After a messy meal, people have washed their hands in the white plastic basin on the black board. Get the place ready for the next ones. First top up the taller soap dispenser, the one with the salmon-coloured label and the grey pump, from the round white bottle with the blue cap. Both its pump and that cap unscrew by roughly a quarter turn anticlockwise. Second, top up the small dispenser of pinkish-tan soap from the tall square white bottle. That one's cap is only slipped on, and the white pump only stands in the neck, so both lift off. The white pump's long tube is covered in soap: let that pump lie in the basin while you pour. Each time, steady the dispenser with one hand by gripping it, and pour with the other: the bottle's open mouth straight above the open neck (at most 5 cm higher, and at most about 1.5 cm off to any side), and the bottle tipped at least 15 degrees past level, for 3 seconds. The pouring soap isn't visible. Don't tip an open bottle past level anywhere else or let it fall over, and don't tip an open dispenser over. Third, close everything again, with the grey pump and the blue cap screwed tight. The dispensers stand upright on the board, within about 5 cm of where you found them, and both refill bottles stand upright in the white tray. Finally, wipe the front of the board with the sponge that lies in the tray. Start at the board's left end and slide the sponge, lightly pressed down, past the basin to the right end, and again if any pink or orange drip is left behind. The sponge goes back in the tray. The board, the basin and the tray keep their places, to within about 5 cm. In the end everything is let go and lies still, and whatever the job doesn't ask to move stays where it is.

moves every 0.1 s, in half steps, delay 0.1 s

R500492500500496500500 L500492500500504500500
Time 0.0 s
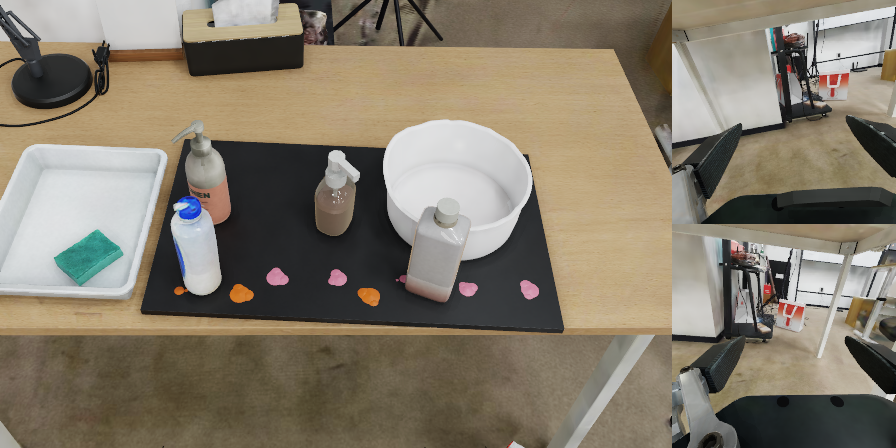C551 R558782361502503600599489498102e560780195 L446785360503504600600508497101e439781194

R502486501500490500500 L499486502500508500500
R504468500500482500500e602484505 L495468501500516500500e403488507
R504456500499476502500e628474509 L495456501500522500500e374480511
R503436499500468500500 L497436498503528499500
R504422498503464502500 L498424496503532495500
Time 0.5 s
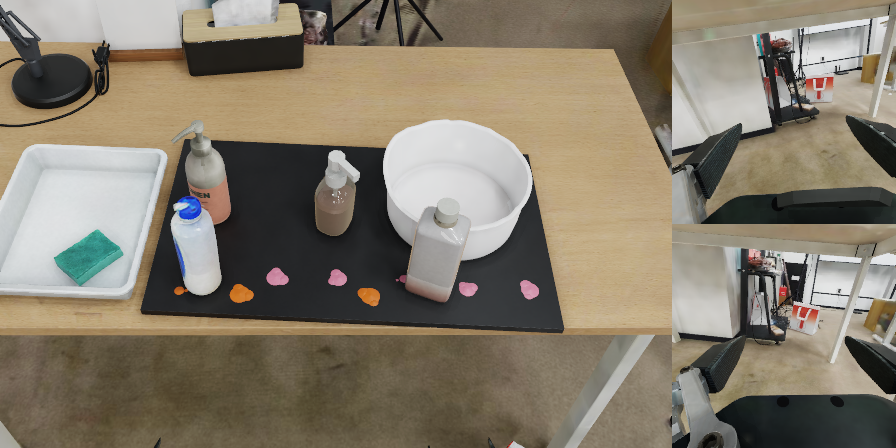C551 R558773361482503598598492518102e579776197 L446777360520504598598505479101e421778196

R508408495505466503500 L491412495506532494500
R508404495504466505500 L492406493509532493500
R503394495505468508500 L495402492507530492500
R505394496507472509500 L495400492506528490500
R500390496508476507500 L500394493506526490500
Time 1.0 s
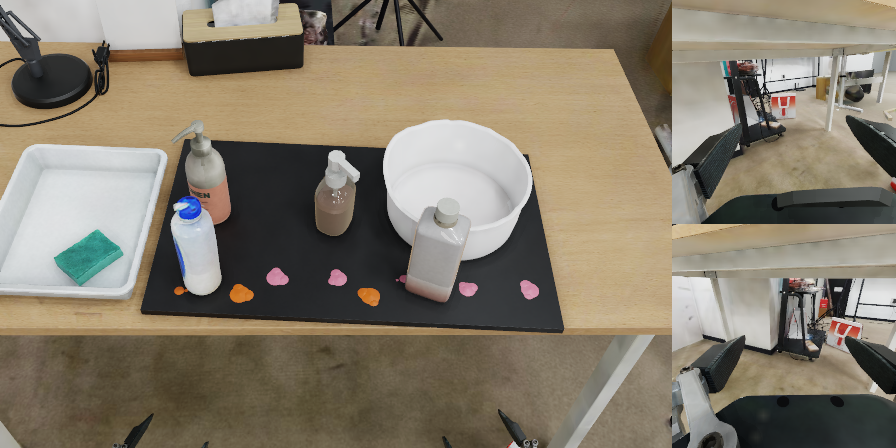C551 R558747359453497588588499547102e598772206 L446752358548495587587497451101e404775204

R499388497506480506500 L499396495504524489500
R494382499507482504500 L503390495503520490500
R490380501508486502500 L504388498500516493500
R483378506507490500500 L513382498499514497500
R479376508507492497500e580452576 L513378501500510500500
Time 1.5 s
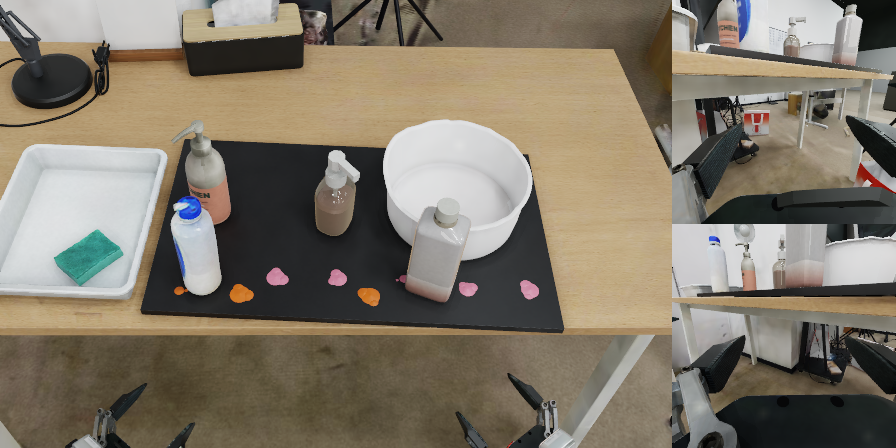C551 R556718360440491580580501560102e613768222 L448725357563491577577489437101e390772218

R472374511506496494500e592424576 L517376503502506501500e416442571
R469382516503498490500 L517378506502504504500e409418567
R462382517504498489500 L523386509499500509500
R466382522504500489500 L520382514501496510500
R464388525500502488500e563336561 L521382515502494513500e428376569
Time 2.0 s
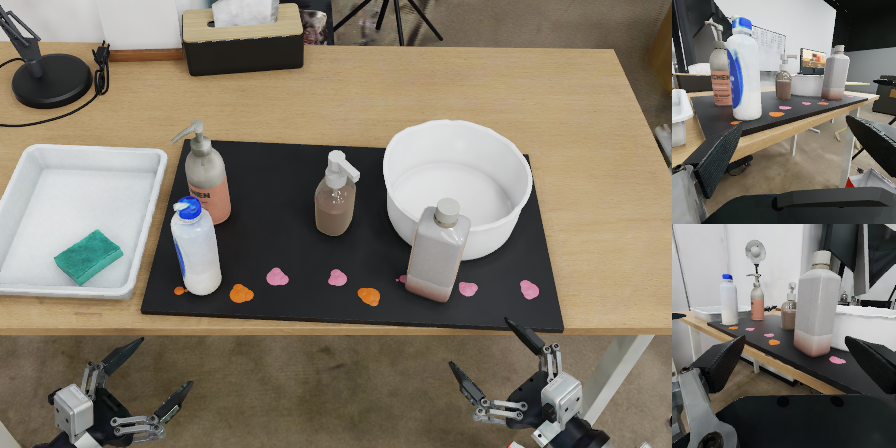C551 R547686364437492578578494562102e631745242 L453694359565494576575490435101e371753238

R465388528496502488500e548318552 L517386517501490514500e439354559
R471402525490504485500 L515392521497488517500
R482408522488508486500 L512396523491486518500
R493424515483510490500 L503404523488484521500
R505442508480512490500 L497412521486484520500
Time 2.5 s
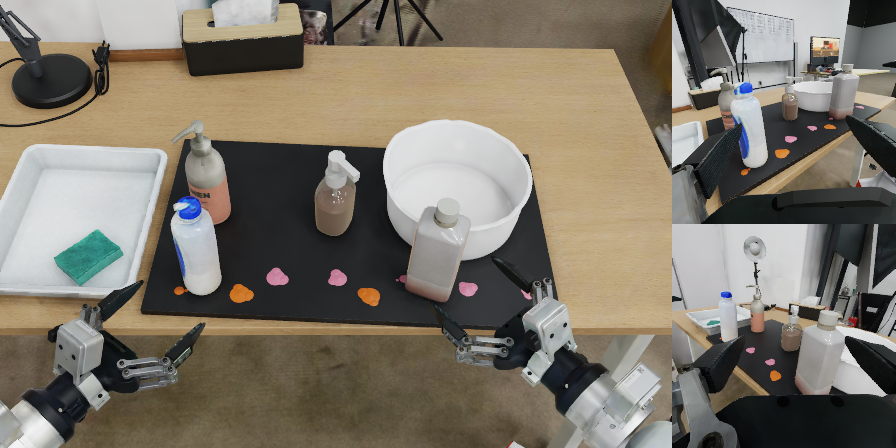C551 R539663369440509580580493560102e638706252 L457669364556510582582498443101e361716250

R516462500479514492500 L492430521485486514500
R522474495477516496500 L480444521482484515500e542322427
R529482494483514497500 L476456513489488510500e541372431
R525486497490510497500e465430437 L482474510492492505500
R512498500494506499500e480462467 L490492508495496501500
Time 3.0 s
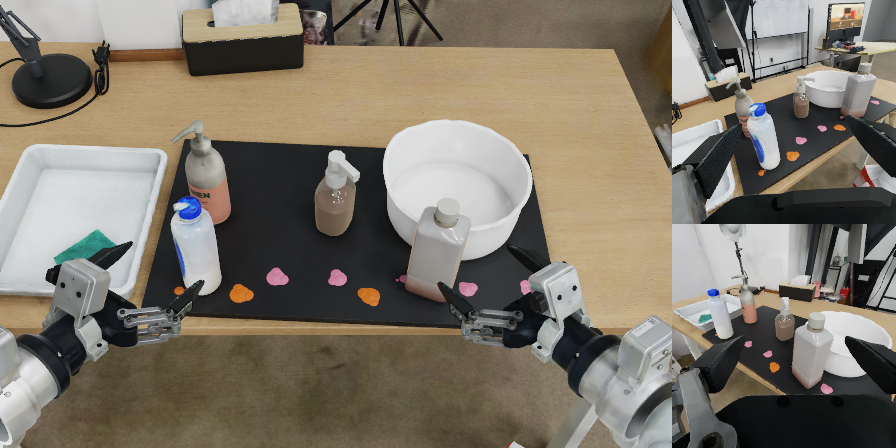C551 R543659368449526582585500553102e633683244 L456657367548526584587500451101e366684244

R507494500 L496496502
hold
hold
hold
hold
L493506512500502500476
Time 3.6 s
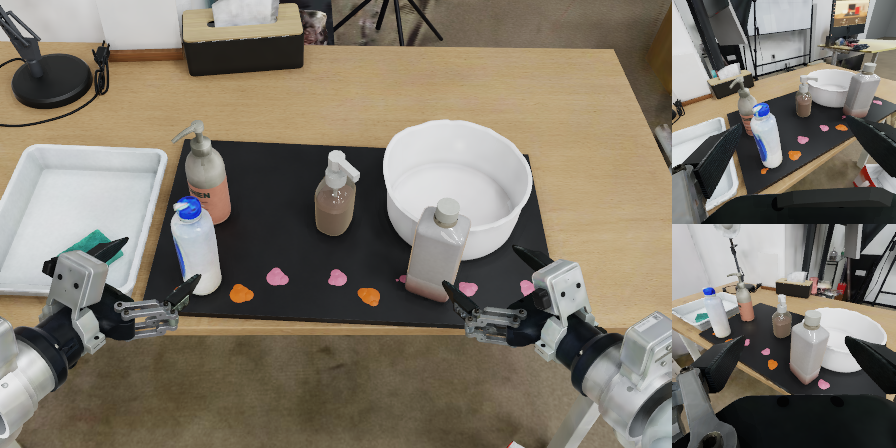C551 R544658368450526583586500551102e631679241 L456656367547526584587500451101e367681244

L487514522503506499476
L472528544502512497483
L463536557503518495500e491520515
L450542572504524493500e494514517
L439548578506528494500
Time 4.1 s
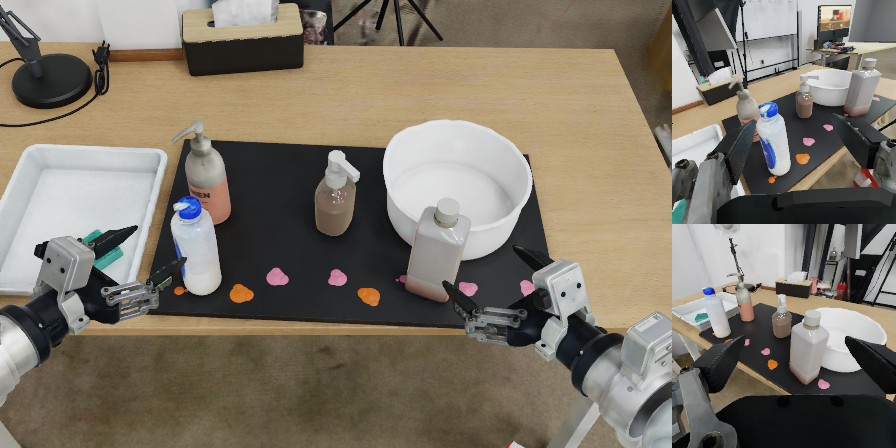C551 R544658368451526583586500551102e631679241 L451663378560522577578502438078e366684249

L435548585503530490500
L436548587502530492500
L442548596500528496500e533438590
L450548603499526497500e546438618
L473554612500520500500
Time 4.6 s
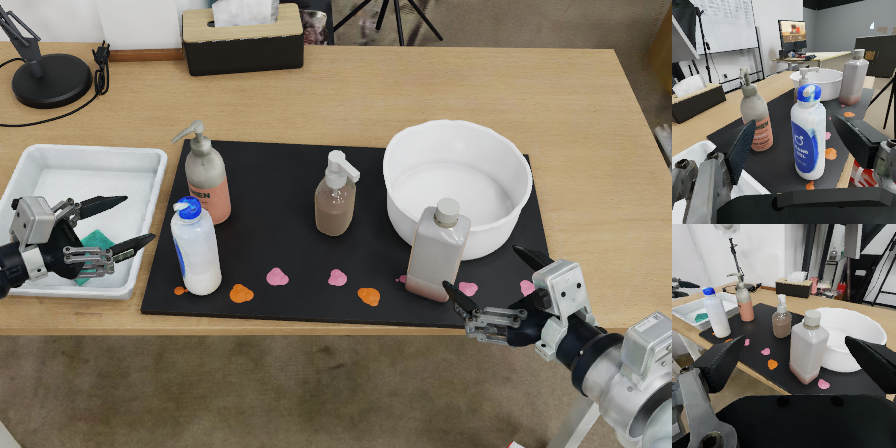C551 R544658368451526583586500551102e631679241 L440673398582516555555500417078e371679268

L491560616500516500500
L510556599498514499500
L513550587501510498500
L511532560501506498500
L506522541500504500500
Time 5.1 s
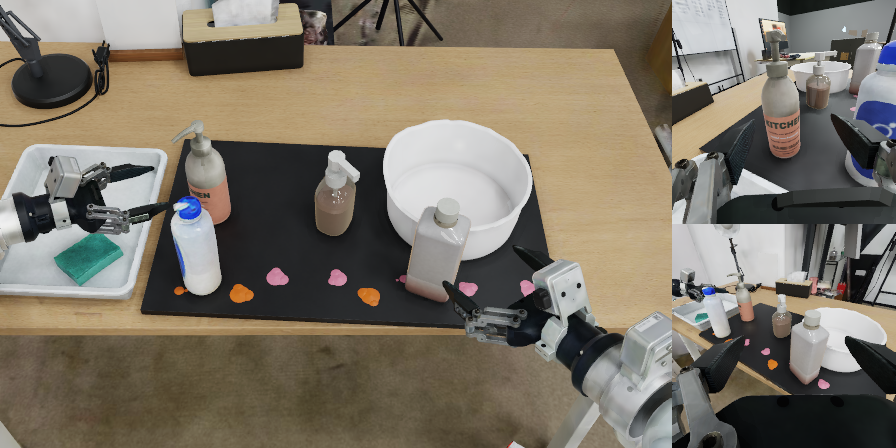C551 R544658368451526583586500551102e631679241 L443686420589515544544499410078e382676296

L500506519
L500504507e497512505
Le492510498
hold
hold
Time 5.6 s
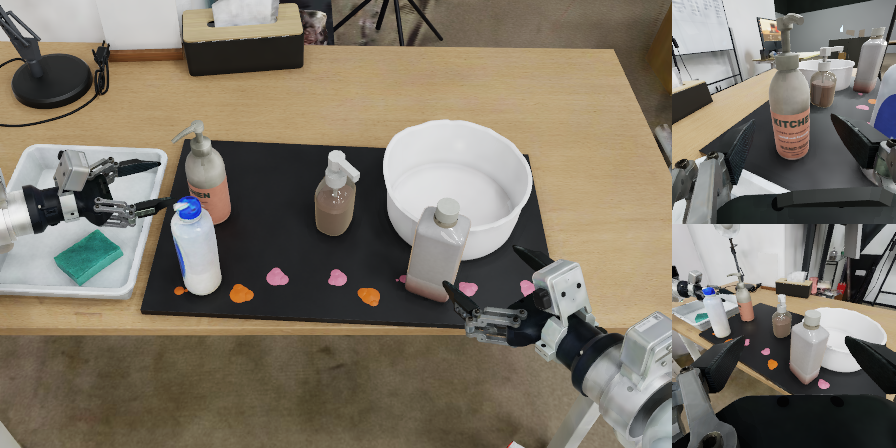C551 R544658368451526583586500551102e631679241 L443686422589514543543500410078e385678301

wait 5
L512502507
L523506512
L548510522
L564512529
L568512527
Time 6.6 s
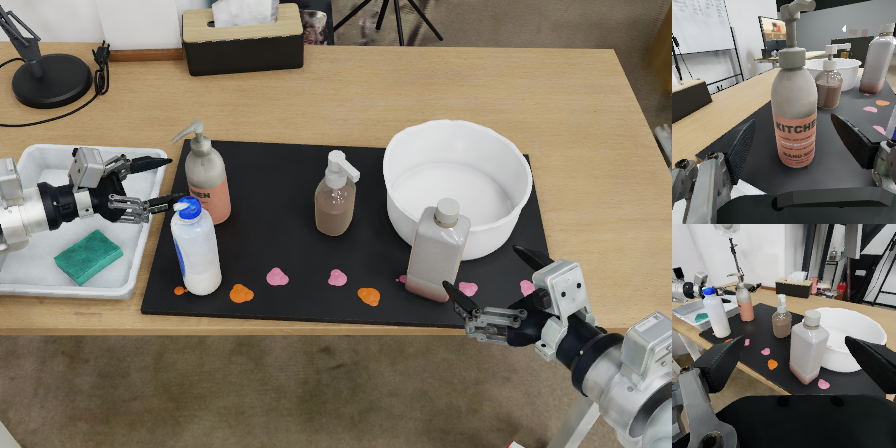C551 R544658368451526583586500551102e631679241 L451688427589514543544500410078e387678304

L558508523
L541504517
L529502513e506508513
L514500508e500508504
L503498502
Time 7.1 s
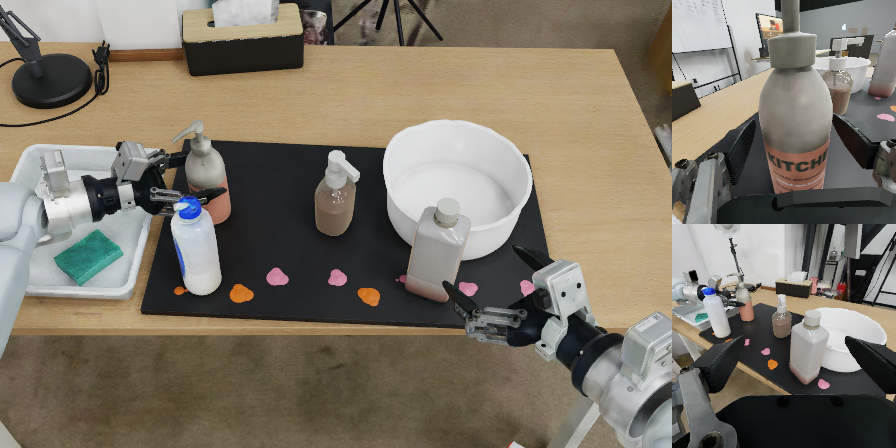C551 R544658368451526583586500551102e631679241 L460690431589515543543500410078e391678309

hold
hold
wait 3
L499498502500500500467
L500498500500500500467
L503500499500500500477
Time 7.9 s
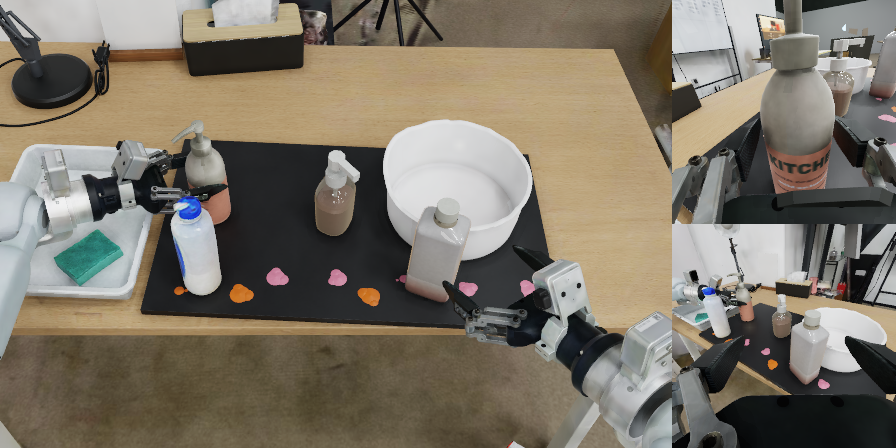C551 R544658368451526583586500551102e631679241 L460690431589514543544500410058e391679309

L503502499500500500487
L503500499500500500487
L503500499500500500487
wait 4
R500500500500500500460 L501484498
R500500500500500500460 L501468498
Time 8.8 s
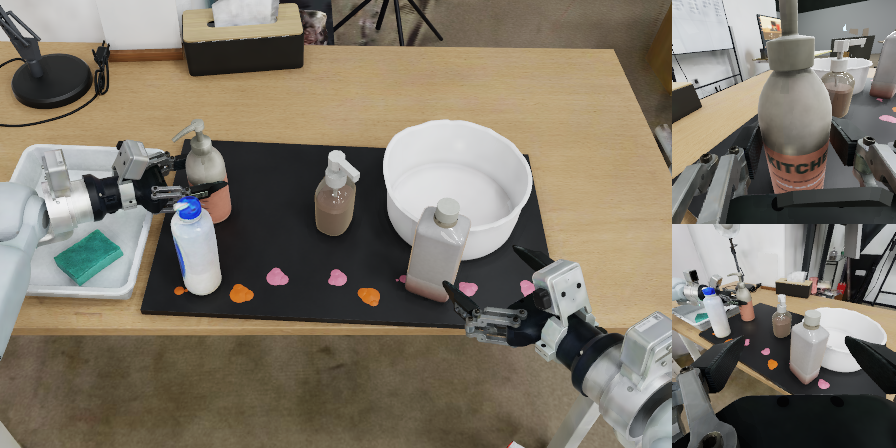C551 R544658368451526583586500551092e630678240 L460690431589515543544499410059e391678308

R500500500500500500460e485478475 L512430491
R500500500500500500479e480470467 L523400486
R488500500500498500491 L540380473504496498490
R474500501 L549376462504492498490
R449502504498494499500e462440486 L558398439503492499490
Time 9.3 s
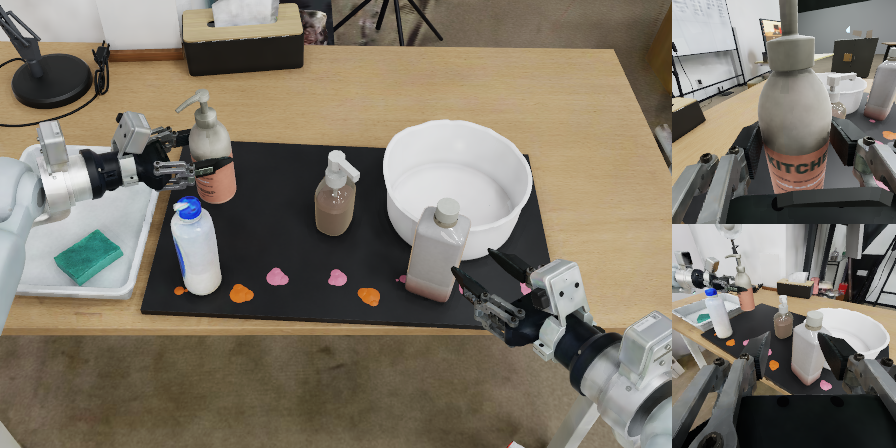C551 R541658368449526582585501552053e626672237 L466669427587515547547499412059e391671302

R430504504499490497500e449424488 L560424431503490499490
R413508509498490496500 L564458413501484498490e452484413
R397508508495486497500 L570480400500482500490e446496407
R386506507498484496500 L574504384500482500490
R389504510498486496500 L569524385500476500490
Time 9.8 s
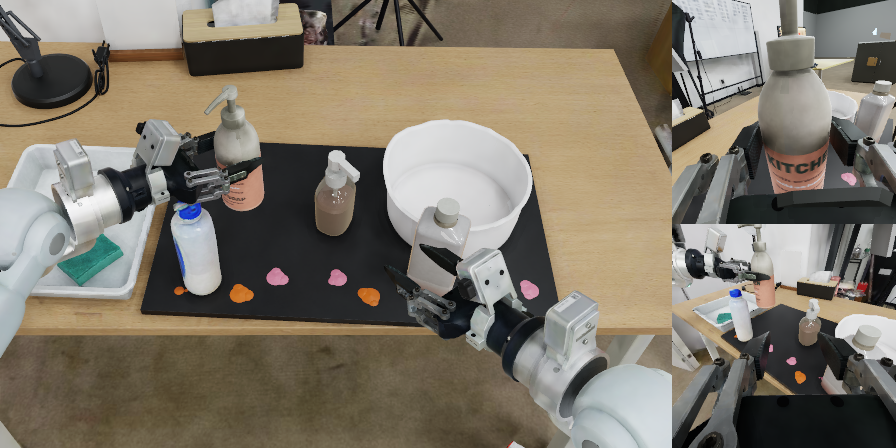C551 R518658369441528576579500562053e614656240 L479659408576514563564499423059e382666282

R388506508498486496500 L546552392502474501490
R391502507499486497500 L528568403502474501490
R407504507497486498500 L511576420499476502490
R421504507497488498500 L506574431499482502490
R446500508500494500500 L502552454500488500490
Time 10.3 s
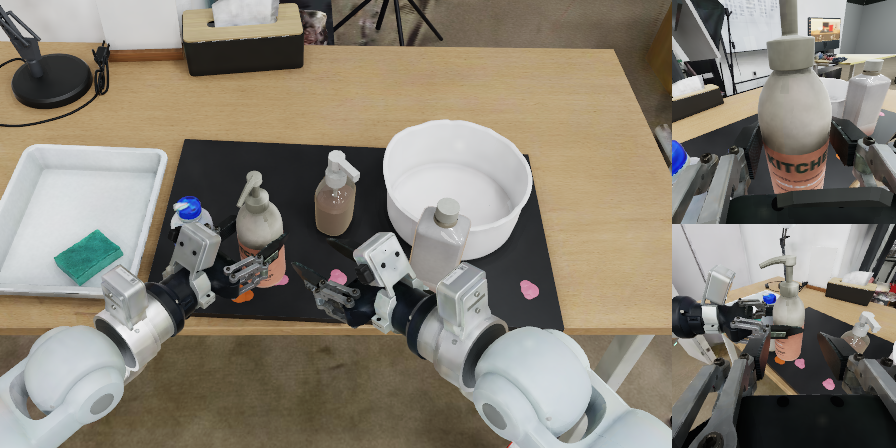C551 R492659371433531567571500570053e603644249 L483675388558515580581500442059e374671266

R461500502501496498500e495496532 L504534470
R483502501e504504524 L502510485
R494500499 L500498496
L499490502
L499490502
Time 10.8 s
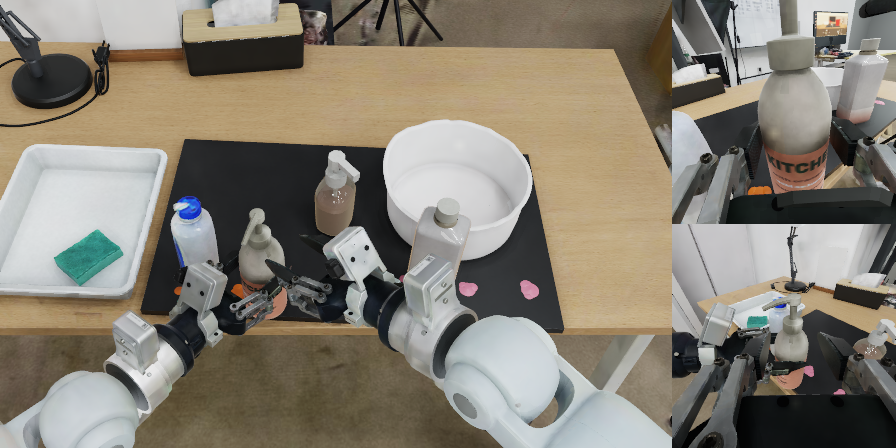C551 R488659371432531566570500572053e600642254 L483681384556515581582499443059e371673264

L499490502
L499490502
L499490502
L499490502
L499492502
L499494502
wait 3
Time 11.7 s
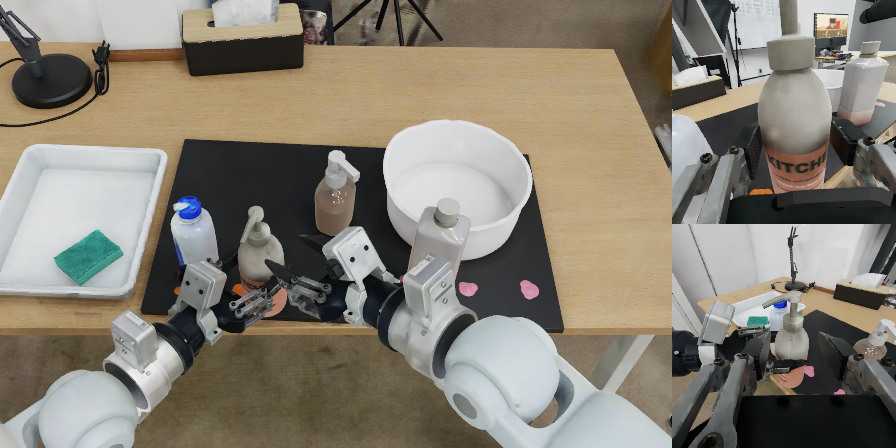C551 R488659371432531566570500572053e599642255 L483680384556515581582500443059e371673264

hold
R490504513
R478508524
R464514537
R454516545e475490564
R463516538e487500560
R475512527
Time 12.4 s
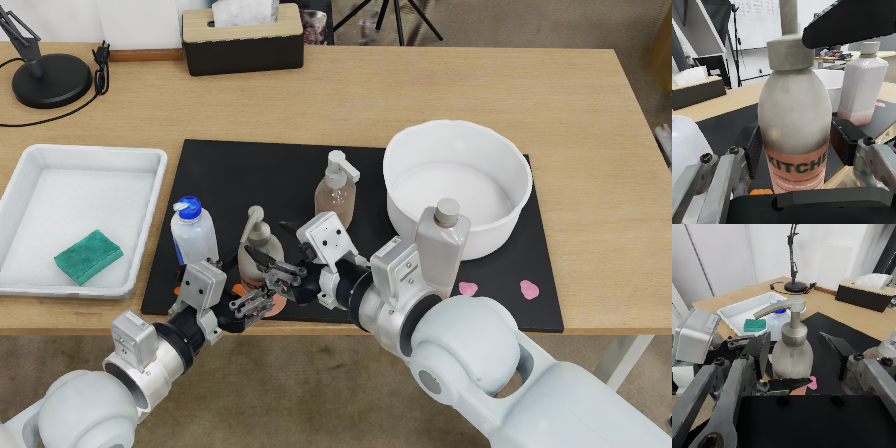C551 R479662380432532566570500572053e595640263 L483680384556515581582500443059e371673264

R486502512
R495500504
hold
hold
hold
R500500500499500502462
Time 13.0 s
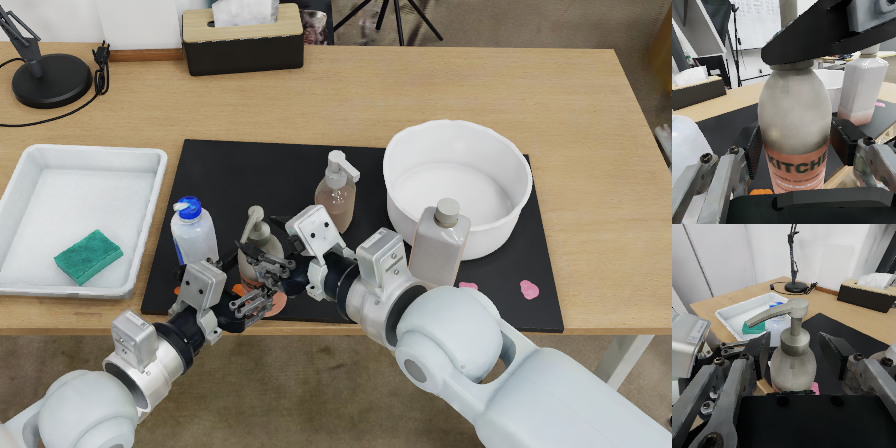C551 R478662381432531566570500572053e594640267 L483680384556515581582500443059e371673264

R500500500499500502462
R500500500500500500474
R500500500500498500487
R500500500500498500487
R500502500500500500487
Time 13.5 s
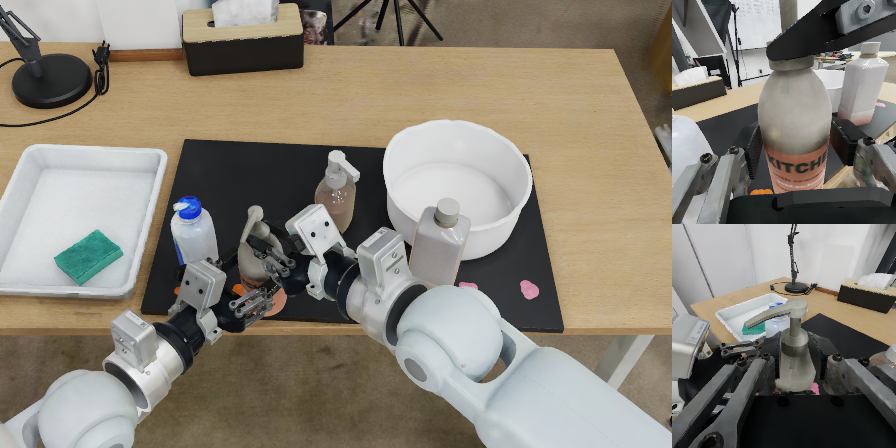C551 R478662381432531566569500572029e594640267 L483679384556514582582500443059e371673264

hold
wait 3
R501502498500494500490 L501502498500504500490
R499502497500486500490 L502502497500508500490
R498502499497474501490 L504502498500516500490
R498502499497466501490 L504502498500524500490
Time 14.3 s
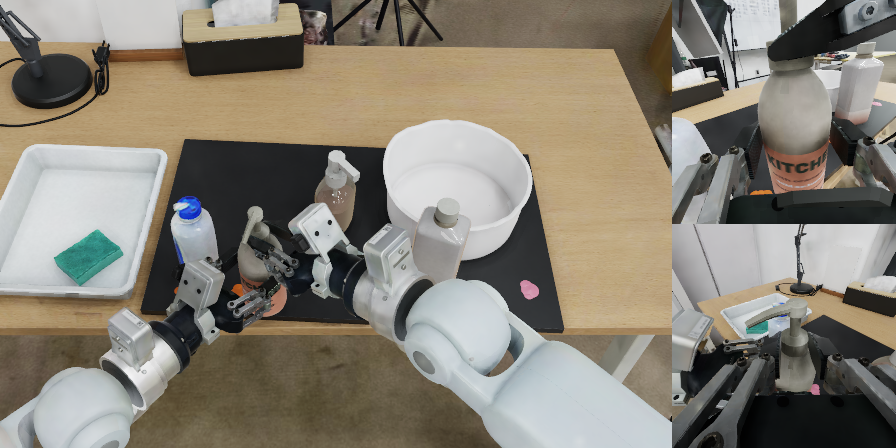C551 R477662381425531559562499579029e596642271 L484679384561514578579500438059e370675264

R497502498497460501490e525532559 L505502496498528499490
R497500498499458502490e515532565 L505500496498530499490
R497498498498458503490 L505498496500530500490
R497498498499458502490 L503498495498530499490
R496498500500458500490 L502498497499530497490
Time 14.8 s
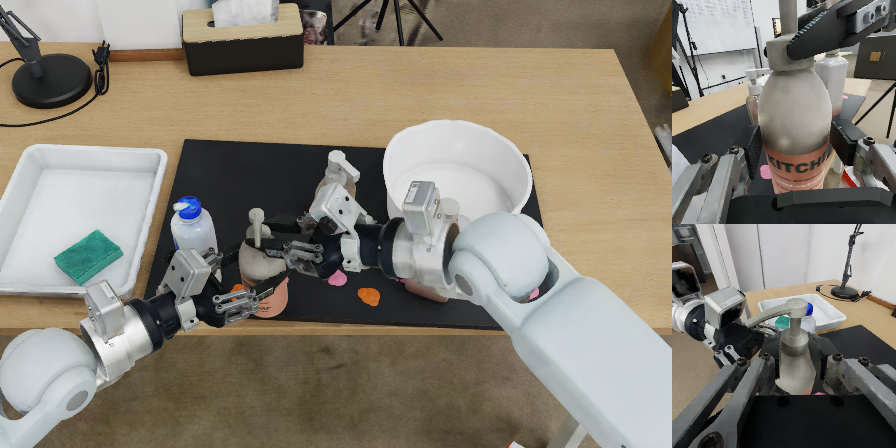C551 R477663379409531526527500596029e598649286 L485680382580515558559500419059e369678268

R497498501500458500490 L503498499501530498490
R499494502499460502490 L503498499500526500490
R498492503499464502490 L500496500500524500490
R498492503500476500490 L500496500498518499490
R497494505502484501490 L501496503498510499490
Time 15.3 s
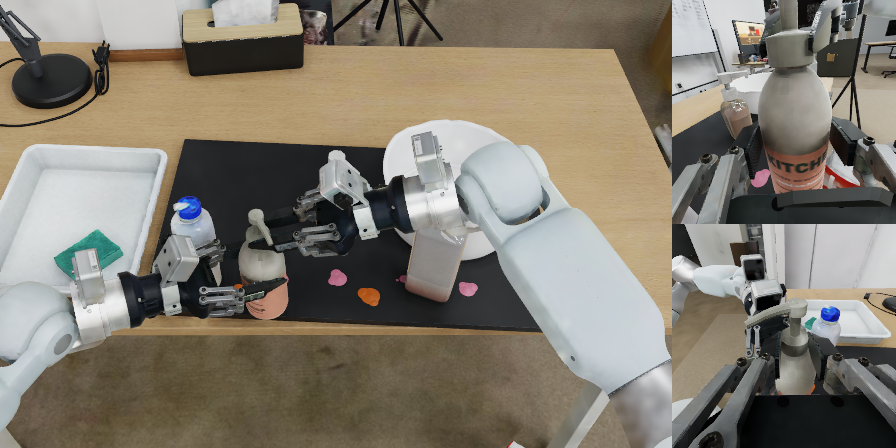C551 R477662378405532494494500600029e590653302 L486680381591515538538500408059e372677274

R499482502502492501490e490514524 L502496501
R499472502e496510514
R500462500
R500468500
R500482500
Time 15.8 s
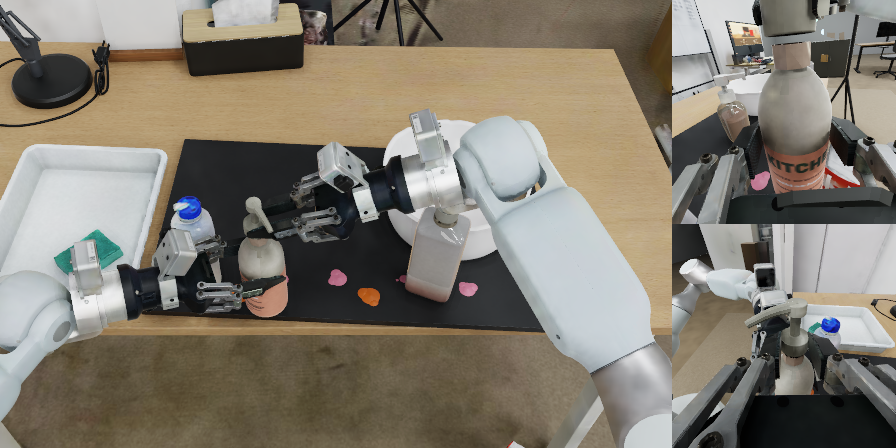C551 R477657378405531491491500600029e587655306 L486679381592515536537500407059e372676275

R502492501
R501496498
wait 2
L488504493
L477508484
L454498475500498500490
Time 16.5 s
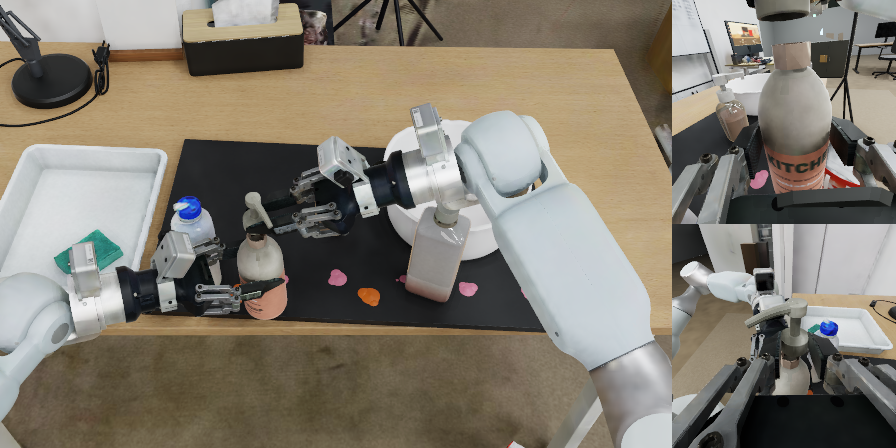C551 R477656378405531491491500600029e586655306 L484680380592514536536500407059e371678273

L441488469500496500490
R502510504500504500490 L441456478503494499490
R504522505500508500490 L448434485503494499490
R506544506500514500490e548514482 L454402503503494499490
R508564507500520500490e559518475 L456384518501492498490
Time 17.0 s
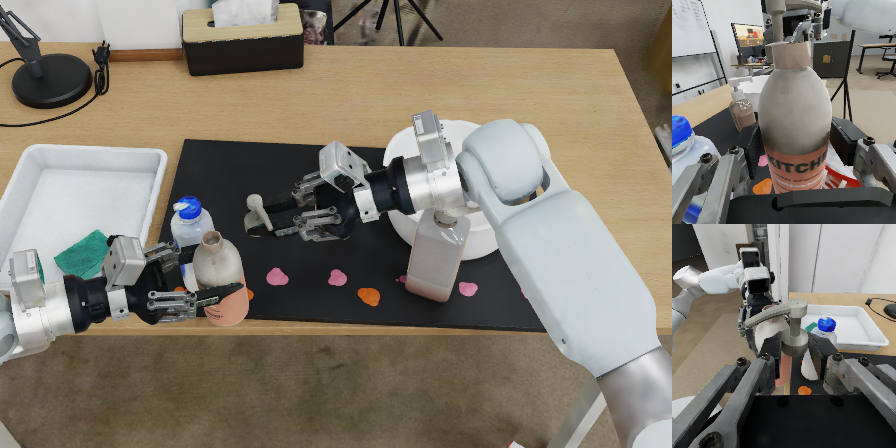C551 R477660380405531498498499600029e591656303 L471669375591515539539499408059e368681267

R510584503497524501490 L465374535503492499490
R508598502497526501490 L471376545503492499490
R510604503498528499490 L478394564502490501490
R510602503497532498490 L481410578503490499490
R510594503498534499490 L487442588501492498490
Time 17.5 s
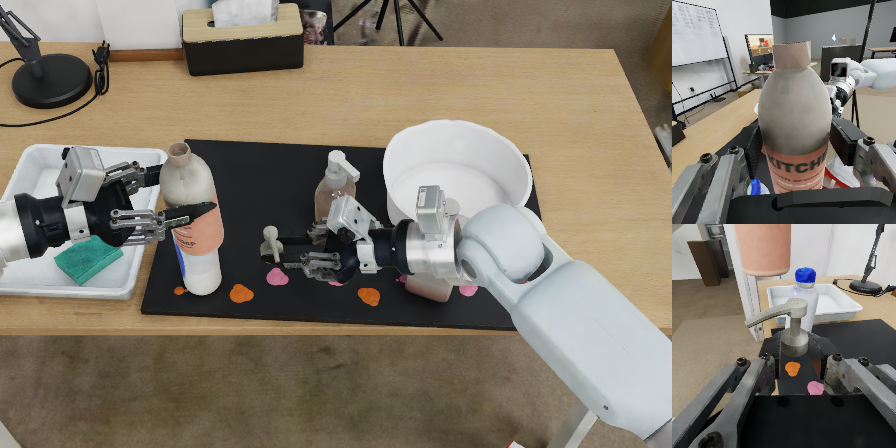C551 R481682385408530525526499596029e605661295 L467641386589514544544500410059e378668273

R510592503498534499490 L488466593500494500490e557456560
R507592500497528501490 L489502603500494500490e555472568
R507588497498522499490e522524499 L487524611500492500490
R502574497498512499490 L482560608498492499490
R497558493 L481576601
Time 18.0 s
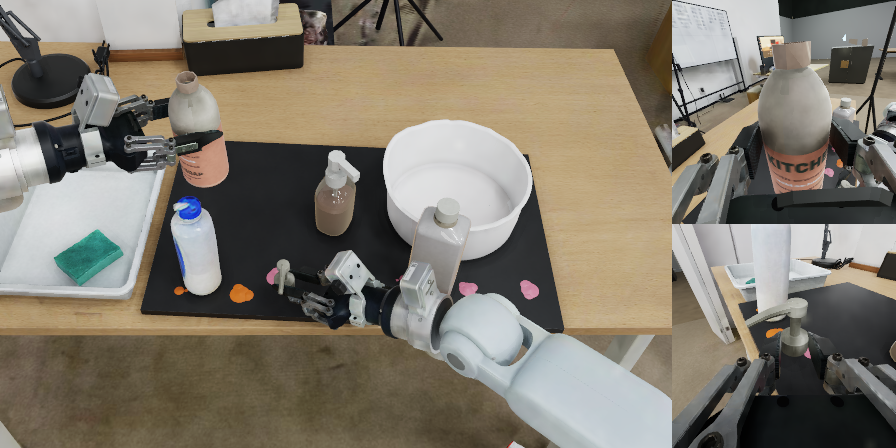C551 R483702387417531546548499588029e612664291 L466643411587514548548500412059e389662289

R501540498 L479594585498496499490
R504530500 L478602575499494502490
R502514501 L477610561
R502508501 L478618552500496500490
R501502503 L480618537
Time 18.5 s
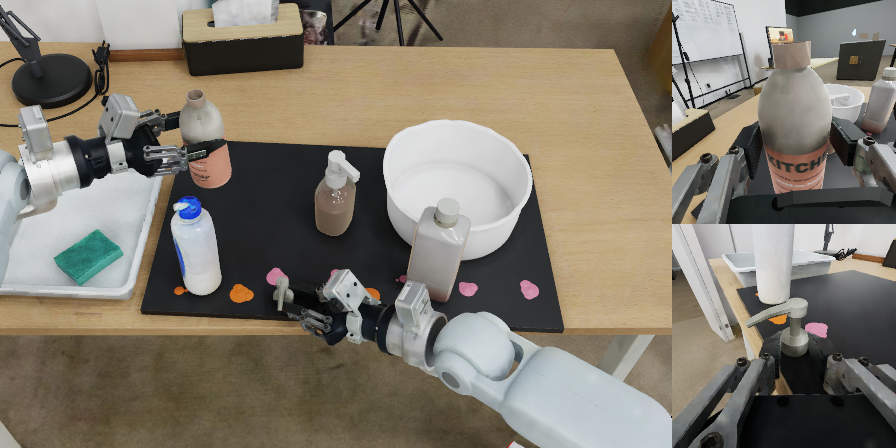C551 R483708387417531546548499588029e613666293 L462668428586513550550501413059e391670301

R502502504 L485614526497496501490
R502504504 L493586512
R502504501 L498566503e482530503
L499540502e486524503
L499524502
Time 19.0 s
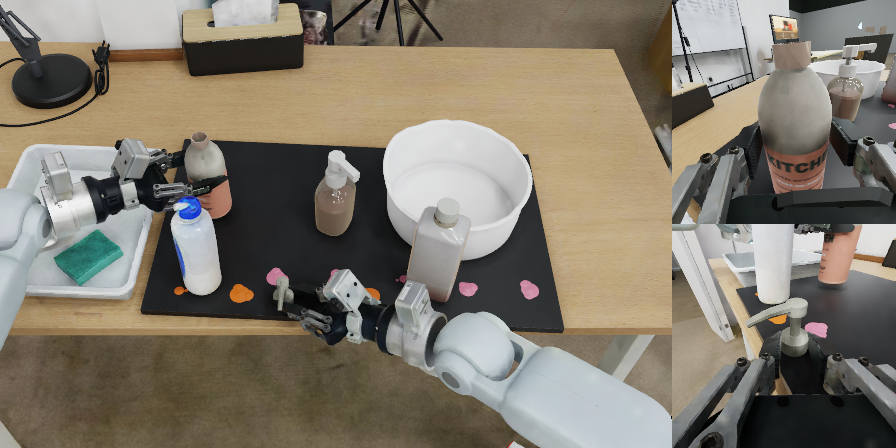C551 R483708387417531546548500588029e613667293 L460689432585514551551500414059e388677304

R502502504 L500508500
R502502504 L497504501
L497502501
L497502501
L496502502
L496502502
L497502501
L497502501
L497502501
L497502501
L497502501
L497502501
hold
R500500500500500500528 L497502501500500500522
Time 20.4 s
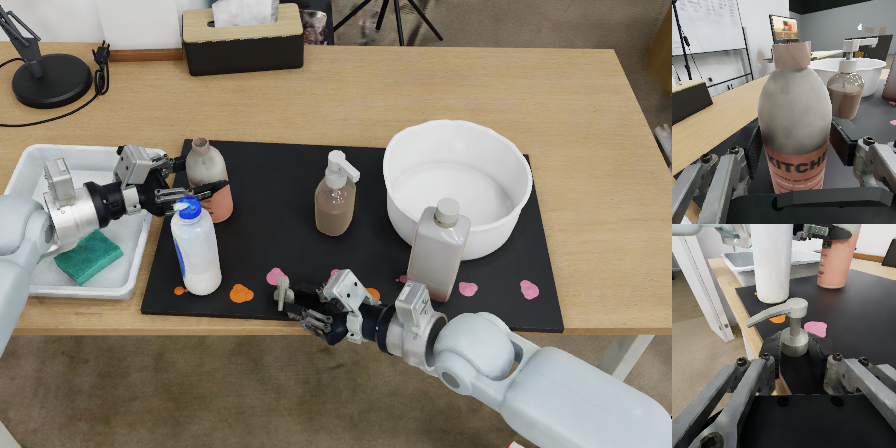C551 R483708387417531546548500588029e613667293 L460690432585514551551500414059e387678304

R500500500500500500528 L499502502500500500522
R500500500500500500521 L499502502500500500517
R500500500500500500506 L500502500500500500505
hold
hold
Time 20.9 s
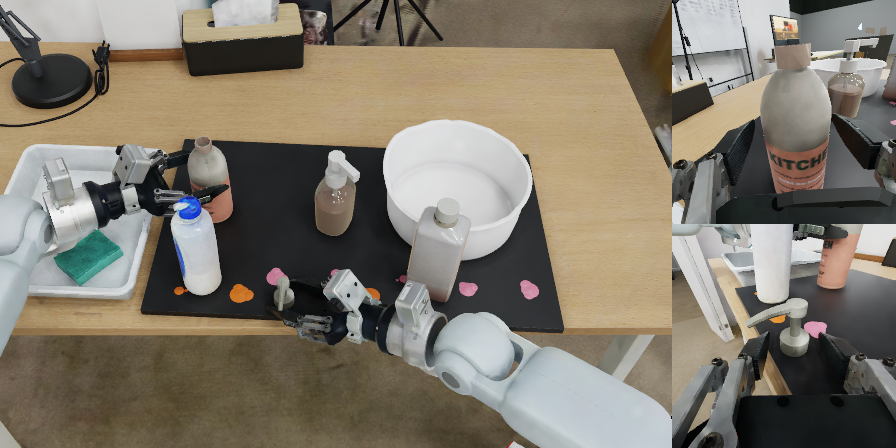C551 R483708387417531546548500588055e614667291 L460690432585514551551500414079e386679302

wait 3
R514494492 L486500492
R525490485 L473498484
R540480473 L448492471
R550476463 L434490458
R534460462500504500500 L426488441497498501500
R510450464499506502500 L429488427497496501500
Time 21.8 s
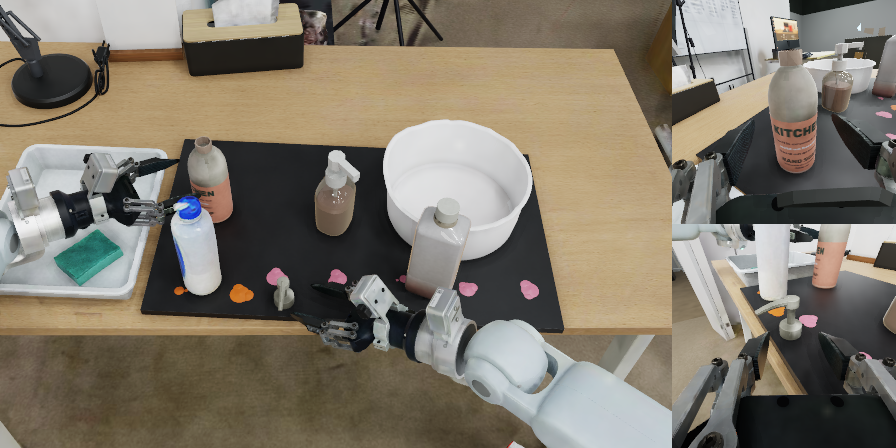C551 R494703381418531548550500586055e619668284 L446688423584514552552500415079e379681292

R475432468502510501500 L444482406499492502500
R455422478503514499500 L458482391498488503500
R428416492502512497500 L488478392499486502500
R421418515500514496500 L509478407500484500500
R417414529502514497500 L540484417503478499500
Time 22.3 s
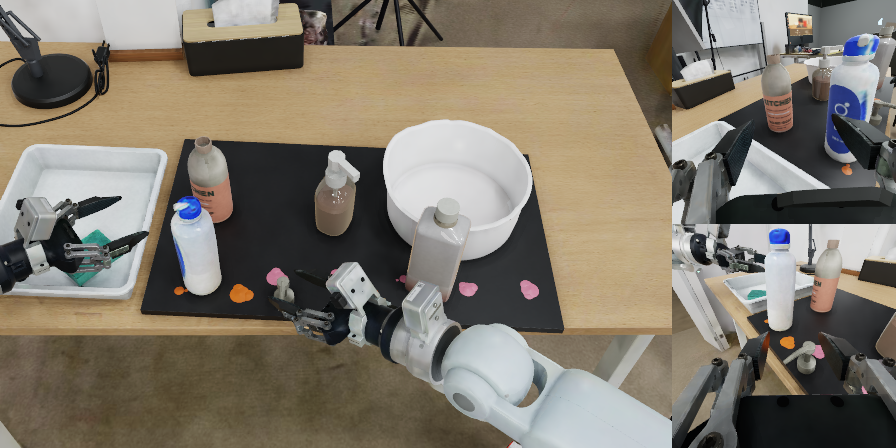C551 R481685380425532558561501579055e611658281 L434684400575517563564499424079e365691267

R417410534503514499500 L557488425504470498500e469610435
R426420530502512501500 L573494425503474499500
R436428525502510501500 L572494431504478500500
R457450516503508499500e457482521 L552498448503486502500
R469464509e474494520 L537502462502492501500
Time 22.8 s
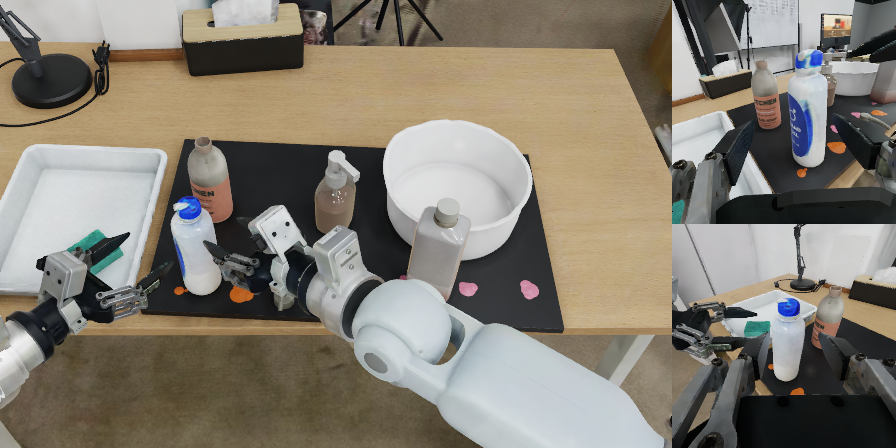C551 R465667386431531566569500572055e593646286 L445683386557514581582500443079e359710255

R484486504 L516500481
R493496500 L511502490
hold
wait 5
R488506512 L507502511
R477510523 L514504523
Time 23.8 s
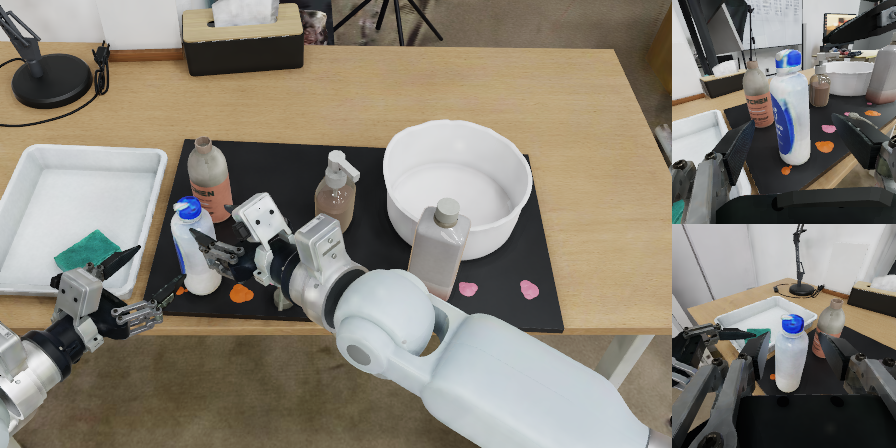C551 R462665388431531566569500572055e589645290 L448682384555513582583500444079e360710255

R463516538 L525514543
R455518552 L533518557
R464518544e465514547 L532522559
R479512532e482516538 L526520553
R489502514 L517514541
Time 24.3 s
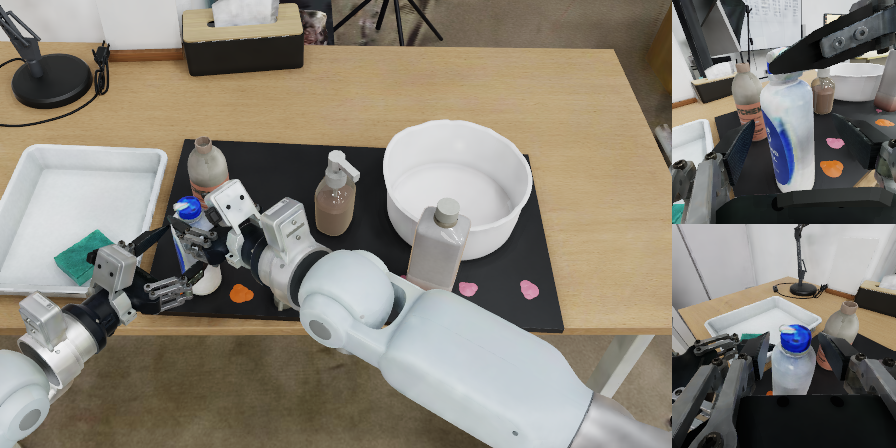C551 R453670397431531566569500572055e582646297 L456684395556513582583500444079e362695260

R495500504 L513510529
R501496503 L504502516
L499502506
hold
hold
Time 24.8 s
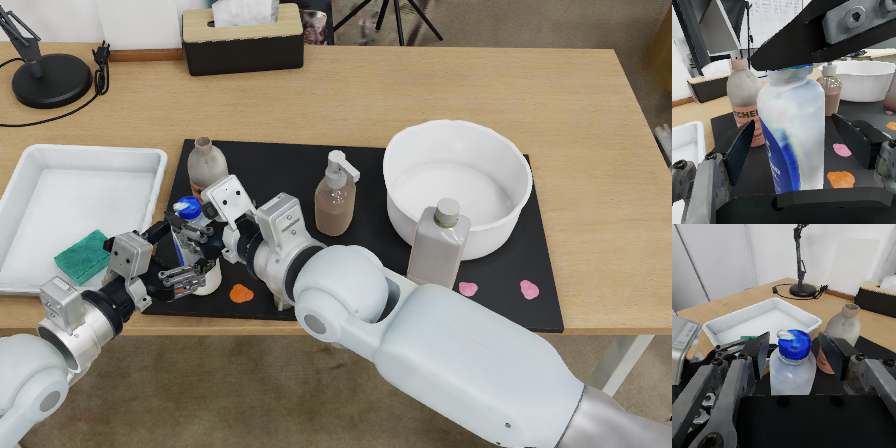C551 R452670398431531566569500572055e581647299 L458686400555514582583500444079e365688264

hold
R500500500500502500464 L499500502500502500463
R500500500500502500464 L499500502500502500463
R499500497500500500475 L499500502500500500473
R499498497500498500488 L499502502500500500490
R499498497500498500487 L499502502500500500490
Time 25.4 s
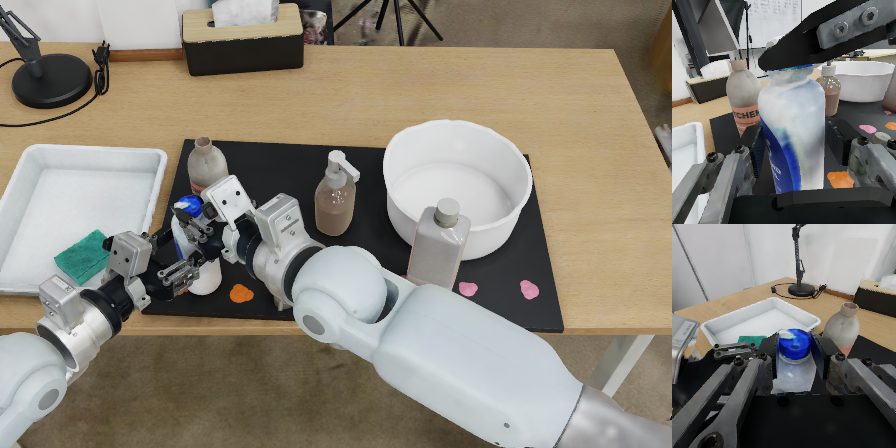C551 R452670398432531566570499572033e581647299 L458686400556514582583500444053e365688264

R499498497499500502487 L500500500500500500490
hold
hold
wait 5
R498498496500492500490 L500502500500506500490
R498498496500484500490 L503502499500512500490
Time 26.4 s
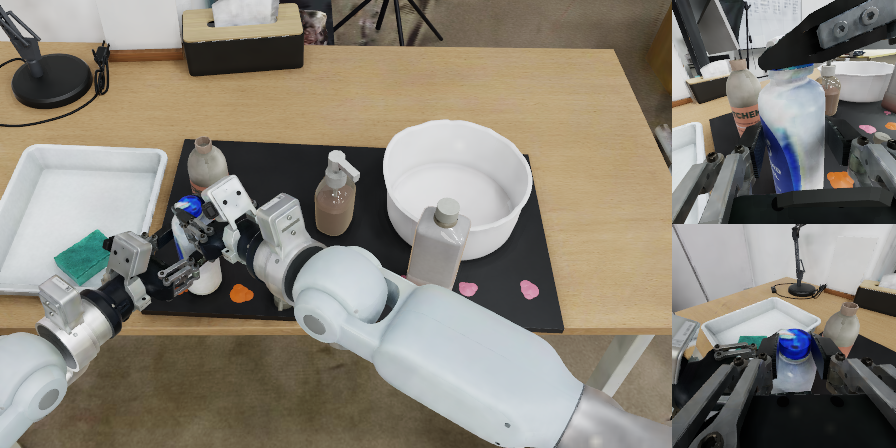C551 R452670398431531565568500573033e581648300 L459685399557513581581500442053e365688264

R497500498500472500490 L503502499500524500490
R495500497500462500490 L504504498499534502490
R496500500499456502490 L504504498499538502490
R497498501499454502490 L504502498500540500490
R499498502497456501490 L504502498500540500490
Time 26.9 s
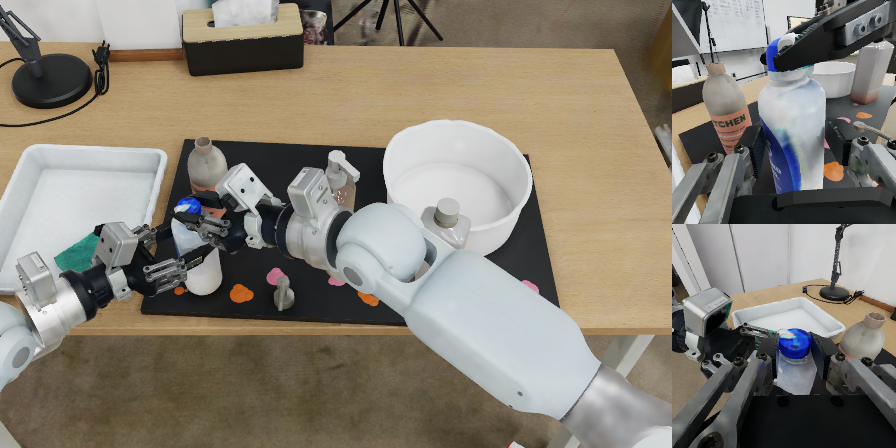C551 R451670396412531536538499592033e583654307 L460686398579513559560500420053e367685270

R499498506499458502490 L503502499499538502490
R499496509499460502490 L502502501499536502490
R499496509499462502490 L502502501500536500490
R500494512502474501490 L501502503500526500490
R501498514500484500490 L500502504501516503490
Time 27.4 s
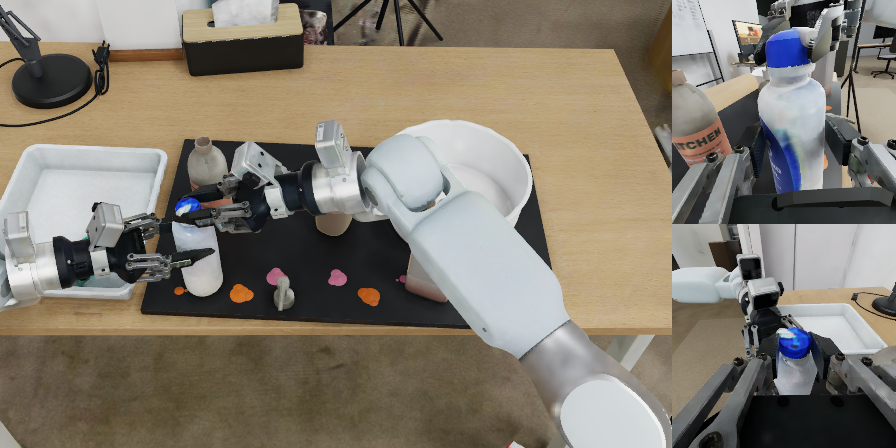C551 R451669394405531502502500600033e574661318 L461686396594513531531499405053e373680283

R501486510500492500490 L501502503501508503490
R502478513 L502502504
R502472508 L503502499
R500472507
R501484505
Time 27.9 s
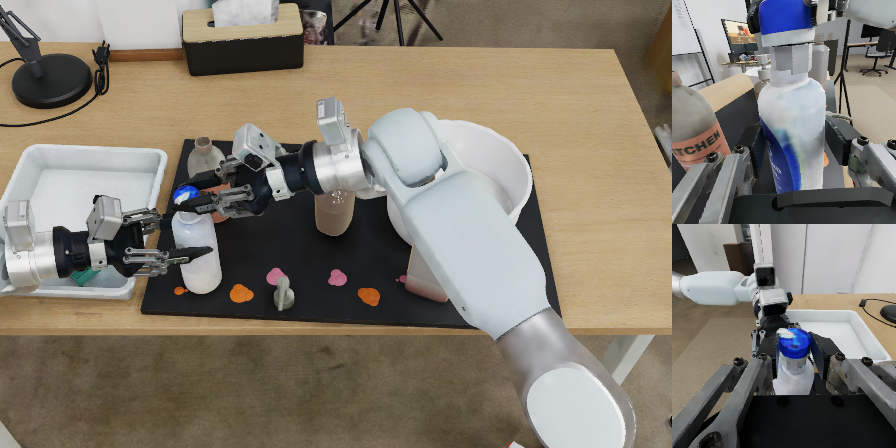C551 R451663395405531498498501600033e568663321 L460686397595514528528500404053e375679287

R501496505
R501502505
R501504505
R501504503
R501504503
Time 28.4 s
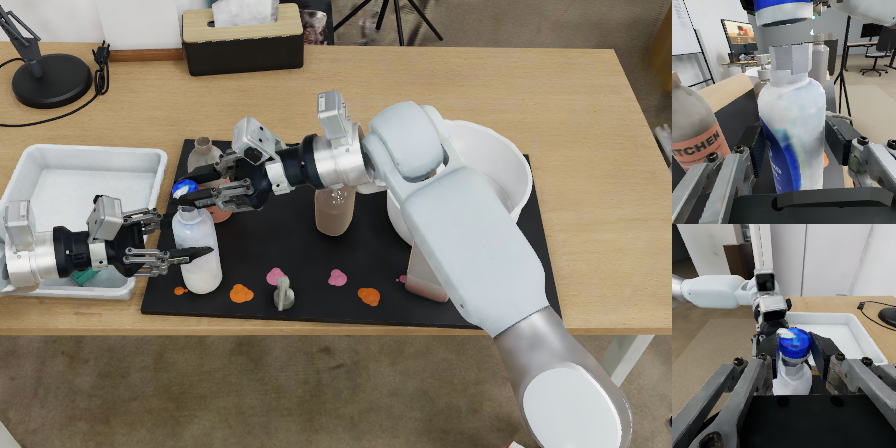C551 R451662395405531498498500600033e567662321 L461686397595514528528500404053e375679287

R500504504
R501504505
R501504505
R501504505
R501504505
R501504503
R501506503
R501504505
R501502505
R501504505
R500506504
R501506505
R512504503501506498490
R522500502501510498490
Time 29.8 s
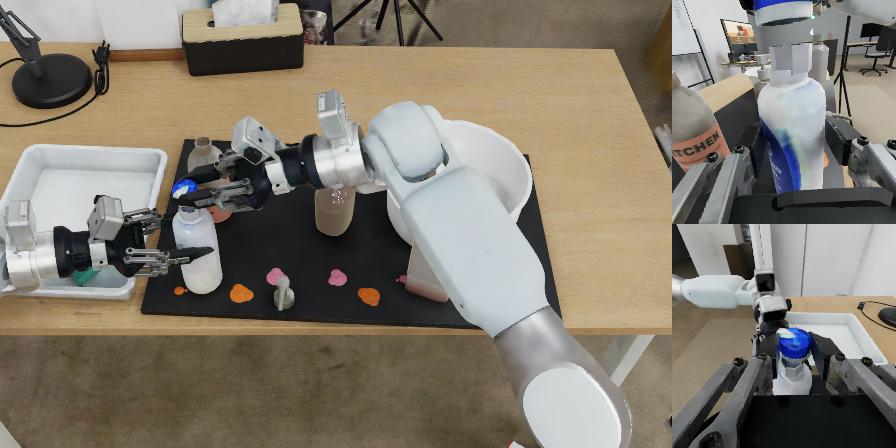C551 R451663395405531500500500600033e571661319 L461686396595514528528500404053e376679287

R543500495498518499490
R555510493498526499490
R569530486498530499490
R572546480497534498490
R573562476497534498490
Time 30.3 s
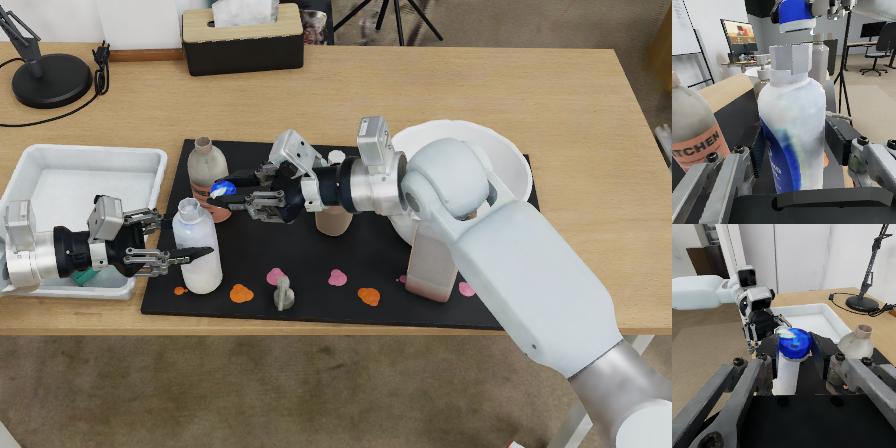C551 R468665396408530525527501596033e591659307 L461686396595514528528500404053e376679287

R569568471498530499490
R568576473497530501490
R568578473497530501490e571518433
R565582469497528498490e561520437
R566582472497528498490
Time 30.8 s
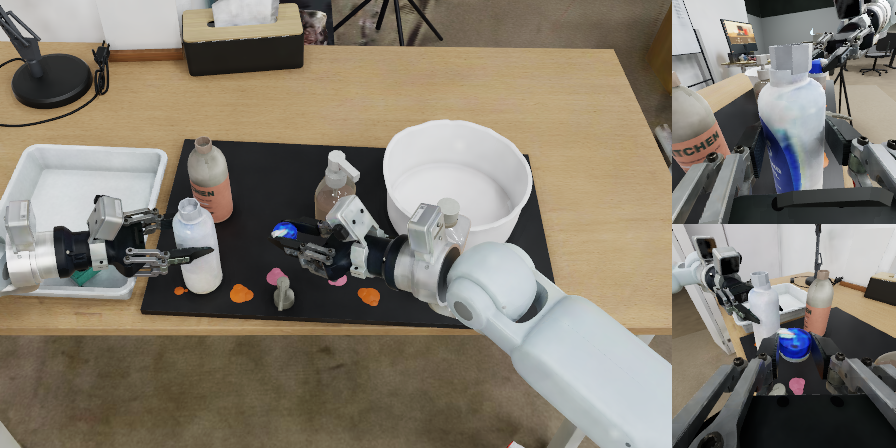C551 R487681392419530551554503584033e612664290 L461686396595514528528500404053e376679287

R566582476498530499490
R564584478498530499490
R553580478496524500490
R548576482496522500490
R532562489498514499490
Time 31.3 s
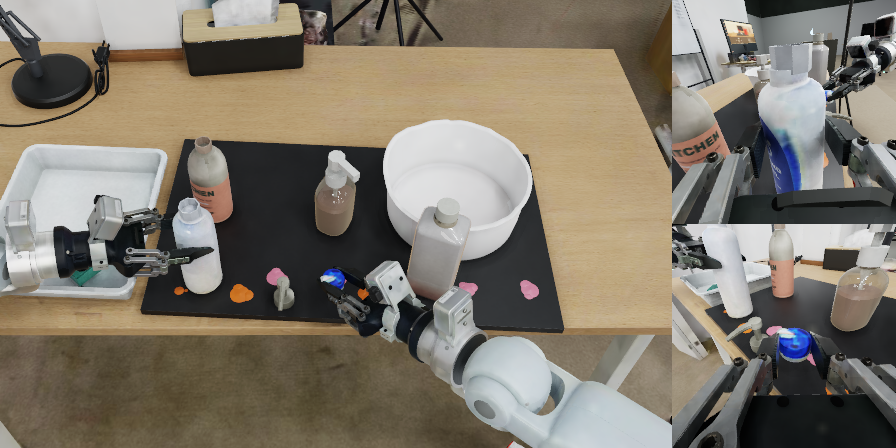C551 R503700388435530570574504567033e623671280 L461686396595514528528500404053e376679287

R515554490498508499490
R508540498
R503530499
R503514502
R503508502
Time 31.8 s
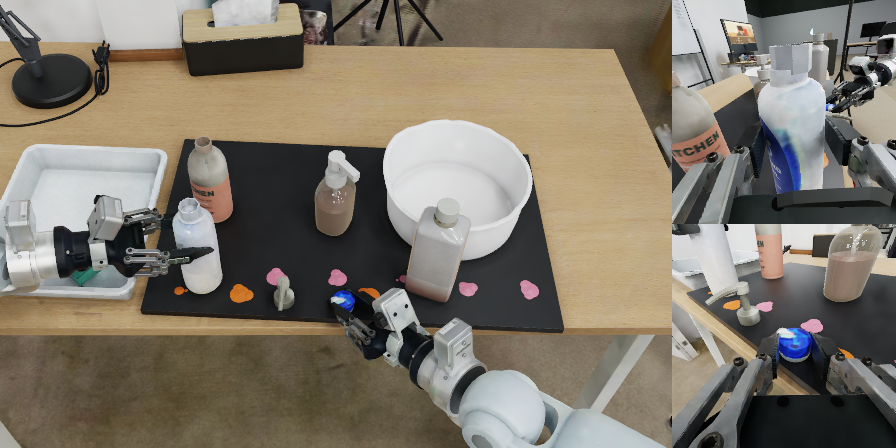C551 R505708387438531572576504565033e625674279 L461686396595514528528500404053e376679287

R502504504
R502504504
R503504502
R503504502
R503502502
R504502505
R504502505
R503502502
R503504502
R503504502
R503502502
R503502502500500500540
R502504504500500500540
R502504504500500500537
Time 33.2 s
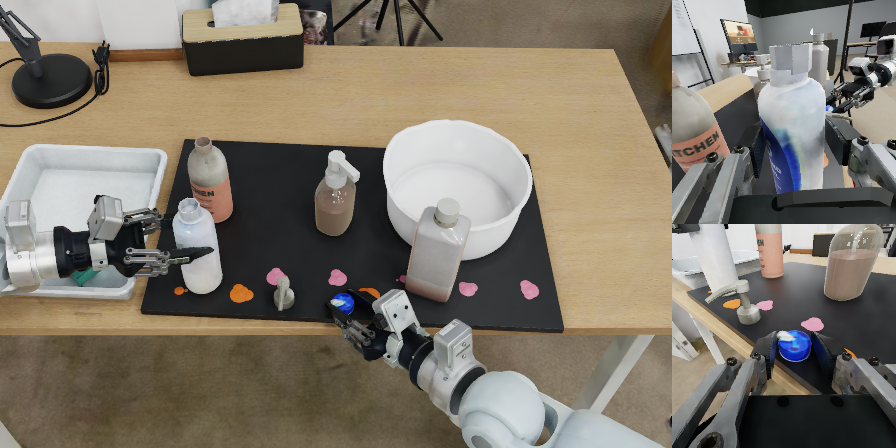C551 R505708387437531572576504565059e625674279 L461686396595514528528500404053e376679287

R505504503500500500518
R505502503498500499507
R504504505
R502500504
hold
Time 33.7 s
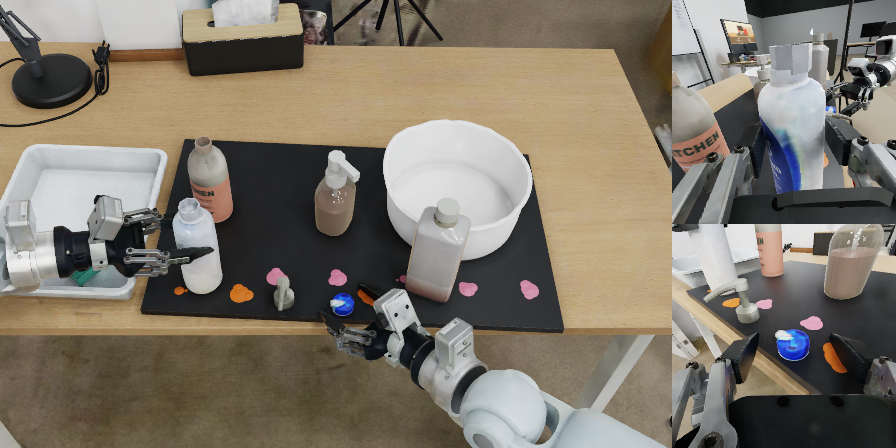C551 R505709387437531571576504565077e626675278 L461686396595514528528500404053e376679287

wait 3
R512496491
R521492480
R527486470
R529484464
R506472483503500502500 L499484502
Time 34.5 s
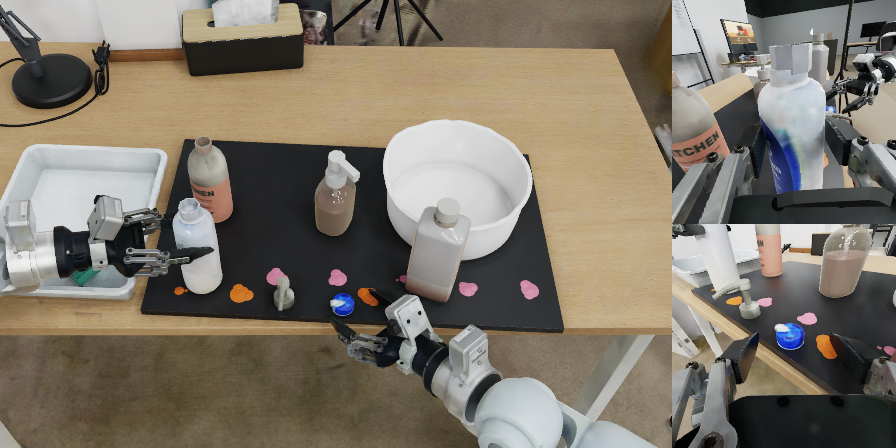C551 R510706381438532571576504565077e627676275 L461686396595514528528500404053e376679287

R483464506 L499470502
R459450529504498500500 L489458514515494502490
R446436547508498502500 L476450528527488505490
R431440561508498502500 L464448541540480510490
R423450570 L455446552549476515490
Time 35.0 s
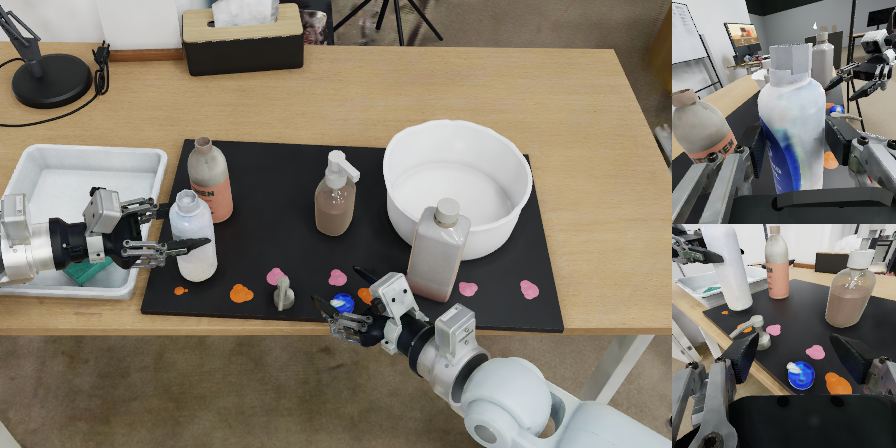C551 R499693389436527572575502566077e620669281 L457681401592516537534517408053e376677285

R416470578505498503500 L455446552553476520490
R412482585510496506500 L456448553553476525490
R412498585509494508500 L461446554551476528490
R410494584509492508500 L466446557551476531490
R422492575508494507500 L474448559548476533490e510480495
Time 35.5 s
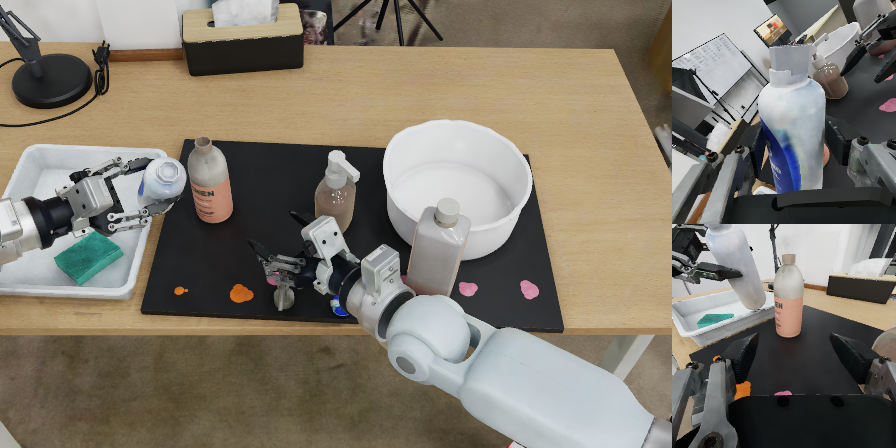C551 R474689408431519570571501571077e600661300 L447672416576516562539565435053e377673282

R434490568506496506500 L475452562544474536490e515476498
R456492550505498503500 L486454566541474536490
R474496536 L493460570537476536490
R490496517e491512515 L500476570528480531490
R497498505e501510510 L500484570522482525490
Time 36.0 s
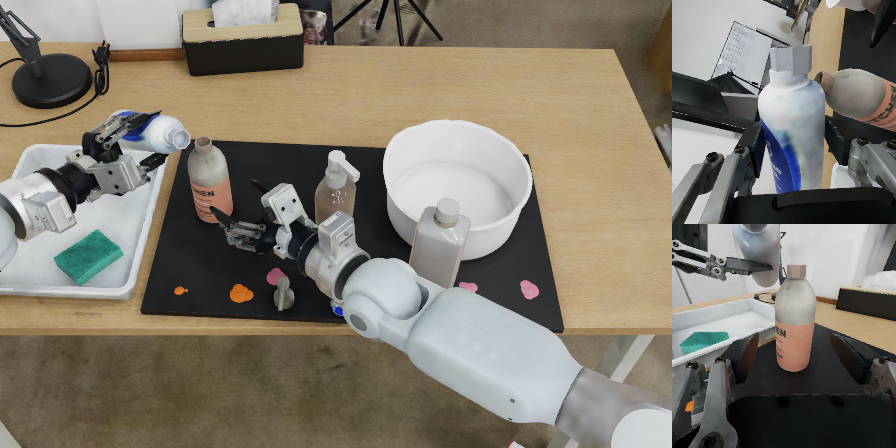C551 R463687419429515569569500572077e589662312 L444667434555515582521593469053e383666284

L500492554515488518490
R502502504 L501492538510492511490
L495484520506496501490
L496482507
L495478501
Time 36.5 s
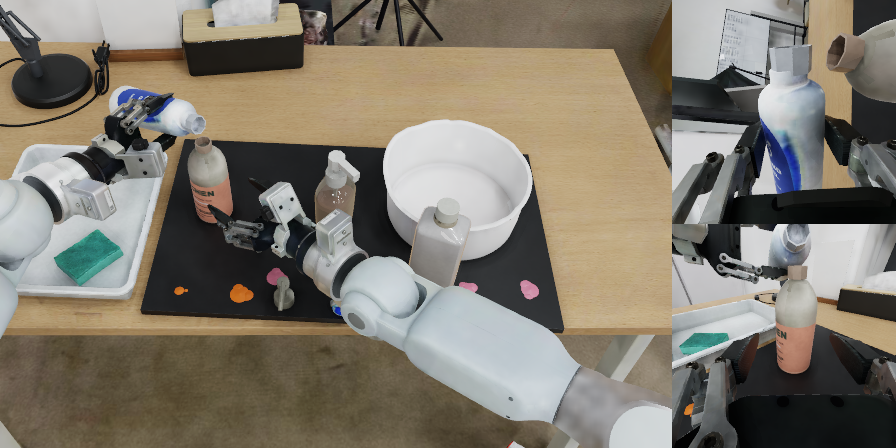C551 R463687419429515569569500572077e589663312 L444669443548516586513596475053e389662290

L497478498
L498478499
L498478499
L498478499
L498478499
L498478499
L498482499
L497488501
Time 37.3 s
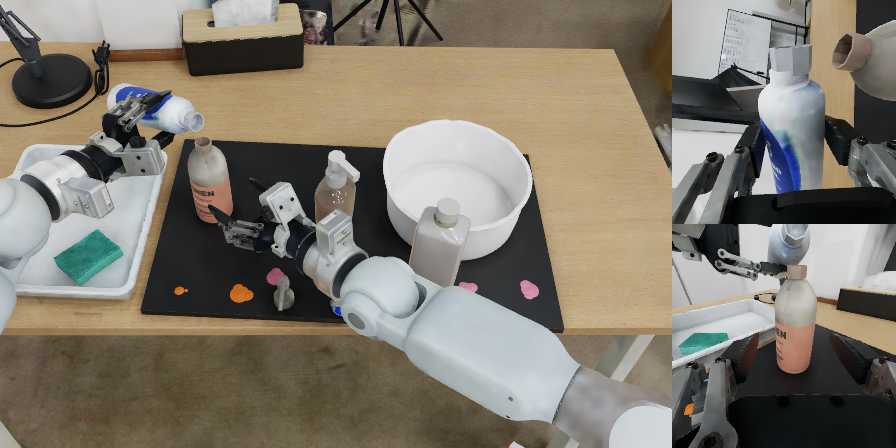C551 R463687419429515569569500572077e589663313 L444667443548515586514596476053e389662290

L497492501
L500494500
hold
hold
hold
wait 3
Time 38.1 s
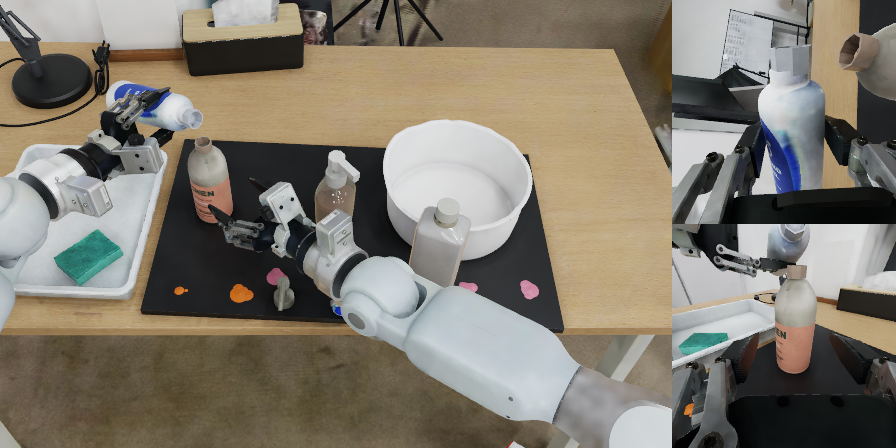C551 R463687419429515569569500572077e588663313 L444666443548514586514596477053e389662289

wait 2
R492500509
R483500520
R464502537
R453502551
R453506551
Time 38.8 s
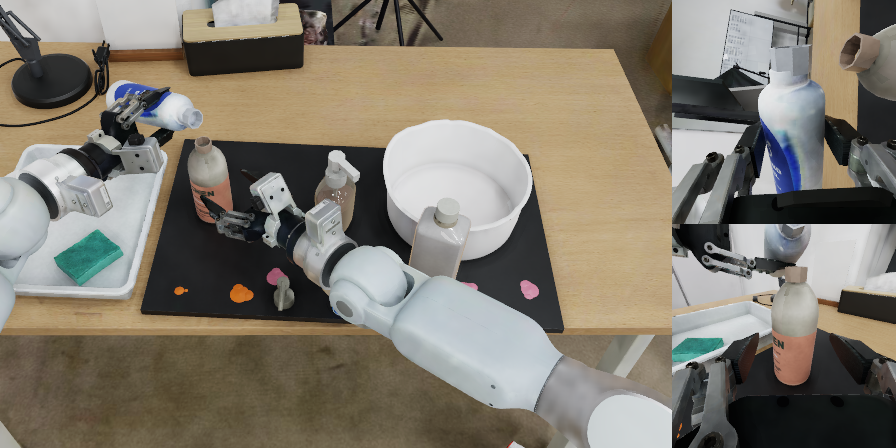C551 R457688426429515569569500572077e582664317 L444666443548514586514596477053e389662289

R461506546
R472506532
R478502522e480522521
R488500512e493518515
R493502503
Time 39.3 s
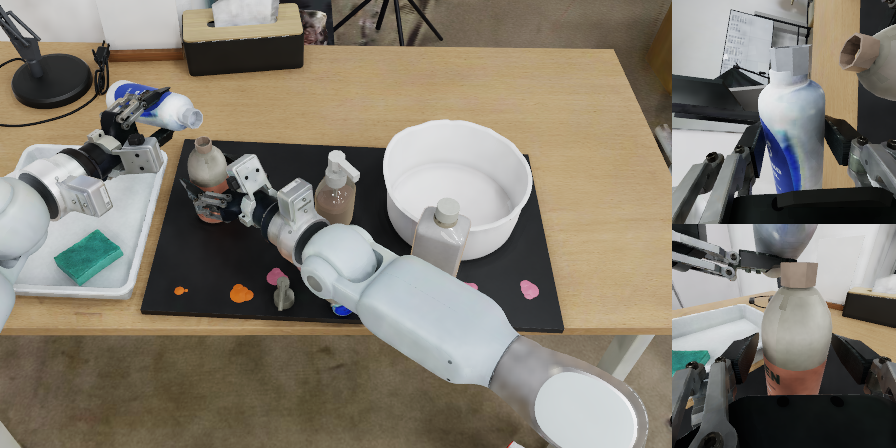C551 R450688434429514569570500572077e574667323 L444666443548514586514596477053e389662289

hold
R497502498
R497502498
R497502498
R497502498
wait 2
R500500500502500501468
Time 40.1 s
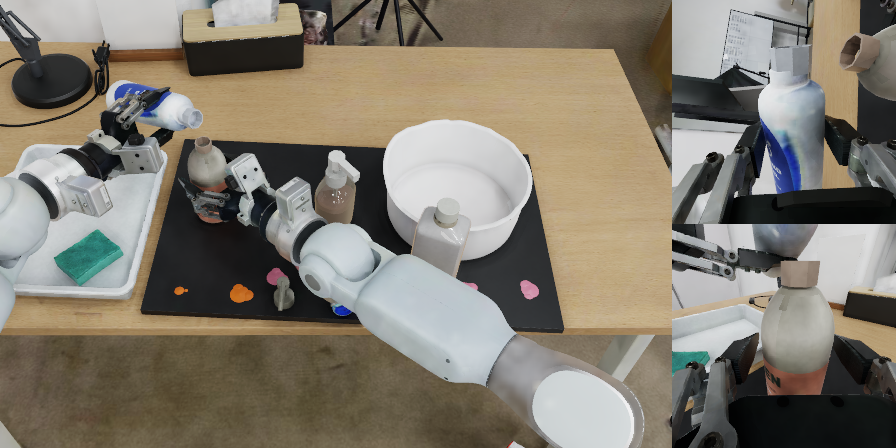C551 R450688434429515569570500572077e573668324 L444666443548514586514596477053e389662289

R500500500502500501468
R501504498500500500477
R501504498498500499487
R501504498498500499487
R502504501500500500487
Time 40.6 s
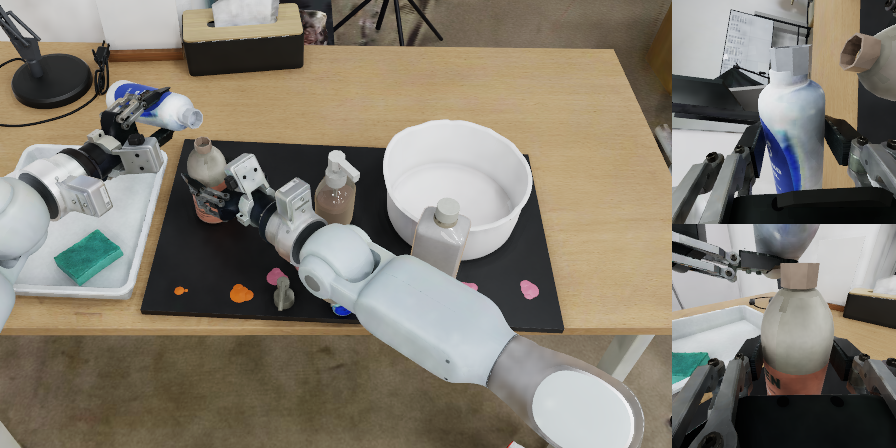C551 R450688433429514569570500572059e573668324 L444666443548514586514596477053e389662289

R502504501
hold
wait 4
L499496502505500508490
L499492502508502514490
L503490502513504524490
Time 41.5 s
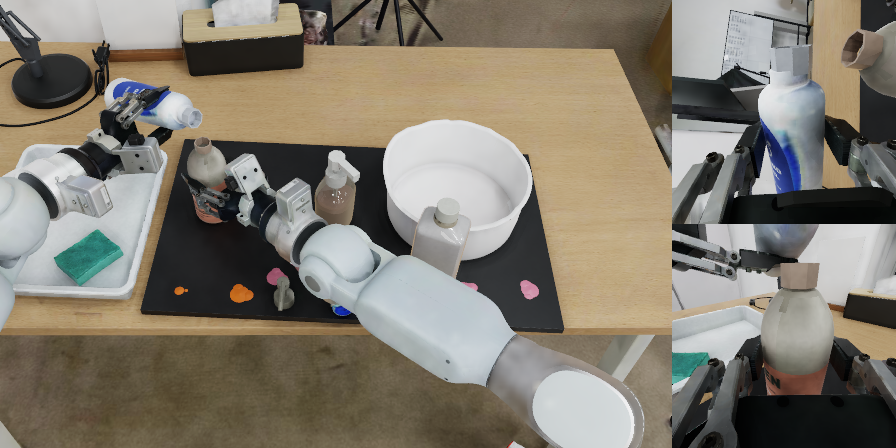C551 R450688433429513569569500572059e573668324 L444666443548514586510597479053e390661289

L502486504519504535490
L505482503524506545490
L507478504527508551490
L505478503524506545490
L503478502521504536490
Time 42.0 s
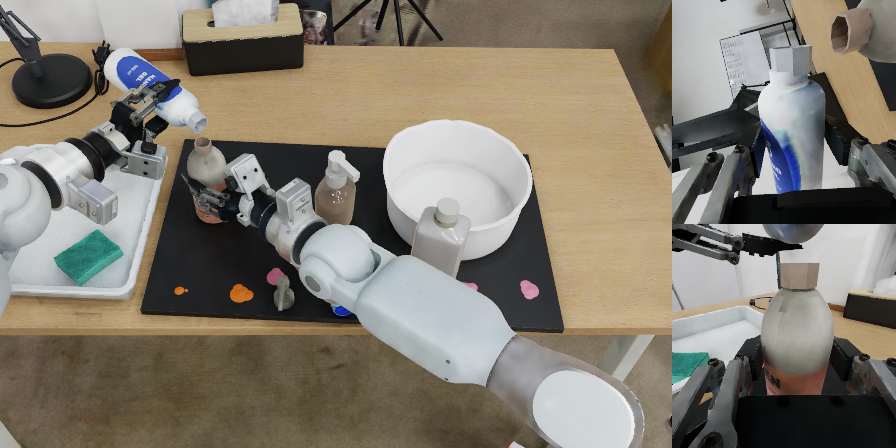C551 R450688433429513569569500572059e573668324 L446661443548514587470595501053e394657289

L500484500513504524490
L500490500509502517490
L496496502505500508490
hold
hold
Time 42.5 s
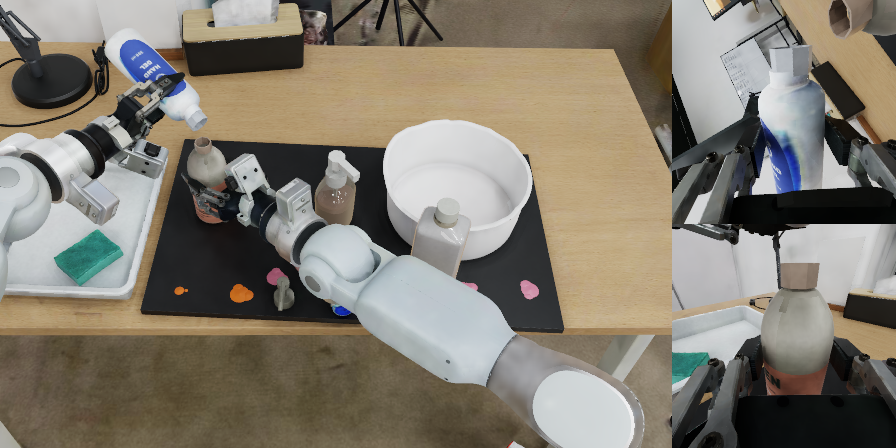C551 R450688433429513569569500572059e574668324 L447658443548513587459591509053e396655289

L496502502
L496502502
hold
L499504502
L499504502
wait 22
L498506499495498492490
L496512500490498482490
L494522499480496463490
L491528499471492448490
L498528496467492445490
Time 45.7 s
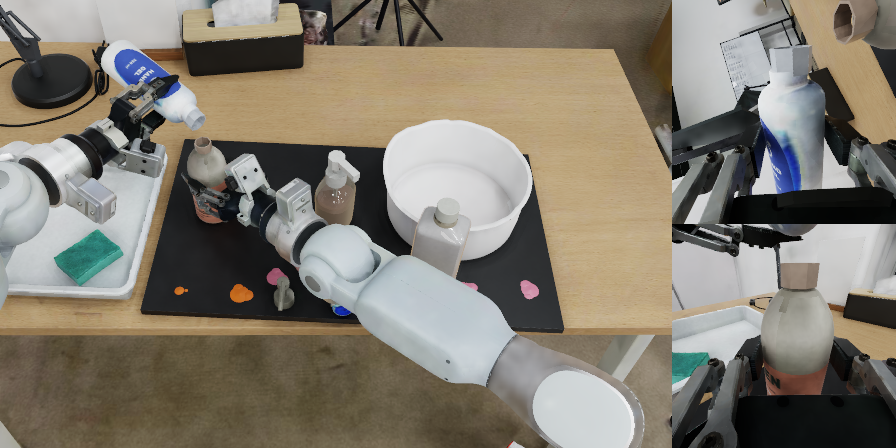C551 R450688433429513569569500572059e574668324 L445662444548513587483598494053e394658289

L504522493469492446490
L506514494479496462490e474526501
L506514494487498476490e478522501
L505506496494498487490
L507502497
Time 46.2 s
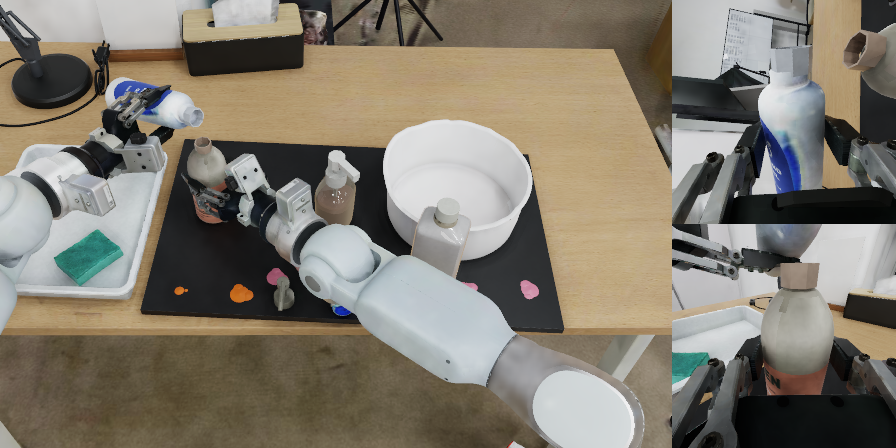C551 R450688433429513569569500572059e574668324 L445666443547514587514596477053e389662290

L504498498
L502498497
L502498497
L502498497
L501496498
L501496498
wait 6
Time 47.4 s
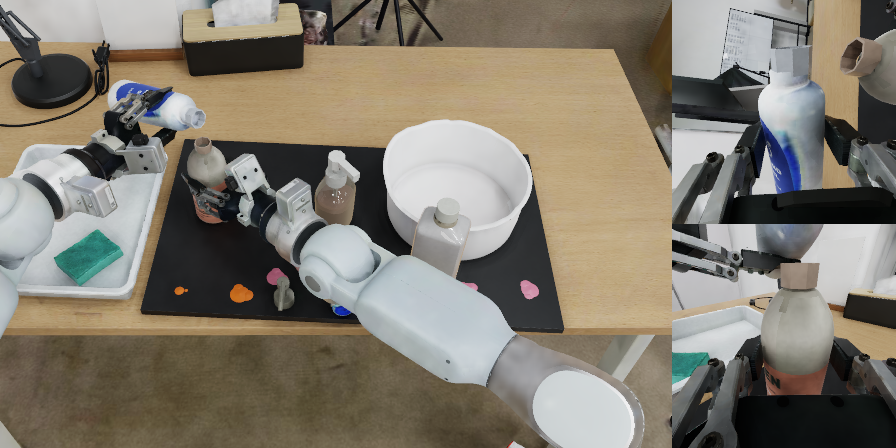C551 R450688433429513569569500572059e574668324 L445666443548514587514596477053e387663288

hold
L496500488497500493490
L489500475495500490490
L487500455489498479490
L491500437484496469490
L505504421476498458490
L519506414472498450490
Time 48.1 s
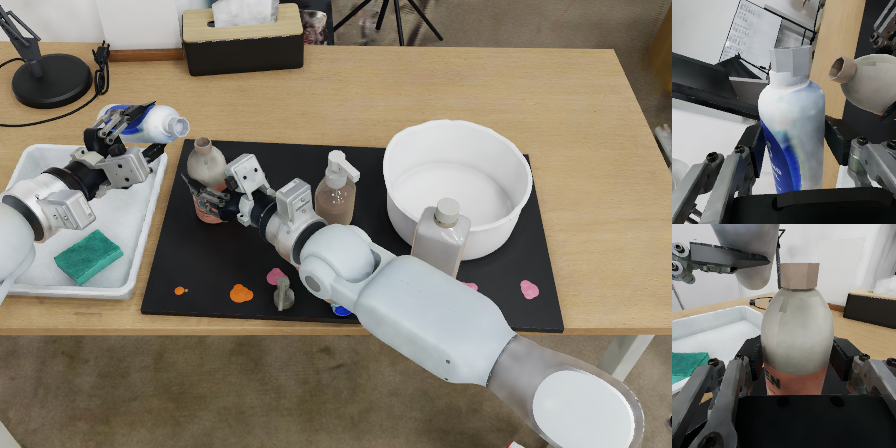C551 R450688433429513569569500572059e574668324 L441666430548513587538586466053e380668279

L528510414469496446490
L533512415469496446490
L531518418469494446490
L527522420468492444490
L537534431469492446490
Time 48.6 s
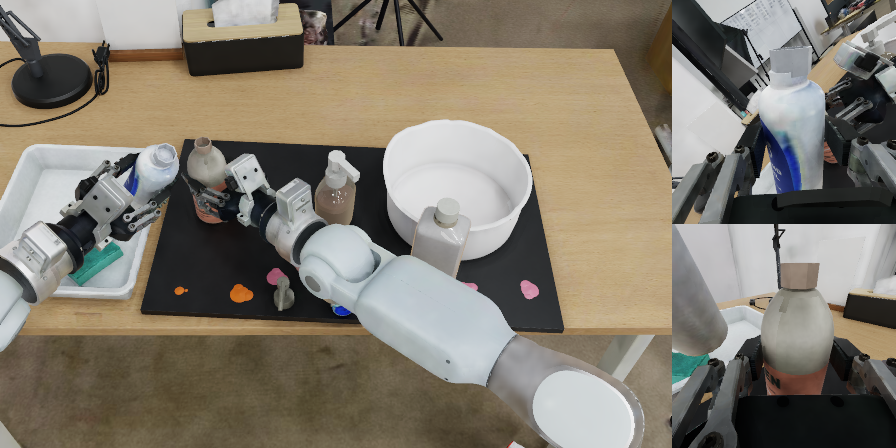C551 R450688433429513569569500572059e574668324 L446670410549514586577541450053e369679267

L545542441471492448490
L552548456475494457490
L555548470479496464490
L540546484487498478490
L523548493493500491490
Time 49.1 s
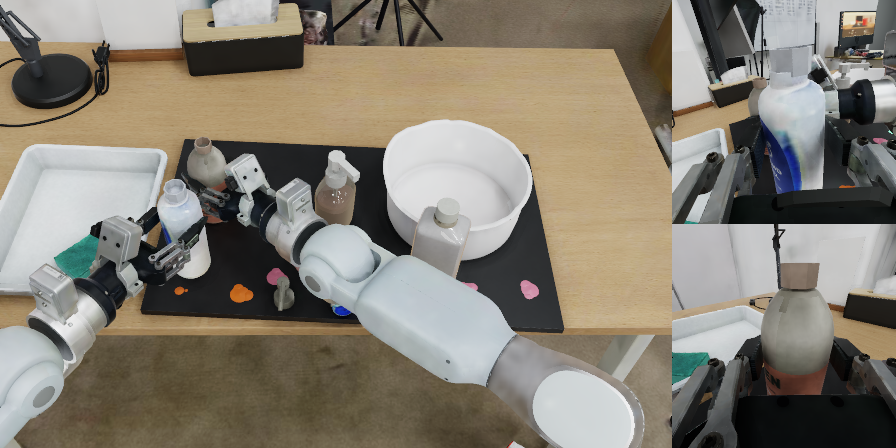C551 R450688433429513569569500572059e574668324 L456680400548514586587499451053e365688264

L508538498
L503532499
L499514502
L499506502
L499506502
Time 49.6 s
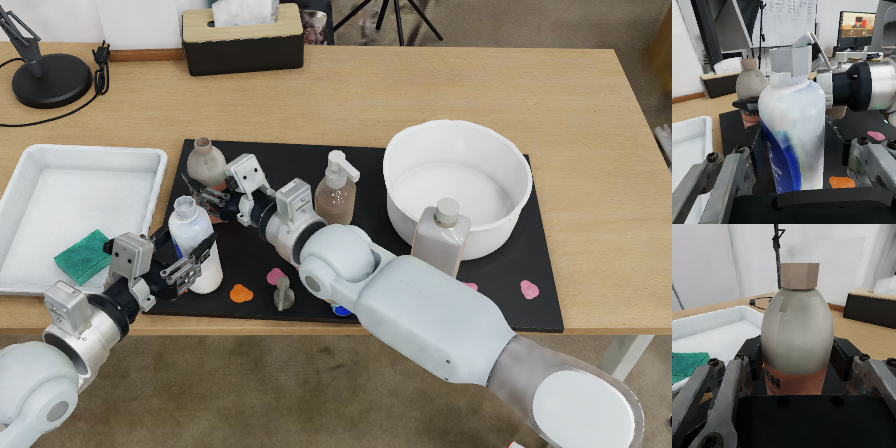C551 R450688433429513569569500572059e574668324 L457685400549513586587497451053e364690265

L499506502
L499506502
L499506502
L499506502
L500504500
L500504500
L500504500
L500504500
L500504500
L500504500
R500500500498500499516 L500504500500500500535
R500500500498500499516 L500504500500500500535
R498492499501500503512 L500500500500500500526
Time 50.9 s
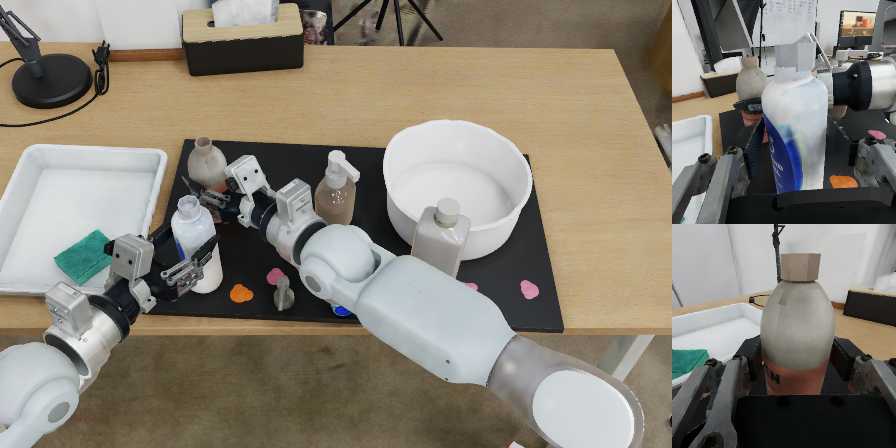C551 R451691434429516569570500572070e574668324 L457687400548514586587497451079e364690265

R495480497 L500494500500500500508
R495480497 L500494500
R497478498 L500492500
R497476498 L500492500
R497476498 L500492500
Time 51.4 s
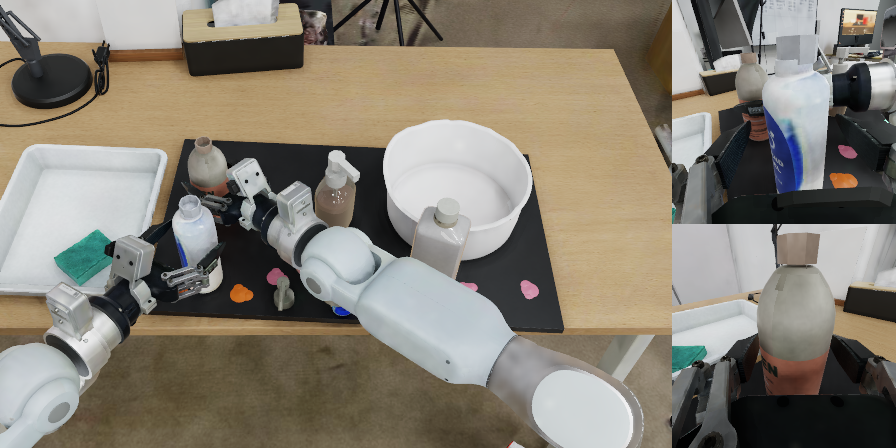C551 R450691434429515569570500572072e574669324 L457687400548515586587497451086e364690264

R497482498 L500492500
R510486487 L493492489
R523490477 L485492475
R543486456 L475490452
R555486440 L468490437
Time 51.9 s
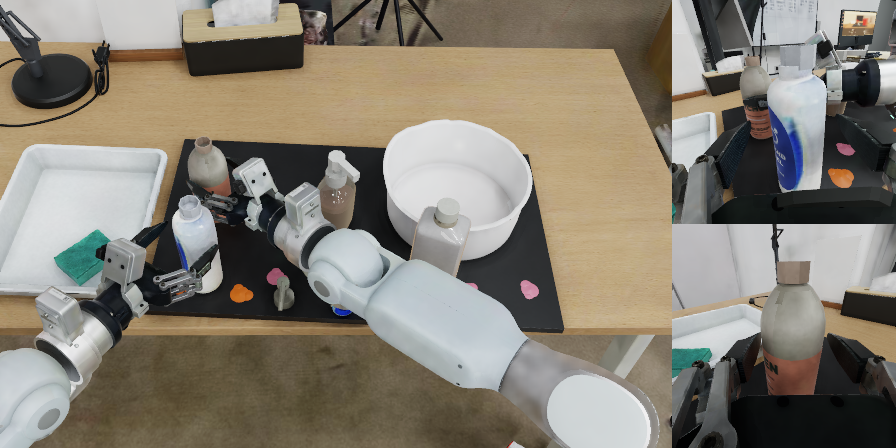C551 R456688429429514569570501572072e581667319 L453685395548515586588497452086e362696261

R569474427499496497500 L485488440
R576468420499494497500 L504486446503498499500
R584444427498492496500e591496431 L538486444
R583438436495488492500 L567486440502498501500
R588418450496486495500 L599486443500496504500
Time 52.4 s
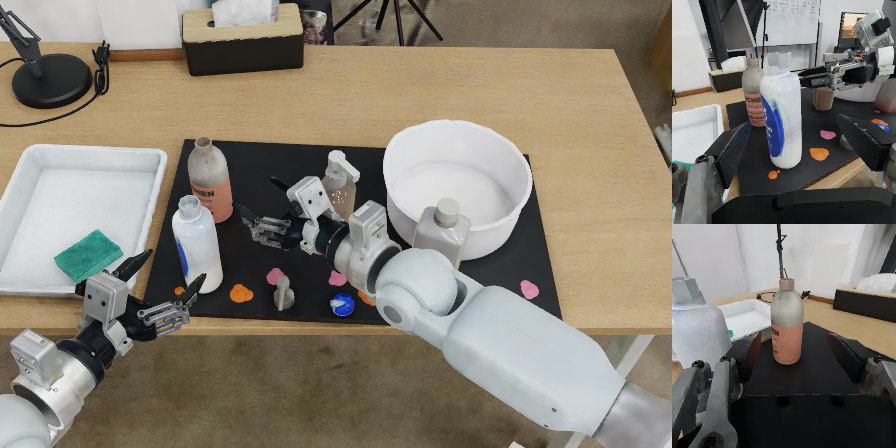C551 R477678412426519564566500576072e601665304 L456683381545514588589496455086e362700257

R593418458496486495500 L620486448500494504500
R606422468497490493500 L629488468500496507500
R613432472497492493500 L630492485499496506500
R619446476497494493500 L627494502498496503500
R624456476497494493500 L628494509500496504500
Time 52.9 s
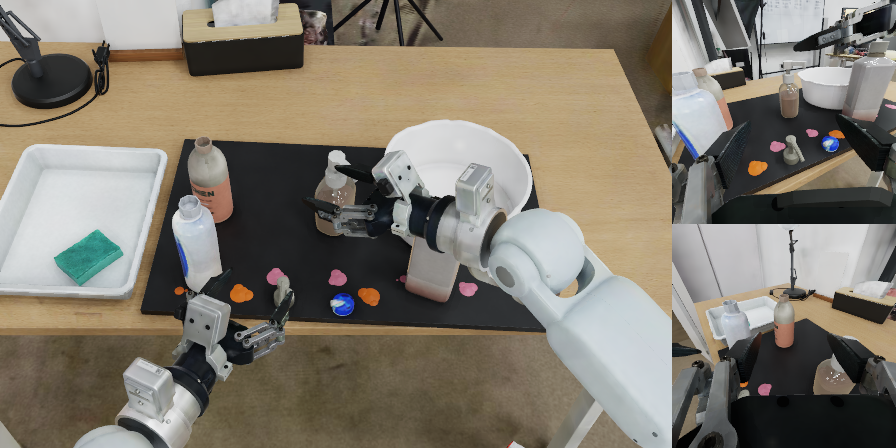C551 R503662401420527554556500583072e614666289 L488679375540517590591498460086e378668266

R626468473498492496500e528500445 L625494514501496503500
R628478474498492496500e523498446 L626494512502496501500
R630494473499490497500 L626496512504496500500
R625500470501488503500 L628496509505496499500e621462589
R610512475501488503500 L610500510e603486590
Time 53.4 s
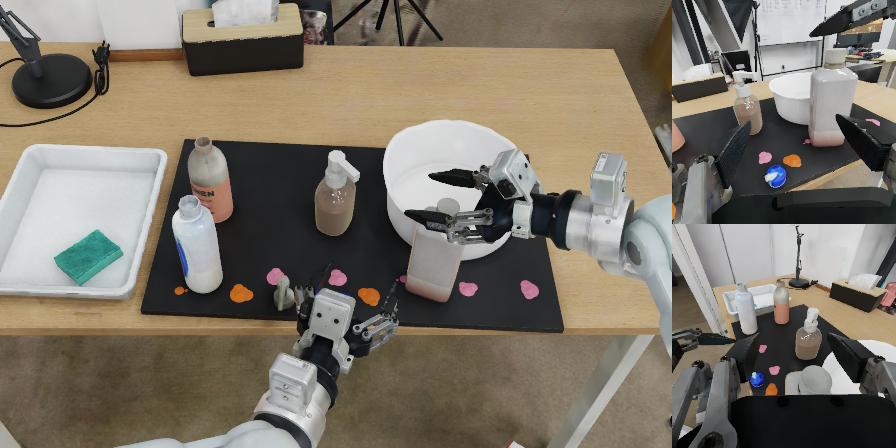C551 R536660393416531544547500588072e621669279 L520679378535515593594500465086e407645281

R593514477502488501500e510506480 L600502511501498498500
R565510485500492500500e500492484 L566498511
R547506496 L544498508e533516550
R518498497 L517498506e508522542
R507498500 L511504502
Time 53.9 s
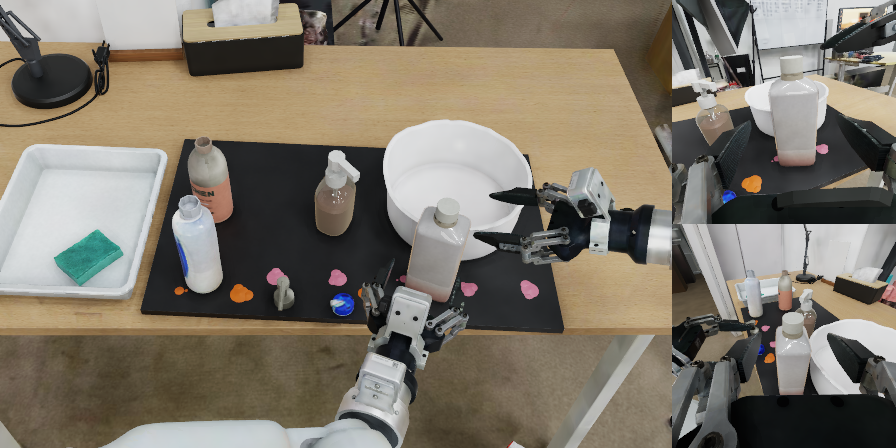C551 R550663389413531539541501591072e624671275 L535679380533514593594500466086e423643294

hold
hold
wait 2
R485502505501498498481 L506502513
R472506511501498498481 L511506525
R451514520500500500487 L516514551
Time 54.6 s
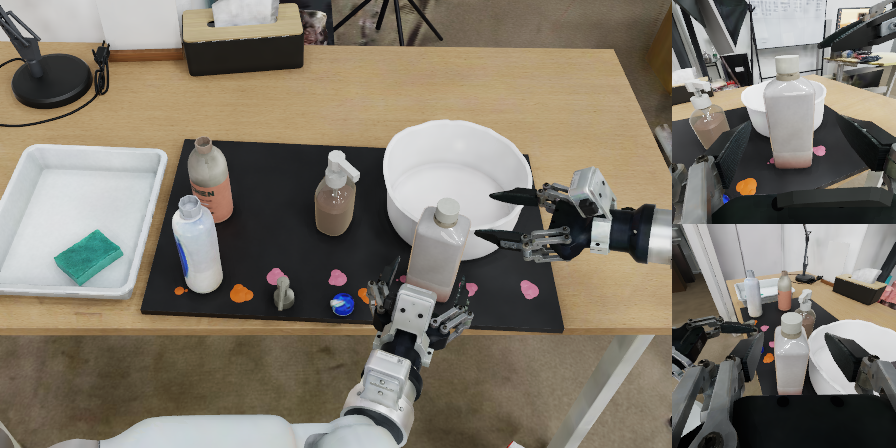C551 R548663390413531539541500591057e623670276 L537680382534514593594500466086e425646299

R439520524 L521518571e518536560
R446522516e479476515 L518516571e517540561
R462516512e480476509 L517514561
R484508507 L516506543
R493502500 L507506535
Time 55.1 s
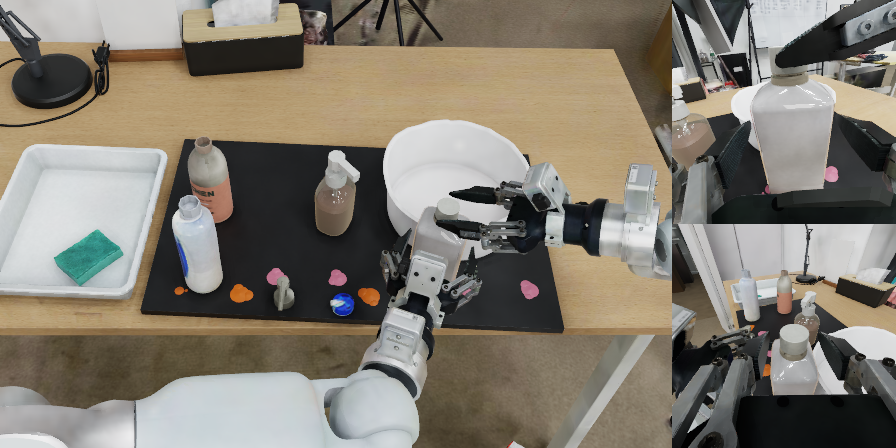C551 R539666394413531539541500591055e620667279 L542683396534514593594500465086e429651308

L503502518
L500502507e497510512
Le497510510
hold
hold
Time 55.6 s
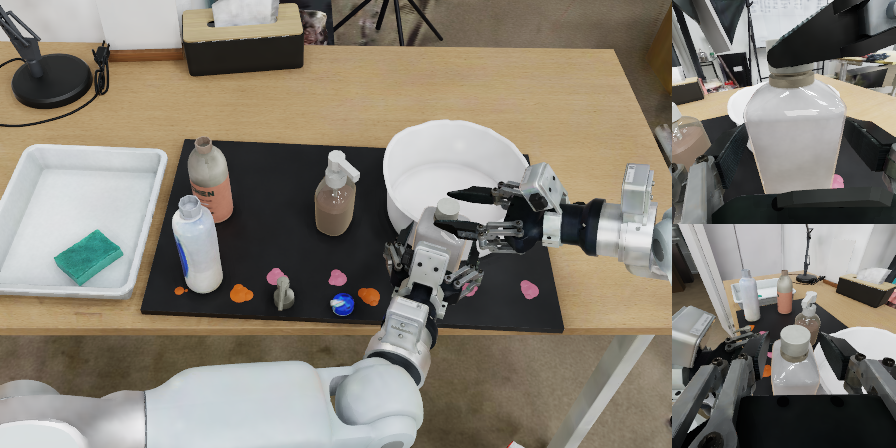C551 R538666394413531539541500591055e620667279 L543683399534514593594500466086e430653310

hold
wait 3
R500500500500500500462 L500500500500500500466
R500500500500500500462 L500500500500500500466
R500500500500500500474 L500500500500500500476
R500500500500500500487 L500500500500500500486
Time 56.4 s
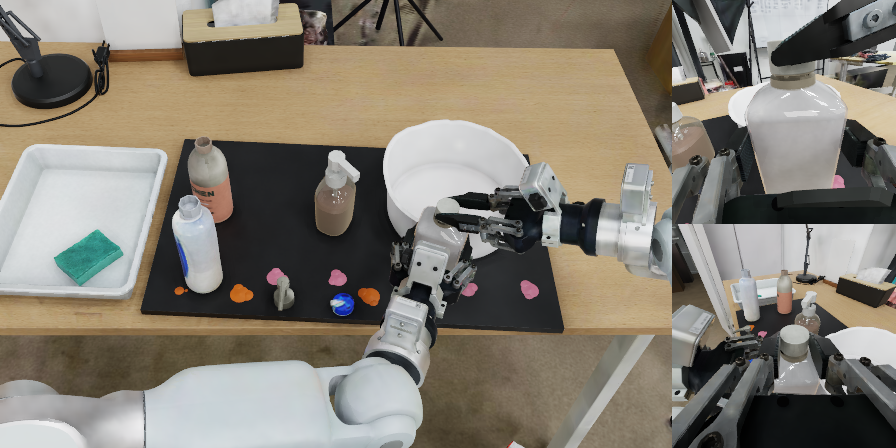C551 R538666394413531539541500591031e620667279 L542683399534514593594500466067e430653310

R500500500500500500487 L500500500500500500486
R500500500500500500487 L500500500500500500486
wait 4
R500484500
R500468500
R505454499
R508448498
R530468492e492484490
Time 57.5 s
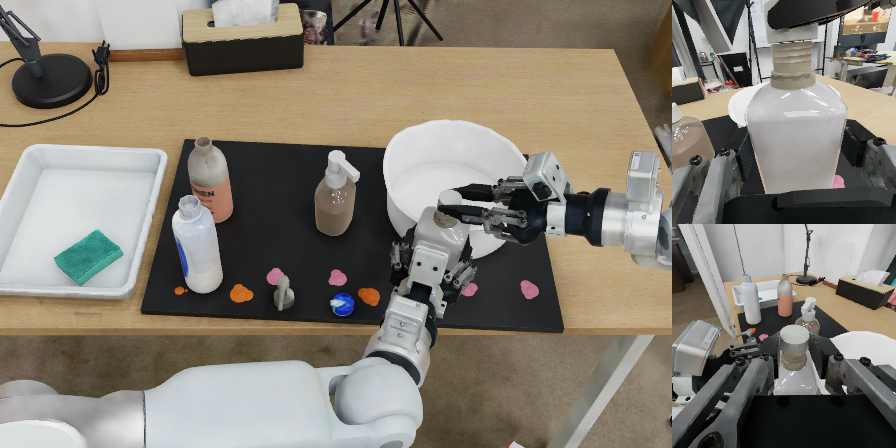C551 R538660394413531539541500591031e619665278 L543683399534514593594500466067e430653310

R553494490e506496478
R580530487500506500490
R591548480500510500490
R575576475500508500490
R556592473498506499490
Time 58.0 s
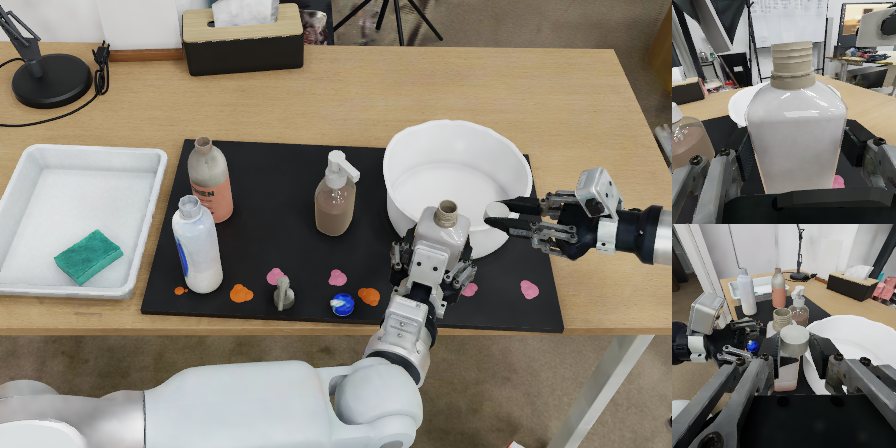C551 R557668390415531543545499589031e625671271 L542683399534514593594500466067e430653310

R533614473498506499490
R513620475
R494622475499500502490
R489616479
R489588484
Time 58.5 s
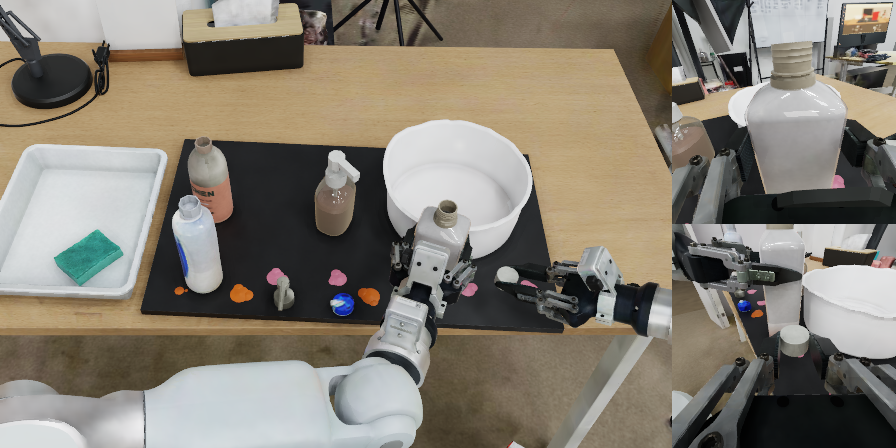C551 R562698385417532547549500587031e634687262 L542683399534514593594500466067e430653310

R492566490501498503490
R495540497
R500532500
R500512500
R502508501
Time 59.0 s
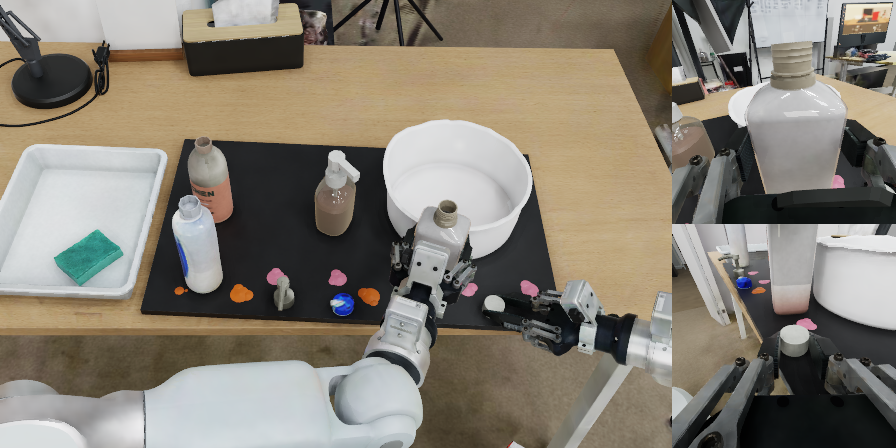C551 R560708384417531546548500588031e637694260 L542683399534514593594500466067e430653310

hold
hold
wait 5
R500500500500500500522
R500500500500500500522
R500500500500500500517
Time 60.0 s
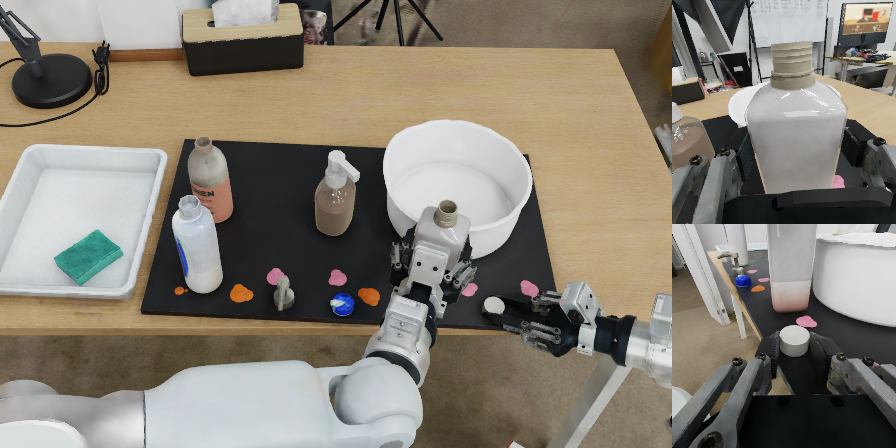C551 R560709384417531546548500588046e637695260 L542683399534514593594500466067e430653310

R500500500500500500505
hold
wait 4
R514494492
R527490486
R536482482
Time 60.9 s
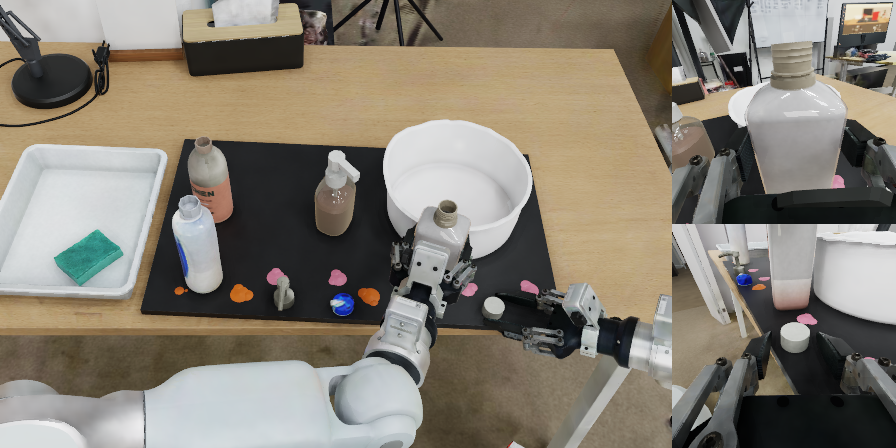C551 R563708382417531546548500588051e637696259 L542683399534514593594500466067e430653311

R541480478
R517476487513498494500 L500482500e492510509
R493474496525496489500 L500466500e489508507
R467470501537492480500 L485448502
R455466505548492475500 L472442504501498498490
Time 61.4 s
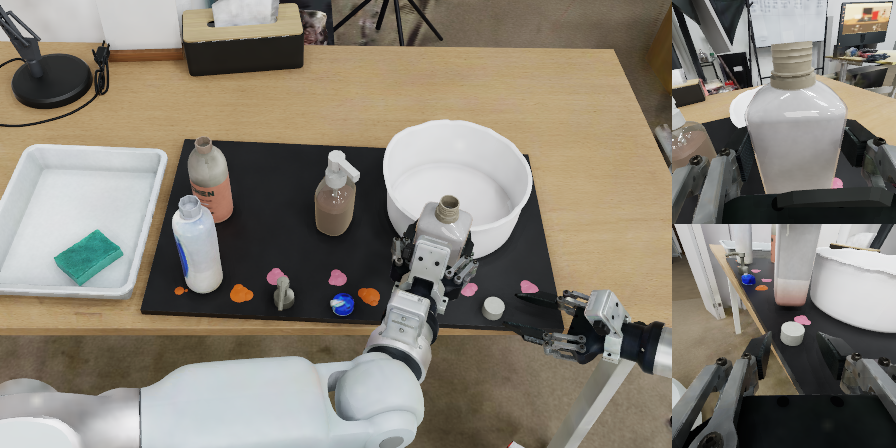C551 R566703381418530549545481587051e638700256 L541679399534515593594500466067e426654310

R440462506555488467500 L442452507501494498490
R435462508557486464500 L421468507503494499490
R434466512554486460500 L392488510503492499490
R436472513554486457500 L378498509500490500490
R437472516555484456500 L374492508499490502490
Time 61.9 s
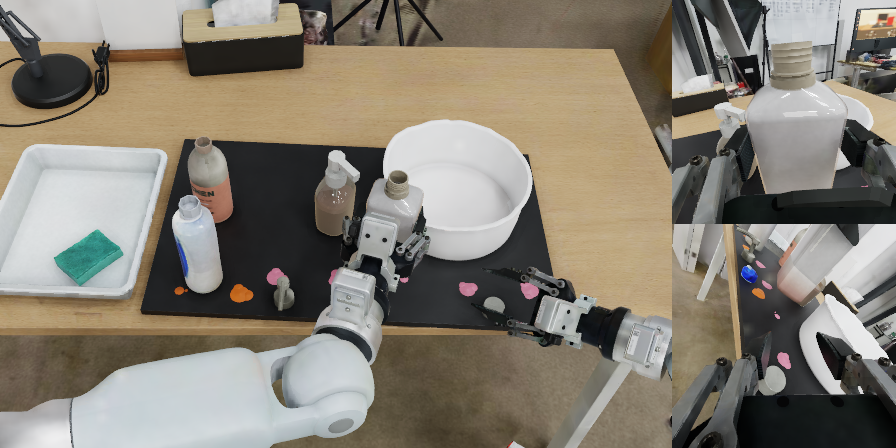C551 R551694385423531557520428566051e636692258 L518672402527515595596500473067e411656303

R438474519553484455500 L378480509502490501490e413530462
R443478522549484453500 L377470510503490499490e417534460
R443478522550482451500 L377470510500490500490
R447478526549480450500 L393468508500492500490
R448478529547478449500 L407470507501492498490
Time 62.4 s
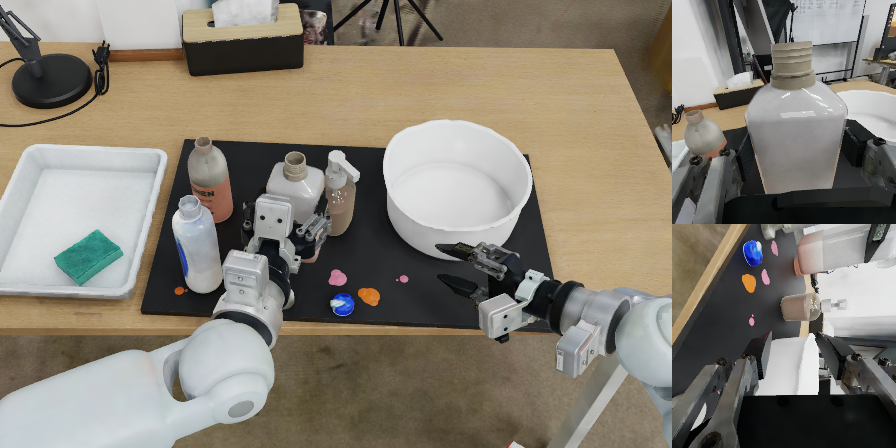C551 R537688391429535561473407523051e629676265 L486666405518515597598500481067e392662294

R453476535547476449500 L435478503
R455478536544476450500 L457484502
R459480541544474450500 L483490501
R458478543545472448500e462470552 L495494501
R461480546544470450500 L500494500
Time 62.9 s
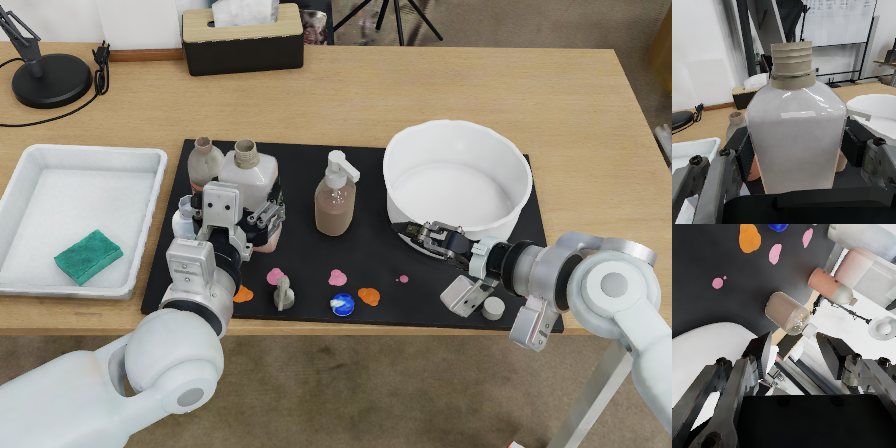C551 R527684400433542561435427479051e620664275 L476664406516515598599499484067e385666289

R459478545543468451500 L500494500
R460480551542470453500 L500494500
R457480551542468453500 L500496500
R459486545535472461500e436458534 L501496498
R465486539528478468500e432450520
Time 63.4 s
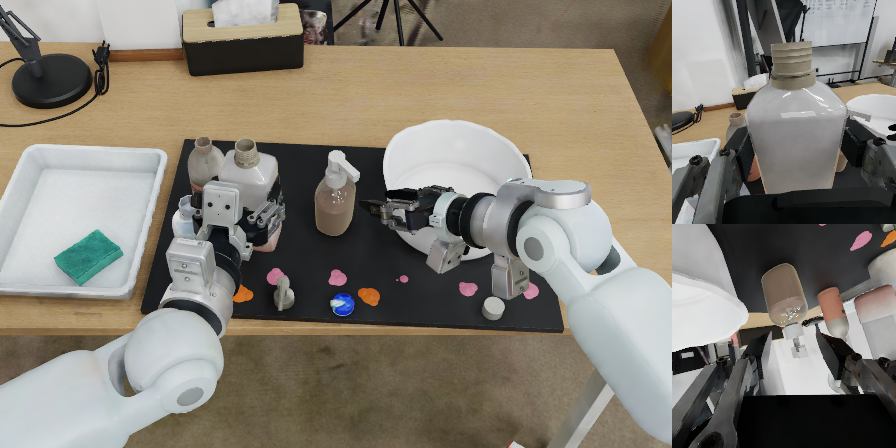C551 R514680413436548559427483434051e608659289 L477663406516515598599499483067e385666289

R480488530522486476500
R486488520515492486500
R494498510507496492500
R496500502e484486495
Re488486493
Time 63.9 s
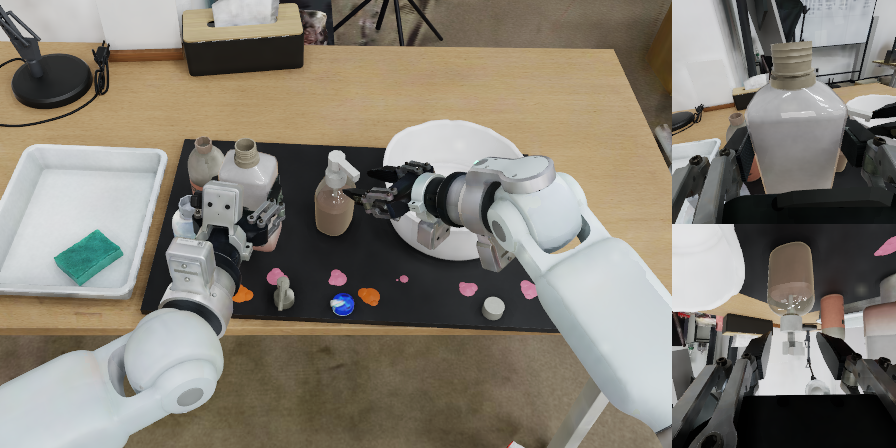C551 R511679417437550560431500428051e599653292 L477663406516515598599500483067e385666289

R499496502
R497494501
R497496501
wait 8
R490506508
R481512519
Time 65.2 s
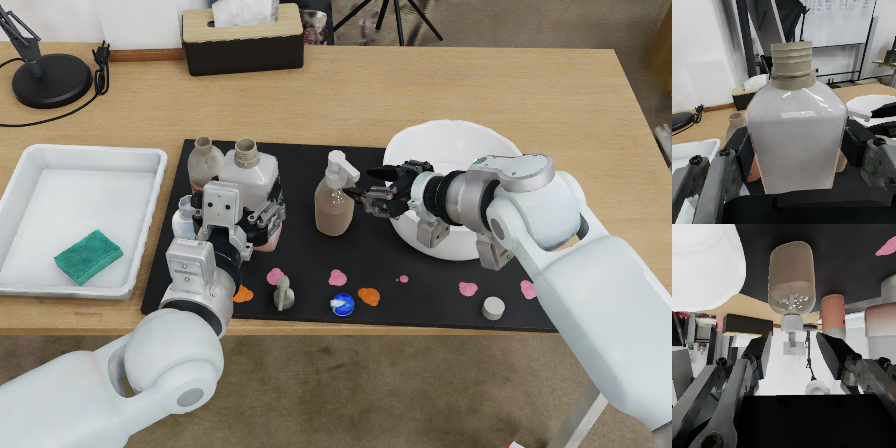C551 R510678418437550560431500428051e596651292 L477663406517514598599500483067e385666288

R467526532
R460530539e452488529
R467526532e455486520
R484520523
R495510513
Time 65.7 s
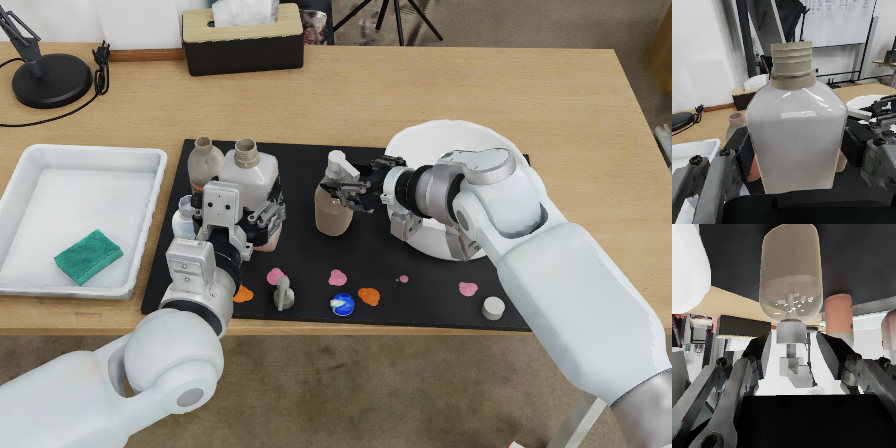C551 R502683425437550560431500428051e589650297 L477663406517514598599500483067e385666288

R500508504
hold
hold
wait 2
R502502501500502500467
R502502501500502500467
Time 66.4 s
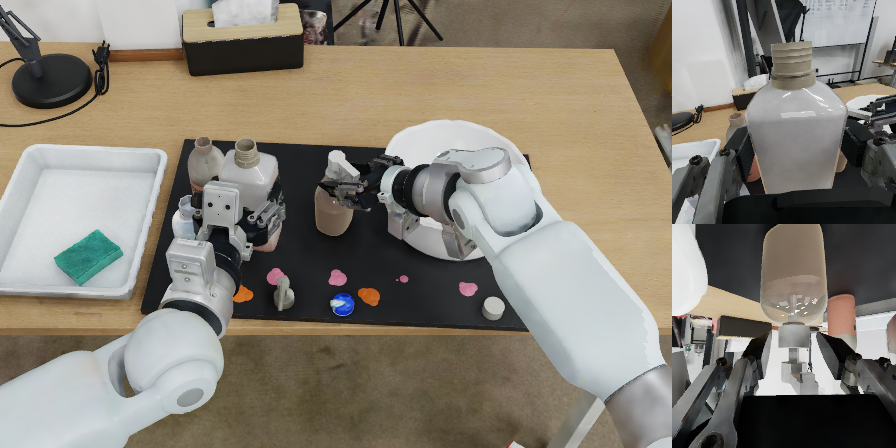C551 R502684426438550561430500428041e588650298 L477663406516514598599500483067e385666288

R498500499500500500477
R500500500500500500488
R500498500500500500488
R500498500500500500488
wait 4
R498486499
R498472499
R498450499503500502490
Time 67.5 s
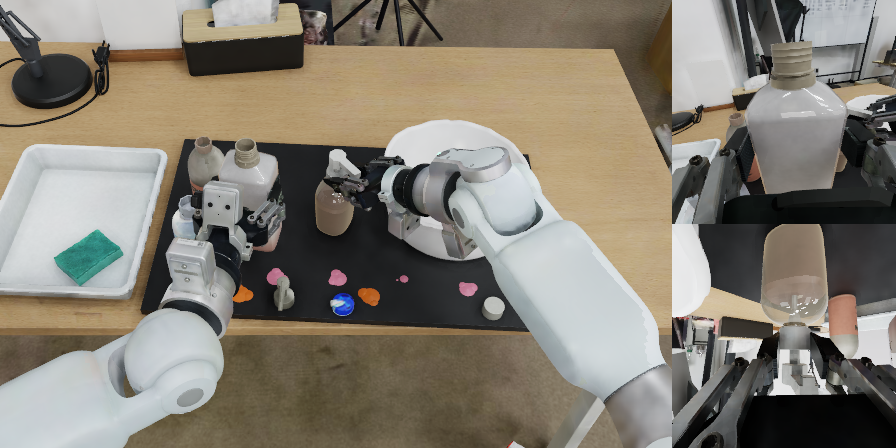C551 R502682426438550560430500428032e588649297 L477663406516514598599500483067e385666288

R500438500e479480485
R502436497508500510490e487480478
R508436495513500513490
R511438493509500508490
R507430492
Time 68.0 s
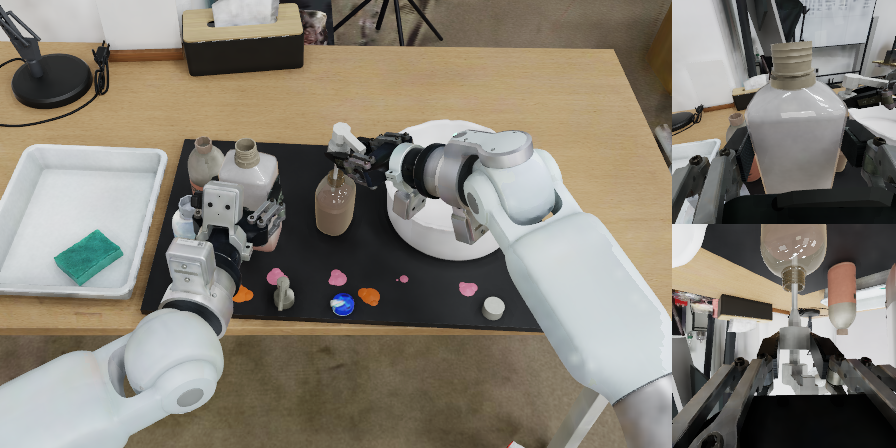C551 R503667425435542563430500428032e586646294 L477663406516514598599500483067e385666288

R504428493
R505434496502502504490
R510464495495508513490e488484481
R512488491487514522490e498484473
R522514490475522529490
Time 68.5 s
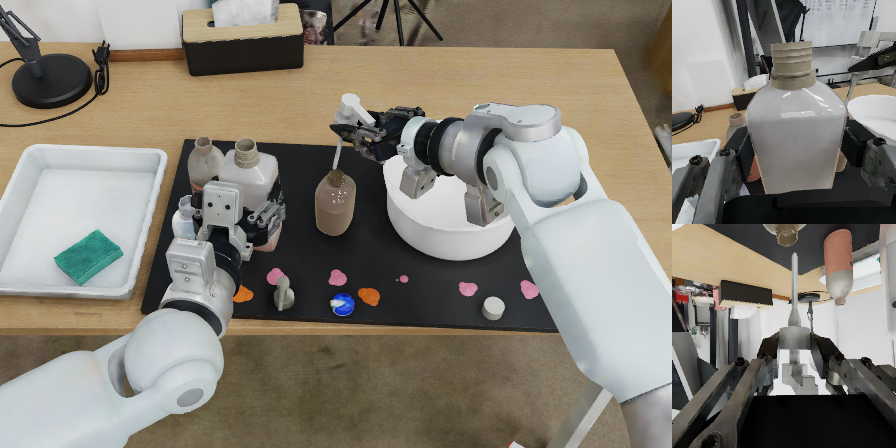C551 R505655423434538565428492431032e585644291 L477663406516514598599500483067e385666288

R526524483466526540490
R531530484462528545490
R531534484459528545490
R533534487456528546490
R537534489455530548490
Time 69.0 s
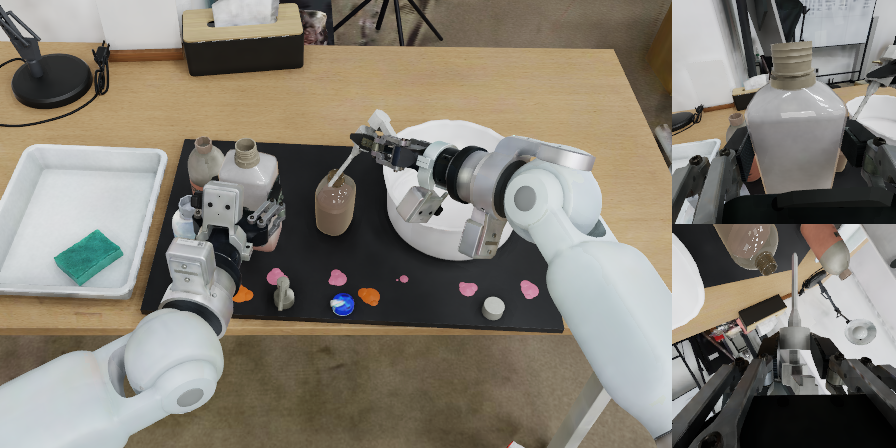C551 R513661420437535569429438466032e593645284 L477663406516514598599500483067e385666288

R538534495451532547490
R539534498447530545490
R542530504446530543490
R546530509445532542490
R546532513444532539490e512518523
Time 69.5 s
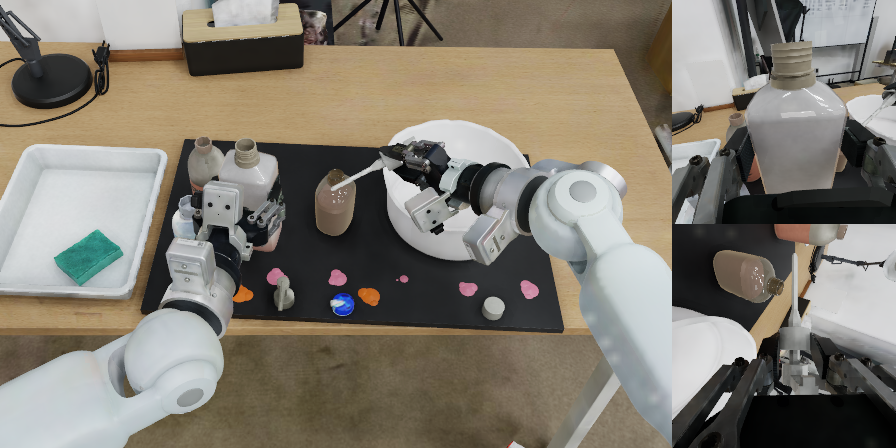C551 R523669420440543568462411523032e596646284 L477663406516514598599500483067e385666288

R546532516444532534490e509520531
R545528518445534533490
R544528520446534531490
R544532520448534529490
R548534522449536527490
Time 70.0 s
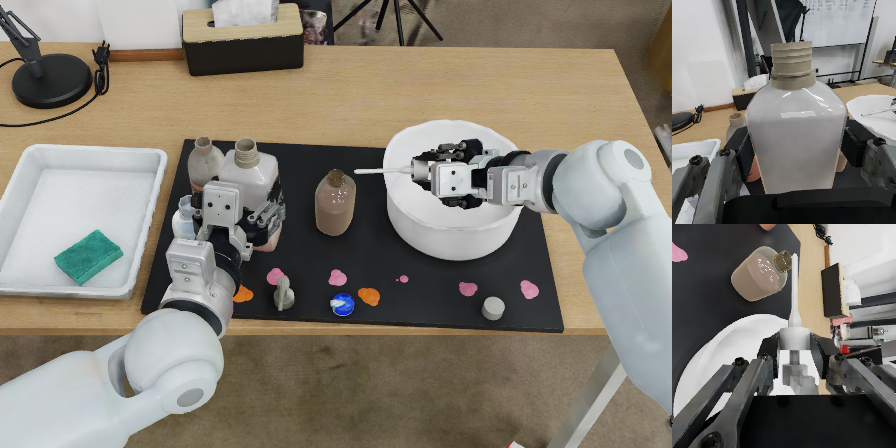C551 R535679423445559559503431572032e595650292 L477663406516514598599500483067e385666288

R548536522451536527490
R547540523452538525490
R549546523453538523490
R548544522454538522490
R548546522458538519490
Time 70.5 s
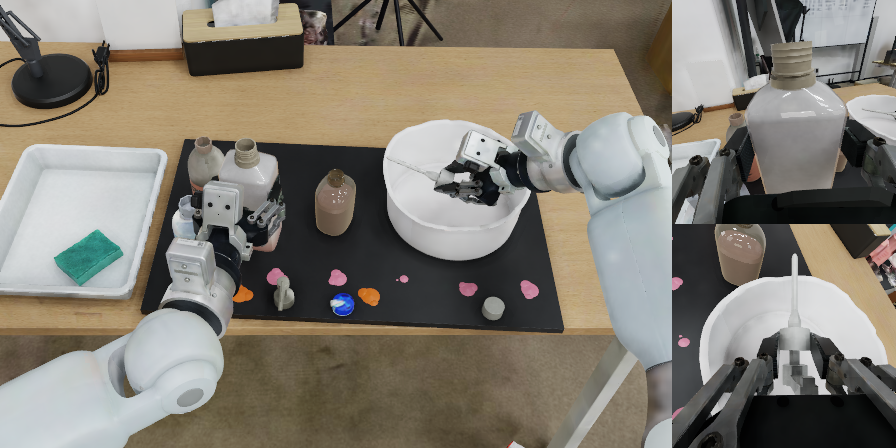C551 R547690427448571547543474587032e591655303 L477663406516514598599500483067e385666288

R543544521462536517490
R535540516469528512490
R526532515479520508490
R507534511491510504490
R495540513
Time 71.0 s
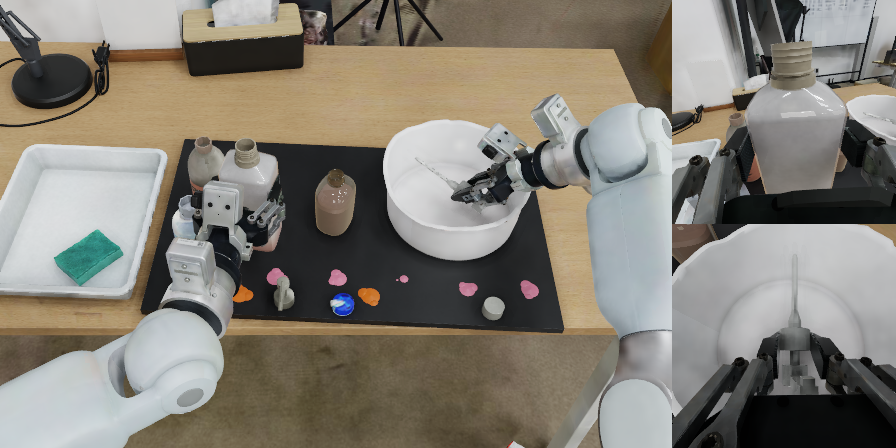C551 R554700432451577541563499578032e586661312 L477663406516514598599500483067e385666288

R488536504e493498503
R490526501e489496503
R500514500
hold
hold
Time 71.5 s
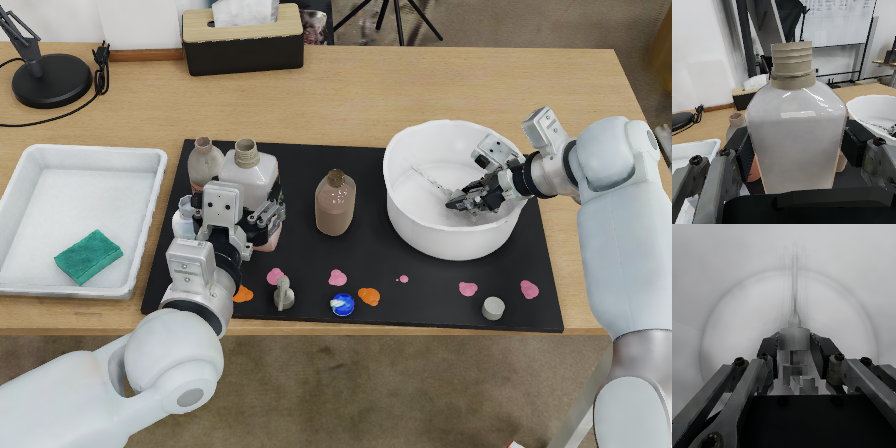C551 R553706432450577541563500578032e586661312 L477663406516514598599500483067e385666289

hold
R498498499497500501540 L507502509500500507490
R498498499497500501540 L512502514503502514490
R501502503500502500540 L524506526505508526490
R502504501500502500525 L532510536505510538490
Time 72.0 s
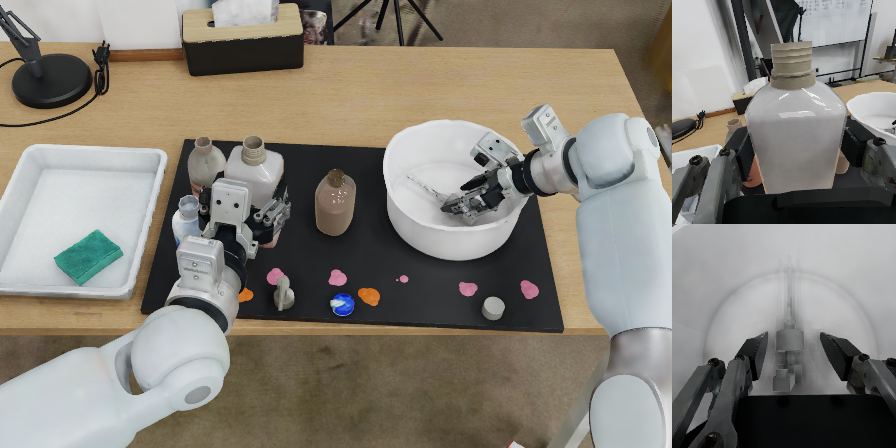C551 R552705433450577540563500578071e585661313 L480663408518513597597511481067e388663290

R499502497500500500513 L539510544508514549490
R501500498500500500505e487490499 L542506546510518557490
R510488492e487486495 L538508553512518558490
R520478486 L538504558514518558490
R525458482 L526510565514516558490e561454504
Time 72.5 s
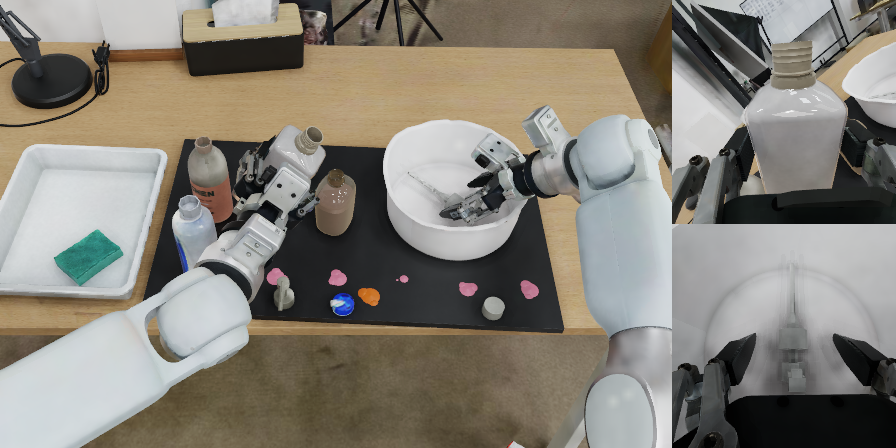C551 R553703431450577540563500578083e584658311 L493664420528513595574560470067e398657294

R532452477 L518516571516514559490e566454502
R512452484506506506500 L495518567519510558490
R485458491508510510500 L481526563520508556490
R449456484510514515500e515452432 L474534547515506549490
R432452480515518518500e515446416 L475538534511504539490
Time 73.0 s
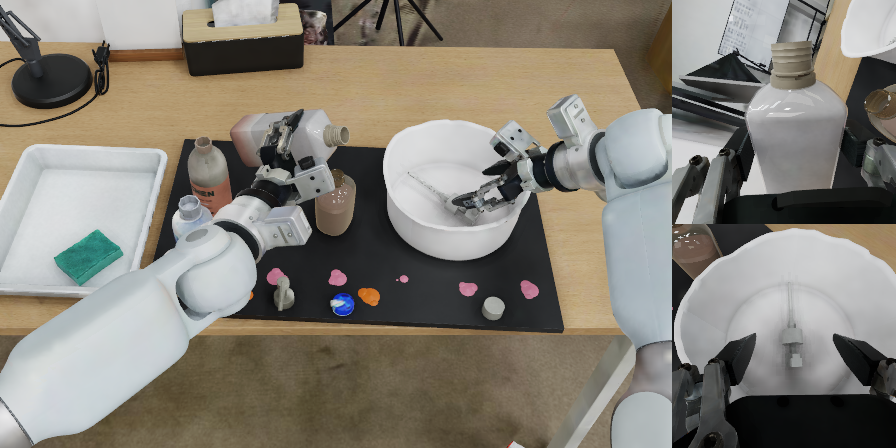C551 R552690428448570549569500573083e588652301 L494670435532514594529593476067e409650296

R429458467514520515500 L480530521510504527490
R421468460512520514500 L488524512506504517490
R409478445513518513500 L492514505502500508490
R409488438513518510500e487456408 L497508501
R404504435514518511500e480460413
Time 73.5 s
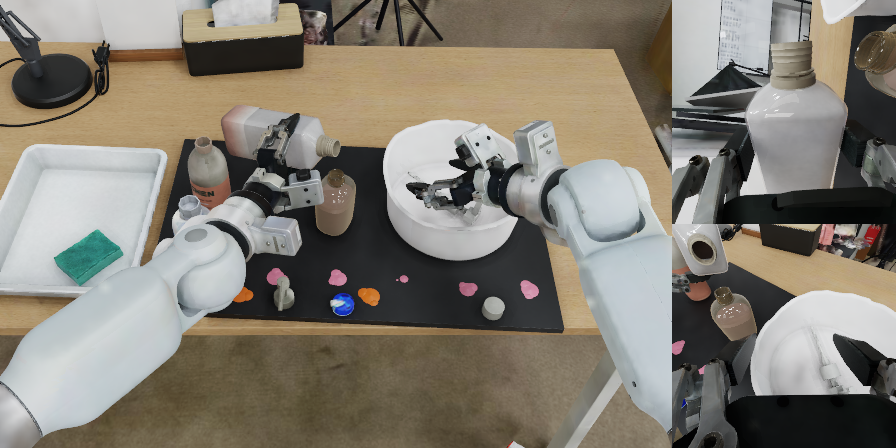C551 R533679420452553569582501557083e590642281 L492675437532514594515597481067e411649296

R406518439520520510500
R412540445521518512500
R416552454522518511500
R436570471518514509500e513512524
R448578483515510507500e522522553
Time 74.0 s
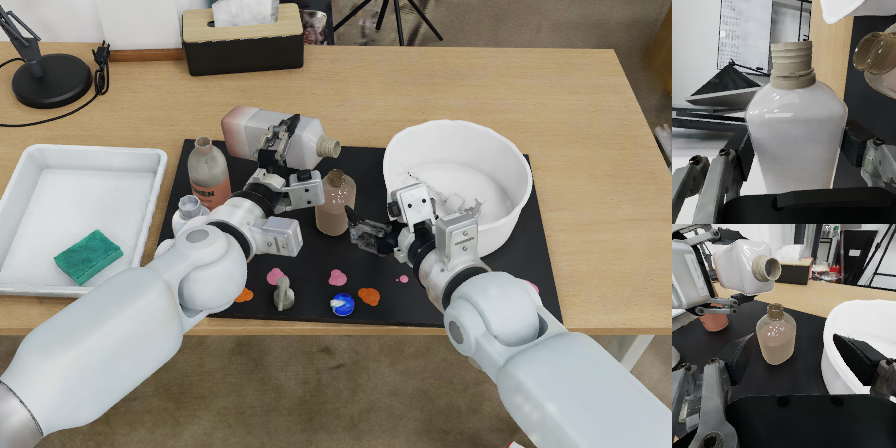C551 R513684411462530588592499540083e587637270 L492675437532514594515597481067e411649296

R470570496506508506500
R477552496502502501500
R491522499e512514523
R497514498e517514515
R498504499
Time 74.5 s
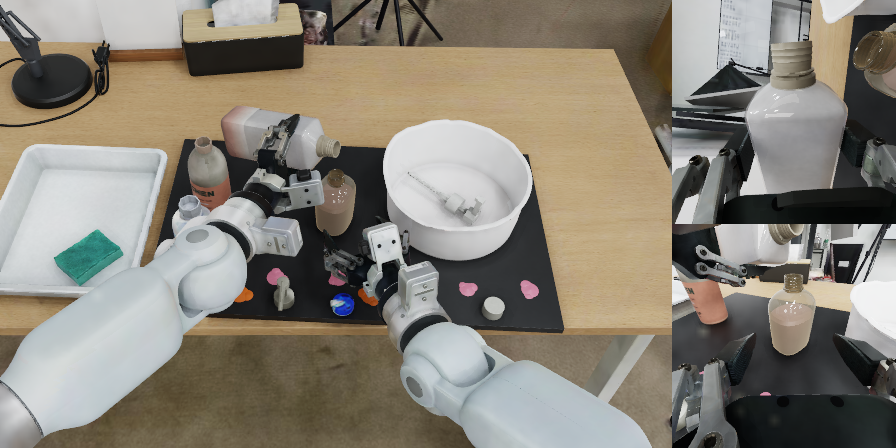C551 R509694411465526590593500536083e589640278 L491675437532514594515597481067e411649296

hold
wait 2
R496506511
R491510523
R482514545
R476518563e492526572
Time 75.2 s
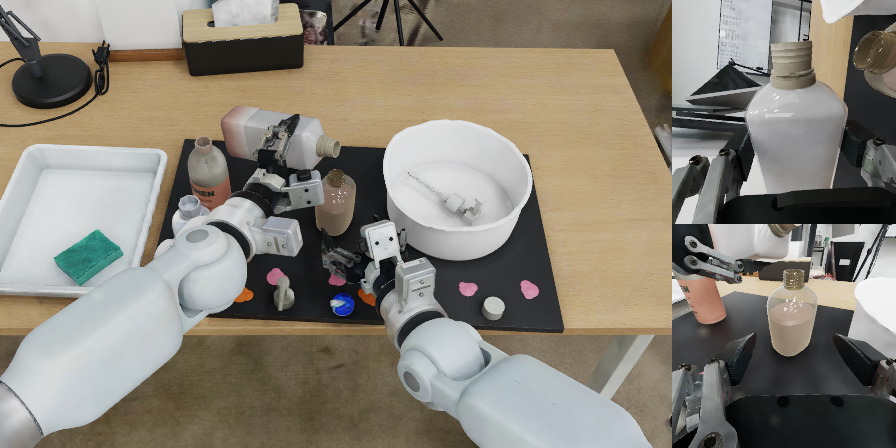C551 R507696415465526590593500536083e588642283 L491675437532514594515597481067e411649296

R479518562e497534571
R483516555
R485506540
R488504528
R495500516e503512518
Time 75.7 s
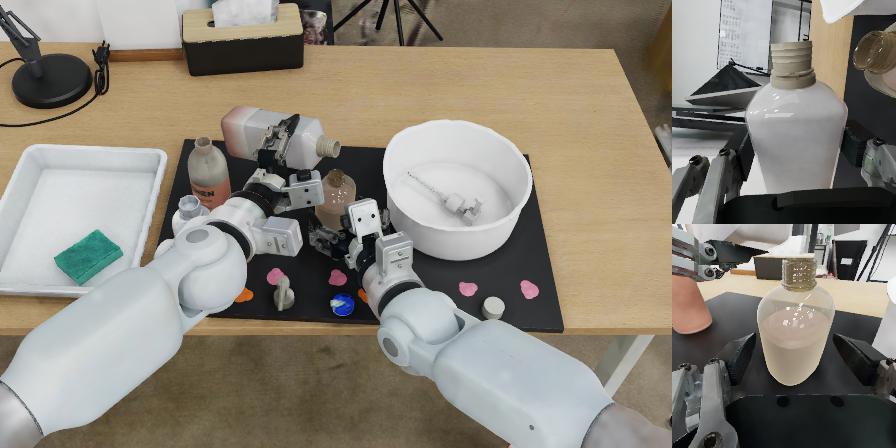C551 R503700427465526590593500536083e586646295 L491675437532514594515597481067e411649296

R497500505e507510511
hold
hold
hold
hold
R500500500500500500464
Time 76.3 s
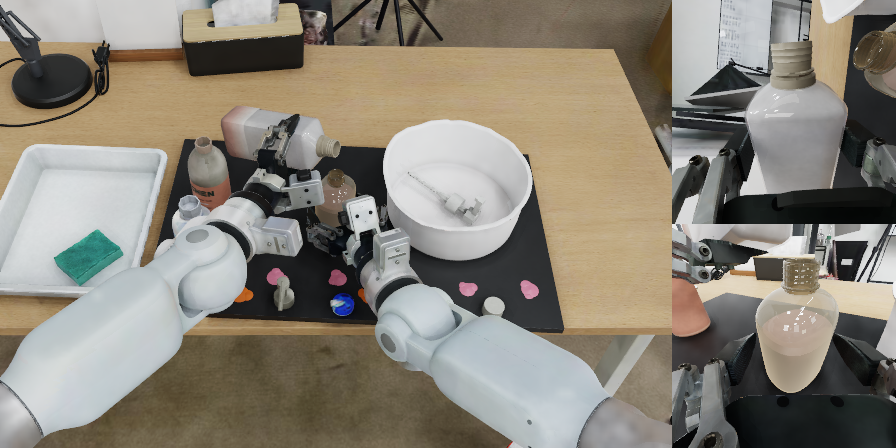C551 R502700428465526590593500536083e586648297 L491675437532514594515597481067e411649296

R500500500500500500464
R500500500500500500474
R500500500500500500482
R500500500500500500483
R500500500500500500483
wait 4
L499498502500502507490
L499494502503504514490
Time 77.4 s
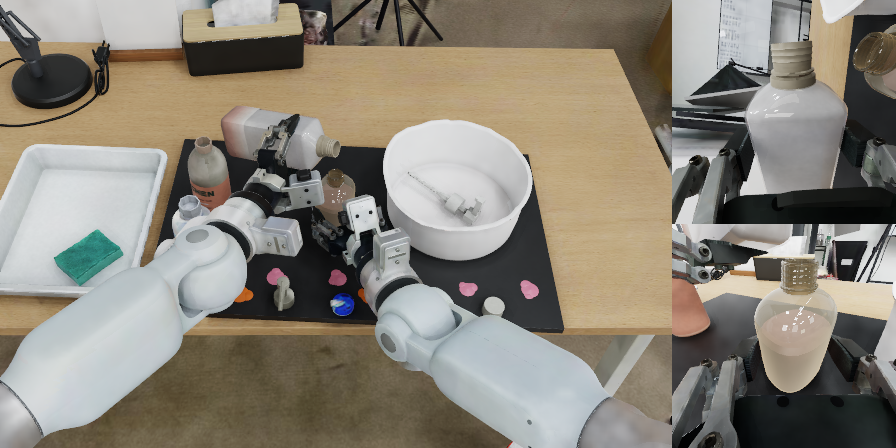C551 R503700428465526590593500536065e586648297 L491675437532515594513597480067e413648295

L501490503510504527490
L502494501512506538490
L504490500515508549490
L501484503518508555490
L503478502518506548490
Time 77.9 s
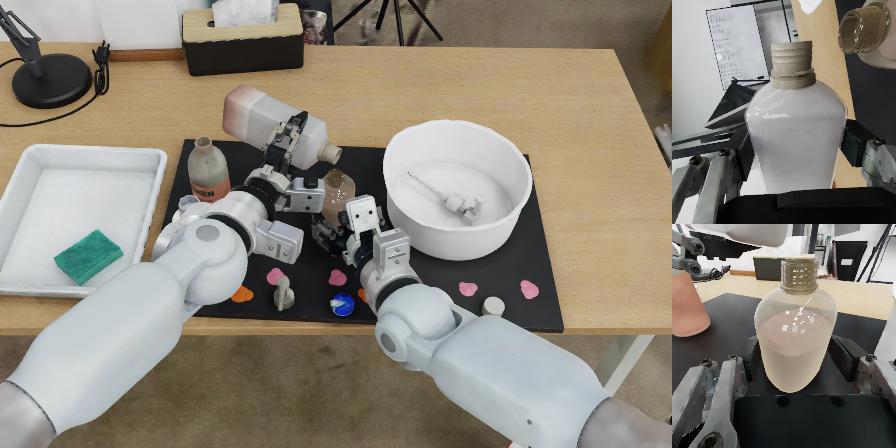C551 R503700428465526590593500536065e586648297 L493672438533515593475597494067e418644293

L503478502514504539490e520488491
L504486500510504527490e504498498
L504488500505502515490
L503496499502502508490
L500498500
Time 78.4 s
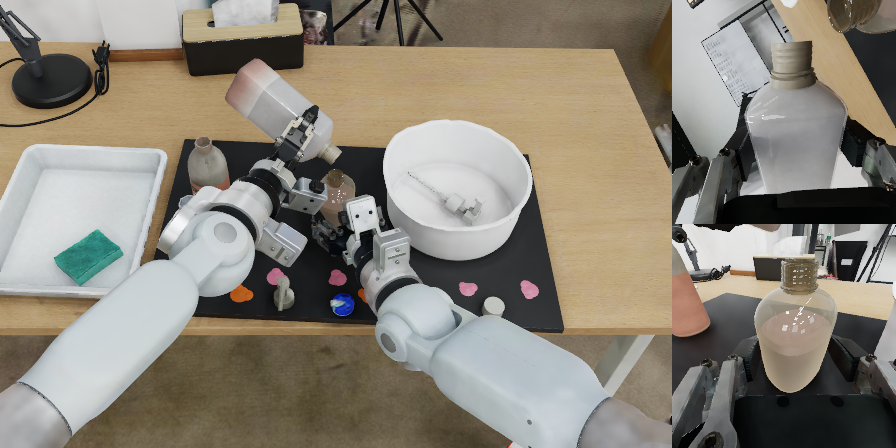C551 R503700428465526590593500536065e586648297 L494669438532514594455589502067e423641291

hold
hold
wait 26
L498504499496498491490
L496510500492496479490
L494522499485494458490e451530524
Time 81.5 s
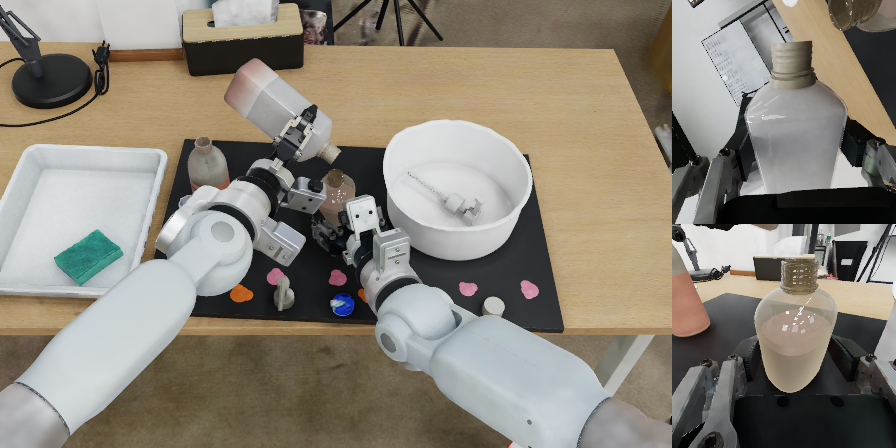C551 R503700428465526590593500536065e586648297 L492669438532514594461592499067e420643292

L495530497482492445490e438542530
L499530495478492440490
L508524491478494440490
L509514493486496457490
L509516493490498473490
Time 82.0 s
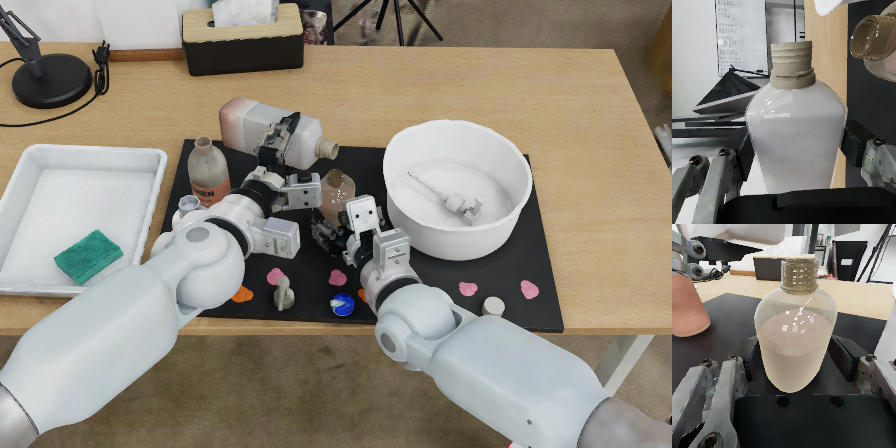C551 R503700428465526590593500536065e586648297 L491675438532514594510598482067e409651297

L509510493496498488490
L505502496
L507500497
L505500499
L505500499
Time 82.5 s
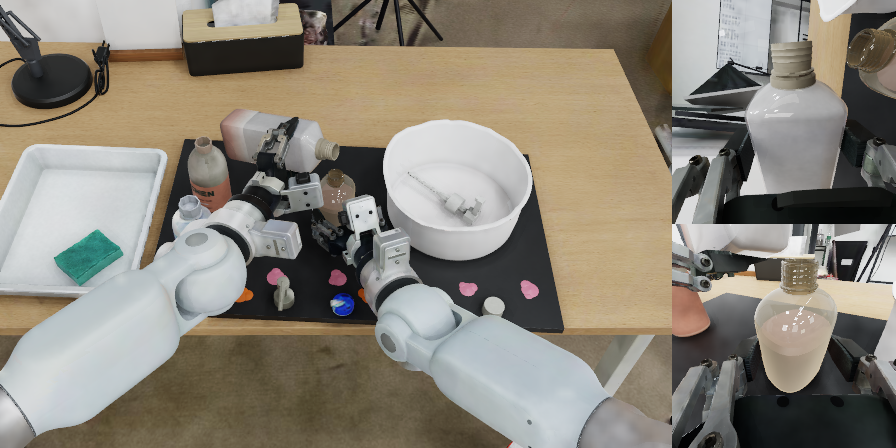C551 R503700428465526590593500536065e586648297 L491676437532514594515597480067e407653298

hold
hold
R500500500500500500516
R500500500500500500516
R500500500500500500513
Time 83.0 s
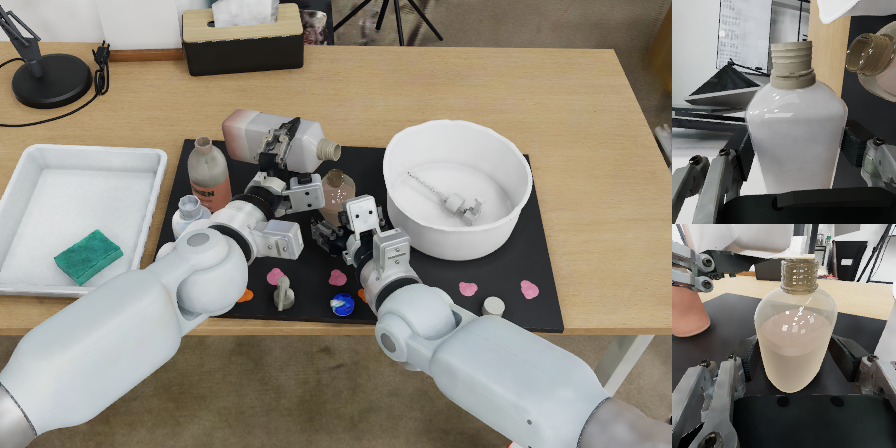C551 R503700428465526590593500536076e586648297 L492676437532514594515597480067e407653299

hold
hold
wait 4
R504496489 L501486494499500495490
R510492476 L503474490495500490490
R520484451 L512458468493500480490
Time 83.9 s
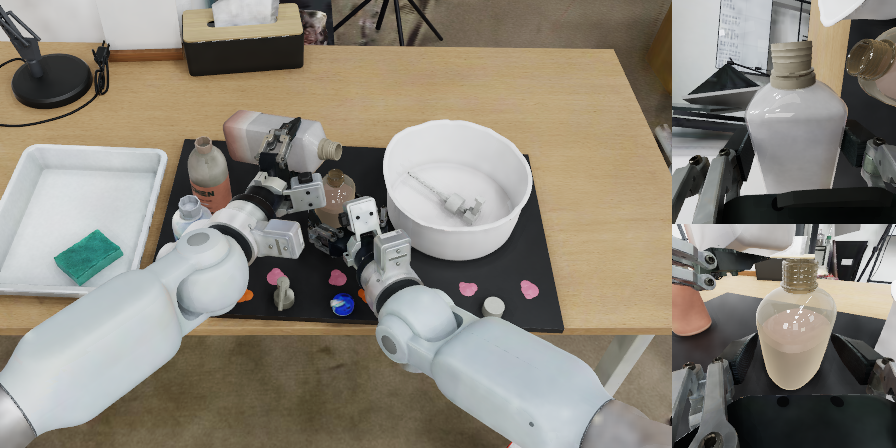C551 R503699426465526590593500536079e588648295 L492675436532515593518596479067e407653298

R527482432 L519448449493498473490
R534486425500496500500e570512442 L538462420490498466490
R541494424500492500500e583526440 L551478400488498462490
R557502420500486500500 L559496398484500457490e483496474
R568504415498480499500 L559504402482502452490e489494479
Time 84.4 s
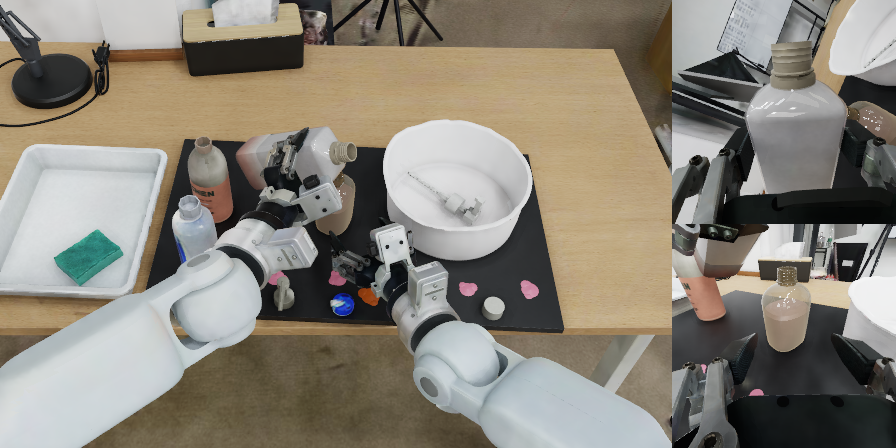C551 R514696407460526588591499542079e606653278 L501667417534515593551580469067e401655294

R584508422496482500500 L554510422480500444490
R587504429497482501500 L552516440474502435490
R597504439497484501500e595616415 L560528462471504436490
R604504448497486498500e585632425 L567530475471504436490
R606504456497486501500 L569532483475504445490
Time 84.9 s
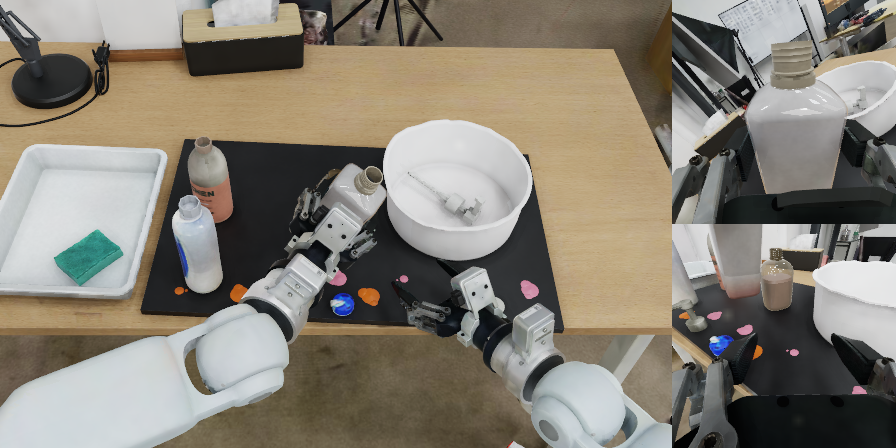C551 R538699389446531579582499557079e629677257 L515671404543514589584529455067e400659298

R608500460499486502500 L564528487477504456490
R606504459499484502500 L544518493482502468490
R600500457501482503500e502532431 L525506501488500477490
R580500464501484505500e474406407 L509498505496500488490
R606510463501492498500e469404407
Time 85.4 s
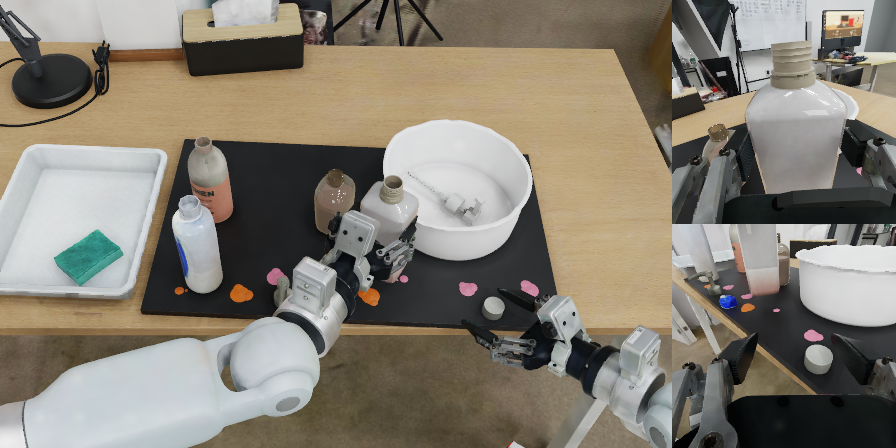C551 R560702378433531567571500570079e638702246 L525676402548515587588500452067e403663306

R580514480500498500500
R539510489500496500500
R517504494
R509500501
hold
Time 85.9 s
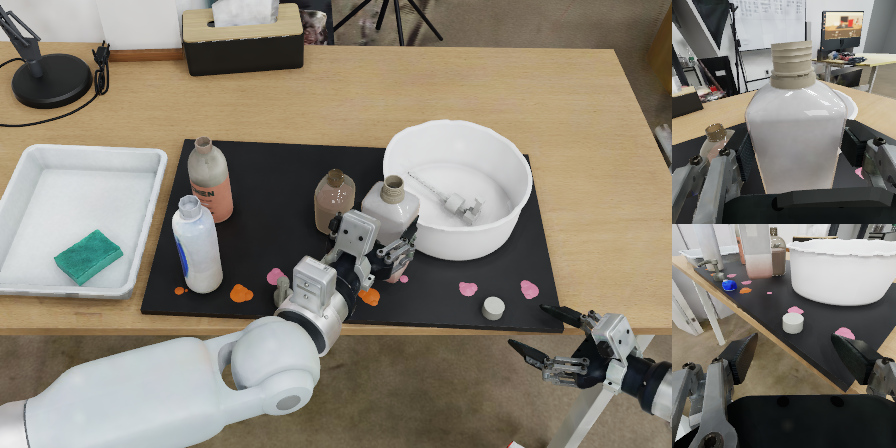C551 R571704374431531565569500572079e635693236 L525676402548514586587500451067e403664307

hold
hold
R491504511501502498474
R478510522500502500474
R459520534499498502482
R451524543500498500495
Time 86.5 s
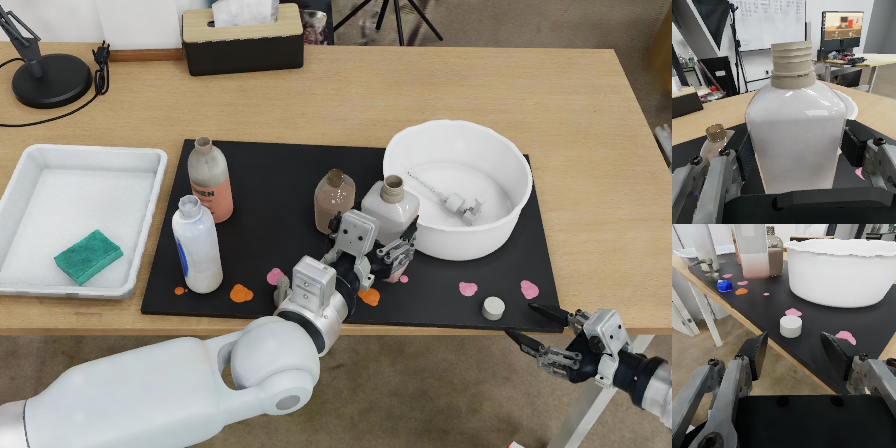C551 R567706379432532566570500572055e636696240 L525675402548514586587500451067e403664307

R459518534e511536551
R471510522e502498527
R487508511
R495506504
hold
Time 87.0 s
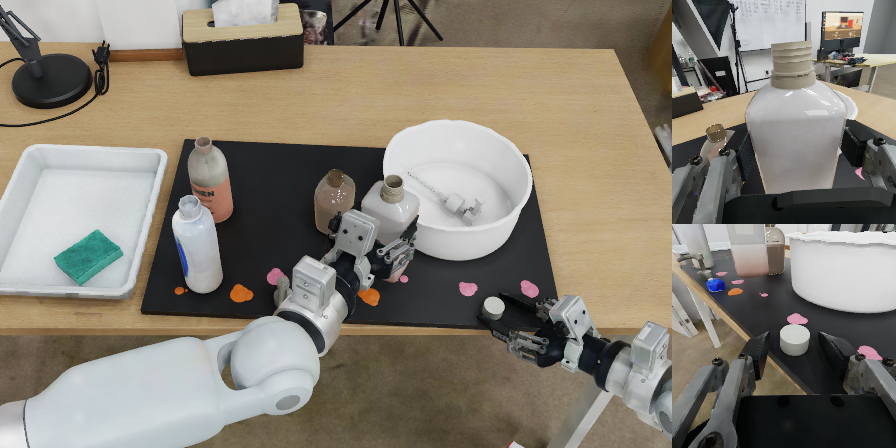C551 R561709384432532566569500572054e638702249 L525675403548514586587500451067e403664307

hold
hold
hold
R500500500500500500463
R500500500500500500463
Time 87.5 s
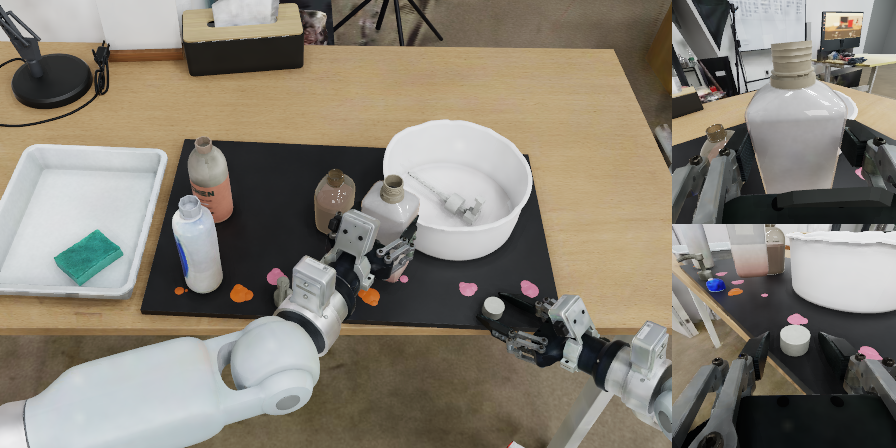C551 R561709384432532566569500572044e638702249 L525675403548514586587500451067e403664307

R500500500500500500474
R500500500500500500487
R500500500500500500487
R500500500500500500487
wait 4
R500486500
R500470500
R489444503503496502490
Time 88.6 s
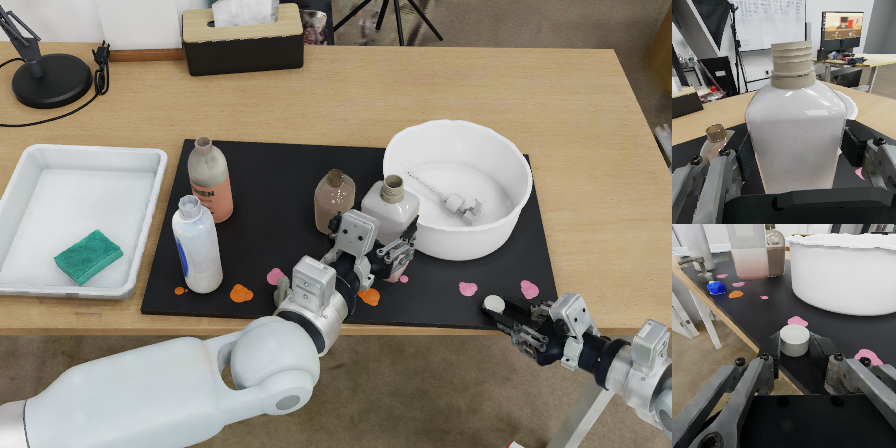C551 R561707384432531566569500572031e638699250 L525675403548514586587500451067e403664307

R479428508504492505490e481418512
R464416513506486506490e473406526
R454412519509482508490
R452408518510480511490
R454408514507482511490
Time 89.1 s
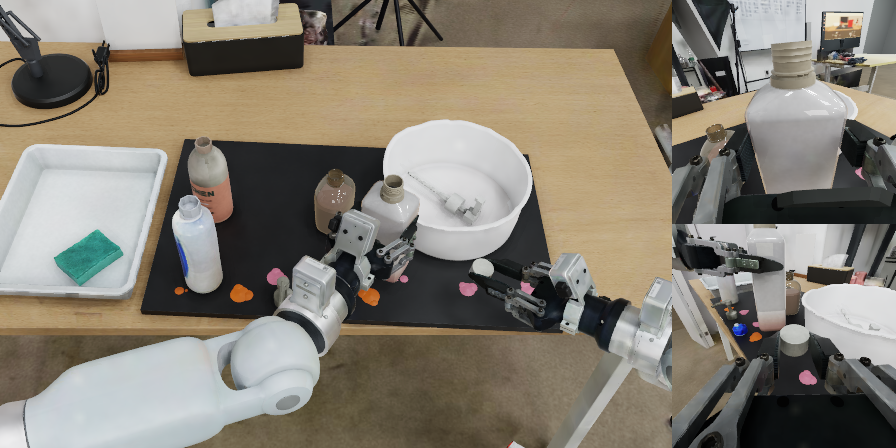C551 R551685386422522558560500580031e633682255 L525675403548514586587500451067e403664307

R451404515507484511490
R449404516509482512490
R440412522508482514490
R433420530508482514490e464466572
R429436532507482511490e461474577
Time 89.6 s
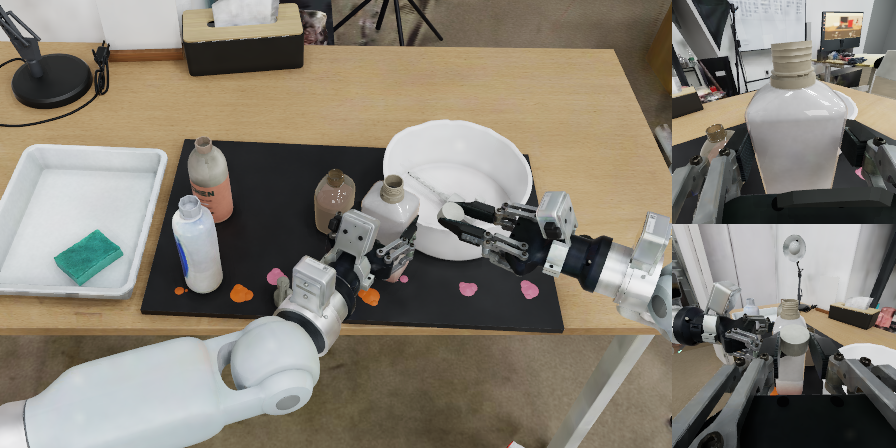C551 R534658390410506543543500590031e623668270 L525675403548514586587500451067e403664307

R432448536504484512490
R444468532504486509490
R455484524503490507490
R476506516502496504490
R487520506
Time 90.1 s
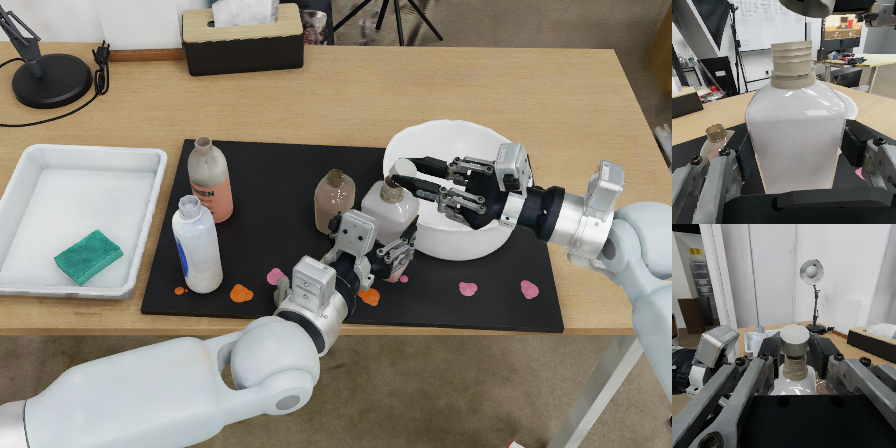C551 R521650397406497533533499594031e616664284 L525675403548514586587500451067e403664307

R496518502
R500508500
hold
hold
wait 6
R499500502
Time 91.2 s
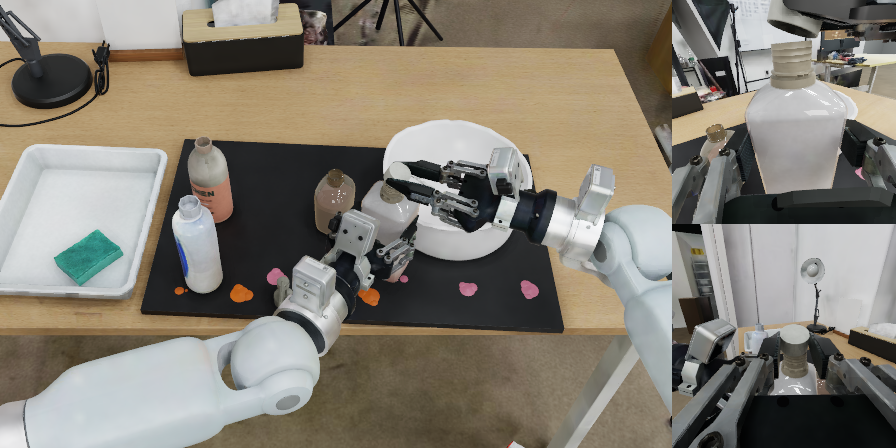C551 R520652397406497533533499594031e616665285 L525675403548514586587500451067e403664307

hold
R499506502
R499512502
R496512502
R492510505
R490510505
R488510504
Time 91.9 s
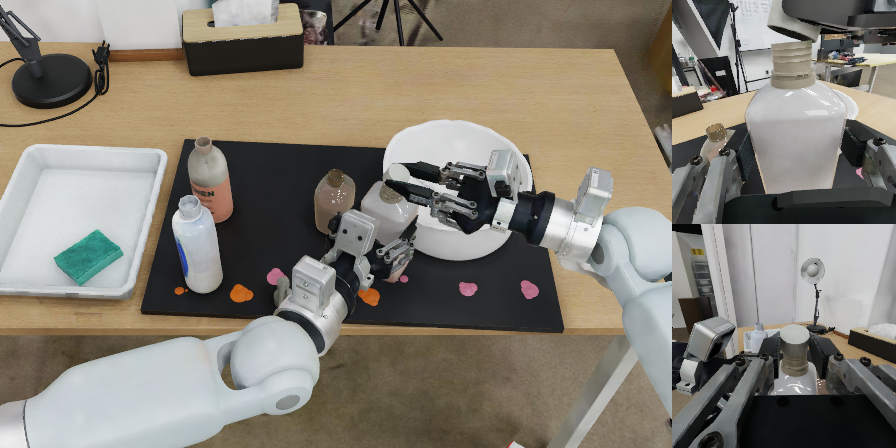C551 R520653398406496533533499594031e615664286 L525676403548514587587500452067e403664307

R489512503492498486490 L502498497
R489516503489498472490 L503498495
R490514501489500468490 L505494496
R492514502487500467490 L505494496
R495516501489498468490 L505494496
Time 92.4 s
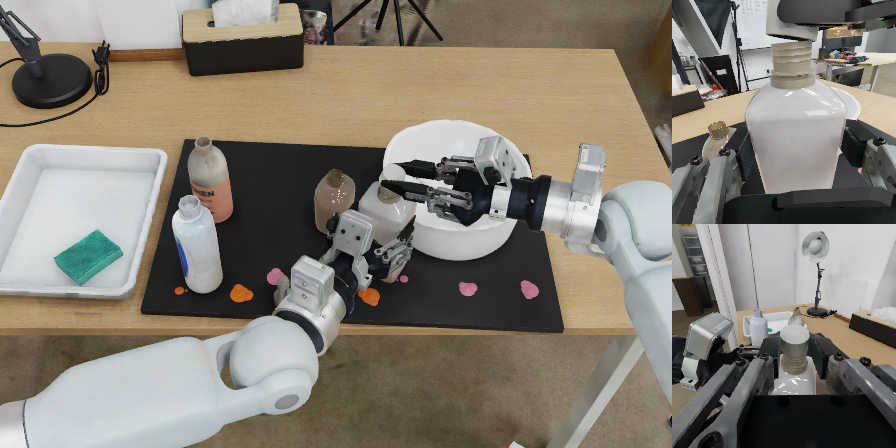C551 R519655398407518533533500594031e609658286 L524677403547515587588500452067e403664307

R497518501490500471490 L505492496
R500518500493500484490 L505492496
R501518498497500493490 L504490498
R500522500 L504492498
R498528499 L503492499
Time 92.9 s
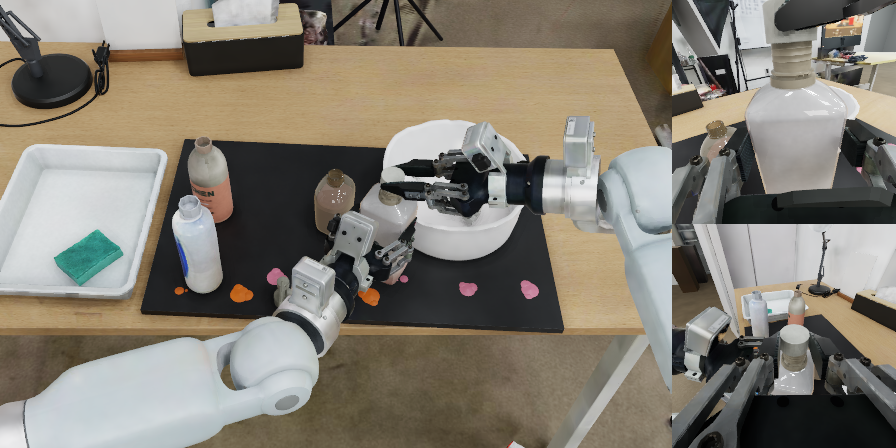C551 R519656398410530532533499594031e603653287 L525677403548515586587500451067e403664307

R497526501 L501492498
R497526501 L500490500
R497524501 L500490500
R497524501 L500490500
R497524501 L500490500
R497524501 L500490500
R497524501 L500490500
R497524501 L500490500
R497524501 L500490500
R497524501 L500490500
R497524501 L500492500
R497524501 L500492500
R497524501 L500492500
R497524501 L500492500
R497524501 L500492500
R497524501 L500492500
R496526502 L500494500
R496526502 L500494500
R497526501 L500496500
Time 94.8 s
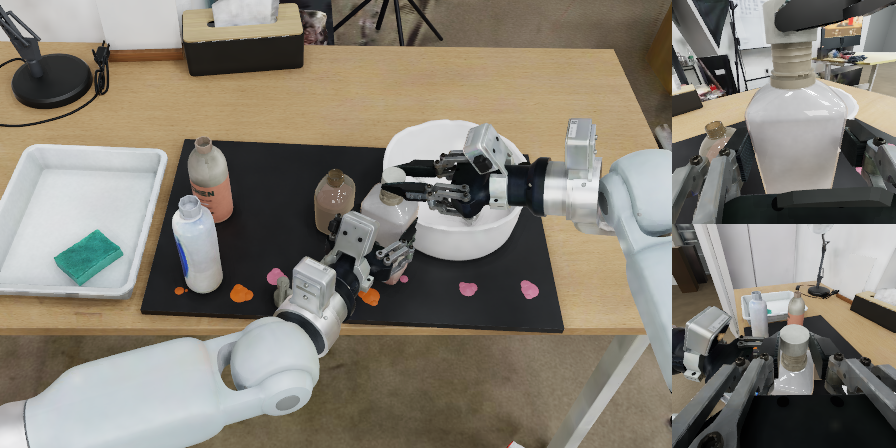C551 R519656398410529532533498594031e604653287 L525676402548515586587500451067e403664307

R496528502
R496528502
R496528502
R496516502495500497490
R496504502495500497490
R496500502497500501490
R498500503500500504490 L500508500
R501504503502500513490 L500514500
R501506503503500518490 L500518500
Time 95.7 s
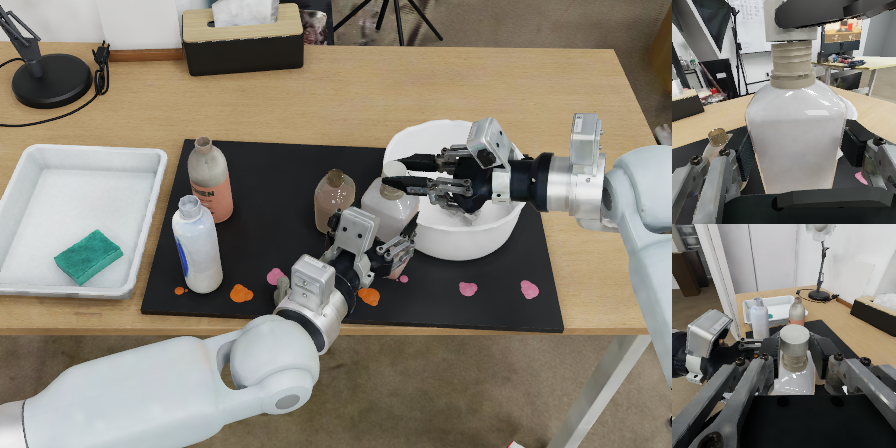C551 R519652397408524532533499594031e605655287 L525673403548513587587500452067e403663307

R502508501504500521490 L501520498
R501502498505500522490 L500520500
R501500498507500523490 L499518502
R501498498507498523490 L499518502
R500498500506498517490 L499518502
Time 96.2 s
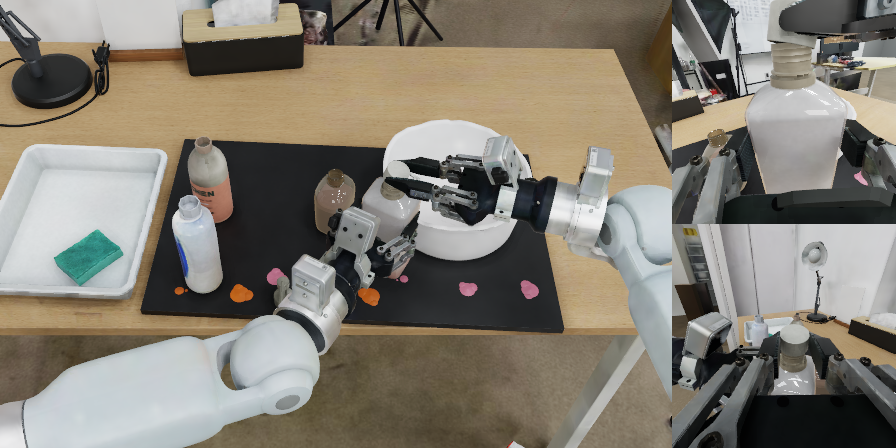C551 R520652397405503533533500595031e613661286 L525673402548513587587500451067e403663307

R500498500503500514490 L497518501
R498500499500500507490 L497518501
L499516502
L498514503
L498514503
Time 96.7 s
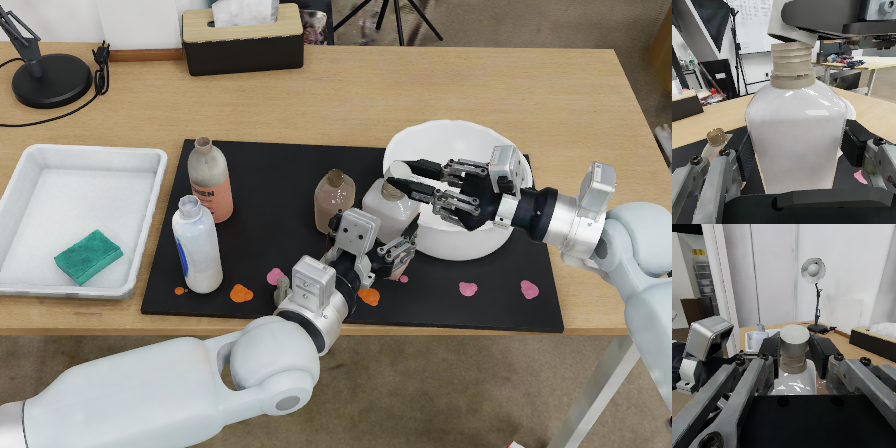C551 R520652397405497532532500595031e615664286 L525674402549513587587500451067e403663307

L498514503
L496514502
L497510501
L500506500
L500506500
L499506502
L499504502
L497504501
L497504501
L500504500
L500504500
L497504501
L497504501
R502498501 L497504501
L497504501
R503504499 L497504501
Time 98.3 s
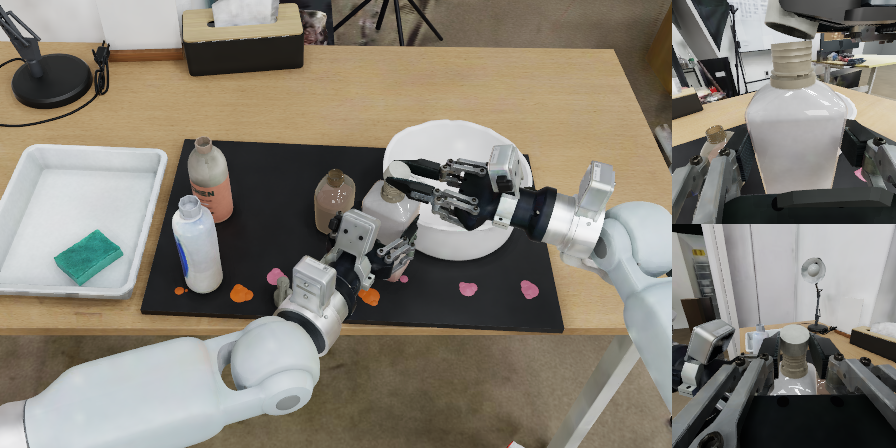C551 R520652398405497532532500595031e615664286 L525675402548514586587500451067e403664307

R501510498
R497510501
R496508502
R495508504
R492508505
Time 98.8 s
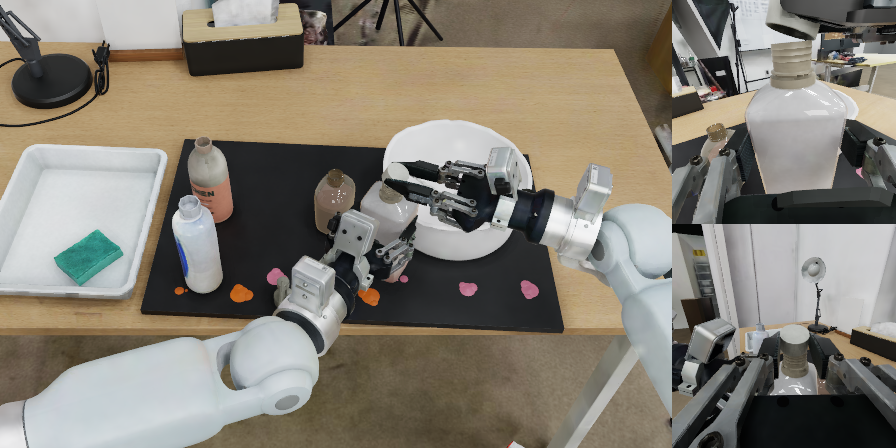C551 R520653398405497532532500595031e614663286 L525676403548514587588500452067e403664307

R491510504497500486490 L503498499
R493514503491500472490 L504496498
R496510500490500466490 L507494497
R497510501489500468490 L508492495
R500512500490500471490 L507492497
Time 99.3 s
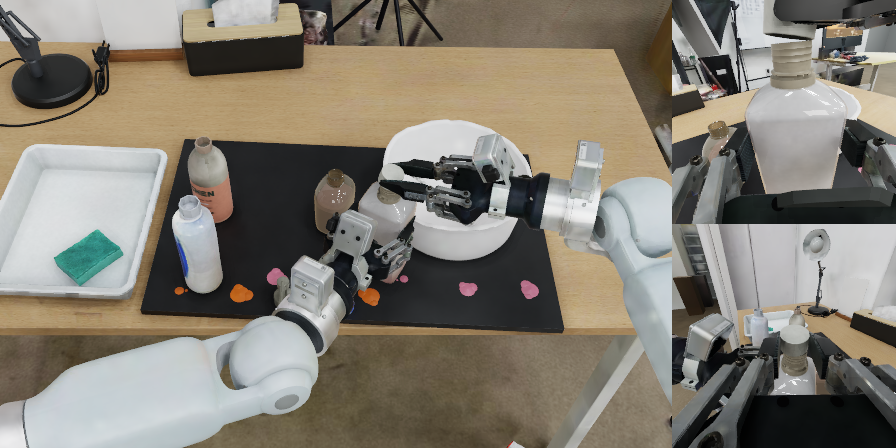C551 R518655398407519532532500595031e609658287 L524677403548515587588500452067e403664307

R502512501491500472490 L505492496
R504514500496500484490 L504490498
R507512500 L504490498
R509518501 L503490499
R506522501 L500490500
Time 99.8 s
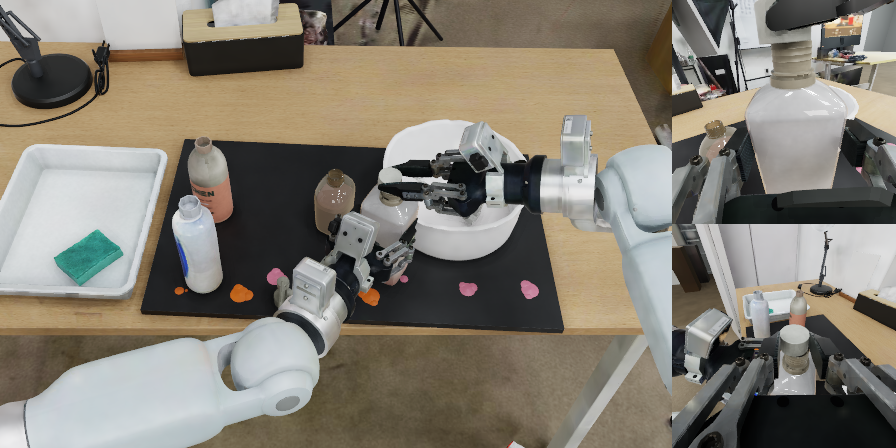C551 R518656398410530531532499595031e603653288 L525677402548516586587500451067e403664307

R505520503 L500488500
R505518503 L499486502
R505516503 L499484502
R505516503 L499484502
R505516503 L499484502
R503516502 L499484502
R503516502 L499484502
R503514502 L499486502
R503514502 L499486502
R503516502 L499486502
R503516502 L499486502
R503514502 L499486502
R503516502 L499486502
R503516502 L499488502
R503516502 L499488502
R503516502 L499490502
R503518502 L499490502
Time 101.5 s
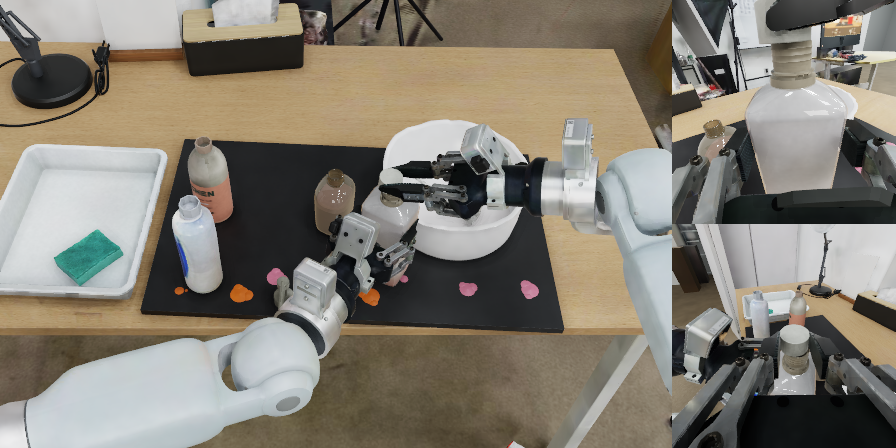C551 R519656398410530531532499595031e603653287 L525677402548515586587500451067e403664307

R503518502 L499492502
R503518502 L497492501
R503518502 L498492499
R503518502 L500492500
R503520502 L499492502
R503520502 L497492501
R503520502 L497492501
R503520502 L497492501
R503520502 L497492501
R503506502 L497492501
R503494502 L497494501
R504490505497502501490 L497498501
R507490504500502504490 L499506502
R507496504503502514490 L500512500
R510500503507502520490 L500518500
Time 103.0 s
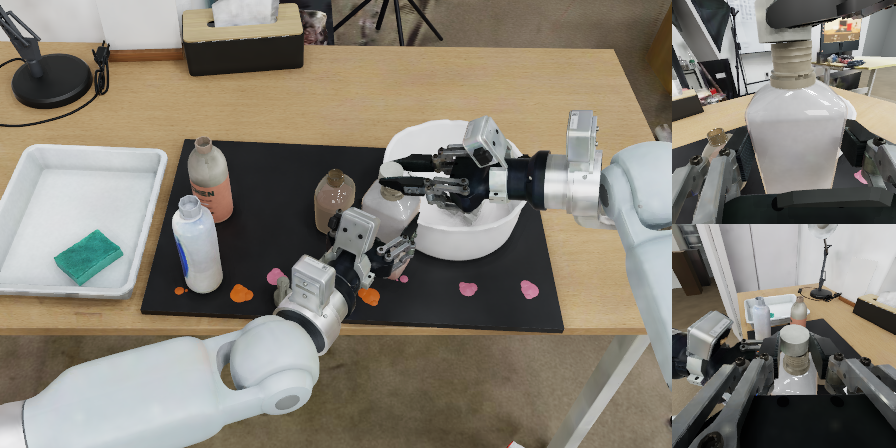C551 R518652397408525531532499595031e605654287 L525673402548512587587499451067e403663307

R511506502505500522490 L500524500
R506506501505500522490 L500524500
R506506501505502522490 L500524500
R504506500507500520490 L500526500
R504502498504500516490 L501528498495500504490
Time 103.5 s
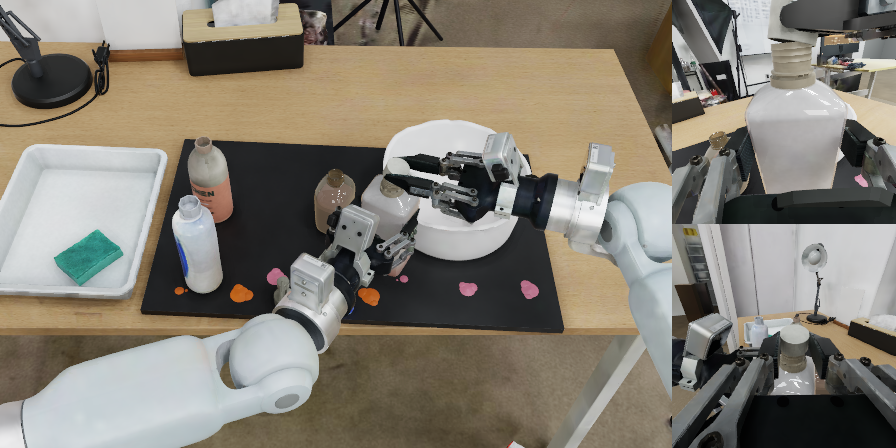C551 R520651397406503533533499595031e612661286 L525672403548512587587499451067e403663306

R503500499503500514490 L501528498495500504490
R503498499502500508490 L501528498495500504490
L501528498495500504490
L503528499
R503498499 L503526499
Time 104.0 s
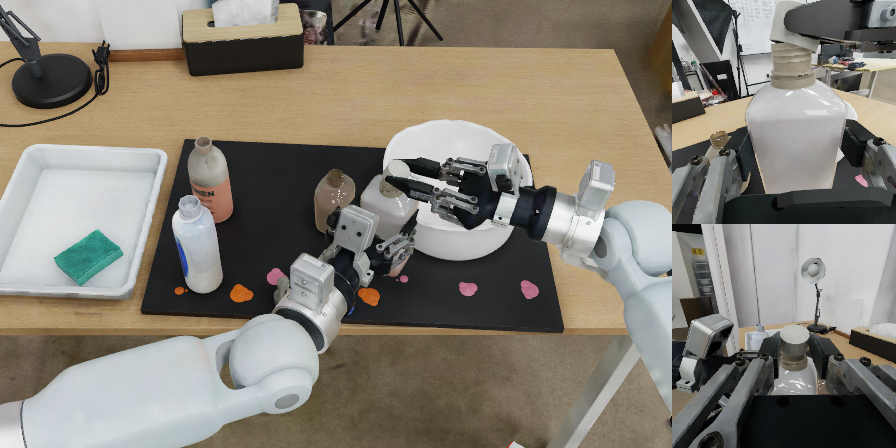C551 R520652397406498533533500595031e615664286 L525673403548513587588500452067e403663306

R503498499 L504518498
L504518498
R503496499 L504518498
R503496499 L504516498
R502496501 L503516499
L503516499
L503516499
L503516499
L503516499
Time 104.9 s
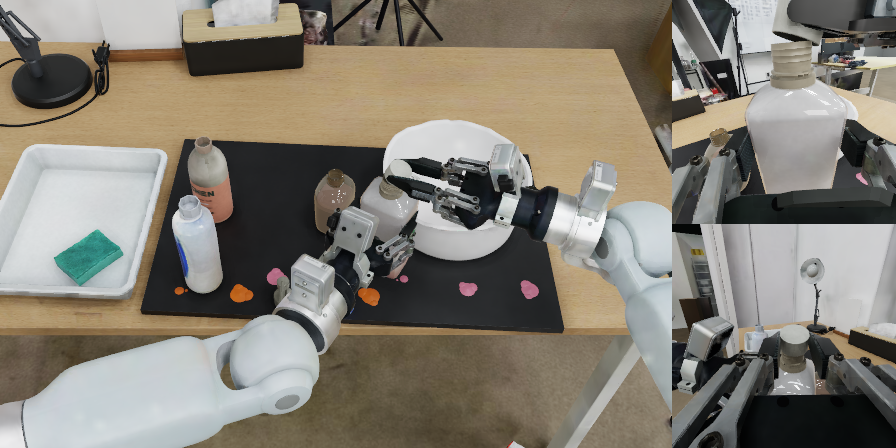C551 R521652398406497533533500594031e615664286 L525674403548513587588500452067e403663306

L504512498
L504508498
L503504499
hold
hold
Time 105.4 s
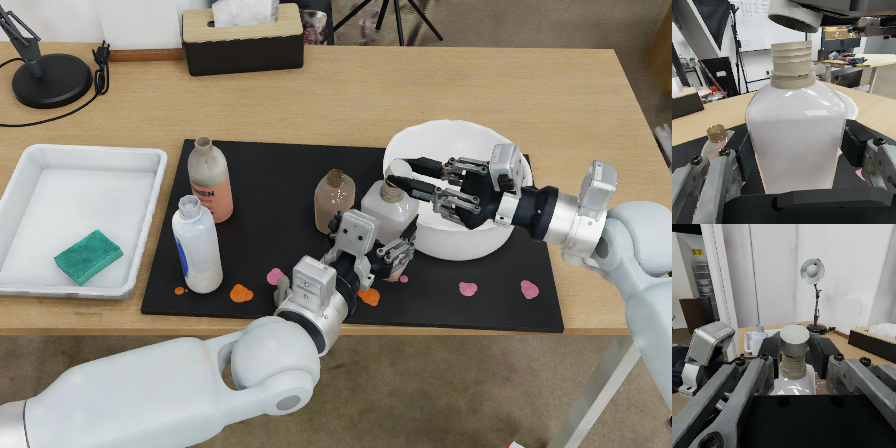C551 R521651398406497533533500594031e615664286 L525675402548514587588500452067e403663307

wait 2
R498502499
R497504498
R498510499
R500514500
R499512502
R497512505
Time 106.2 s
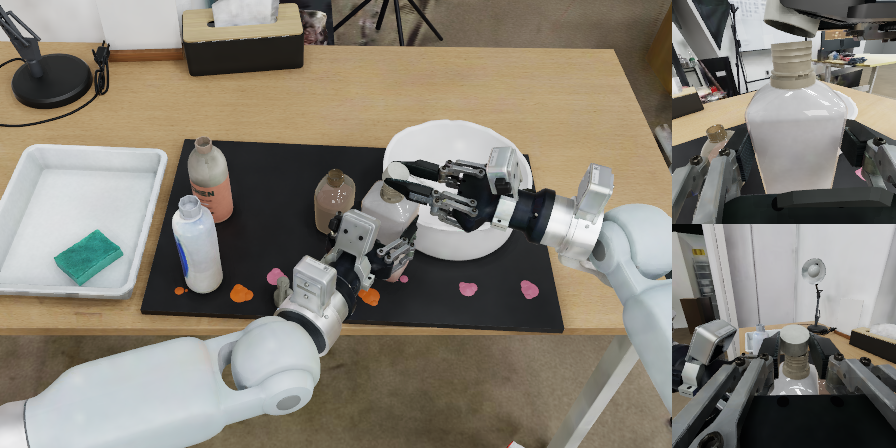C551 R520653397406497533533500595031e615664286 L525675403548514587588500452067e403663307

R495510504
R492510505
R491512504495500485490
R492516502489500472490
R493514500489500468490 L503494495
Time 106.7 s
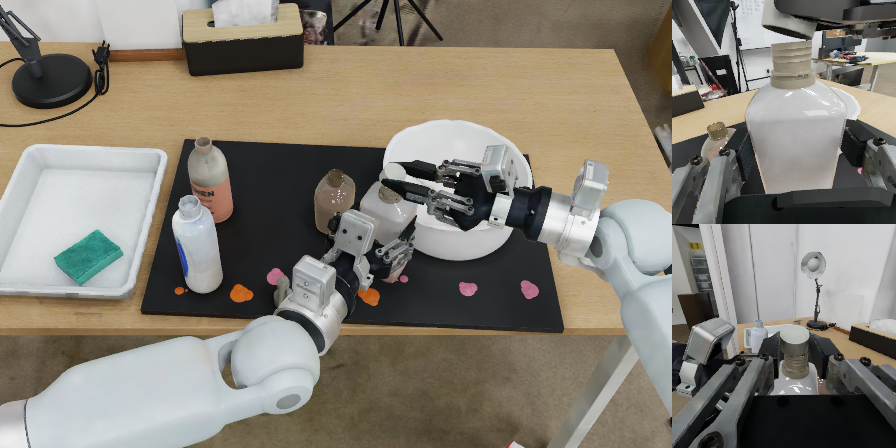C551 R518654398406507533533500594031e612661286 L525676403548515587588500452067e403664307

R496514502489500468490 L502494497
R502514504490500471490 L501494498
R505514503490500471490 L501492498
R508516502494502483490 L500492500
R509514505 L497492501
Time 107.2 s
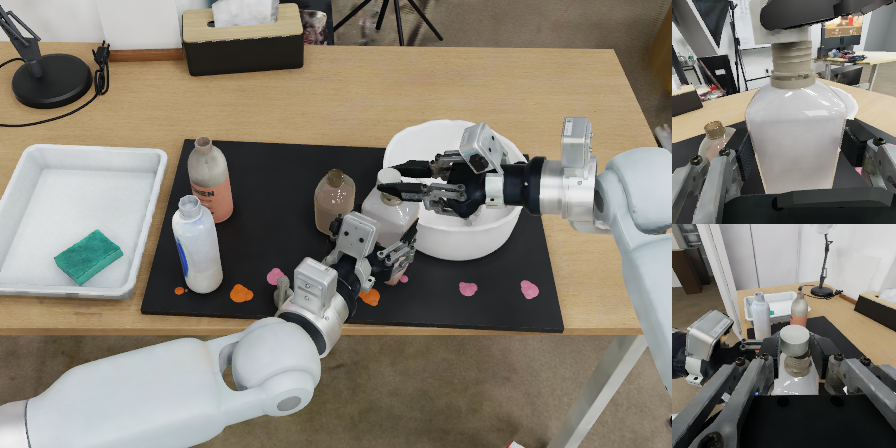C551 R518656397410531531532499595031e603654287 L525677402548515586587500451067e403663307

R508522502 L497492501
R507526504 L496492502
R507524504 L496492502
R506522506 L496490502
R506522506 L496490502
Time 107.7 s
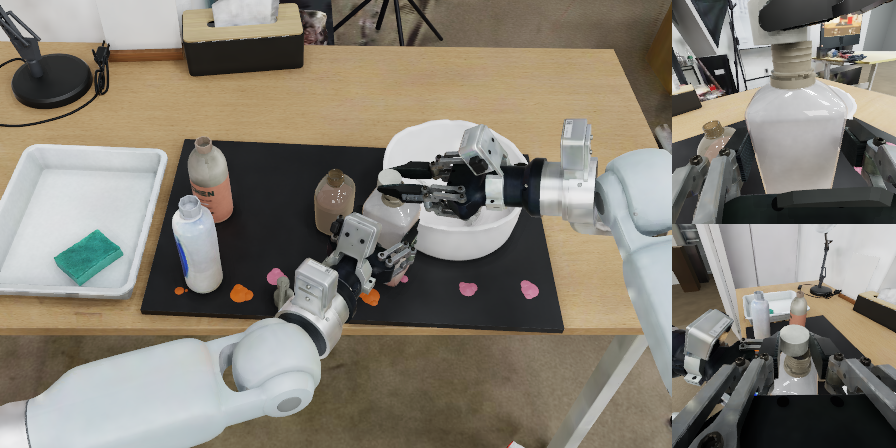C551 R518656397410530531532498595031e604653287 L526677402548516586587500451067e403663307

R506522506 L495490504
R506522506 L495490504
R506522506 L496490502
R506522506 L495488504
R506522506 L495488504
R506522506 L496490502
R506522506 L496490502
R506522506 L495488504
R506522506 L495488504
R506522506 L495490504
R506508506 L495490504
R506496506 L496488502
R506488506499502502490 L495490504
R507486504500502507490 L495494504
R506490501503500514490 L495500504
R504494500507500520490 L495500504
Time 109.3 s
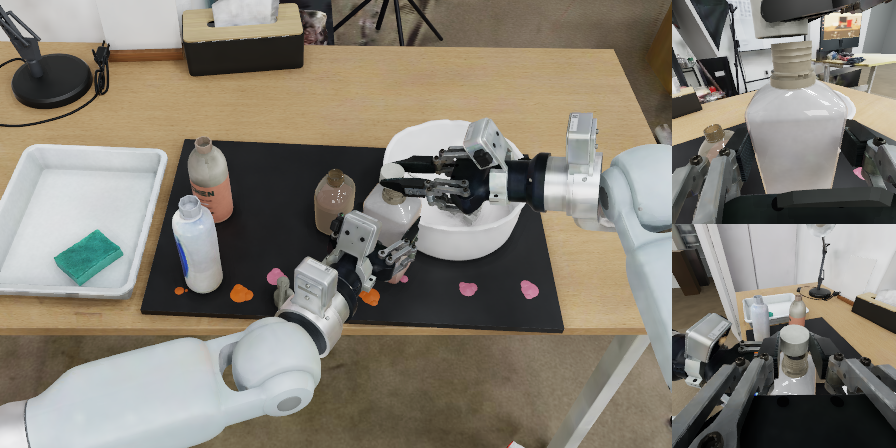C551 R519653397409527531533499595031e604654287 L526675402549514586587500451067e403663307

R504502500507500523490 L495500504
R502502497505500522490 L496502502
R502502497505500522490 L496502502
R502500497507498523490 L496502502
R502504497503498518490 L496502502
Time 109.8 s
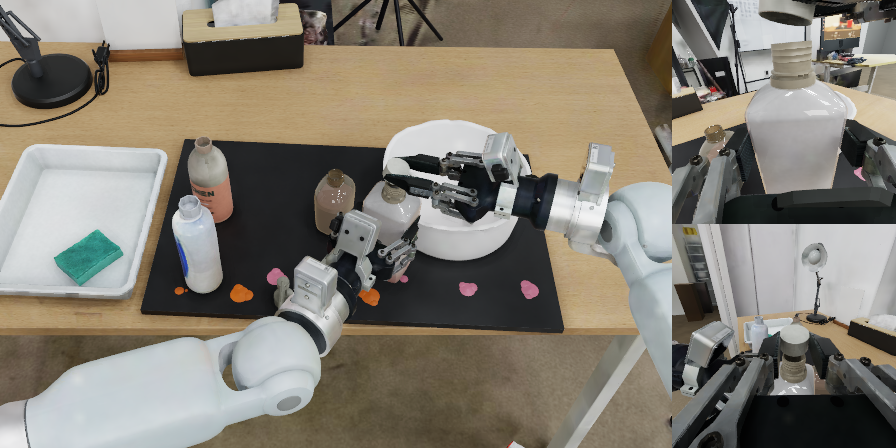C551 R520651397406503533533499595031e612661286 L526675402548514586587500451067e403663307

R501504498502500513490 L496502502
R499500497503500507490 L496502502
L497502501
hold
hold
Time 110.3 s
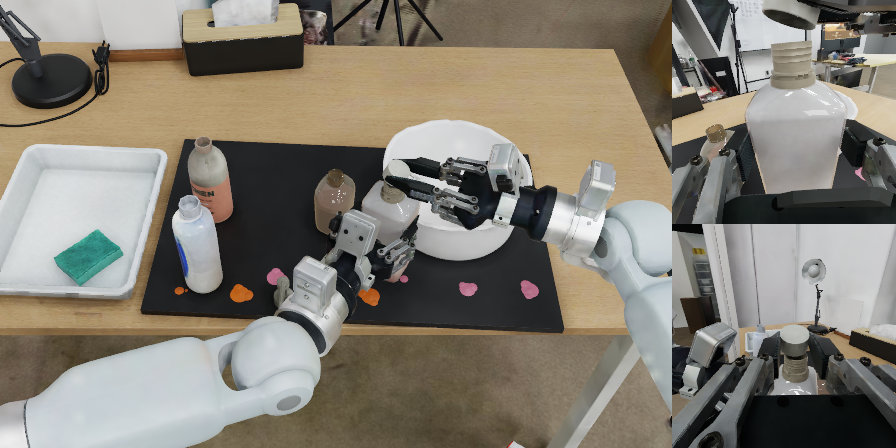C551 R520651397405497532532499595031e615664286 L525675402548514587587500452067e403663307

hold
R503504502
R504508505
R505512503
R503514502
R497510501
R493508503
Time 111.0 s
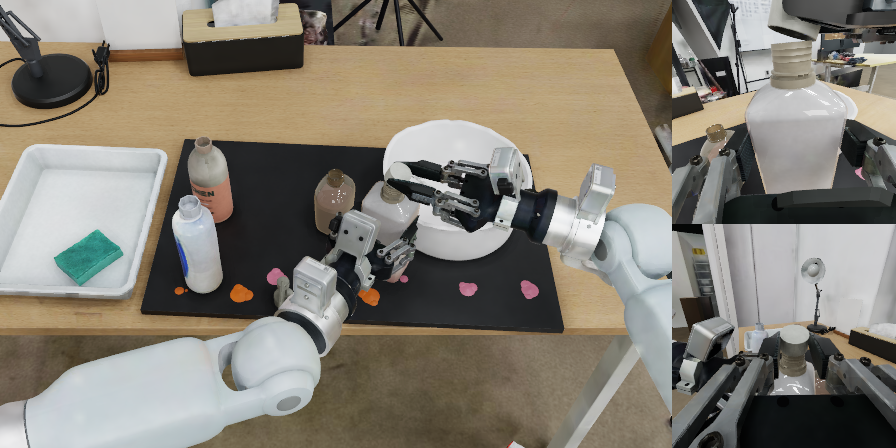C551 R520653397405497532532499595031e615665286 L525675402548514587587500452067e403663307

R492506505
R491506504
R492508502494500487490
R492512502489500475490 L504498498
R495506501489500468490 L504496498
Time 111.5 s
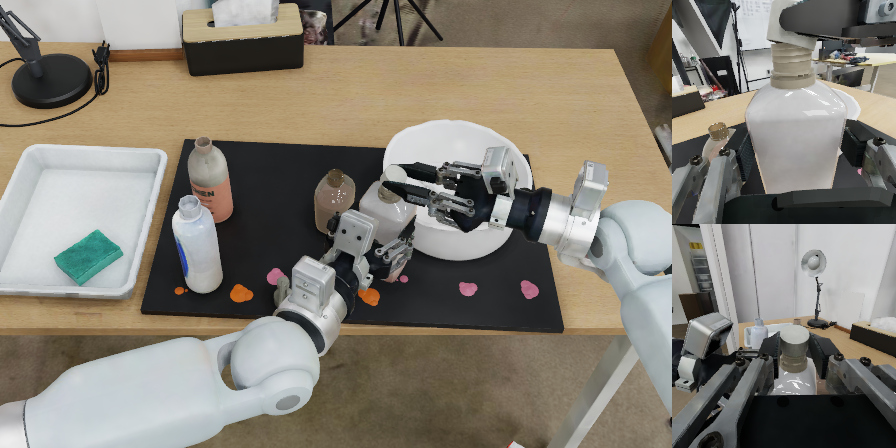C551 R519655398406506533533500595031e612662287 L524676403547515587588500452067e403663307

R495506501489500468490 L504498498
R497506501492500470490 L504496498
R500508500491500472490 L504496498
R503508499493500484490 L504496498
R503506499 L503498499
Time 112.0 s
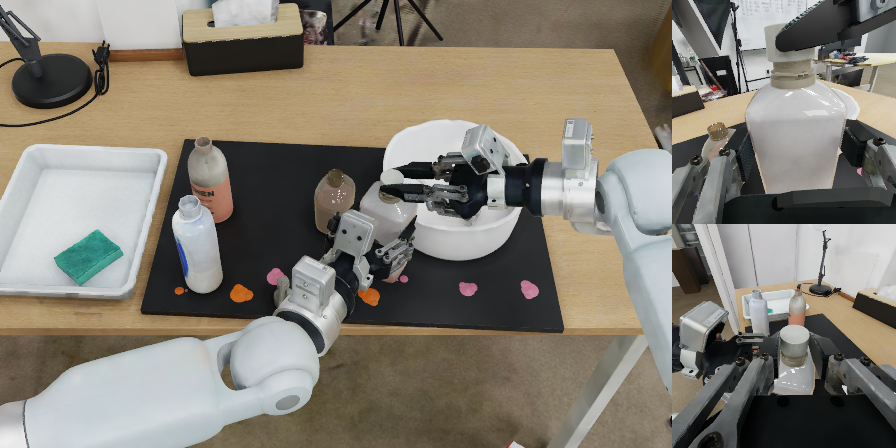C551 R519657398410531531532500595031e604654288 L525676403548515587588500452067e403663307

R503512499
R503514499
R500510500
R500506500
R500504500
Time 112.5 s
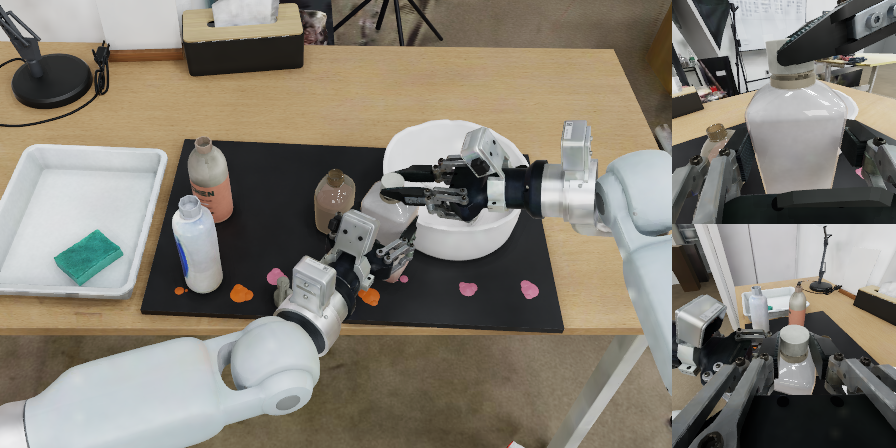C551 R519659398410531531532500595031e604654288 L525676403548515587587500452067e403663307

hold
R500504500
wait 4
R500490500
R500476500
R500470500502500504490
R500468500507500509490
R503474499509500517490
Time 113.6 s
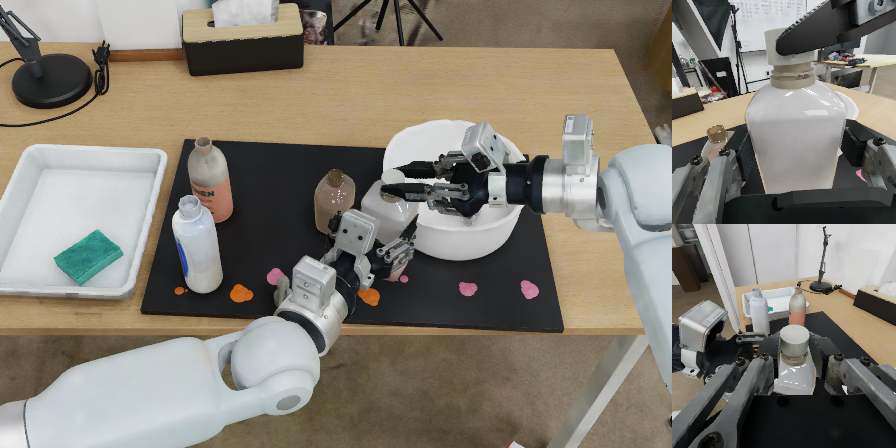C551 R519656398410530531533500595031e604654288 L525675403548514587588500452067e403663307

R504482498508500521490
R504490498507500523490
R502492497509500524490
R502492497509500524490
R501492494507498523490
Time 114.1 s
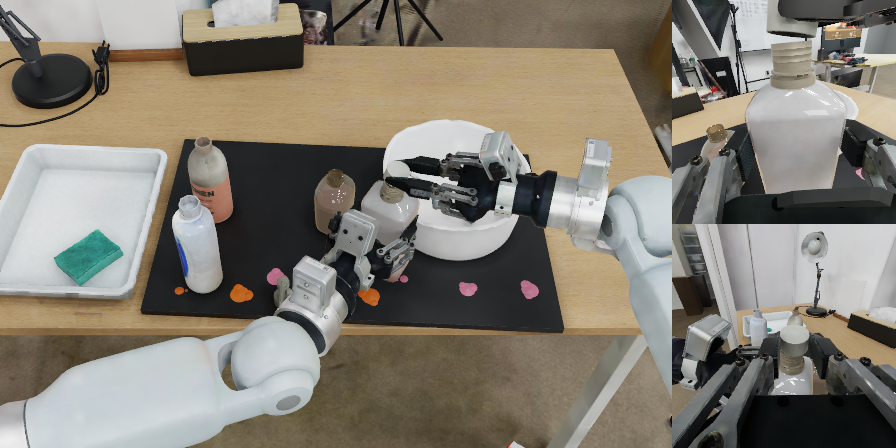C551 R520653398406508533534500594031e611660286 L525675403548514587587500452067e403663307

R500492496505498519490
R504492498505500515490
R501492498504500509490
R501492498
R501492498
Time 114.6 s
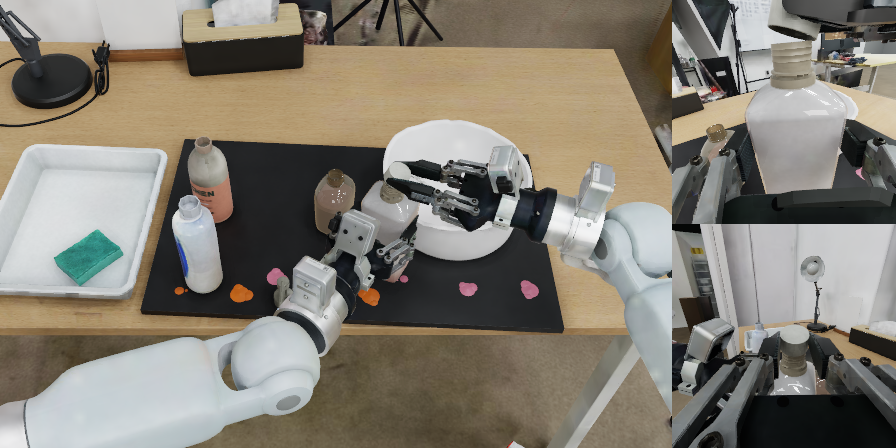C551 R520653398406498533533501594031e615664286 L525675403548514587587500452067e403663307

R503490499
R503490499
R504490500
R504490500
R504490500
R504490500
R503490499
R502492501
R500496500
hold
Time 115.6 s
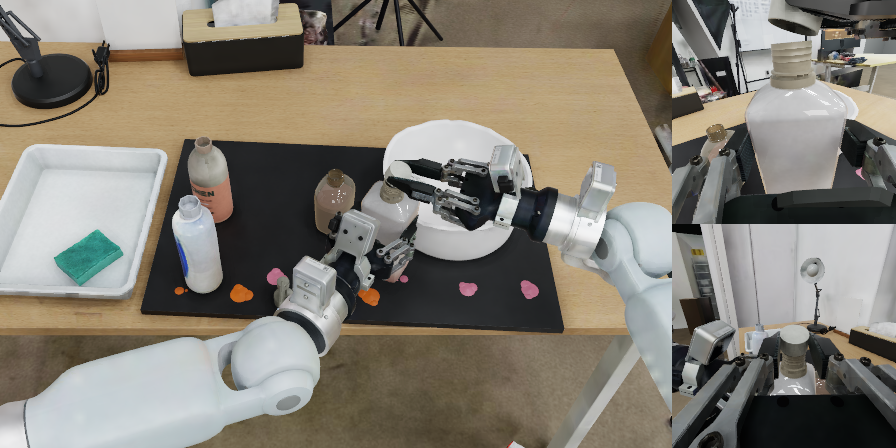C551 R521652398406497533533500594031e615665286 L525675403548514587587500452067e403663307

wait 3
R500500500
R497502501
R497508501
R498512499
R497510501
R495508504
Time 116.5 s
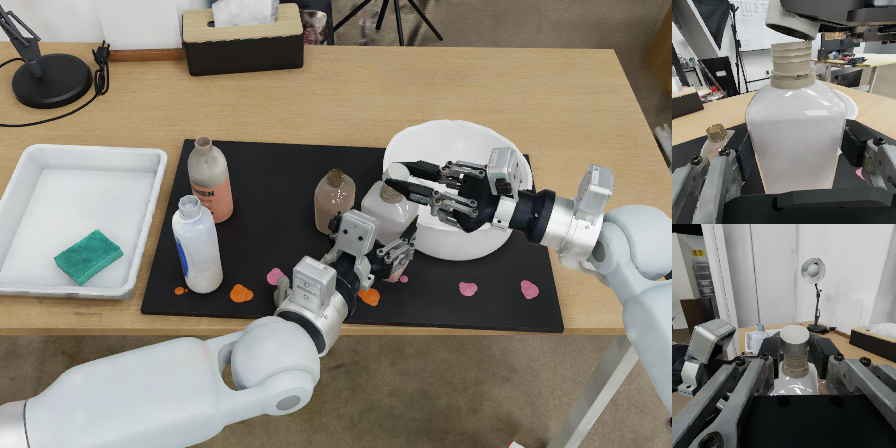C551 R520653397406497533533500594031e615665286 L525676403548514587588500452067e403663307

R492508505
R490510505
R491512504495500485490 L501496498
R490516501490498471490 L502496497
R493514500490498466490 L504492498
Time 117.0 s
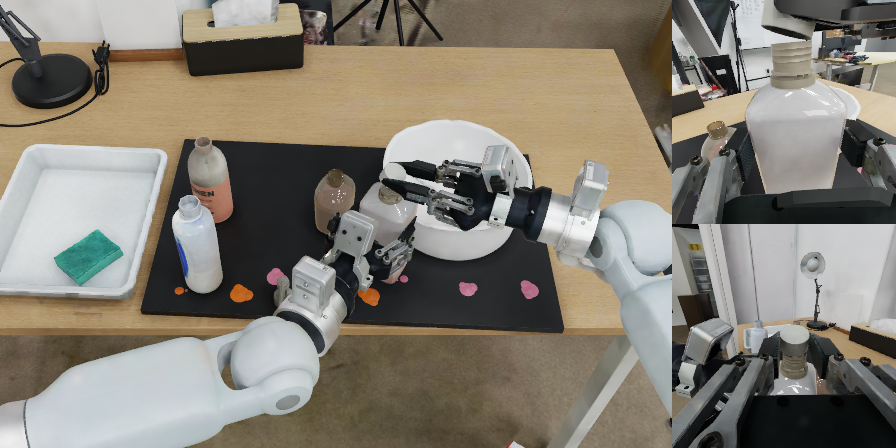C551 R519654398406503533533500594031e613663286 L525677403548515587588500452067e403664307

R496512502489500468490 L504490498
R502512504490502471490 L503490499
R502514504491502472490 L503490499
R505514503494502483490 L501490498
R508516502497500493490 L500490500
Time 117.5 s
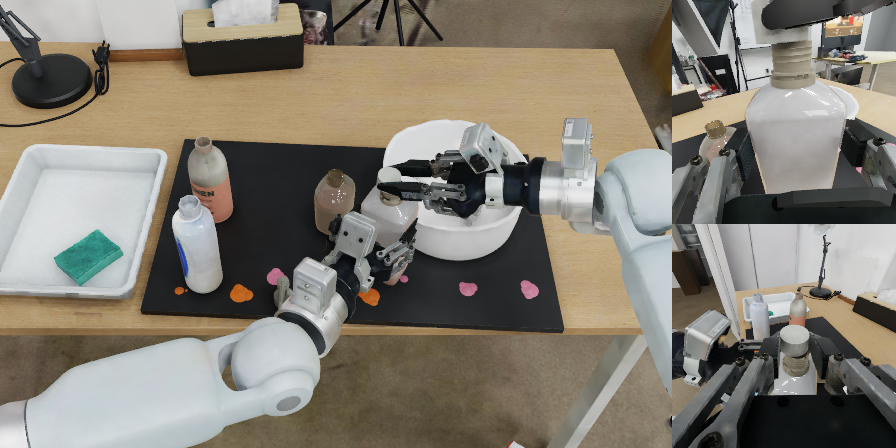C551 R518656398410530531532499595031e604654288 L525677402548515586587500452067e403664307

R508520502 L500490500
R507524504 L499488502
R505524503 L499488502
R504522505 L496486502
R504520505 L496484502
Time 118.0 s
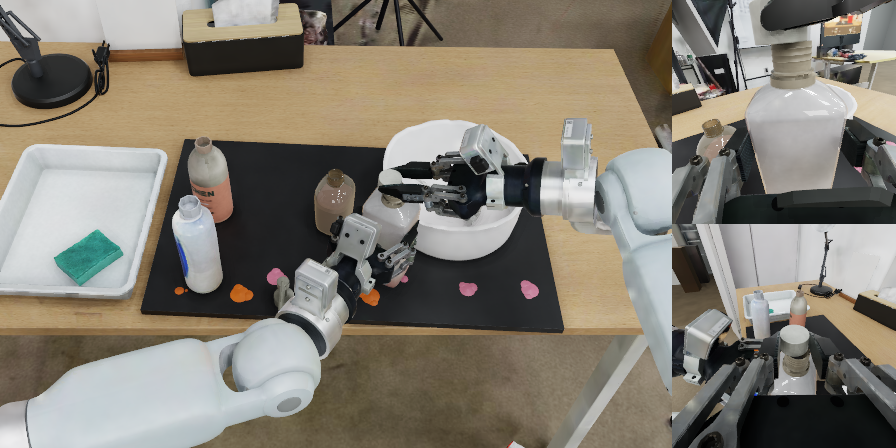C551 R518657397410530531532499595031e604654287 L526678402548516586587500451067e403664307

R504518505 L496484502
R504518505 L496484502
R504520505 L496484502
R504520505 L496484502
R504518505 L496486502
R504520505 L496486502
R504520505 L498488503
R504520505 L498488503
R504520505 L498488503
R504520505 L498488503
R504520505 L498488503
R504522505 L496490502
R504522505 L496492502
R504524505 L497492501
R504524505 L497494501
R504524505 L496494502
R504524505 L499494502
R504524505 L499494502
R504524505 L497494501
R504524505 L496494502
R504524505 L497494501
R504524505 L497494501
R504524505 L497494501
R504512505 L497494501
R504500505 L497494501
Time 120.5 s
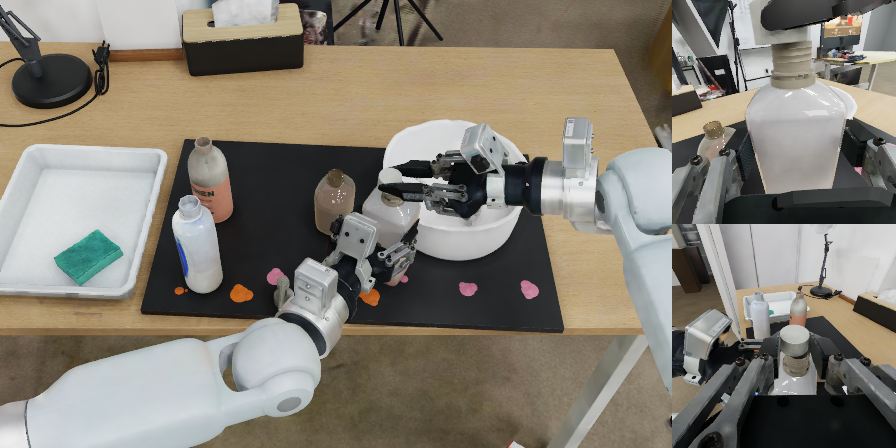C551 R518656397409529530531499595031e604654287 L526676402548515586587500451067e403663307

R506494506497502501490 L498498503
R508494507500502504490 L499504502
R509500505502502513490 L499512502
R509504505505502519490 L500518500
R510510503507502520490 L501522498
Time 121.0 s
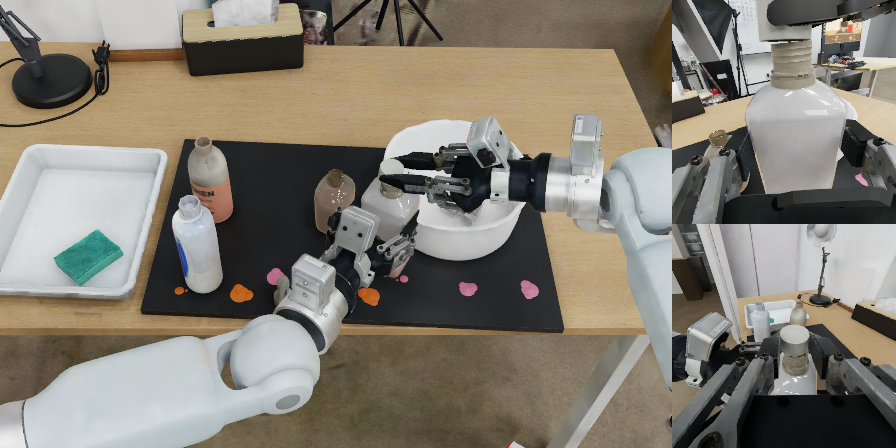C551 R519651398407520532532499595031e606656287 L525673403548512587588500452067e403663306

R504510500507500520490 L503524499
R502506497504500521490 L504526498
R503504499504500521490 L505528496495502504490
R503504499504500516490 L505528496495502504490
R503504499503500514490 L507530497495502504490
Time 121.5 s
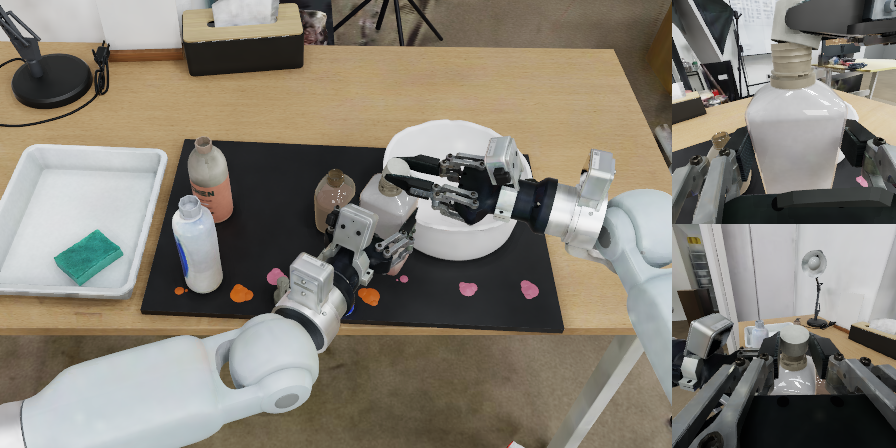C551 R520651397406500533533499594031e613662286 L524672403548512587588499452067e403663306

R502504501502500508490 L507530497495502504490
R502506501 L505530496495502504490
R502506501 L504530498495502504490
R502506501 L507532497495502504490
R502506501 L505532499495502504490
R502506501 L504532498495502504490
R502506501 L504532498495502504490
R501506503 L504532498495502504490
R501504503 L504530498495502504490
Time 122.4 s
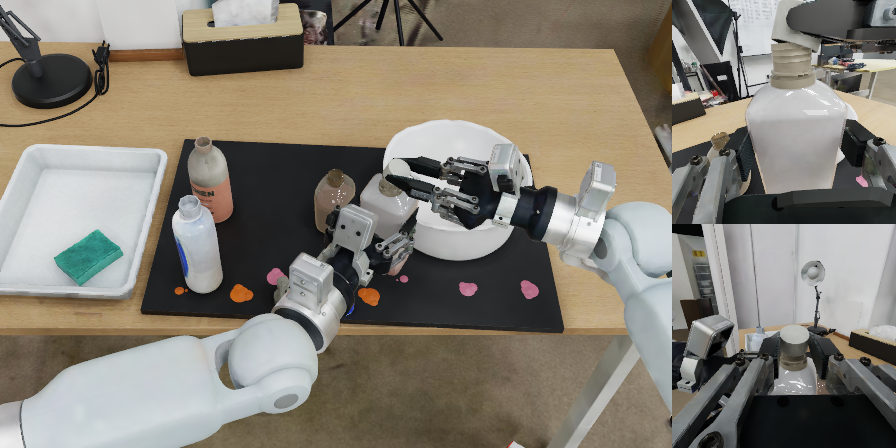C551 R520651397406496533533500595031e615665286 L525672403548511587588500452067e402663306

L504530498495500504490
L504530498495500504490
L504530498495502504490
L504528498493502503490
L504530498493502503490
L504528498495500504490
L504528498495500504490
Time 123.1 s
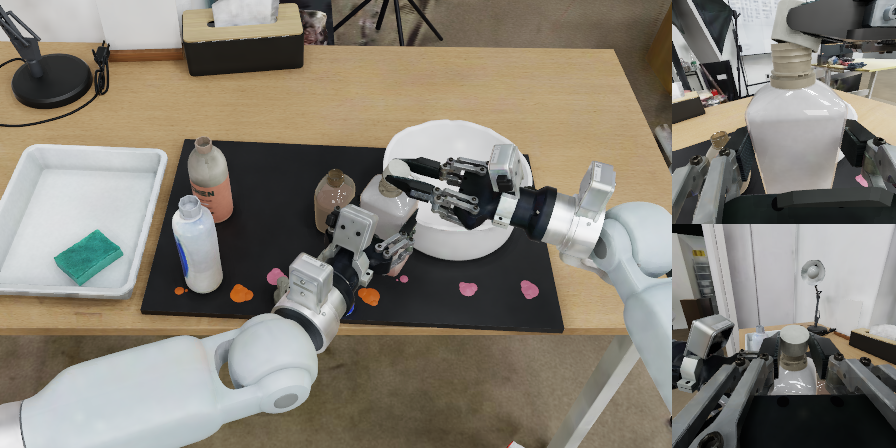C551 R520651397406496533533500595031e615665286 L525672403548512587588500452067e402663306

L505528499495502504490
L505528499495502504490
L504528498495502504490
L504528498495502504490
R497502501499500497490 L504528498495502504490
R495502501499500495490 L504528498
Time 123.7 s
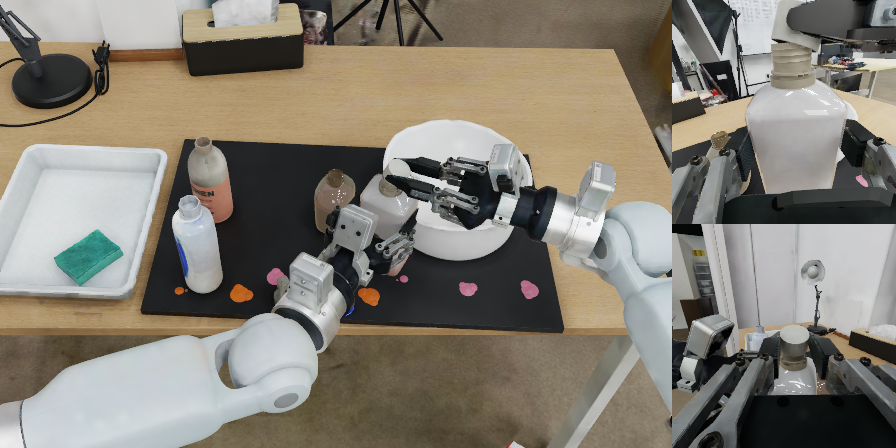C551 R520651398406497533533500595031e614663286 L524672403548512587588500452067e402663306

R495502501495500485490 L505526496
R495502501491500476490 L508526495
R495498501491500472490 L508520495
R496500500491500469490 L508518495
R496504500491500472490 L508518495
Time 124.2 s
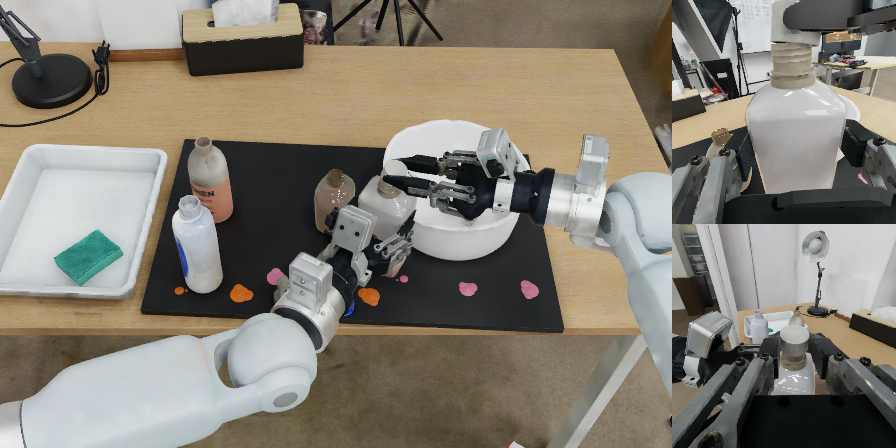C551 R519653398407516532533501594031e609658287 L524674403548513587588500452067e402664306

R496506500493500473490 L508516495
R497510498496498484490 L508516495
R499512497 L509512493
R499518497 L509512493
R498520496 L508510495
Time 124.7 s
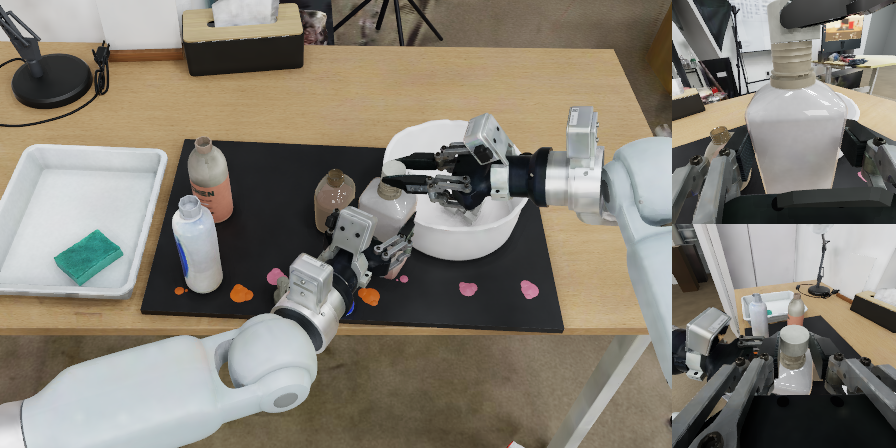C551 R520654398410531531533499595031e602653288 L524675403548514587587500452067e402664306

R497518498 L505508496
R495516497 L505506496
R495514497 L505504496
R495514497 L505504496
R495512497 L505504496
R495512497 L505504496
R495512497 L505502496
R495512497 L504502498
R495512497 L504502498
R495512497 L504502498
R495512497 L504502498
R495510497 L504502498
R495510497 L504500498
R495510497 L504500498
R495510497
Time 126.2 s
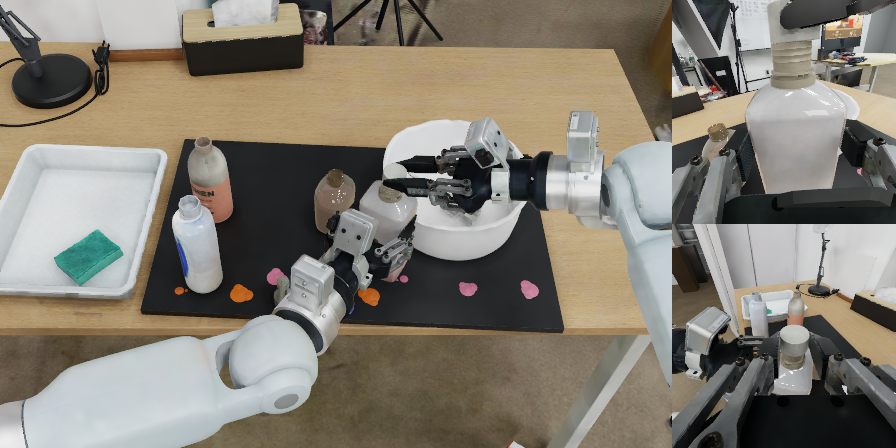C551 R520655398410531531533499594031e604654287 L525676403548515586587500451067e403664307

R495510497
R495510497
R497502498
R499496497
R500492496503500514490
R503490495510500529490 L497502501
R503496490511498537490 L495506504
R497500489511496537490 L494508506
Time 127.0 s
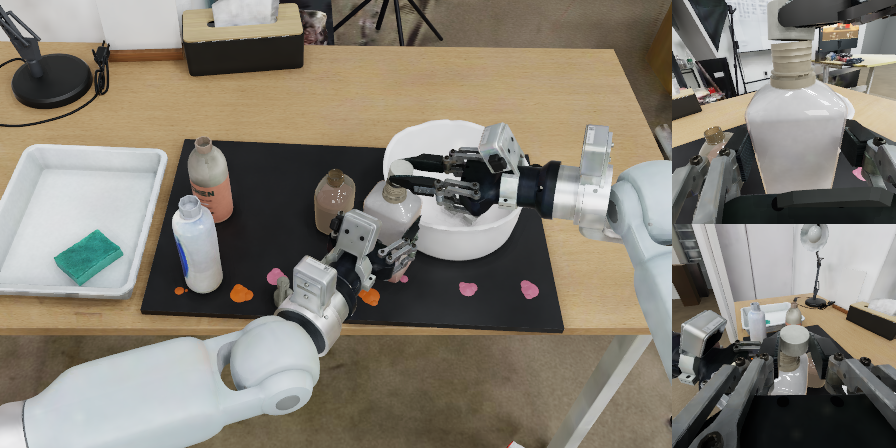C551 R522653399407513534534500594031e609658286 L526675402549514586587500450067e403663307

R493504489509496528490 L492508505
R493508489507498520490 L492508505
R492508490504498509490 L492504505
R491510492 L492504505
R491506492 L491500507
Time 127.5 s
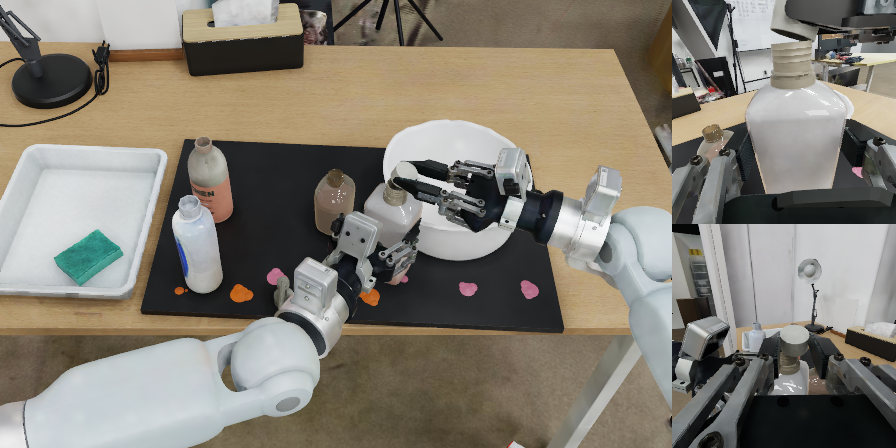C551 R523653398406496534534499594031e616666285 L526676402549515586587501450067e403663307

R491506492 L493500508
R491506492 L493500508
R491506492 L491500507
R491506492 L491500507
R491506492 L493500508
R491504492 L493500508
R491504492 L491500507
R492504493 L491498507
R491502495 L494498506
R493502496 L494498506
R494502494 L494498506
R494502494 L494498506
R493502496 L494498506
R493502496 L494498506
R494502494 L494498506
R494502494 L495500504
R493502496 L496500502
R493502496 L496500502
R493502496 L496500502
R493502496 L496500502
R495500497
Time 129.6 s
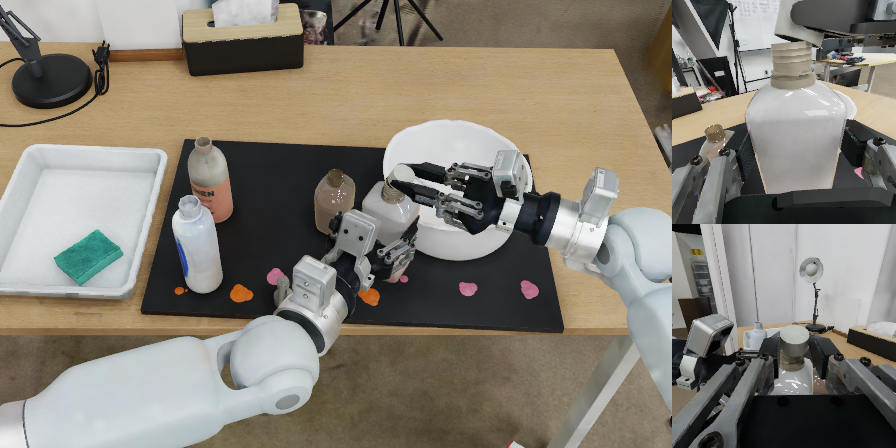C551 R522654398406497533533500594031e616666285 L525675402549515586587500451067e403663307

R497500498
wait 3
R496500500
R493502500
R491502499
R493500500 L504502498
R490504501494500487490 L504502498
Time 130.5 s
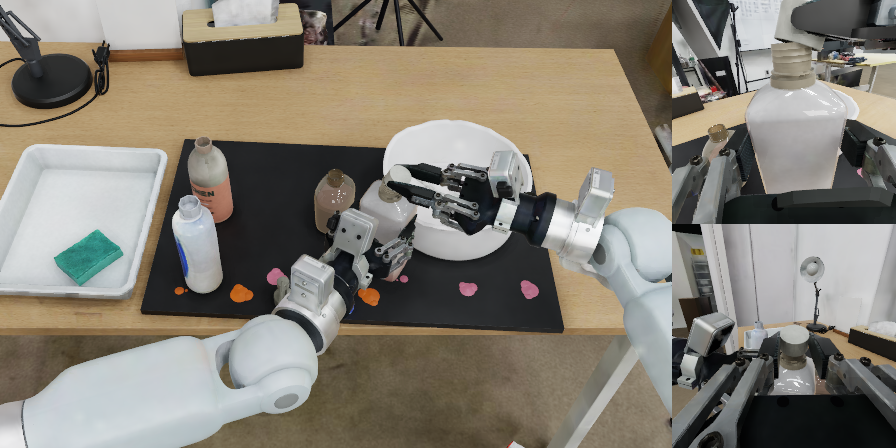C551 R521654398406497533533500594031e615664286 L524675403548514587587500452067e402664307

R490508501490498473490 L505502496
R491504499492498467490 L506496494
R493506500489500468490 L505496496
R497508501490500471490 L505494496
R500500500493500473490 L504496498
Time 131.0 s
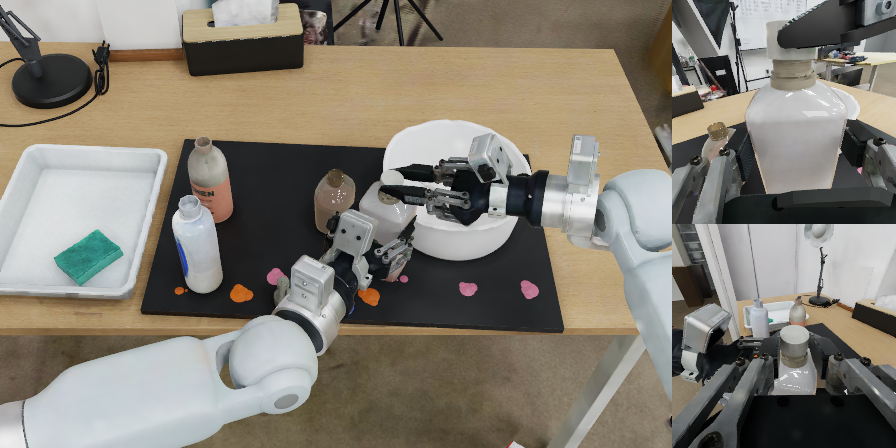C551 R519658398408526531532501595031e607657287 L524676403548515586587500451067e402664307

R502496501499500486490 L504498498
R504494500 L504498498
R505502499 L505502496
R504506500 L502502497
R502504501
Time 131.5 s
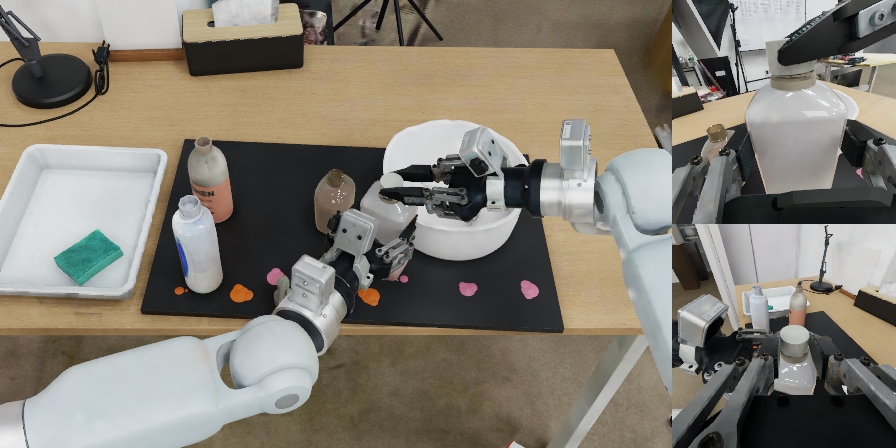C551 R519659398410532530532499595031e604654288 L525676403548515586587500451067e403664307

hold
hold
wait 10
R503502502500502500522
R503502502500502500522
R503498499500502500517
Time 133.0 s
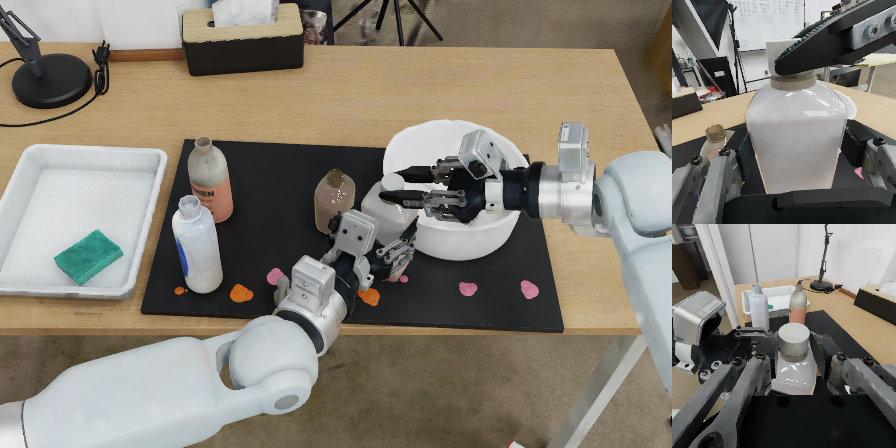C551 R519661398410533530532500595047e604654288 L526674402549513586587500450067e403664306

R504488500501500503505 L494514506
R504486500 L496512507
R505486503 L497510505
R503486502 L498506503
R503486502 L498504503
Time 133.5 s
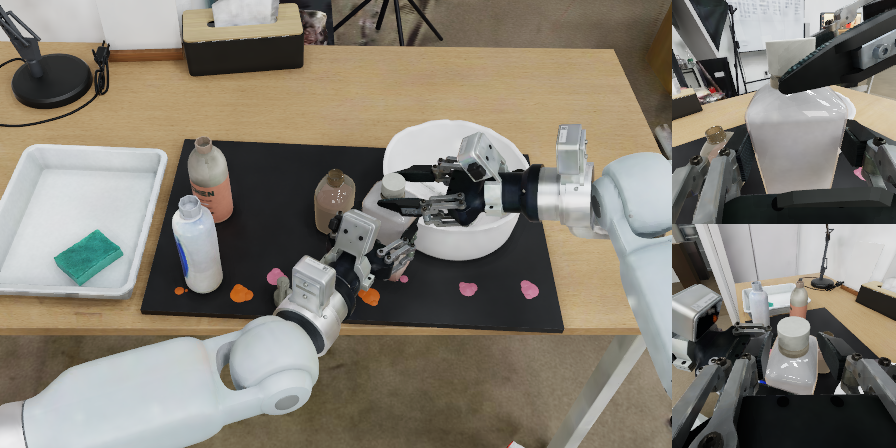C551 R519661398410533530532501595051e604654288 L525675402549514586587500451067e403663306

R502486501 L498504503
R516480496 L498504503
R529476490 L497504501
R554468488
R566466484504504500500
R562478498505508496500 L486494501
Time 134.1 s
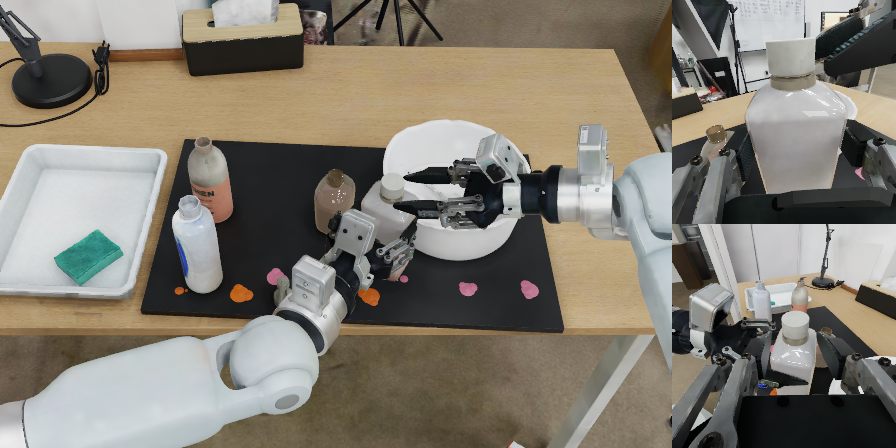C551 R527659395411533530532501595051e606654286 L525675402549514586587500451067e401664306

R551490508505510491500 L470488503
R540518526505514484500 L442470507501496498490
R535532539504518477500 L424458510500494500490
R528548550502520473500 L406442516500492500490
R524550554503520472500 L396430522501490498490
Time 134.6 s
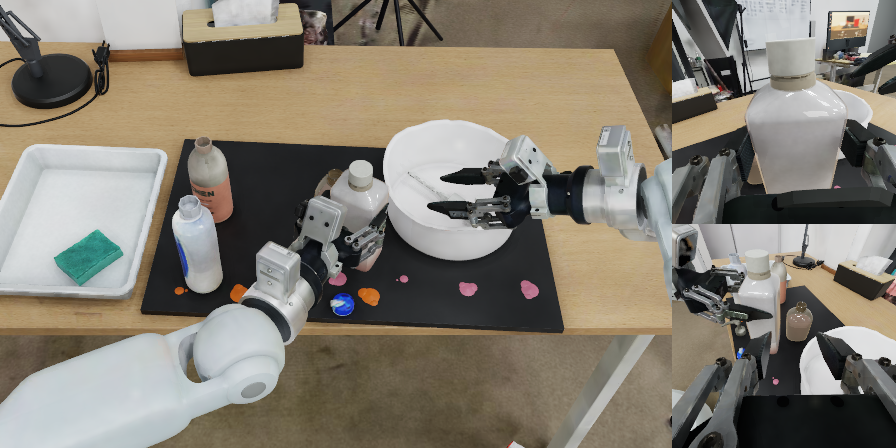C551 R538668403423548542544492589051e604652284 L510668405545516588589501454067e394665300

R528554554499520471500 L390424527502490497490
R532554552496520472500 L392426528501490498490
R543552554496520472500 L388426531503488499490
R547550554493518473500 L388424531503490499490
R549548555490518473500 L385434532501492498490
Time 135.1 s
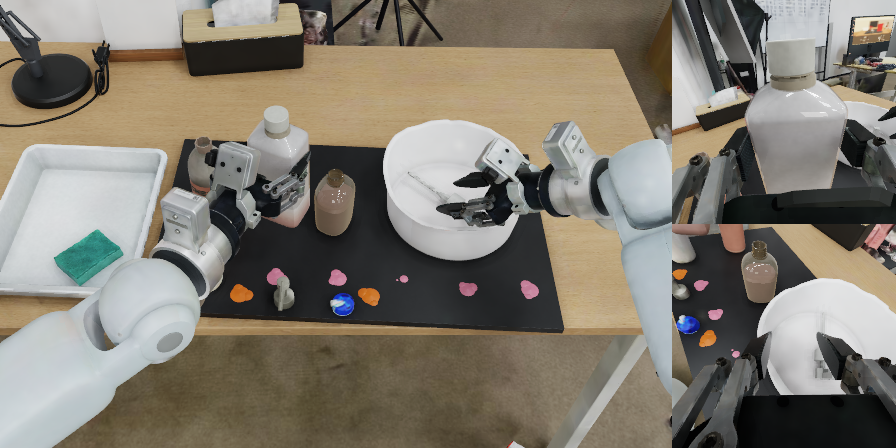C551 R547685416447569550555483582051e594648289 L482651412538515591592501462067e384668290

R548548552490518473500 L378438532501494498490
R542538546492516479500e439496543 L374456532
R536530540491512483500e444500543 L368466533502500497490e474512461
R530516532496508488500 L369494536e473514463
R521506524499506495500 L365510535500500500490
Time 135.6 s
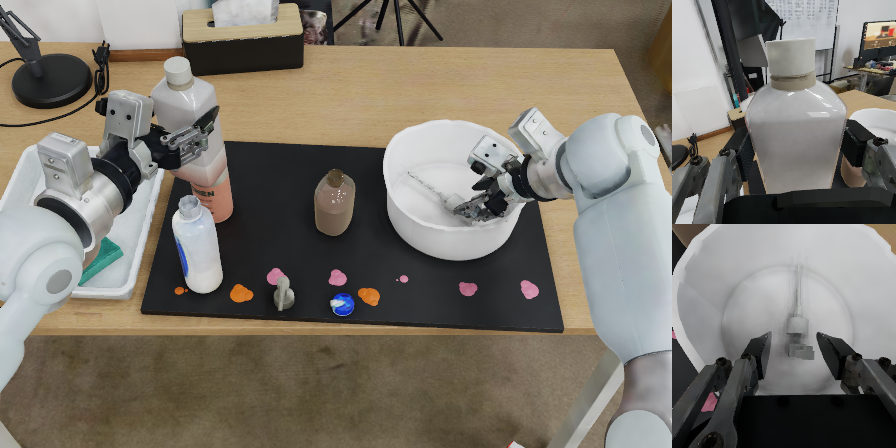C551 R556698426467582547561480577051e581647300 L452642420537514592593501462067e378673283

R509494512 L374534539
R503490507 L378544544
R501486503e486492496 L386560546
R501488503e483490497 L390564548e490514494
R503486502 L394570548499496497490e495510497
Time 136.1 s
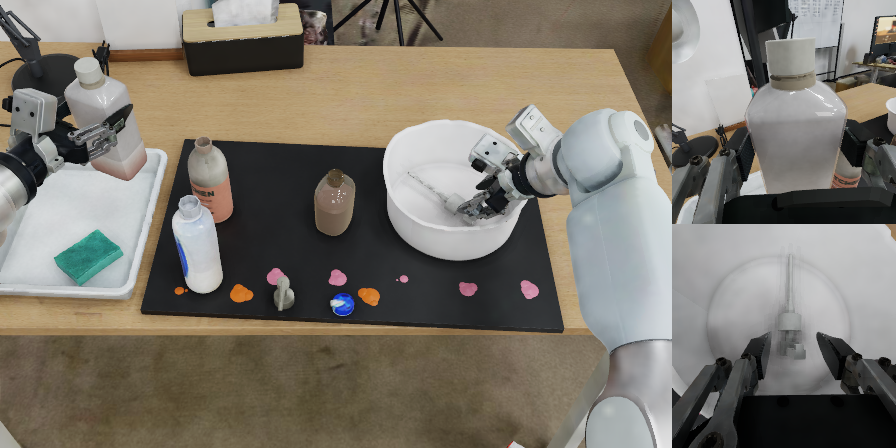C551 R557699427469583547562480576051e579648302 L423655430539514591592500461067e372680281

R501486503 L394572548500492500490
R499486502 L401576548500492500490
R499486502 L408582548498494499490
R498486503 L429574537498494499490
R498486503 L444564527
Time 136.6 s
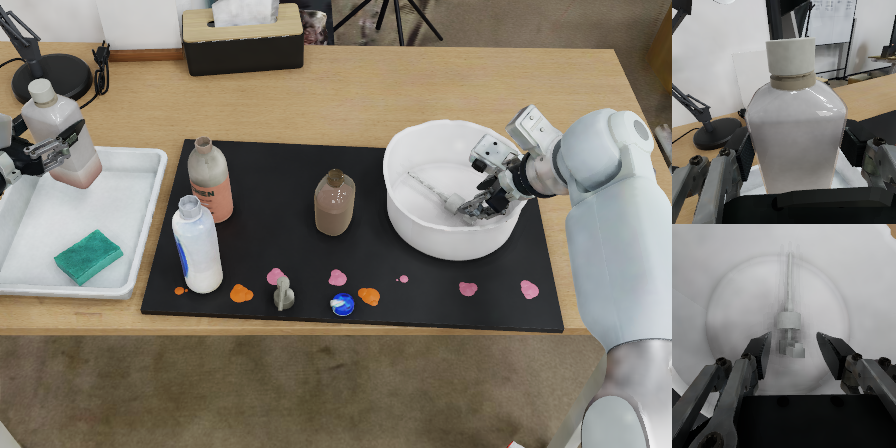C551 R558699427469583547562480576051e577647302 L399674442533515593594500467067e371684283

R498486503e489494496 L476556513
R499486502e488492497 L488556504
R503486502 L500544500
R501486503 L505530499
R498486503 L505510499
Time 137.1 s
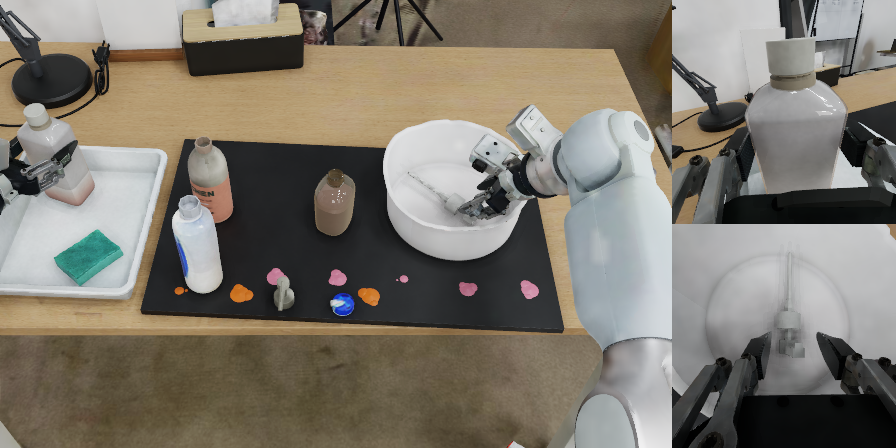C551 R558699427469583547562480576051e576647302 L396685443533515593594500467067e370688283

R498486503
R498486503
R498486503
R498486503
R499490502
R500494500
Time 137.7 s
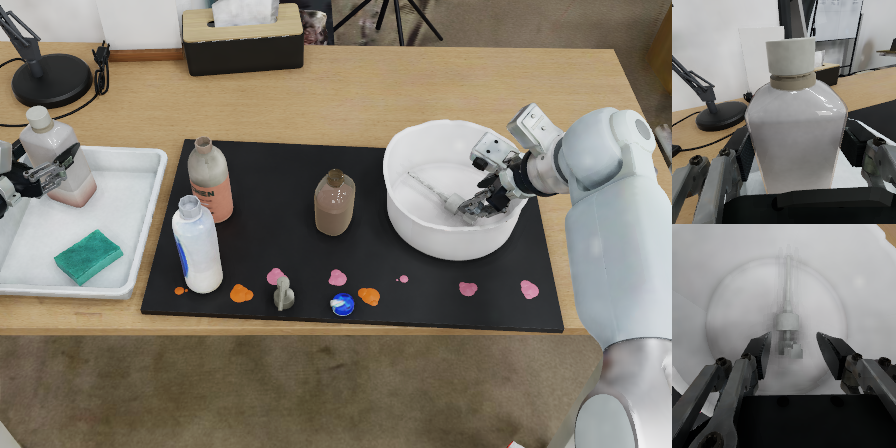C551 R558698427469582547562480576051e576647302 L396686443533515593594500467067e370688283

R500496500
hold
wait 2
R495506504499500502500
R491514507499500506500
R490524508497500512500
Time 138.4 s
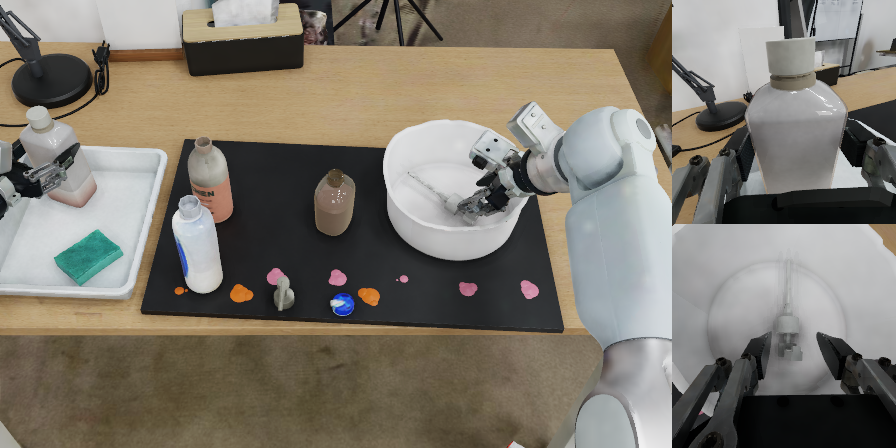C551 R556698428467582547562481576051e577648303 L396686443533515593594500467067e370688283

R491528507494498517500
R489534510495498513500
R488534516496500507500
R485530517
R487528518
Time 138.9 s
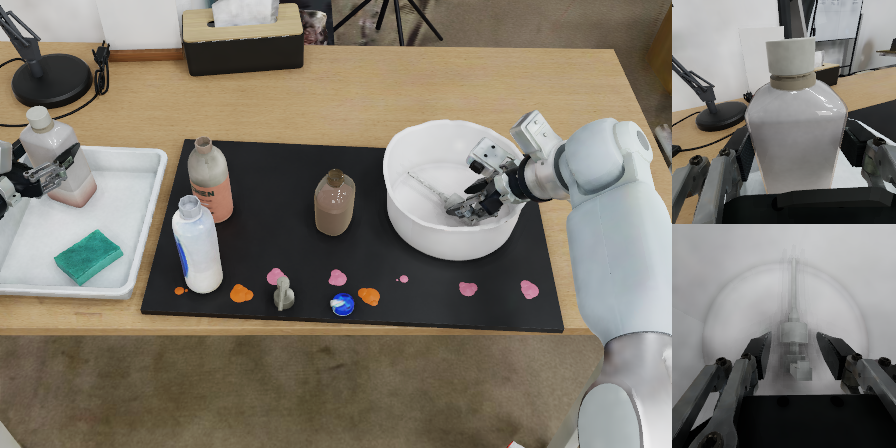C551 R553706431459580544563490577051e579652307 L396686443533515593594500467067e370688283

R489516510
R496508502
hold
hold
hold
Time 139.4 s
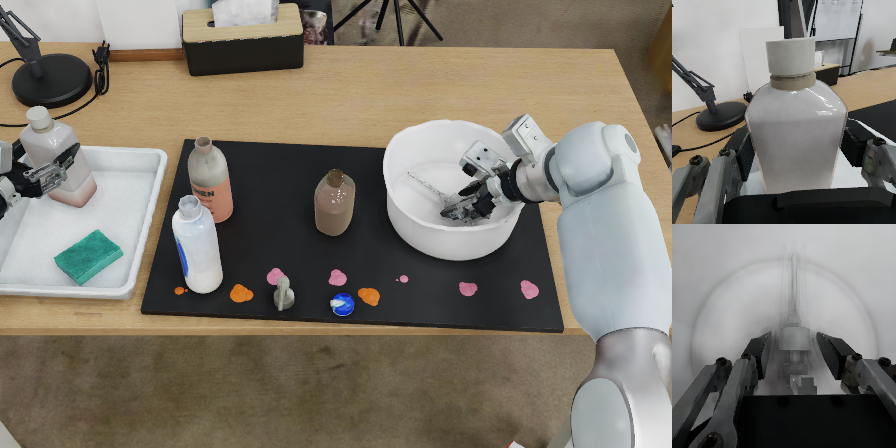C551 R552708432459580544563490577051e578653308 L396686443533515593594500467067e370688283

hold
R500500500500500500467
R500500500500500500467
R500500500500500500477
R500500500500500500488
R500500500500500500488
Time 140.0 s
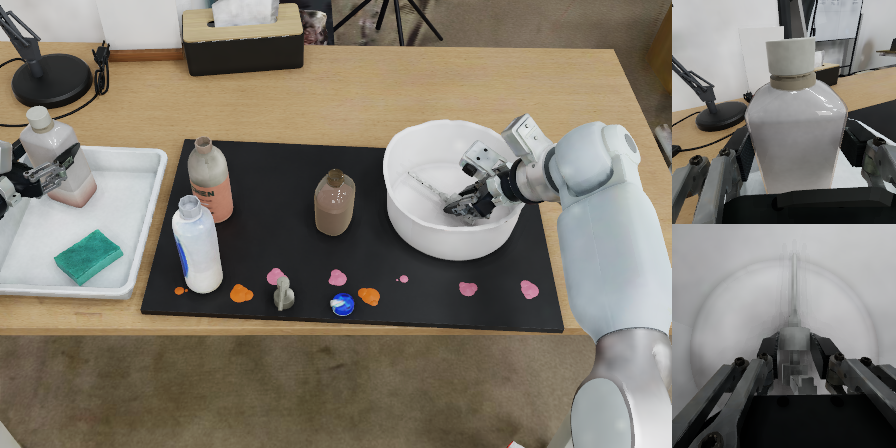C551 R552708432459580544563490577031e578653308 L396686443533515593594500467067e370688283

R500500500500500500488
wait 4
R502484497 L500500500500500500522
R506472494 L500500500500500500522
R508456491505496499490 L497500501500500500517
R506450490508494498490 L497500501500498500505
R497448489517484494490 L492498486
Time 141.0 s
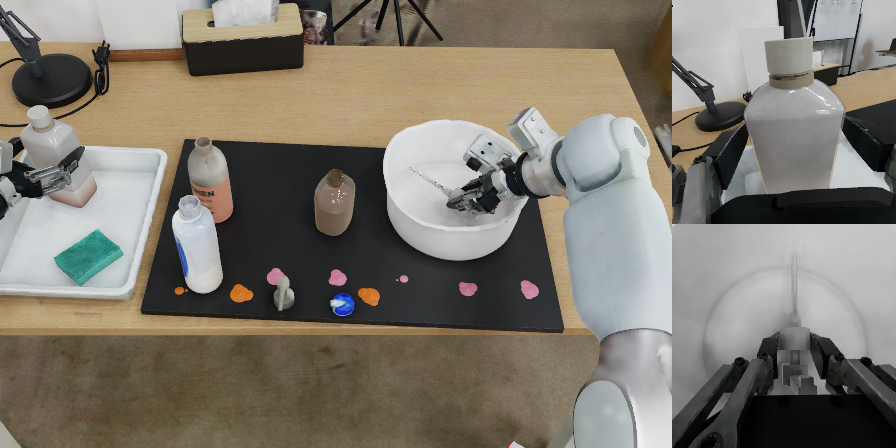C551 R553700430458579545561487579031e579651305 L396686443532515593594500467088e369689281

R488450488528474489490 L489494468
R475450483537464485490 L478488443
R466448482541460483490 L475486425
R462452482543460479490 L484484422503504499500
R461454484547460477490e526482448 L497484431503508499500
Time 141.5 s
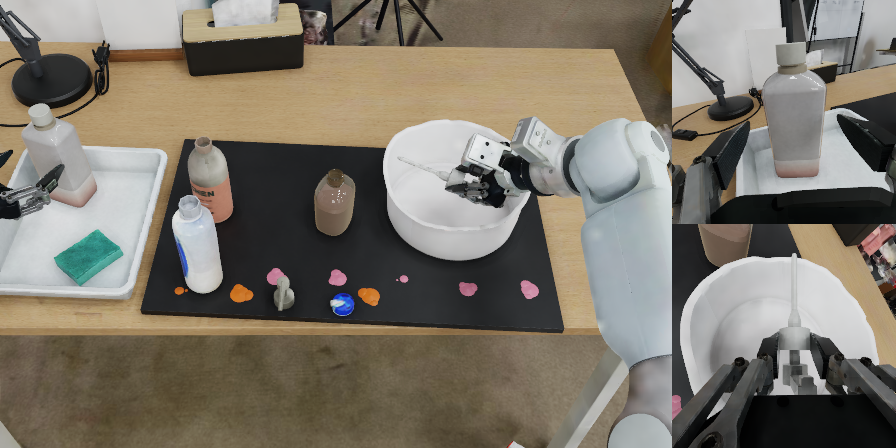C551 R547686428453568557529451582031e582645295 L391684429532515593594500467088e364695272

R460456481548464475490e524484449 L528490442501518498500
R457458481548466475490 L550492448501524498500
R453460481546466469490 L571496456500532500500
R455464485546470467490 L585496460500538500500
R454464487547472465490 L585498460502540501500
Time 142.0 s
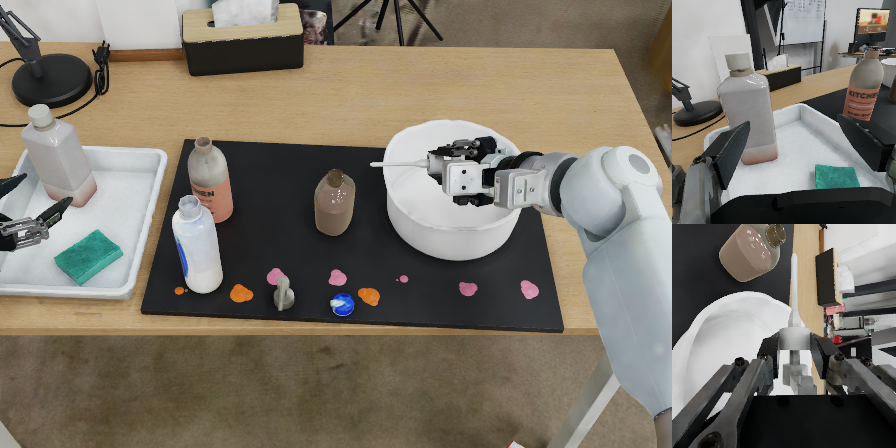C551 R536674425449552569487416553031e585640283 L406683415555514582583500444088e362699266

R452466487547472461490 L581502458502540501500
R452470490546472458490e494490475 L577502453500538500500
R450470491546472455490e505496484 L576500448500538500500
R446468493544470454490 L576496443500538500500
R445466495543468451490 L574496442500538500500
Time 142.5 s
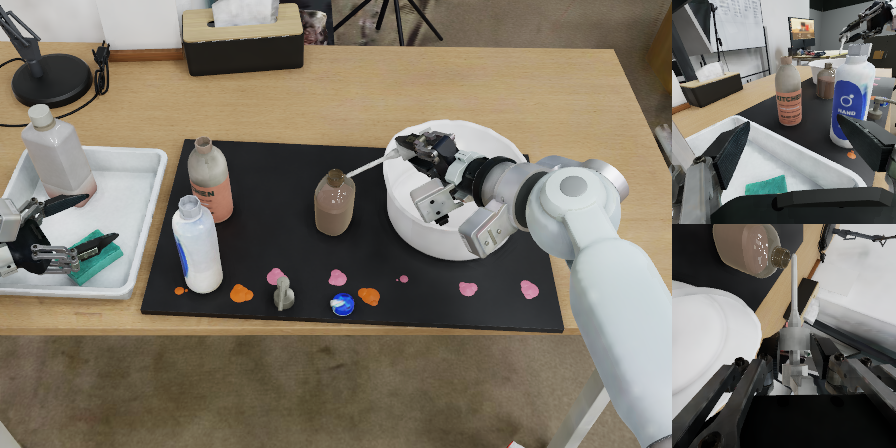C551 R524665423449540576443418505031e582637278 L428684401581515556557500418088e364695271

R447468499542464450490e499504513 L567494447501534498500
R452468502543462449490e511512525 L556498457501528498500
R455466505542460450490 L539498470500520500500
R455468505540458449490 L527496481500512500500
R459470510540460452490 L511494493
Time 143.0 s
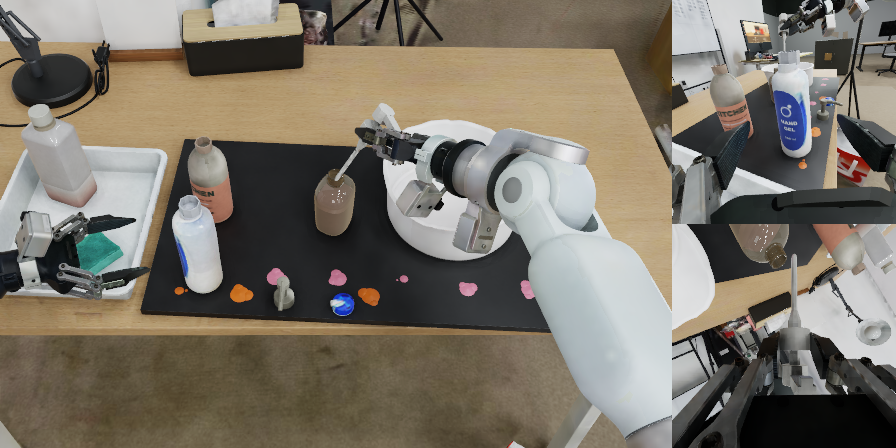C551 R511657423440539570420463453031e579637282 L441683390592514536537500407088e366692275

R462474512537462457490 L504498498
R471484510529470466490
R479488508523476477490
R488504504513486487490
R495516504506496494490
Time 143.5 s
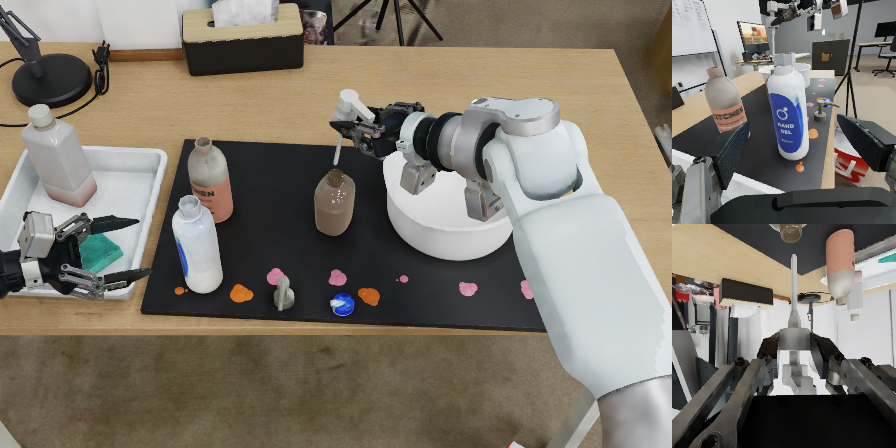C551 R504654424434540564430499428031e575639289 L442683390592514536536500407088e366692275

R498514503
R502508501
R503502502
R503502502
R505500503
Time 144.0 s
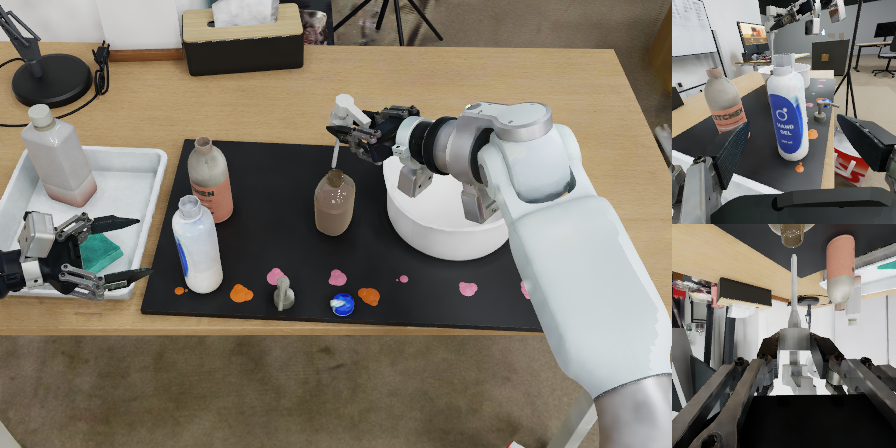C551 R503656424434540563431500428031e575639289 L442683390592514535536500407088e366692275

R505498503
hold
hold
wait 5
R500510500 L513502505500500500488
R500518500499500497490 L526504511500500500488
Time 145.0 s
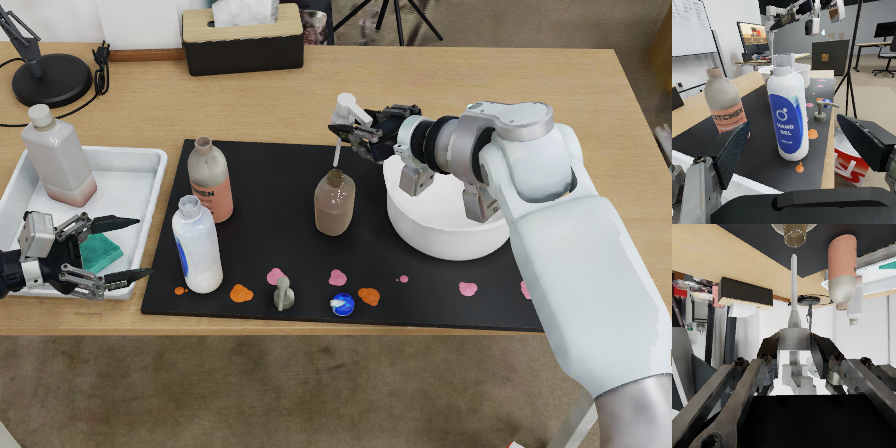C551 R504656424434540564431501428031e575639289 L442683390592514536536500407085e366691276

R497526501 L552510522499500502491
R496526502 L569512530
R495544501 L569514525
R495556504e523512509 L559514522
R492568505491498495490e512514519 L542510516
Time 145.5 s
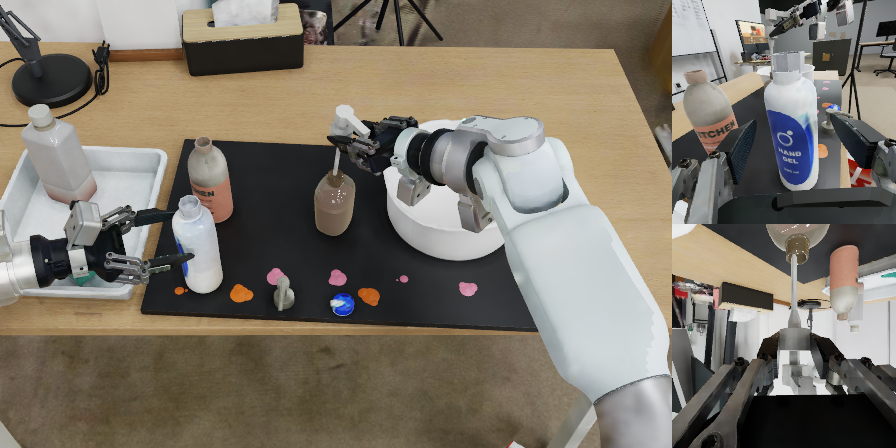C551 R504664425435540565430502428031e576640290 L457685397592514536536500407076e369688282

R489572503487498490490 L533508508
R490568505489500491490 L516504505
R493558503492500490490 L506504501
R497552501494500494490
R496540500
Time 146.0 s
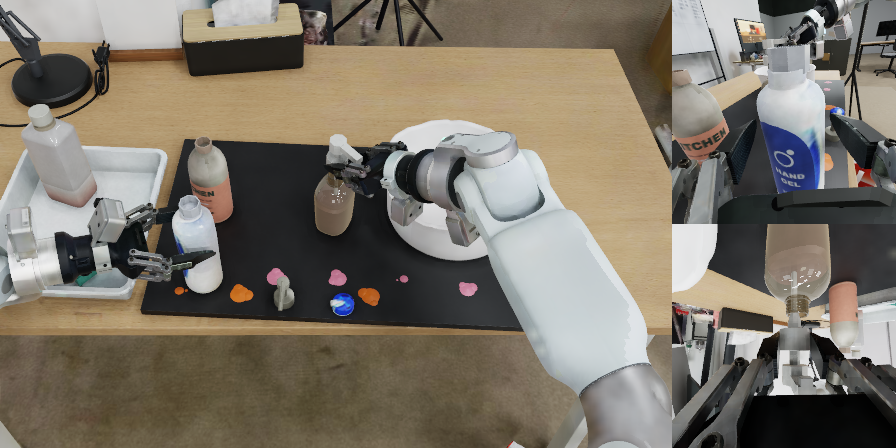C551 R502679426438550560431501428031e576642294 L461686398592514535536500407076e371687284

R498530499e519510507
R500528500e521512508
R497520498
R497508498
hold
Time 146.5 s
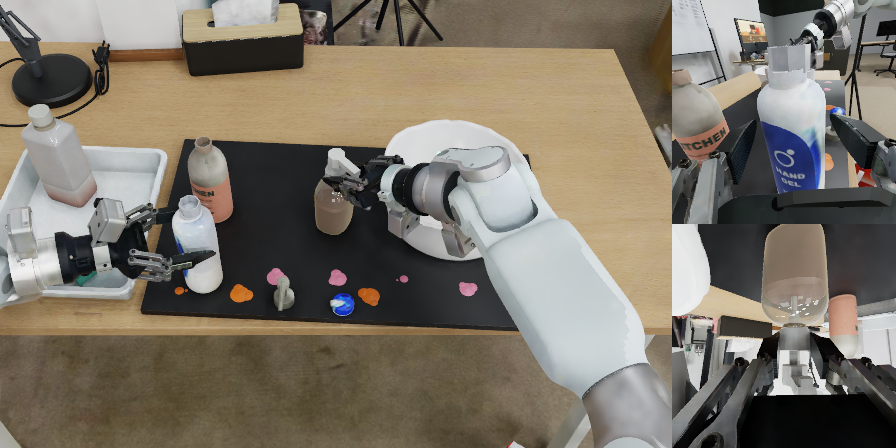C551 R502684426438550560431501428031e578643295 L461686398592514535536500407076e371687284

hold
L500500500500500500466
L500500500500500500466
L500500500500500500476
L500500500500502500490
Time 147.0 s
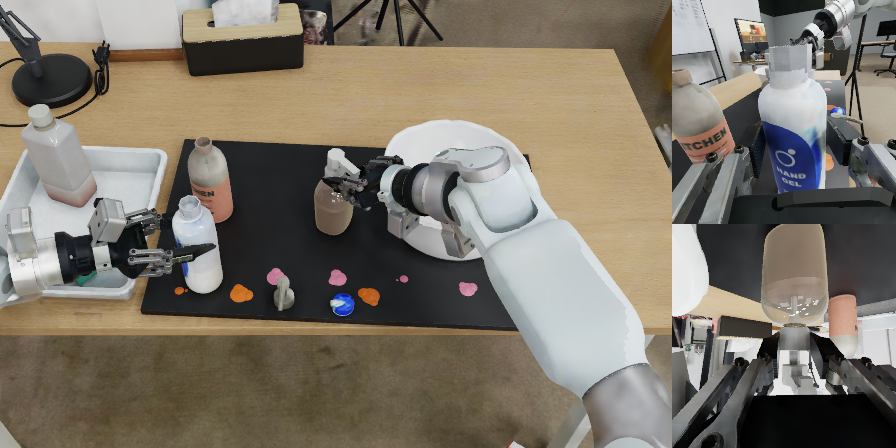C551 R502684426438550560431501428031e578643295 L461686398592514536536500407053e371687284

L500500500500502500490
L500500500500500500490
hold
hold
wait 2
R500502500500500500525 L499500497500506500490
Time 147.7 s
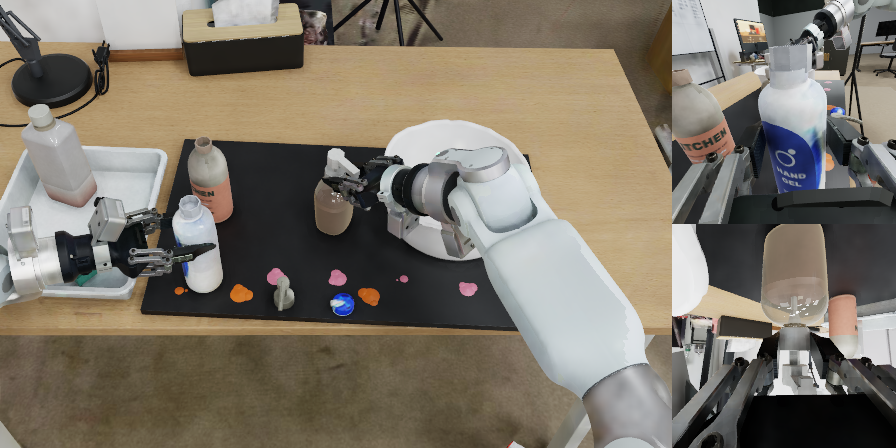C551 R502684426438550560431501428031e578643295 L461686398593514535536500407053e371686285

R500502500500500500525 L500500496500510500490
R500500500500500500519 L500500500500516500490
R500498500500500500506 L498500499500522500490
R510490492 L497500505500516500490
R517482483 L494500506500510500490
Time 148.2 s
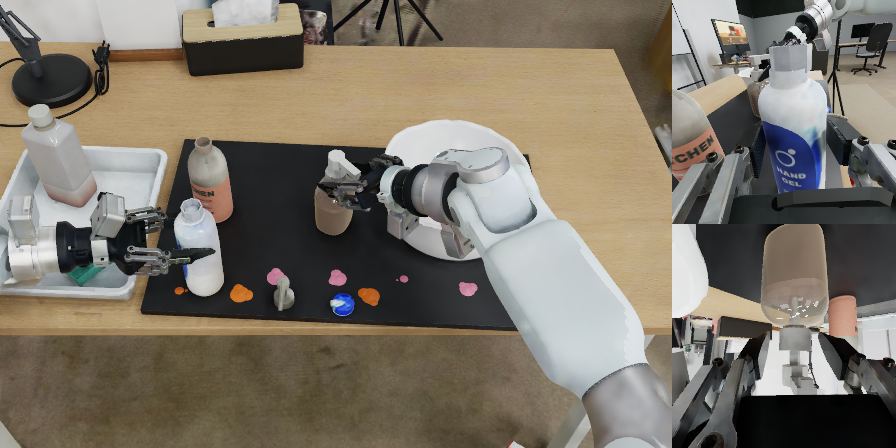C551 R502684426438550560431501428055e580643293 L462686396597514521521500402053e375685291

R529472471 L495500504
R536470463 L498500503
R526480469494510510500
R511494474487518518500
R502510469476528528500
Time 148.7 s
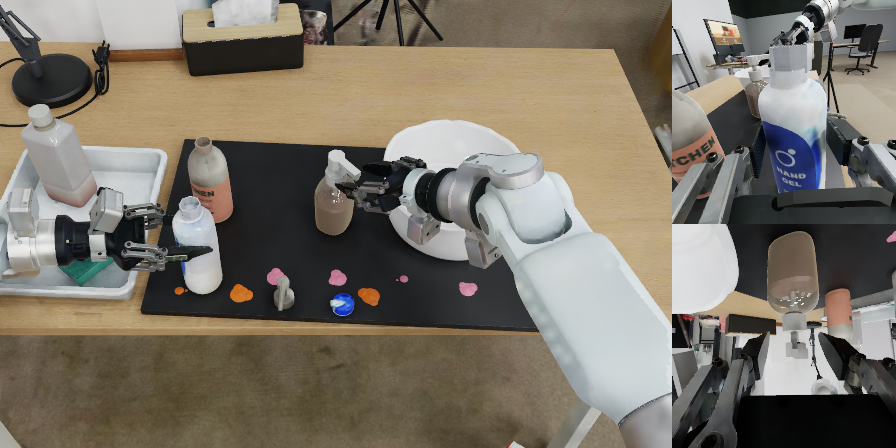C551 R509679419439549562426492433055e585641285 L461686397597515519519500402053e377685294

R499510467471538536500
R495516462469538540500
R495518462468538542500 Le496512502
R498518464467540543500 Le496512502
R498518464469542544500
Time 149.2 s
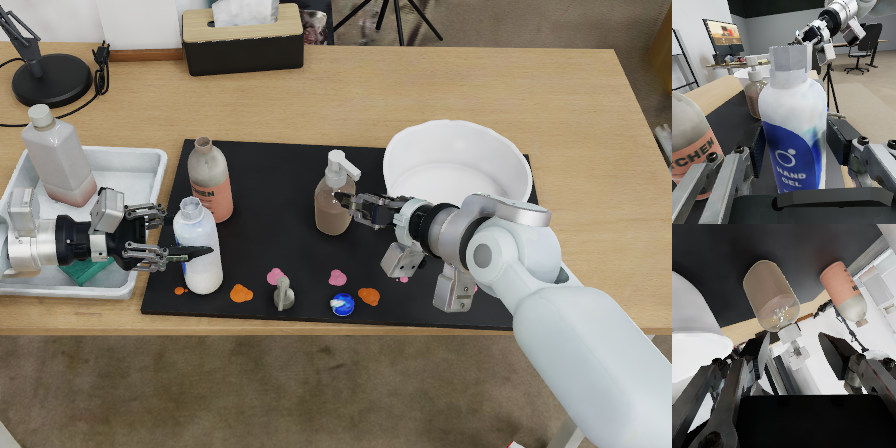C551 R509682411446545571420446473055e588639276 L461686396597514518518500402053e376685294

R498520461468544549500
R497520458466546552500
R495520455467546555500
R493518454468546558500
R496522453469548559500
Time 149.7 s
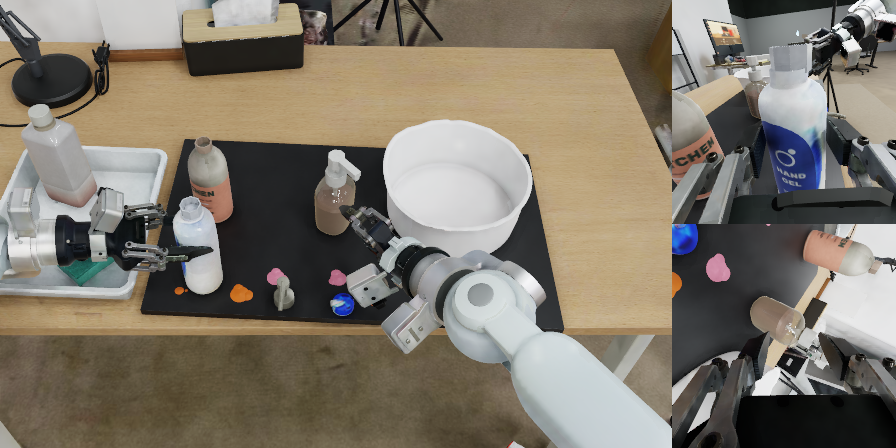C551 R510686402457543580459412525055e591639268 L461686397597514518518500402053e376686294

R495518455471548560500
R491518453476544560500e536520498
R493518456479542558500e531518502
R492524458481538554500
R492522463484534551500
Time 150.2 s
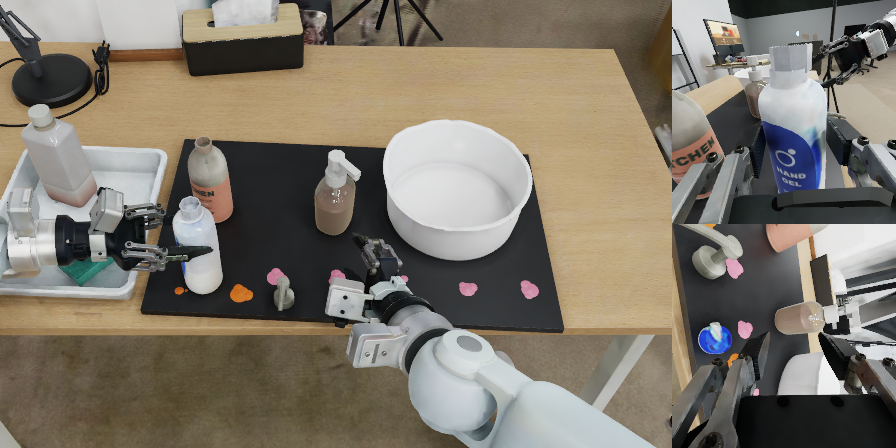C551 R509690392470540586527417548055e597641265 L461686397597514518519500402053e376686294

R494522464486532550500e492492490
R496520465489534549500e478484482
R497520463492536551500 Le496510502
R493524461494536557500 Le496512502
R495532457493536561500
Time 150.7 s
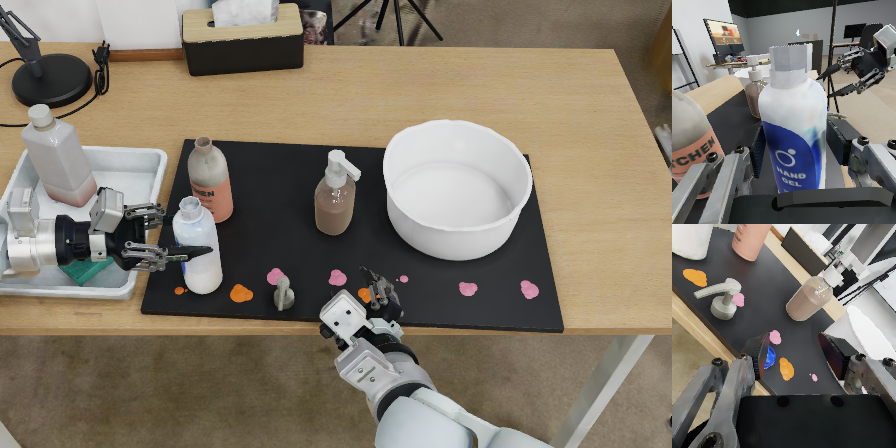C551 R508695383479536591579451537055e596641267 L461686397597515519519500402053e376687295

R496536456494538564500
R498538461495532555500
R497536466496526546500e507520562
R500526477497518533500e518528567
R499522483497510521500
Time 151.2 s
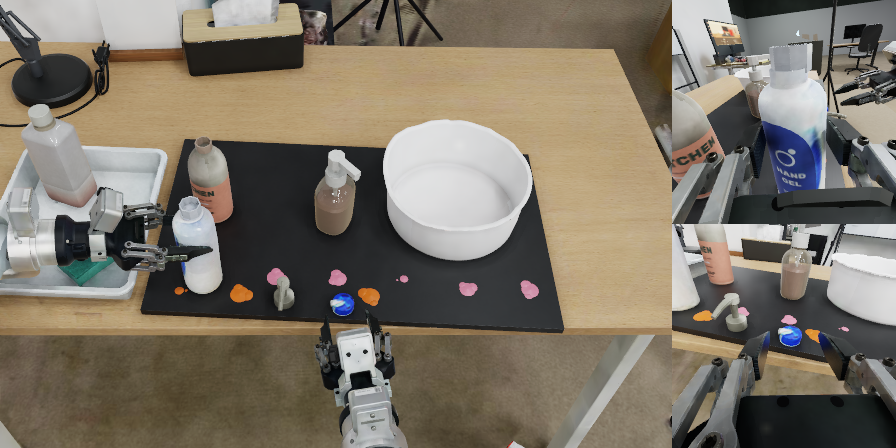C551 R508703374489531594599496513055e594642274 L461686397597514518519500402053e376688295

R501510491499506509500
R499504497e504508516
Re506508513
hold
hold
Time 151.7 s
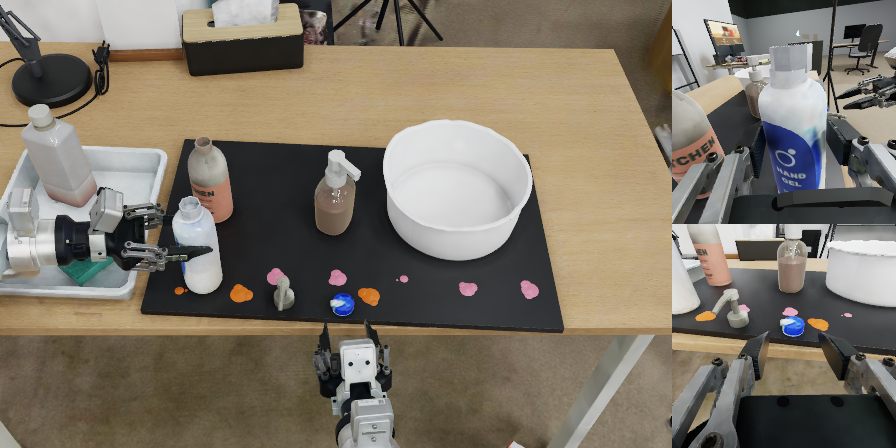C551 R508704373490531594599500511055e596645281 L461686397597514518519500402053e376688295

hold
R501506514
R499510529
R498520550e505532561
R497524563e509542575
R500526551
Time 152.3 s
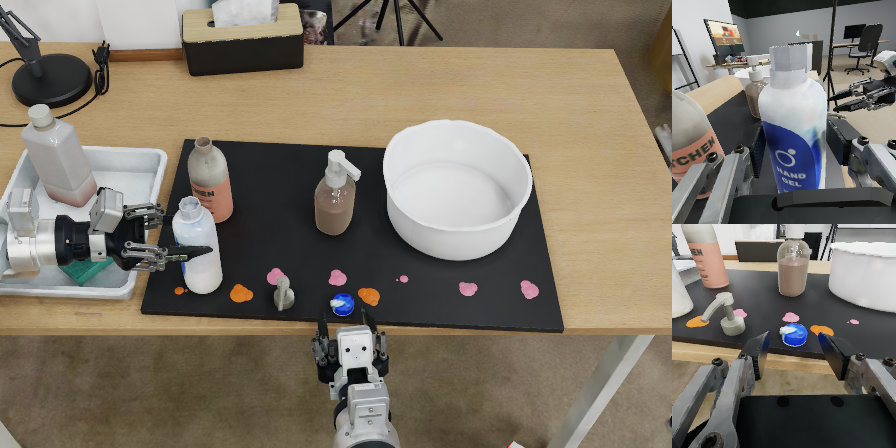C551 R507706380490530595599499511055e595647286 L461686397597514518519500402053e376688295

R500516535
R499506518
R500504507e504512512
Re507510509
hold
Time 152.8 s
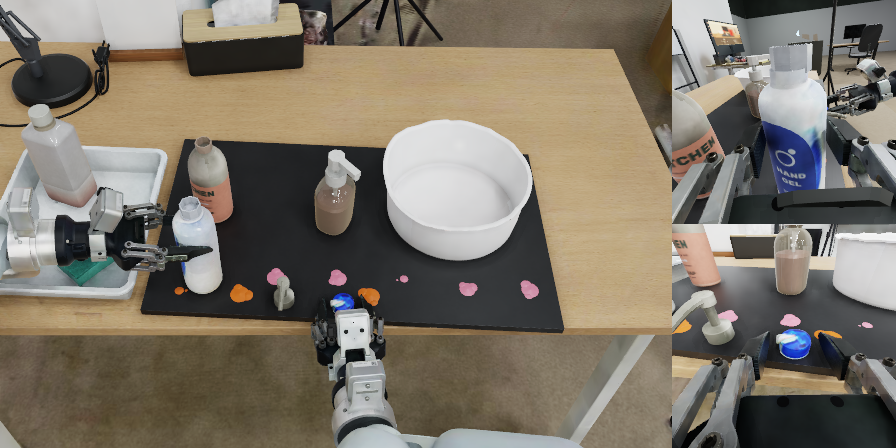C551 R507709387490531594599500511055e595651293 L461686397597514518519500402053e376688295

hold
hold
R500500500500500500464
R500500500500500500464
R500500500500500500475
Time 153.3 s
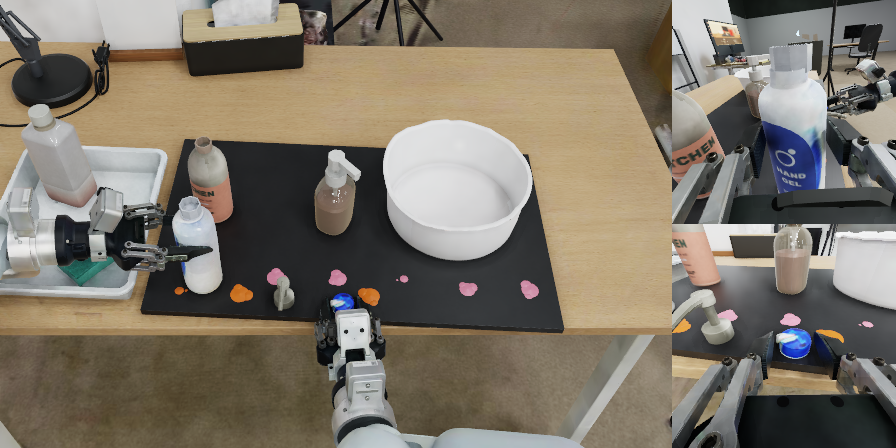C551 R507709387490531594599500511034e596651294 L461686397597514518519500402053e376688295

R500500500500500500486
R500500500500500500486
R500500500500500500486
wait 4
R500484500
R500468500
R488456504502490501490e535520493
R475454506502480501490e547532496
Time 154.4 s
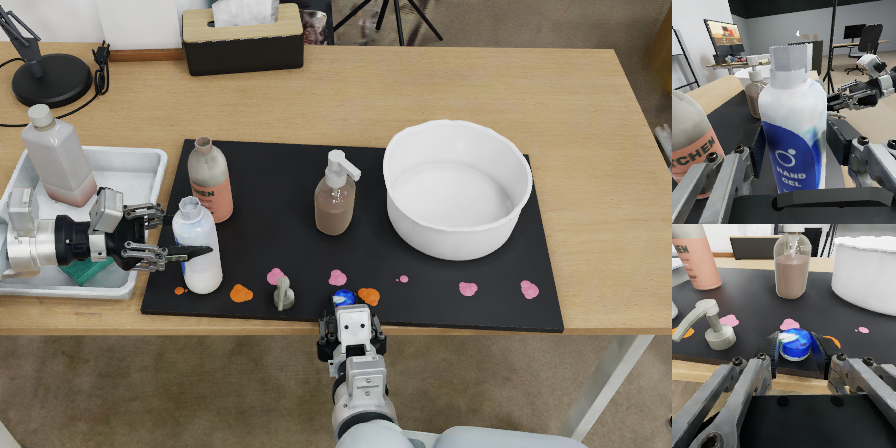C551 R506703387487531594599499514034e599653292 L461686397597514518519500402053e376688295

R464454509501468503490
R453446509502460504490
R455446513501458503490
R451444512501454503490
R453442516501454503490
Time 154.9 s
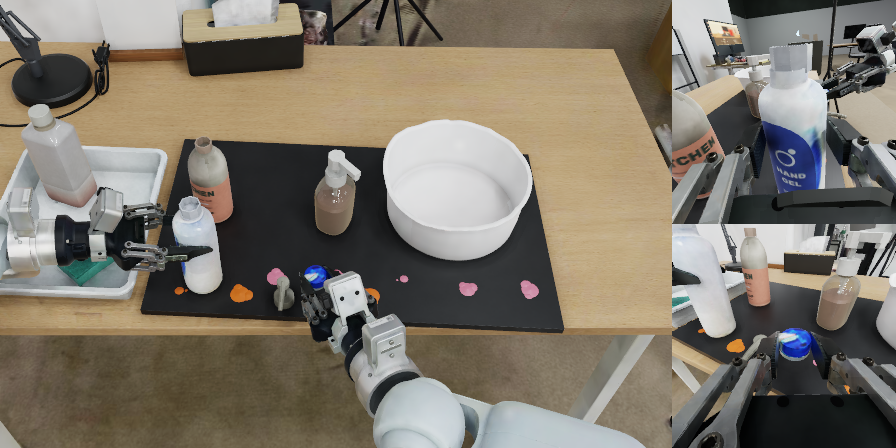C551 R493691388452530583587500550034e610662290 L461686397597514518519500402053e376688295

R456442515501456503490
R457440516501456503490
R457440516501454503490
R455440520499454502490
R454440519499454502490
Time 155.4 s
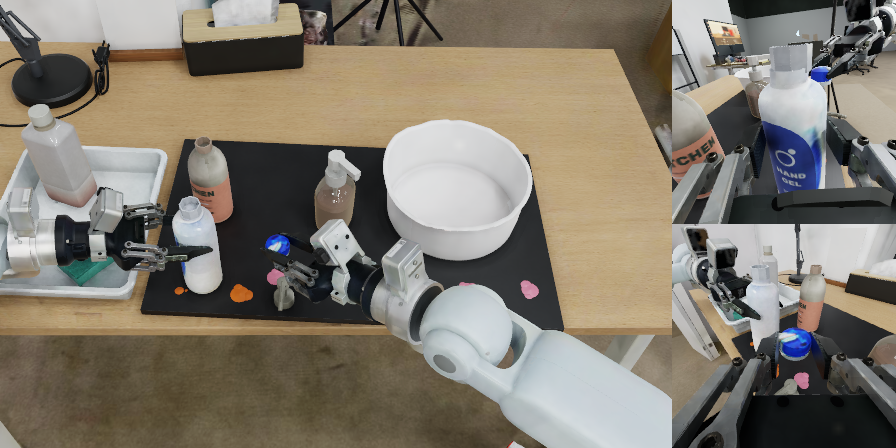C551 R479677389421530553555500583034e609666296 L461686397597514518519500402053e376688295

R450440521499456502490
R449446523499456502490e421476558
R442450523500456500490e401474564
R442454531501458498490
R439462528500462500490
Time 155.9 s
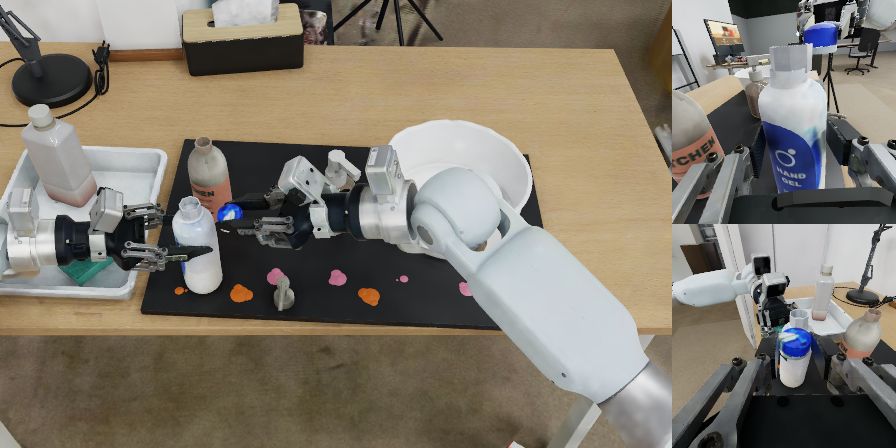C551 R463665390406532512513500599034e589663311 L461686397597514518519500402053e376688295

R439466531502464501490
R452478525502472501490
R465488528501482503490
R488504521502492501490
R495522513
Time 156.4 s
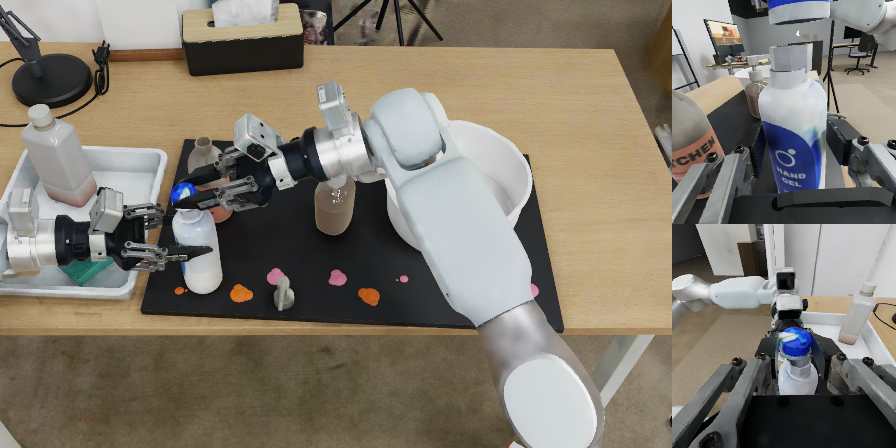C551 R451663394406532490489500599034e562666325 L461686397597514518519500402053e376688295

R502514504
R499508497
hold
hold
R504504498
R509506496
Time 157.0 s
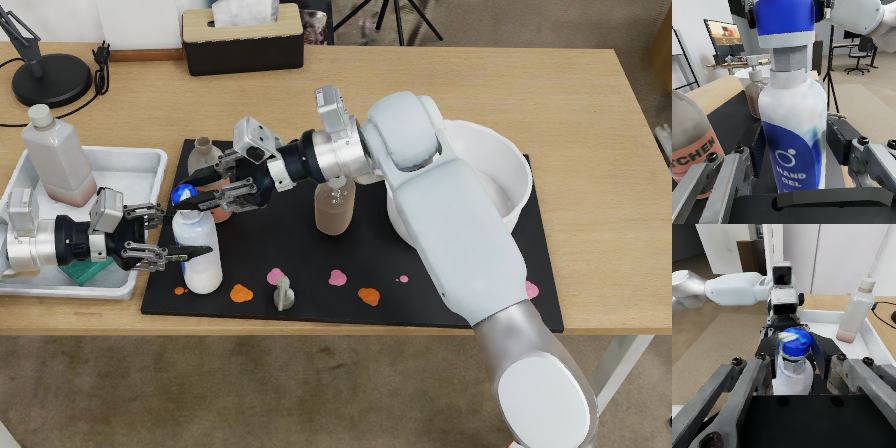C551 R451665395406532490490500599034e562668326 L461686397597514518519500402053e376688295

R508512498
R502516497
R499520497
R500520500
R500514500
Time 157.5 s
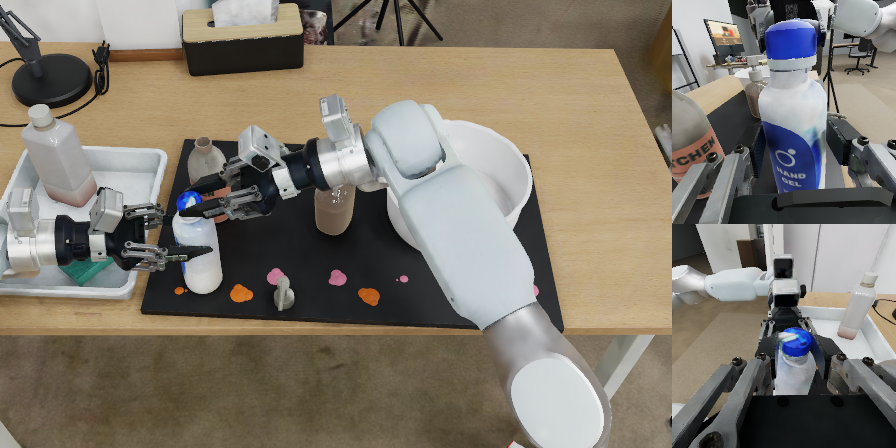C551 R453668395406532490490500599034e565668325 L461686397597514518519500402053e376688295

R500506500
R500506500
R500506500
R500506500
R500506500
R500504500
R500504500
R500504500
R500504500
R500504500
R500504500
R500504500
R500508500
R500512500
R500510500500506500490 L499500502500494500490
R499510502498514499490 L498500503500488500490
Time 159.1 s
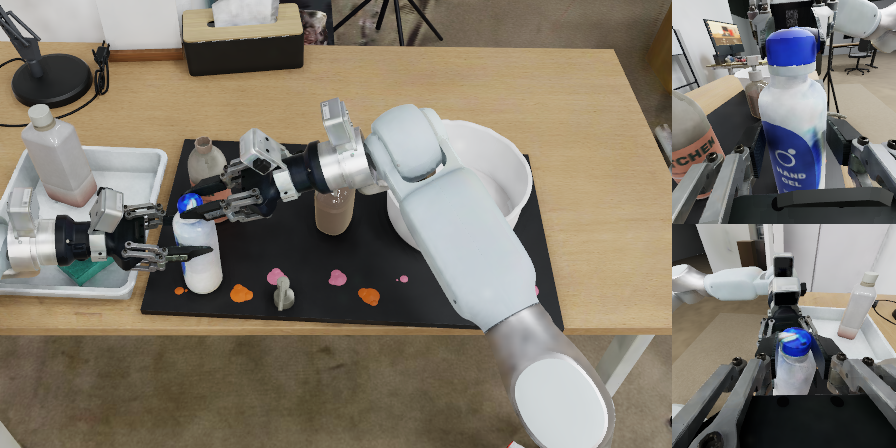C551 R453668395405531491491499600034e568668324 L461686397597514519519500402053e375688293

R498510499499526497490 L498500503500476500490
R499508497499534497490 L499500506500468500490
R499506490498538499490 L500500500500466500490
R499506490498540499490 L497500501500462500490
R498506487499540497490 L498500499502462501490
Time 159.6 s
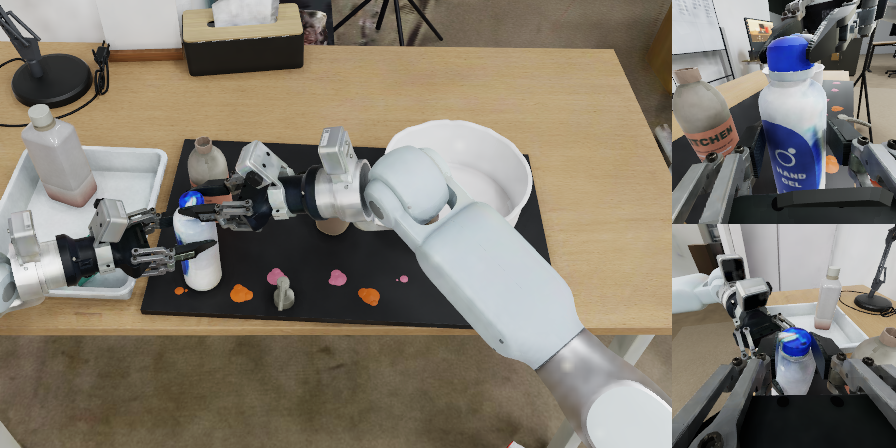C551 R453669398408530523525500597034e583662315 L460686400587515548548500412053e368692280

R498506487499540497490 L498500499502462501490
R498506487499540497490 L497500501500462500490
R498506487499542497490e499456455 L497500501500462500490
R498504487501538498490e485454458 L495502501500464500490
R496506488502534497490 L493502503500466500490
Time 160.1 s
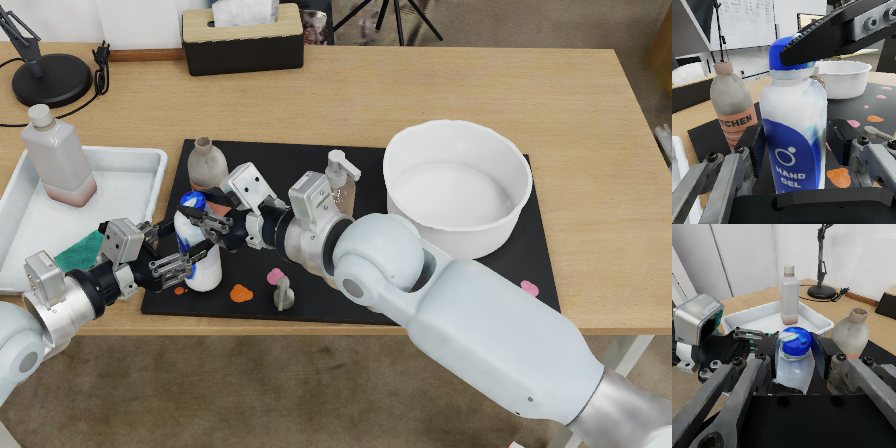C551 R454669398422531555558501582034e587656306 L459686401567515572573500432053e363697271

R496504491499524497490 L493500503502474501490
R495504490499516497490 L495500501502484501490
R495504490498508499490 L495500501500492500490
R493504491 L495500501
R493504491 L495502504
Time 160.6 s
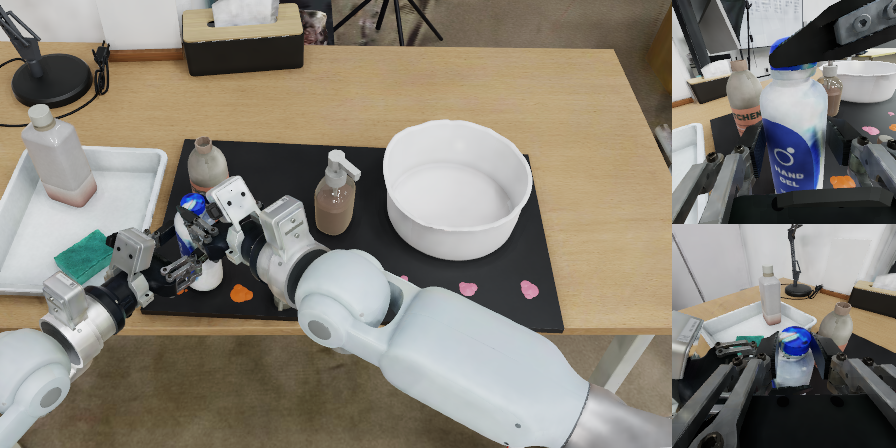C551 R454669398434531568571500570034e584650302 L459686401555514582583500444053e363697269

R493504491 L495500504
R493504491 L495500504
R493504491 L495500504
R493504491 L495500504
R493502491 L495500504
R493502491 L496500502
R493504491 L496500502
R493504491 L496500502
R493502491 L496500502
R493502491 L496500502
R493504491500498500522 L496500502
R493504491500498500522 L496500502
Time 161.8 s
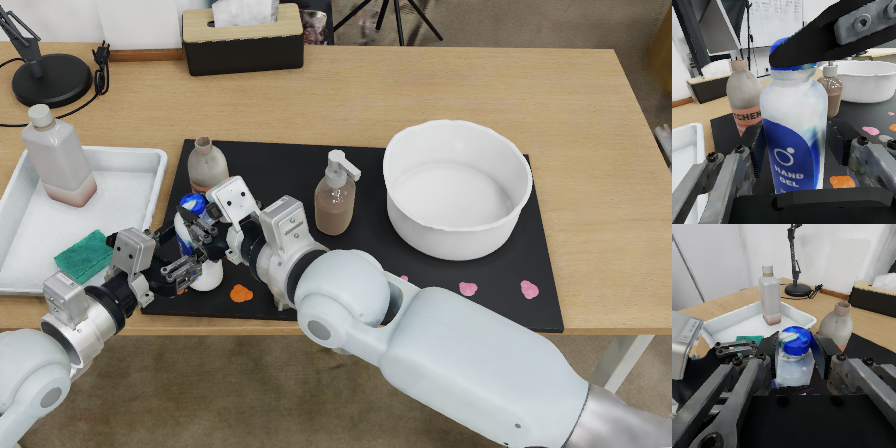C551 R454670398434531568571500570037e584650302 L459686401555514583583500445053e363697269

R494500494500498500517 L497500501
R501488503501500503505
R501488503
R501488503
R502488501
R502488501
R502488504
R513482494
R522476483
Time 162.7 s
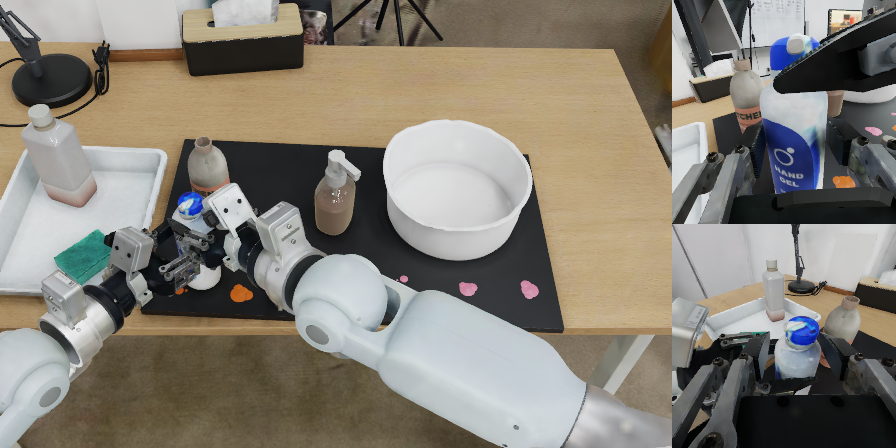C551 R454672396433532567570500571054e585650301 L458686401554514583584500445053e363697269

R534472471
R539472463
R540488473502490501500
R536506482502482501500
R554530495501476503500 L499486502
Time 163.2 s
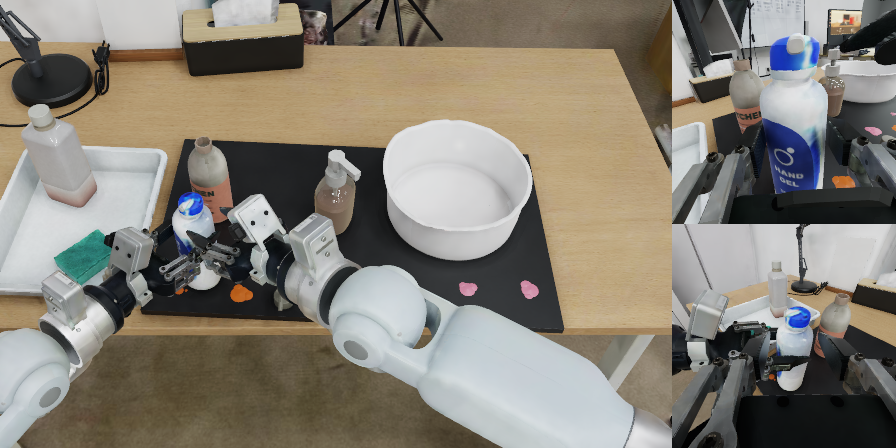C551 R462670389429532563567499575054e594653297 L458686401554514583584500445053e363697269

R562544493501468503500 L499472502
R574552498498466503500 L481456516501496498490
R576550494498466503500 L461448530501492498490
R580548499498466503500 L433444549501486498490
R579546501501466503500e532542501 L418442563503484499490
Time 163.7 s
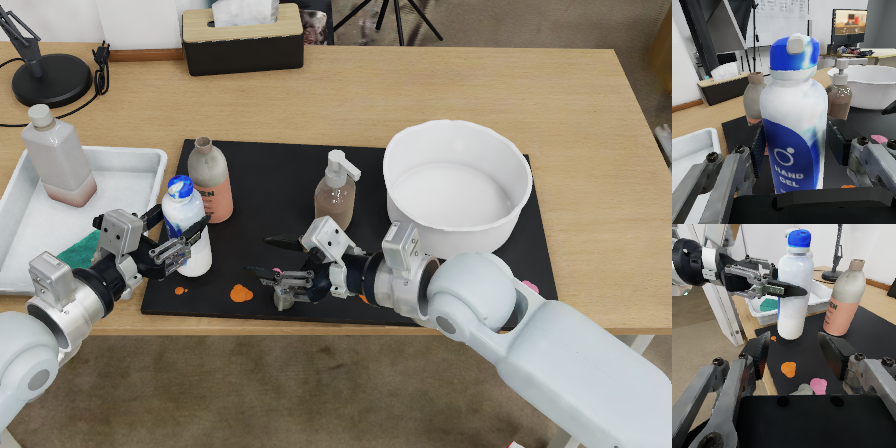C551 R480685385411532533535500594054e611669297 L452678406551515585586500449053e364694271

R578550507501468503500e520536510 L404452571503482499490
R574552509501468503500 L396462575501478498490
R562552514501474503500 L397484578501476498490e514468515
R548548517501478503500 L402498581500474500490e516468519
R529532513502486501500 L417512572500476500490
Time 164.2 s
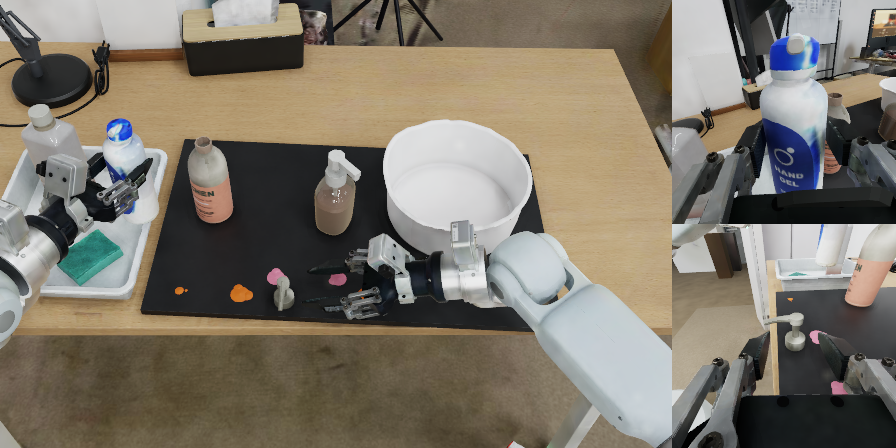C551 R495701383405531505506501600054e614677301 L428671425534515593594501465053e367689275

R518522513502494501500 L435520561501480498490
R508502507 L456548542500486500490
R503496507 L472562527500492500490
R501490505 L488566512
R501490505 L495562504
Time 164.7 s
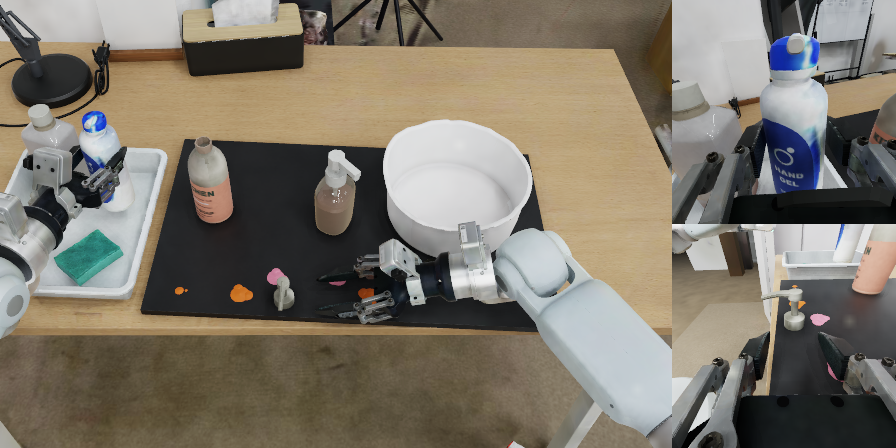C551 R497705384405532502503501600054e614680304 L418683434525514596597500475053e368688278

R500490504 L499540502
R500490504 L499526502
R501490505 L497508501
R502490504 L497504501
R502490504 L497504501
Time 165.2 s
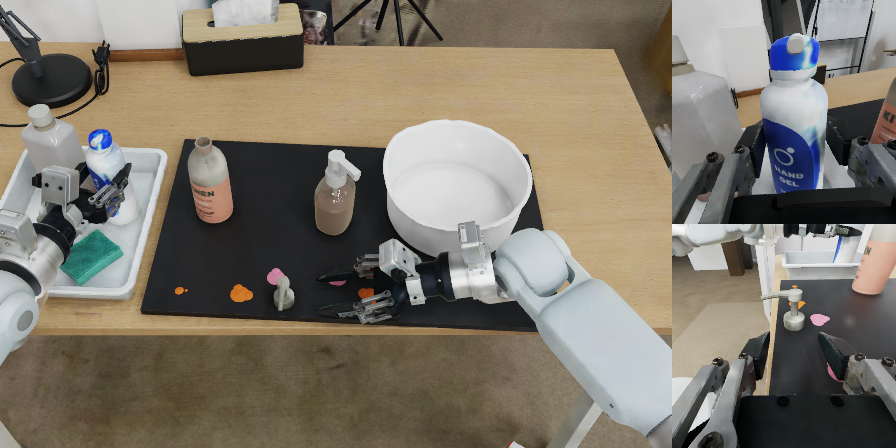C551 R497705384405532502503501600054e613680304 L419688434525514596597500475053e367691278

R501490503 L496504502
R501490505 L496504502
R501490505 L497504501
R501490505 L497504501
R502490504 L496504502
R502490504 L498504503
R500490504 L499504502
R501490505 L497504501
R502490504 L496504502
R502490504 L496504502
R485492505 L497504501500498500526
R469494505 L497504501500498500526
R446500505 L499502502500500500519
R434504505 L498500503500500500505
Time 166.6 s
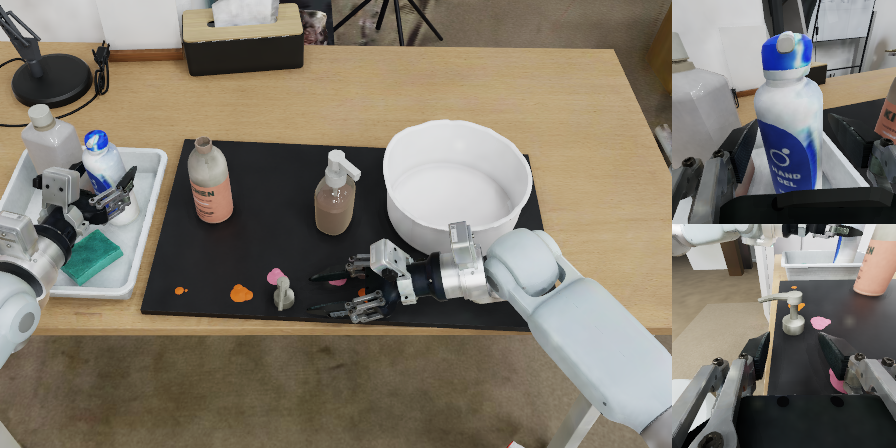C551 R491706385405532503503501600054e611679306 L419689434525514596597500475077e366691277

R445506502 L493498489
R464502502 L492496474
R484494504 L488490451
R493490503 L486488433
R500488504 L493486438501502498500
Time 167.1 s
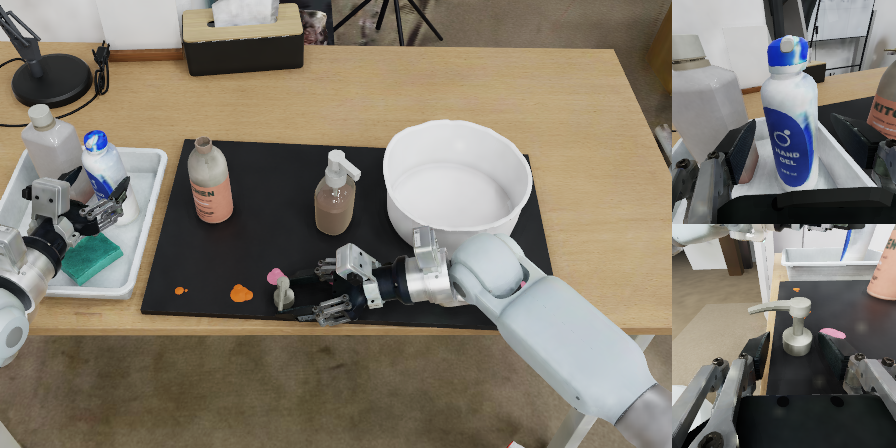C551 R483708385405532502503501600054e608679310 L415688425524515596597500476077e364695271

R500488504 L508488449500506500500
R500488504 L532488451500514500500
R500488504 L549488450500520500500
R500488504 L564492459500526500500
R501492505 L572492469500530500500
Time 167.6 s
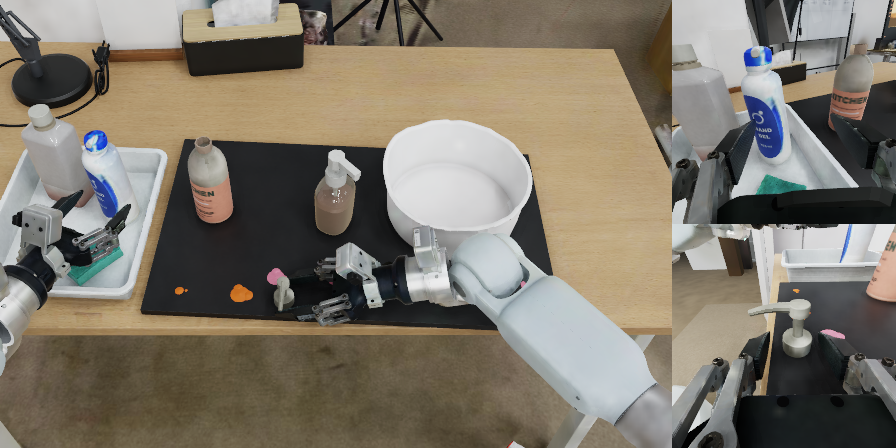C551 R483708385405531502503500600054e607679310 L425686412538515591592500462077e362700265

R501494503 L573496499499528502500
R499496502 L572496524499528502500
L564500536501524498500
L550502542502518497500
L534506532501514498500
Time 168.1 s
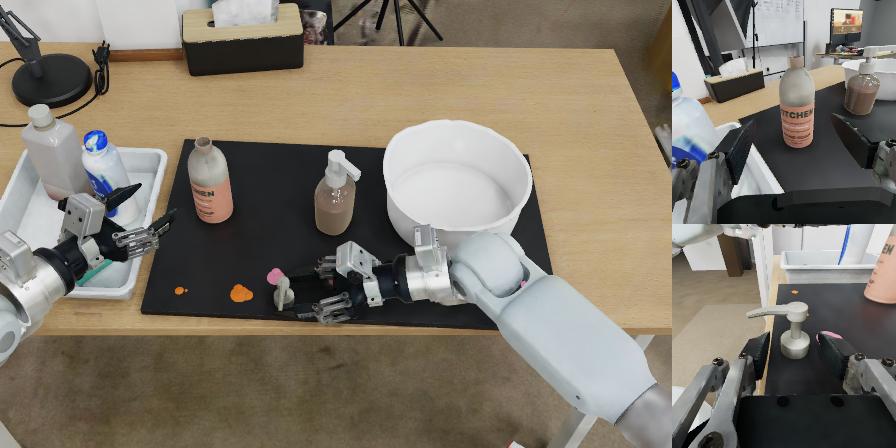C551 R483708385405531503503500600054e607679310 L444685416560514579580500440077e365694272

L519504523500508500500
L503500514
L500498507
L498496503
hold
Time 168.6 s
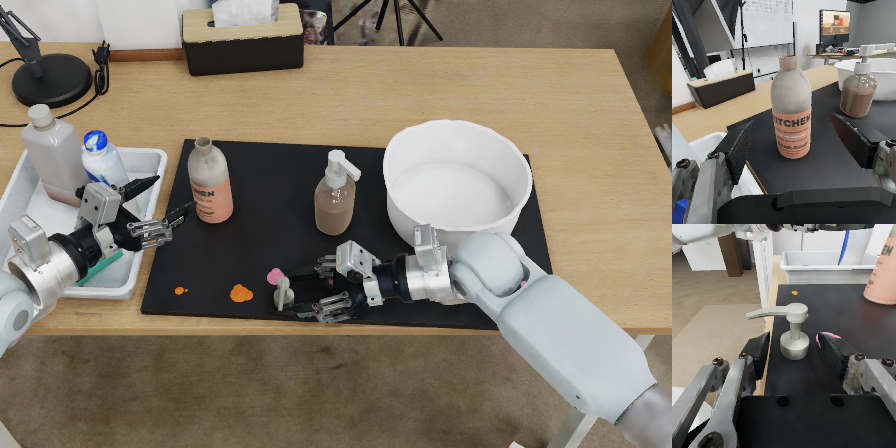C551 R483707386405531503503500600054e607679310 L447686418562515577578500437077e367690277

hold
hold
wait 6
R500500500500500500461 L510504511
R500500500500500500461 L518506520
R500500500500500500472 L532514540
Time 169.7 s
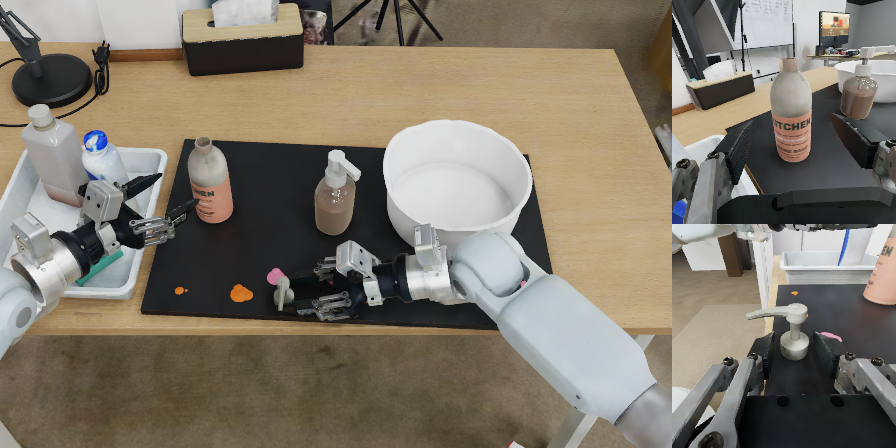C551 R483707386405531503503500600029e607679310 L449686420563514576577500437077e369689280

R501500498500498500487 L540518554
R501500498500498500487 L540520554
R502502501500500500487 L531514549
L521508538
L514506527
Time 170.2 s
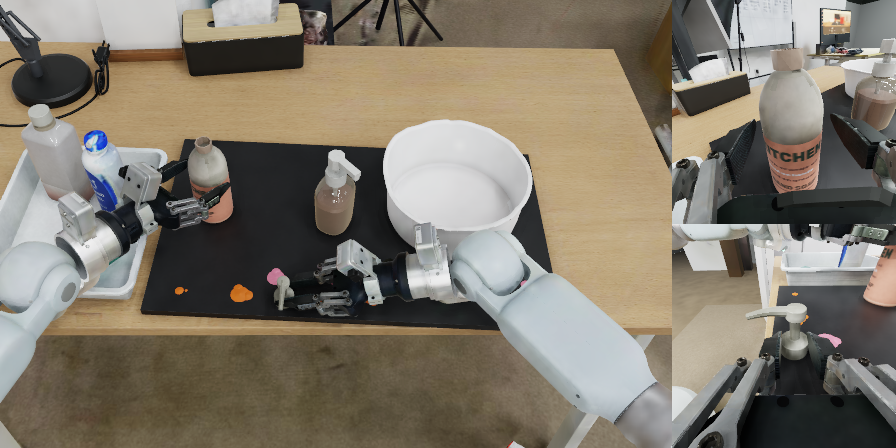C551 R483707386405531502502500600029e607678310 L459689432563514576577500436077e375684290

L503502514
L499500506
L496500502
hold
hold
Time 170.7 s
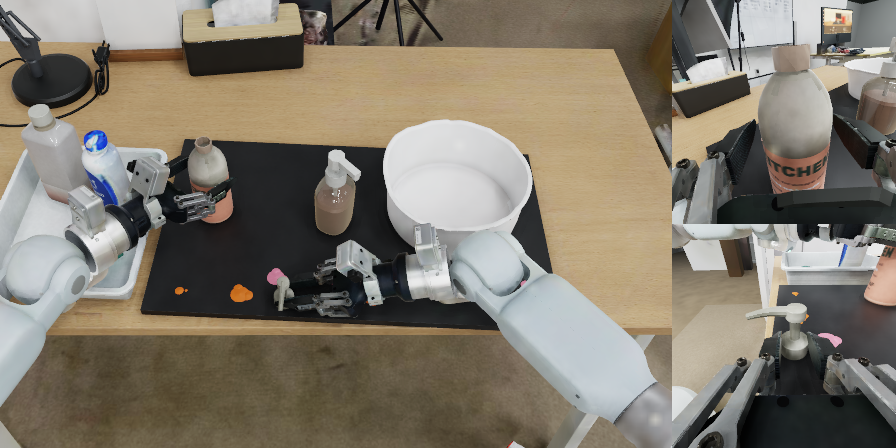C551 R483707385405531502502500600029e607679310 L459690434563514577577500437077e376684293

hold
L499500502500500500467
L499500502500500500467
L500500500500500500477
L500500500500500500487
L500500500500500500487
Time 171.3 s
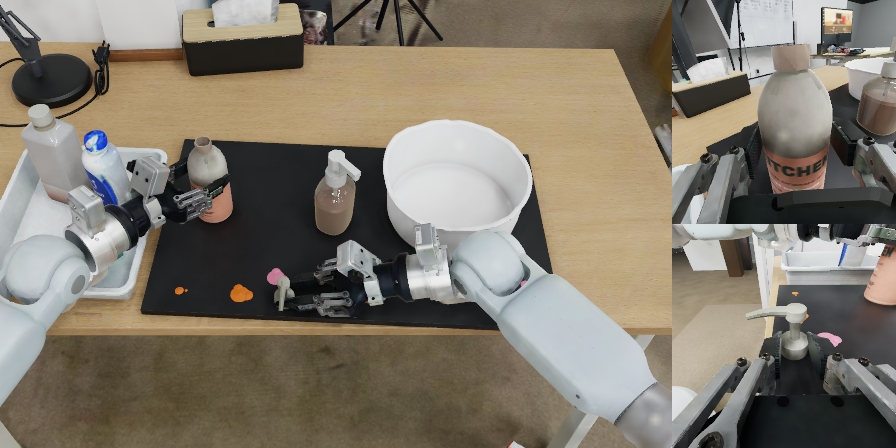C551 R483707386405531502502500600029e607678310 L459690434563514577577500437058e376684293

L500500500500500500487
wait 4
R500484500
R500470500
R488438500
R475420499500498500490
R448408501502494501490 L500488500
R427410505502492501490 L500474500
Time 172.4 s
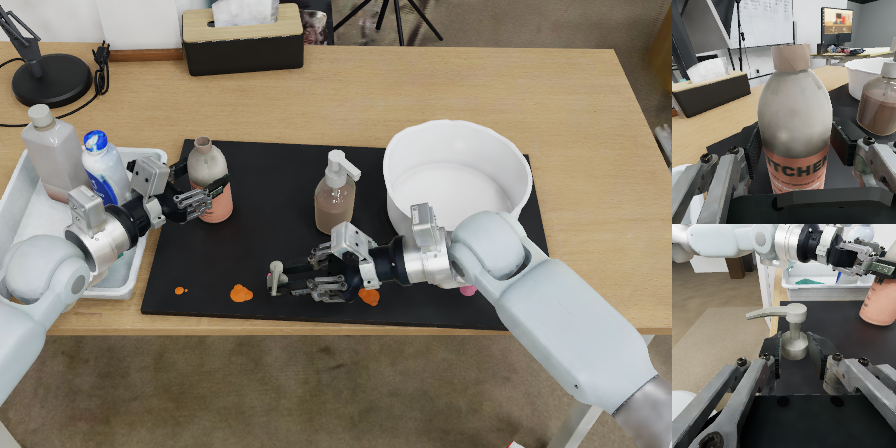C551 R479695386405531501501501600029e603674311 L459690434563514577577500437058e376684293

R418406504503490499490 L500468484501506498490
R421398507502492501490 L501464468503514499490
R425390509502494501490 L496472449503522499490
R429390509502494501490 L494476436503528499490
R439400508503494502490 L490482427501532498490
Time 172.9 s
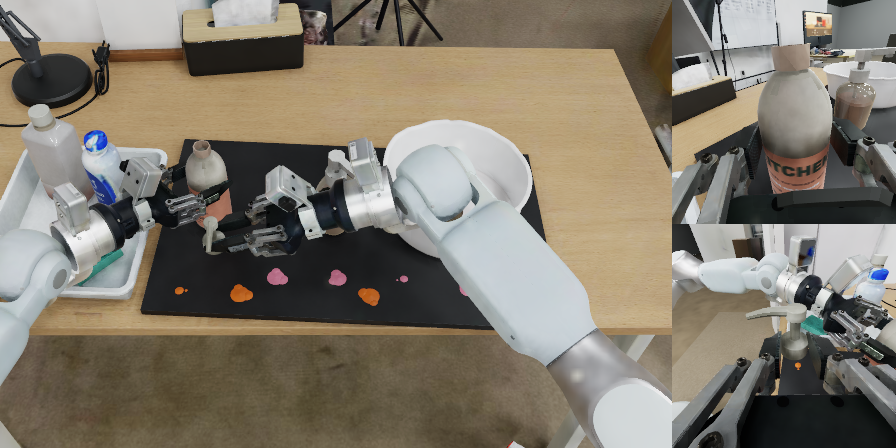C551 R457669386405532492492501600029e581665318 L461685423574515565566500425058e374684290

R451412508 L490484419501536498490
R467438508501498503490 L486488419501536498490
R477454503 L486488422503536499490
R490478505 L488494423502536501490
R497490501 L489496421500534500490
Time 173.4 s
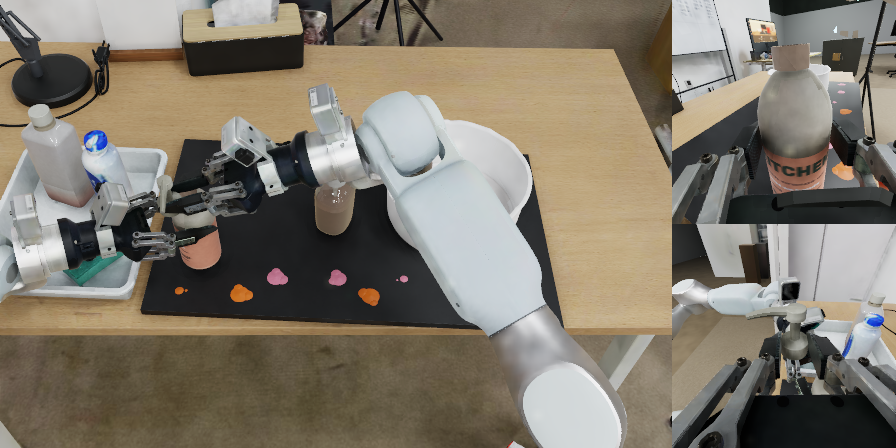C551 R449656387405531491490500600029e566662321 L460684400593515534535500406058e372687287

R499496497 L491500437501526498490
R498498496 L494504448501520498490
R499498497 L496514467500512500490
R499496497 L498522485503506499490
R499496497 L498524492
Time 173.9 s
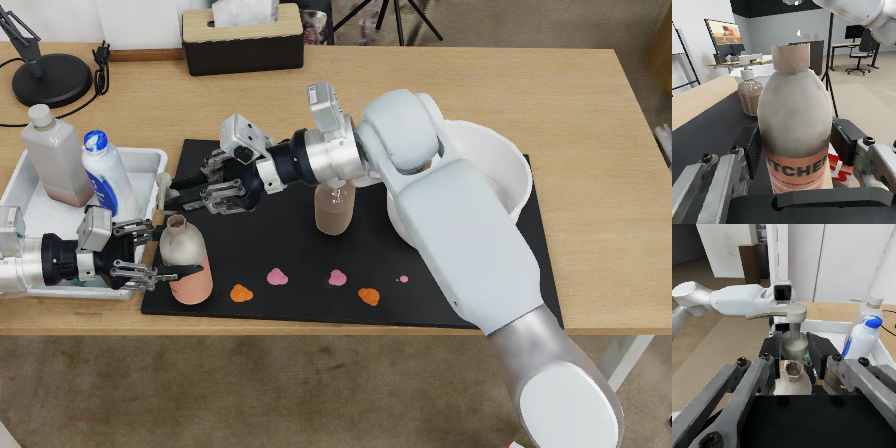C551 R449656387405531491490500600029e565662321 L459687389597514519519500402058e371688287

R499498497 L500520496
R499498497 L499506497
R499496497 L501502498
R498496499
R498496499
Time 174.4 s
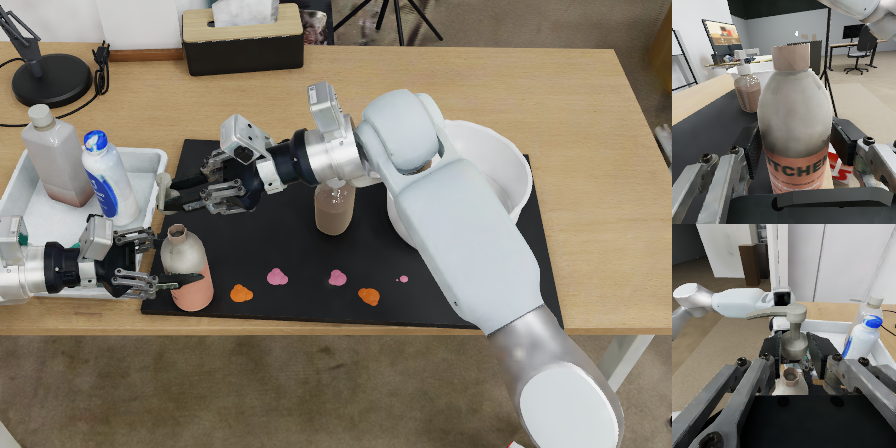C551 R449656387405531491490500600029e565662321 L459689389597514519519501402058e371690287

R498498496
R498500496
R498500496
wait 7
R500510500
R498520499
R498540499
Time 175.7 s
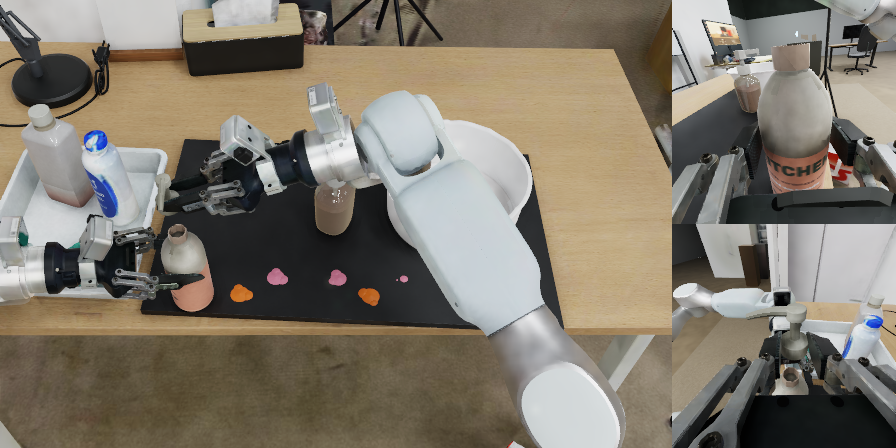C551 R449657387405530491490500600029e566662321 L459689388597514519519501402058e371690286

R497554498
R499548497
R498534496
R498516499
R500508500
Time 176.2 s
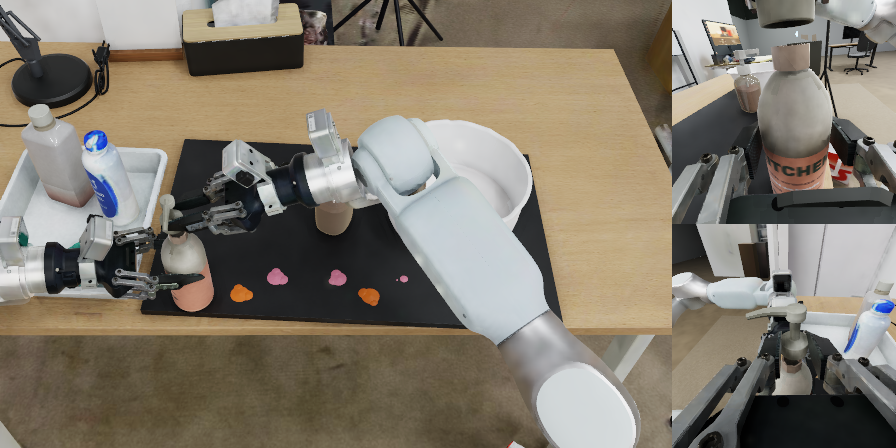C551 R448666386405530490490500599029e571664322 L459689388597514519519501402058e371690286

hold
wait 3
R504502500501502498490
R506502501501506498490
R505504499
R503510495
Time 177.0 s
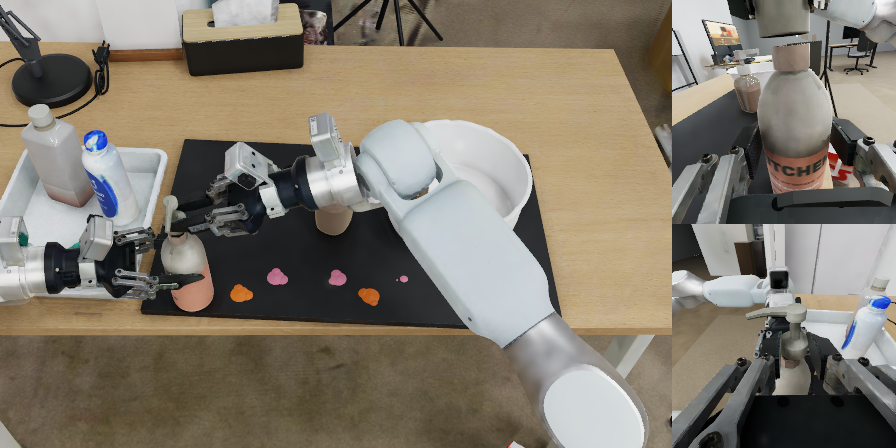C551 R449667387405531493493500600029e572664321 L459689388597514519519501402058e371690286

R499516497
R500518500
R500520500
R500518500
R500512500
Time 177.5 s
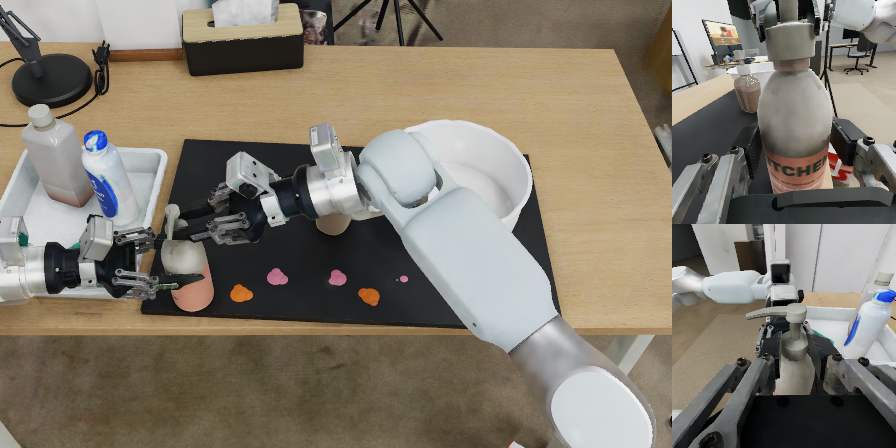C551 R449670386405531493492500600029e574665321 L459689388597514519519501402058e371690286

R502506501
R501506503
R501506503
R502506501
R500506500
R499506502
R499506502
R499506502
R499506502
R501506503
R502504501
R500504500
R499508502
R501512503
R501512503498510499490 L499500502500496500490
R501512503498518499490 L499500502500492500490
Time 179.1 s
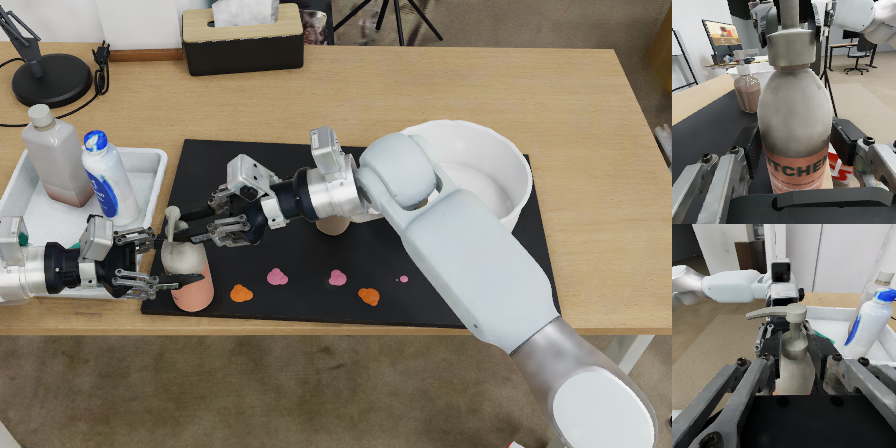C551 R449670387405530494493499600029e576665320 L459689389597514519519500402058e370690286

R502512501499528497490 L499500502500488500490
R502510501499538497490 L499500502500484500490
R503508499500544496490 L500500500500480500490
R504506498501546498490 L501500498500480500490
R505506496501546498490 L502500497500480500490
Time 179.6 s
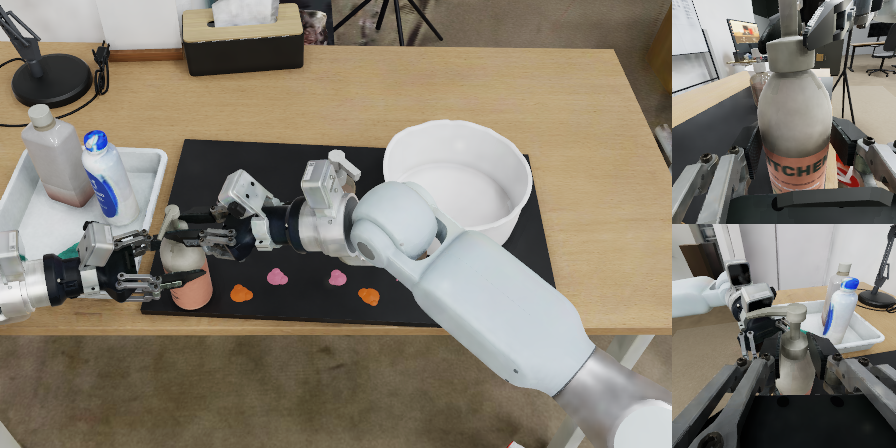C551 R449671389409530529530501595029e586659310 L458689390592514536536500407058e366693277

R507506497501546498490 L501500498500480500490
R505506499502546497490e492456455 L501500498500480500490
R505504499501546498490e475454460 L500500500500478500490
R506504501502546497490 L500500500500478500490
R506504501500546496490 L500500500500480500490
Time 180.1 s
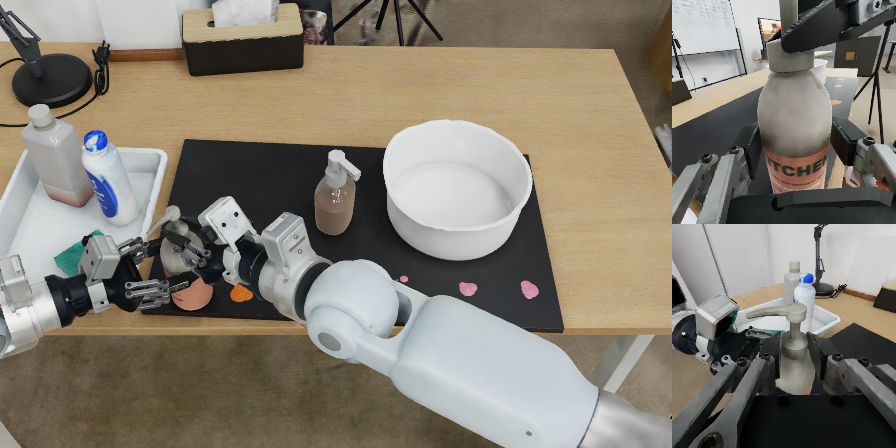C551 R450671389430530565568501573029e584650302 L458689391583514554554501416059e363699269

R506504501499546497490 L500500500498480499490
R506504501501544498490e444484508 L499500502498480499490
R504504500501530498490e462504524 L500500500499486502490
R502504501498518499490 L497500501500490500490
R502504501498510499490
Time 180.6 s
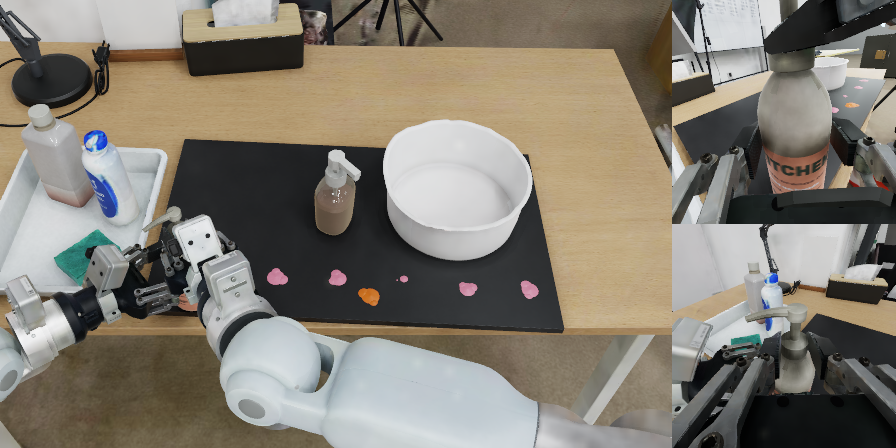C551 R451671390454531583588500548029e573645301 L457690392575514565566501424059e361702265

Re497506512
R502504501e504510512
R502504501
R502504501
R502504501
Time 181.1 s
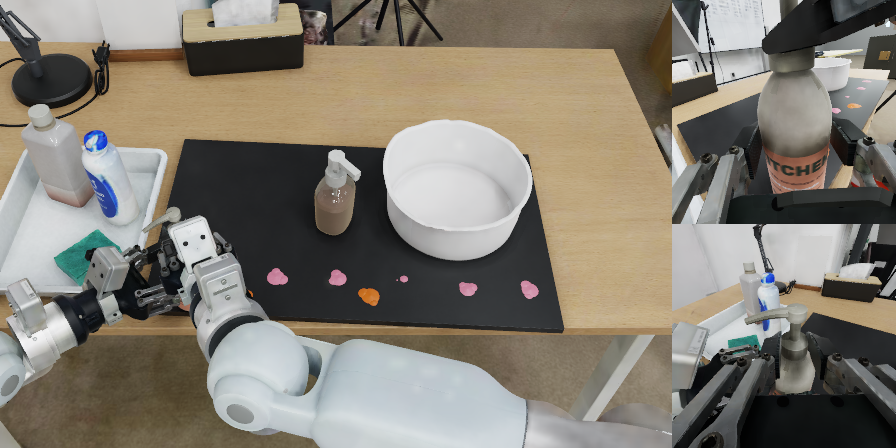C551 R451671390456531584588499547029e572646302 L457690392574514566566500425058e361703264

R502504501
R502504501
R502504501
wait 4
R502502501500500500522
R502502501500500500522
R500502500500500500517
R496490495501498503505
R496488495
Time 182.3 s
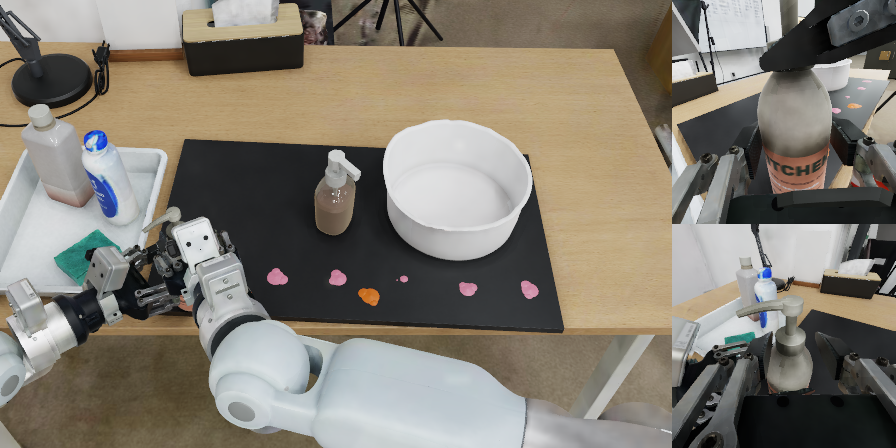C551 R452674390456532584589500546049e572646303 L457690392574514566566500425058e361703264

R496488495
R494488494
R494488494
R492488493
R500482481
R509480470
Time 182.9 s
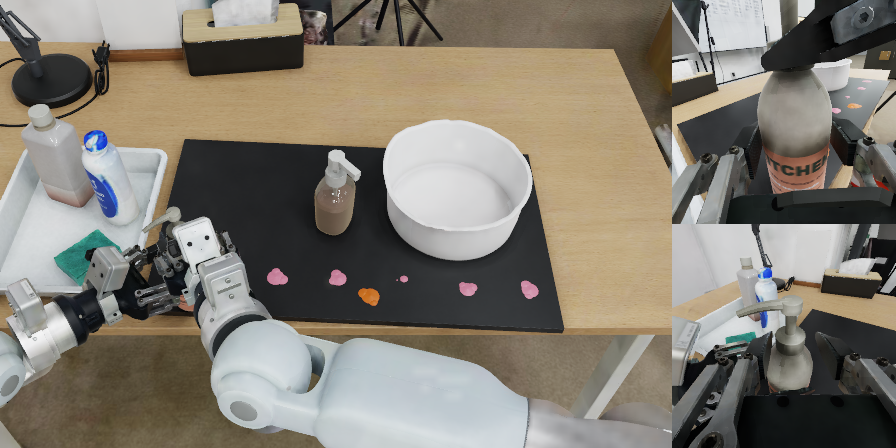C551 R452673389456533584589500547049e575647302 L457690392574514566566500425058e361703264

R524470449e537514501
R534468436e550520502
R556474442 L500484500
R578480451 L501468503
R605478465504498500500e605544472 L503464525502496501490
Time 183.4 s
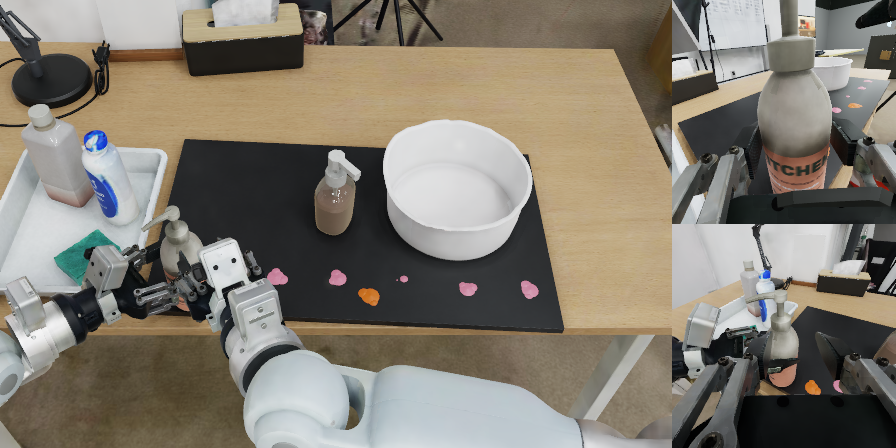C551 R463669378456532584589500547049e586650300 L457689392574515566566499425058e361702265

R616482474506498501500e615560471 L505460545503494499490
R622492483 L508466577504488498490
R620492483502496501500 L507472605505484499490
R623484485 L509480617504484500490
R625482486503498502500 L504482626504482498490
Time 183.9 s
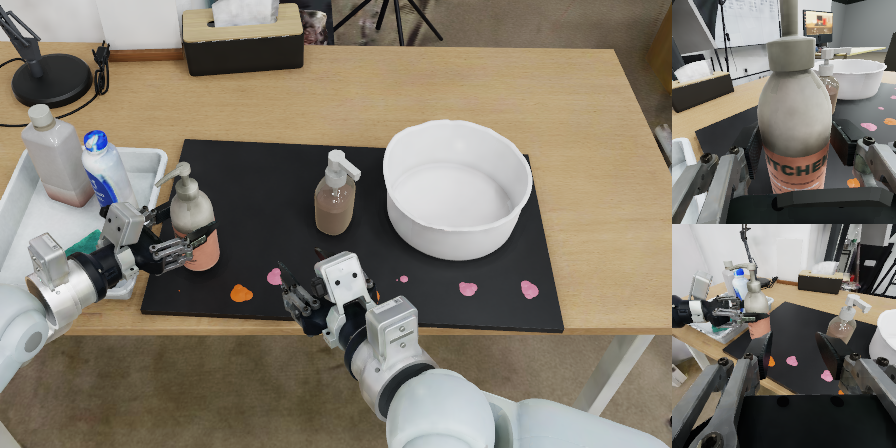C551 R499666374455531583588500548049e616668287 L458686414566516574575500433058e367690278

R622482483505498503500 L501486610504480498490
R623482481 L503488593504482498490
R613480479503498502500e554568418 L508496556504490498490
R603478480e534518366 L507506532504494498490
R584480485 L504506512
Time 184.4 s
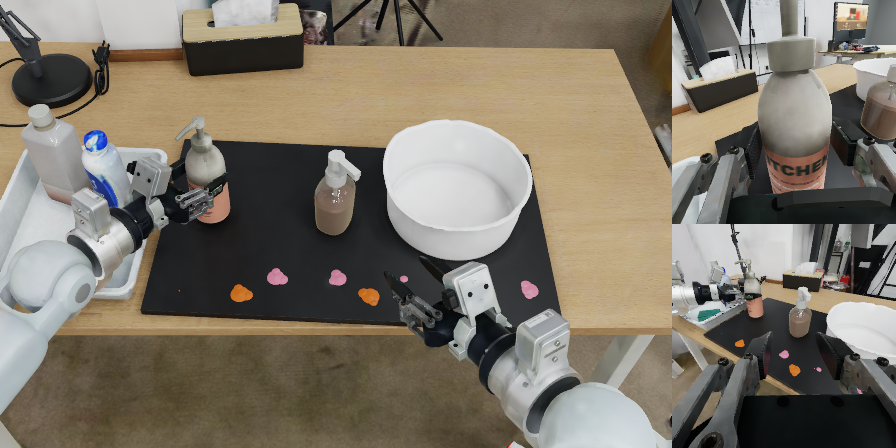C551 R527665370452530582587500550049e631683266 L458689434555516582583500444058e375683291

R579478485506500501500e498478359 L506504501
R582474484505500503500e489482367 L507500497
R582476484e480484381 L507498497
R596472483506504501500 L507498497
R605476481506502501500 L507498497
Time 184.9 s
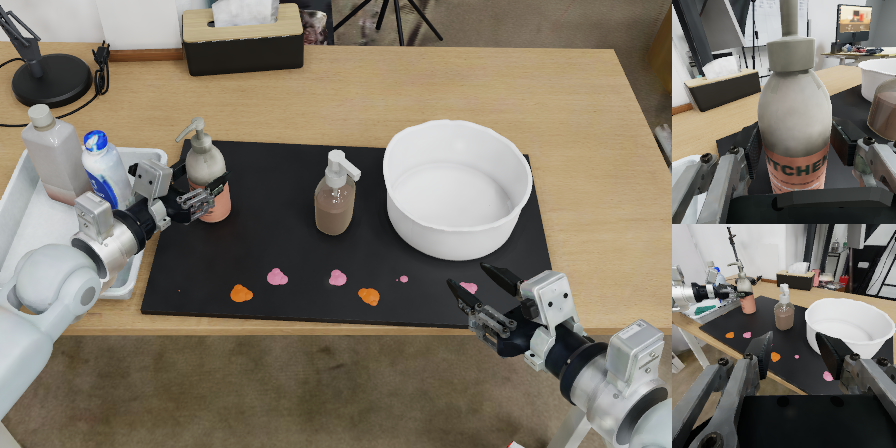C551 R547663366451529582586500551049e630679236 L458690435555514582583500444058e375684292

R618474478e465492400 L507498497
R630474478e464492413 L507498497
R622472480504502500500 L505498499
R605476484 L504498500
R571480487e484494472
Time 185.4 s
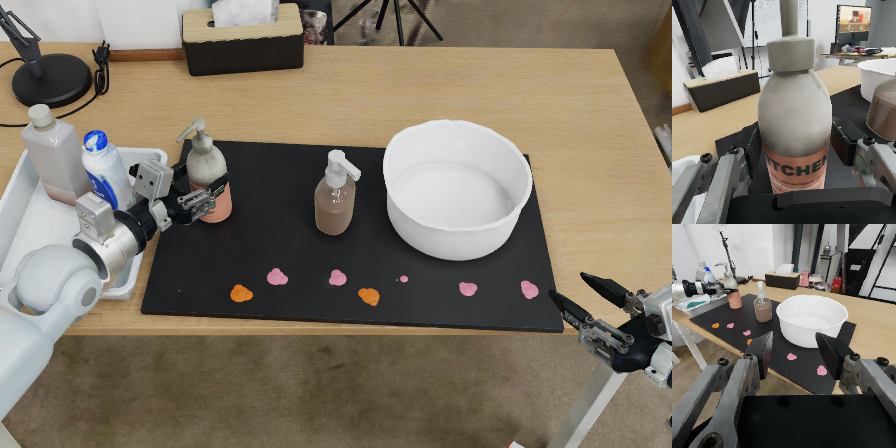C551 R575660361450528582585500552049e624679219 L459690434555514582583500444058e375684292

R550484490e476480474
R525488494
R510490499
R501492498
R501492498
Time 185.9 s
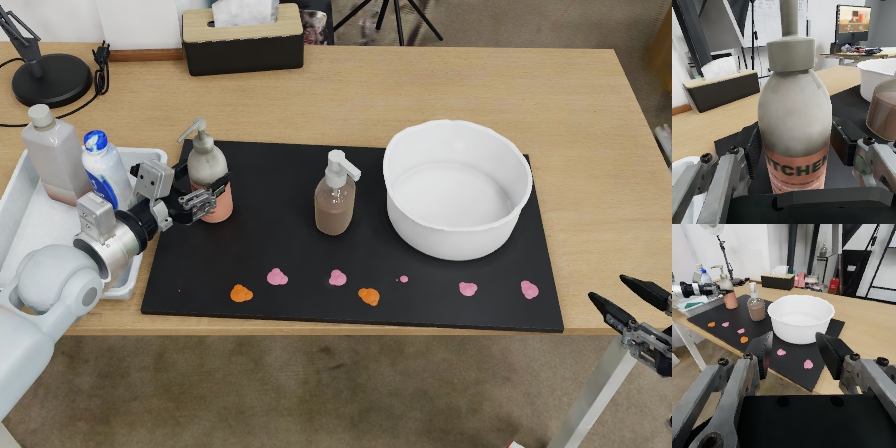C551 R581659360451527583586500551049e622677216 L459690435555514582583500444058e376684292

R501492498
R501492498
R499492497
R499494497
R499496497
R498496499
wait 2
L500500500500500500532
L500500500500500500532
L498498499500500500524
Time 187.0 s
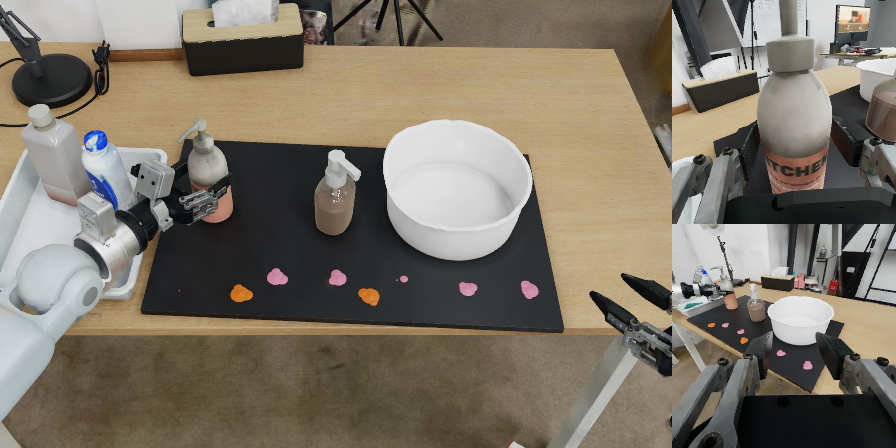C551 R581658360451527583586500551049e622677216 L459690434556514582583500444073e376684292

L498498499500500500507
hold
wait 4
L489498487
L481496473
L465492449
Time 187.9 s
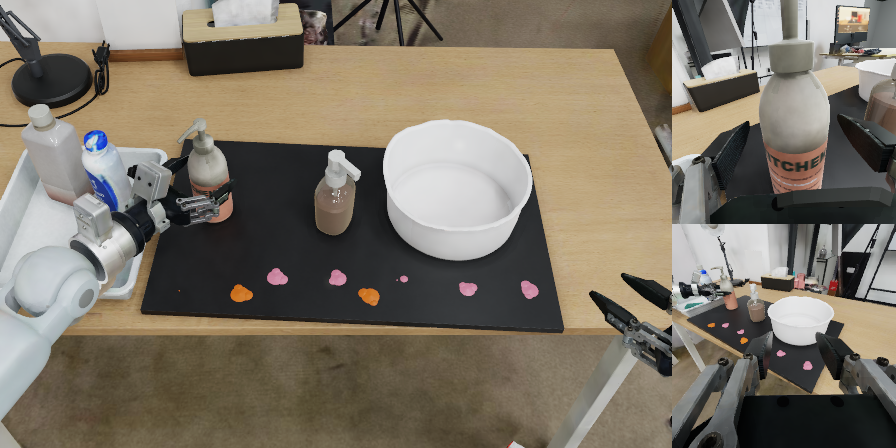C551 R581658360451527583586500551049e622677216 L457689432555514582583499444089e373685288

L457492432
L448496431495500504500
L449504437490498508500
L430510442484494511500
L416518442477494514500
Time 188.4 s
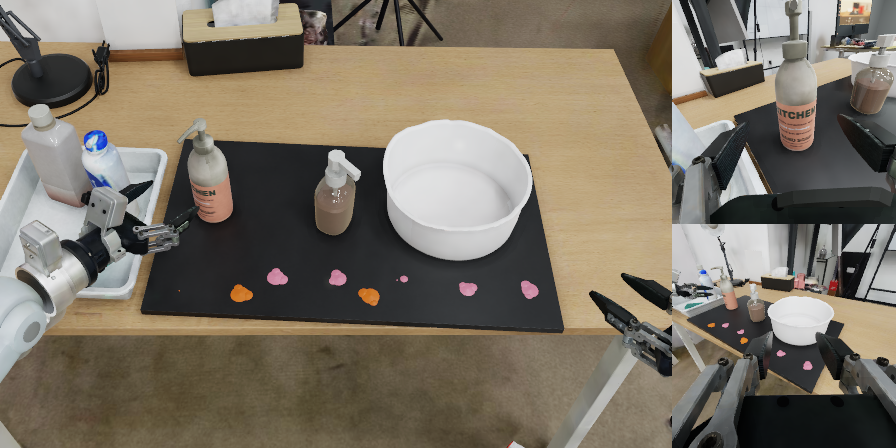C551 R581658360451527583586500551049e622677216 L442690415553524582584500446089e366691273

L404518450477492514500
L398518455478488513500
L407520465481488512500
L419520472482488510500
L418524474482488510500
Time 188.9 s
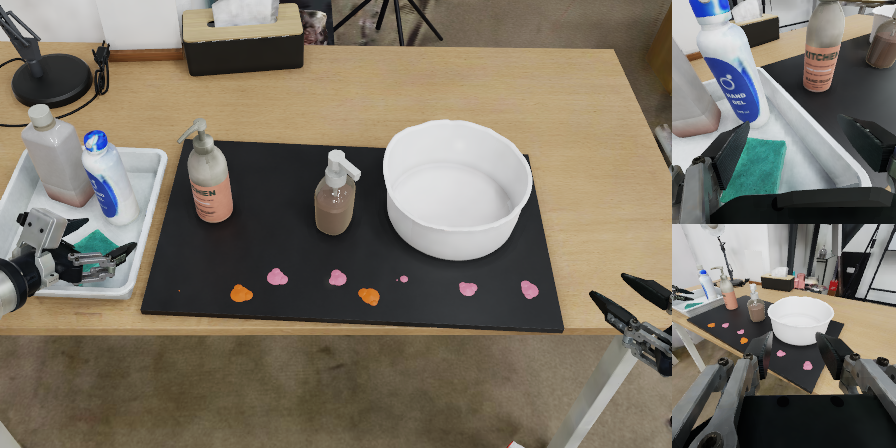C551 R581658360451527583586500551049e622677216 L422696405544545578588499452089e364691262

L415524475484488511500
L434522481488490509500e527440467
L455514485492494505500e521456477
L476508493
L488502500
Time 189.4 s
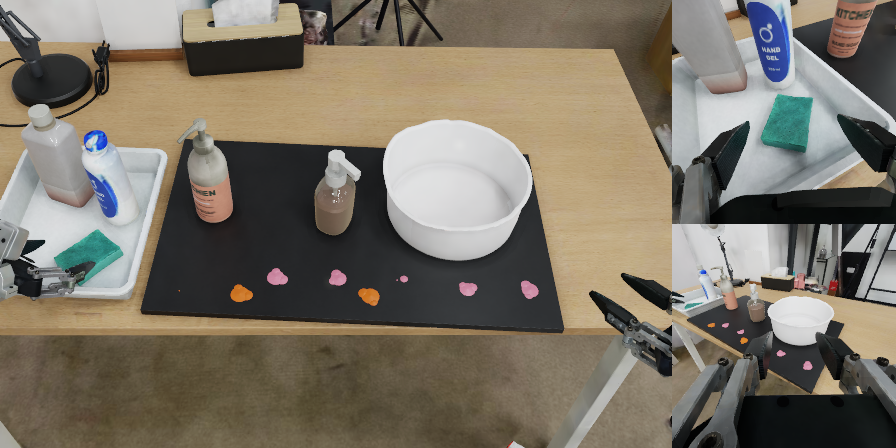C551 R581658360451527583586500551049e622677216 L406701399535556575591500458089e370675254

hold
hold
L505510515
L512520526
L519538542e529454534
L525544555e539444547
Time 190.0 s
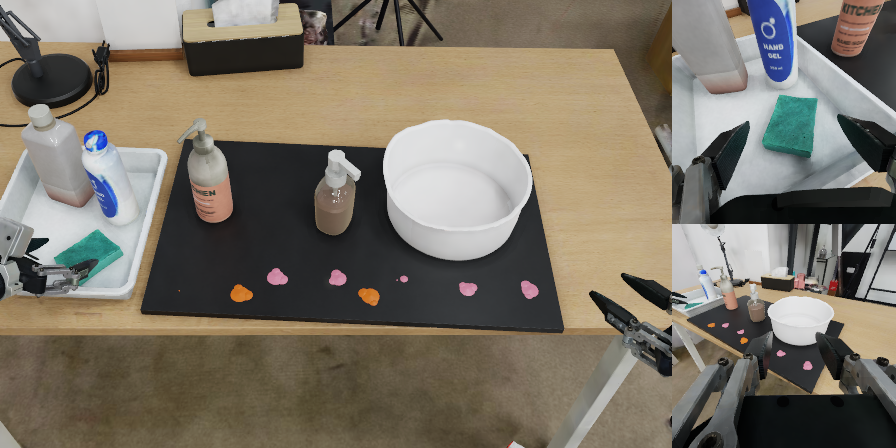C551 R581658360451527583586500551049e622677216 L410704404536554576591499458089e372672257

L514546543
L508534530
L504512516e516480516
L501504505e513482505
L496502500
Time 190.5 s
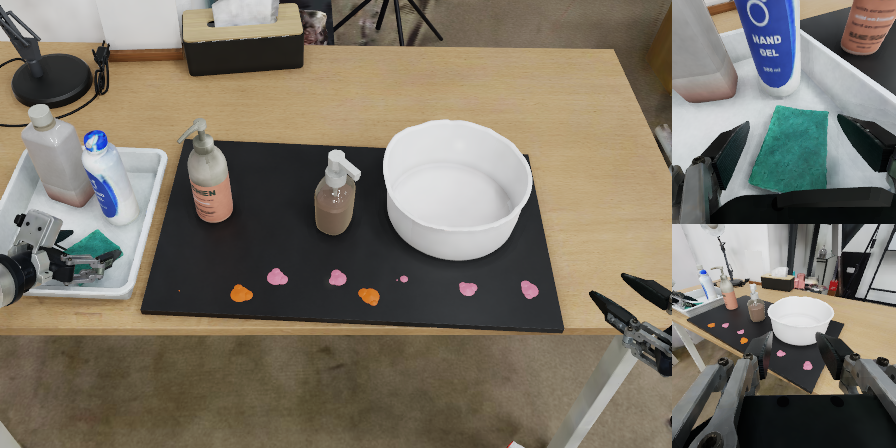C551 R581658360451527583586500551049e622677216 L412710411535556575591500458089e377665264

hold
hold
hold
L499500502500498500460
L499500502500498500460
L500502500499500502466
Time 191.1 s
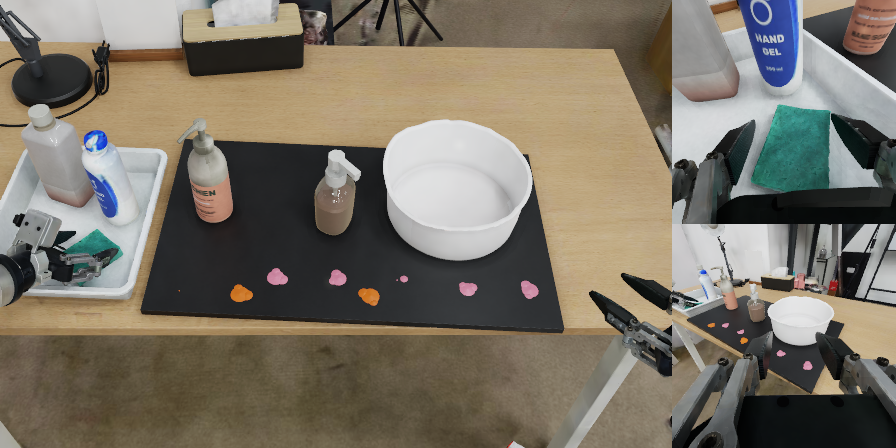C551 R581658360451527583586500551049e622677216 L412710411534556576591500459059e377664263

L501502498499500502485
L500502500500500500493
L500502500500500500494
hold
hold
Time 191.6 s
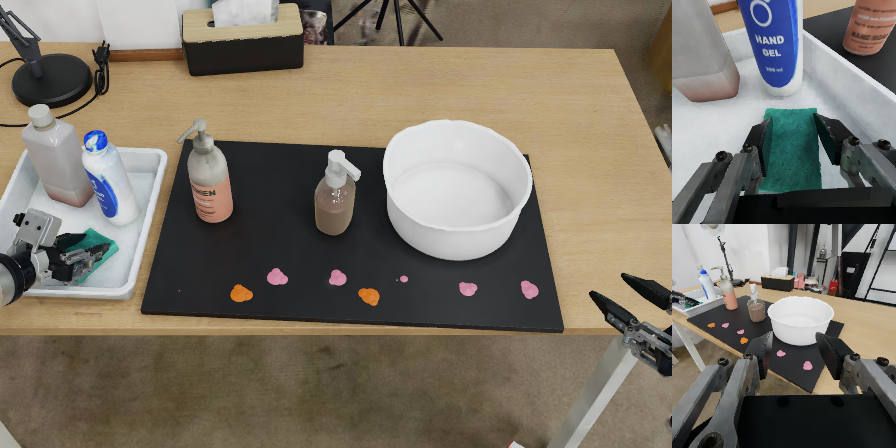C551 R581658360451527583586500551049e622677216 L412710411534556576591500459044e378664264

hold
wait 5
L500502500500500500534
L500502500500500500534
L500500500500500500523
L500500500500500500506
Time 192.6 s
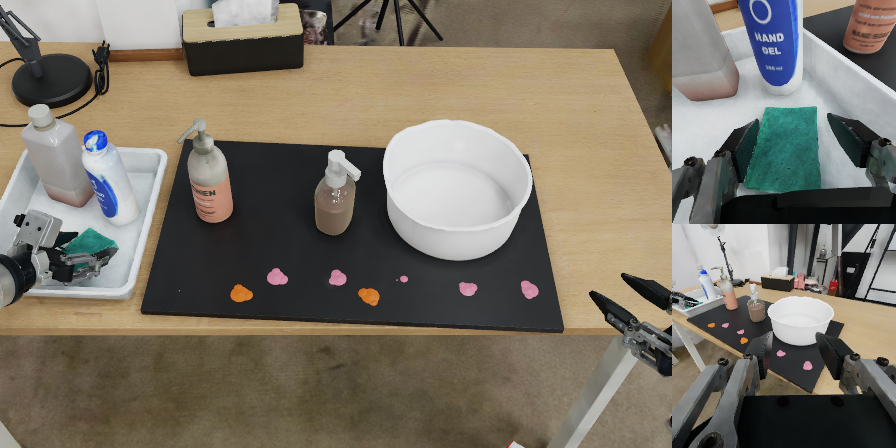C551 R581658360451527583586500551049e622677216 L412710411534556576591500459074e377664264

hold
hold
hold
L497500498500504500500
L493500496500508500500
L491502499
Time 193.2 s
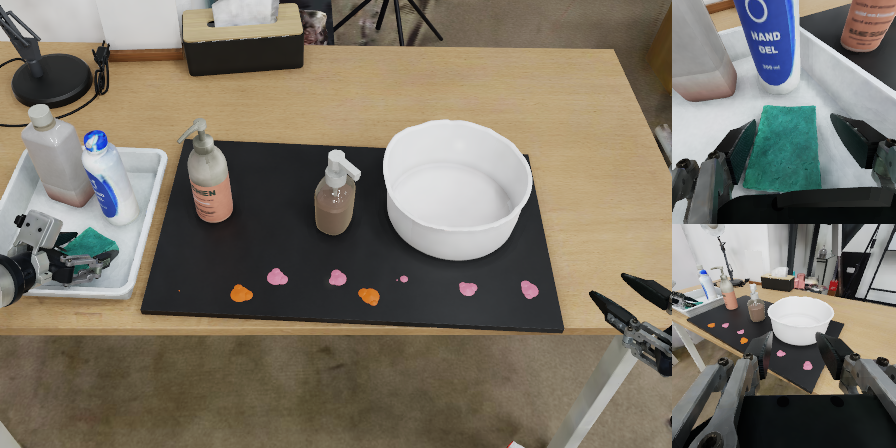C551 R581658360451527583586500551049e622677216 L412711410537556574590500456077e378664264

L493504500e517480503
L498506499e521474503
L498506499
L501504498
hold
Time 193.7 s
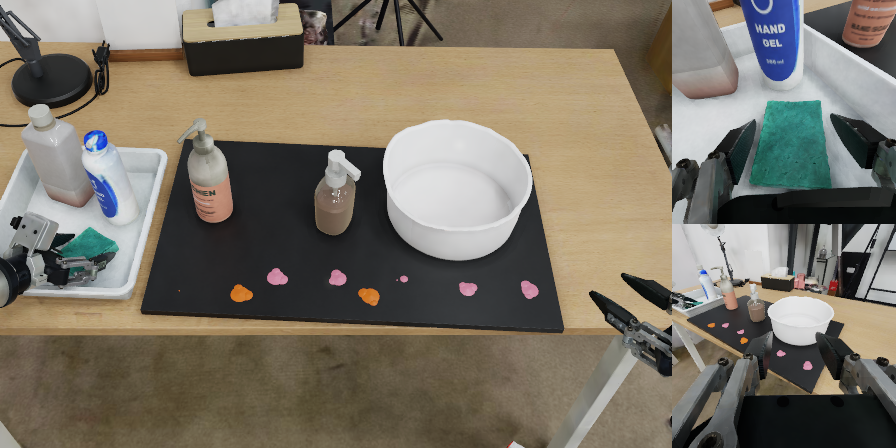C551 R581658360451527583586500551049e622677216 L411712411537556574590500456077e379662264

hold
hold
L501502498498502499467
L501502498500502500467
L496500502500500500477
L497500501500498500492
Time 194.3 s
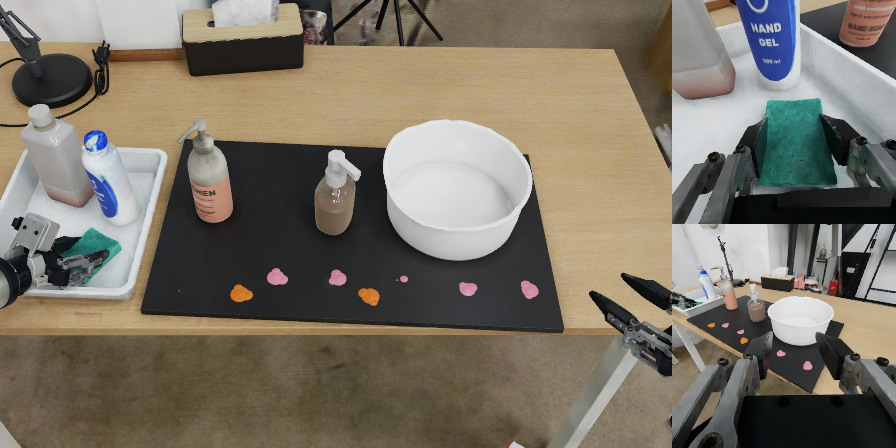C551 R581658360451527583586500551049e622677216 L411712410538556574589500455051e379662264

L497500501500498500493
L500498500500500500493
hold
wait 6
L500484500
L500466500
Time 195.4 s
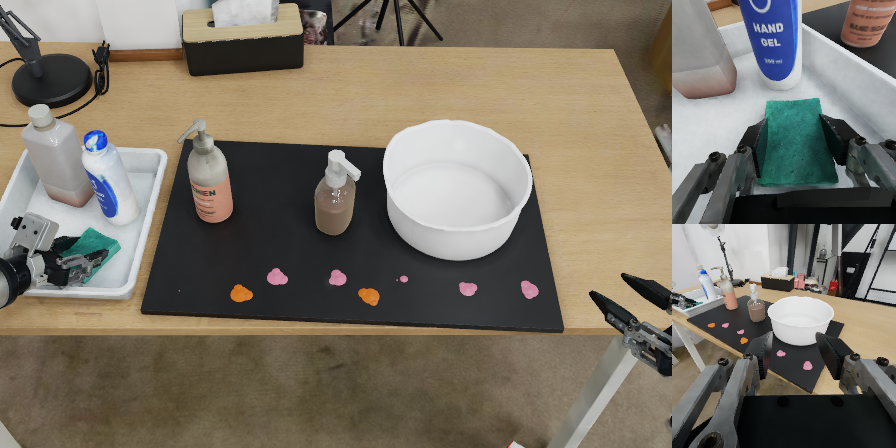C551 R581658360451527583586499551049e622677216 L411711410537556574589500455051e381660263

L508446498503496499490
L515436495503492499504e531464484
L544438485504484500500e539452465
L563446477505476499500
L594468463505474499500
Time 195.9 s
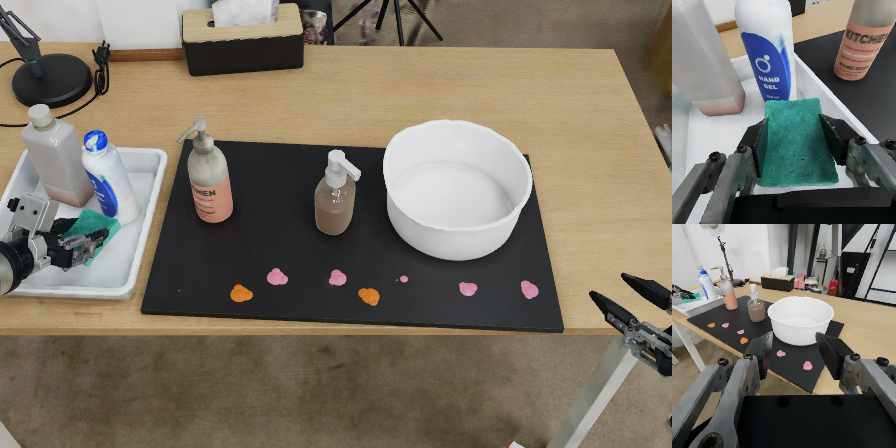C551 R581658360451527583586499551049e622677216 L418696409528553580594499467051e388653259

L606478463507470500500e558450458
L610504464503472502500e564448478
L599526466498474503500
L579550473492476502500
L561562480489478503500e531482542
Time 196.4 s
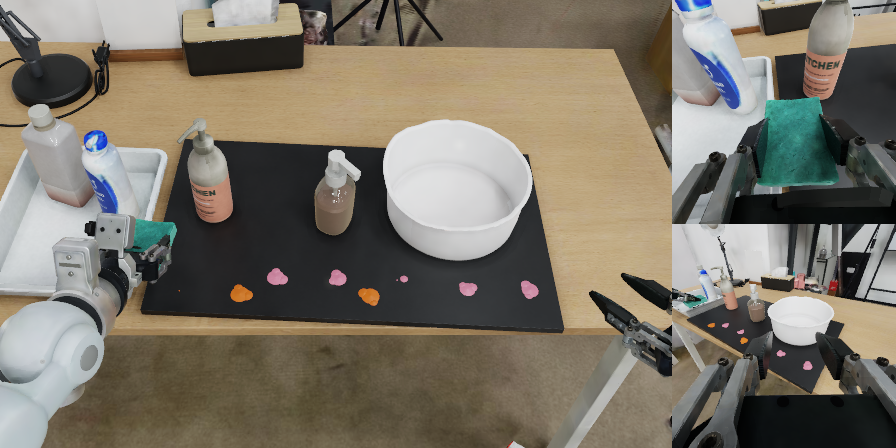C551 R581658360451527583586499551049e622677216 L441697401505552585600499495051e400643255

L532566489489486503500e487510548
L522560495494496499500
L507542497
L502532497e460528525
L498514499e461528519
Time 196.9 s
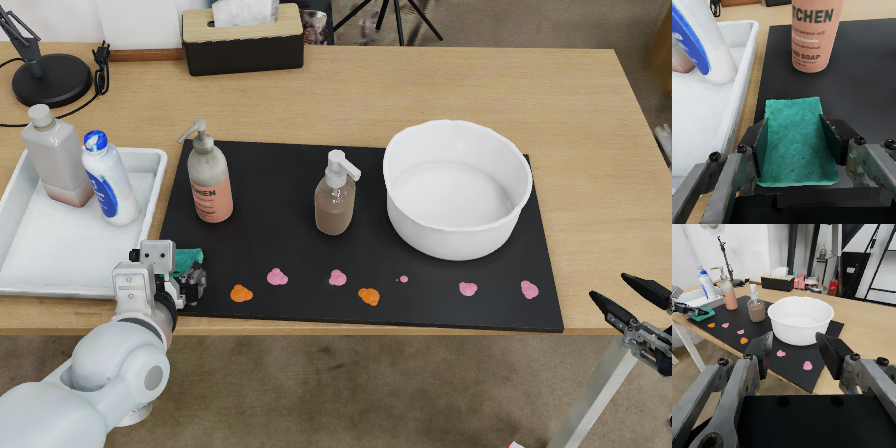C551 R581658360451527583586499551049e622677216 L445709400498555583600500502050e401643262

L504508498
L502502497
hold
L513502498499504502500
L527502498499506502500
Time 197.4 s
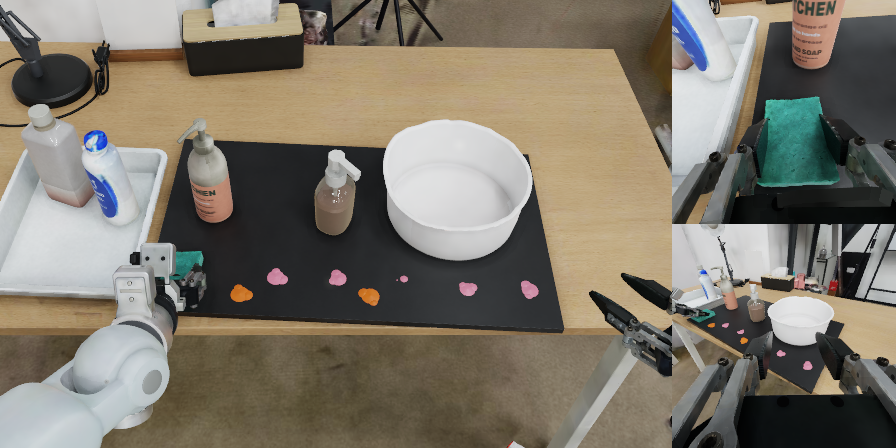C551 R581658360451527583586499551049e622677216 L446710400500556583600500501050e397646265

L549502497500510500500e479520527
L563502496500514500500e472526535
L570504496498516499500
L570504496500516500500
L569504497500514500500e495514536
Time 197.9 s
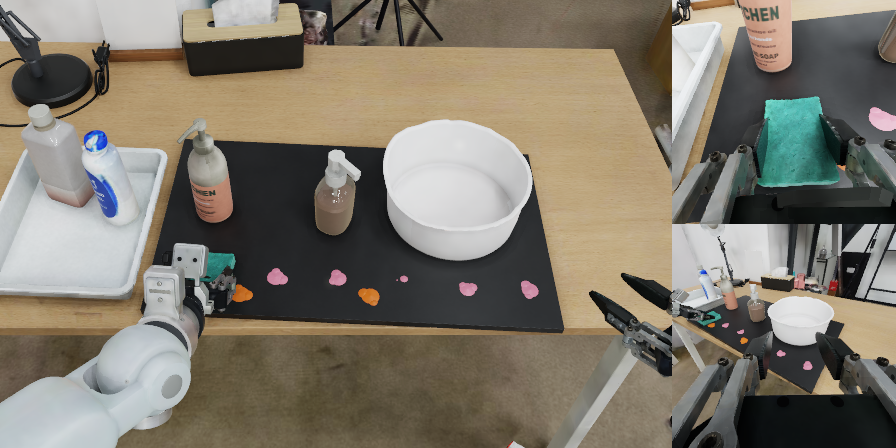C551 R581658360451527583586499551049e622677216 L462709400509556583599500489050e395648271

L570504496500514500500e491520542
L570504496498516499500
L569502495500516500500
L569502497500516500500e506510536
L570504496500516500500e502516543
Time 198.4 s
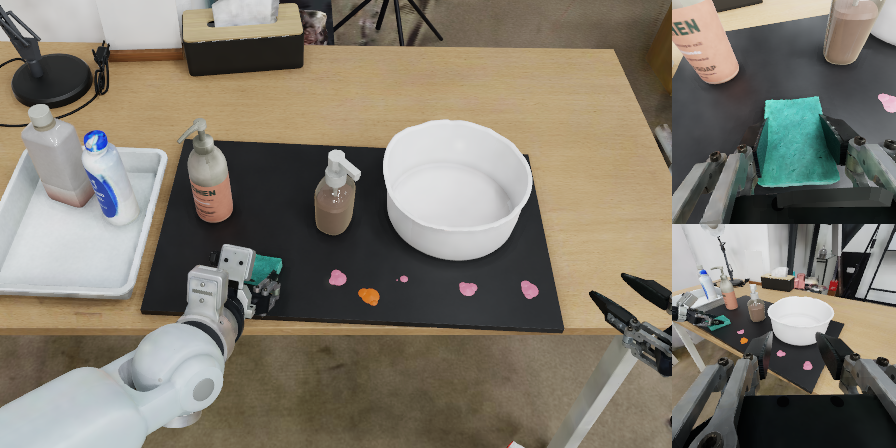C551 R581658360451527583586499551049e622677216 L480709399521555581597500475050e397650279

L568502496498514499500
L568502496500514500500
L570502496500516500500e514508539
L568504496500516500500e509514543
L568502496498514499500
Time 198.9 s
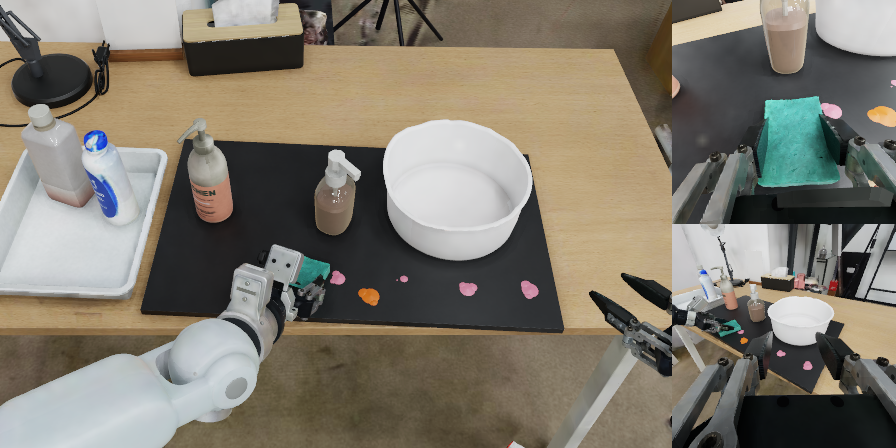C551 R581658360451527583586499551049e622677216 L497709398532555577593500462050e400651288

L570502496497514501500
L570502496500516500500
L568502496500516500500e515516542
L568502496500514500500e514520546
L570502496498514499500
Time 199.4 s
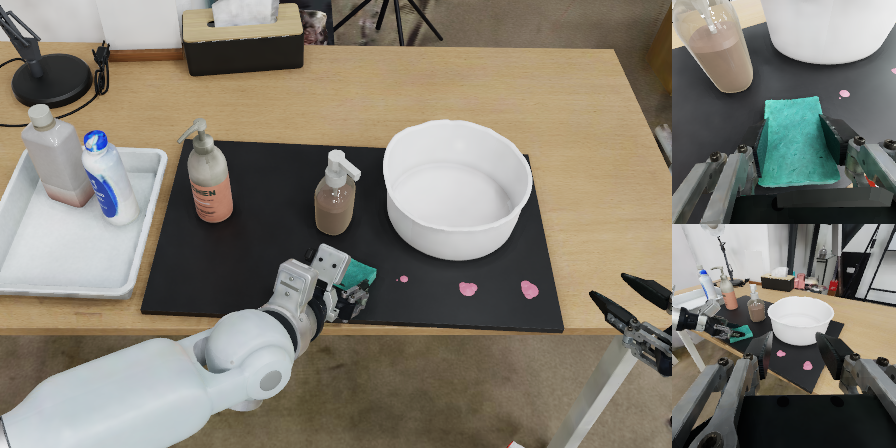C551 R581658360451527583586499551049e622677216 L515709397542555572587500450050e406653296

L569502495500516500500
L568502496500516500500
L568502496500514500500
L568502496500514500500e531512535
L567502493500514500500e529516536
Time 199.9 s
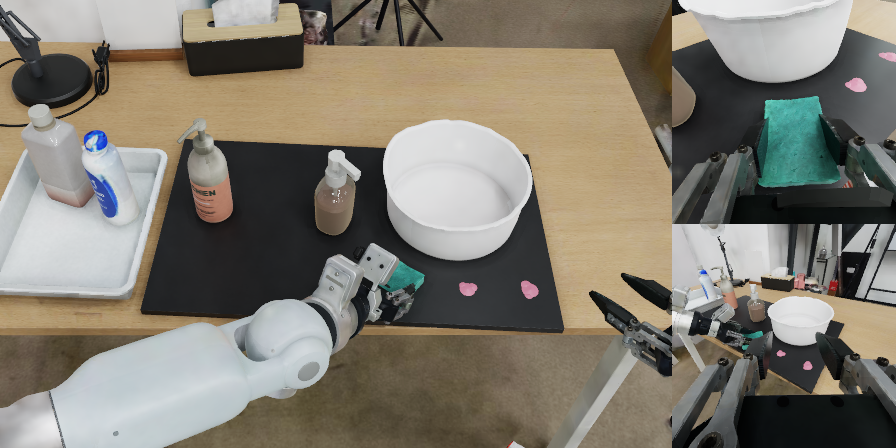C551 R581658360451527583586499551049e622677216 L533710395551555566579500438050e414654304

L569502495498514499500
L570502493498516499500
L567502493500516500500
L566502495499514502500
L567500493499514502500
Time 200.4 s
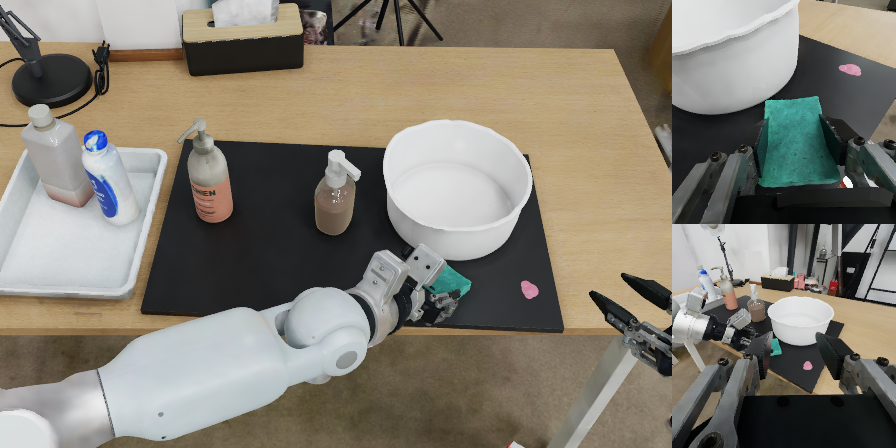C551 R581658360451527583586499551049e622677216 L551710394560556557569500428050e424656311

L569500495500514500500
L566500495500514500500
L566500495500516500500
L567500498500514500500e543520526
L566502500500514500500
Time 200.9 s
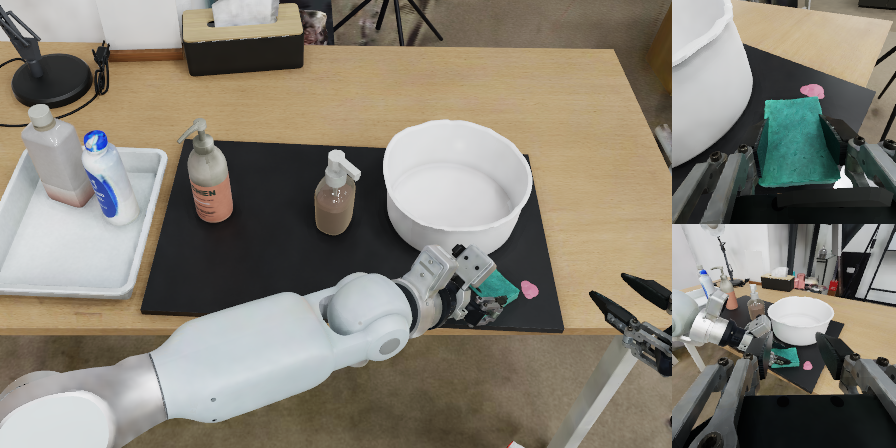C551 R581658360451527583586499551049e622677216 L568710392567556549559501419050e435658317

L568500496499514497500
L549500499498510499500
L535500500500508500500
L517498503
L504500500
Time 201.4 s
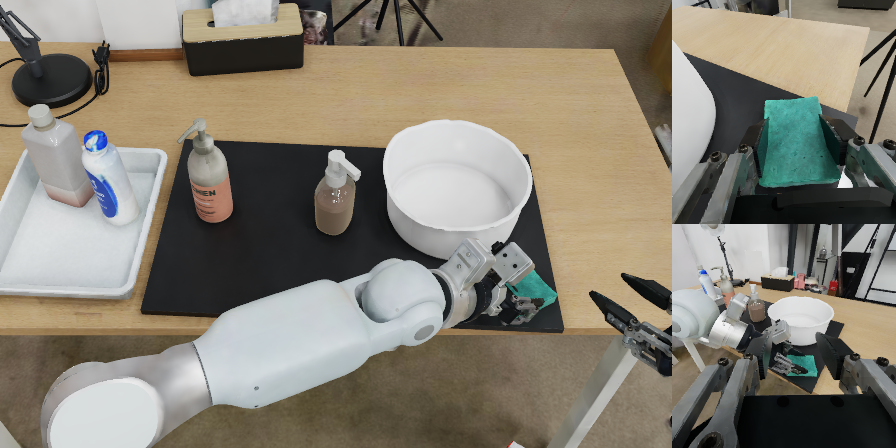C551 R581658360451527583586499551049e622677216 L580710391571556542551500414050e443661320

hold
hold
L500486500
L500470500
L481466500500498500500
L463472499500496500500
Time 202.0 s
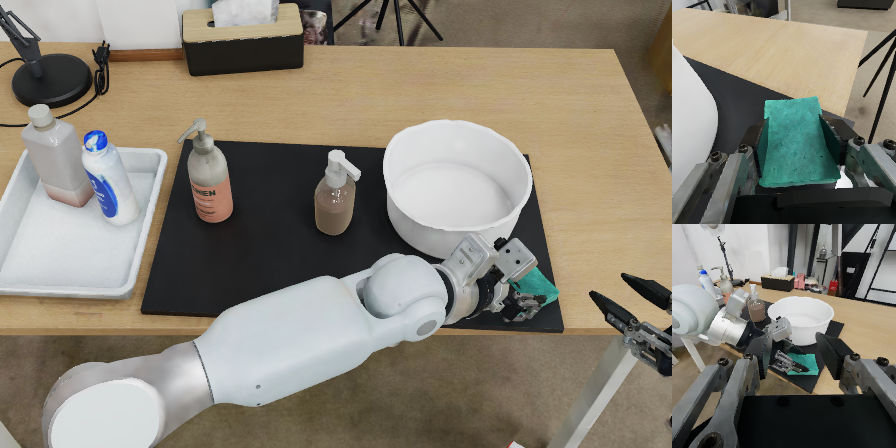C551 R581658360451527583586499551049e622677216 L579706391571556542551500414050e440660319

L428482499500492500500
L406488493500492500500
L384492491500492500500
L376496489500490500500
L373496489501490503500e407480437
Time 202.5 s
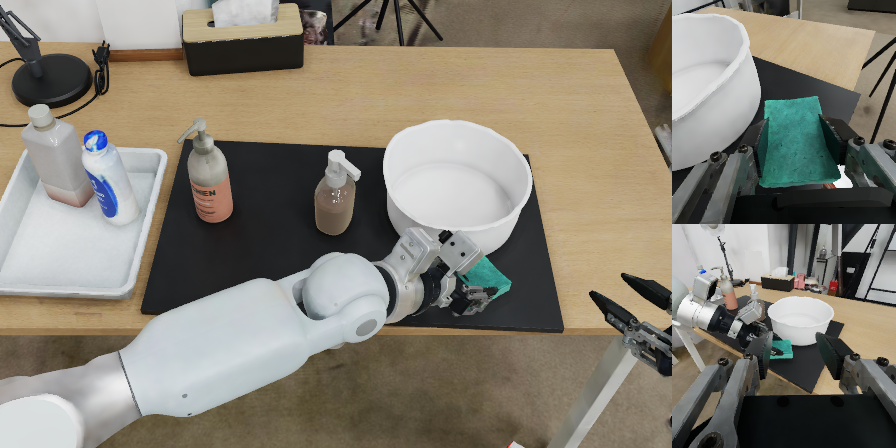C551 R581658360451527583586499551049e622677216 L553702391568555548558499419049e422658311

L374496488501492503500e414482430
L372494491500492500500
L370496495500492500500
L373496494500494500500
L373492494500494500500e427508424
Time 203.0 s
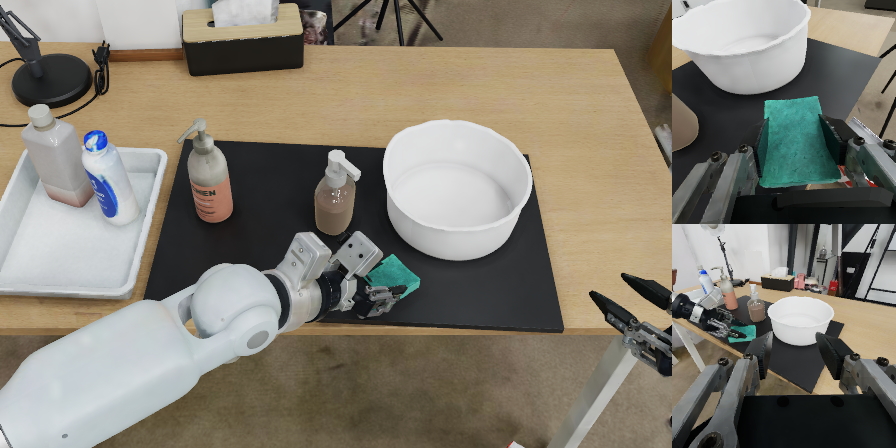C551 R581658360451527583586499551049e622677216 L520700389564556553564500423049e398659296

L373492498501494498500e434506419
L369490501503494499500
L368492502500494500500
L372488503501494498500e449526434
L374486508501494498500e458522433
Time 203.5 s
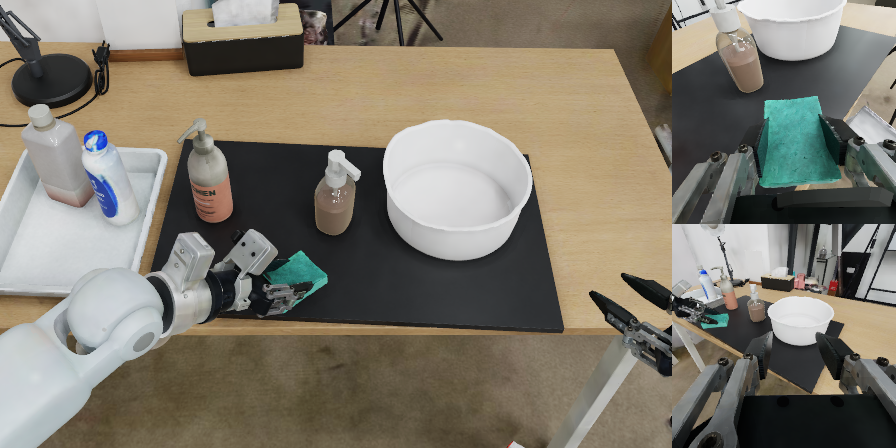C551 R581658360451527583586499551049e622677216 L487698389563555556567500425049e381666279

L369486512501494498500
L367488516502494497500
L368488519502494497500e473524456
L370490522501494498500e488508462
L366490529501492498500
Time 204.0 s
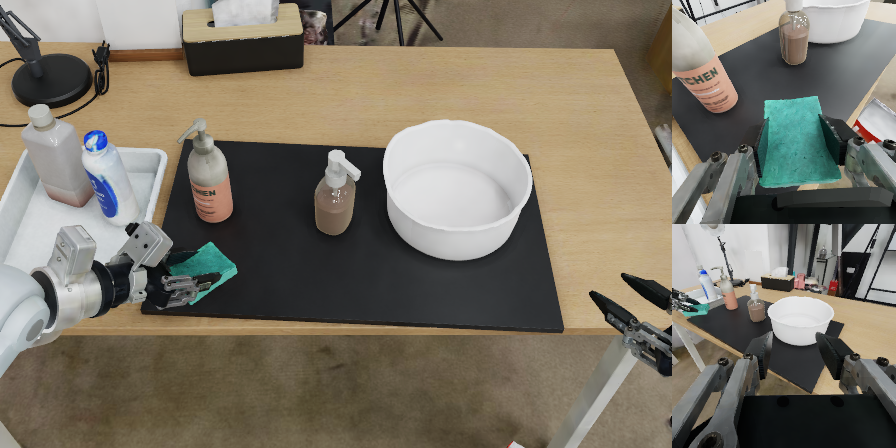C551 R581658360451527583586499551049e622677216 L455696392561554558569500427049e373672268

L367496539501492498500
L368500545501492498500e504492498
L375508553500490500500e515476509
L374516562499488502500
L387526568497490501500
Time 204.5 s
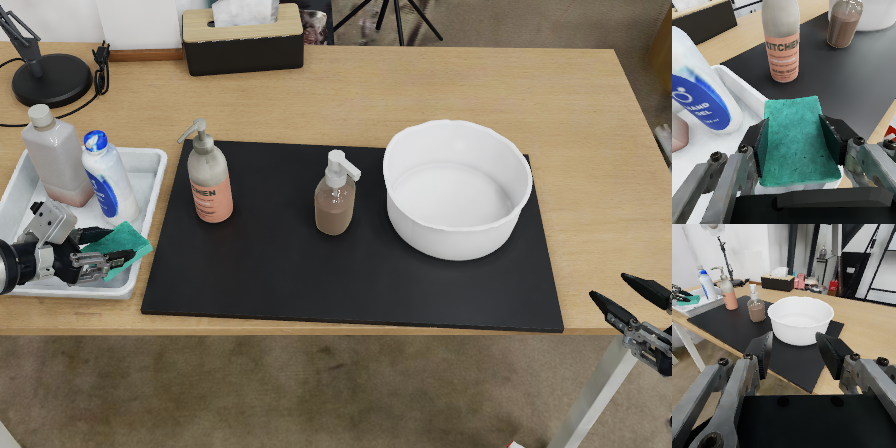C551 R581658360451527583586499551049e622677216 L424697403558554561573500431049e373672268

L393536573496488502500
L420538564498490503500e524484549
L441536551499492502500e522488541
L467544527499494502500
L484550511
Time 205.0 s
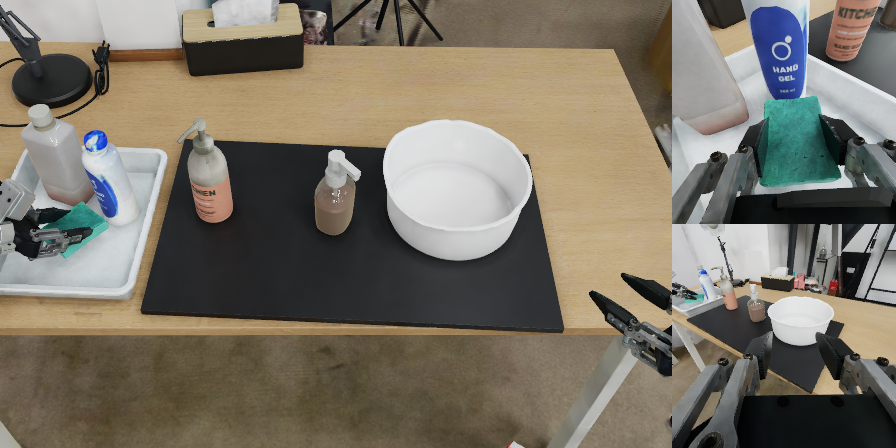C551 R581658360451527583586499551049e622677216 L406706417552555565578500437049e377670278

L497540501
L501530498
L500514500
L500508500
L497504501
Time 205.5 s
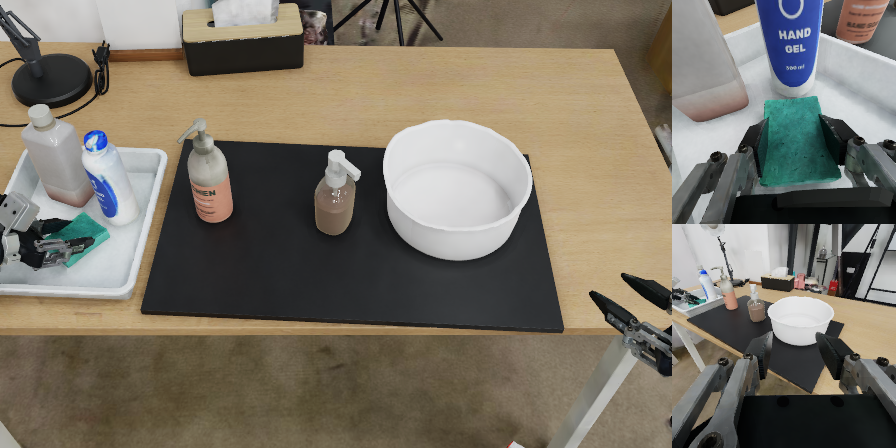C551 R581658360451527583586499551049e622677216 L406711417553555564578500437049e376672278

hold
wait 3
L498502499500500500523
L500502500500500500523
L500500500500500500517
L500500500500500500505
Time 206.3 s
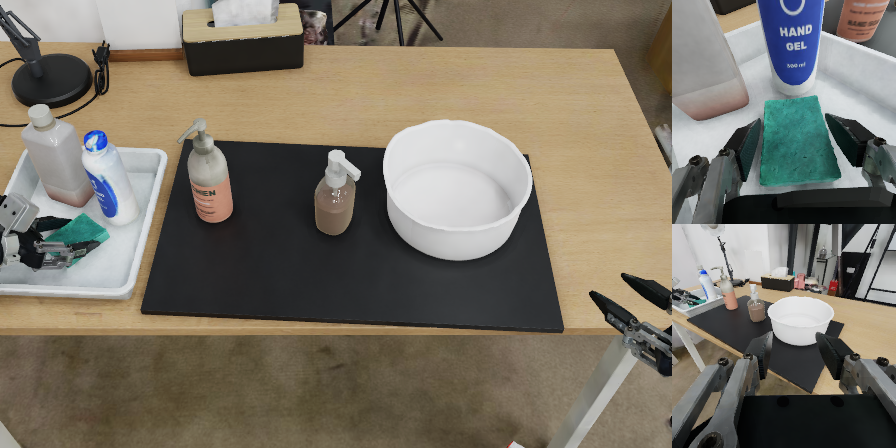C551 R581658360451527583586499551049e622677216 L406712417553556564578500437071e376672278

hold
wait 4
L492490490
L485482479
L472464462
L462454451
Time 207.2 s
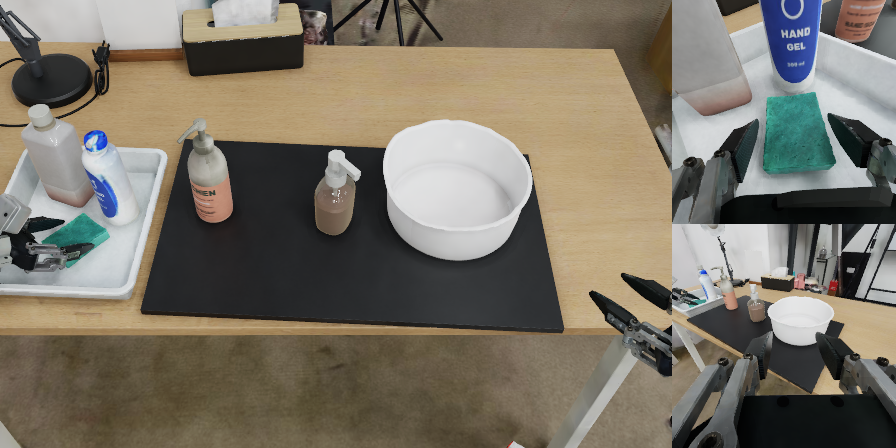C551 R581658360451527583586499551049e622677216 L402709413552556564578500437072e376671275

L471438466e507478474
L483430483e520466491
L485420482
L478414478
L481432484
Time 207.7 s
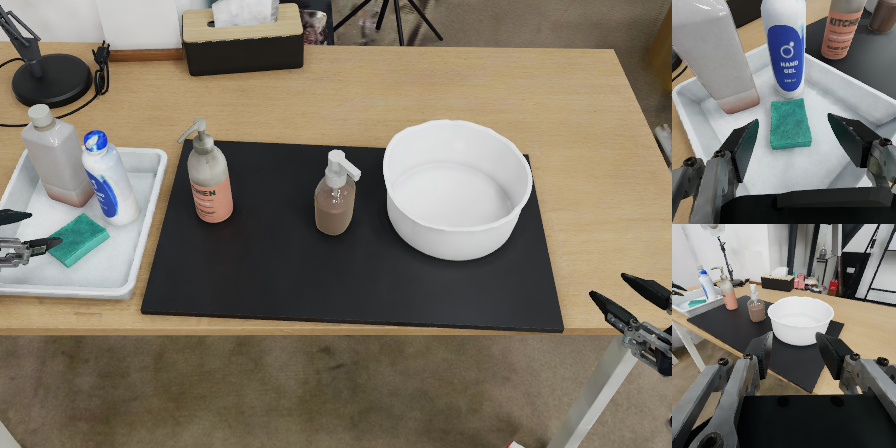C551 R581658360451527583586499551049e622677216 L397692405553556564577499436072e377666271

L485452491
L491480495e513484501
L497490498e511486502
hold
L503496499
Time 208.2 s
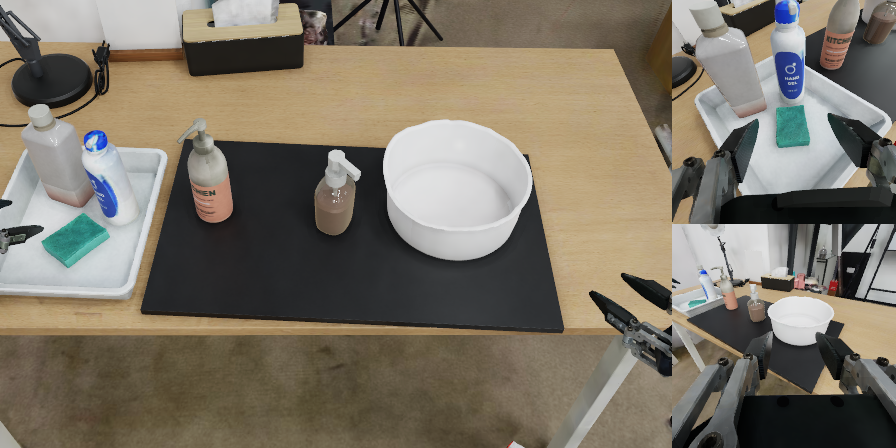C551 R581658360451527583586499551049e622677216 L395686404552556565578500437072e380663270

L503496499
L503496499
hold
hold
hold
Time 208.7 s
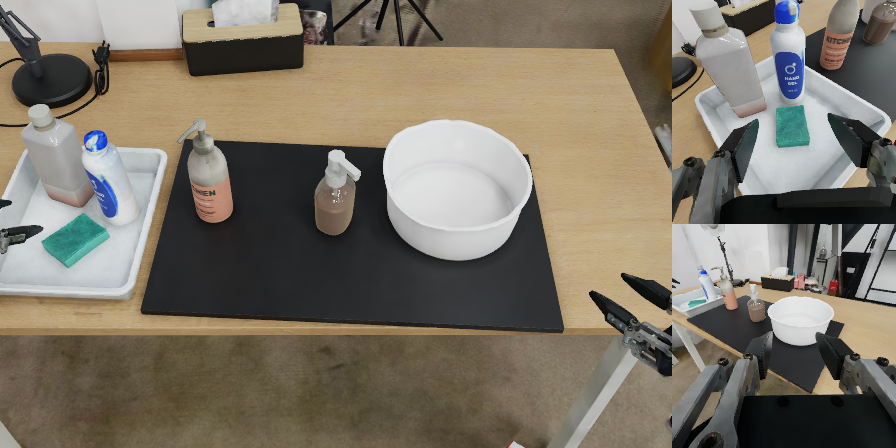C551 R581658360451527583586499551049e622677216 L395686404552556565578500437072e380663270

hold
hold
hold
hold
hold
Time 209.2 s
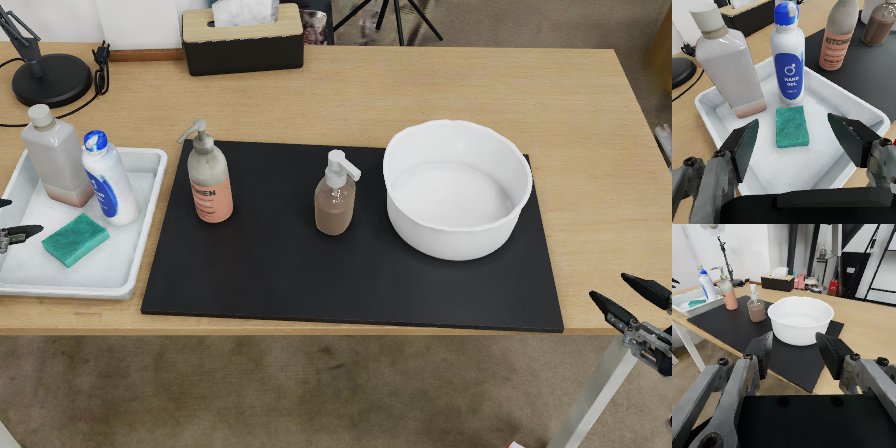C551 R581658360451527583586499551049e622677216 L395686404552556564578500437072e380663270

hold
hold
hold
hold
hold
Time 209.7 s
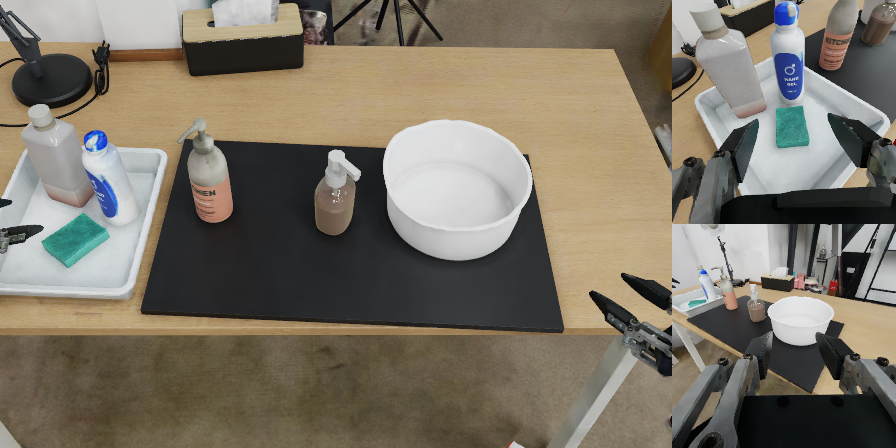C551 R581658360451527583586499551049e622677216 L395686404552556564578500437072e380663270

done
